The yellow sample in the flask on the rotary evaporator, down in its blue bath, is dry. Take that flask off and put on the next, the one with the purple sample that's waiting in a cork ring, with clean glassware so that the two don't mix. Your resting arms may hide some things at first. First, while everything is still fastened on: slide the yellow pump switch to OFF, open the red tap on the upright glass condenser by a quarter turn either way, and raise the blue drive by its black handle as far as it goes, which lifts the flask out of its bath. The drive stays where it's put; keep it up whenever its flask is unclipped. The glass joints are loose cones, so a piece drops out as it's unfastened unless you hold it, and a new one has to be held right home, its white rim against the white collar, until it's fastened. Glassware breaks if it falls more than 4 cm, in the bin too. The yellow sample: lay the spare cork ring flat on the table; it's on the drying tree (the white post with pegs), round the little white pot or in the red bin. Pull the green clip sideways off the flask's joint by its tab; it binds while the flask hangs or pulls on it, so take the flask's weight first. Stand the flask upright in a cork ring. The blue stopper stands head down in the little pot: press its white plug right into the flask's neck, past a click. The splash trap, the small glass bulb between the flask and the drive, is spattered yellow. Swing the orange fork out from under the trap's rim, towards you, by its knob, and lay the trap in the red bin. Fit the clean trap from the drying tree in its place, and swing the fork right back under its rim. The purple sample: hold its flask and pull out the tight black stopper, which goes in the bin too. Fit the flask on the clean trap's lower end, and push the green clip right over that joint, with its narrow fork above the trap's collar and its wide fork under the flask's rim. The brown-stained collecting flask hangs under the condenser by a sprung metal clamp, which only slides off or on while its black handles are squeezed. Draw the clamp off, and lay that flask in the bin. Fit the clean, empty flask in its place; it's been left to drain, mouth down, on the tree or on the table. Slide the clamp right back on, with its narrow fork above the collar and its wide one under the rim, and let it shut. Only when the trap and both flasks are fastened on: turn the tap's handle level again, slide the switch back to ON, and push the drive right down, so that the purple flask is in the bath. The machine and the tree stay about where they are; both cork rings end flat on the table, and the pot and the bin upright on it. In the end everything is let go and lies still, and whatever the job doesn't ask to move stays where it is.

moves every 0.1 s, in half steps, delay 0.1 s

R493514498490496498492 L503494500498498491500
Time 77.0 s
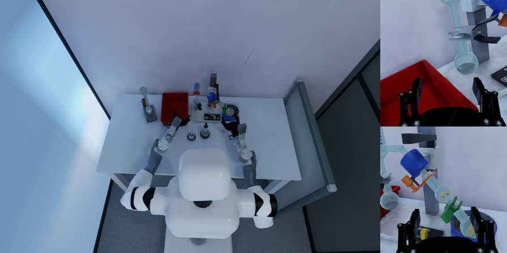C558 R553774435473493596596499527072e584786292 L486782447544502590586527457073e423779313

R483528496482494495492 L504488499497498484500
R473540508475490490483 L510480496493496474500
R465550520470488489487 L513476497491494465500
R464550529470488489481 L517472496490494464492
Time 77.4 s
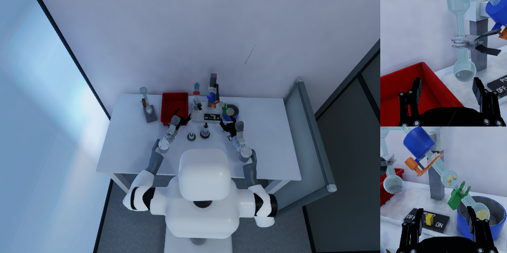C558 R549782436468509594595499532058e585785294 L488778447542499591590513458073e426780312

R463552530471486488487 L514474495490494464492
R477528520483492493492 L509482498494496478495
R479528521482492492486 L509486498494496478500
R470550526472490490487 L509478498492494470500
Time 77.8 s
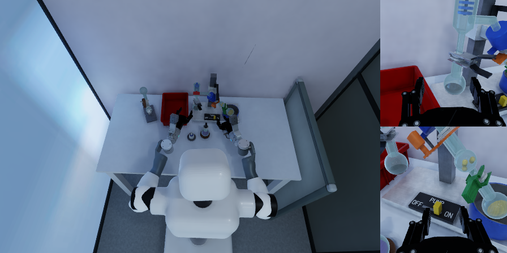C558 R543791441463528588592499539041e587784303 L490774447538496592592491461065e433783310

R479528521483492493492 L510484496494496478500
R480520526490494495493 L510484496496496477493
R474536531486494493494 L509478498492494467493
R470532542492496497500 L514472495491494463500
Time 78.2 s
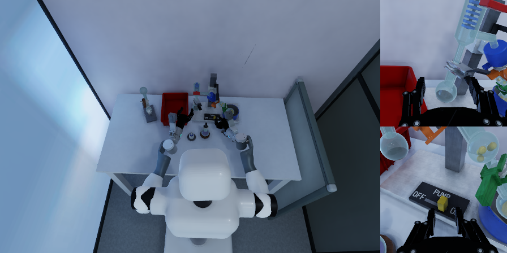C558 R539798445460542582590499544028e586782312 L492770446534493594589472465061e439784309

R473522545 L514472495490494464500
R468514528 L514472495488494462493
R462506512 L513470497491494463493e524502500
R461500504 L514472498491494463500e514500507
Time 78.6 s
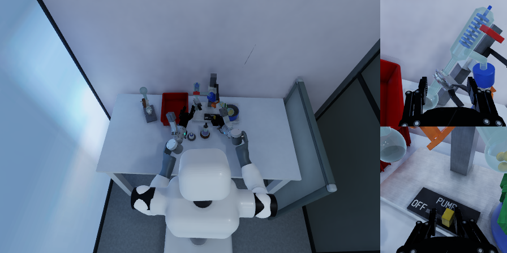C558 R534803452460544581590500545025e582781320 L494764446528492596579446472055e448785307

R459500501 L516470497493494464500
R462500502 L517464496493494464493
R466500501 L517468496491494463493e519498510
R479500500 L514470498491494463500e509498513
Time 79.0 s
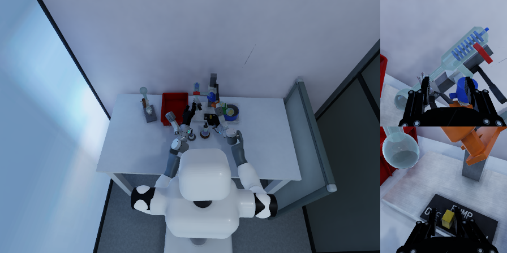C558 R527803453460544581590499544025e578781322 L497758445521492598563425480048e454785308

R489500499 L517466498494496466500
R490500498 L516464497493494464493
R490500498 L516468497491494463493e522496516
R490500498 L516468497491494460500e511496522
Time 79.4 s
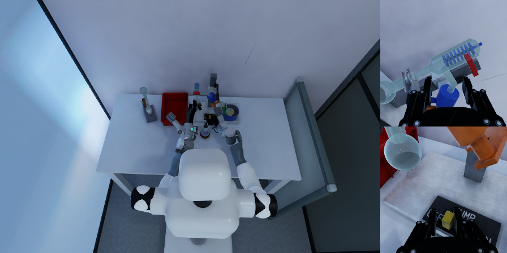C558 R526803453461544581590499544025e577781322 L500753445514494599541409489042e459785309

R490500498 L516466497492496467500
R492500497 L511474498496498480500
R492500497 L509478498497496481500e494496521
R492500497 L507484499496496480500e485496526
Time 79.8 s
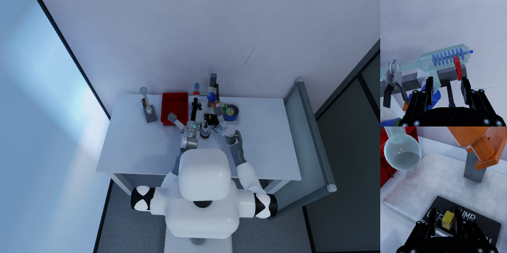C558 R526803453461544581590499544025e577781322 L502748444510497599521402495040e463784312

R492500497 L510478499498498483500
R492500497 L507484499498498486500
R492500497 L509486498497498484491e488496523
R492500497 L507486499496498483491e479494531
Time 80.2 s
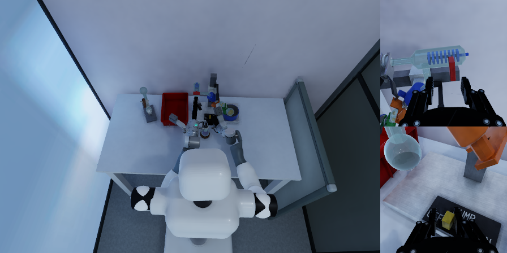C558 R526803453461544581590499544025e577781322 L503745444507499600508400498038e462783315

R492500497 L506478500498498486494
R492500497 L504484499501498492500
R492500497e508496503 L504492499e485496516
R492500497e508496503 Le479498516
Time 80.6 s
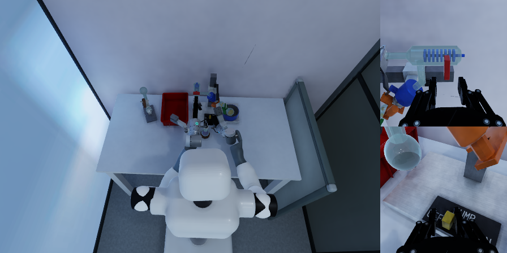C558 R526803453461544581590499544025e577781322 L504743444506500600499400500031e461783319

R492500497
R492500497
R492500497
R492500497
R492500497
R492500497
R492500497 L501500510
R492500497 L500500518
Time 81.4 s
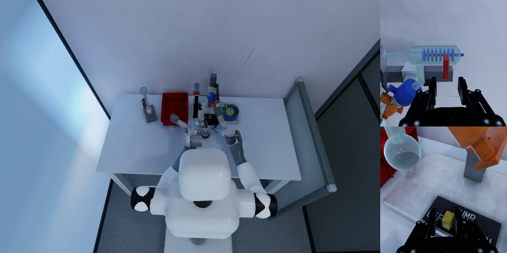C558 R526803453461544581590499544025e578781322 L505743444506499600500400500031e459782322

R492500497 L500498537e477484547
R492500497 L502498548e472478562
R497500497 L498490547503500503492
R503500495 L502490538501500502492
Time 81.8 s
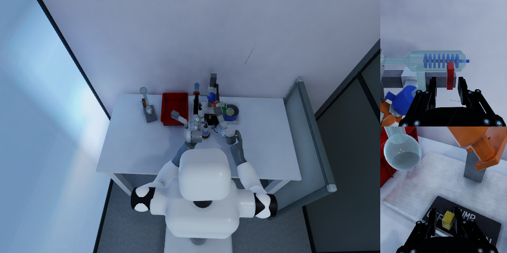C558 R526803453461544581590499544026e579781322 L505743451506500600499400500029e456780329

R516488476 L500494521500500500481e479484534
R526476456 L501496507500500500485e470486529
R524454461504508502500 L497494503503500503492
R523438475507518502500
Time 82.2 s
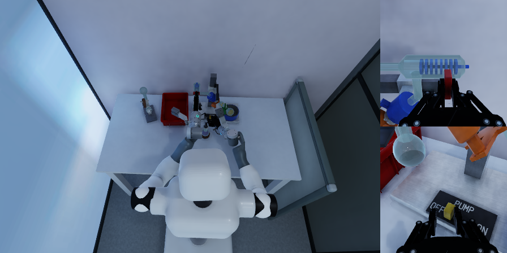C558 R529799448460543581590500544026e581782318 L505743455506500600499400500009e452777334

R515444484507516502500
R509442489510516502500 L500500500501500520500e463482530
R513434494510520502500 L500500500502500538500e446472542
R509426495511522504500 L498498501502500548500
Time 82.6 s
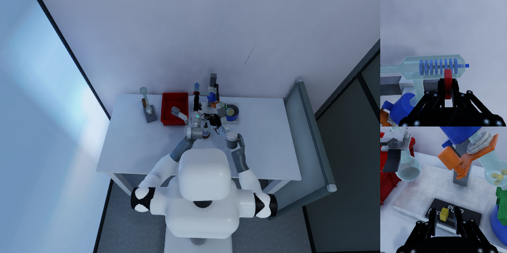C558 R531787445470538587594498533025e578784313 L505743455506500600509400500009e449775337

R509452498507514502500 L498498501502500530500
R506456495507512502500 L498498501502500527500
R514440495510520502500 L500498500503500540500
R509424495513522502500 L498498501504500547500
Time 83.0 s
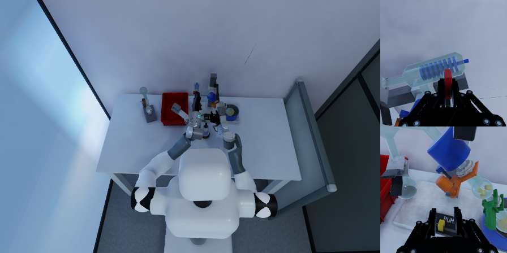C558 R532775444480532593598498522025e573786312 L505743455506500600535406498009e442771342

R505454496507512502500e495498507 L500498503502500527500
R503456495507512502500e499496511 L501498502502500527500
R513442497510518499500 L500498500503500537500
R505436496510516502500 L500498500503502537500
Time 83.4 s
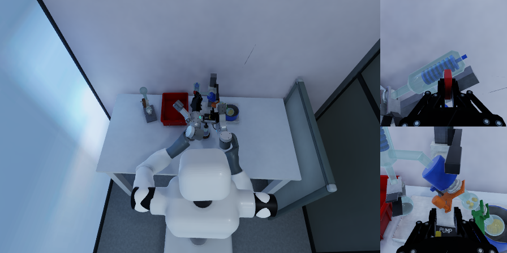C558 R534764443491526596600498510025e569786314 L505743455505500600557418497009e439768345

R505450496507514502500 L500498500502502530500
R504472499504508502500e510494515 L500498500500500516500
R504478499504506502513e520494517 L500498500500500516500
R510474499506508498513 L500498500503500521500
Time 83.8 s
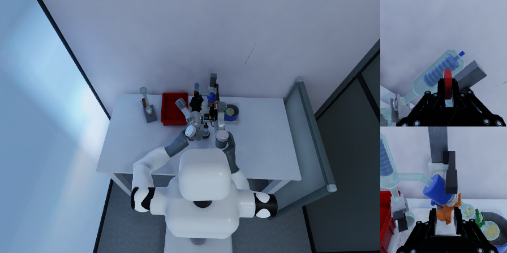C558 R533756442498522597600500502027e565785316 L505743455506501600572430496009e436765348

R506474498504506499509 L500496500503500521500
R504478499503506500500 L500498500502500517500
R507480499503506500500e513494515 L500498500502502514500
R504482499503506500500e520492517 L500496500502502514500
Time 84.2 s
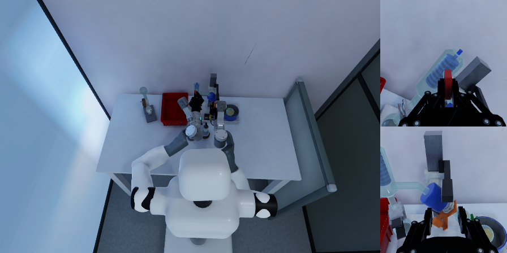C558 R534752442502520598600500498038e565784318 L505743455506500600580441496009e434763349

R508480501504506499500 L500496500502500514500e503502497
R506482500 L500498500501500513500e506504498
R506488500502504499500 L502498499501500507500
R506494500 L502498499502500533500
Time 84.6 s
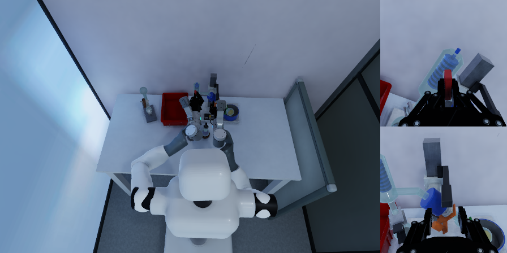C558 R534748442505518598600500495038e567783320 L505743455506500600586449495009e433762350

R504500499e525494510 L500498500503500561500
R506502500e530492511 L503496500505502570500
R507496502 L503496500505502570500e485474516
R507498502 L503496500503500540500e497490505
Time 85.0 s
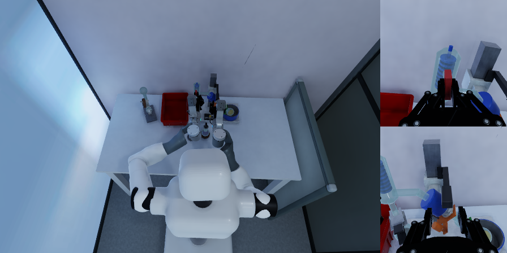C558 R534748441506518598600500494038e569783322 L505743455505501600599489495009e431758353

R506502500 L503496500501500507500
R503502500 L503496500
R503502500 L503498500
L503498500
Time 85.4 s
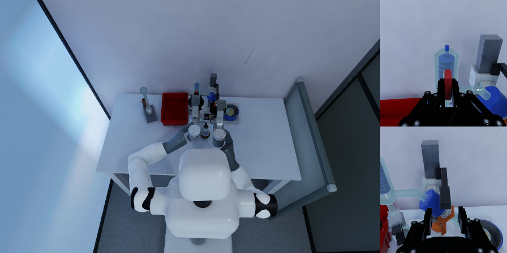C558 R535748442506518598600500494038e569783322 L505743455505501600600500495009e430757353

L503498500
L503498500
L503498500
R501502510 L502498499
R503504519 L500500500
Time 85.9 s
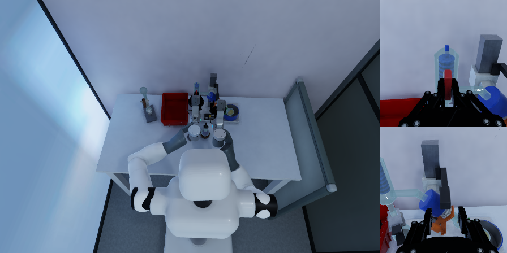C558 R535748442506518598600500494038e569782322 L505743455505501600600500495009e430757353

R503506534501500502494 L500500500500502500523
R505508546501500502494 L500500500500502500524
R507508544e518482532 L499500490500500500515
R504506539e519480531 L500500479e501520483
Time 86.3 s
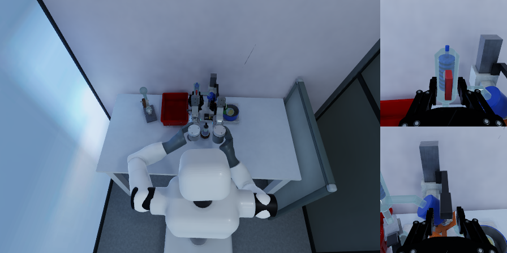C558 R535750449506518598600501494033e570781326 L504743455505500600600500495031e430757353

R504500520502500499468 L501502459e496530474
R500500506500500500468 L501508443
R498500501500500500481 L501506446
R500500500500500500483 L499506456
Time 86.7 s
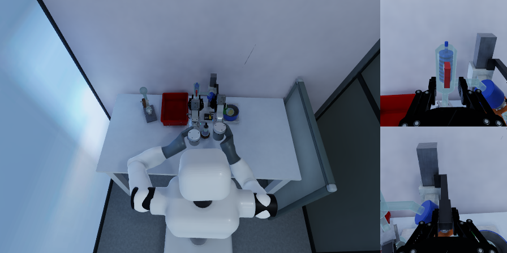C558 R536750453506517598600500494018e572778329 L504742447505500600600500495032e429761349

R500488500500500500483e511492512 L502506475e502526475
R500476500500500500483e510488518 L502506490e509526476
R500454500 L502510496
R499432498 L503504497
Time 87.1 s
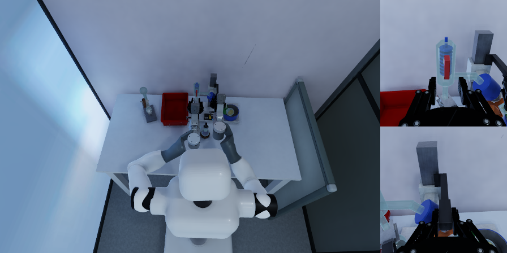C558 R536750452506520598600500494018e573777331 L504743443505500600600500495032e429764346

R499440498507500502490
R499444498507500502490 Le511518485
R500446497e503482524 Le511520482
R500442497e505480527 L502508499
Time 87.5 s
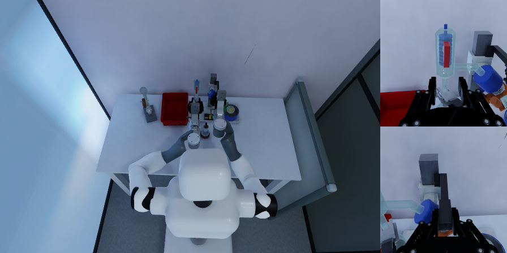C558 R536743452506520598600499494018e572775334 L504743443505500600600500495032e430766345

R499446498 L500500500
R499454498
R500458497 Le511516485
R500462497 Le513520481
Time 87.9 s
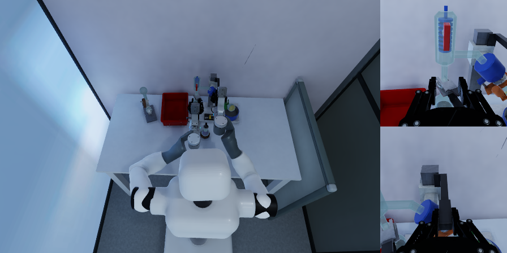C558 R536737452506519598600499494018e573773337 L504743443506500600600500494032e431767344

R500468497e512486516 L500506500
R500468497e514484517
R499464498
R499462498
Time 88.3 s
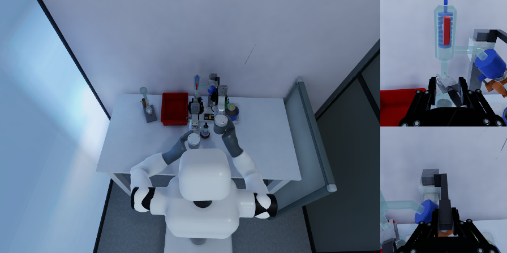C558 R536735452506520598600499494018e574771339 L504743443506501600600500494032e432769342

R500470497 Le508512488
R500476497 Le506510489
R500480497
R500480497
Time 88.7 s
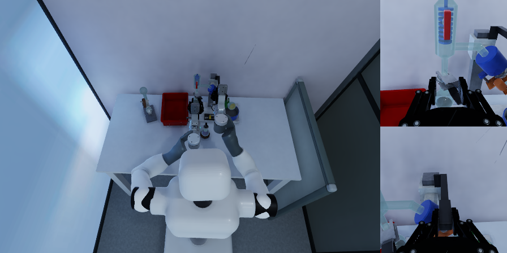C558 R536733452506519598600499494018e574770340 L504743443506501600600500494032e433770341

R500480497
R500480497
R500482497
R500484497
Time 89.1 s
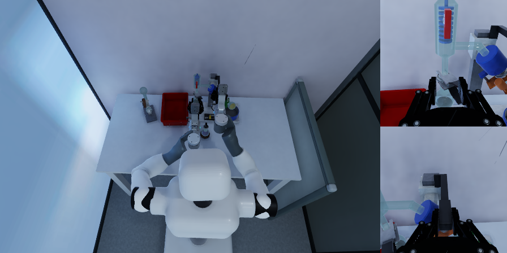C558 R536732452506519598600499494018e574770340 L504743443506500600600500494032e433770341

R500484497
R500490500 L480508496498502491500
R500498500 L461516494498502483500
R502498499501500502523 L438524493497502479509
R502498499501500502523 L431530491495504476509
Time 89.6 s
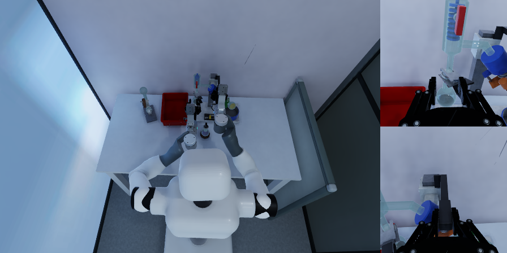C558 R536732452506518598600500494019e574770340 L499745442507501600599491493033e429771337

R500500500500500500519e514494504 L430528492495502476505
R498504501499500498505e515492505 L431528491495502476500
L430528490496502474500
R500506500 L431528491496502477500e457502439
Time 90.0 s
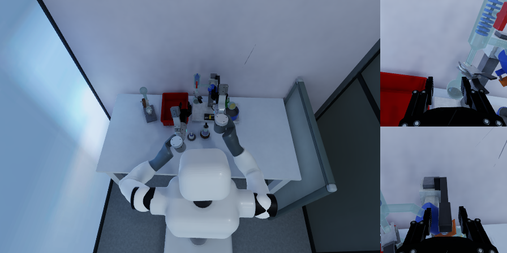C558 R536731452506517598600500494040e576770341 L486750441511502599595472490040e418771327

R499506490 L431530491495502476511e460498439
R499502480 L430530490495502473511
R497496476 L431530491496502477507
R498496473 L431530491494502478500
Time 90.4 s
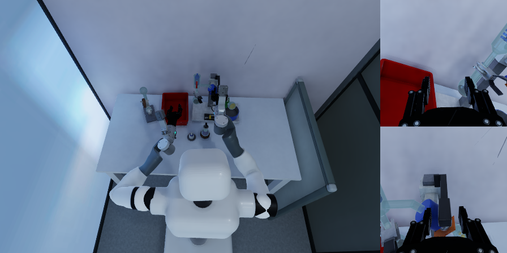C558 R536731450506517598600500494040e576771339 L473755439514503599588453489050e410770316

R498494467 L430530490495502476500
R497494466 L431526491496502477500
R496496480 L430530490494502478511
R498500494 L428532491495502476511
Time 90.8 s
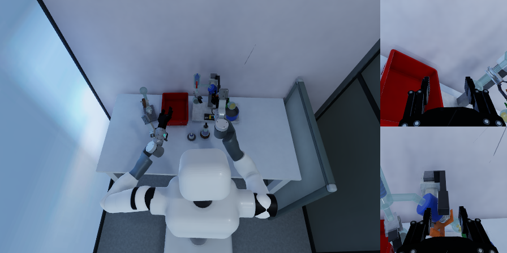C558 R535730444506517598600500494040e575772337 L460760437518503598577438488053e402766306

Re511496504 L431532491493502477507
L430532492494502478500
L428530491496502477500e490488458
L431532491493500477500e496492461
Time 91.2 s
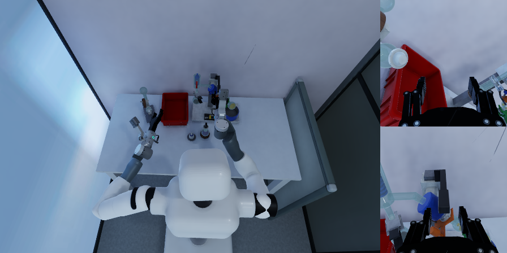C558 R535730444506518598600500494040e576772337 L447765436521502598564424488061e398762298

L431532497493500474500
L432530504493504471500
L441528506494502478500
L444524517494500478512
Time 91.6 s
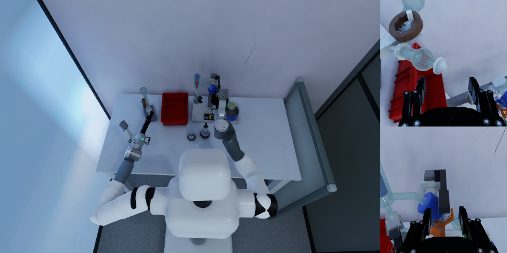C558 R535730444506518598600500494040e576772338 L434770436524502597547412490061e397761293

L444524530491504471512
L454514529494502478507
L462506536497500481500
L472508541494502478500
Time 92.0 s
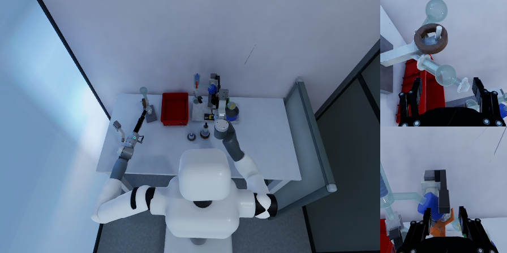C558 R535730444506518598600500494040e576772338 L425775440527503596531405495072e398762296

L470506542496502480500
L476502534498502486500
L481502527498500489500
L487502522499500490500
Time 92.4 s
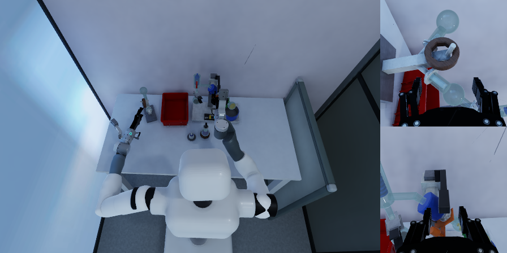C558 R535730444506518598600500494040e576772338 L419778447529503596519402498072e400764302

L492502518498500491500
L493500517499502493500
L495498515499502493500
L492500515499500493500
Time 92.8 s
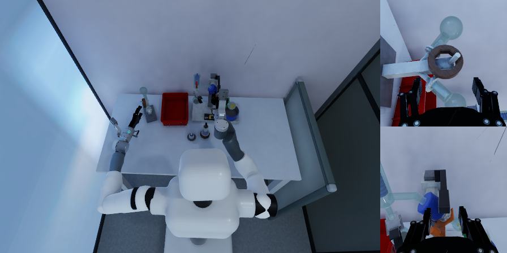C558 R535730444506518598600500494040e576772338 L417778450530503595513401499072e401765306

L493502514498500494500
L495500512
L498498507
hold
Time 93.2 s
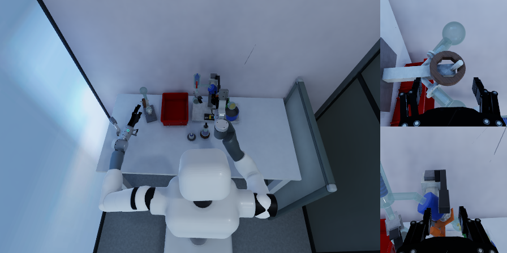C558 R535730444506518598600500494040e576772338 L416779452530503595510400500072e402765308

hold
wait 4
L506498510501498507500
L511496522502494517500
L513494531503496513500
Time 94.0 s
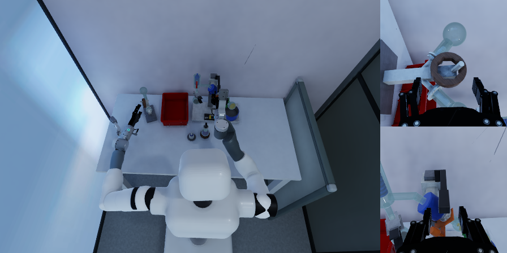C558 R535730444506518598600500494040e576772338 L416779454528504596514401500072e402765310

L515492532502498506500
L509496529
L507496523
L503498519
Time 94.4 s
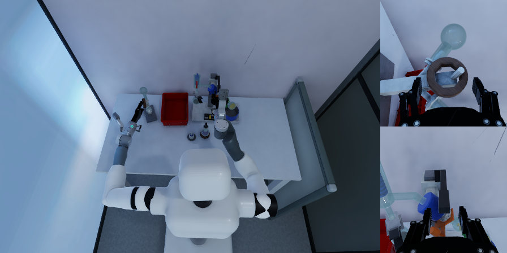C558 R535730444506518598600500494040e576772338 L419779459527504596518402500072e404766314

L503500516
L503500516
L503500516
L503498516
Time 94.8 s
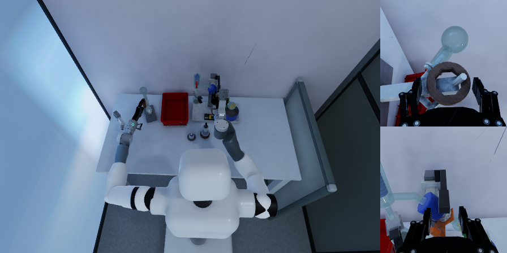C558 R535730444506518598600500494040e576772338 L420779463526505596518402500072e405766318

L504498510
L501498504501500502460
L500498500501500502460
L500500500498500501460
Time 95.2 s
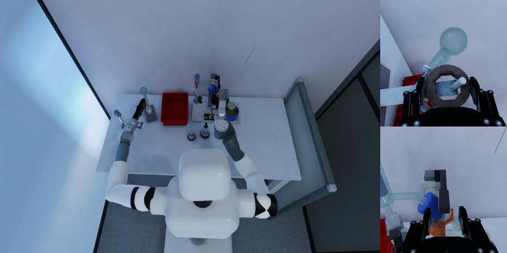C558 R535730444506518598600500494040e576772338 L420779464526504596519402499062e406766319

L500502500498498501460
L497500500500498500460
hold
hold
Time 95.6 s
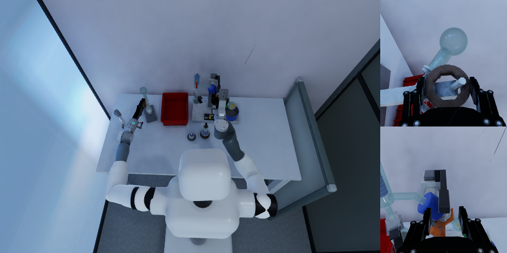C558 R535730444506518598600500494040e576772338 L420779464526504597519402499062e406766319

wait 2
L493490498
L488478495
L467464486
L450458480
L457466463501502507490
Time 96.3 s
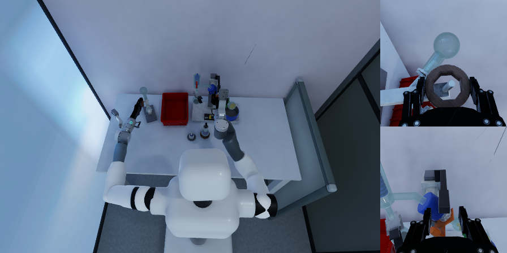C558 R535730444506518598600500494040e576772338 L416774463526504596518402500062e403765317

L479472449501504510490
L511490440498508513490
L531502438498508515490
L540506436498508515490
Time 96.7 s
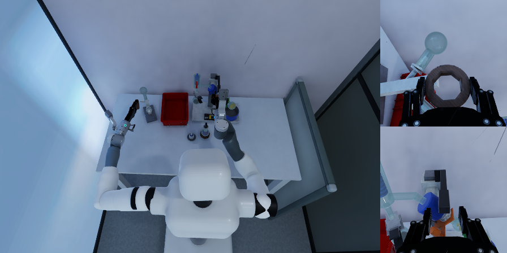C558 R535730444506518598600500494040e576772338 L414769453529506596525403499062e397760308

L527506455498506510490
L527506458498506510490
L535504449499508514490
L544506438500510516490
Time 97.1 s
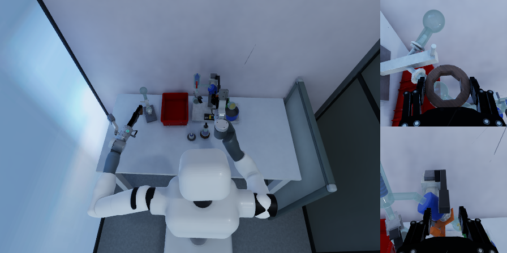C558 R535730444506518598600500494040e576772338 L421769443533509594533405498062e394757299

L527506458499506508490e497492466
L531510462498506510490e499496472
L544506456501508513490
L554508450499510514490
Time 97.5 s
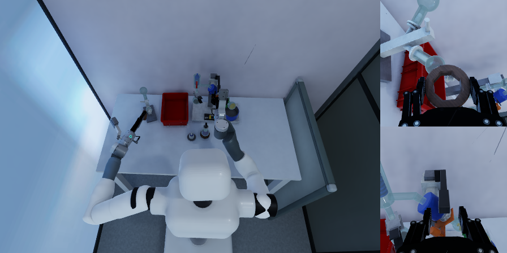C558 R535730444506518598600500494040e576772338 L428770434537512592541409496062e392755292

L557510456499510514490
L561512460500510516490
L561512463501510513490
L564516470501510513490
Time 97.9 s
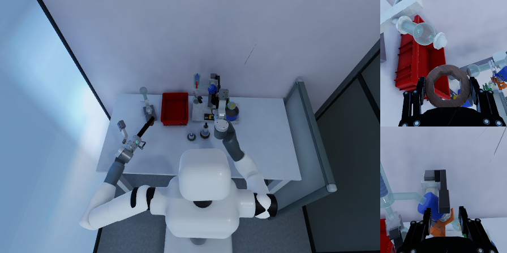C558 R535730444506518598600500494040e576772338 L439772425541516590550414493062e391752287

L568518478502510514490
L572514479502512514490
L573510484502512511490
L573510489504512510490e512522516
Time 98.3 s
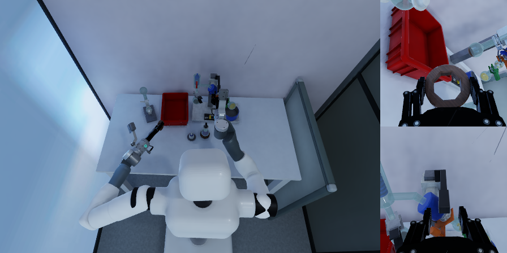C558 R535730444506518598600500494040e576772338 L453776420546520587558419488062e392753288

L574510491505510512490e516528518
L549504495504506507490
L551502495502508506490
L561510494502510511490
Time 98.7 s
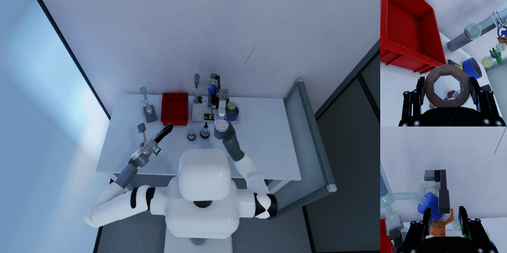C558 R535730444506518598600500494040e576772338 L465779418549523584563424483062e394756291

L576510490505512512490
L549502495504506507490
L549502495502506506490
L563508493504510510490
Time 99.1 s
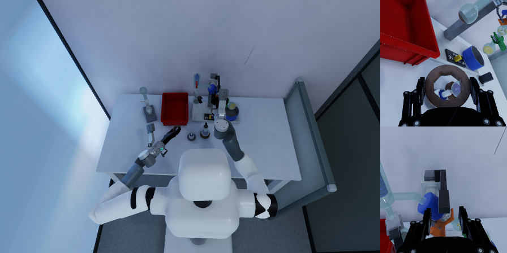C558 R535730444506518598600500494040e576772338 L476782416552526581568430479062e396760294

L576512490502512511490
L549502495502508506490
L550500493502508506490
L563510493505508512490
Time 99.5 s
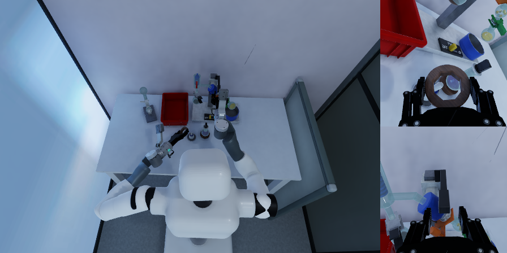C558 R535730444506518598600500494040e576772338 L487785414555529578571435474062e400765299

L576512490505512512490
L550504493502508506490
L548504498502506506490
L561512494502508511490
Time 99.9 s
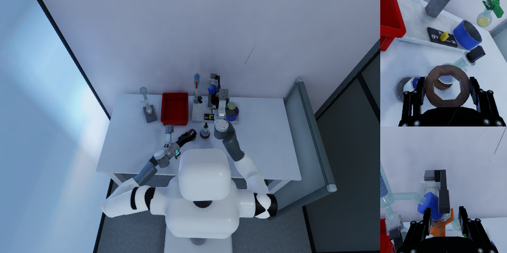C558 R535730444506518598600500494040e576772338 L499788413558531576574441468062e405769303

L576512490502512511490
L548502498504508507490
L548504500504508507490
L559512501503512513490
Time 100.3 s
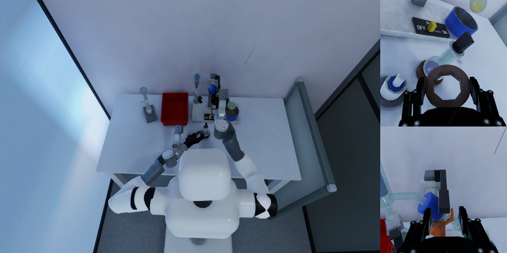C558 R535730444506518598600500494040e576772338 L510790411560535572576447463062e411773308

L572512498503514513490
L572508506506514513490
L574510509508516515490
L566506512506514513490
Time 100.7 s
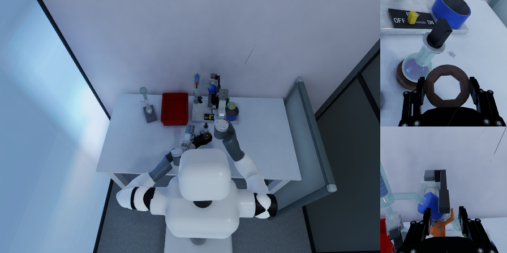C558 R535730444506518598600500494040e576772338 L524794411563540567577457454062e419776316

L566506514506514513490
L568508520509516516490
L561506518508516515490
L558504524508518515490
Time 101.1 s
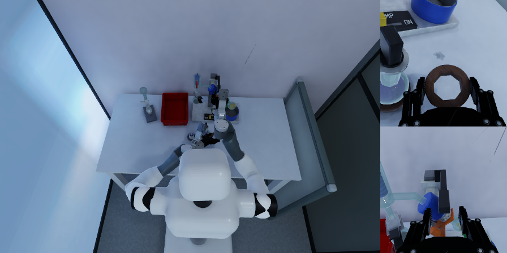C558 R535730444506518598600500494040e576772338 L537797413565544562576467444062e427776326

L563506530510520518490
L555502529509516516490
L555500532508518515490
L558504537510522518490
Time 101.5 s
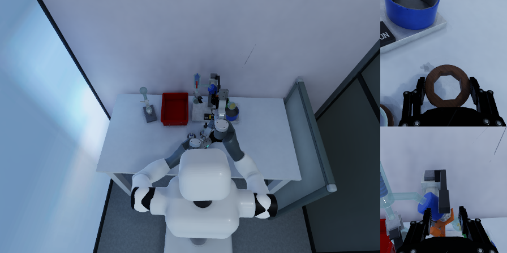C558 R535730444506518598600500494040e576772338 L548800418567549556571478433062e436773337

L550502536510518515490
L551502535510518515490e551468549
L553506536509518516490
L552502532508516515490
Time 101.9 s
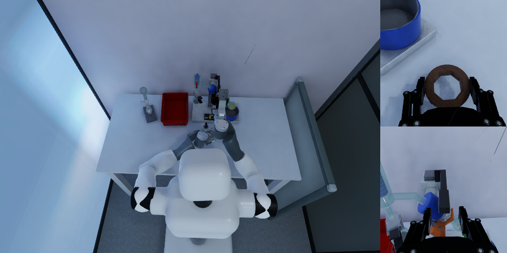C558 R535730444506518598600500494040e576772338 L559802424569554549562490423062e444767347

L528496520505508509490
L517506514505506506490
L517518514505508506490
L519518513502506506490
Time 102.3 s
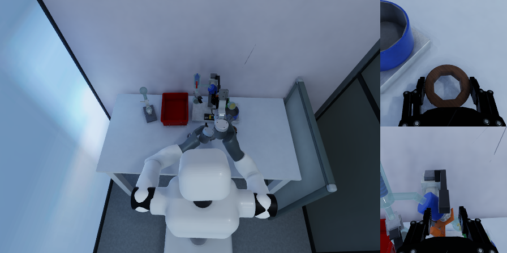C558 R535730444506518598600500494040e576772338 L565804428569556546557497418062e451763352

L515512511502504506490
L508510506
L504510505e499490508
L500512503e498492507
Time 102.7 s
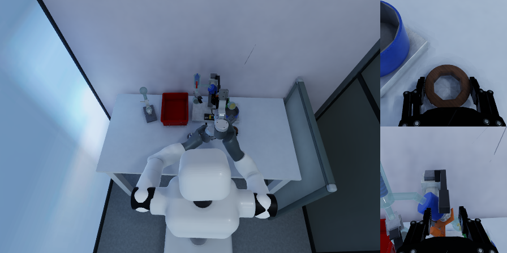C558 R535730444506518598600500494040e576772338 L567808429568558544555499417062e455761354

L498512504
L497514505
L498510501
L502504499
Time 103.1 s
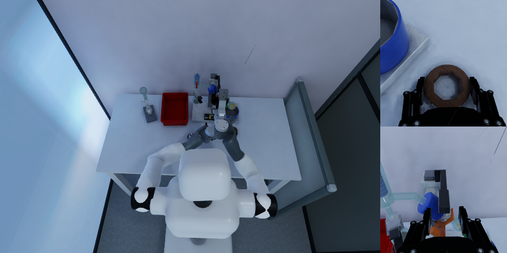C558 R535730444506518598600500494040e576772338 L567810430568558545555500417062e455760355

hold
hold
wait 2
R507500496497494497500 L500502500500500500514
R515498492495488494500 L500502500500500500512
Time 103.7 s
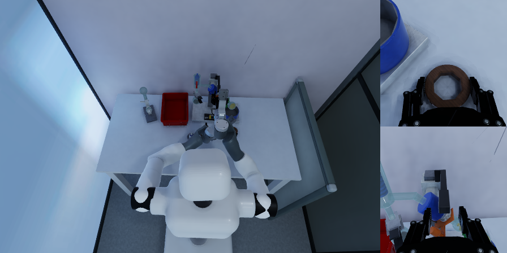C558 R535730444505518598600499495040e578772337 L567810429568558545555500417062e455760355

R532500491492482488500 L500502500500500500510
R542504490491476484500
R551520501491474481500e623452477 L492488494
R552534511493474480500e633434469 L482476489
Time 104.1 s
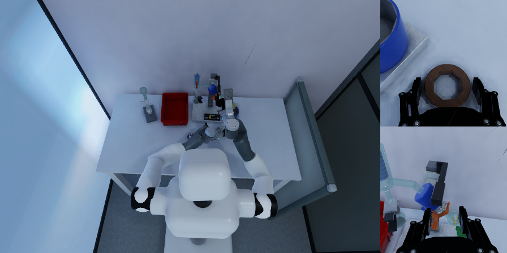C558 R540732442490525596599491512040e591768335 L567810429568558545555500417072e454760354

R553546518494474478500 L472462490499496496500
R551552519493474480500 L467452492499492493500
R554556519492474478500 L471452504497482484495e464512486
R551554519492474478500 L476452515494474478495e477520480
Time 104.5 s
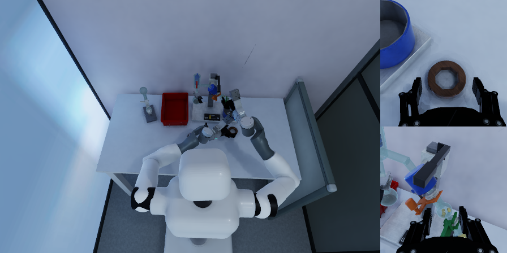C558 R547741445473531591592479534040e613755328 L562802427568555547559497419071e448762353

R552554521492474478500 L479456518493472477500
R550552520493474480500 L482454519493470474500
R548556522493474480500 L482456519493468474489
R542558521493474480500 L485454519492470473489
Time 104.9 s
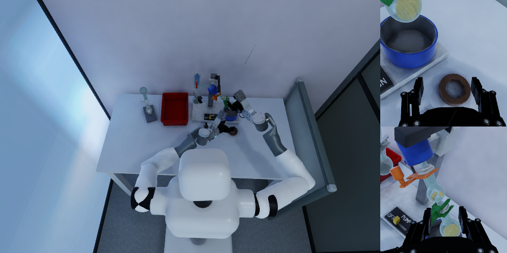C558 R556752448460541582578468554040e622744325 L557793432565546560573483434066e446767348

R532562525494474481500 L488454516490472474493
R521566527497474481500 L483456517492470475500
R509546519498484489500 L492472509496482483500
R503540516498488491500 L492472509496482483489e508504493
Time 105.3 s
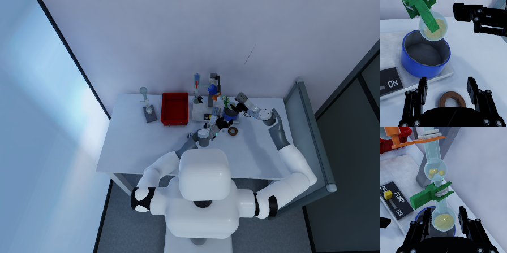C558 R561764452451549573562460568040e621740328 L554784435559539571580466451057e450771343

R499544517498482489500 L485460519494474478489e513504494
R501534513496488493500 L485452519495470476494
R501510507 L486454517493472474500
L494474508494484484500
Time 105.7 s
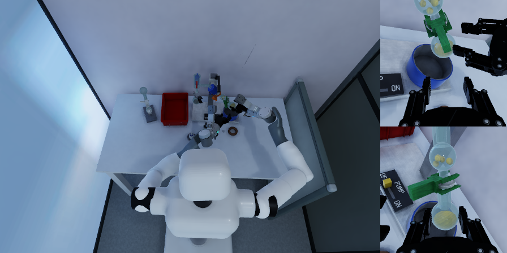C558 R561771455448553567553458574040e619740332 L551776439551533580582452468047e453773341

L494476508495486488500e506492510
L489474512495482486500e503490516
L491468514499484487500
L495476510499488490500
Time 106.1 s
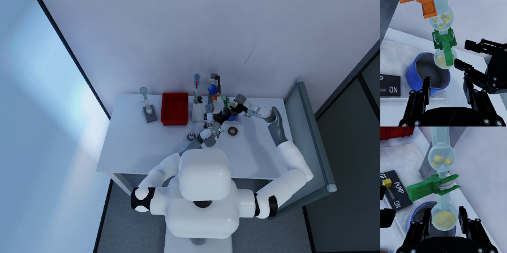C558 R561771455448553567553458574040e619740332 L549772441544531584579443480047e455772341

L497480508498490491486
L494486508498490491486e496488517
L492486507499490493491e490484522
L491482511500492497500
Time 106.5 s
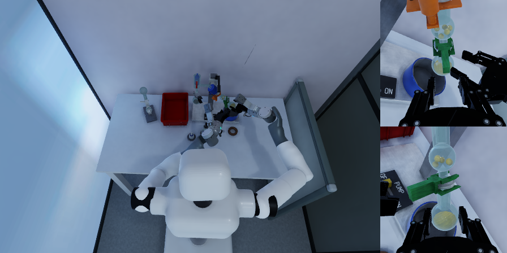C558 R561771455448553567553458574040e619740332 L549768442539530587576437487034e457771342

L494482508499492493500
L497488505499494496500
L498496504e492488515
Le488490513
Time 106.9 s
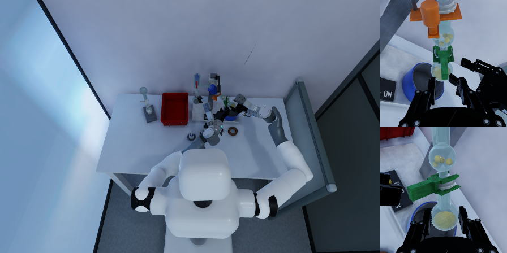C558 R561771455448553567553458574040e619740332 L548766443537530588575435491033e458770344

L495494504
L497498503
L497498503
hold
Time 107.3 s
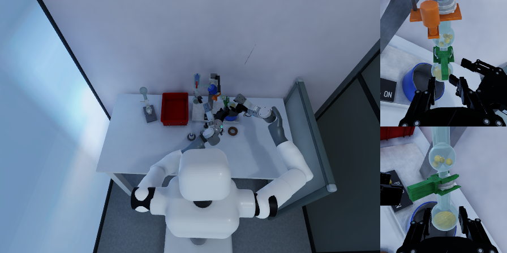C558 R561771455448553567553458574040e619740333 L548766444536529588575435491033e457769346

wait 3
R494504505 L502502506
R491508511 L506504513
R485514519 L510508523
R486518523 L511508528e501478526
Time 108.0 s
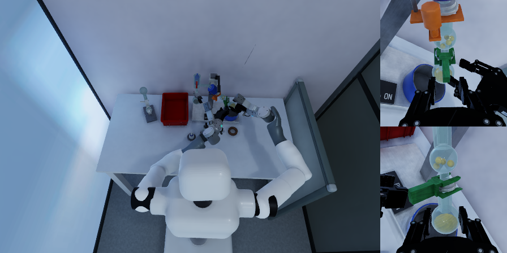C558 R560772456448553567553458574040e618741334 L548767446536530588576435491033e457768347

R486516520 L510508526e498476528
R494508511 L504498517
R495506510 L505502512
R495506512 L509504511
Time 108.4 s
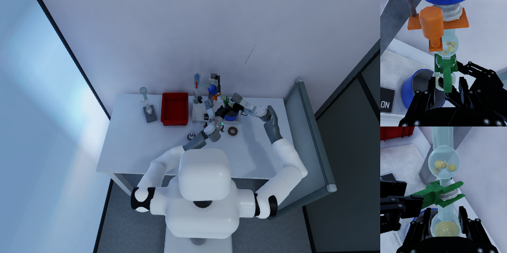C558 R557775459448553567553459574040e615742337 L549768450536529589575435491033e458765350

R492508512 L508504512e498484515
R494506511 L506502510e493480519
R497504505500502500460 L502498509
R500500503501502502460
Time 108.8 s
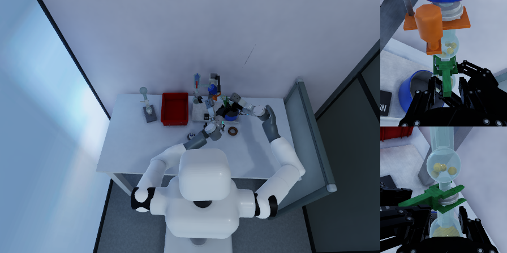C558 R556776461448553567553459574034e613742339 L551769452536530588575435491033e458762352

R500498500501502502473 L500502500502502499490
R500498500500500500479 L499502498502502499490
R496494498500500500479 L496506498500500500494e486488512
R492490499500500500479 L500506497e488484513
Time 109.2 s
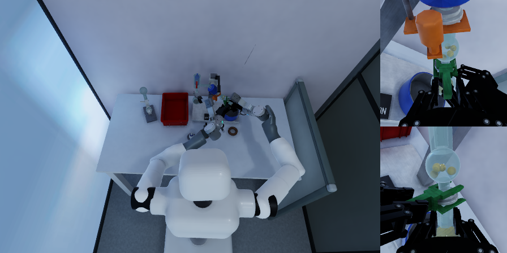C558 R556776461448553568554458573023e613742339 L550769452537529588575434491024e457762353

R492490499 L500496503
R492492499 L501496502500500500477
R492492499 L500500500500500500477
R492492499 L500500500500500500489
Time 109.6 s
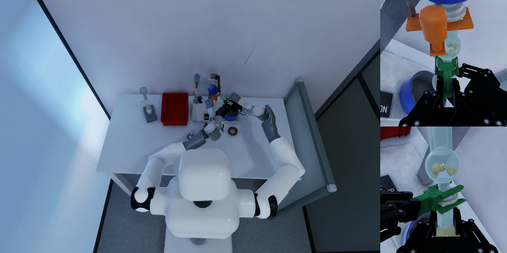C558 R556776461449553568554459573023e613742339 L550769452536529588575435491012e456760355

R492492499 L500500500500500500491
R492492499 L500500500500500500491
R492492499 L500500500500500500491
R492492499
R492492499
R493492498
R493492498
R492492499
R493492501
R493492501
R493492501
R493492501 L500500494
R493492501 L499500487
R493492501 L498500473
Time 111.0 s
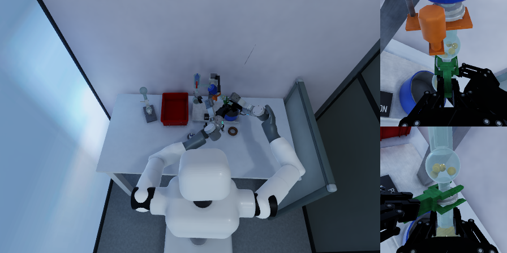C558 R556776461449553568554459573023e613742339 L550769452536529588575435491011e455760354

R493492501 L497502463
R494494500 L494504457
R494494500 L493506456e473504497
R494494500 L467510465501500507491e457500500
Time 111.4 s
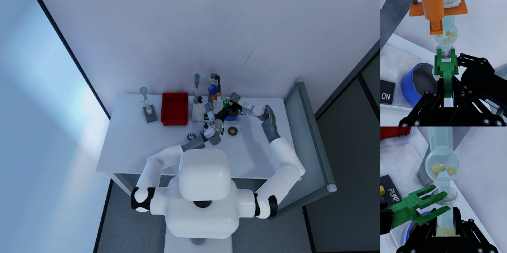C558 R556776461449553568554459573023e613742339 L549769444536529589575435491011e452762353

R497496500 L441508475503500516491
R499498498 L428508478503498519491
L457508484502498511491
R507506499 L458508486501498510491
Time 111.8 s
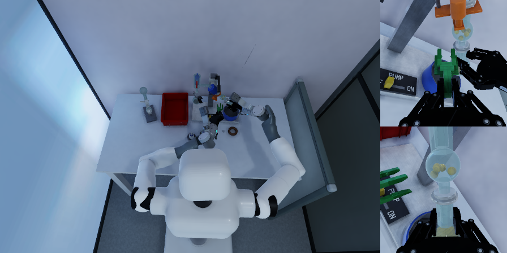C558 R556776461449553568554458573023e613742338 L539771439532531589581442491011e442762352

R514514498 L443510481500498516491
R521522497 L429512480500498518491
R523522499 L453510485501498513491
R527518485498508507490 L451510484502498511491e466508479
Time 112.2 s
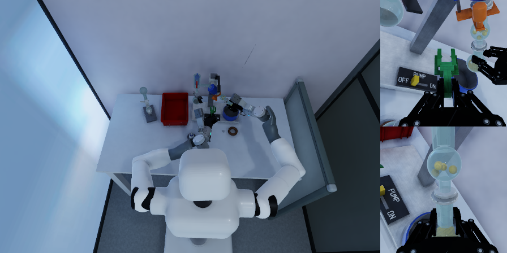C558 R556777461447551567553458574023e614743337 L528772436528533590587451492011e434761351

R529512472501514513490 L441512478502498517491e456508474
R532514464502516514490 L426518477500496518491
R525516473499510508490 L453510485501498510491
R523514472499512511490 L456520483501498513491
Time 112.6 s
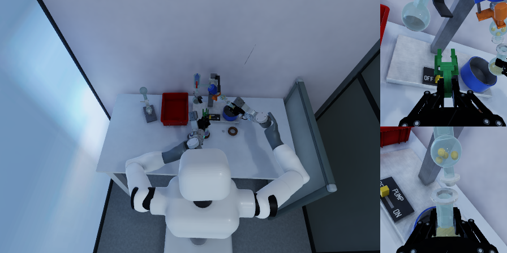C558 R559777456447545572561462569023e618746330 L517774433523535591591460493011e426761347

R525508465502516517490 L449532475500498521491
R528514457502516517490 L441540469498498523491
R523518469501512510490 L463526479499500514491e477512470
R519520473501510510490 L462530480499500511491e477516464
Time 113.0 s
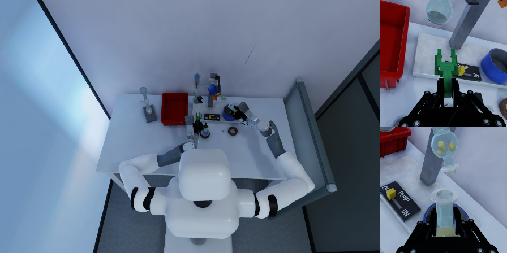C558 R561777449448537577571468563023e622748321 L507779428517537592596472494011e419761344

R518520469502512517490 L454540474496498511491
R521528463501514520490 L442550471496498514491
R519528473499512511490 L463532479498500510491
R516530476501510510490 L462534478498500510491
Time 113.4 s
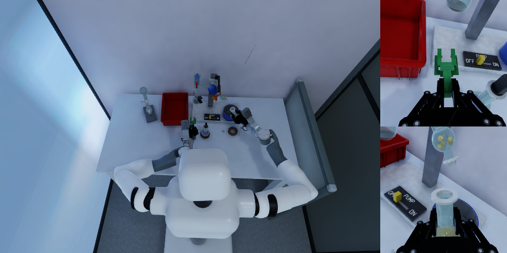C558 R562779444450528582579476556023e624750314 L498786424513539591598480495011e413762337

R515526471503512516490 L454538474499500511491e472506458
R515540466502514517490 L442550471496498514491e468506451
R513534475499510511490 L462538478497498508491
R512532477501508513490 L463532479497500508491
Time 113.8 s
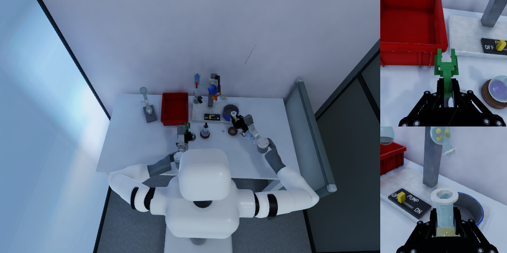C558 R563782438453519586585484550023e624752308 L489793420509540591599488495011e407762331

R512528474504512517490 L454538474498500510491
R509540468502512517490 L447542472498498513491
R506534473499508511490 L462534478498498510491e484502466
R508528479501508510490 L474530485498500507491e491508468
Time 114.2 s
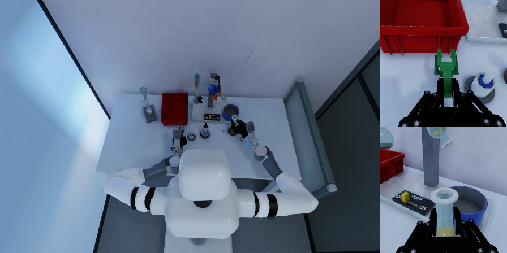C558 R563785433457510590590493544023e623755304 L480799416506541591600495496011e403760326

R508524482502508511490e490522479 L478534487497500505491
R508528482499506508490 L477532488
R512526487500506506490 L484524490500500503491
R512522489500506503490 L486522491498500504491
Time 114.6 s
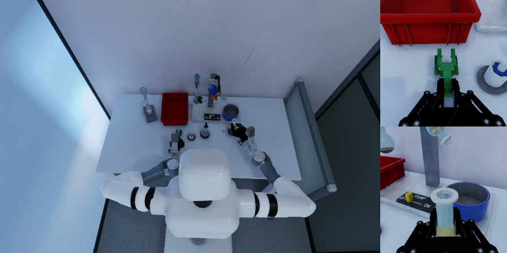C558 R563787430460504591591499540023e621758301 L476805414505542591600498496011e401760322

R510518494 L492514494
R509514498 L497512497e505510488
R508512501 L499514498e507514486
R508510501 L500520497
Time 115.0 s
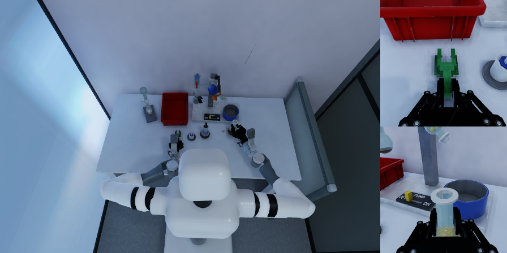C558 R563789429461503592592501539023e621759300 L475807413504542591600499496011e401761320

R508510501 L500518497
R507510499 L502514499
R506508500 L502510499
R503504500 L502504499
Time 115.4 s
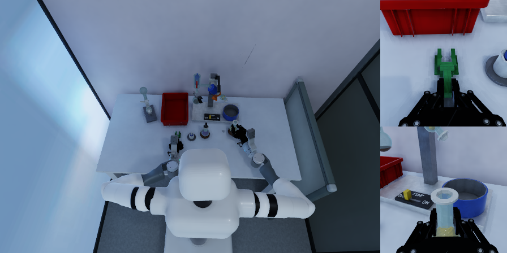C558 R564790429461504592592500539023e621759300 L475810413504542591600499496011e402762319

L500504497
L500504497
L502504499
L500504497
L500504497
L500504497
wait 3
R500504500 L500502500
R500510500 L500502500
R500518500 L500502500500500500525
R497526500 L500502500500500500525
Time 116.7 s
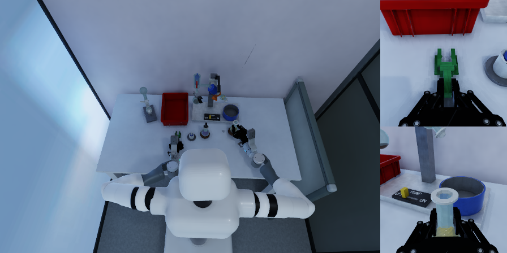C558 R565791429462505592593500538023e621759300 L475810413504542591600499496013e402762319

R497526500 L501498502500500500519
R497522500 L500496503
R494512500 L499486493
R494506500 L498478486e496502483
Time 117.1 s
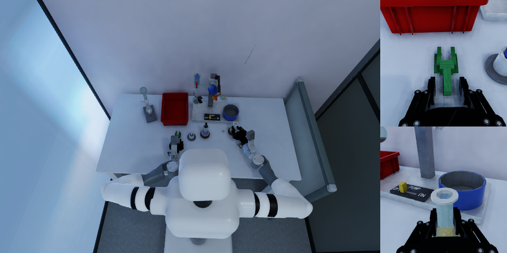C558 R565795429462504592593500538023e619761301 L475810413504543590600499496034e401762319

R496506498497500503525 L502468475502502499500e487496476
R497504500498500501525 L502464466502504499500
R496504498498498501521 L510468481503518500500
R496504498498498501505 L519478497503528500500
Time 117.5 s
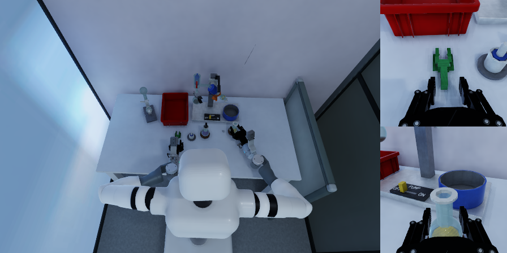C558 R565795429462504592592500538044e619761300 L476804408508542590600498492034e399760316

R507504483 L518484511504532502500
R512502468 L522482516506534500500
R519504454 L519484518506534500500
R520502453 L516484518504532499500
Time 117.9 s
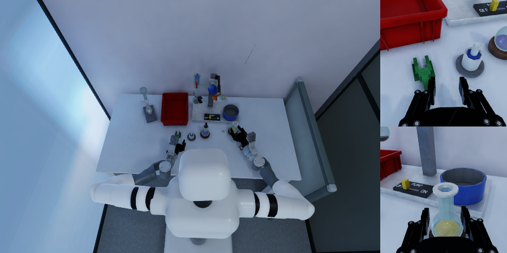C558 R566795425461504592592501539046e621760298 L482802408531540586594498467034e393753315

R514502467 L506488516504520499500
R505502485 L509486519506522500500
L520486517506530500500
L506486516506518500500
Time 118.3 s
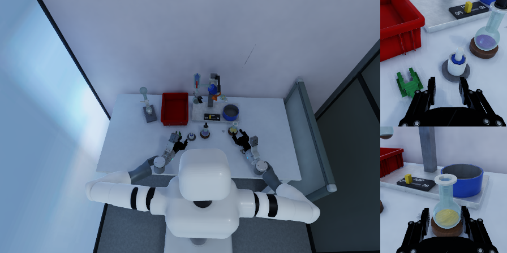C558 R568796420461505592592501539046e623756295 L487800410549538579586497448034e390748316

L503486516506514500500
L513488512504520499500
L509488516504518499500
L505488514504514499500
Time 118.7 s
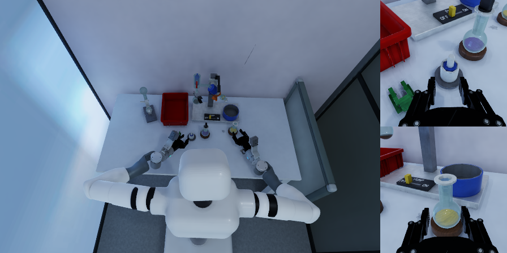C558 R568796420461505592592501539046e623756295 L489799411560537571577498437034e389746318

L506488513506514500500
L508488512506514500500
L511488512504516499500
L506490510503510500500
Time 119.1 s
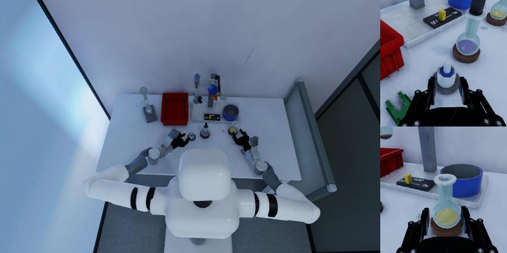C558 R568796420461505592592501539046e623756295 L491798412568535565570499428034e389745319

L499492511
L501494504
L500496503
L500496503
L500496503
L500496503
hold
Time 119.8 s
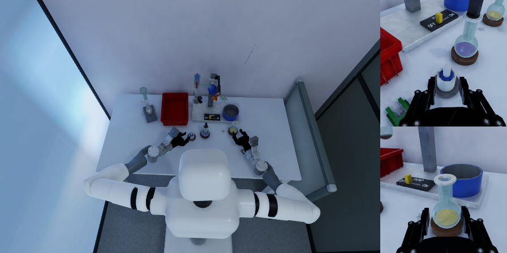C558 R568796420461505592592501539046e623756295 L492797414569535563568499426034e390745320

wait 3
L507502505
L512504511
L517508514
L519510515
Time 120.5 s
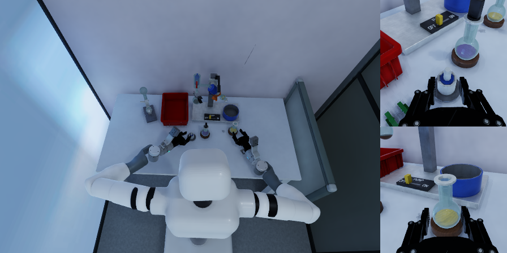C558 R568796420461505592592501539046e623756295 L493797415569534564568500426034e391746321

L517510514
L515508511
L510506505
L508506503
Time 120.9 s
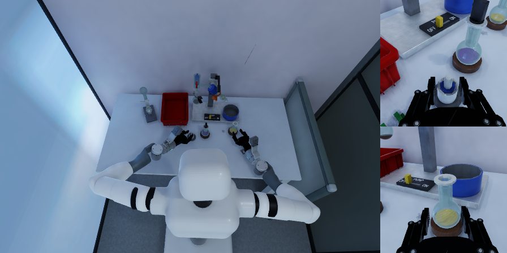C558 R568796420461505592592501539046e623756295 L496799418569534564568500426034e393749324

L508508506
L511508509
L511508509
L508506503
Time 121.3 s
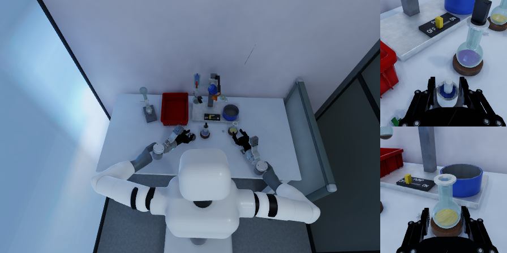C558 R568796420461505592592501539046e623756295 L498800420569534564568500426034e395750325

L503504500500500500466
L502502499500500500466
L502502499499500498480
L502502499497500500490
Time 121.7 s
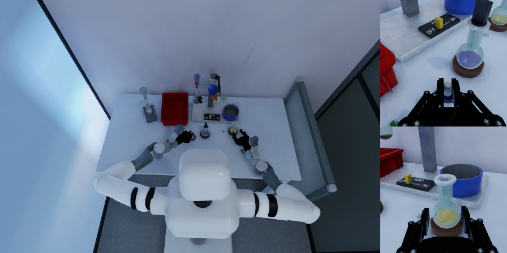C558 R568796420461505592592501539046e623756295 L499800420569534564568500426012e396751326

L499502498498500501490
L499502498500500500490
hold
hold
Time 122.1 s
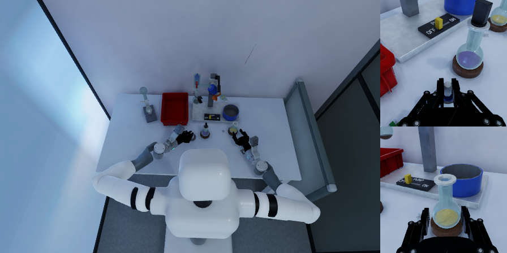C558 R568796420461505592592501539046e623756295 L499800420569534564568500426011e395751326

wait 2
R494494500498502507500 L500490500
R487488498496502514500 L500480500
R479482494493504525500 L501460502
R472478492489504533500 L501442504
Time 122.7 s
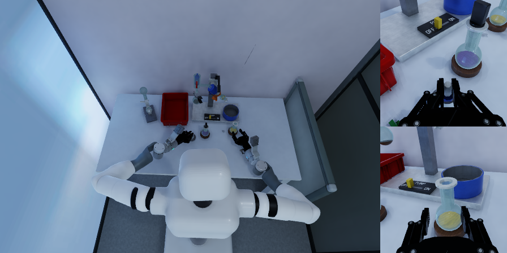C558 R567794420462504593592509537046e623756294 L499798419569535563568499426011e395750326

R467476492489504536500 L508434506498494491490
R467474492490504538500 L515436505494488481490
R465474491490504538500 L527438500490486474490
R467474489490504538500 L531442499488484471490
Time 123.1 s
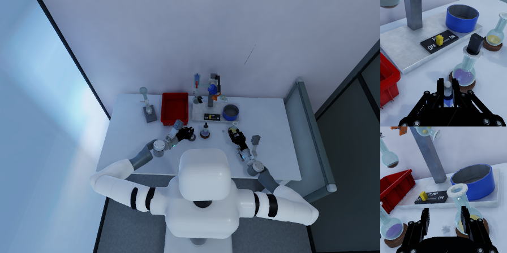C558 R562789418465501594588536532046e622758293 L500787420568532566572490431011e394749325

R468474491492504536500 L534442499487484469490
R469474492492504536500 L534444499487484466490
R469474492490504538500 L531448499487486466490
R468472491490504538500 L530454498487486466490
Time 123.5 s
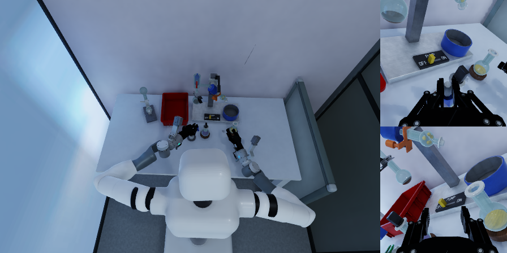C558 R555784416468499595575560526046e620761291 L506776421566524572575466443011e397753326

R468472491492502536500 L527458500488486465490
R469472492492502536500 L528462499488488465490
R469472492493502538500e471530485 L524468500488488465490
R467472492493502538500e466534485 L523470502488488462490e534542487
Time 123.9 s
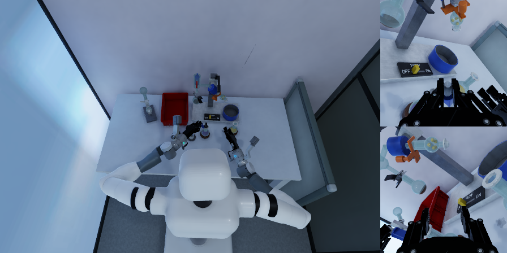C558 R550778415470497595557580520046e616765289 L511768421563515576569444454011e401759325

R468476491492502539500 L520476501487488464490e537544484
R468474491492502539500 L518478503487488464490
R469472492493502538500 L518476503488488462490
R469470492493502538500 L518476503488488462490
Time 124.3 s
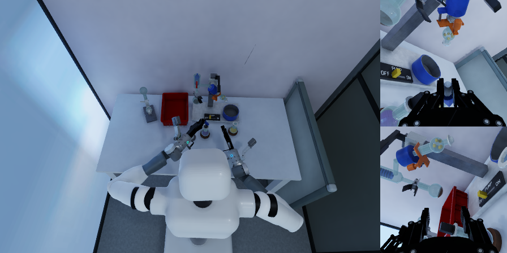C558 R544773413473495596533593514046e610771287 L515763422559506581555424466011e409767323

R469472492493502538500 L520478501488488465490
R468472491494502539500 L520476501488488465490
R469472492494502539500 L517480501490490467490
R469474492495500536500 L513484502492492473490
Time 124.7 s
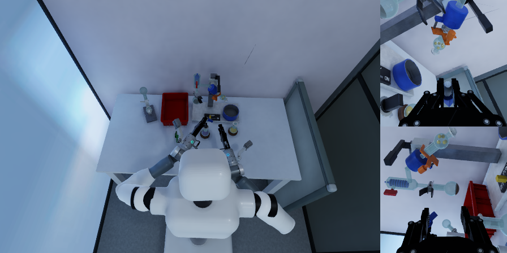C558 R538767412477492597506599509046e603776285 L518758422552499585536410477011e417773321

R479482494498500523500 L507490502494496484490
R485486495497500518500 L504494502498498494490
R482488495496500522500 L498496501
R482486495497500521500e464516489
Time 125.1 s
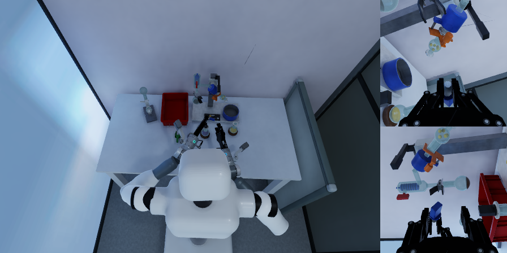C558 R534764411478490597488599507046e597780284 L520757422549497587528406481011e421776320

R483488496498500515500
R487490498498500515490
R487490498498500515490
R489490496499500514494
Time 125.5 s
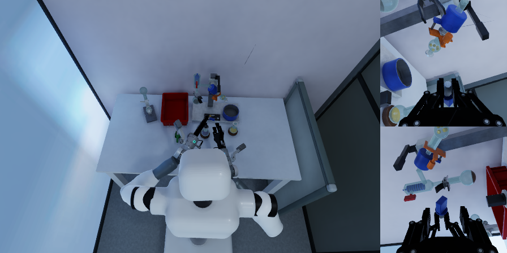C558 R531762410480490597476597505041e591782283 L520757422549497587528406481011e421776320

R489490496498500513500
R490496498498500507500
R493498498
R496502498
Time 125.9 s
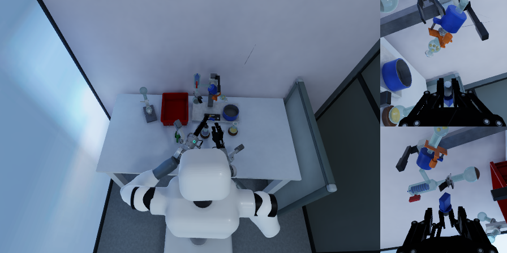C558 R530760409481489598470595505037e589783282 L520756422549497587528406481011e421776320

hold
hold
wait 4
R498500504494498502500 L500502500501500502490
R497502505488494505500 L498504501503500503490
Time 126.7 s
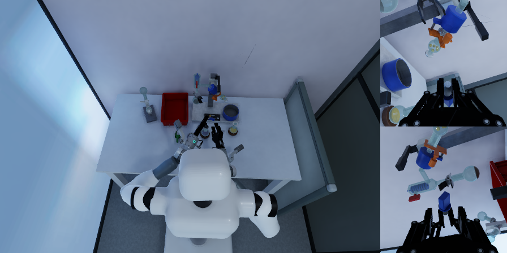C558 R529761409480490598469595503037e589783283 L520756422549497587528406481011e421776320

R499494508481490509500 L497508500505500506490
R499494511475488508500 L494512500507500508490
R501490513475488508500 L494514500505500509490
R502490514474488510500 L494516500505500509490
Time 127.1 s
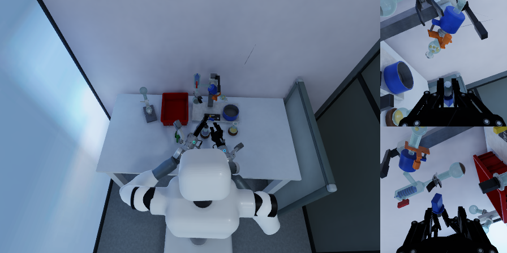C558 R528763411473506596464592484037e590783286 L519757422549495587531408477011e420775320

R502490517474488510500 L494514500505500506490
R502488517477488510500 L494512500505500506490
R498488523487494506500e479508534 L497508500
R498490525e470512523 L500506500
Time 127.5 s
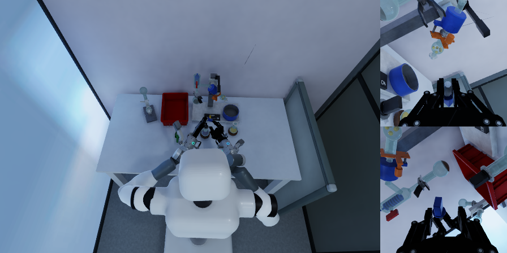C558 R527763414463522590461584464037e590783294 L518759422549494587535410474011e419775320

R493500522498498501500
R496502517
R498500515
R496502514e477508507
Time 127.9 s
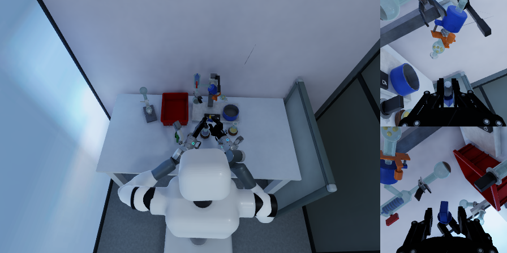C558 R526763417463523590460584462037e586785298 L518759422549494587535410474011e419775319

R493502514e474508507
R496502514
R498502513
R500500506498500501463
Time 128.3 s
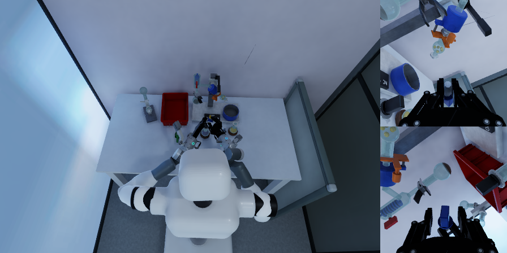C558 R525763420462523590460584462037e583786299 L518760422549494587535410474011e419775319

R498498501498500501463
R500498500500500500476
R501498502500500500489
R501498502500500500489
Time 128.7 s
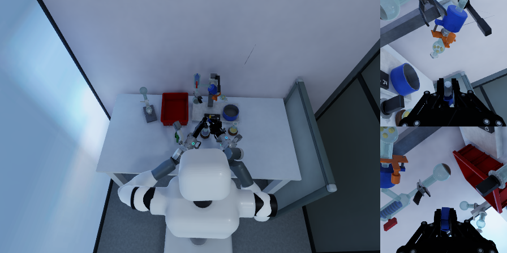C558 R525764420462523590460583462012e583786300 L518760422549494587535410474011e419775319

R500498500500500500489
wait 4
L500500500500500500515
L500500500500500500515
L500500500499500498512
hold
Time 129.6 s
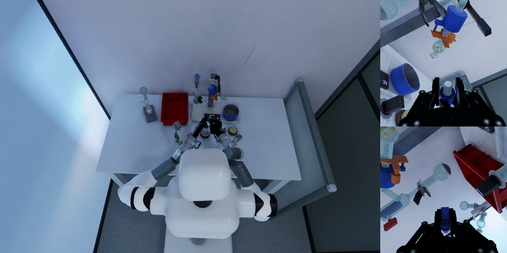C558 R525764421462523590460583462011e583786300 L518760422549494587535410474024e418775319

hold
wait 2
L494500487
L487500476
L483508465501500504500
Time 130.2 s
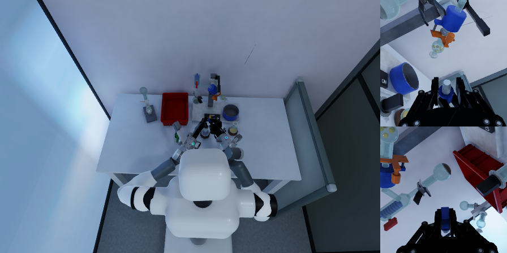C558 R525763421462523590460583462011e583786300 L517759421549494587535410474025e418775318

L482512458502500506500
R522498504503498492491 L506524471505506514500
R543494507507496486491 L528532486510510523500
R566494509507494478491e536488490 L537532503512510526500
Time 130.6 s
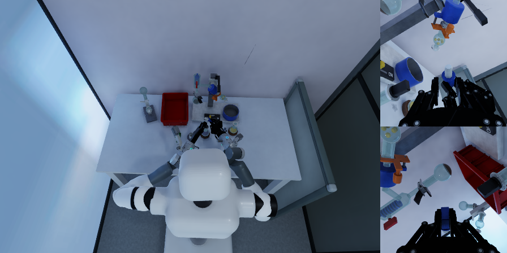C558 R527763421462523590463585462011e585785300 L517762415552495585541414470025e414773315

R572496509510492472491e539486487 L542530509514510528500
R562498510508496479491 L533520508510506521500
R543504507509494476491 L538524510511508522507
R532506504512490468491 L548532509515512529507
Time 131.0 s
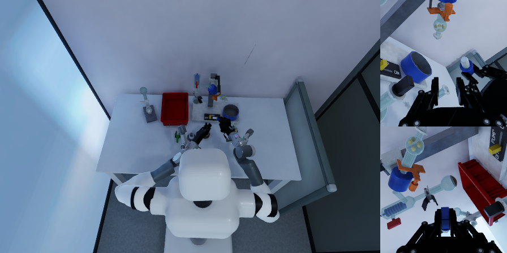C558 R538762422461523589480592467011e593782298 L524768416557497582553425460026e416773321

R527508503512490465491 L553534512516512531500
R520510501512490465491e531482496 L553532512516512531500
R517508501512488465491e529482496 L553534512515512532500
R517510501514488467491 L552534513515510532500
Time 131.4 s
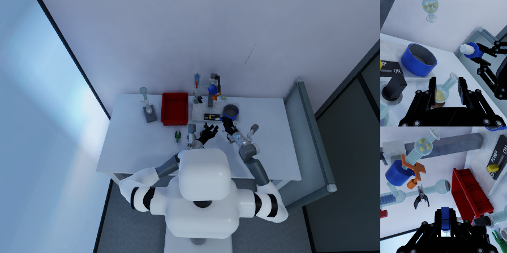C558 R542762422459524588506597476011e601778297 L534776417564503576564444448031e420772328

R518508503514490467491 L552532513516510531507e535498534
R516512500512490465491 L553534512518512532507
R514510501512488465491 L555534511516512531505
R514510501514488467491 L556532512516512531500
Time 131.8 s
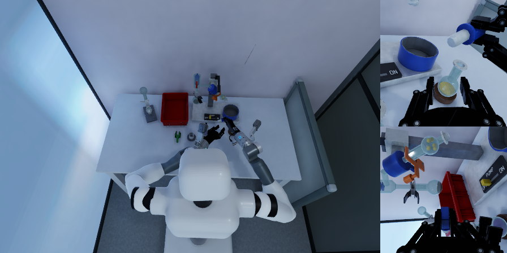C558 R545763423458525587531594487011e607773297 L545784420569510572571467437038e427771335

R515508502514488467491 L556532512515512532500
R514512501512488465491 L553532512516512534500
R515510502512488465491 L546526510515512527506
R514510501512488465491 L540522510513510524506
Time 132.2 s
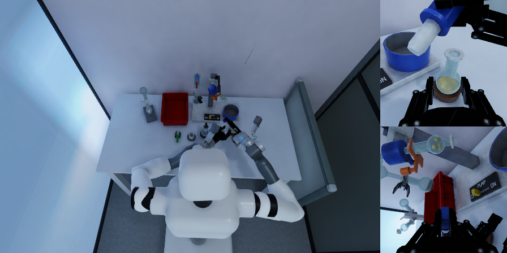C558 R548764423457527586553585501011e614767297 L555791422571518568570491429039e434769342

R516508500514488467491 L522512507506506513500
R516510500514488467491 L510500502
R517512501512490465491
R514510501512488465491
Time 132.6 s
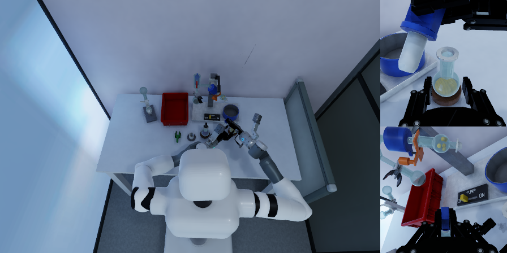C558 R550766423456528585572568514011e619761297 L559793423572521566568499426044e438768345

R514508501512488465491
R517510501512488465491
R517510498512488468491
R519510497512488468491
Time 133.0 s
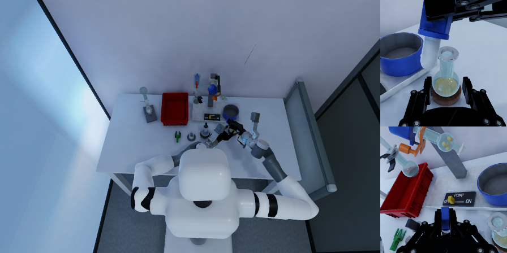C558 R553767423456530584584546528011e624755297 L559793423572521566568499426044e438768345

R523514490514488467491
R528516483514488467491
R530520479509490471491
R524518479507492478491
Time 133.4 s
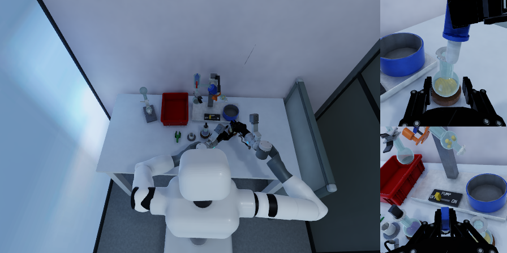C558 R557768420456532584589522539011e628747295 L559793423572521566568499426044e438768345

R518514481507492483491
R517510486505494485491
R515508490504496489491
R511506491503496492491e505486490
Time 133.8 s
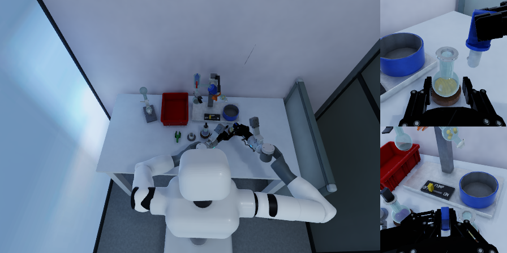C558 R561771417455533583589510544011e631740292 L559793423572521566568499426044e438768345

R512508489504496489491
R512506489504496489491
R512506489503496492491
R508504493
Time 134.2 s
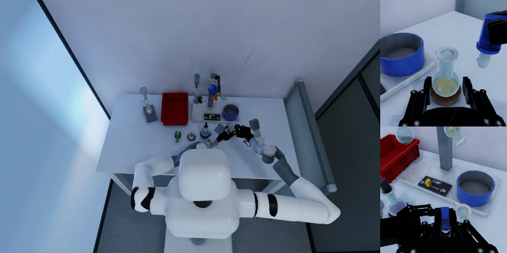C558 R563772415455534583588502547011e632737291 L559793423572521566568499426044e438768345

R504504499
hold
hold
R504500507495502497491 L507502508
R503500513488502492491 L513504512
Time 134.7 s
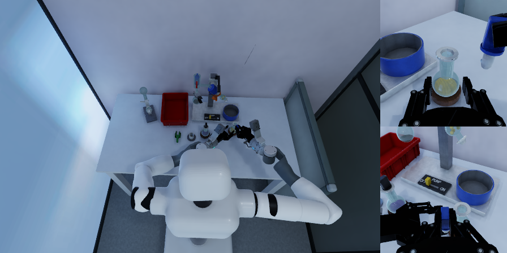C558 R563772415455535582588501548011e632736291 L559793423572521566567499426044e438767346

R503494524482502489491 L525506523
R504492531475502487491 L535508531501498502500
R506486537475502487491 L535506531
R504480541478502487491 L530504525
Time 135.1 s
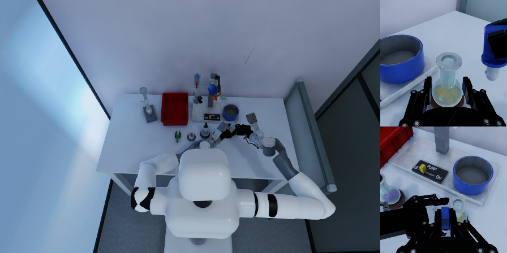C558 R564774418460553575588501547011e630741298 L564795428572522566568500427044e444767348

R503482540475502487491 L515502514498500501460
R502484538475500487491 L505500506498500501460
R502484538478500487491 L500498503500500500470
R502488536478502487491 L498498501500500500478
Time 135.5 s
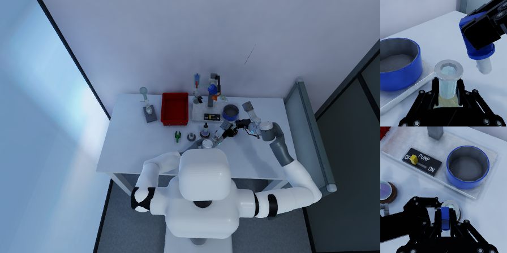C558 R565773424467571563589501546011e625746313 L567796430572522566568500427024e449766349

R500498524488502492491e494472548 L498498501502500499478
R499504514 L498498501502500499478
R505522503
R506528500
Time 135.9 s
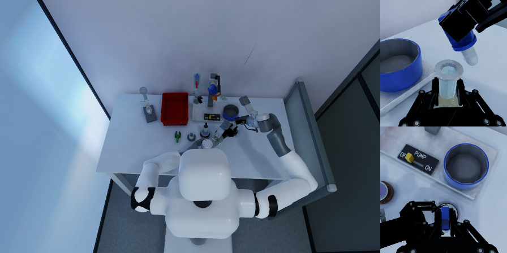C558 R565774428471576558589500545011e623743322 L567796430572522566568500426024e449766349

R504522499e513474494
R504520499e514468495
R510516502
R506518500
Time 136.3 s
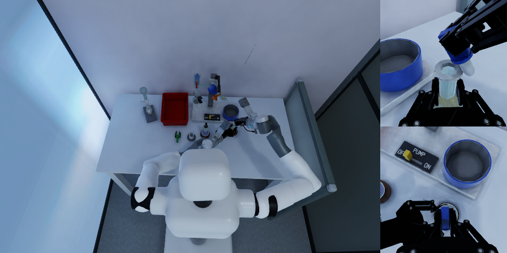C558 R565778428470576557589500546011e625740321 L567796430572522566568500426024e449766349

R506516500
R506518500e507484499
R507524499e507480499
R507528496 L505498496
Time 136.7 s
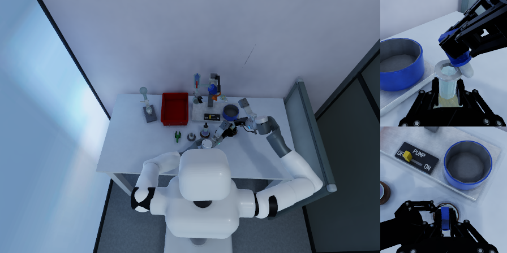C558 R564779429470575558589500546011e626739321 L567796431571522567568500427024e448766349

R509526495 L505498496e499492508
R510524494495502497490 L505498496e499492508
R511524491493502498491 L505498496
R509524492493502498491 L505498496
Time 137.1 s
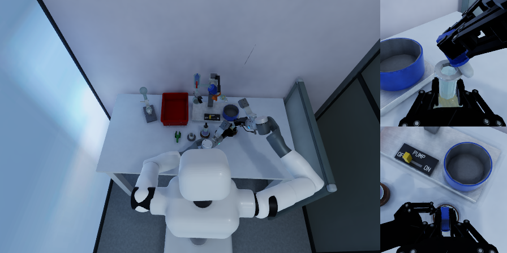C558 R564779430470575559589500546011e626738321 L567796431571522567568500427024e448765350

R509524492495500497491 L503500497
R509524492495500497491 L503500497
R505512496 L503500497
R504510499 L503500497
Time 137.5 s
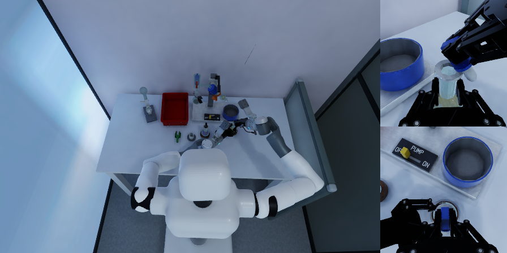C558 R565781429470576558589500546011e626738321 L567796431571522567568500427024e448765350

R504510499
R504508499
R503508497
R503502497
R503494497
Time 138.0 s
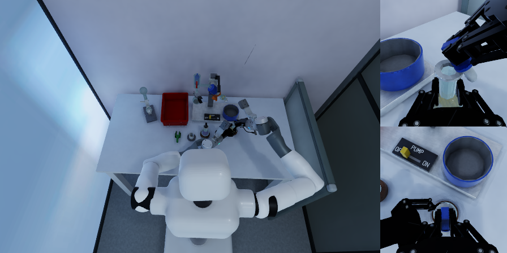C558 R565781429470576557589500546011e626738321 L567796431571522567568500427024e448765350

R503480500
R501466502503502500491
R501468504514502507491e514478480 L495500504
R500476503522500510491e522476462 L494500505
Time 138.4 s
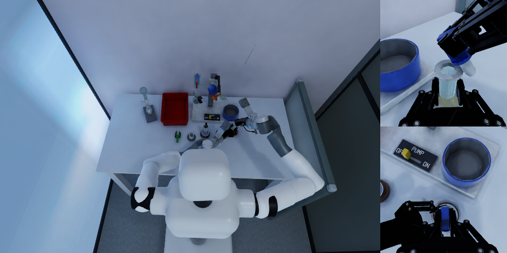C558 R565777429470575559589501545011e627737320 L568796429572521566567500426024e448765350

R506494498526500512491 L495500504
R500502497530500516491 L495500504
R502512493529500515491
R502510493529500515491
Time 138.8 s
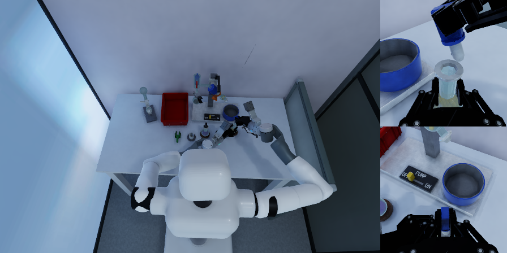C558 R565773430463556574589500545011e631734311 L567796430572522566568500426024e448765350

R502510493527500516491
R502510493527500516491
R502512496525500513491
R505512496520500511491
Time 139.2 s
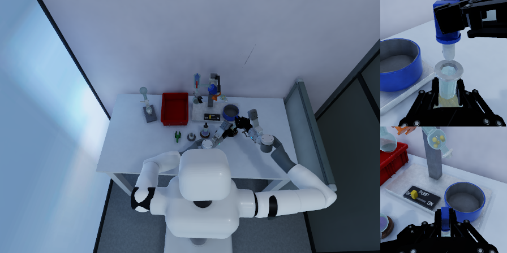C558 R564771430457533584589500546011e632734305 L567796430572522566568500426024e448765350

R503512497511500506491
R502512499
R500504500
hold
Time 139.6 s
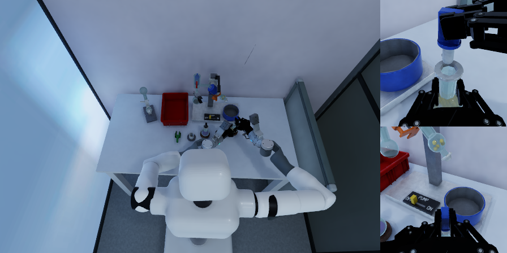C558 R564773430456525586589500546011e632736304 L567796430572522566568500426024e448765350

hold
R500506500
R502510499
R502516499
R502522499
R500526500
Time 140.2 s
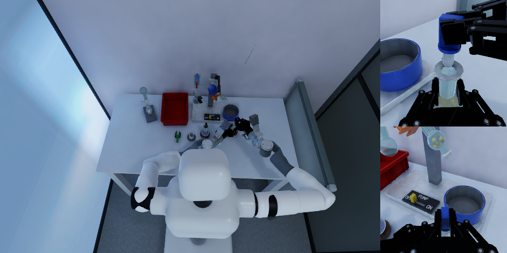C558 R565774430456525586589500546011e631737304 L567796430572522566568500426024e448765350

R500528500
R500520500
R502518499
R502518499
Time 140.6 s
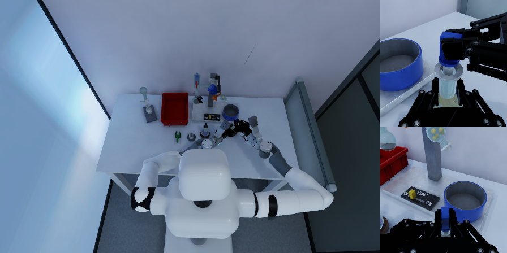C558 R564778430456524586589500546011e631738305 L567796430572522566568500427024e448765350

R502522499
R502520499
R502518499
R502518499
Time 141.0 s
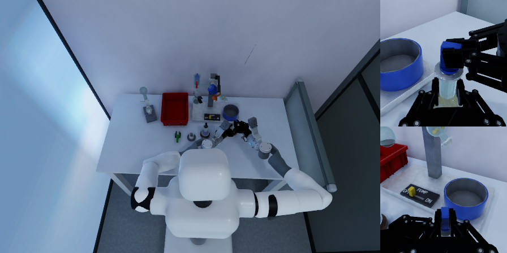C558 R564781430456524586589500546011e630739305 L567796430572522566568500427024e448765350

R502516499
R502516499
R502514499
R503514497
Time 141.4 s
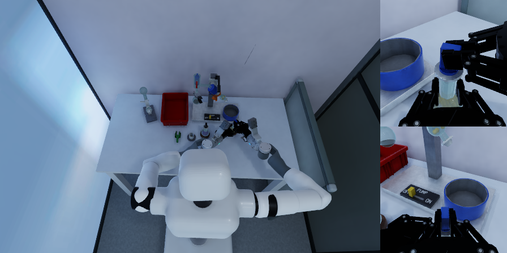C558 R564781430456523586589500546011e630740305 L567796430571522567568500427024e448765350

R503514497
R503514497
R503514497
R503514497
R503514497
R502510499
R502504499
R502504499494500500533
R502504499497500500533
R503502500500500500526
R503500500500500500507 L494504508
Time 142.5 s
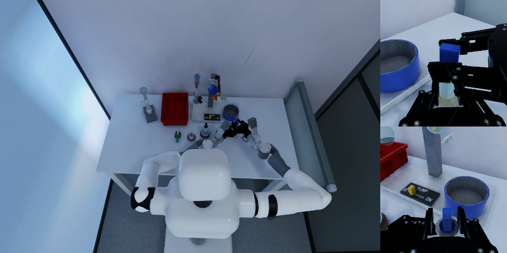C558 R564782430456525586589501546038e630740306 L568795429572521566567500426024e448765350

L494504505
L495502504
hold
L498500501500498500522
L498500501500498500522
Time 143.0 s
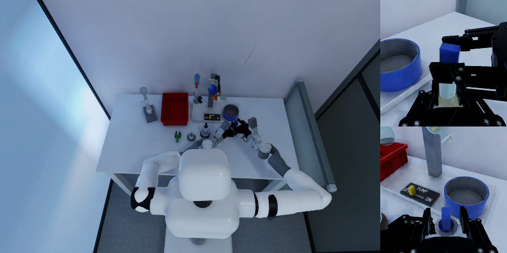C558 R564782430456525586589501546042e630740306 L567795430572522566568500427025e448765350

L500502500500500500518
L502504499
L500504500
hold
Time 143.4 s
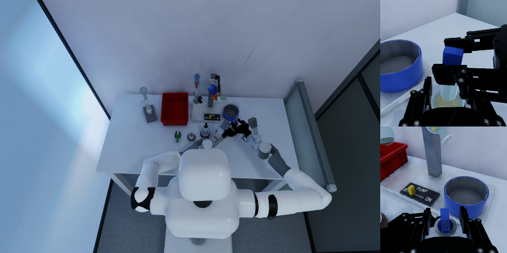C558 R564782430456525586589501546042e630739305 L567795430572521567568500427044e448765350

hold
R505498490
R510494478
R511484470500500497500 L489498488
R511478467502500493500 L479496479
R492464499507500486500 L465488478499498496500
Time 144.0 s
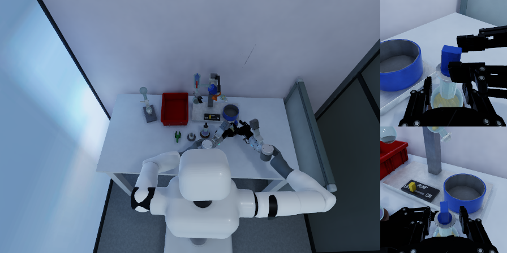C558 R567780425456526586589499546042e632736303 L566795429572521567568500427044e447766349

R472454532510500478500 L458482479499494493500
R466452537511498482500 L464482486499494493500
R457446545512496477500 L460468500496488483500
R449442557512498468500 L448450513492478473500
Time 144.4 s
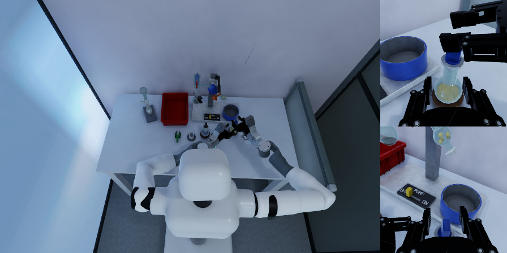C558 R563774430460529587587483546042e631737306 L559791425570518569571496429044e439767346

R440428568515498468500 L444444517492474470500
R437430568513496470500 L445444516492476470500
R439436570512496468500 L445442516492476470494
R439438567514496467500 L444442517491474468494
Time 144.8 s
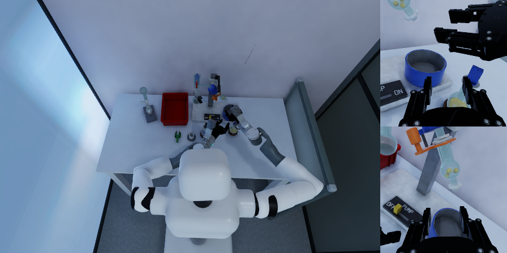C558 R553764443466532589579459545042e625741320 L548780429560509580579476444043e435770341

R445444556510496472500 L448444516492476470500
R454454545507498478500 L449446515492476473500
R472470529507498486500e473500536 L465464512494484481500
R484484512 L468462509496486480500
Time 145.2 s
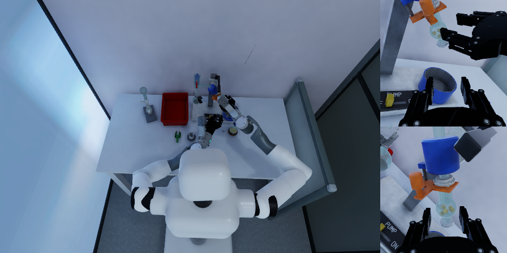C558 R544755453471532590569442543042e618741333 L538769433546503589581458459039e435773337

R497496503 L457454514493480474500
L467462510496484480500
L476466513497486481494e521512487
R498496501 L475464517496484480494
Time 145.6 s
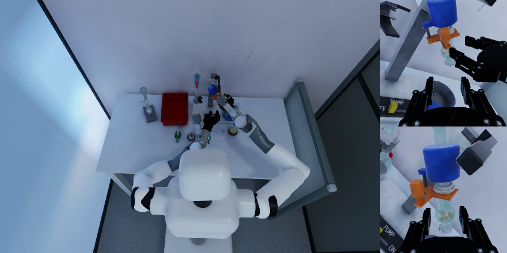C558 R543754454471532590568441543042e617741334 L531762435536500593578445470038e437774336

R498496501 L476462515496486480500
L485476510499492487500
L496482514499494490500
L502486517499494493500
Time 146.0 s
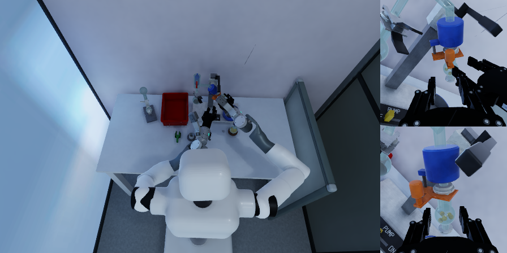C558 R543754454471532590568441543042e617741334 L527756438528499596574436478034e441776335

L503484519501494492500
L502484517502494493500
L502486514500496494500
L502486514500496494500
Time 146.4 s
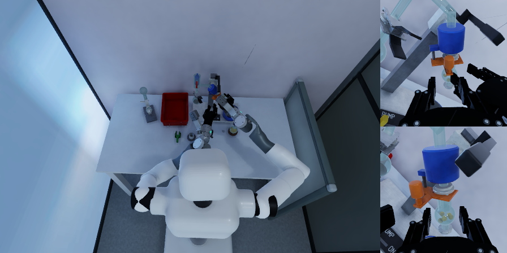C558 R543754454471532590568441543042e617741334 L528754441525498597571433481034e445776336

L502486514500496494500
L502486514500496494500
L501490510e499490517
L498494504e493490514
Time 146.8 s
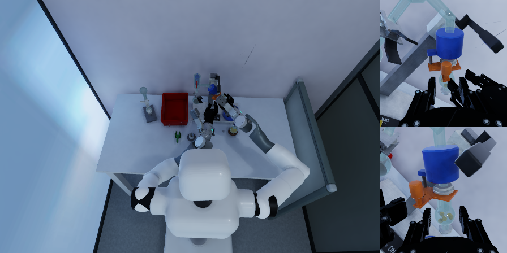C558 R543754454471532590568441543042e617741334 L529753443522497597569430482034e447775337

L497494503
L497496503
L498496501
L498496501
hold
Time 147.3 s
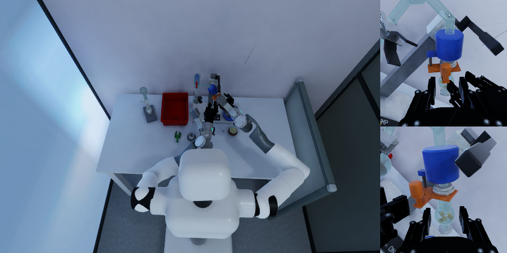C558 R543754454471532590568441543042e617741335 L529752444522497598569430482034e447774339

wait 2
R497504508 L502500509
R495506515 L503500516
R493510522 L505498524
R490510525 L507496529
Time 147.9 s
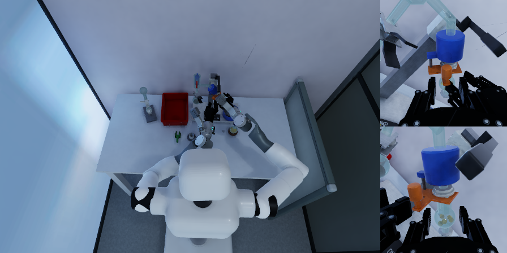C558 R542754456471532590568441543042e616741336 L529752446522497598569430482034e448773340

R491510524 L505496527
R493506517 L504496520e500484521
R495506512 L504498517e497484521
R495506512 L503496516
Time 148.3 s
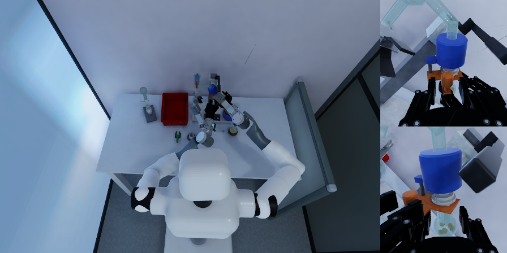C558 R541756460471532590568441543042e613742339 L530752450522497598569429483034e449771343

R495506512 L503498516
R495506512 L505498514
R497504508 L504496510
R498502504500500500460 L501498504502500499484e496490511
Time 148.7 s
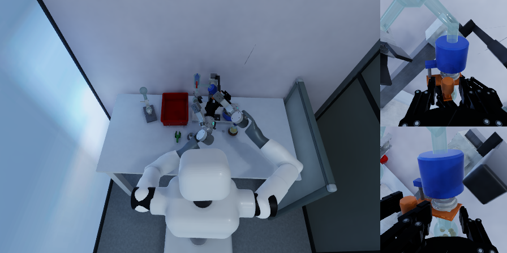C558 R540757463471532590568441543042e611742340 L531752453522497598569430482034e450770345

R500500500500500500460 L501498502502500499484e495492510
R500500500500500500472 L500500503501500502490
R500500500500500500478
R500500500500500500478
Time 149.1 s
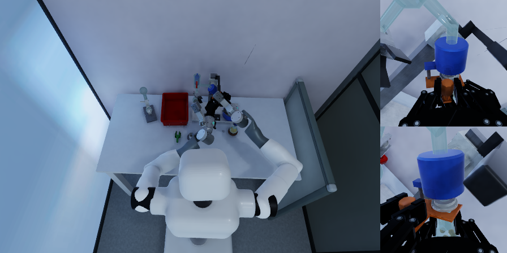C558 R540757463471532590568441543024e611742341 L531752454522496598569430482018e449769346

R500500500500500500478
hold
R499498498
R497496497
R497496497
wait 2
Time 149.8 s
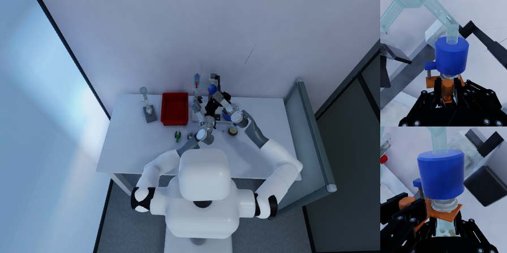C558 R540757463471532590569441543024e611742341 L531752454522496598569430482018e449769346

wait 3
L495506497
L488512495
L479522494
L472528495
L477524498
L480522501
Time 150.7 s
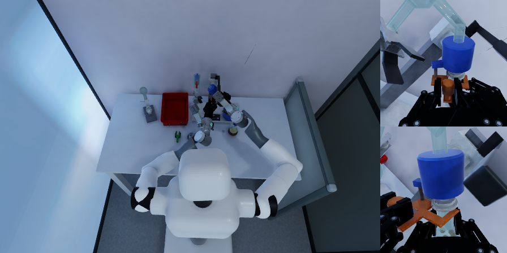C558 R540757463471532590569441543024e611742341 L528754453522495597569430481018e446770345

L483520504
L481522506e483496502
L481520506e484496503
L484514506
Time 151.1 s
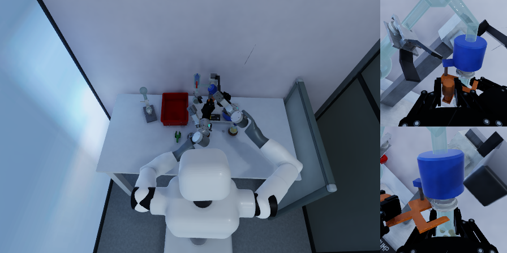C558 R540757463471532590569441543024e611742341 L525757453522496597568429481018e444770344

L487512506
L485514508
L485514508
L488512505
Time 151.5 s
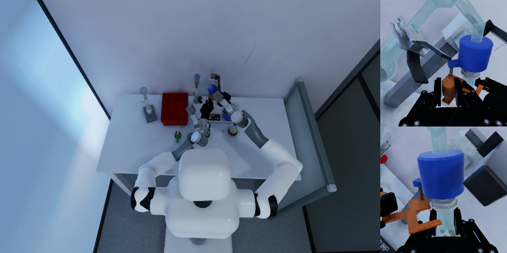C558 R540757463471532590569441543024e611742341 L524759454523496597569430481018e442770344

L491508502
L493506501
L493506501
L496504501
L496504501
L496504501
L496502501
hold
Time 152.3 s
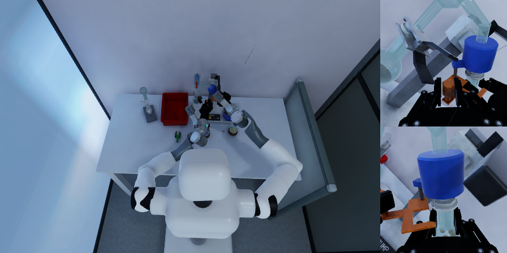C558 R540757463471532590569441543024e611742341 L523760454522496597569430482018e442770344

hold
hold
hold
R503504500 L500500500500500500515
R507508499 L500500500500500500515
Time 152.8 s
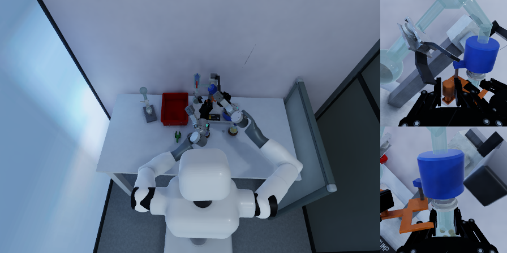C558 R540757463471532590569441543024e611742340 L522760455522496598569430482020e442770344

R519514494500498503490 L499500487500500500509
R527520492 L498500473
R537506476496496517490 L495500454501504504500
R537484460495490531490 L493498443504506507500
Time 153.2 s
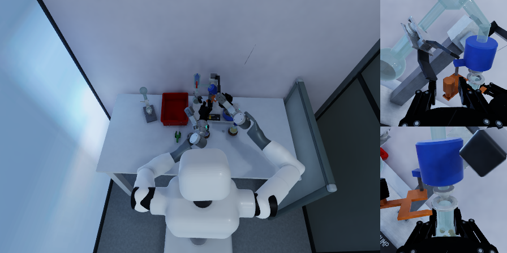C558 R542759461468531589570444545024e614742337 L521760451521496598569430482032e439770342

R533476458494490532490 L490490445507512518500
R518478460492490531490 L492484448508520525500
R494478463489488530490 L486476454511522528510
R480478465485488529490 L487474455512522529510
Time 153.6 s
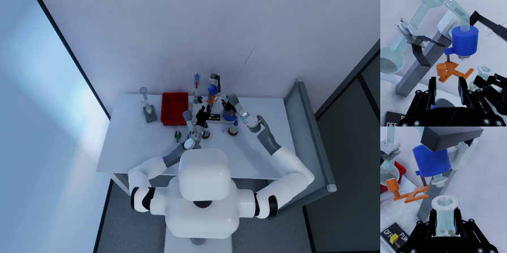C558 R545754452453527584576465554024e621742328 L519758440532496595575441472034e428769339

R468476467485486529490 L487472455515522529506
R467476468485486529490 L487470455515522529500
R467478471485486529490 L487472455513522531509
R465478469485486529490 L489470457513522531509
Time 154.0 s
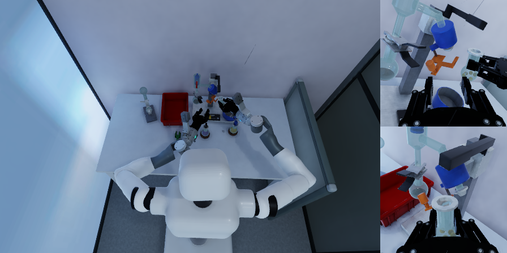C558 R538749445439524575575488565024e622743326 L517753431548496588580461455043e413762337

R465478469485486529490 L489472457512522529506e443458483
R462476469485486529490 L487472455512520529500e446456481
R462476469484486530490 L486474462512518526508
R462480469484486527490e489524499 L489476470510516521508
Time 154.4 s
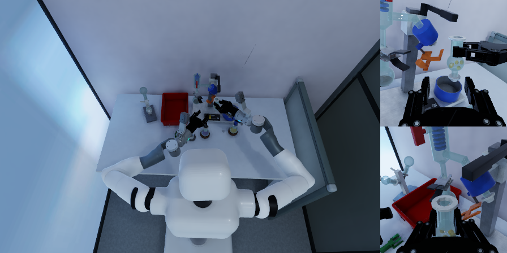C558 R530744438427517566568512573024e621745326 L515748422561501579578482440051e402753334

R479490482490492516490e490520498 L492484485508508512505
R483490486492494515490 L498490494
R480488483490492516490
R480490483492492515490
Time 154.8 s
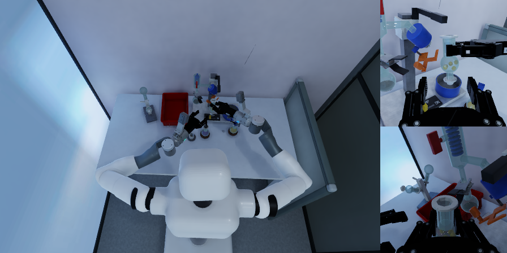C558 R525741433420511559560527575024e620748325 L513746419565502576576490436057e398749332

R484492488495494512490
R492496494498498507490
R493496495497498505490
R492494494495498507490
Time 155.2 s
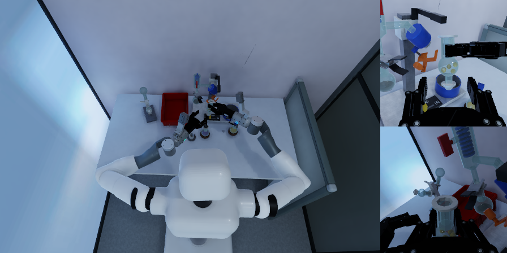C558 R522740431417508556555534577024e619749325 L514746419565502576576490436057e398749332

R492494494497496508490
R492494494497496508490
R493496495495498510490
R496498495497498505490
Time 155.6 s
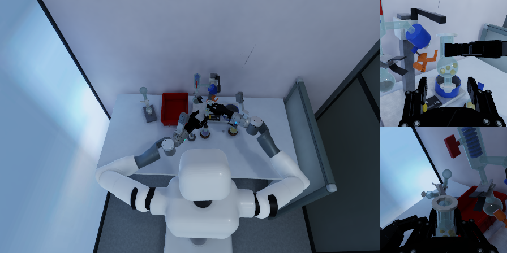C558 R520738429415504553550539577024e618750326 L514746419565502576576490435057e398749332

R499500498
hold
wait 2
L513502512
L523504523
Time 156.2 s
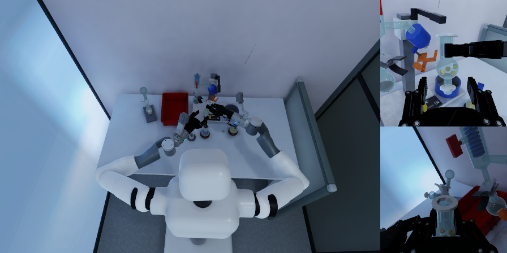C558 R519738428415504552549540577024e618750325 L514746419565502576576490435057e398749333

L525502526
L519502518
L515500514
L512502514
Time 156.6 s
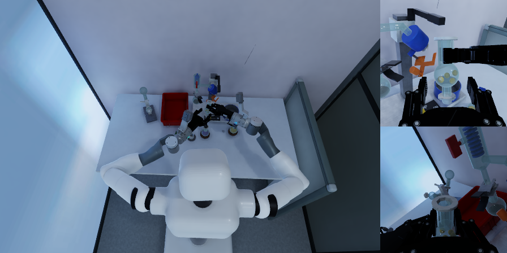C558 R519738428415504552549541577024e618750325 L518746423565502576576490435057e402751337

L509500513
L509500513
L509500513
L511500512
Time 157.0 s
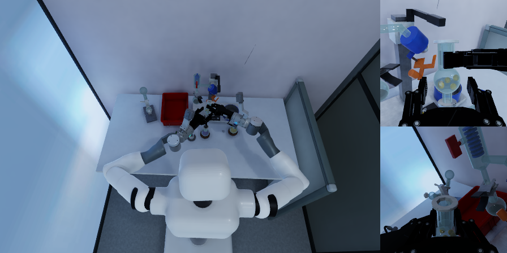C558 R519738428415504552549541577024e618750325 L520746425565502576576490435057e404752339

L508500509
L504500505499500498460
L500502503499500498460
L498502501500500500460
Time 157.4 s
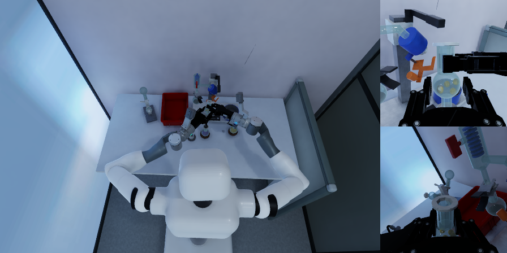C558 R519738428415504552549541577024e618750325 L522746427565502576576490435041e406752340

L500500500500500500464
L500500500500500500464
L500500500500500500464
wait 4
R500500500500500500514
R500500500500500500514
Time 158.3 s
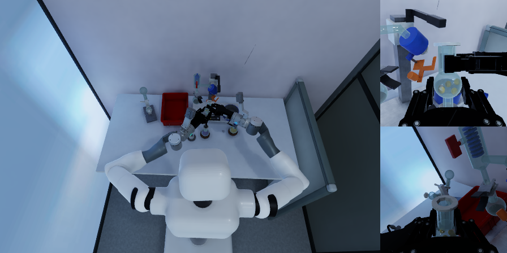C558 R519738428415504552549541577024e618750325 L522747427565502576576490435038e406752340

R500500500500500500512
hold
hold
hold
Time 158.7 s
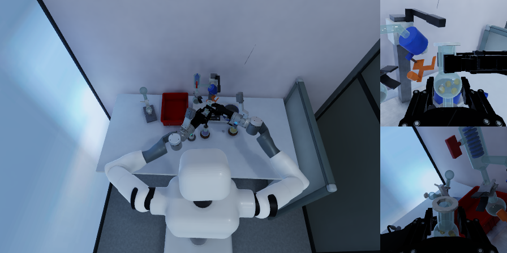C558 R519738429415504552549540577036e618750325 L522747427565502576576490435038e406752340

hold
R513500491
R530500482
R543500476
R547502472
R530502482 L475514498496500511490
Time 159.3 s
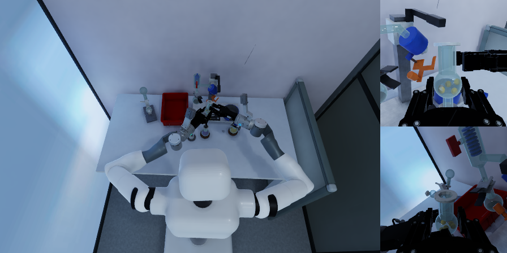C558 R525737425415503552549541577036e621748321 L522747427565502576576490435038e405752340

R512504495 L449530497492500521490
L438534514490502528490
L441534530488506532490
L460514527495504518490
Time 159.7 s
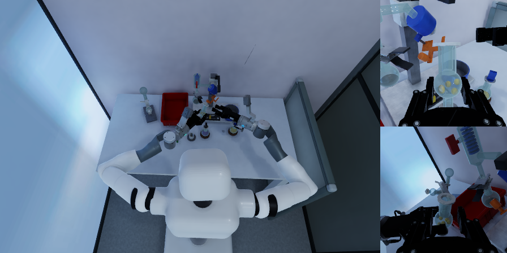C558 R527737423415503552549540577036e623747318 L513754427566519573575497434038e400747338

L461512529495504518490
L455530531488508529490
L463516530493502519490
L463514530493502519490
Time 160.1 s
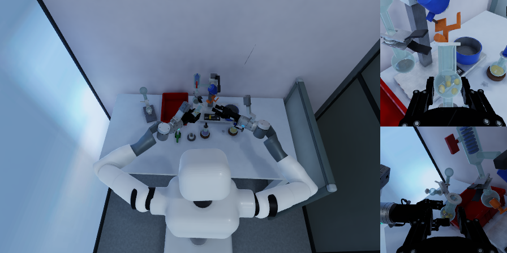C558 R528738423415504552549540577036e623747318 L505759433564534568572504430038e397741339

L457532530487508527490
L464516529495502518490
L464514529495502518490
L458534528487508527490
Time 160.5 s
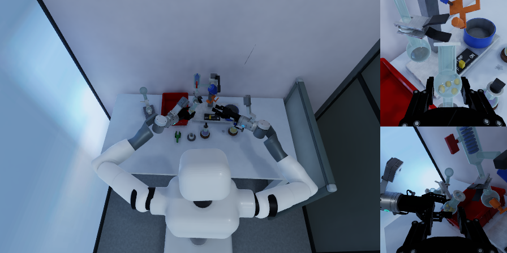C558 R528738423415504552549540577036e623747318 L498764437561548563568510427038e397736342

L466516527493504519490
L468512528493504519490
L457532530487508527490
L467518529493504519490
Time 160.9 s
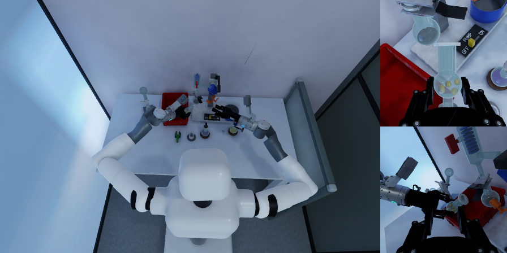C558 R528738423415504552549540577036e623747318 L490771442554563555562515423038e399732346

L468514528493504519490
L458530528487508527490
L467518526493502519490
L470514529493502519490
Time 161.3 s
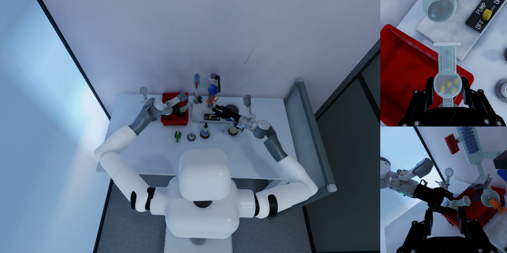C558 R528738423415504552549540577036e623747318 L482776447545575549556519419038e403726352

L457530530487508527490
L467518526493504519490
L471516528495504518490
L463534527490508525490
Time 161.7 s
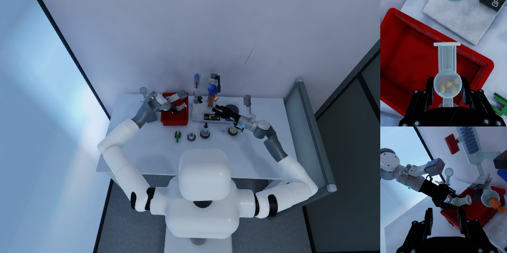C558 R528738423415504552549540577036e623747318 L476781451535584542550521416038e409721357

L465544530490504522490
L478546527495502515490
L492558515497502508490
L500562506
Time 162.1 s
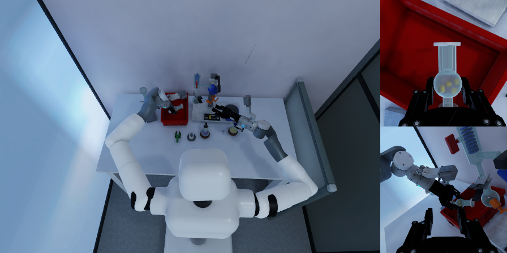C558 R528738423415504552549540577036e623747318 L470790457525590536544523413038e416719362

L500546500
L500540500
L501538504
L503540500
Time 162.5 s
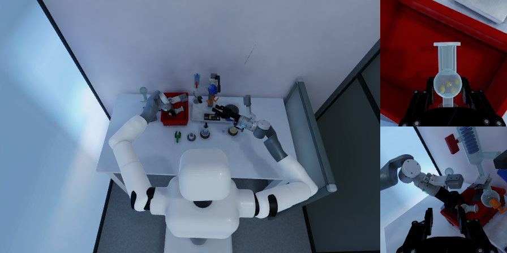C558 R528738423415504552549540577036e623747318 L470798458524590536544523413038e419723363

L502532499e507524499
L499520498e503518497
L502518499
L501516502
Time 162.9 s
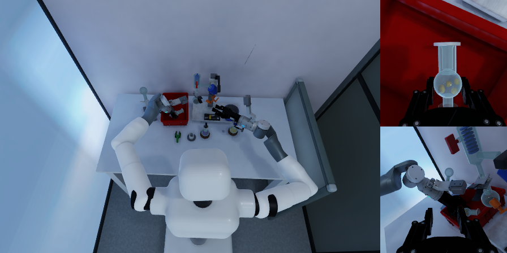C558 R528738423415504552549540577036e623747318 L470803458524590535543523413038e420726363

L503518500
L500518500
L500518500
L500518500
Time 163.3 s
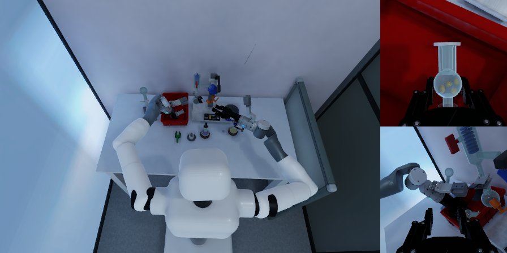C558 R528738423415504552549540577036e623747318 L471806458524590535543522413038e421727364

L500512500
L500506500
hold
hold
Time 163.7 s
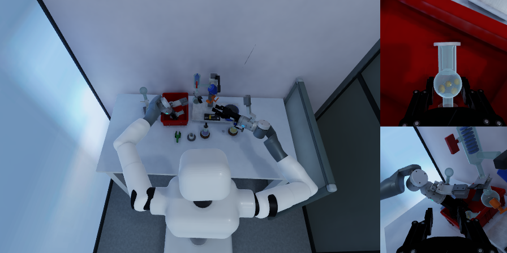C558 R528738423415504552549540577036e623747318 L471808458524590535544522413038e422728364

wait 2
R500504497494502505500 L499502498500500500514
R498506494489504512500 L499502498500500500514
R496512490482508519500 L499502498500500500511
R495516488476508524500
R495520486474508525500 L499484498
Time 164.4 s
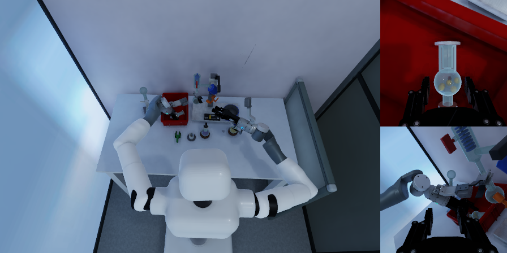C558 R527739422417500555547554570036e624749316 L471808458524590535543522413050e422728364

R497520487474510525500 L497468497
R495520486476508524500 L496442498
R494520487476508524500 L495428497
R496514493483506517500 L497440500
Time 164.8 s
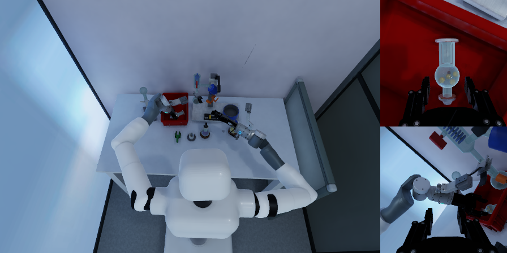C558 R527742419421495561539573556036e623752311 L470801457524591535543522413050e419725363

R494512490483504517500 L493440498504500499500
R496514490479508521500 L486432493504502499500
R495512491486506515500 L487446498
R494512490485504516500 L472454495511504498500
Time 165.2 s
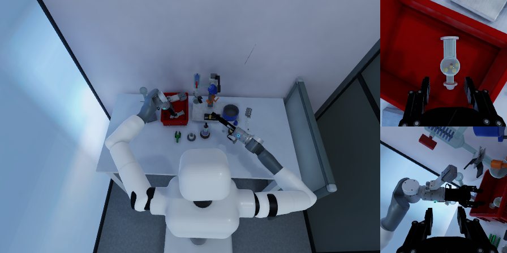C558 R526745418424493565530585544036e623754308 L469790456525590536543523413050e414720361

R496512490479508521500 L458454486516510497500
R494512490485506516500 L460462490513506497500
R494510490486504515500 L455468488514506495500
R496512493482506519500 L449468484522512494500
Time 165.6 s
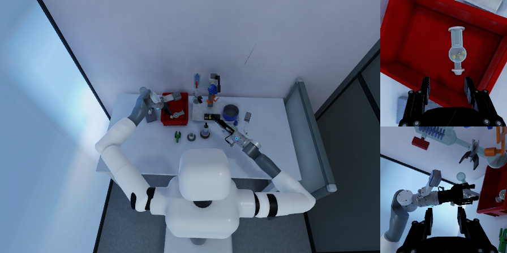C558 R525747416428492569521592532036e622756305 L462782454529586543538531413050e405718354

R495512491483506517500e488522484 L439474484520508496500
R494512490482506519500e486524483 L438480480520510496500
R496512490479506521500 L438478477523512496500
R495512491483504517500 L439484479519508497500
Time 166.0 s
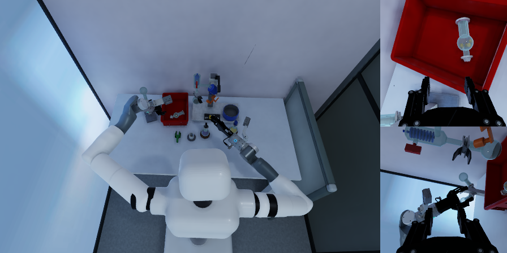C558 R525749414432492573509598519036e620760302 L452776451536577553532543416050e394718343

R495512491483506517500 L441484478520508496500
R495514488479508521500 L438482475524512495500
R494512490485506516500e475532477 L443492478519506497500
R495512491483506517500e469538474 L445496476520506499500
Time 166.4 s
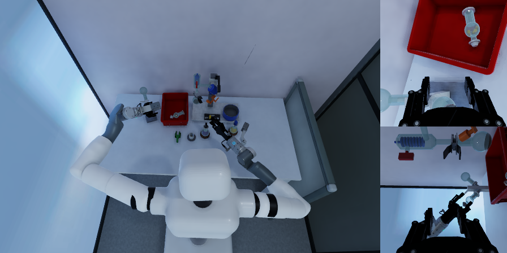C558 R524752412437493577497600506036e618763299 L440773447543566562527556421050e386718329

R496512490480506523500 L447492472526512496500
R496510490485504516500 L446500475517506498500
R496512490485506516500e466532474 L455504478513504499508
R498512491482508519500e454542469 L466496482516506497508
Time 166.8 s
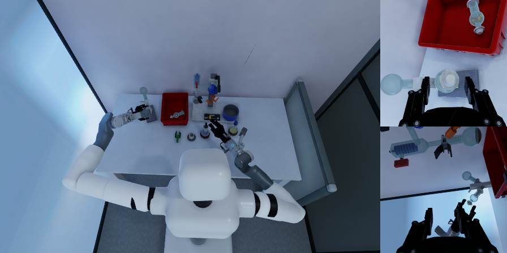C558 R524754410440495580484599494036e613768295 L431771442549555568523567429051e382718319

R496512493482506519500 L461502483513502499505
R496512490480506523500 L475504490
R495514488477508525500e443538462 L492504497
R495510491485506516500e439538463
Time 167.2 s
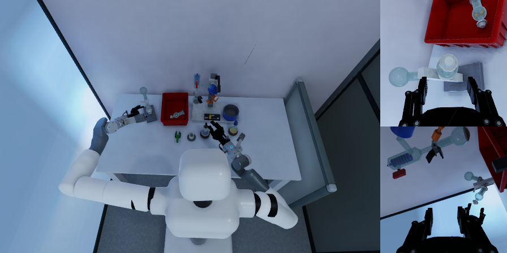C558 R523756408445498583470593482036e606774289 L426770440550550571522572434057e381718315

R499506493488506513500
R499510493485506516500
R496512490482506519500e437526467
R498506494489504512500e434526470
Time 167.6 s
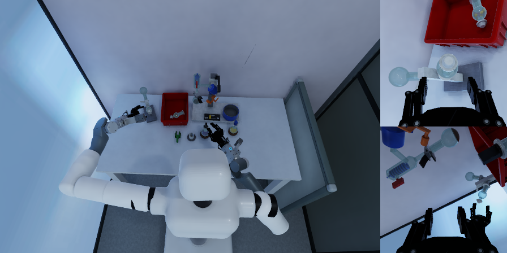C558 R522759407448502586459587473036e597780284 L426770440550550571522572434057e381718315

R499504496489504512506
R498510494485506516506
R498506494489504512500e441514475
R496504495e453512480
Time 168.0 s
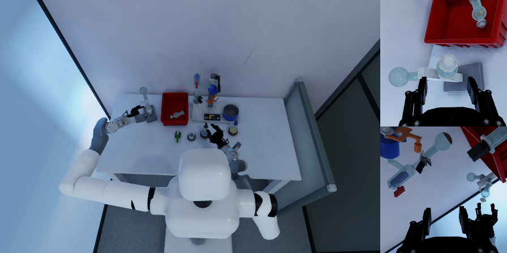C558 R522760405451505587450580467041e587783279 L426770440550550571522572434057e381718315

hold
hold
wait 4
L507506508
L512512516
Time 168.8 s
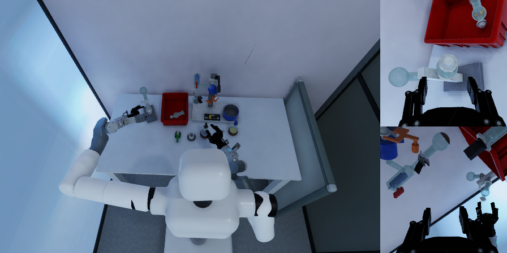C558 R522760405451505587449579467042e582784277 L426771440550550571522572434057e381718315

L517520522499502498500
L515520524
L514518522
L512514516
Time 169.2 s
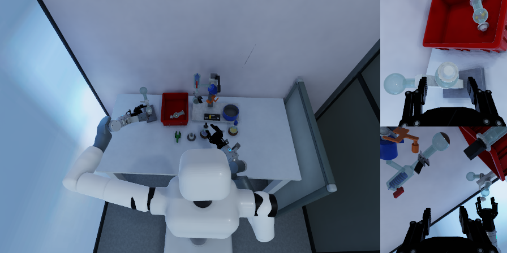C558 R522760405451505587449579467042e582784277 L430774444551549570522572434057e382719320

L509512513
L505510512
L505508512
L505508512
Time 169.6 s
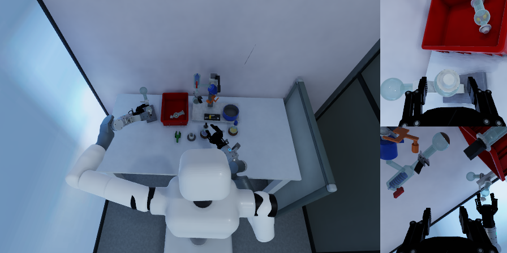C558 R522760405451505587449579467042e582784277 L432776447551549570522572434057e384721323

L505508512
L502508509
L501504504500500500460
L498502501500500500460
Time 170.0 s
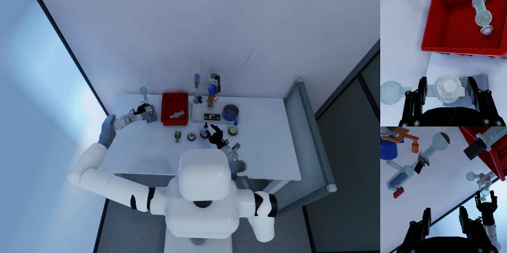C558 R522760405451505587449579467042e582784277 L433777449552549570522572434051e384721325

L497500500500500500460
L497502500500500500464
L497502500500500500464
L497500500500500500464
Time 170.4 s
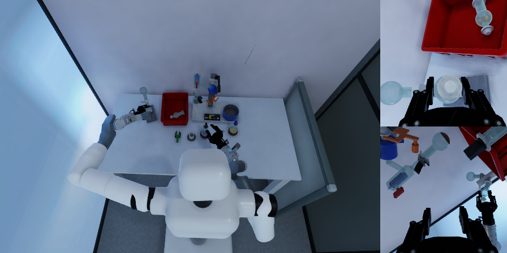C558 R522760405451505587449579467042e582784277 L433777449552549570522572434038e384721325

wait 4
R480500501 L502494493
R460500503 L504486486
R438498501e449514515 L509474476
R428496502e444514517 L512464471
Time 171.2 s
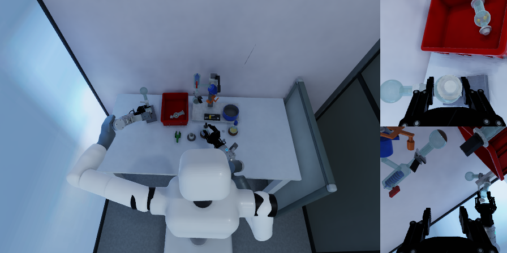C558 R517761406452505587449580467042e579785279 L433776447551549570522572434038e384721323

R450498501 L518460466500502497490
R482498500 L524460466499502496490
L545466469496504483490
L564470473495506473490
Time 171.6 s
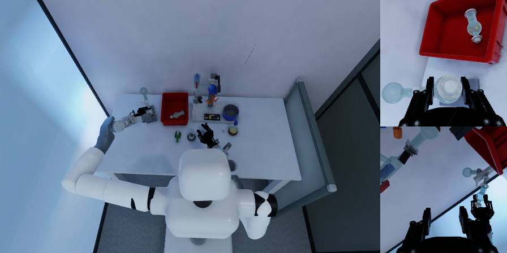C558 R509760406451505587449579466042e573787280 L437771440554549569524569432038e382719318

L557482480496506477490
L555484478495506476490
L563482475492506473490
L557486477494506478490
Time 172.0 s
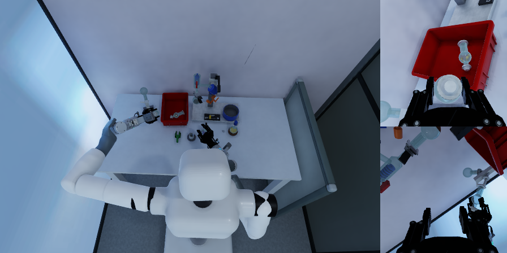C558 R509760406451505587449579467042e573787281 L448767435564542564534560427038e382719317

L558486478495508476490
L566484475492508470490
L557490477493506477490
L558488476494506478490
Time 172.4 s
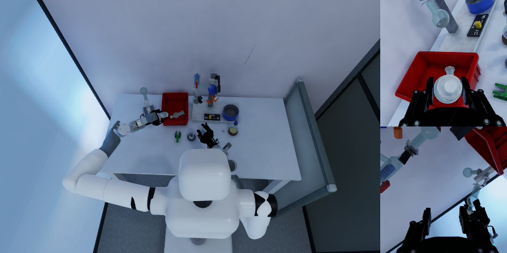C558 R509760406451505587449579467042e573787281 L460764430574532559540549423038e382720318

L567482473492508473490
L558486476493508477490
L556490475493506477490
L564484473493506471490
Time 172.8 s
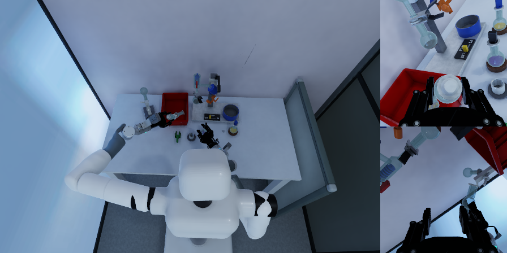C558 R509760406451505587449579467042e573787281 L471762426581522555545537419038e383722320

Re510500505 L560488474493508477490
Re510500505 L558488476492506475490
L564484473492506470490e510530515
L559490473493508477490e509528513
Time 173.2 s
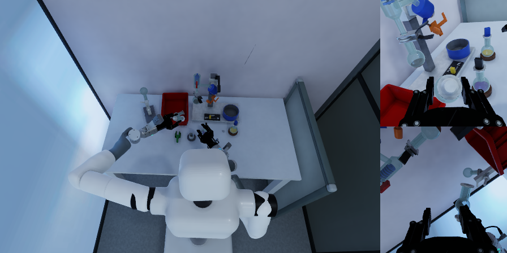C558 R509760406451505587449579467042e574787281 L482759421586509551548524415038e384724323

L553490475493506477490
L550484478494506478490
L550486478494506481490
L539488484496504483490
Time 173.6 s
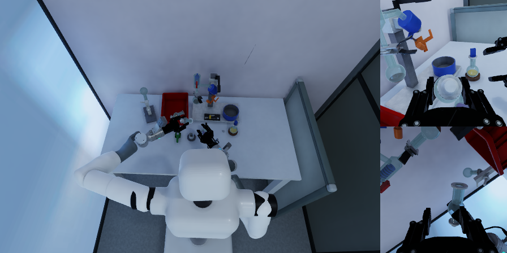C558 R509760406451505587449579467042e574787281 L492758417588499547547513413038e386729326

L532490485497504484490
L526492488498502489490
L520494493498502491490
L519492491498502491490
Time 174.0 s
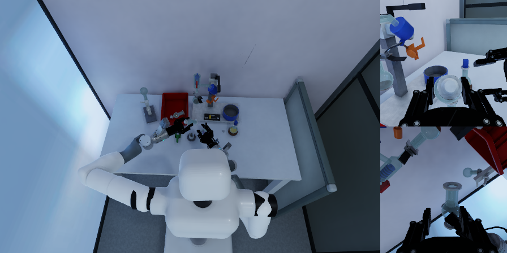C558 R509760406451505587449579467042e574787281 L498757414589492546546506411038e388732328

L518492493499502493490
L516492494499502493490
L516490494499502493490
L512492495498502494490
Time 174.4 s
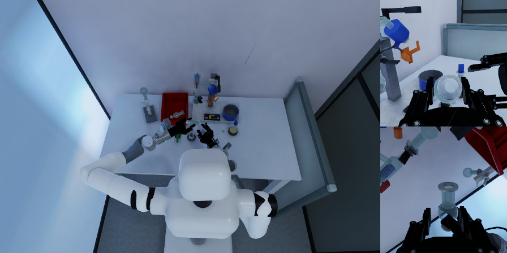C558 R509760406451505587449579467042e574787281 L501756413589489545545503411038e389733330

L507494496
L505494496
L503494497
L503494500
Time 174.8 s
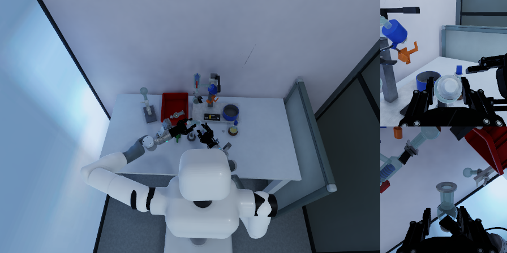C558 R509760406451505587449579467042e574787281 L502756412589488544545501410038e389734330

L503494500
L503494500
L502494499
L502494499
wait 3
R497500508
R490502516
R486502523
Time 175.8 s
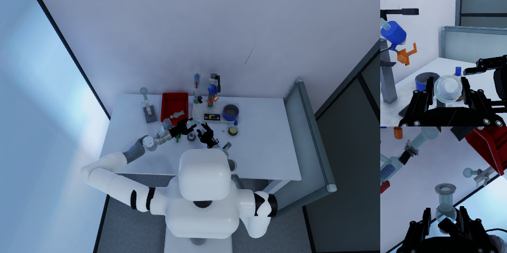C558 R509760407451505587449579467042e574787282 L502755412589487544544501410038e389734330

R485502526
R487502525
R489502520
R492502512
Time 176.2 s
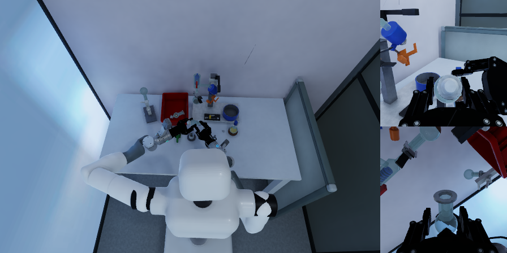C558 R507761411451505587449579467042e572788287 L502755412589487544544501410038e389734330

R494502508e507500518
R492502509e510500521
R492502512
R492502515500500497500
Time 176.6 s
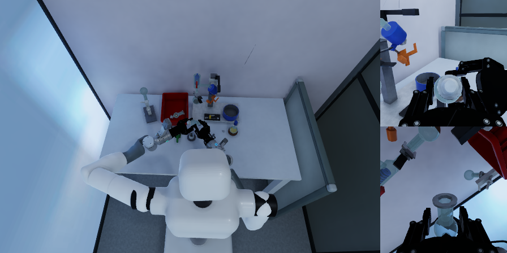C558 R505761414451505587449579467042e572788290 L502755412589487544544501410038e389734330

R492502512
R495500507500500500460
R498502501498500501460
R500500500500500500472
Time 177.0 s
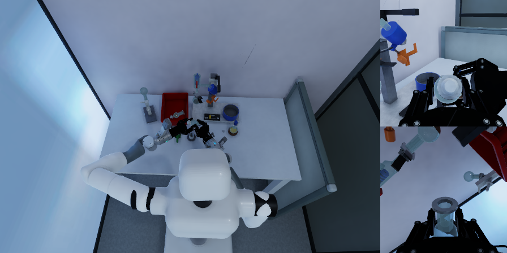C558 R504761415451505587449580467026e572788293 L502755412589487544544501410038e389734330

R500500500500500500479
R500500500500500500479
R500500500500500500479
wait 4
L500502500500500500514
L500502500500500500514
L500502500500500500512
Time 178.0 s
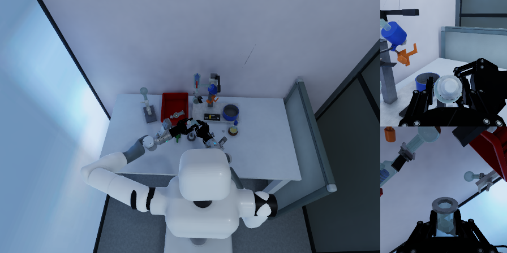C558 R504761415451505587449580467023e571788293 L502755412589487544545501410043e389734330

hold
hold
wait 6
R504500505502500493490
R509500508505498485490
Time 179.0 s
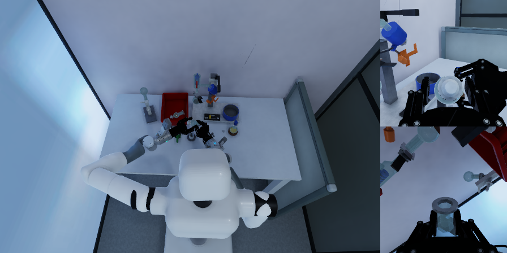C558 R504761415451505587450580467023e572788293 L502755412589487544545501410051e389734330

R516500512509496474490
R520500517514494467490
R523498520515494463490
R526502520515494463490
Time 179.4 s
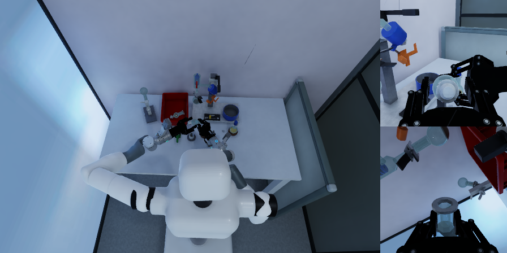C558 R507761418450509586468590472023e579787298 L502755412589487544545501410051e389734330

R523500520514494464490
R524502521514494464490
R523498520515494463490 L486502493
R526500520514496461490 L474504488
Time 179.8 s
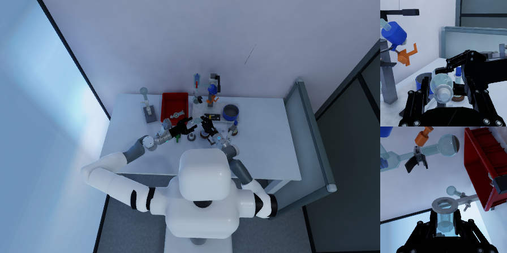C558 R512761422449513585494598482023e588783304 L502755412589487544544501410051e389734330

R523500520514494464490 L463506485499496498500
R523500520514494464490 L459506483496494495500
R526502520514494464490 L479508500488486492500
R526500520514494464490 L502508517481478487500
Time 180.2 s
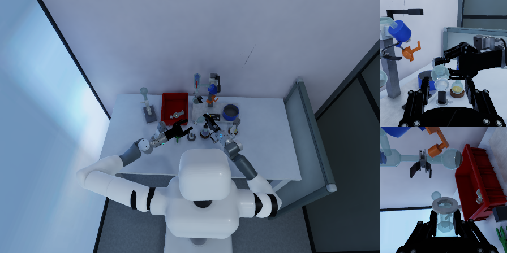C558 R517762426450517585520598492023e596779310 L495756410587486548548498412051e387732326

R527500522515496463490 L521504521480476483500
R526500520515496463490 L528504523479476482500
R524500519514494464490 L531502523479476482494
R526500520514494464490 L531500523479476482494
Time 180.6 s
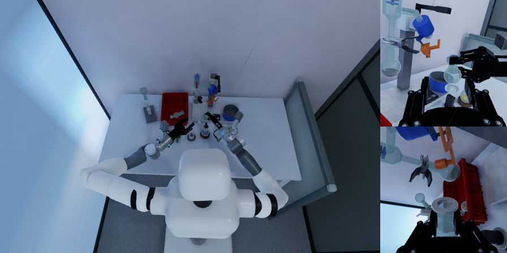C558 R522762430451521585546589504023e602773314 L497758416574485566563480425050e389736328

R527500522514496464490 L531498523477476480495
R526500520514496464490 L532498525477476480500
R526498520514494464490 L532498525480474480500
R526498520514494464490 L534496526480474480500
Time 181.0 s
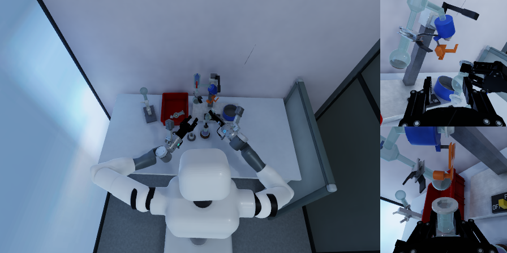C558 R527762434454525585567573514023e607768318 L502759423557489581572460444045e395743334

R527498522514496464490e513480512 L543498534482476479500
R526498520514494464490e512482511 L547496544483476478500e578558541
R521498518513496470490 L550500552486478478500e587556539
R523498517513498473490 L552502553489480481500
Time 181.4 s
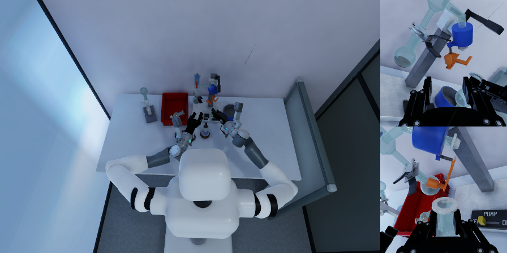C558 R531762438458528586582551524023e610763321 L509759431539493592574443465045e408753342

R516502512509496476490 L545500548491482484500
R520500514509496474490 L545496548493484482488
R524498519514496467490 L547496554494482481488
R516498512508498479490 L532494533496488490493
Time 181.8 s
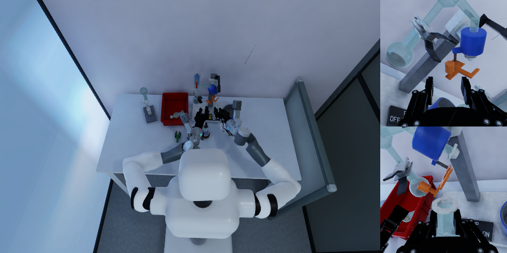C558 R535762441461529587590532530023e613760322 L517761442525496597570432479037e425759348

R516500512508496479490 L515492511
R521500518512494468490 L498494504
R530500522514496464490 L498496504
R526498520514496464490 L500496503
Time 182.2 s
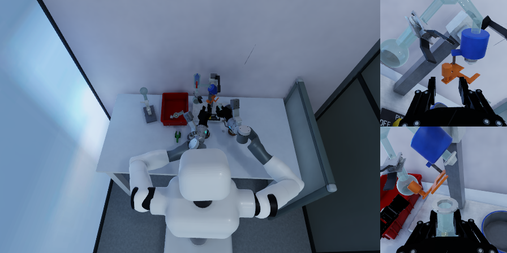C558 R539762444464530588593510535023e615756324 L520760444522497598569430482033e431761350

R524500521512494465490 L498496501
R521498524512494465490 L500496500
R519496531514494464490
R512496532511492464490
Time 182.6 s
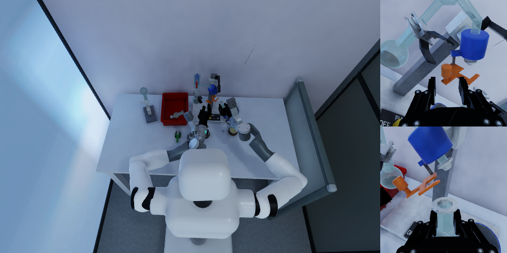C558 R543762448467530590590482539023e617751327 L520760444522497598569430482033e431760351

R509496535511494464490
R502492538509492465490
R497496524504494480490
R501492523505496485490
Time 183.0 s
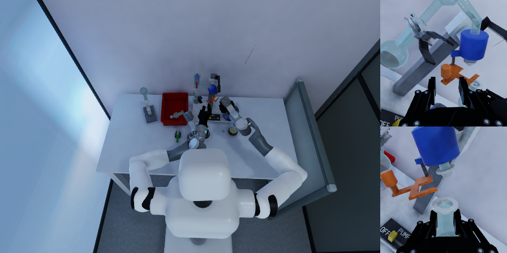C558 R544762455470532590581459542023e616746333 L520760444522497598569430482033e431760351

R498498523506496479490
R497496524505496482490
R496494520504496486490
R499494517502496487490
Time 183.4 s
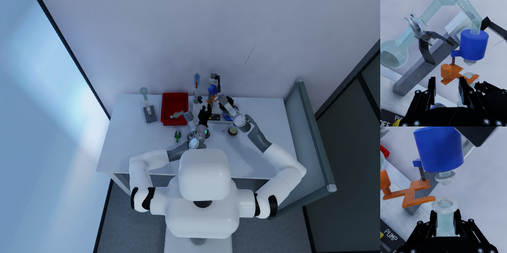C558 R544761459472533590574447542023e614743336 L520760444522497598569430482033e431760351

R498496515502496487490
R498496515505496488490
R498498515505496488490
R498498510502498493490
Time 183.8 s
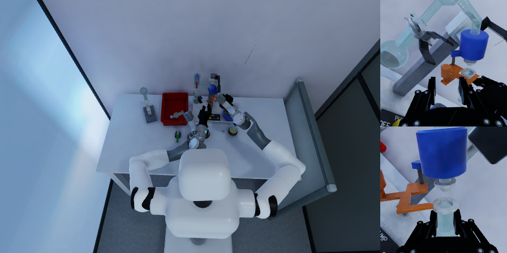C558 R544761462472534590567440543023e613741339 L520760444522497598569430482033e431760351

R498496504
R498496501
hold
hold
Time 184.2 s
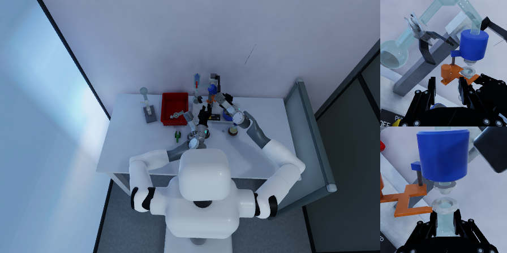C558 R543761463472534590566438543023e613741340 L520760444522497598569430482033e432760351

R496494501 L502500509
R490488501 L504500517
R487484501503498500490 L508498527
R486484499 L508498530
R487484501 L508498527
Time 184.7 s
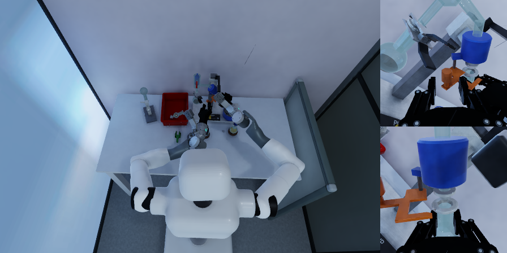C558 R542759463472533590565438543023e612740340 L521760448522497598569430482033e433760352

R490488501 L506500516
R492488499 L506500513
R494490500 L505500514
R492488499 L505500514
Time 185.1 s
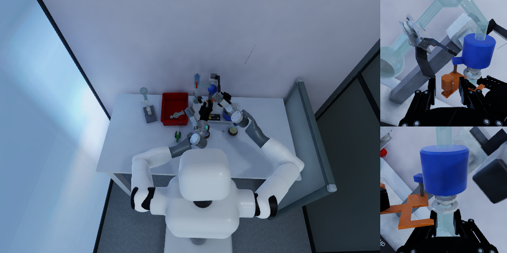C558 R540758463472533590565438543023e612740341 L522760452522497598569430482033e435759353

R492488499 L505500514
R494490500 L505500509
R494488500 L503498503500502500484
R492486499 L503500500500502500484
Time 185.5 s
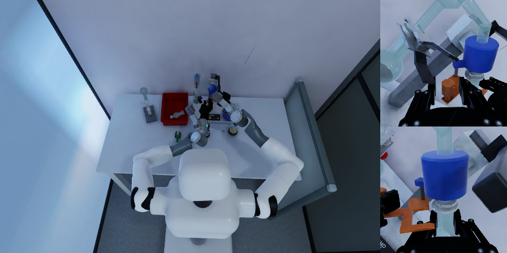C558 R539757463472533590565438543023e611740342 L523760454522497598569430482030e436759353

R492486499 L500500500500500500490
R494490500
R494492500
R494492500
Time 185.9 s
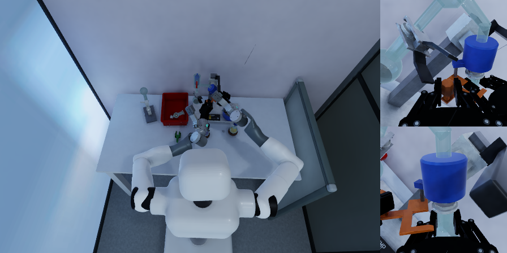C558 R539756463472534590565438543023e611740342 L523760454522497597569430482018e436759354

R494492500
R494492500
R494492500
R494492500
R494492500 L506494498
R494492500 L512488492
R494492500 L521478490
R494492500 L529472491
R494492500 L533468495
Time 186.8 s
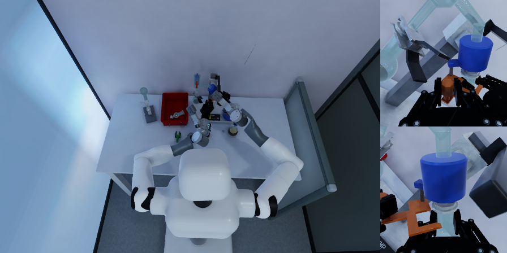C558 R539756463472534590565438543023e611740342 L525758453521497598569430483018e438758354

R494492500 L531468499
R494492500 L527474503
R494494500 L522478507
R494494500 L514486504
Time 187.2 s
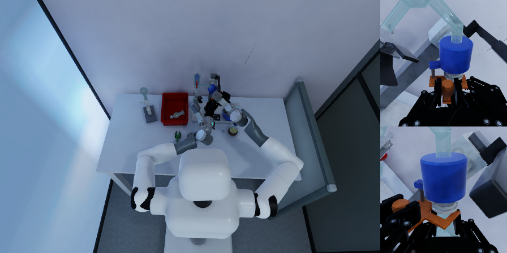C558 R539756463472534590565438543023e611740342 L530752453522497598569430482018e442757357

R494492500 L506494500
R494494500
R494494500
R494492500
R494494500
R494494500
R494494500
R497496500 L502498499502500499515
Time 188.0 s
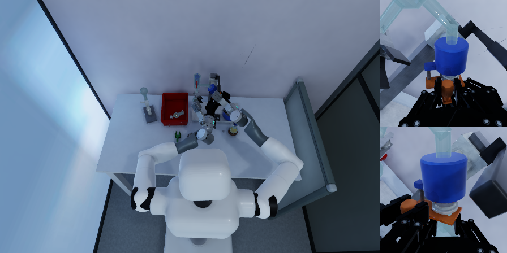C558 R539756463472534590565438543023e611740342 L531751454522497598569430482018e443756357

R498498501 L502498499502500499515
R498498501501498502521 L497502487499500498509
R498498501501498502521 L490506477
R503502500500500500517 L486510459498500504500
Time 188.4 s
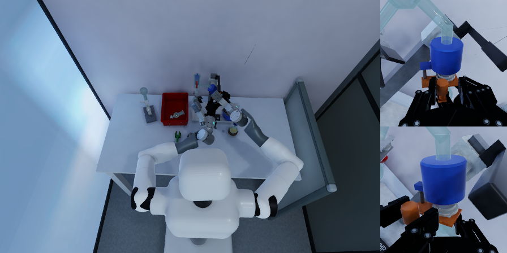C558 R539756463471533590565438543031e611740342 L531750452522496597568430481032e442756357

R503504500 L481514448498502507500
R505500488 L479524455499512517500
R510496475 L475534466498520525500
R514492458 L468540472499522530500
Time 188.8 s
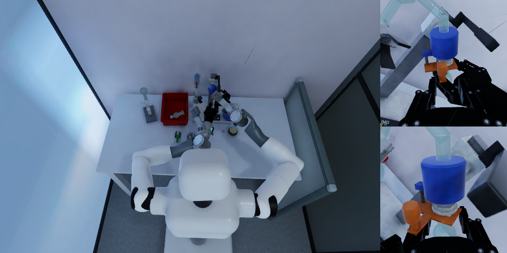C558 R539755462471533590565438543041e612740341 L529753443529499596573435477032e434756355

R516492446500500503500 L469536471504522531500
R507516441499498514500 L472534474504518529500
R495540443498498523500 L475532477501516526500
R492550451497498518500 L479526482501514520500
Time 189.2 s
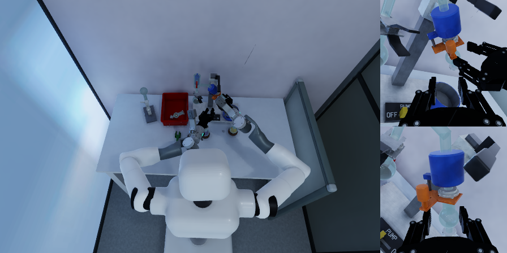C558 R540754452468529590569442543041e618741334 L525759436544505590580452464032e420752352

R493556453496498517500 L478524484502514517500e460490479
R493558450496498522500 L479526482501514520500e462488480
R492564448496498522500 L477528483501512520500
R495564449496498522500 L480528480501514520500
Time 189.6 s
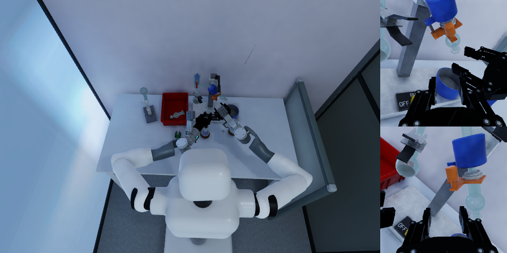C558 R537762442461524589576454545041e620746326 L522764432553510584581464454032e412749348

R492566446494498524500 L479526482501514520500
R492566448496498522500e502530456 L477524483501514520500
R491568447496498522500e500532457 L479524482503514521500
R491566447494498524500 L479524482503514521500
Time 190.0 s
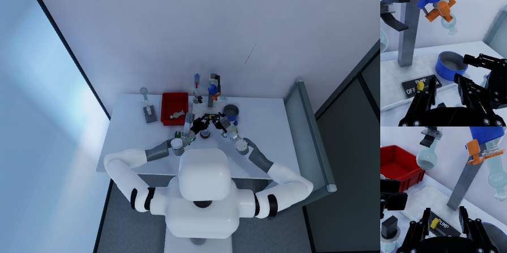C558 R534772432455516588582469548041e621751318 L520769427561517578579476444032e405744346

R489566448496498522500 L480524483501514520500
R488570452494498521500 L478524484501514520500
R483568456493496519500 L480522483503514519500
R484558463493496517500 L481520487503510516500
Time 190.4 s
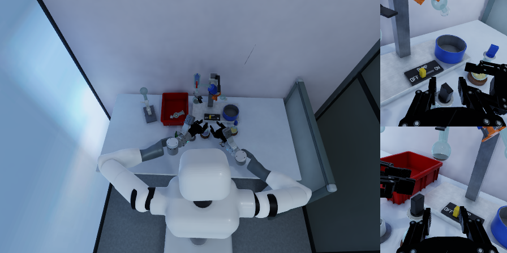C558 R531782423451509587585484550041e620756312 L517774422566526570574488434032e400739344

R488548471495496512500 L484516490501508513500
R486542478495498510500 L488514492501506510509
R488538484495498507500 L489510496502504509509
R488532486497498505500 L492510494501504507505
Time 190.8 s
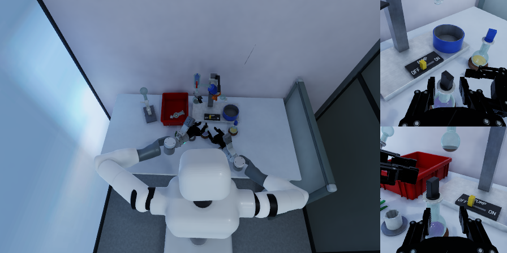C558 R527788418448505585585494552041e618760310 L515776420568530566571495430037e398737342

R492526488498498504500 L492508497500504506500
R492524488497498503500 L493508498
R494524490497498503500 L492506499501502504500
R494524490495498504500 L492508499
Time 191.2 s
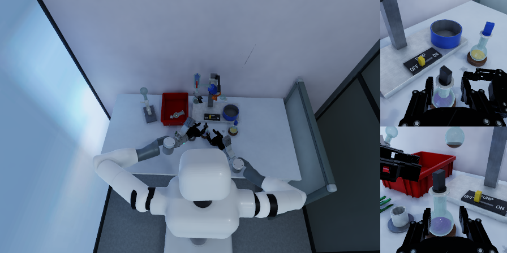C558 R525791416447503585585497553041e616762310 L515778418569533564569497427040e397736342

R494526490 L492508499500502506500
R495520491497500503500 L493506498
R498514494 L494502502
R502514496 L496504501
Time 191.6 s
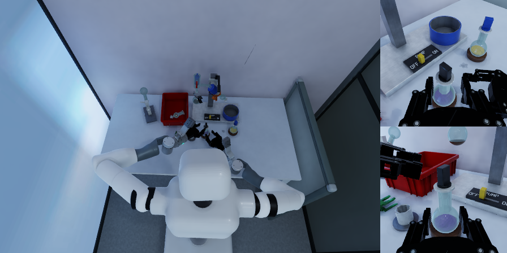C558 R524793415446502584584501554041e615763309 L514778418570534563567499426040e397735341

R503512497 L496504501
R502512496 L495504504
R500510497 L495502504
R502506499 L497502503
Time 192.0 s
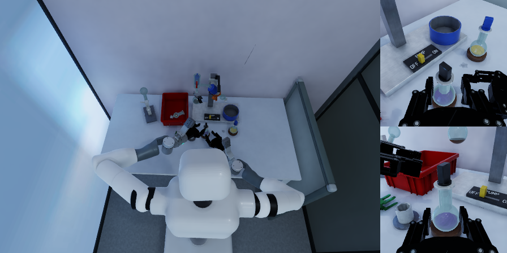C558 R524794415446503584584501554041e615764309 L514778418569534563567499426040e397735341

hold
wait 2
R495502507 L501502504500506500500
R492502515 L502504506500512500500
R481500530 L503504516503522500500
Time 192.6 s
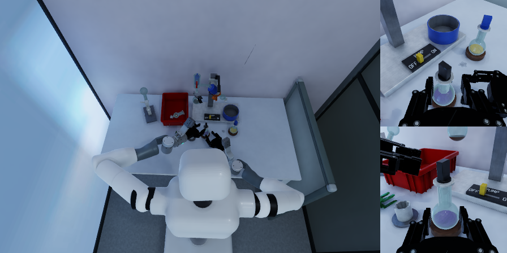C558 R524795415447504584585501553041e614764310 L514779418571535561565499424040e397735342

R476498537 L506504519503530500500
R482494529502500499500 L500502518500518500500
R489494520 L510504518500508500500
R490496519 L522506513500506500500
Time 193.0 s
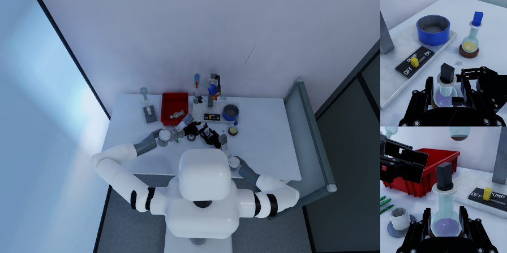C558 R520796421447504584585500553041e611766313 L515780421580535549553499415040e398733343

R489496518 L522506513500506500500
R492496515 L518504508
R497496508 L514504507
R498496504 L515504505
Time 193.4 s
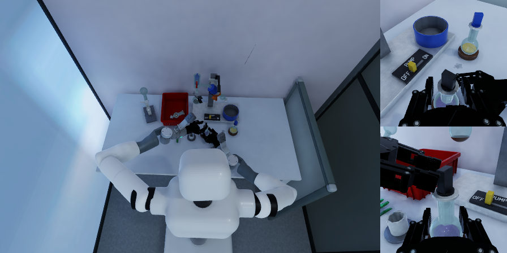C558 R519796423447504584584500554041e609767315 L518782423581535547550499414040e401734346

R500496503 L514504507
R500496503 L515504505
R500496503 L514504504
R500496503501500502460 L510504502500502500461
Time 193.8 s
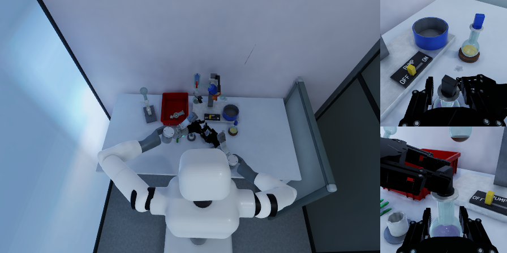C558 R519796423447504584584500554041e609767315 L520782424581535547550499414040e403735348

R500496503501500502460 L504502499500502500461
R500496503500500500472 L502502499500500500475
R498498501500500500478 L502500499500500500480
R500498500500500500478 L503500497500500500480
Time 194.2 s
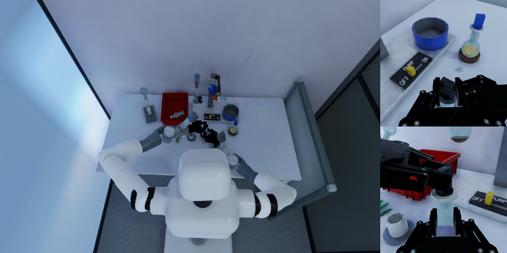C558 R519795424446504584584500554023e609767316 L521783425581535547550500413021e403735349

R500498500500500500478 L503500497500502500480
hold
hold
hold
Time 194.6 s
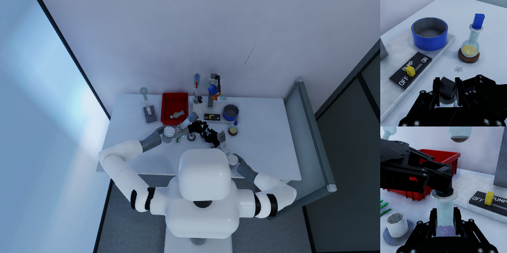C558 R519795424447504584584500554023e609767316 L521783425581535546550500413021e403735349

hold
L502492499
R500500500 L502484499
R500502500 L502470499
L502458499
R503508500 L503448500
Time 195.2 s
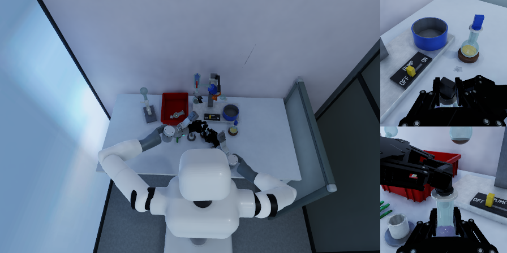C558 R518795424446503584584500554023e609767316 L521781424581536546550499413021e403734349

R503508500 L503446503
R503506500 L485460529495490497490
R500504500 L468470555488480495490
L470478550490482495490
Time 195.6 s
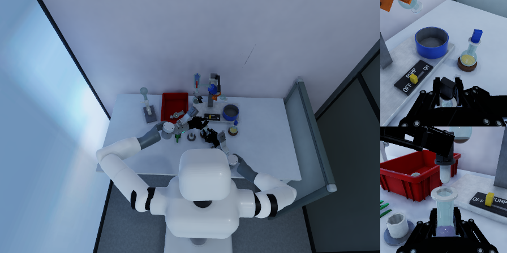C558 R519795424446504584584500554023e609767316 L520772427580536548553495415021e402732349

R500502500 L465492549491480492490
R500500500 L457504554485476489490
L462508544488480492490
L462510544488480492490
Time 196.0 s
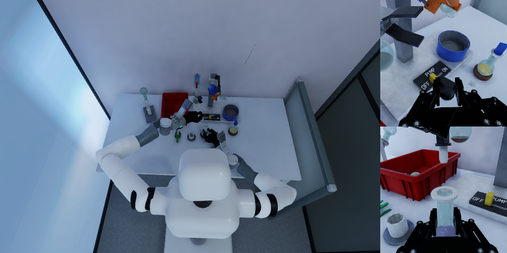C558 R519795424446504584584500554023e609767316 L513771437574536556564485425021e402732349

L455512552485476489490
L462510544488480492490e505520496
L463510543488480492490e506520498
L458514550485476489490
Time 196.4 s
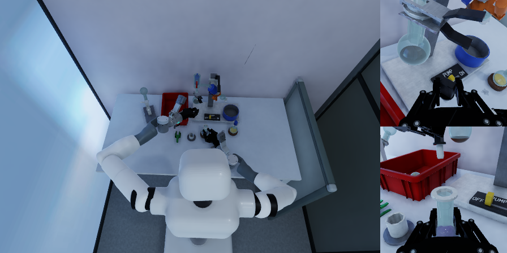C558 R519795424446504584584500554023e609767316 L505773446568537563573474437021e403734348

L463512543488480492490
L463510543489480491490
L457512551485476489490
L463512543488480492490
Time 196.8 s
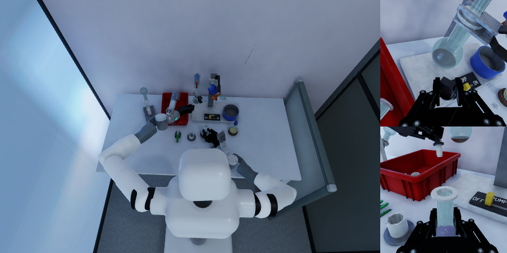C558 R519795424446504584584500554023e609767316 L498775456560539569579463452021e404737349

L466508543489480491490
L458512550485476489490
L463510543488480492490
L463508543488480492490
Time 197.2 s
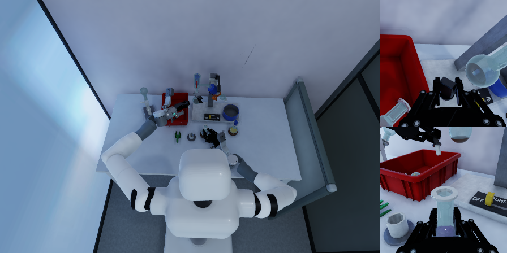C558 R519795424446504584584500554023e609767316 L490778465552543574583454469021e407738351

L457510551485476489490
L462506544489480491490
L464504544489480491490
L458508552485476489490
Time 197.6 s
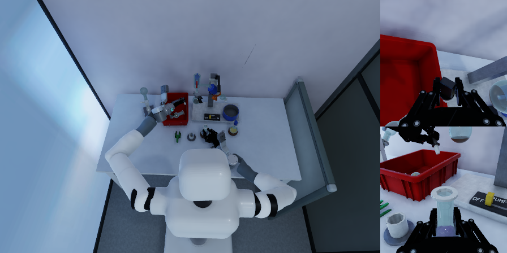C558 R519795424446504584584500554023e609767316 L482780473544547577583446486021e411739354

L464504544491480492490e529510515
L472512541492482494490e532512515
L473532539489482491490
L484550533492488494490
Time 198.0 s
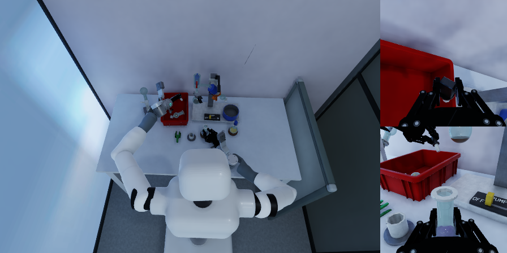C558 R519795424446504584584500554023e609767316 L476783482535550579580441502021e417740357

L494556524496494498490
L499540511
L501536507
L501534510
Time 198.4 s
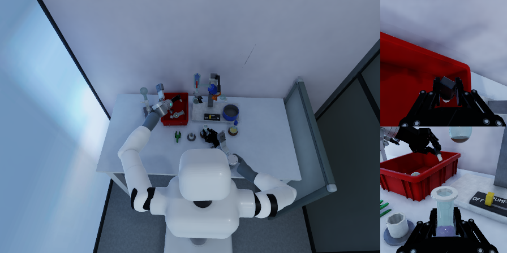C558 R519795424446504584584500554023e609767316 L475792487533552579579439507021e424742360

L501540507
L500532506
L498526504
L498520504
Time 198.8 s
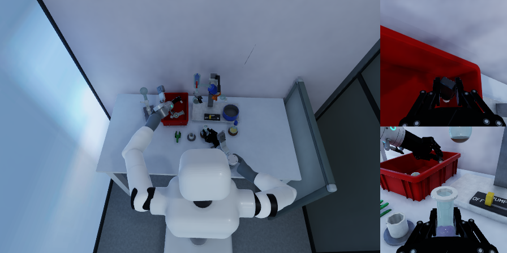C558 R519795424446504584584500554023e609767316 L475798488533552579579439507021e428743361

L500518503
L500516503
L500518503
L497518503
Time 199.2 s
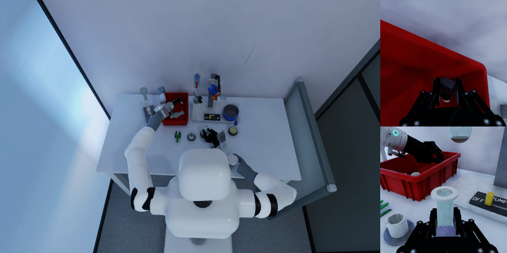C558 R519795424446504584584500554023e609767316 L476801489533552579579439507021e431744362

L497512503
L496506501
hold
hold
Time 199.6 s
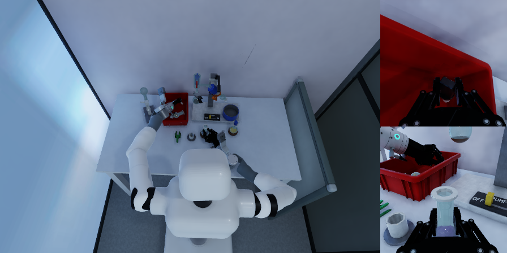C558 R519795424446504584584500554023e609767316 L476803489533552579579439507021e432744362

hold
R500490500 L497500500502500499514
R500480500 L497500500502500499514
R512464508500498497490 L497502500500500500511
R522452516501498492490
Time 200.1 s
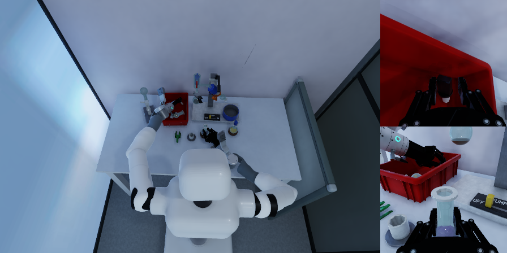C558 R519793424446505584584500554023e610766316 L475803489533552579579439507032e432745362

R541454528500496484490 L499488498
R550464536497494479490 L500478494
R558470542499496477490 L496472495
R555468542499496477490 L493460492
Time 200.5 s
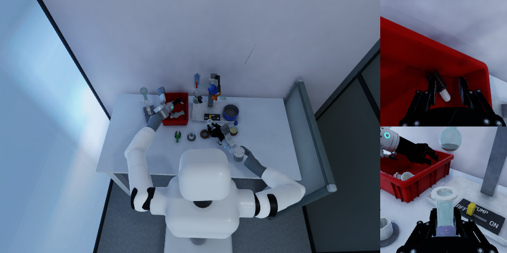C558 R527787429445514582582491557023e617758317 L475801488533552579579439507033e430744361

R557470541497496476490 L494444490
R558468542499496477490 L494438490
R559470544499496477490 L494444484
R562472544499496477490 L494450478501500502500
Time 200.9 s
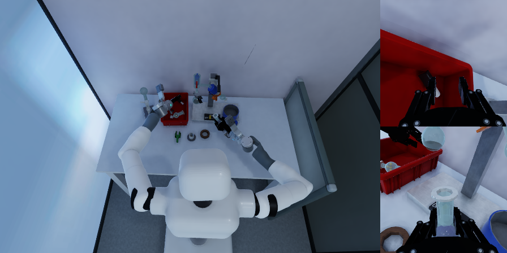C558 R537782436444526579577479561023e621750320 L474791486533552579579439507033e423742359

R561470542499496477490 L496454477
R561476545499496477490 L498468462505500506500
R562482547499496477490 L497480444508500512500
R561488545497496479490 L499496438505502512500
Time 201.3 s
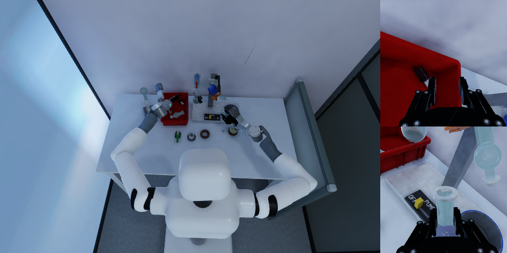C558 R548778444446537576570468565023e623744323 L474783479531551580581442506033e415741355

R555496545496494480490 L499504435506502513500e460516460
R551502549497494481490e484494533 L499506429508502515500e463518458
R551506549497494481490e479496537 L504512422505502514500
R530500532498498491490 L502508453502502509500
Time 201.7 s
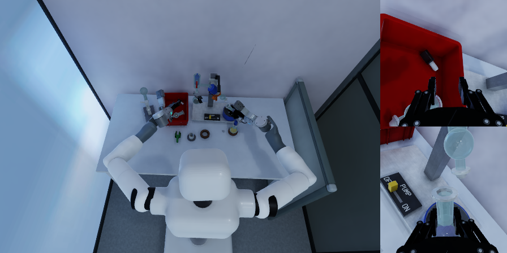C558 R559779452449547572561460569023e621741329 L473783466526550582587451502033e407743348

R505498530499498493490 L503508452504502507500
R486508533497492487490 L500506439506500513500
R482510540498492486490 L504514422505502514500
R490502528499498493490 L503510452502502509500
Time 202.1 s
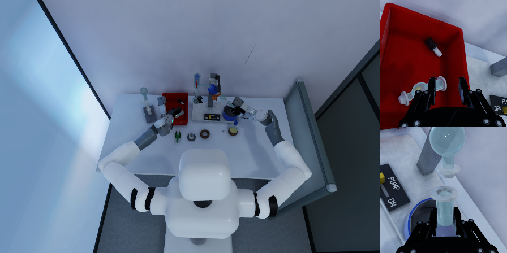C558 R561780459451553569554457572023e617740335 L474784455522549584591458500033e402744342

R495500510 L502514453502502509500
L498514440506500513500
L504522425505502514500
L505526427503502516500
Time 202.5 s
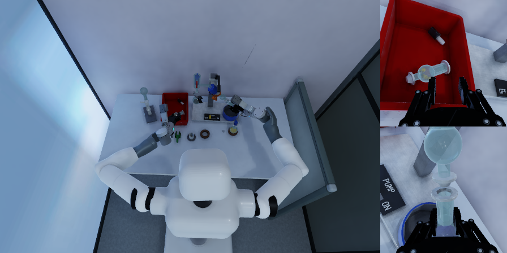C558 R560780461451554569553456572023e615739338 L474785444518547586594466498033e398744338

L503528428503500516500
L503532428503502513500e492518473
L505536429503502513500e493520471
L502542429502500514500
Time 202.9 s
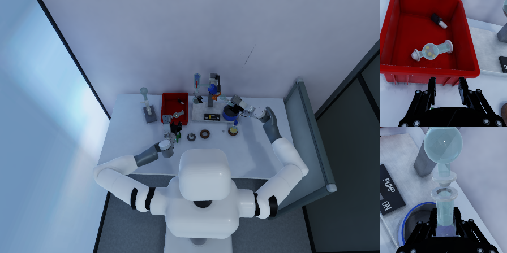C558 R560780461451554569553456572023e615739338 L474790430513545588597478497033e396746333

L505544429500500516500
L503544431500500516500
L506542437501502513500
L505538445501502510500
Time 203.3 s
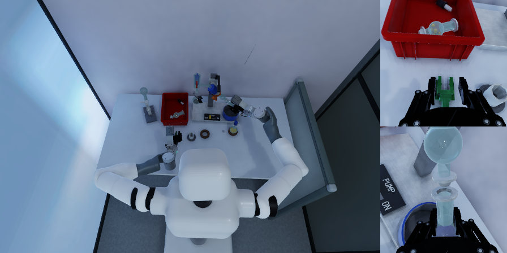C558 R560780461451554569553456572023e615739338 L474797417508544590599489497033e396749329

L503530455499500508500
L505520472e504518483
L506514479500502503500e504520480
L502516477501500504500
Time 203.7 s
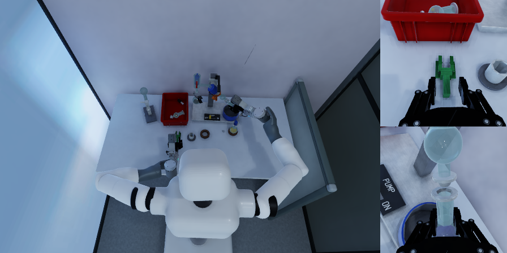C558 R560780461451554569553456572023e615739338 L474801410506543590600495496033e397752327

L503518476
L504514480500500503500
L501512483
L502512485500500503500
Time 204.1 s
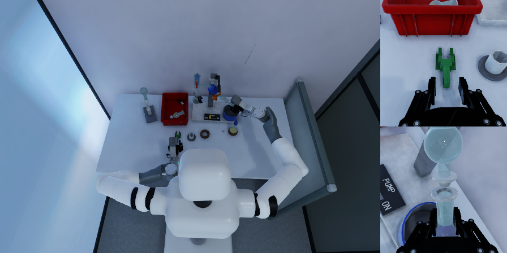C558 R560780461451554569553456572023e615739338 L474804406504542591600497497033e397754325

L501512486498500504500e504516480
L501512486498502504500e503518476
L499512487
L502506493
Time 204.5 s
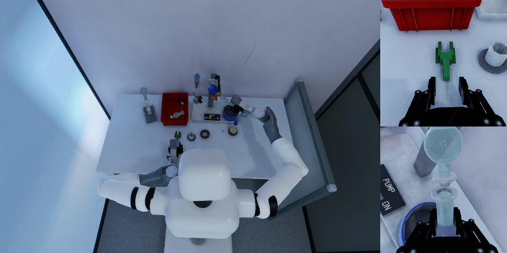C558 R560780461451554569553456572023e615739338 L474806404504543590600500496033e398756322

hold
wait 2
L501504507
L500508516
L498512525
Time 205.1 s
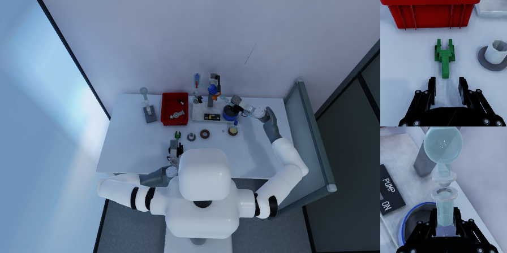C558 R560780461451554569553456572023e615739338 L475807404504543590600500496033e398757322

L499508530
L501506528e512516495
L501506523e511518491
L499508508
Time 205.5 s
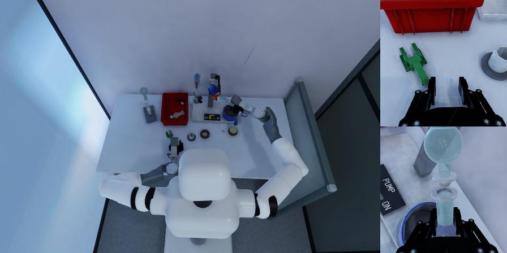C558 R560780461451554569553456572023e615739338 L475808409504542590600500496033e399758322

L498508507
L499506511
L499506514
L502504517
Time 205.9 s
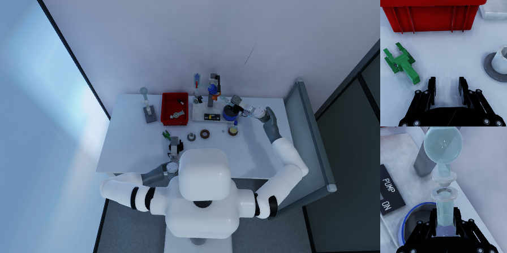C558 R560780461451554569553456572023e615739338 L475810411504543590600500496033e400760322

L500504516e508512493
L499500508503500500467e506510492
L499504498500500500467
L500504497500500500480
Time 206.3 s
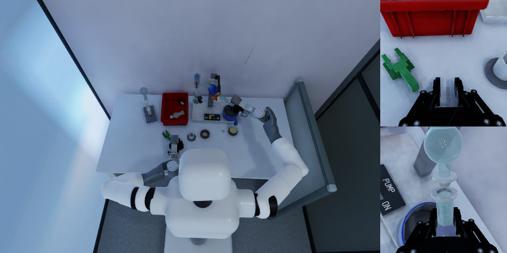C558 R560780461451554569553456572023e615739338 L475810413504542591600500496011e401761321

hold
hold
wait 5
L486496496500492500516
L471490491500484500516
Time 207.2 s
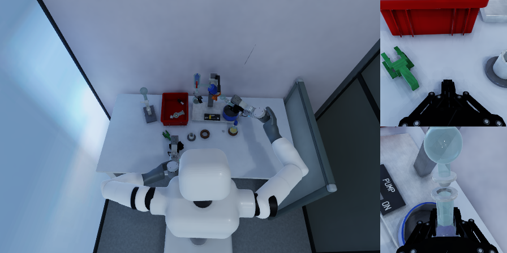C558 R560780461451554569553456572023e615739338 L474810413503542591600500497002e402761321

L483490493500490500513
L488490492500486500514
L481488490500478500512e523530480
L489490491500482497507e526534475
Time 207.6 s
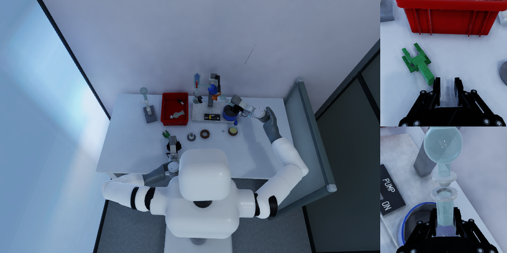C558 R560780461451554569553456572023e615739338 L469808412491542590600501509023e403763320

L491498487497482497500
L489496488499480498500
L493492492502480499500e545544466
L496496495500488500500e538540456
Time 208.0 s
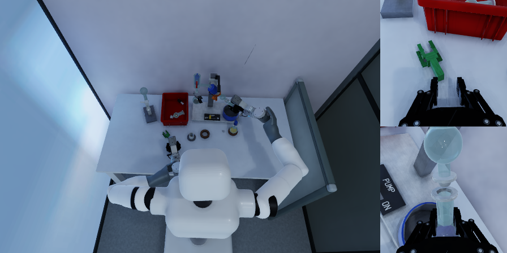C558 R560780461451554569553456572023e615739338 L466806410479541589597500523027e409769316

L494508487496486498509
L489500488499482498509
L495502491499488498506e552536447
L499508493497494497500e528518468
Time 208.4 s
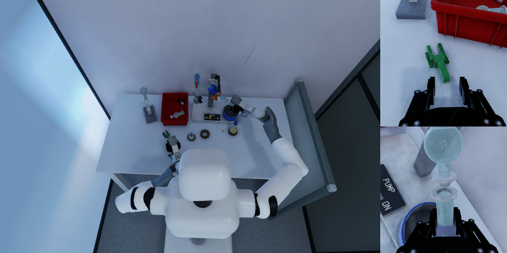C558 R560780461451554569553456572023e615739338 L465805409470541586595500533035e417777308

L499506496
hold
hold
hold
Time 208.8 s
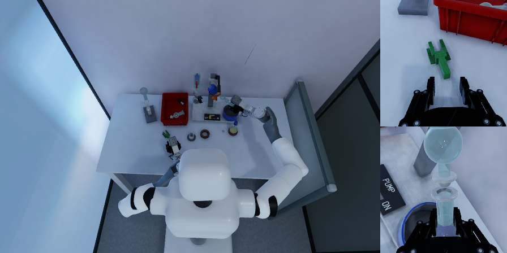C558 R560780461451554569553456572023e615739338 L465806408469542585594500534036e421779304

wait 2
L497504508
L495506515
L491508524e520510483
L491508526e527514476
L489516515
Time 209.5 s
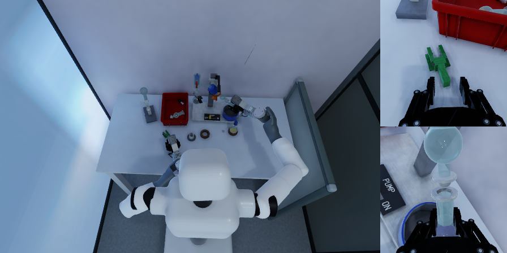C558 R560780461451554569553456572023e615739338 L464807412469542586594500534036e422780304

L492512512
L495506510e521510479
L496502511e529512475
L497512505
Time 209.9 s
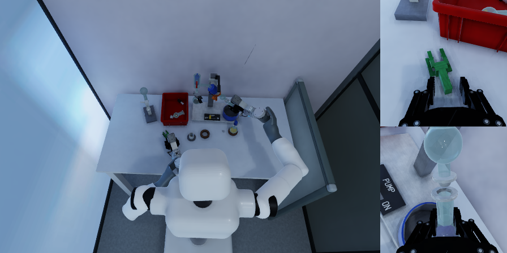C558 R560780461451554569553456572023e615739338 L462808414469542586594500534036e426781301

L495512510
L495508512
L496502511e521508484
L498498507501502502465e521508482
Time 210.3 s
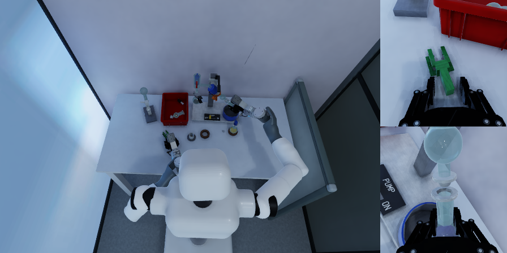C558 R560780461451554569553456572023e615739338 L461810416469542585594500534036e428782300

L500506497497500500465
L500504497498500501478
L500500500500500500491
L500500500500500500491
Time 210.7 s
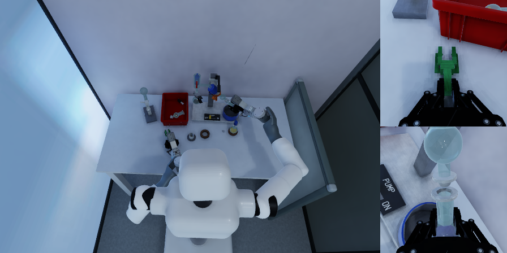C558 R560780461451554569553456572023e615739338 L461810417469542585594500534011e431783298

L500500500500500500491
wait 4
L500486500
L500472500
L517452504502504493491
L533440508504508486491e528508489
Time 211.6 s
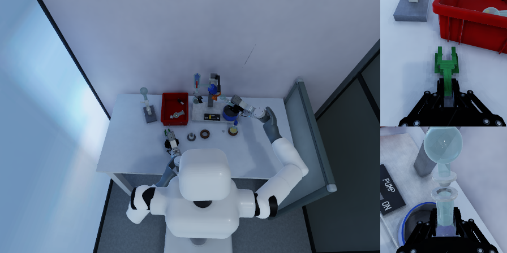C558 R560780461451554569553456572023e615739338 L462807416470543585594500533011e431783298

L550444512507510481491e535510488
L559462507505512475491
L556472507503512479491
L553466509504512480491
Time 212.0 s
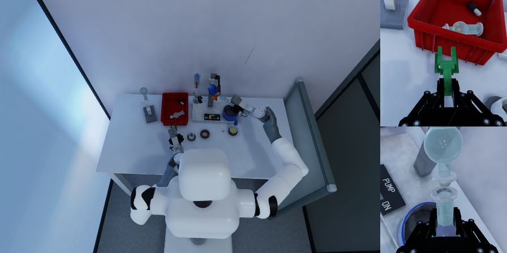C558 R560780461451554569553456572023e615739338 L472798418483544588596486525011e435784297

L563462511504514478491
L556464512506512479491
L556464512504512478491
L560462511505514475491
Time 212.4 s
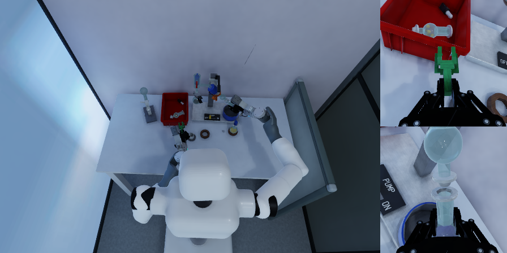C558 R560780461451554569553456572023e615739338 L484792420498543590594471516011e438785298

L555462511506512479491
L553464512506512479491
L562462513506514476491
L553464512506512479491
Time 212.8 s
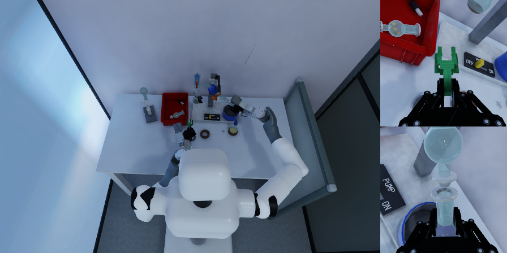C558 R560780461451554569553456572023e615739338 L497785421514539591589455506011e441785300

L554466514504510480491
L560466517503512479491
L557466514504512480491
L554470519505508485491e510498539
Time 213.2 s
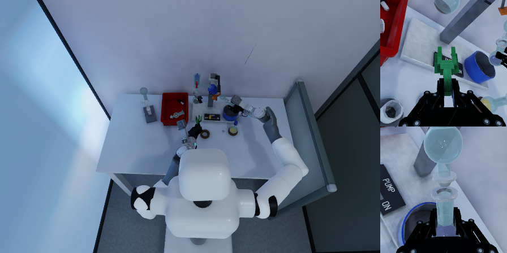C558 R560780461451554569553456572023e615739338 L509779424528534590581442497011e445786304

L562474525502506487491e512496550
L561474527503508492491
L560474532503506492491
L561480537500502494491
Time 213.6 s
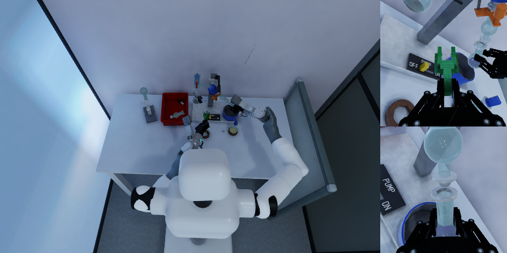C558 R560780461451554569553456572023e615739338 L520775428535530589576436492011e449785312

L567478537502502496491e525482568
L542482524e497484558
L539484524
L548488527500502500491
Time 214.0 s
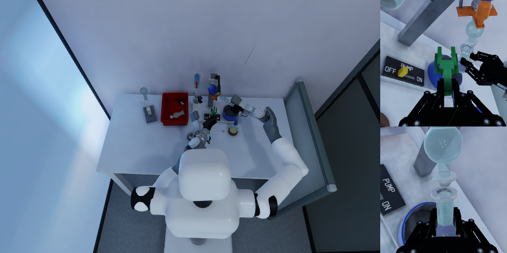C558 R560780461451554569553456572023e615739338 L531772434536529589574434491011e453782322

L558484524e520478554
L547484523e508476554
L523486514
L519490507
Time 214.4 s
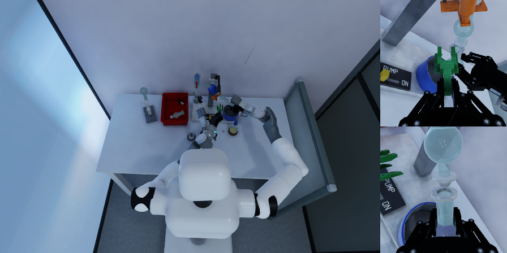C558 R560780461451554569553456572023e615739338 L540771438537529588574433491011e457779330

L525494505e499484530
L527494503e493482535
L518492505
L515494505
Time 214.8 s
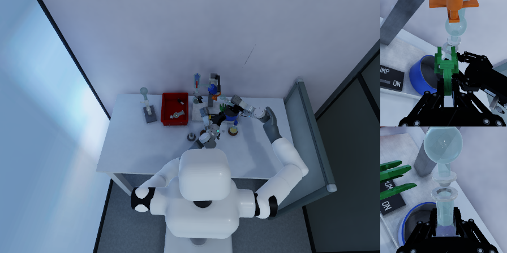C558 R560780461451554569553456572023e615739338 L544770439538529588574433491011e457776335

L518496503
L517494501e492482531
L517494501e488480535
L507492508
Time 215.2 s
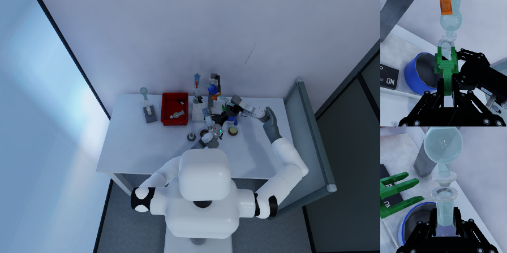C558 R560780461451554569553456572023e615739338 L548770439538529588573432491011e458774338

L504494505
hold
L503496500
hold
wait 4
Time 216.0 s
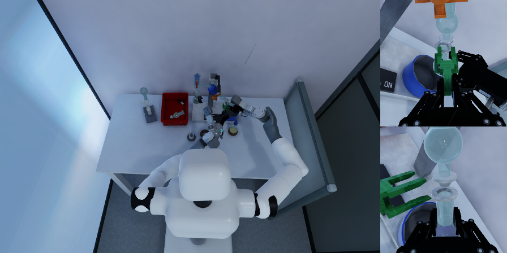C558 R560780461451554569553456572023e615739338 L548769440538529588574433490011e457773340

hold
R499494498
R496490498
R492482497
R492476497
R490476498
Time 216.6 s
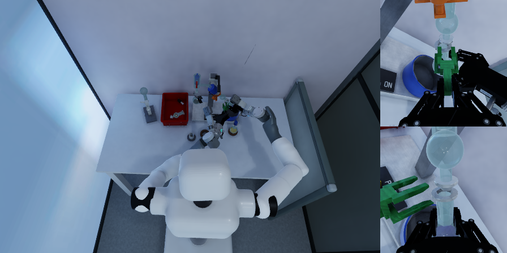C558 R558779461451554568553456573023e615739338 L548769440538529588574433490011e457773340

R490480501
R493484501
R492484499
R493490501
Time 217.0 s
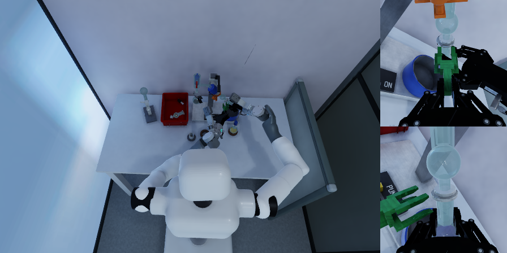C558 R557776461452555569553456572023e615738338 L548769440538529588574433490011e457773340

R494492500
R494492500
R494494500
R494494500
R494492500
R494494500
R496494501
R496494501 L501500504
R496494501 L502500509
R496494501 L503498513499502498491
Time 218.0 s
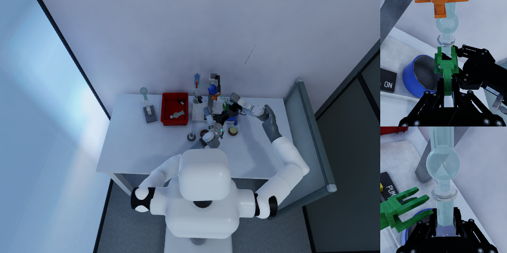C558 R557775461452555569553456572023e615738338 L549770440537529588574433490011e457772341

R496494501 L503496519e487480527
R496494501 L501496513e482478531
R496494501 L496494517
R496494501 L499498520
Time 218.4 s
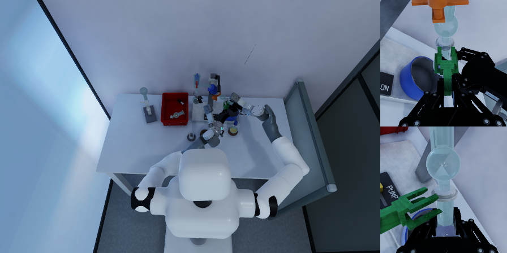C558 R557775461452555569553456572023e615738338 L550769442539529587573432490011e456770345

R496494501 L499500514
R496494501 L501498513e492484518
R496494501 L502498517e491480524
R496494501 L498494515
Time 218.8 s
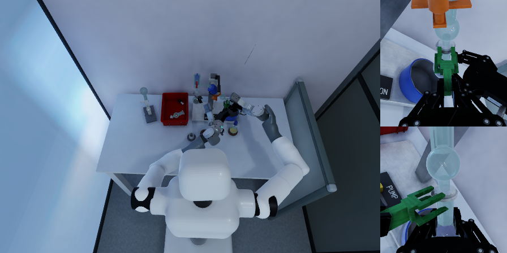C558 R557775461452555569554456572023e615738338 L550770445539530587573432491011e456768347

R496494501 L499498514
R496494501 L500500516
R496494501 L501498513e493484517
R496494501 L501496513e492482518
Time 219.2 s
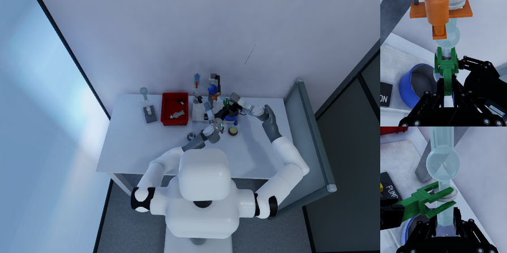C558 R557775461452555569554456572023e615738338 L550769448539529587573432491011e456765350

R496494501 L498496515
R496494501 L498498515
R496494501 L499498514
R496494501 L500498516
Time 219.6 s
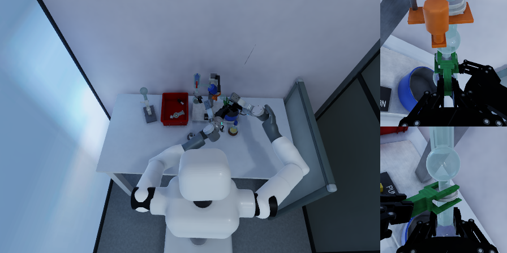C558 R557775461452555569554456572023e615738338 L550769450539529587573433490011e456763352

R496494501 L499498511e495486512
R496494501 L498498504e492488512
R496494501 L497498503
R496494501
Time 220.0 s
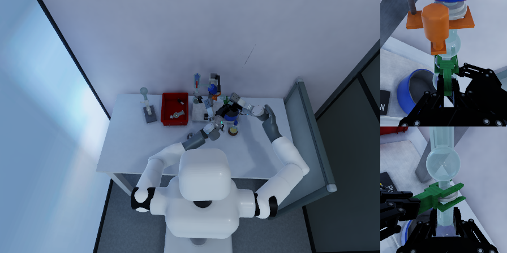C558 R557775461452555569554456572023e615738338 L551769452539529587573433490011e455761354

R496494501
R496494501
R496494501
R496494501
R496494501 L500498503
R496494501 L498498504
R496494501 L500498503
R494494500
R494494500
R494496500
R494496500
R494496500
R494496500
R494496500
R497496500 L498500501500502500525
R499498498 L498500501500502500525
R498498501501498502520 L500502500500500500519
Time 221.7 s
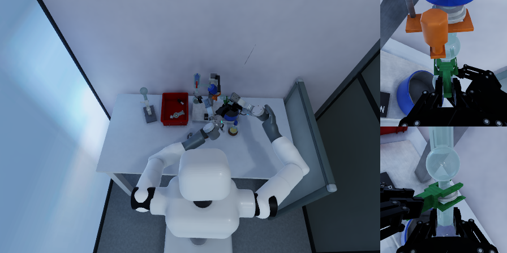C558 R557775461452555569554456572023e615738338 L550768453539529588573433490023e455761354

R498498501501498502520 L506506495
R501502502500500500517 L505506493
R509512498 L502504496
R509512498 L502504499
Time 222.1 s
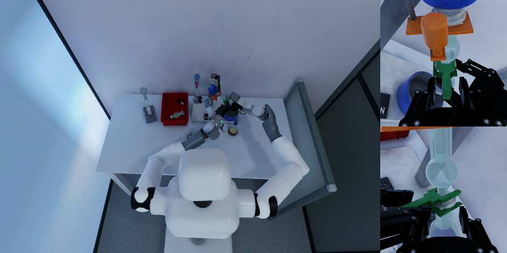C558 R556773461450552569553455572042e615738338 L550768453539529588573433490034e455761354

R507512499
R506510498
R504506499 L495496486
R503504500 L490492474
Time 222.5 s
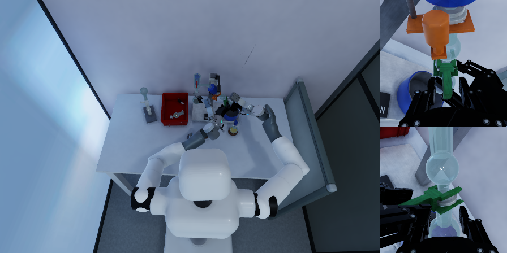C558 R556774461451553569553456572042e615738338 L550769452539529588573433490034e454761354

R508494491 L477488467503504503500e456500501
R515486481 L464488465507506505500e441498499
R521472469500502503500 L443488486516512510500
R522462462500504506500 L432494504522518516500
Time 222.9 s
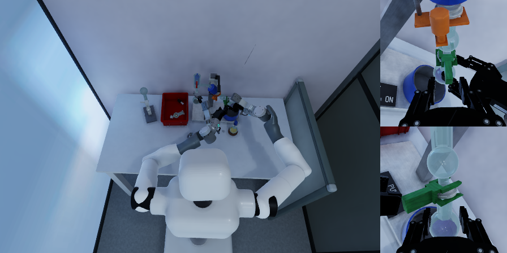C558 R559773458451554569553456572042e617737336 L545766446542527587574435484034e445761353

R515460468498510515500 L418504516524518519500
R505462475494516524500 L421502516527518519500
R500478484496512514500 L447502512516510512500
R495478488496512517500 L447502512515510514500
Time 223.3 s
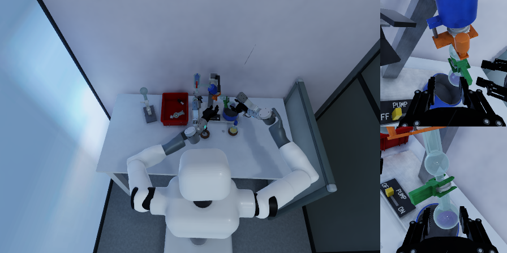C558 R561766452451551571563465569042e622737329 L532767447551518584578448464034e428759350

R491472487494518527500 L443494510522518516500
R495480488496512517500 L447500515516510512500
R489484488495510518500 L445500513516510512500
R485478489492516528500 L440496510523518514500
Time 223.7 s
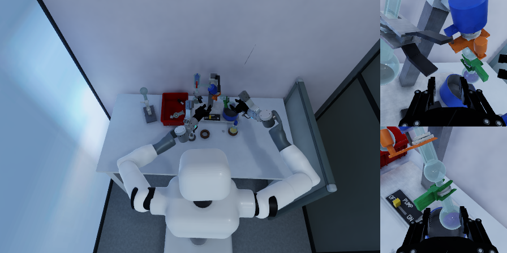C558 R560762450451547574574477563042e624738326 L523767448558513580577460451034e418755348

R488484492496510520500 L444500517516510512500e464488483
R483492493496510520500 L444500517516510512500
R478490493494514529500 L441498512522518516500
R478494493496506520500 L444504517513508512500
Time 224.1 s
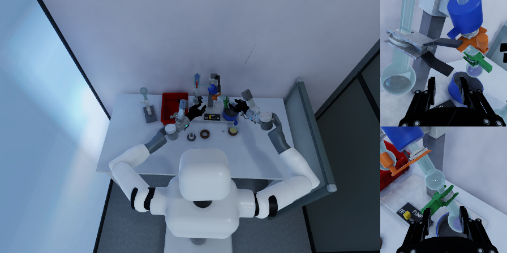C558 R557759449451542577583494556042e623741324 L513766450567507574573475436034e411752345

R473496494494506521500 L450494525518508511508
R466490495494512532500 L450486528527518513508
R459494493493512535507e479546494 L439486543526512512505
R459496493492512536507e476550494 L452482545522510510500
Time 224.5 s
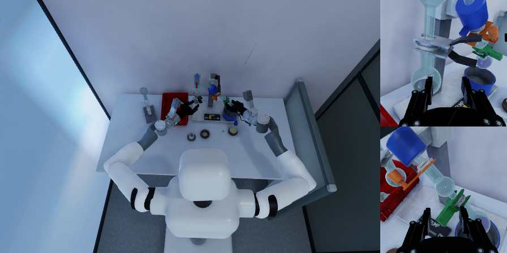C558 R552758448449535579586513550043e622746323 L503766454574503567567491427041e407748344

R458496491492512539500 L478488527514506507500
R459496493493512538500 L492492515
R459496493492512536500 L504496502
R459496493492512536500 L501494502
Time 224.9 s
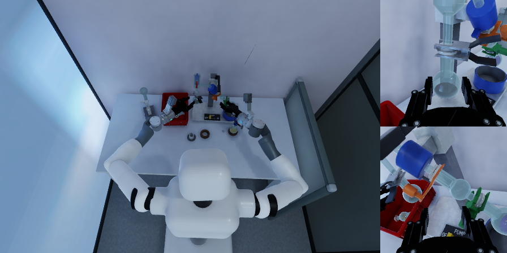C558 R545758447449526582583538540048e617755322 L498765458576501565565499424042e408747346

R459494493493512538500 L501494502
R459496493493512538500 L501494502
R461496492492512536500 L500496500
R461494492492512536500
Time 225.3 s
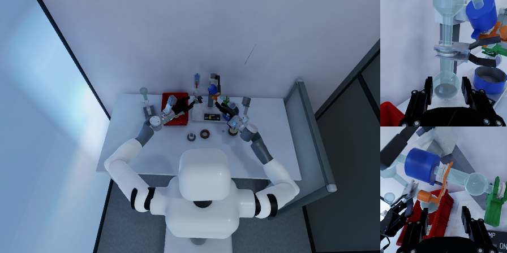C558 R537757446451518585573561530048e610763321 L498764458576500565565500424042e408747346

R459492493493512538500
R459494493492512539500
R461496492490512538500
R462494493490514538500
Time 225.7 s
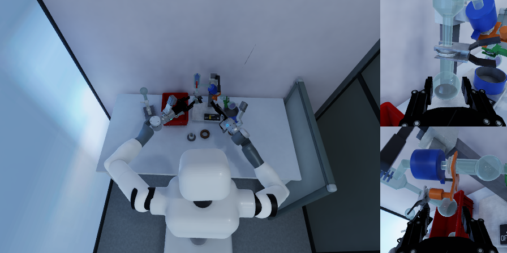C558 R530756444455510589557580520048e601772320 L498764458576500565565500424042e408747346

R462494493492514539500e433542490
R459494493493512538500
R462498493492512536500
R465496493492512536500
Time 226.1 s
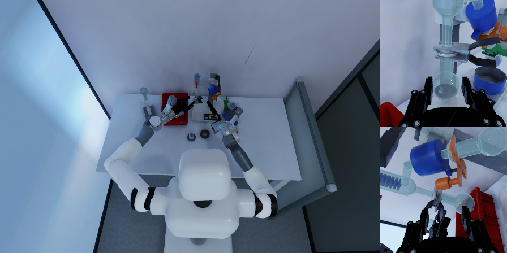C558 R523755443463504593535593510048e589779318 L498764458576500565565500424042e408747346

R473500494494506524500
R478502496495504518500
R482500497494508521500
R478500496494506521500
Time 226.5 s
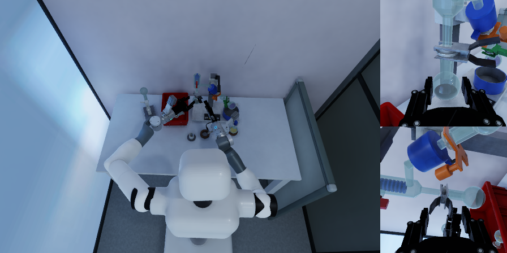C558 R518754443468501595518598505048e580782317 L498764458576500565565500424042e408747346

R482502497495504515500
R486502499496506514508
R485502498495506515508
R480502496495504515505
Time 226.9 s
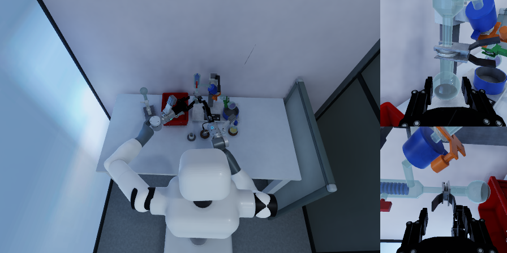C558 R515754442472500596507600502053e574784316 L498764458576500565565500424042e408747346

R485500498498504513500
R492502499498502507500e504496507
Re514496509
hold
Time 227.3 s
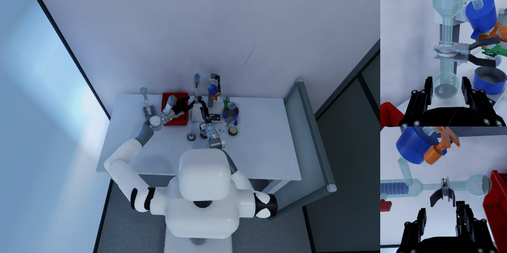C558 R512754442474500597500600500055e571785316 L498764458576500565565500424042e408747346

hold
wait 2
L508500506
L516500512
L530500522
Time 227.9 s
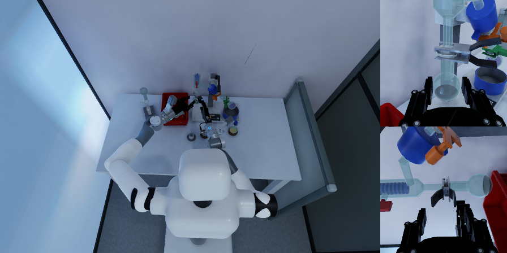C558 R512754442474500596500600500055e572784317 L499764459576500565565500424042e409747347

Re518494508 L539502530
Re520494511 L539502527
L534502524
L519504513497500500460
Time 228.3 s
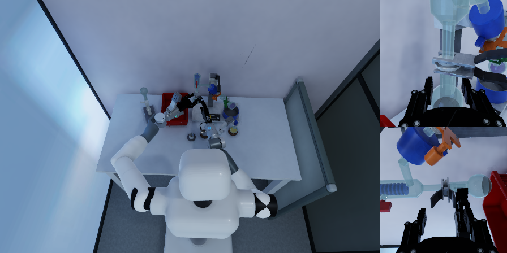C558 R513754442474500597500600500055e573784318 L506764464576500565565500424042e415748352

L508502503497500500460
L501502502500500500473
L501502502500500500479
L501502502500500500479
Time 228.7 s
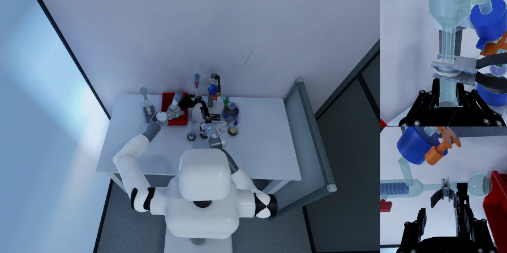C558 R512754442474500597500600500055e574783318 L507764465576500565565500424022e417748353

L500502500500500500479
R497500518500494500500
R495500531500490500500
R502498536502494499500
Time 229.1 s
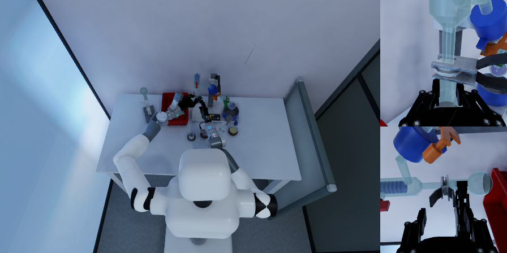C558 R511754443470500596500600500055e574783320 L507764466576500565565500424022e417748353

R503498521
R500498518
R495498518e504490520
R495496518e506488522
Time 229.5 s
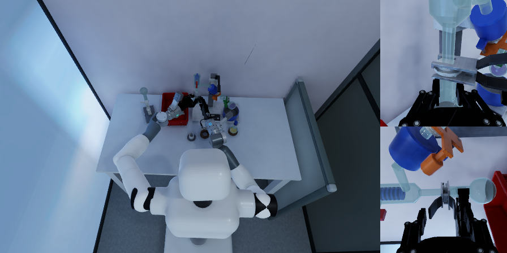C558 R511754448469500595500600500055e574781323 L507764466576500565565500424022e417748353

R495498515
R496500514
R495500507500498500483
R496498501500498500483
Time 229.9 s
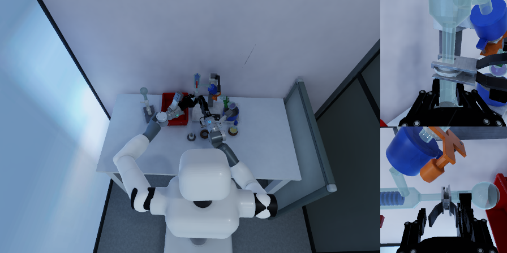C558 R511754451469500595500600500053e575780326 L507764465576500565565500424022e417748353

R500500500500500500489
hold
hold
hold
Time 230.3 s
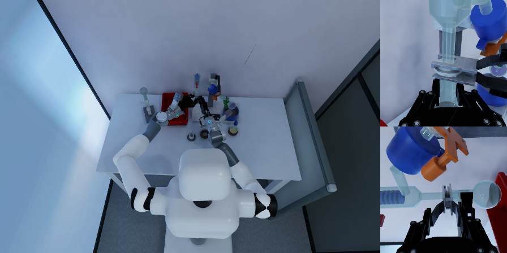C558 R510754451468500595500600501040e574780326 L507764466576500565565500424022e417748353

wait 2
R500504500
R500506500498500501487
R500508500498500501487
R500508500500500500485e511494506
R498502501500500500490e512494508 L501496502
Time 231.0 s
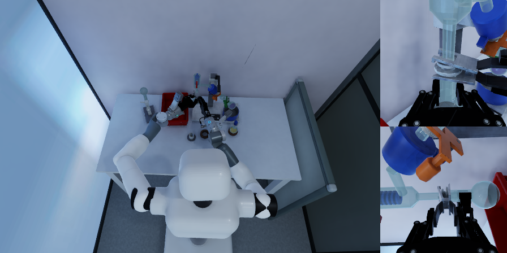C558 R510755451469500595500600500029e575780326 L507765465576501565565500424022e417748353

R498498501502500499473 L501494502
R498496501500500500475 L501494502
R498496501500500500476 L501494502
R500496500500500500476 L501494502
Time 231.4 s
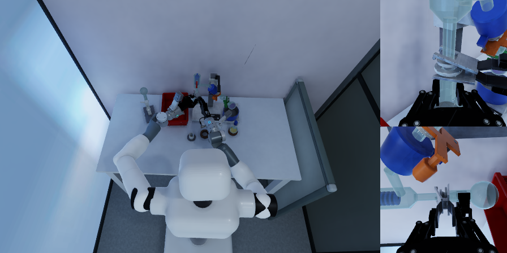C558 R510756451469500595500600500026e576779327 L507765465576501565565500424022e417748353

L502496499
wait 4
R502500490
R505500482
R510502472
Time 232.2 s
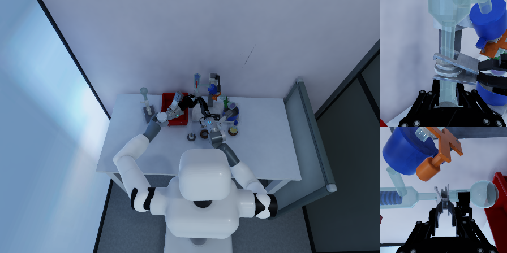C558 R511755450469500595500600500026e577779326 L507764465576500565565500424022e417748353

R513502470
R515502468
R515502468
R513502473
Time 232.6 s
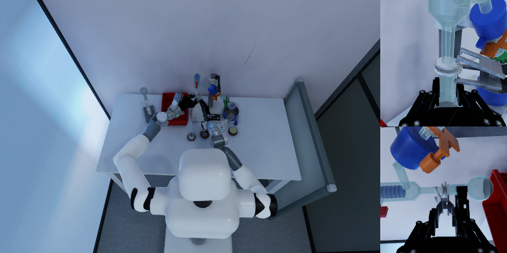C558 R513755444469500595500600500026e580781322 L507764465576500565565500424022e417748353

R512502477
R509502486 L498512501
R505502496 L498524501
R503500500 L491532502499502511490
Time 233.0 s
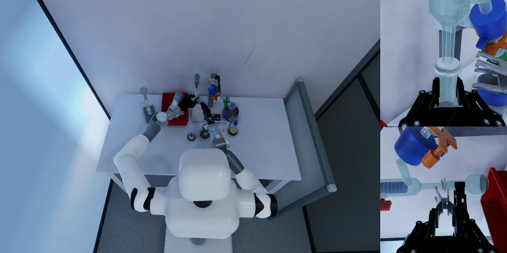C558 R514755440468501595500600499026e582781319 L507765466576500565565500424022e417748353

L486532505501504523490
L472518511505504530490
L466510513507504536490
L465508515509504537490
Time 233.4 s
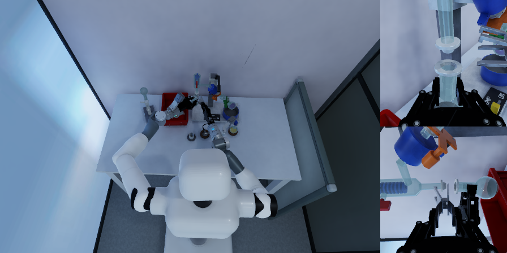C558 R515755440469501595500600499026e582781319 L504771466577512562561513422022e416745354

L466504513507506536490
L466506513506506537490
L463506516509506537490
L463506516509506537490
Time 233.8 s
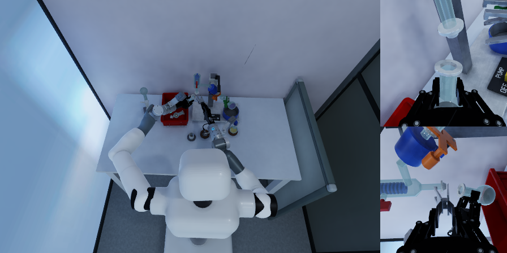C558 R515755440469501595500600500026e582781319 L498774467575530559550532420022e414738356

L463508516507504539490
L465506515509504537490
L465504515507506536490
L465506515506506537490
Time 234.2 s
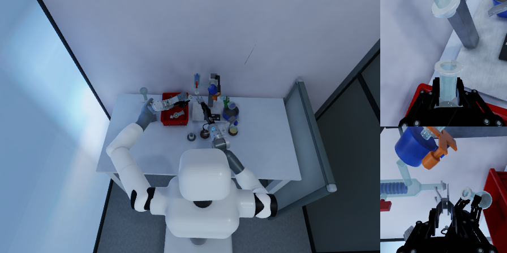C558 R515755440469500595500600500026e582781319 L492777469567547557534549420022e414731358

L466506516509504537490
L469506513509506537490e508480509
L468506512507506536490
L471504515507506536490
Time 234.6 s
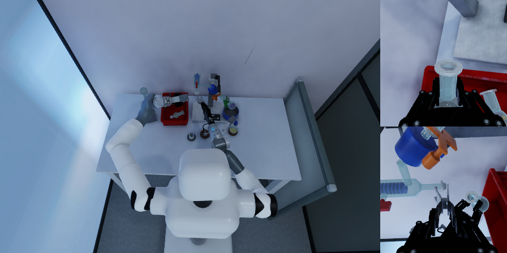C558 R515755440469500595500600500026e582781319 L485779471555561557515560422022e415725360

L468506515509506537490
L469506513509506537490
L468508512507504536490
L469506513507506536490
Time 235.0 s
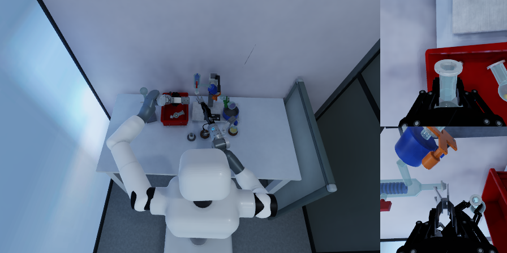C558 R515755440469500595500600500026e582781319 L478782473540571558493566425022e417721362

L469506513507506539490
L469508513507504536490
L472510514509506535490
L475522514507504529490
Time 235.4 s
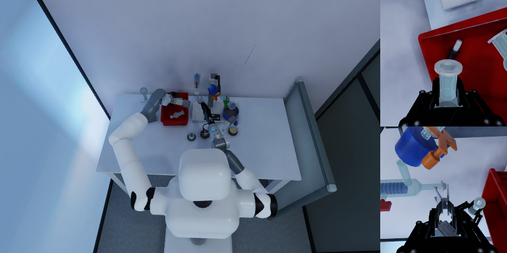C558 R515755440469500595500600500026e582781319 L472784475523576561472565429022e420717365

L481532514504502520490
L489546515502500511490
L495560512500500506490
L497544505
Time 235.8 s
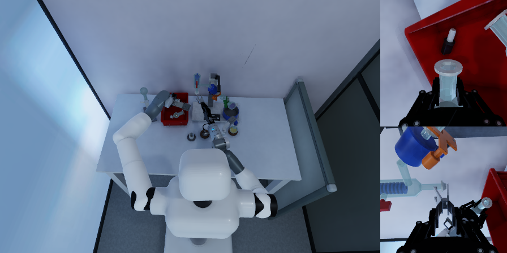C558 R515755440469500595500600500026e582781319 L470791478515577562462563432022e425718366

L497538505
L497536508
L497540505
L497534505
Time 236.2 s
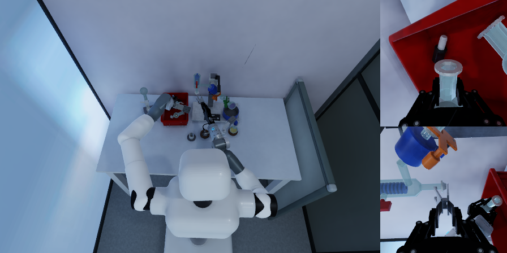C558 R515755440469500595500600500026e582781319 L470799479515577562462562432022e428722367

L497526505
L498522504
L495518504
L495518504
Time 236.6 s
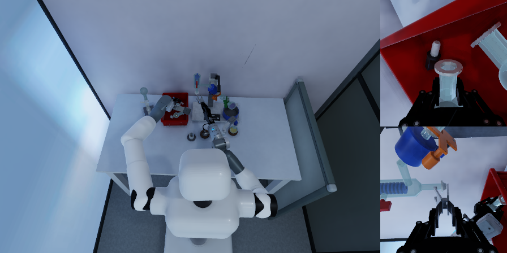C558 R515755440469500595500600500026e582781319 L470803480515577562462562431022e431725368

L495518504
L498518504
L497512503
L496506501
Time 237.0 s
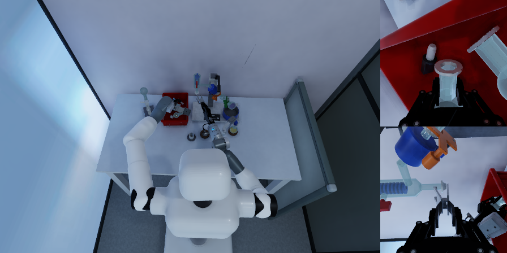C558 R515755440469500595500600500026e582781319 L470806480515577562462562431022e433727368

L494502502
L494502502
L494502502
L496502501
hold
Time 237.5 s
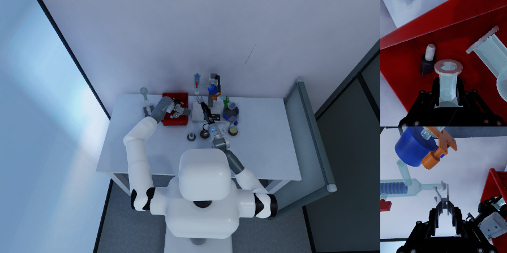C558 R515755440469500595500600500025e582781319 L470807480514577562462562431022e433727368

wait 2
L501500502
L503500500
L503500500500500500514
L502500499500500500514
L502500499500500500511
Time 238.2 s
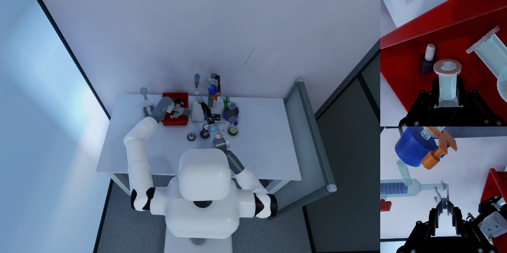C558 R515755440469500595500600500025e582781319 L470807481514577562462562431028e433727368

hold
hold
hold
hold
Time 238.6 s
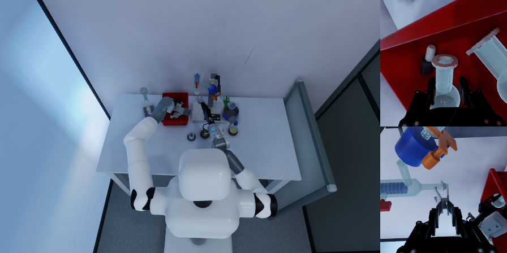C558 R515755440469500595500600500025e582781319 L470807481514577562462562431034e433727368

L499482498
L498466494
L496436493
L495418488
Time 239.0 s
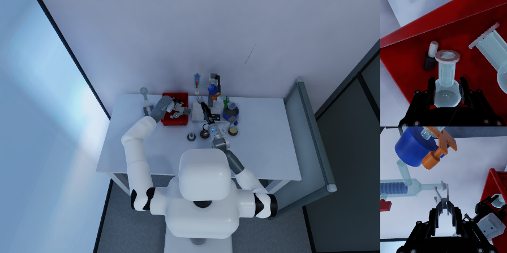C558 R515755440469500595500600500025e582781319 L470803479514578562462562431034e430724368

L489412491504502502500
L483416493504506505500
L468430494505514509500
L456436496508518515500
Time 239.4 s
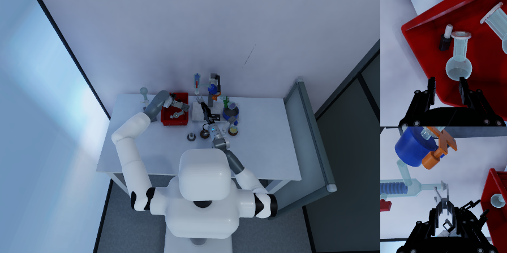C558 R515755440469500595500600500025e582781319 L467787477514577562458562434034e422716365

L439452494507522520500
L438456496508526522500
L455474500506514513500
L455476500505514512500
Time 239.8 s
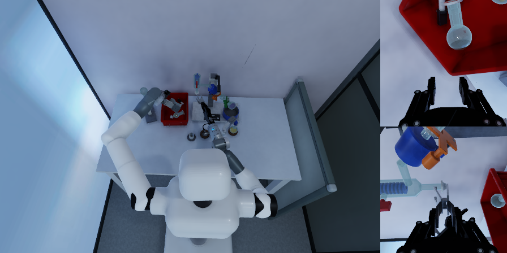C558 R515755440469500595500600500025e582781319 L456778476514575564440558445034e414709361

L446476496507522518500
L445476500508516515500
L448478498505516514500
L442476497506520516500
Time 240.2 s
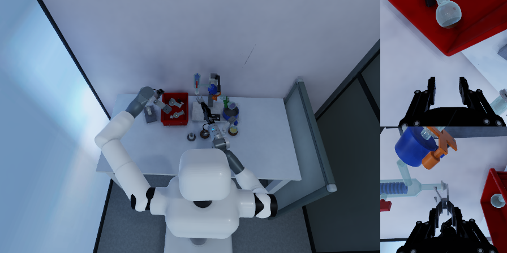C558 R515755440469500595500600500025e582781319 L447774476514574565427553456034e409707358

L439478500506514513500e474500480
L436482497506516516500e474502480
L438486496507520518500
L441488496505514514500
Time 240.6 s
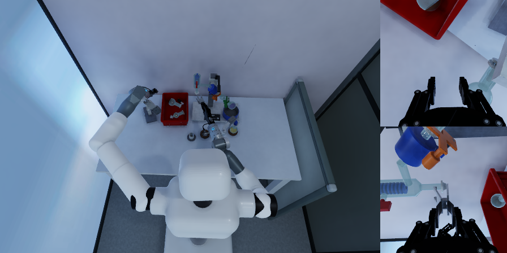C558 R515755440469500595500600500025e582781319 L435770475515573567416545470034e405706354

L451498492505514512508
L462506490506516513508
L463512488503512513505
L475508490504510510500
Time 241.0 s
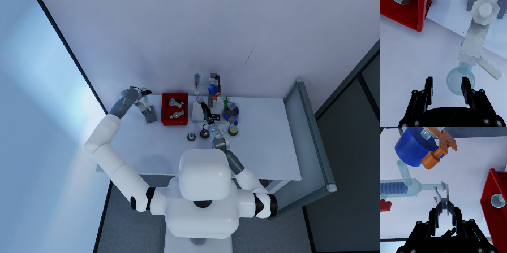C558 R515755440469500595500600500025e582781319 L426770474515571568409537481041e401705351

L482508492502508509500
L485510492501508507500
L489508494501506504500
L488508492501506504500
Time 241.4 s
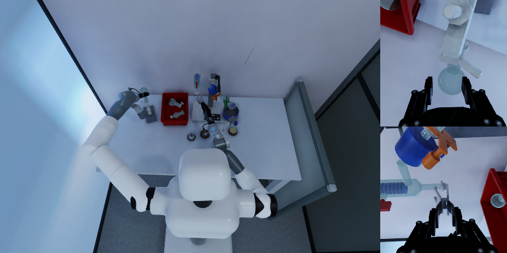C558 R515755440469500595500600500025e582781319 L422771472515571569406531488042e400705349

L489508494502506506500
L489508494502506506500
L493506495
L497502497
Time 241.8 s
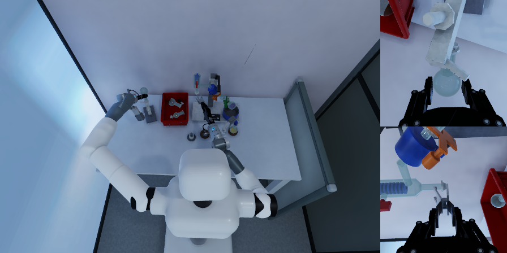C558 R515755440469500595500600500025e582781319 L420773471515571569404528492042e398705348

hold
hold
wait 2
L501508507
L502516514
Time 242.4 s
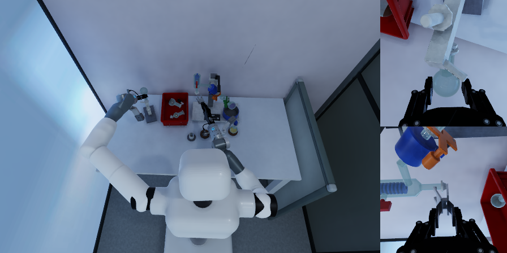C558 R515755440469500595500600500025e582781319 L420773471515570569404528492042e399705348

L507528520
L507532520
L507530518
L505524514
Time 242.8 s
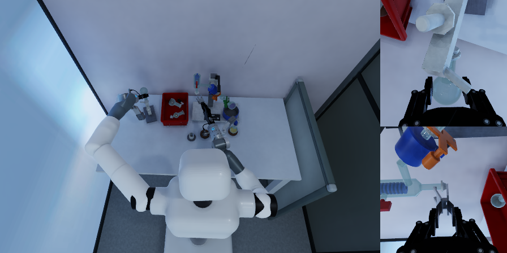C558 R515755440469500595500600500025e582781319 L420777475515570570404528492042e402707352

L504514507
L504512505
L504514507
L505516509
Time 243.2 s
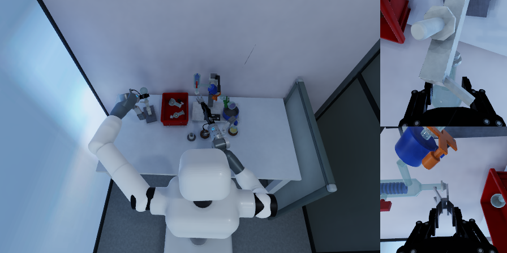C558 R515755440469500595500600500025e582781319 L421779477515570570404528492042e404709354

L505516509
L502516509
L502512506
L501508502498500501460
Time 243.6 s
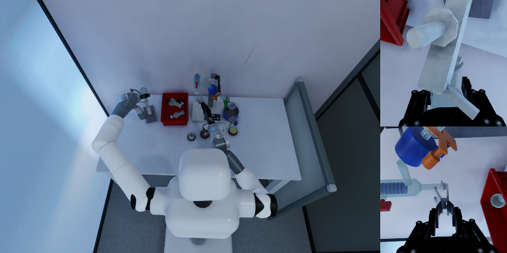C558 R515755440469500595500600500025e582781319 L421781479515570570404528492042e406710356

L503506500500502500460
L502506499499502498473
L502504499499500498478
L502504499498500501478
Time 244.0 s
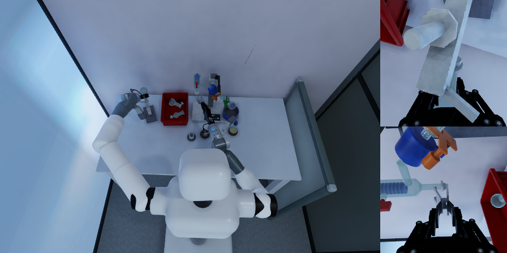C558 R515755440469500595500600500025e582781319 L421781480516570570404528493024e407710356

L502504499498500501478
L502504499
L500504497
L502504496
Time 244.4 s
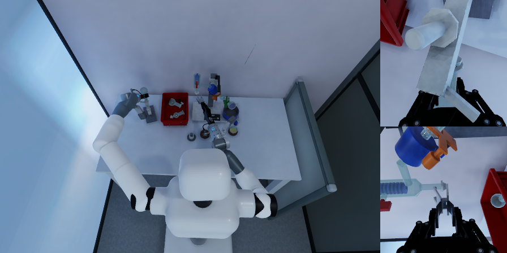C558 R515755440469500595500600500025e582781319 L421781480515570569404528492024e407710356

L503504497
L502504499
L500504497
L500504497
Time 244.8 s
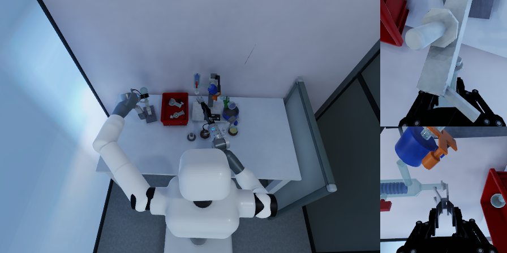C558 R515755440469500595500600500025e582781319 L421781480515570569404528492024e407710356

L502504499
L502504499
L500504497
L500498503
L498492507
L494478521
L491466532
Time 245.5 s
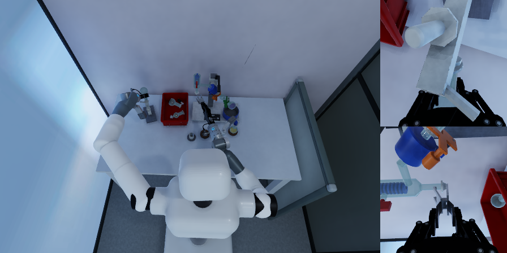C558 R515755440469500595500600500025e582781319 L421781480516572568404528493024e408710357

L493456541504498499490
L495446546507496496490
L526454549510488481490
L558478539508482469490
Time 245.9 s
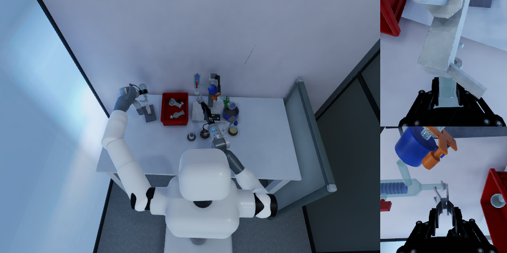C558 R515755440469500595500600500025e582781319 L420777485516572568405530490024e415711362

L570492519499484466490
L563492506491488465490
L554486498488488465490
L550484496488488465490
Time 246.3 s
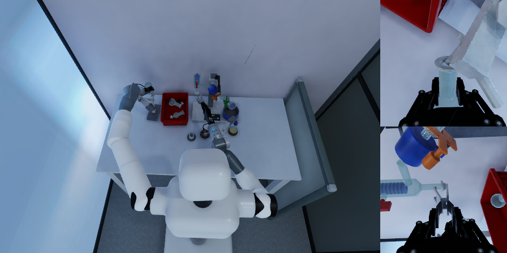C558 R515755440469500595500600500025e582781319 L432777487524570567417550478024e419715364

L551484495488490465490
L547482496488488465490
L553482494487488464490
L554482492487488464490
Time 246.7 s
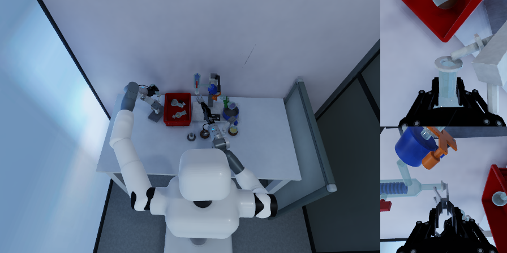C558 R515755440469500595500600500025e582781319 L441776485536570562433566464024e420717365

L553488491487490466490
L553494488487490466490
L553500485484490466490
L546494489484488466490
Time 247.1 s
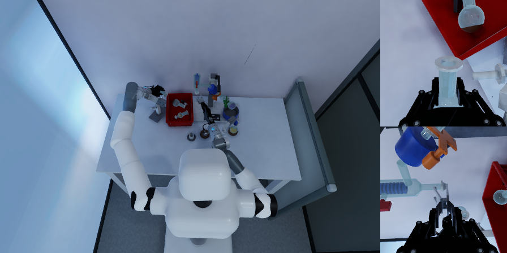C558 R515755440469500595500600500025e582781319 L452775482548566557454575452024e420719364

L540486494485486465490
L543488492485488465490
L542490490487488466490
L540490491487486466490
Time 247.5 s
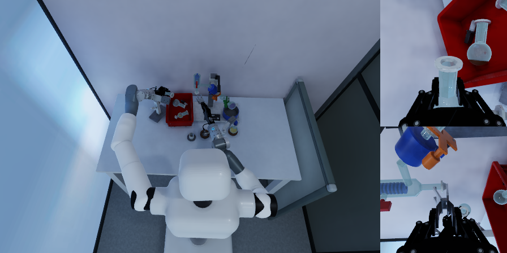C558 R515755440469500595500600500025e582781319 L462775479559560554478577440024e420723364

L542490490485488465490
L542490490484488466490
L543490492484488466490
L545488490485488465490
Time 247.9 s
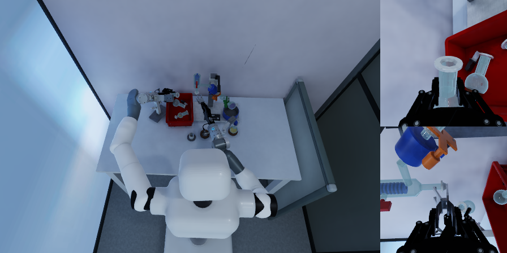C558 R515755440469500595500600500025e582781319 L471774476568550553501572430024e418728362

L543490489485488465490
L540492489484488466490
L542492490484488466490
L542490490485488465490e497538484
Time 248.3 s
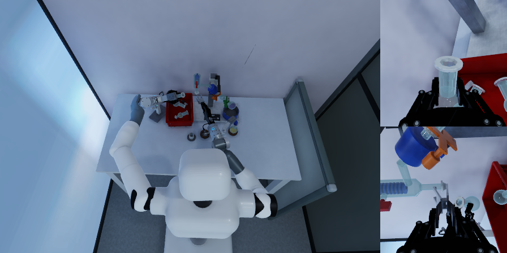C558 R515755440469500595500600500025e582781319 L481773473575539553524559423024e416733359

L543490489484488466490e498540483
L543490489483486465490
L543490489485488465490
L543492489485488465490
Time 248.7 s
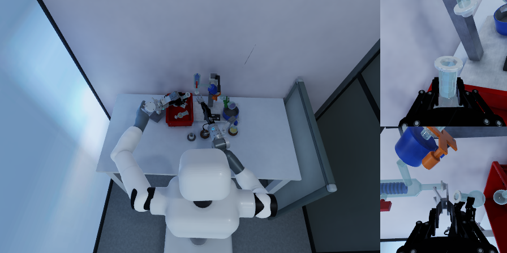C558 R515755440469500595500600500025e582781319 L490772471578526556543542420024e416740356

L543492489484488466490
L545492487485490468490
L527492495491494481490
L523494496493496482490
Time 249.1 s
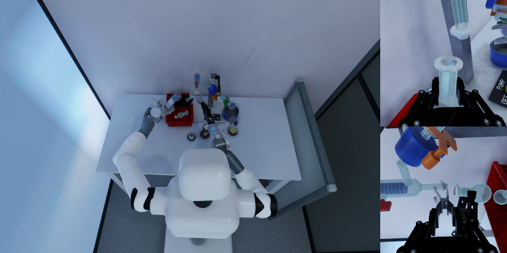C558 R515755440469500595500600500025e582781319 L499772468578515560556522420024e417747354

L521486497493492480490
L524490495493494482490
L520490496492496485490
L514490501494496487490
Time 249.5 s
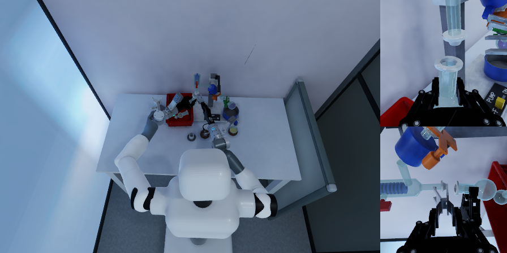C558 R515755440469500595500600500025e582781319 L503772467578510562561511422024e418750352

L514490501495496488490
L513490499495496488490
L513488499495496488490
L511490501498496491490
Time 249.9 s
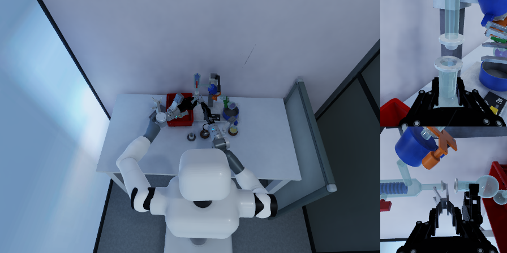C558 R515755440469500595500600500025e582781319 L506772466577506564564502423024e420752352

L507490502
L501488504
L497488505
L497488505
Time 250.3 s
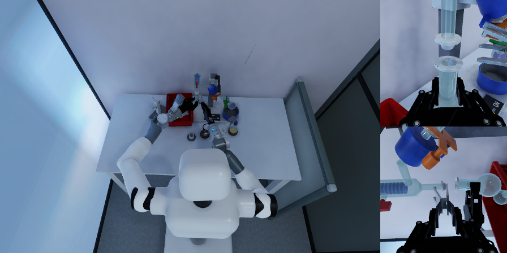C558 R515755440469500595500600500025e582781319 L507772465576505565565500424024e420753351

L497488505
L497488505
L498490504
L500492503
L500494503
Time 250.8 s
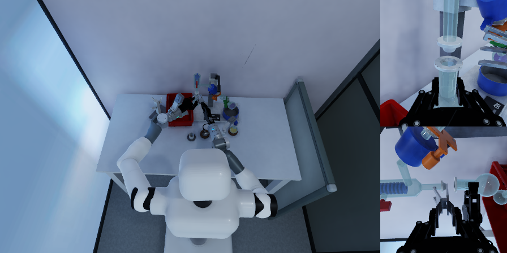C558 R515755440469500595500600500025e582781319 L507771466576505565565500424024e420753351

hold
hold
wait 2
L499494498500500497490
L497488497502500496490
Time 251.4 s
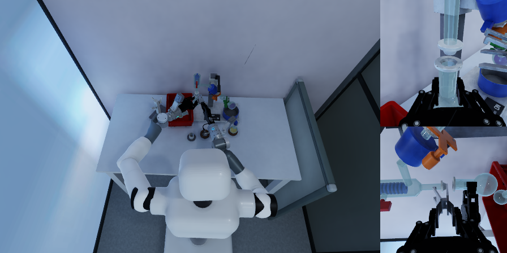C558 R515755440469500595500600500025e582781319 L507770466576504565565500424024e420753351

L499484496503500495490
L498484494
L499484496
L499484498
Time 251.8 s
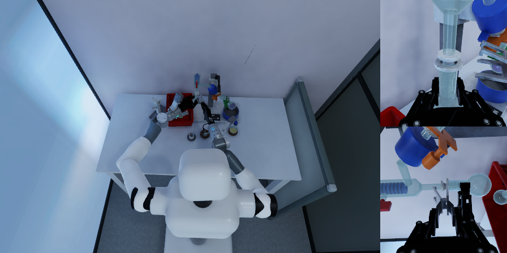C558 R515755440469500595500600500025e582781319 L507766465576501565565499424024e419753351

L498484501
L498484501
L500490500
L500492500
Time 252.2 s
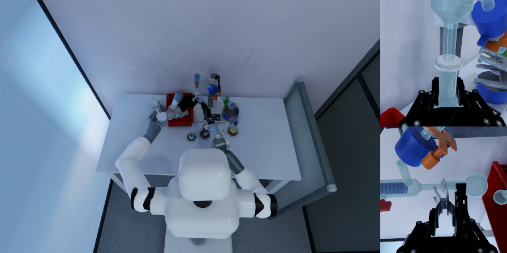C558 R515755440469500595500600500025e582781319 L507765465576502565565499424024e419752351

L500492500
L500490500
L500492500
L500492500
L500492500
L500492500
R500500503 L500492500
R498500507 L500494500
R498500513 L501494502
R495498515 L501494502
R496498514 L500494500
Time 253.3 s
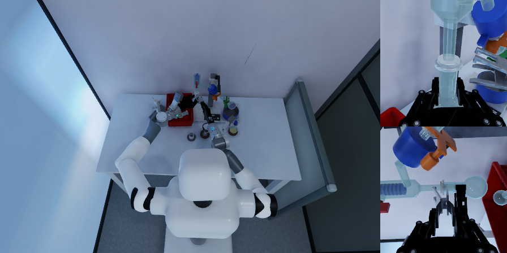C558 R514755442469501595500600499025e581781320 L507765465576502565565499424024e418752351

R495498512 L500494500
R493498514 L500494500
R493498514 L500496500
R495498512 L500496500
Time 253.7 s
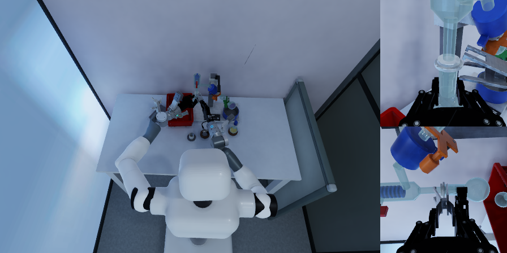C558 R513755444469501595500600499025e580781322 L507765465576502565565499424024e418752351

R493498514 L500496500
R495498512 L500496500
R493498514 L500496500
R493500514 L500496500
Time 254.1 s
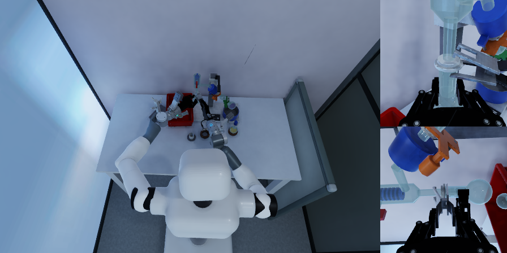C558 R512755447469501595500600499025e578780323 L507765465576502565565499424024e418752351

R495500512 L500496500
R495500512 L500496500
R493500514 L500496500
R495498512 L500496500
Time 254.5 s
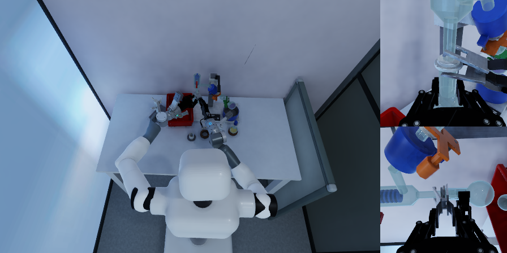C558 R511755449469501595500600499025e577780325 L507765465576502565565499424024e418752351

R495498512 L500496500
R493500514 L500496500
R497500508 L500496500
L500496500
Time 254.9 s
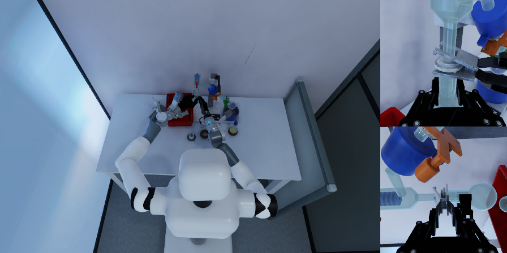C558 R510755451469501595500600499025e576779327 L507765465576502565565499424024e418752351

L500496500
L500496500
L500496500
L500496500
L500496500
hold
R498500501502498499514 L500496500
hold
R498500501500500500496
R501500502500500500488
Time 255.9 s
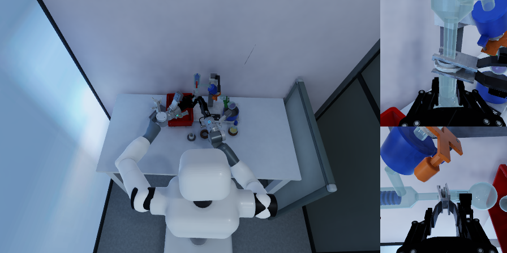C558 R510755452468500595500600500035e576779327 L507765465576502565565499424024e418752351

R500502500500500500491 L500496500
R500500500 L500496500
L500496500
hold
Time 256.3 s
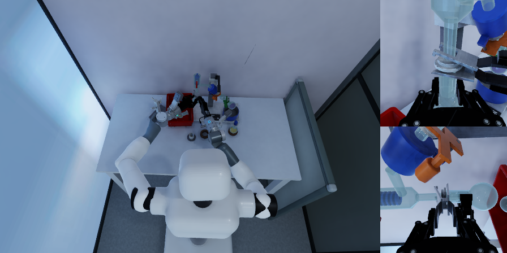C558 R510755452469500595500600500028e576779327 L507765465576502565565499424024e418752351

R498500501 L500496500
R500498503 L500496500
R500496503500500500508
R498494504500500500508
R498494504500500500505 L500496500
R498494504 L500496500
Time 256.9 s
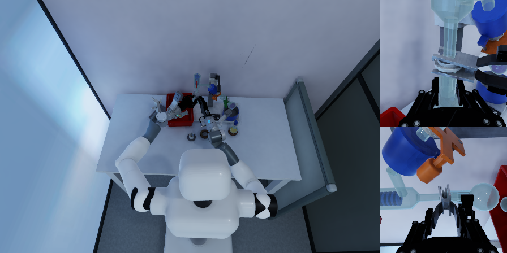C558 R510754452468500595500600500036e576779328 L507765465576502565565499424024e418752351

R498496501500500500520 L500496500
R498498501500500500520e507494508 L500496500
R500498500500500500513e507496505
hold
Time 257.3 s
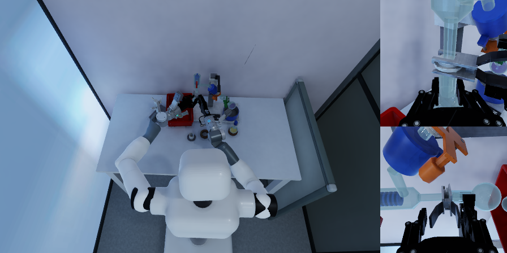C558 R510754452468500595500600500054e576778329 L507765465576502565565499424024e418752351

hold
hold
hold
R505500488
R510500472
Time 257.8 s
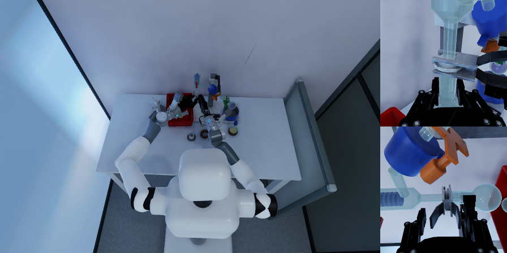C558 R510754452468500595500600500056e577778328 L507765465576502565565499424024e418752351

R520504459499500498500 L500498500
R525508449499500496500 L500500500
R521520463500498482500 L500500500502500499514
R517532480498498470500 L500500500502500499514
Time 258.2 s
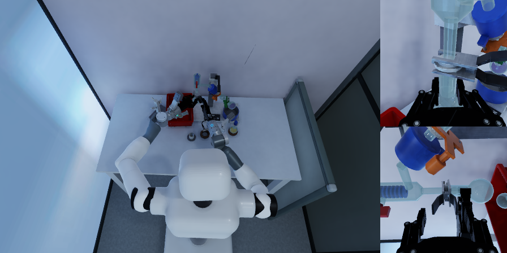C558 R514755444468501595504600500056e582779323 L507764465576501565565499424024e418752351

R515536492498498464495 L500510500498500501511
R510536499498496462495 L502538496494502505500
R510540502497496460500 L492540488494502505500
R514540504499496459500 L481536482494500505500
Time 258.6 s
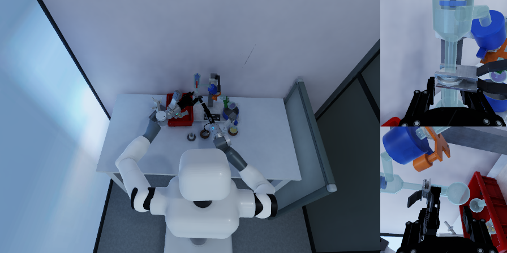C558 R517762443468511594529596498052e589776324 L507760466576497565565500424036e418752350

R514540504499496459493 L461534470494500505500
R514542504497496460493 L446534462494500502500
R513540502498496462495 L435540462495498504500
R514538504498498462500e508490509 L432546464494498505500
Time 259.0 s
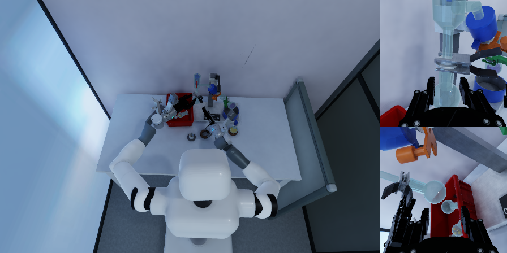C558 R519771443470522593556583498046e594772326 L499761460576497565565500424036e411752346

R508526503497498476500e501496504 L453540477494498505500
R504520502498498483494 L451544484494496505500
R507522502499498477494 L442548482492496507500
R510528502498498473495 L426558482491494508500
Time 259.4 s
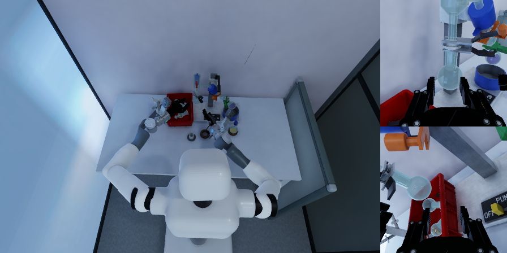C558 R521776443474528592570571498042e596771328 L490765455575499566566500425036e405751340

R507518502501498483500 L453544488494496505500
R507518502500498484500 L453546488491494505500
R510524502499498477500 L440550486488492508500
R510526502498498473500 L426558485488490511500
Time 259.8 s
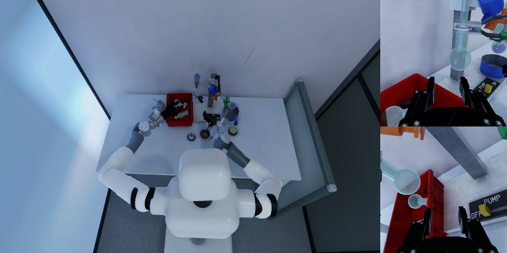C558 R522780444477532592580560499039e597769329 L479770453573502568568499427036e400750335

R507518502498500483500 L453546488491494508500
R505516503500500484494 L451546487490494506500
R508524503499498477494 L440548483490492506500
R507528502499496474500 L425556481489490509500e480496465
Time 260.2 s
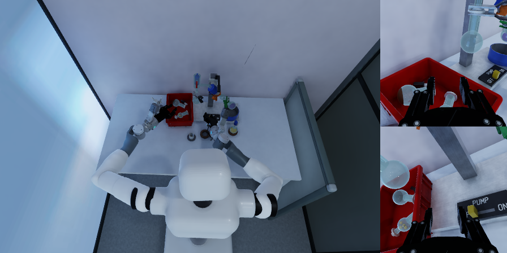C558 R524785444481536591588547499036e597768331 L469774451570508571572499430036e396748330

R504516502500498484500 L451544487491494508500e489502475
R507518502498500483500 L453548485490494506500
R510522502500498476500 L440552483490492506500
R507526502499498474500 L425558481489490509500
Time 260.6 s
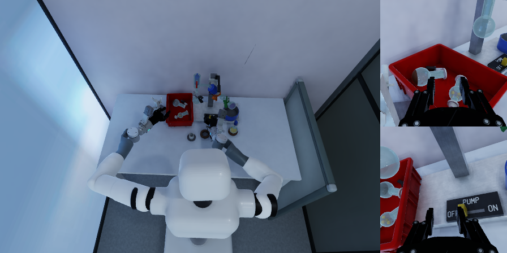C558 R525789444486539591594534500034e597767333 L459779449566512574575499434036e393747326

R504518502498500483500 L449544484491494508500
R503516503500498484500 L450544485490494506500
R507522502499496477500 L439550484488492508500
R508530501498498473500 L423558482488490511500
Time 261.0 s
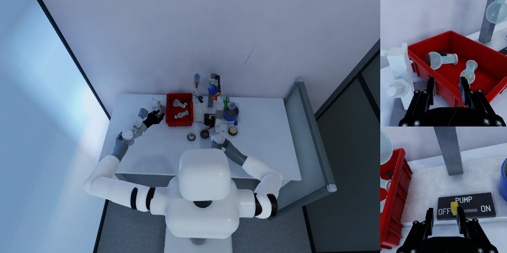C558 R527793444491542590598520501034e596766335 L448784447562517577578499438036e390745322

R504516502500500484500e490504504 L450544485492494507500
R501514502499498487491 L464546505491494505509
R506518500498498483491 L467552520491494505509
R506520500498498483494 L469550525491494505505
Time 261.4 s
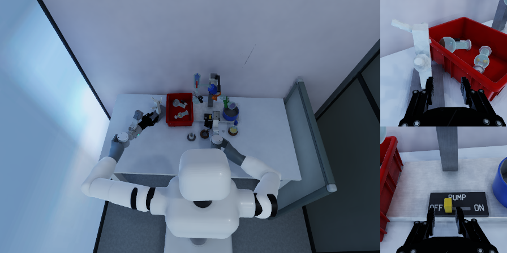C558 R528797445496543590600506502028e595765336 L439790448557521579581500441041e389744321

R501510502499500490500 L479538513493496504500
L489532512494498502500
L495534515494500502500
L496532517494500502500
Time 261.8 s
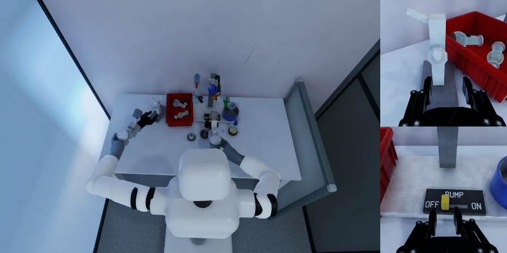C558 R529799445498544590600500502025e594765337 L436794452555523580582500443044e392746324

L495528512494498502500
L494528508494498502500
L495530507494500502500
L495530507495500504500
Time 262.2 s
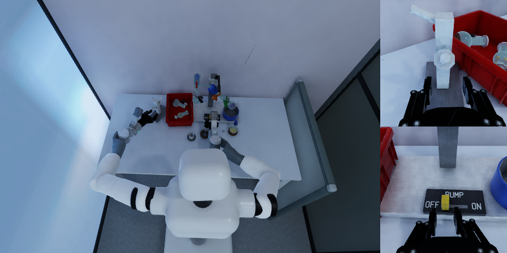C558 R528799445498544590600500502025e594765337 L436795456555524580582500443044e395748328

L494528508
L495524504
L496522498
L495522494
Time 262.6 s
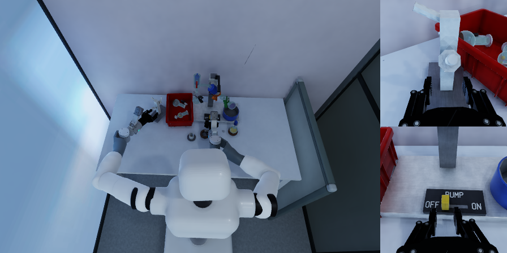C558 R528799445498544590600500502025e594765337 L436796458555524580582500443044e397749330

L493522492494500502500
L493522492
L496516495
L497510497
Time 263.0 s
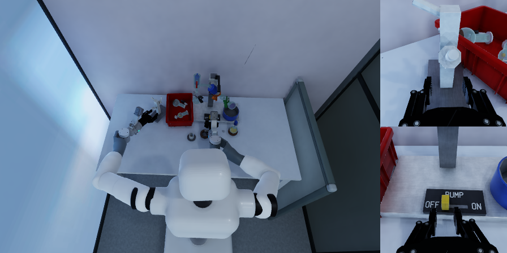C558 R528799445498544590600500502025e594765337 L436798458555525580582500443044e397749330

L497506497
L499504498
L499504498
hold
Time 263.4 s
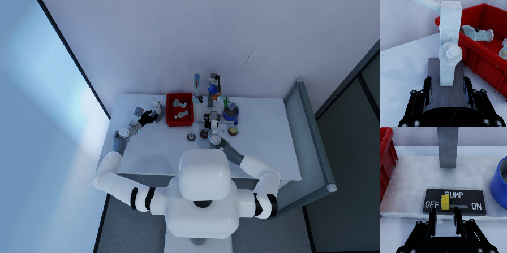C558 R528799445498544590600500502025e594765337 L436799458555526580582500443044e397749330

hold
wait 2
L507504508
L513506515
L526506530
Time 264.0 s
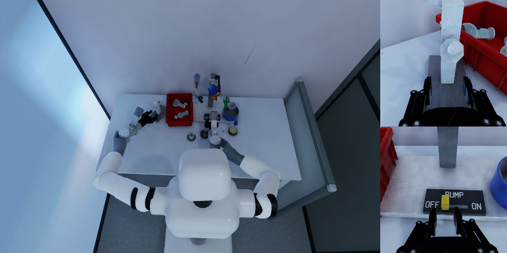C558 R528799445498544590600500502025e594765337 L436800458554527580583500444044e398750331

L532506543502498499500
L532504543
L529502536
L516498521502500499460
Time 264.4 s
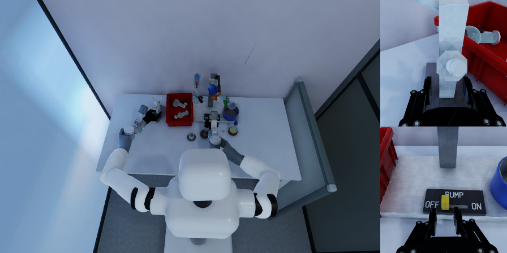C558 R528799445498544590600500502025e594765337 L441803465554527580583499444044e403753337

L508494509502500499460
L501494504500498500470
L501494504500500500480
L501494502503500500479
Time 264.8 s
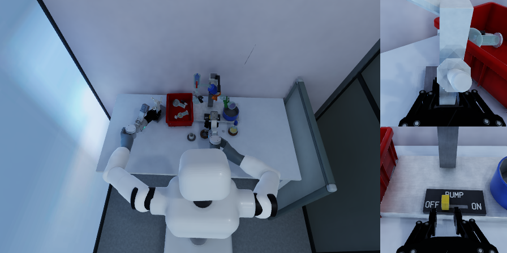C558 R528799445498544590600500502025e594765337 L443803467554527580583499445022e405753339

L500494503503500500479
L500488503
L497482503
L490480504502490499490
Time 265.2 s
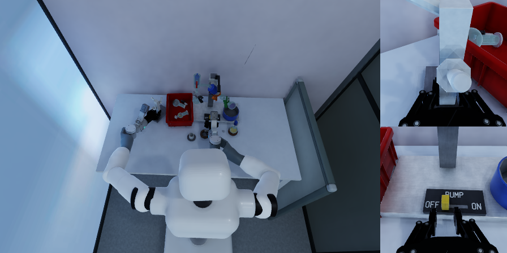C558 R528799445498544590600500502025e594765337 L442803466554527580583499445022e405753338

L481480506502478499490
L480480504504470499490
L479480503504468499490
L481482503504468499490
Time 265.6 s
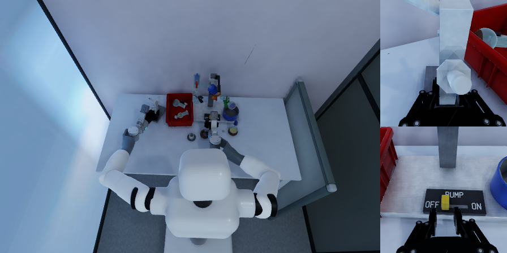C558 R528799445498544590600500502025e594765337 L439803467539528588592500460022e402753334

L481480506504468499490
L480480504504468499490
L480480504504468499490
L484482506504468499490
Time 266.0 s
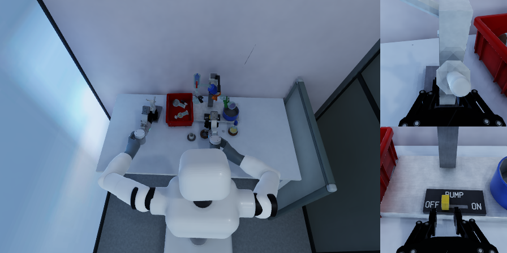C558 R528799445498544590600500502025e594765337 L434803467516529594599501483022e401755331

L486482505506468498490
L486482505506468498490
L484482506504468499490
L485482508504470499490
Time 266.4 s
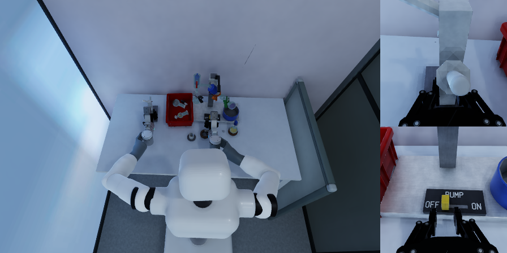C558 R528799445498544590600500502025e594765337 L429803466493528596600501508022e405759331

L487482506504472499490
L491482508504480499490e526518509
L491486508504484499490e525516507
L487490506504482499490
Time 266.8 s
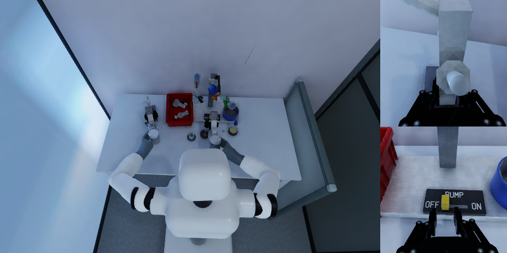C558 R528799445498544590600500502025e594765337 L427803467476528593597500525022e410762333

L490494506503490500490
L495498507
L495498504
L497498503
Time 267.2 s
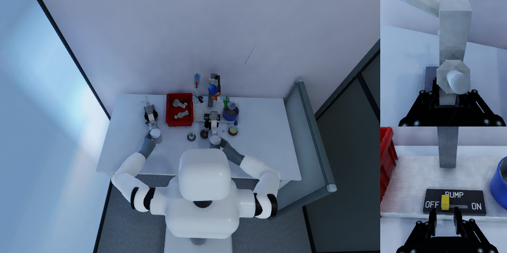C558 R528799445498544590600500502025e594765337 L426803467471527592595500530022e413764334

L497498503
L498498501
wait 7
L497498500500498500523
L497498500500498500523
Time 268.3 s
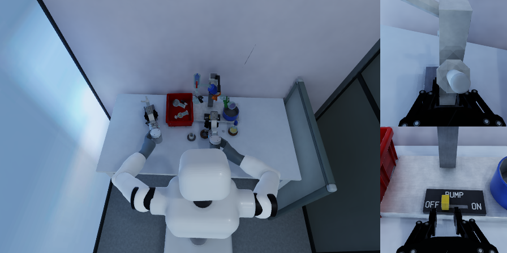C558 R528799445498544590600500502025e594765337 L425802467471527592595500530024e413764335

L500500500502500499519
L502504499
L502506499
L502504499
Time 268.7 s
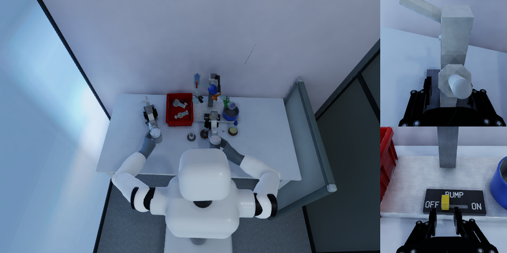C558 R528799445498544590600500502025e594765337 L425802468470526592595499531044e413764335

L502504499
L505500488
L510494475
L513488457
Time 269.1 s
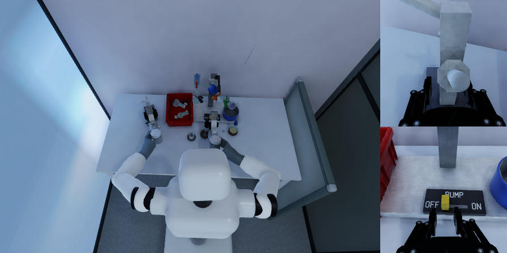C558 R528799445498544590600500502025e594765337 L426802466470526592595499531044e412764333

L515486444
L524482442494504500500
L532476445492506499500
L551456461483510496500
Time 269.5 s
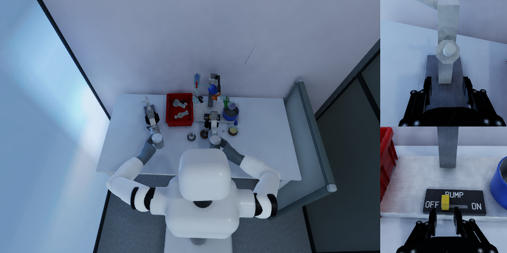C558 R528799445498544590600500502025e594765337 L430798455472529591595500530044e407763328

L570448471475516493500
L569438503478516493500
L559448528482514495500
L550458533486512496500
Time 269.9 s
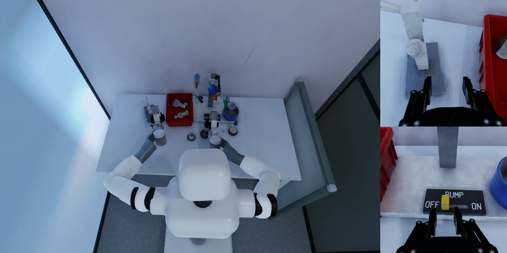C558 R528799445498544590600500502025e594765337 L443792451482547587598501520044e405760330

L548468540486510496500
L551474549483510496500
L549474550483510496500
L551478549479514497500
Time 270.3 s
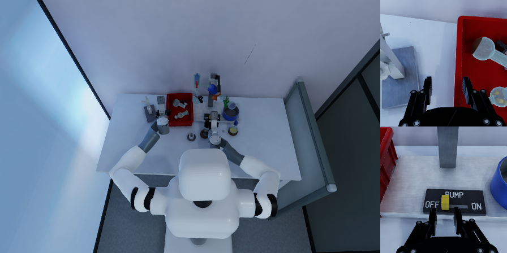C558 R528799445498544590600500502025e594765337 L453788458490559580599501512044e412758341

L556486549475516498500
L552492545475516498500e561468564
L550498536475516498500e558464558
L531514523485508498486
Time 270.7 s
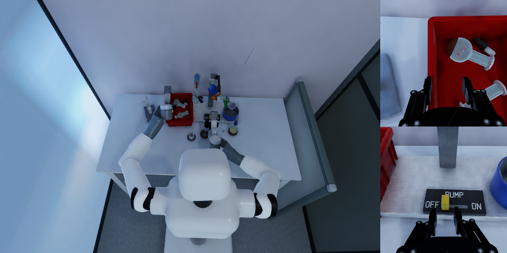C558 R528799445498544590600500502025e594765337 L464789466500574568600501499044e422753353

L516524515494502500486
L504540505497500500491
L503542503
L490530501
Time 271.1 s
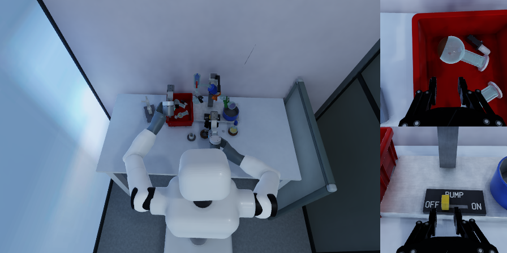C558 R528799445498544590600500502025e594765337 L467794468502577564600500497031e427750356

L482518500
L474504504
L471500504
L471500504
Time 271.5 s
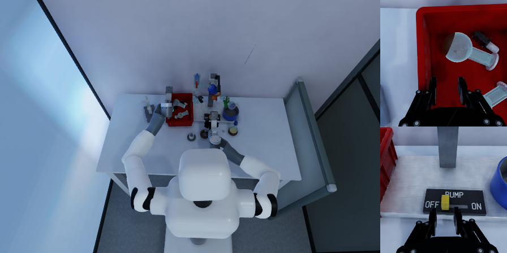C558 R528799445498544590600500502025e594765337 L464797469503577564600499497031e425751355

L471500504
L476498503
L481498503
L481498503
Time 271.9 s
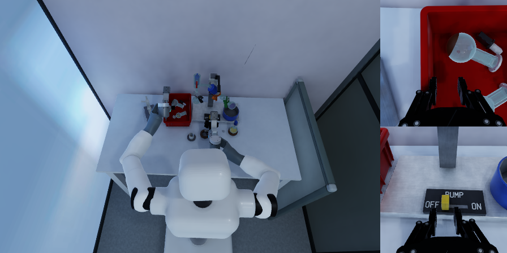C558 R528799445498544590600500502025e594765337 L461798469503577564600499497030e423750355

L477496504
L481498503
L483498504
L481498503e486486502
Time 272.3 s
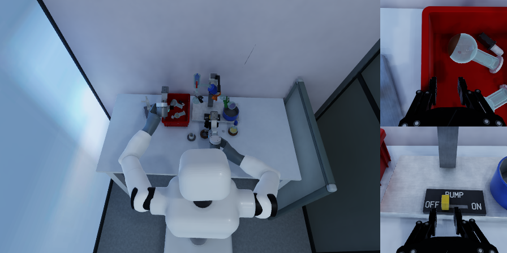C558 R528799445498544590600500502025e594765337 L458798469503577564600499497030e422750354

L481496503e486486502
L484496503
L493498504
L494498502
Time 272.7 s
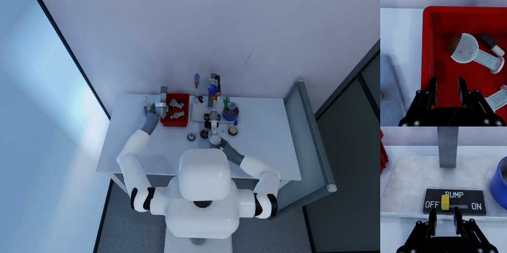C558 R528799445498544590600500502025e594765337 L457798469503577564600499497030e420748355

L494498502
L494498502
L496498501
hold
hold
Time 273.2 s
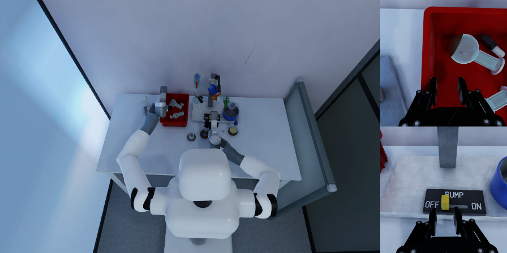C558 R528799445498544590600500502025e594765337 L456798469502577564600499497030e420748355

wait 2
L504486502
L508472501
L518448500
L526436499
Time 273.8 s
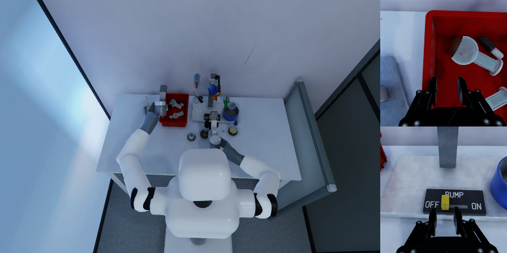C558 R528799445498544590600500502025e594765337 L456794469501577564600500498030e420748355

L546420489514504498500
L560414477527504498500
L571420459533504495500
L571424454534504497500
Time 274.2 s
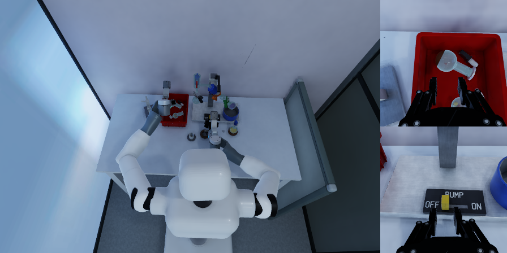C558 R528799445498544590600500502025e594765337 L464777467502568574600500498030e419749354

L574422451536504498500
L576420453536504498500
L578422453534506497500
L578422453534506497500
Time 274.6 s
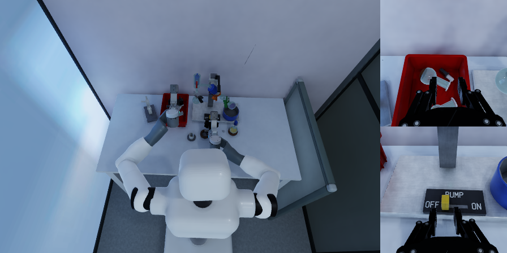C558 R528799445498544590600500502025e594765337 L477758459502545589600500497030e418753350

L578420453534504497500
L578420453534504497500
L578420453534506497500
L578420453536506498500e549528502
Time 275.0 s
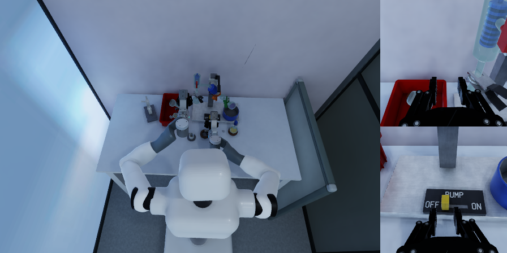C558 R528799445498544590600500502025e594765337 L490740450504519598600500496030e422756350

L575424467528504499500e562526507
L575440477517504496500
L543464489509502498500
L520488496
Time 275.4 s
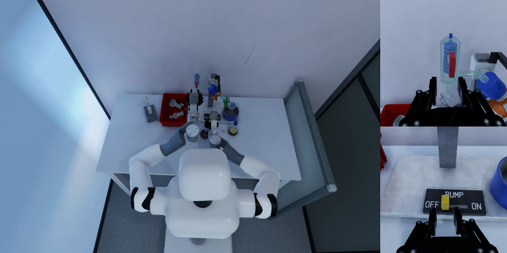C558 R528799445498544590600500502025e594765337 L503726444505501600600500495030e431759352

hold
L504502499
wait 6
L501500510
L501500520
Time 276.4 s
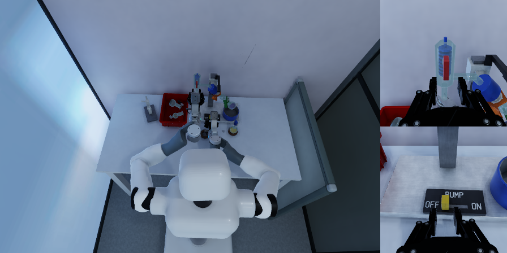C558 R528799445498544590600500502025e594765337 L504725444506500600600500494030e433759353

L500500537
L500498548e521504503
L497498545500500500492e523506502
L499506538499500498492
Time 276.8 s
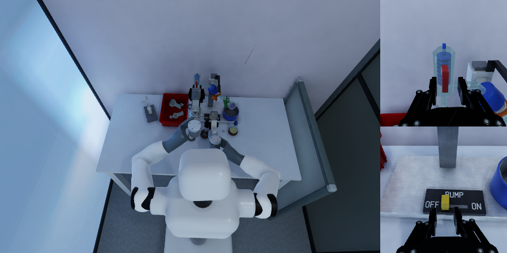C558 R528799445498544590600500502025e594765337 L505724451507500600600500493029e435758354

L497504521499498498482
L497498508500498500486
L498496501500500500492
hold
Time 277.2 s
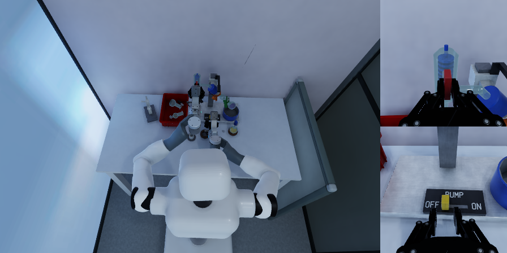C558 R528799445498544590600500502025e594765337 L505725455506501600600500494010e437759354

hold
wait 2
L500498500499500469500
L500498500497500439500
L502502499495500430500
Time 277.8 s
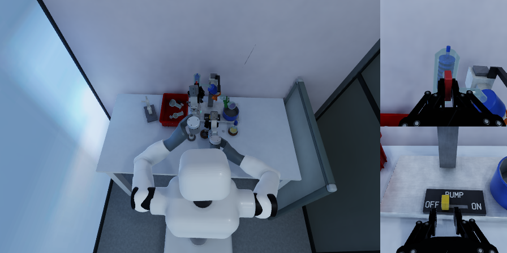C558 R528799445498544590600500502025e594765337 L505725455506500600599485494009e438760353

L502502499495500430500
L502504499495500427500e552540465
L502504499495500427500e549534468
L502504499494500429500
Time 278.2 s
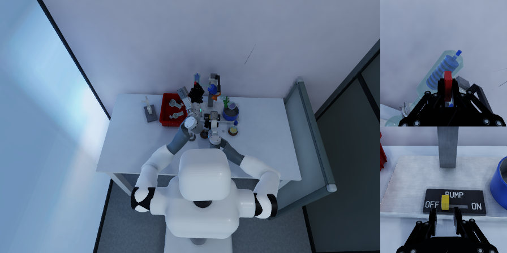C558 R528799445498544590600500502025e594765337 L505725455507500600578438495009e447768347

L502504499495500430500
R498504510 L502504499495498430500
R499510520 L502504499495498430500e525508486
R501516534 L502504499494500429500e516504491
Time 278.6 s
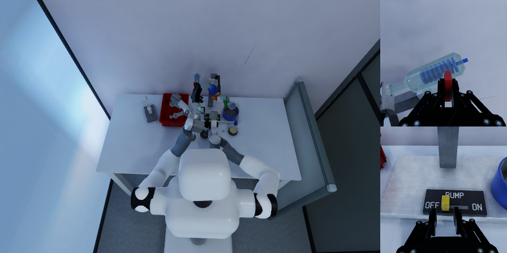C558 R528800446498544590600500502025e593765337 L505725455506500600536407498009e457772341

R503520543 L500502500496500435500
R502514530 L500502500497500460500
R515506511 L500504500498500489500e482494510
R525502502 Le460488524
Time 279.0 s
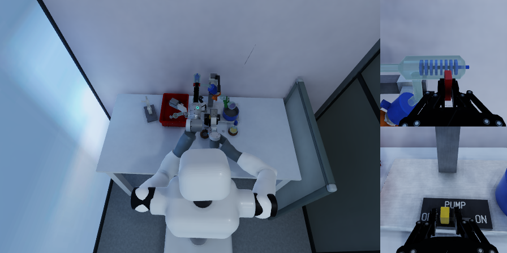C558 R529802452498544590600500502025e591765339 L505725455507500600499400500009e460773339

R523502502
R521502500
R524500500 Le470488518
R526500499 Le460482524
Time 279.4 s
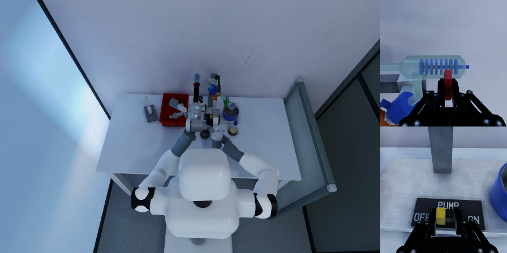C558 R532803452498544590600500503025e593764339 L505725455507500600499400500009e456772342

R523500499
R521502500
R520502499
R521500500 Le467482520
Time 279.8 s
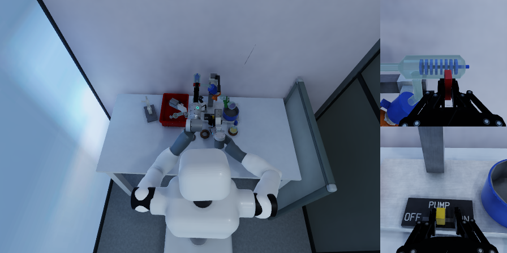C558 R535803452498544590600500503025e595763338 L505725455507500600500400500009e452770344

R518500500 Le464480523
R513500499
R507500499
R506502500
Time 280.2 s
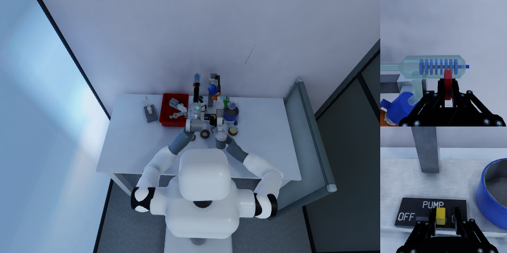C558 R538803452498544590600500503025e597763337 L505725455507500600500400500009e449768346

R506502500
R504500499
R504500499
R503502500
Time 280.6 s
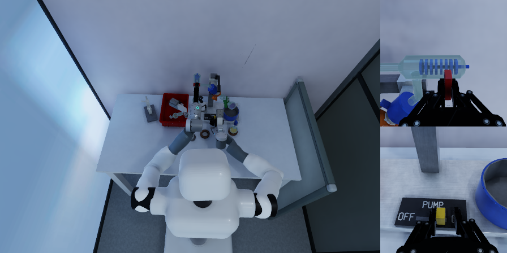C558 R538803452498544590600500503025e597763337 L505725455507500600500400500009e449768347

R504502502
hold
hold
hold
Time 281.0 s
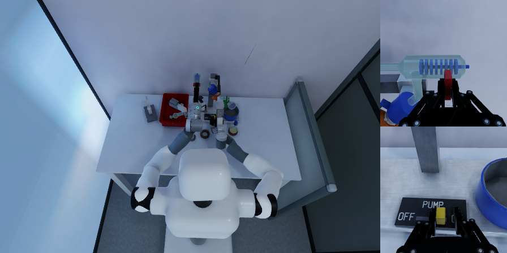C558 R538803452498544590600500503025e597763337 L505725455507500600500400500009e448768347

hold
R506500500
R506500500
R506500500
R506500500
R506500500
R506500500
R506500500
R506500500
R506500500
R506500500
R498498494 L499500498500500500524
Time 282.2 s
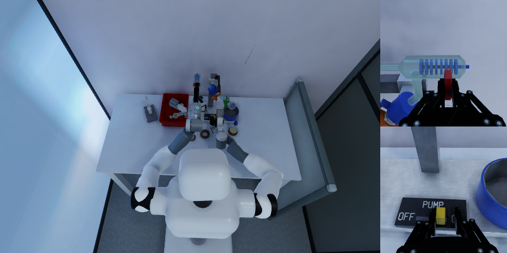C558 R538803452497544590600500503025e597763337 L505725455507500600500400500009e448768347

R489494488 L499500498500500500524
R491474468500500500500 L501496483502500499515
R492456451503498500500 L501496465
R493466464 L503498473e479496503
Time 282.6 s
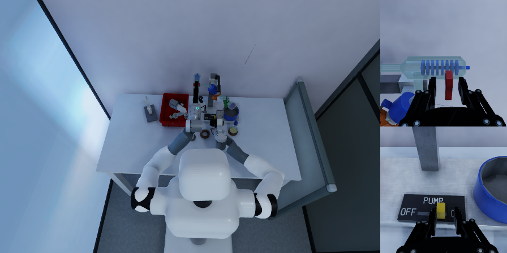C558 R538800448499544590600499501025e598763335 L504725453506501600500400501032e447768347

R487458482504498502500 L502498469e474496501
R489438491507500502500 L497492457
R486420493510500502500 L501492446
R488420495508500501500 L502498453
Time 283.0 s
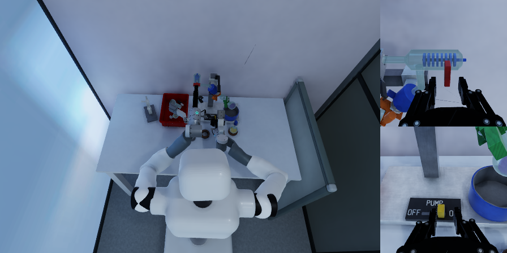C558 R538790444500541591600500500025e602762334 L504725446506501600499400501032e443769346

R486420496508500501500 L501498459
R486418496511500501500e494502502 L501498462
R488444495508498501500e493508498 L502498475
R486448493505498503507 L504498489e509510489
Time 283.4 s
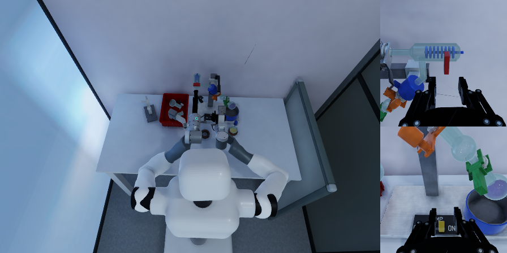C558 R538775444502535594600499498025e602761335 L504725439506501600499400501032e442770343

R486436493507500502507 L502498496e512510489
R483418496511500501505 L503498497
R483444496507498502500 L503496497
R486444496507498502500e484510503 L503494497
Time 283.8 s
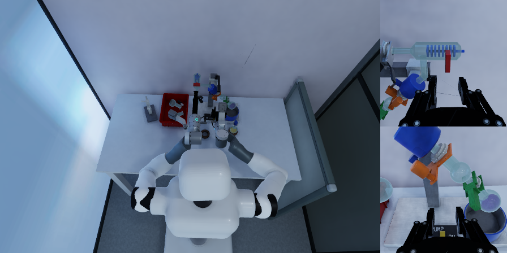C558 R537764443503531595600499497031e601760336 L504725438506501600500400501032e443771342

R488432495507500499500e478512506 L503496497
R483422493510500502500
R485446495507498502500
R485444495507498502500
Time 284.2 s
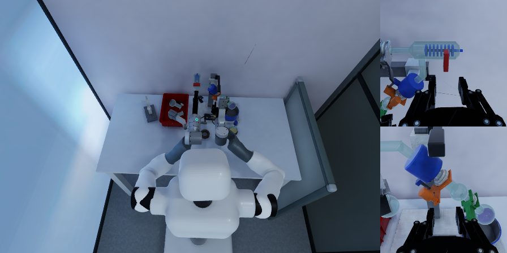C558 R537752443504526596600499496031e598761338 L504725438506500600499400500032e443771342

R488436495507500502500e474510510
R485428495508500501500e468514509
R486446493507500502500
R488468495
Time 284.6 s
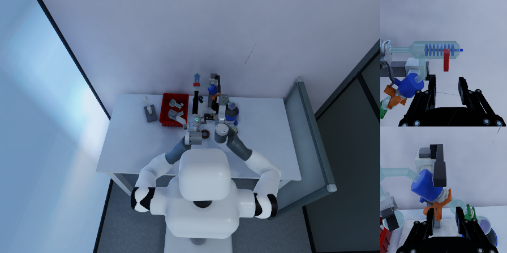C558 R536741442506522597600499494031e594762340 L504725438506500600499400500032e443772342

R490470495504498502507
R490468495504498502507e474516501
R488466495506498500505e467520499
R486480496
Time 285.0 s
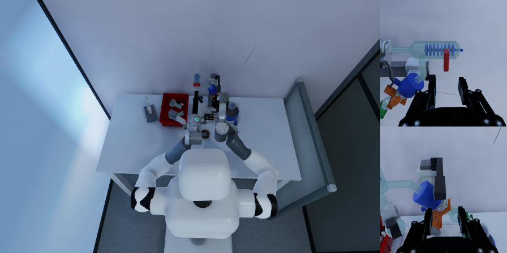C558 R536735442507519598600499493037e592763341 L504725438506500600499400500032e443772342

R488480495
R489478496
R490476495504498502500e470518497
R490478495e465524493
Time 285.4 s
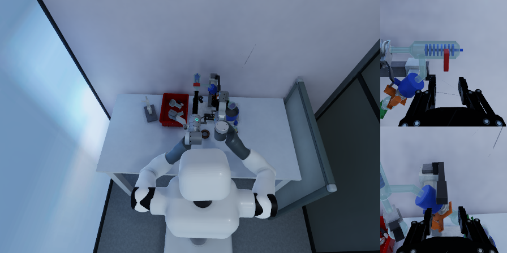C558 R536732442507519598600499493038e589764341 L504725438506500600499400500032e443772342

R488490495
R489490496
R489492496
R490494495
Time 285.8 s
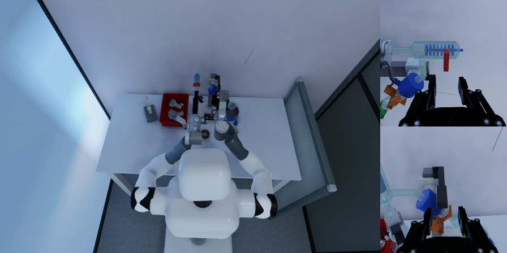C558 R536731442507518598600500493038e585767340 L504725438506500600499400500032e443772342

R492494497
R492494497
R493496498
R495496497
R496498498
hold
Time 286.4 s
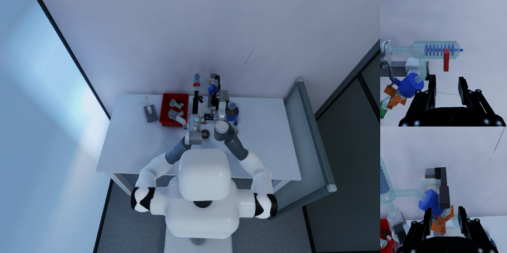C558 R535730442506518598600500494038e585767340 L504725438506500600499400500032e443772342

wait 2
R501502510
R501504520
R505508536500502500494
R504510547502502499494e480502507
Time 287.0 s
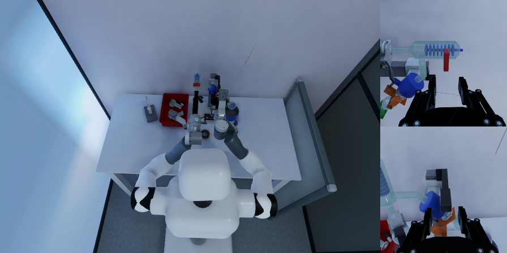C558 R535730444506518598600500494037e585766341 L504725438506500600499400500032e443772342

R504510544499500498495e477504507
R505514536
R507506520500502500468
R504500507501502502468
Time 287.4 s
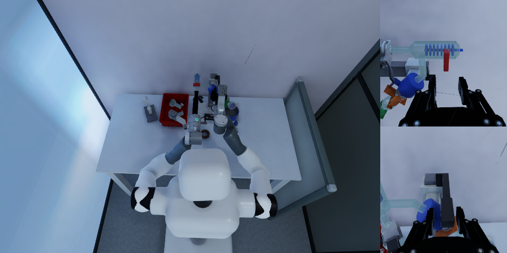C558 R535732452506518598600500494026e582766343 L504725438506500600499400500032e443772342

R500502503500500500481
R498502501500500500483
R498502501500500500483
R498502501500500500483
R498512501
R498520501
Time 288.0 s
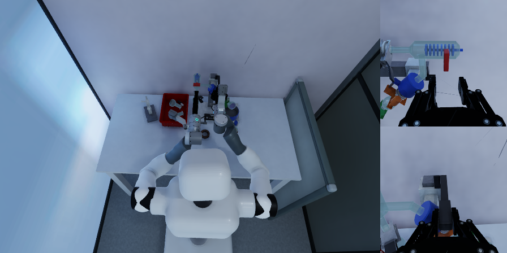C558 R536732452507517598600500493018e582766343 L504725438506500600499400500032e443772342

R498540501
R497558500
R499570498e500524473
R499570498e500524473
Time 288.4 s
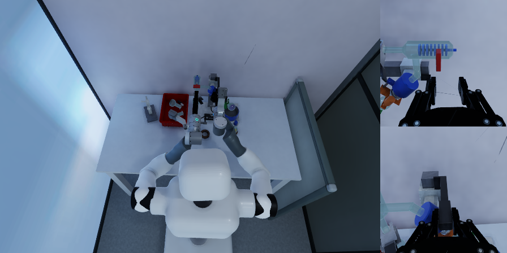C558 R536736452507515599600500493018e583767340 L504725438506500600499400500032e443772342

R499552498493500501490
R499544498
R499544498
R499546498
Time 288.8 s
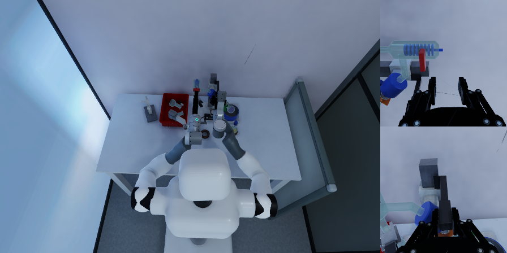C558 R536743452507516599600501493018e583770337 L504725438506500600499400500032e443772342

R499542498
R499538498
R499536498
R499532498
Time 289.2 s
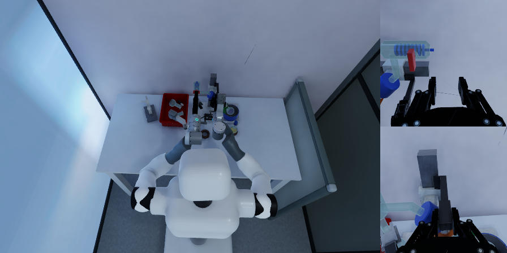C558 R536748452507516599600501493018e584771336 L504725438506500600499400500032e443772342

R499532498
R499534498
R499532498
R499528498
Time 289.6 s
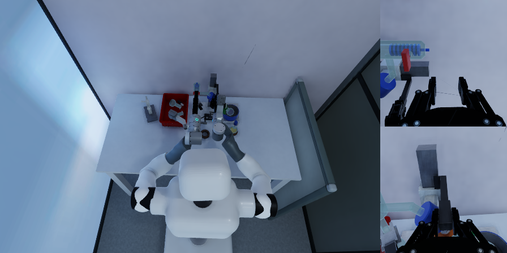C558 R536750452507515599600501493018e584772335 L504725438506500600499400500032e443772342

R499526498
R499526498
R499526498
R499526498
R499526498
R499526498
R499526498
R499516498
R500504500
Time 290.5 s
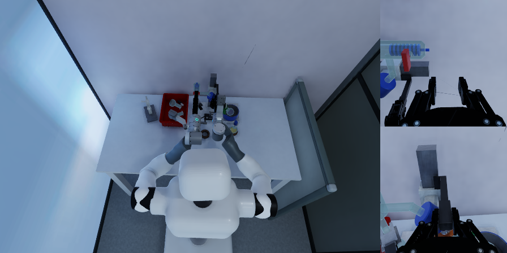C558 R536750452507515599600501493018e584772335 L504725438506500600499400500032e443772342

R500506500496498498523
R500506500497500500523
R500506500499500498519
R501504502500500500505
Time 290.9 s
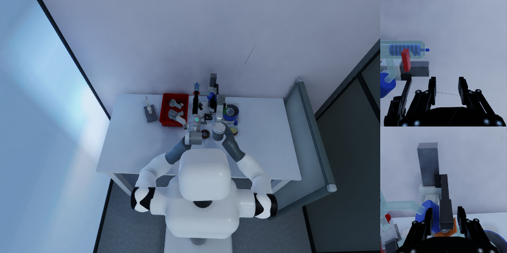C558 R535750452506517598600500494038e584771335 L504725438506500600499400500032e443772342

R503504500
R503504500
hold
R501498489
R500496476
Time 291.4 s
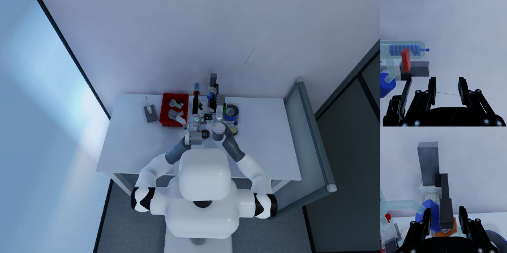C558 R535751452506517598600500494040e585772335 L504725438506500600499400500032e443772342

R498492452
R496490440
R496494459
R497496466
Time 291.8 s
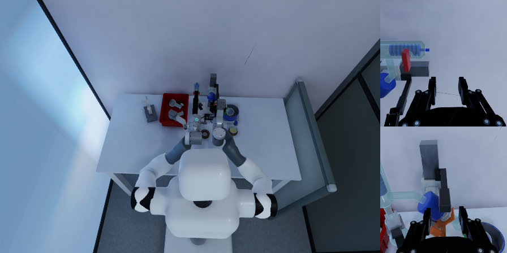C558 R535749444506517598600500494040e586774331 L504725438506500600499400500032e443772342

R498494462e490520474
R497494463e485522473
R495496470
R497496481
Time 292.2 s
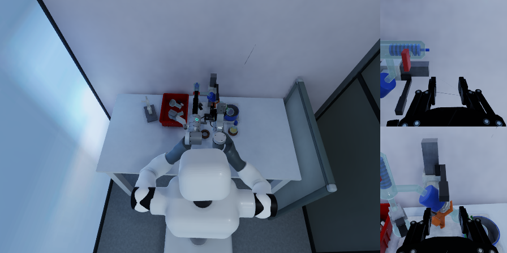C558 R535748437506517598600499494040e585777327 L504725438506500600499400500032e443772342

R498496486
R500496484
R498496483e483514483
R498496483e479516482
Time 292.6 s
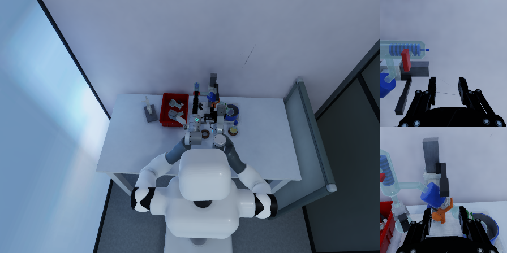C558 R534747434506517598600499494040e584778325 L504725438506500600499400500032e443772342

R497498484
R498496486
R499496490
R499498496e488508492
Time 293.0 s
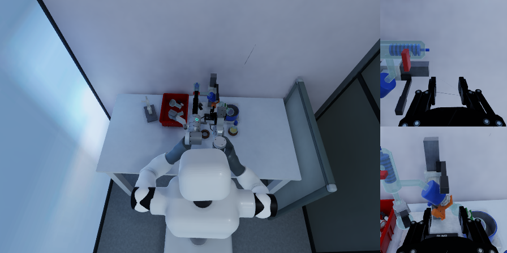C558 R534747431506517598600500494040e582780322 L504725438506500600499400500032e443772342

Re488506495
hold
hold
hold
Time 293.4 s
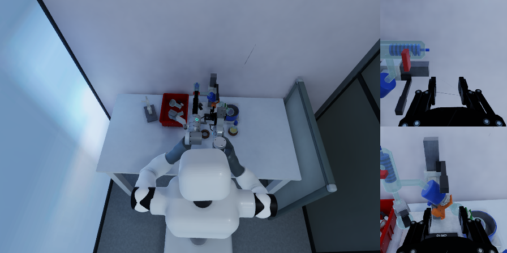C558 R534747430506517598600500494040e581781321 L504725438506500600499400500032e443772342

hold
hold
hold
hold
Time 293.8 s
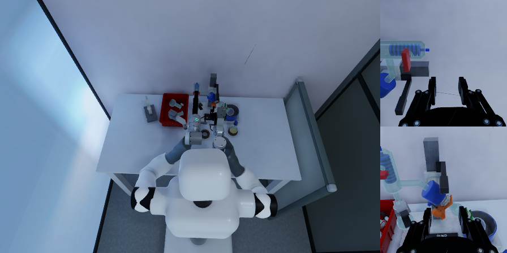C558 R534747430506517598600500494040e581781321 L504725438506500600499400500032e443772342

hold
hold
hold
hold
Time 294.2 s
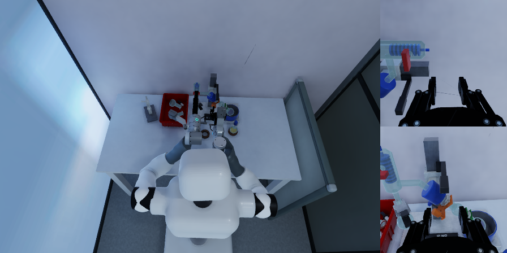C558 R534747430506517598600500494040e581781321 L504725438506500600499400500032e443772342

hold
hold
hold
hold
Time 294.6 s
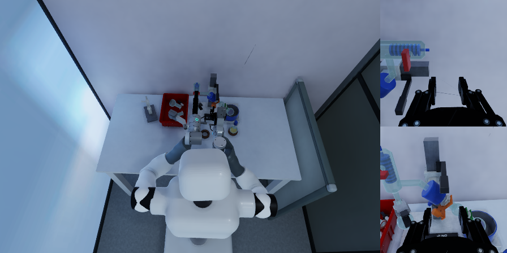C558 R534747430506517598600500494040e581781321 L504725438506500600499400500032e443772342

done
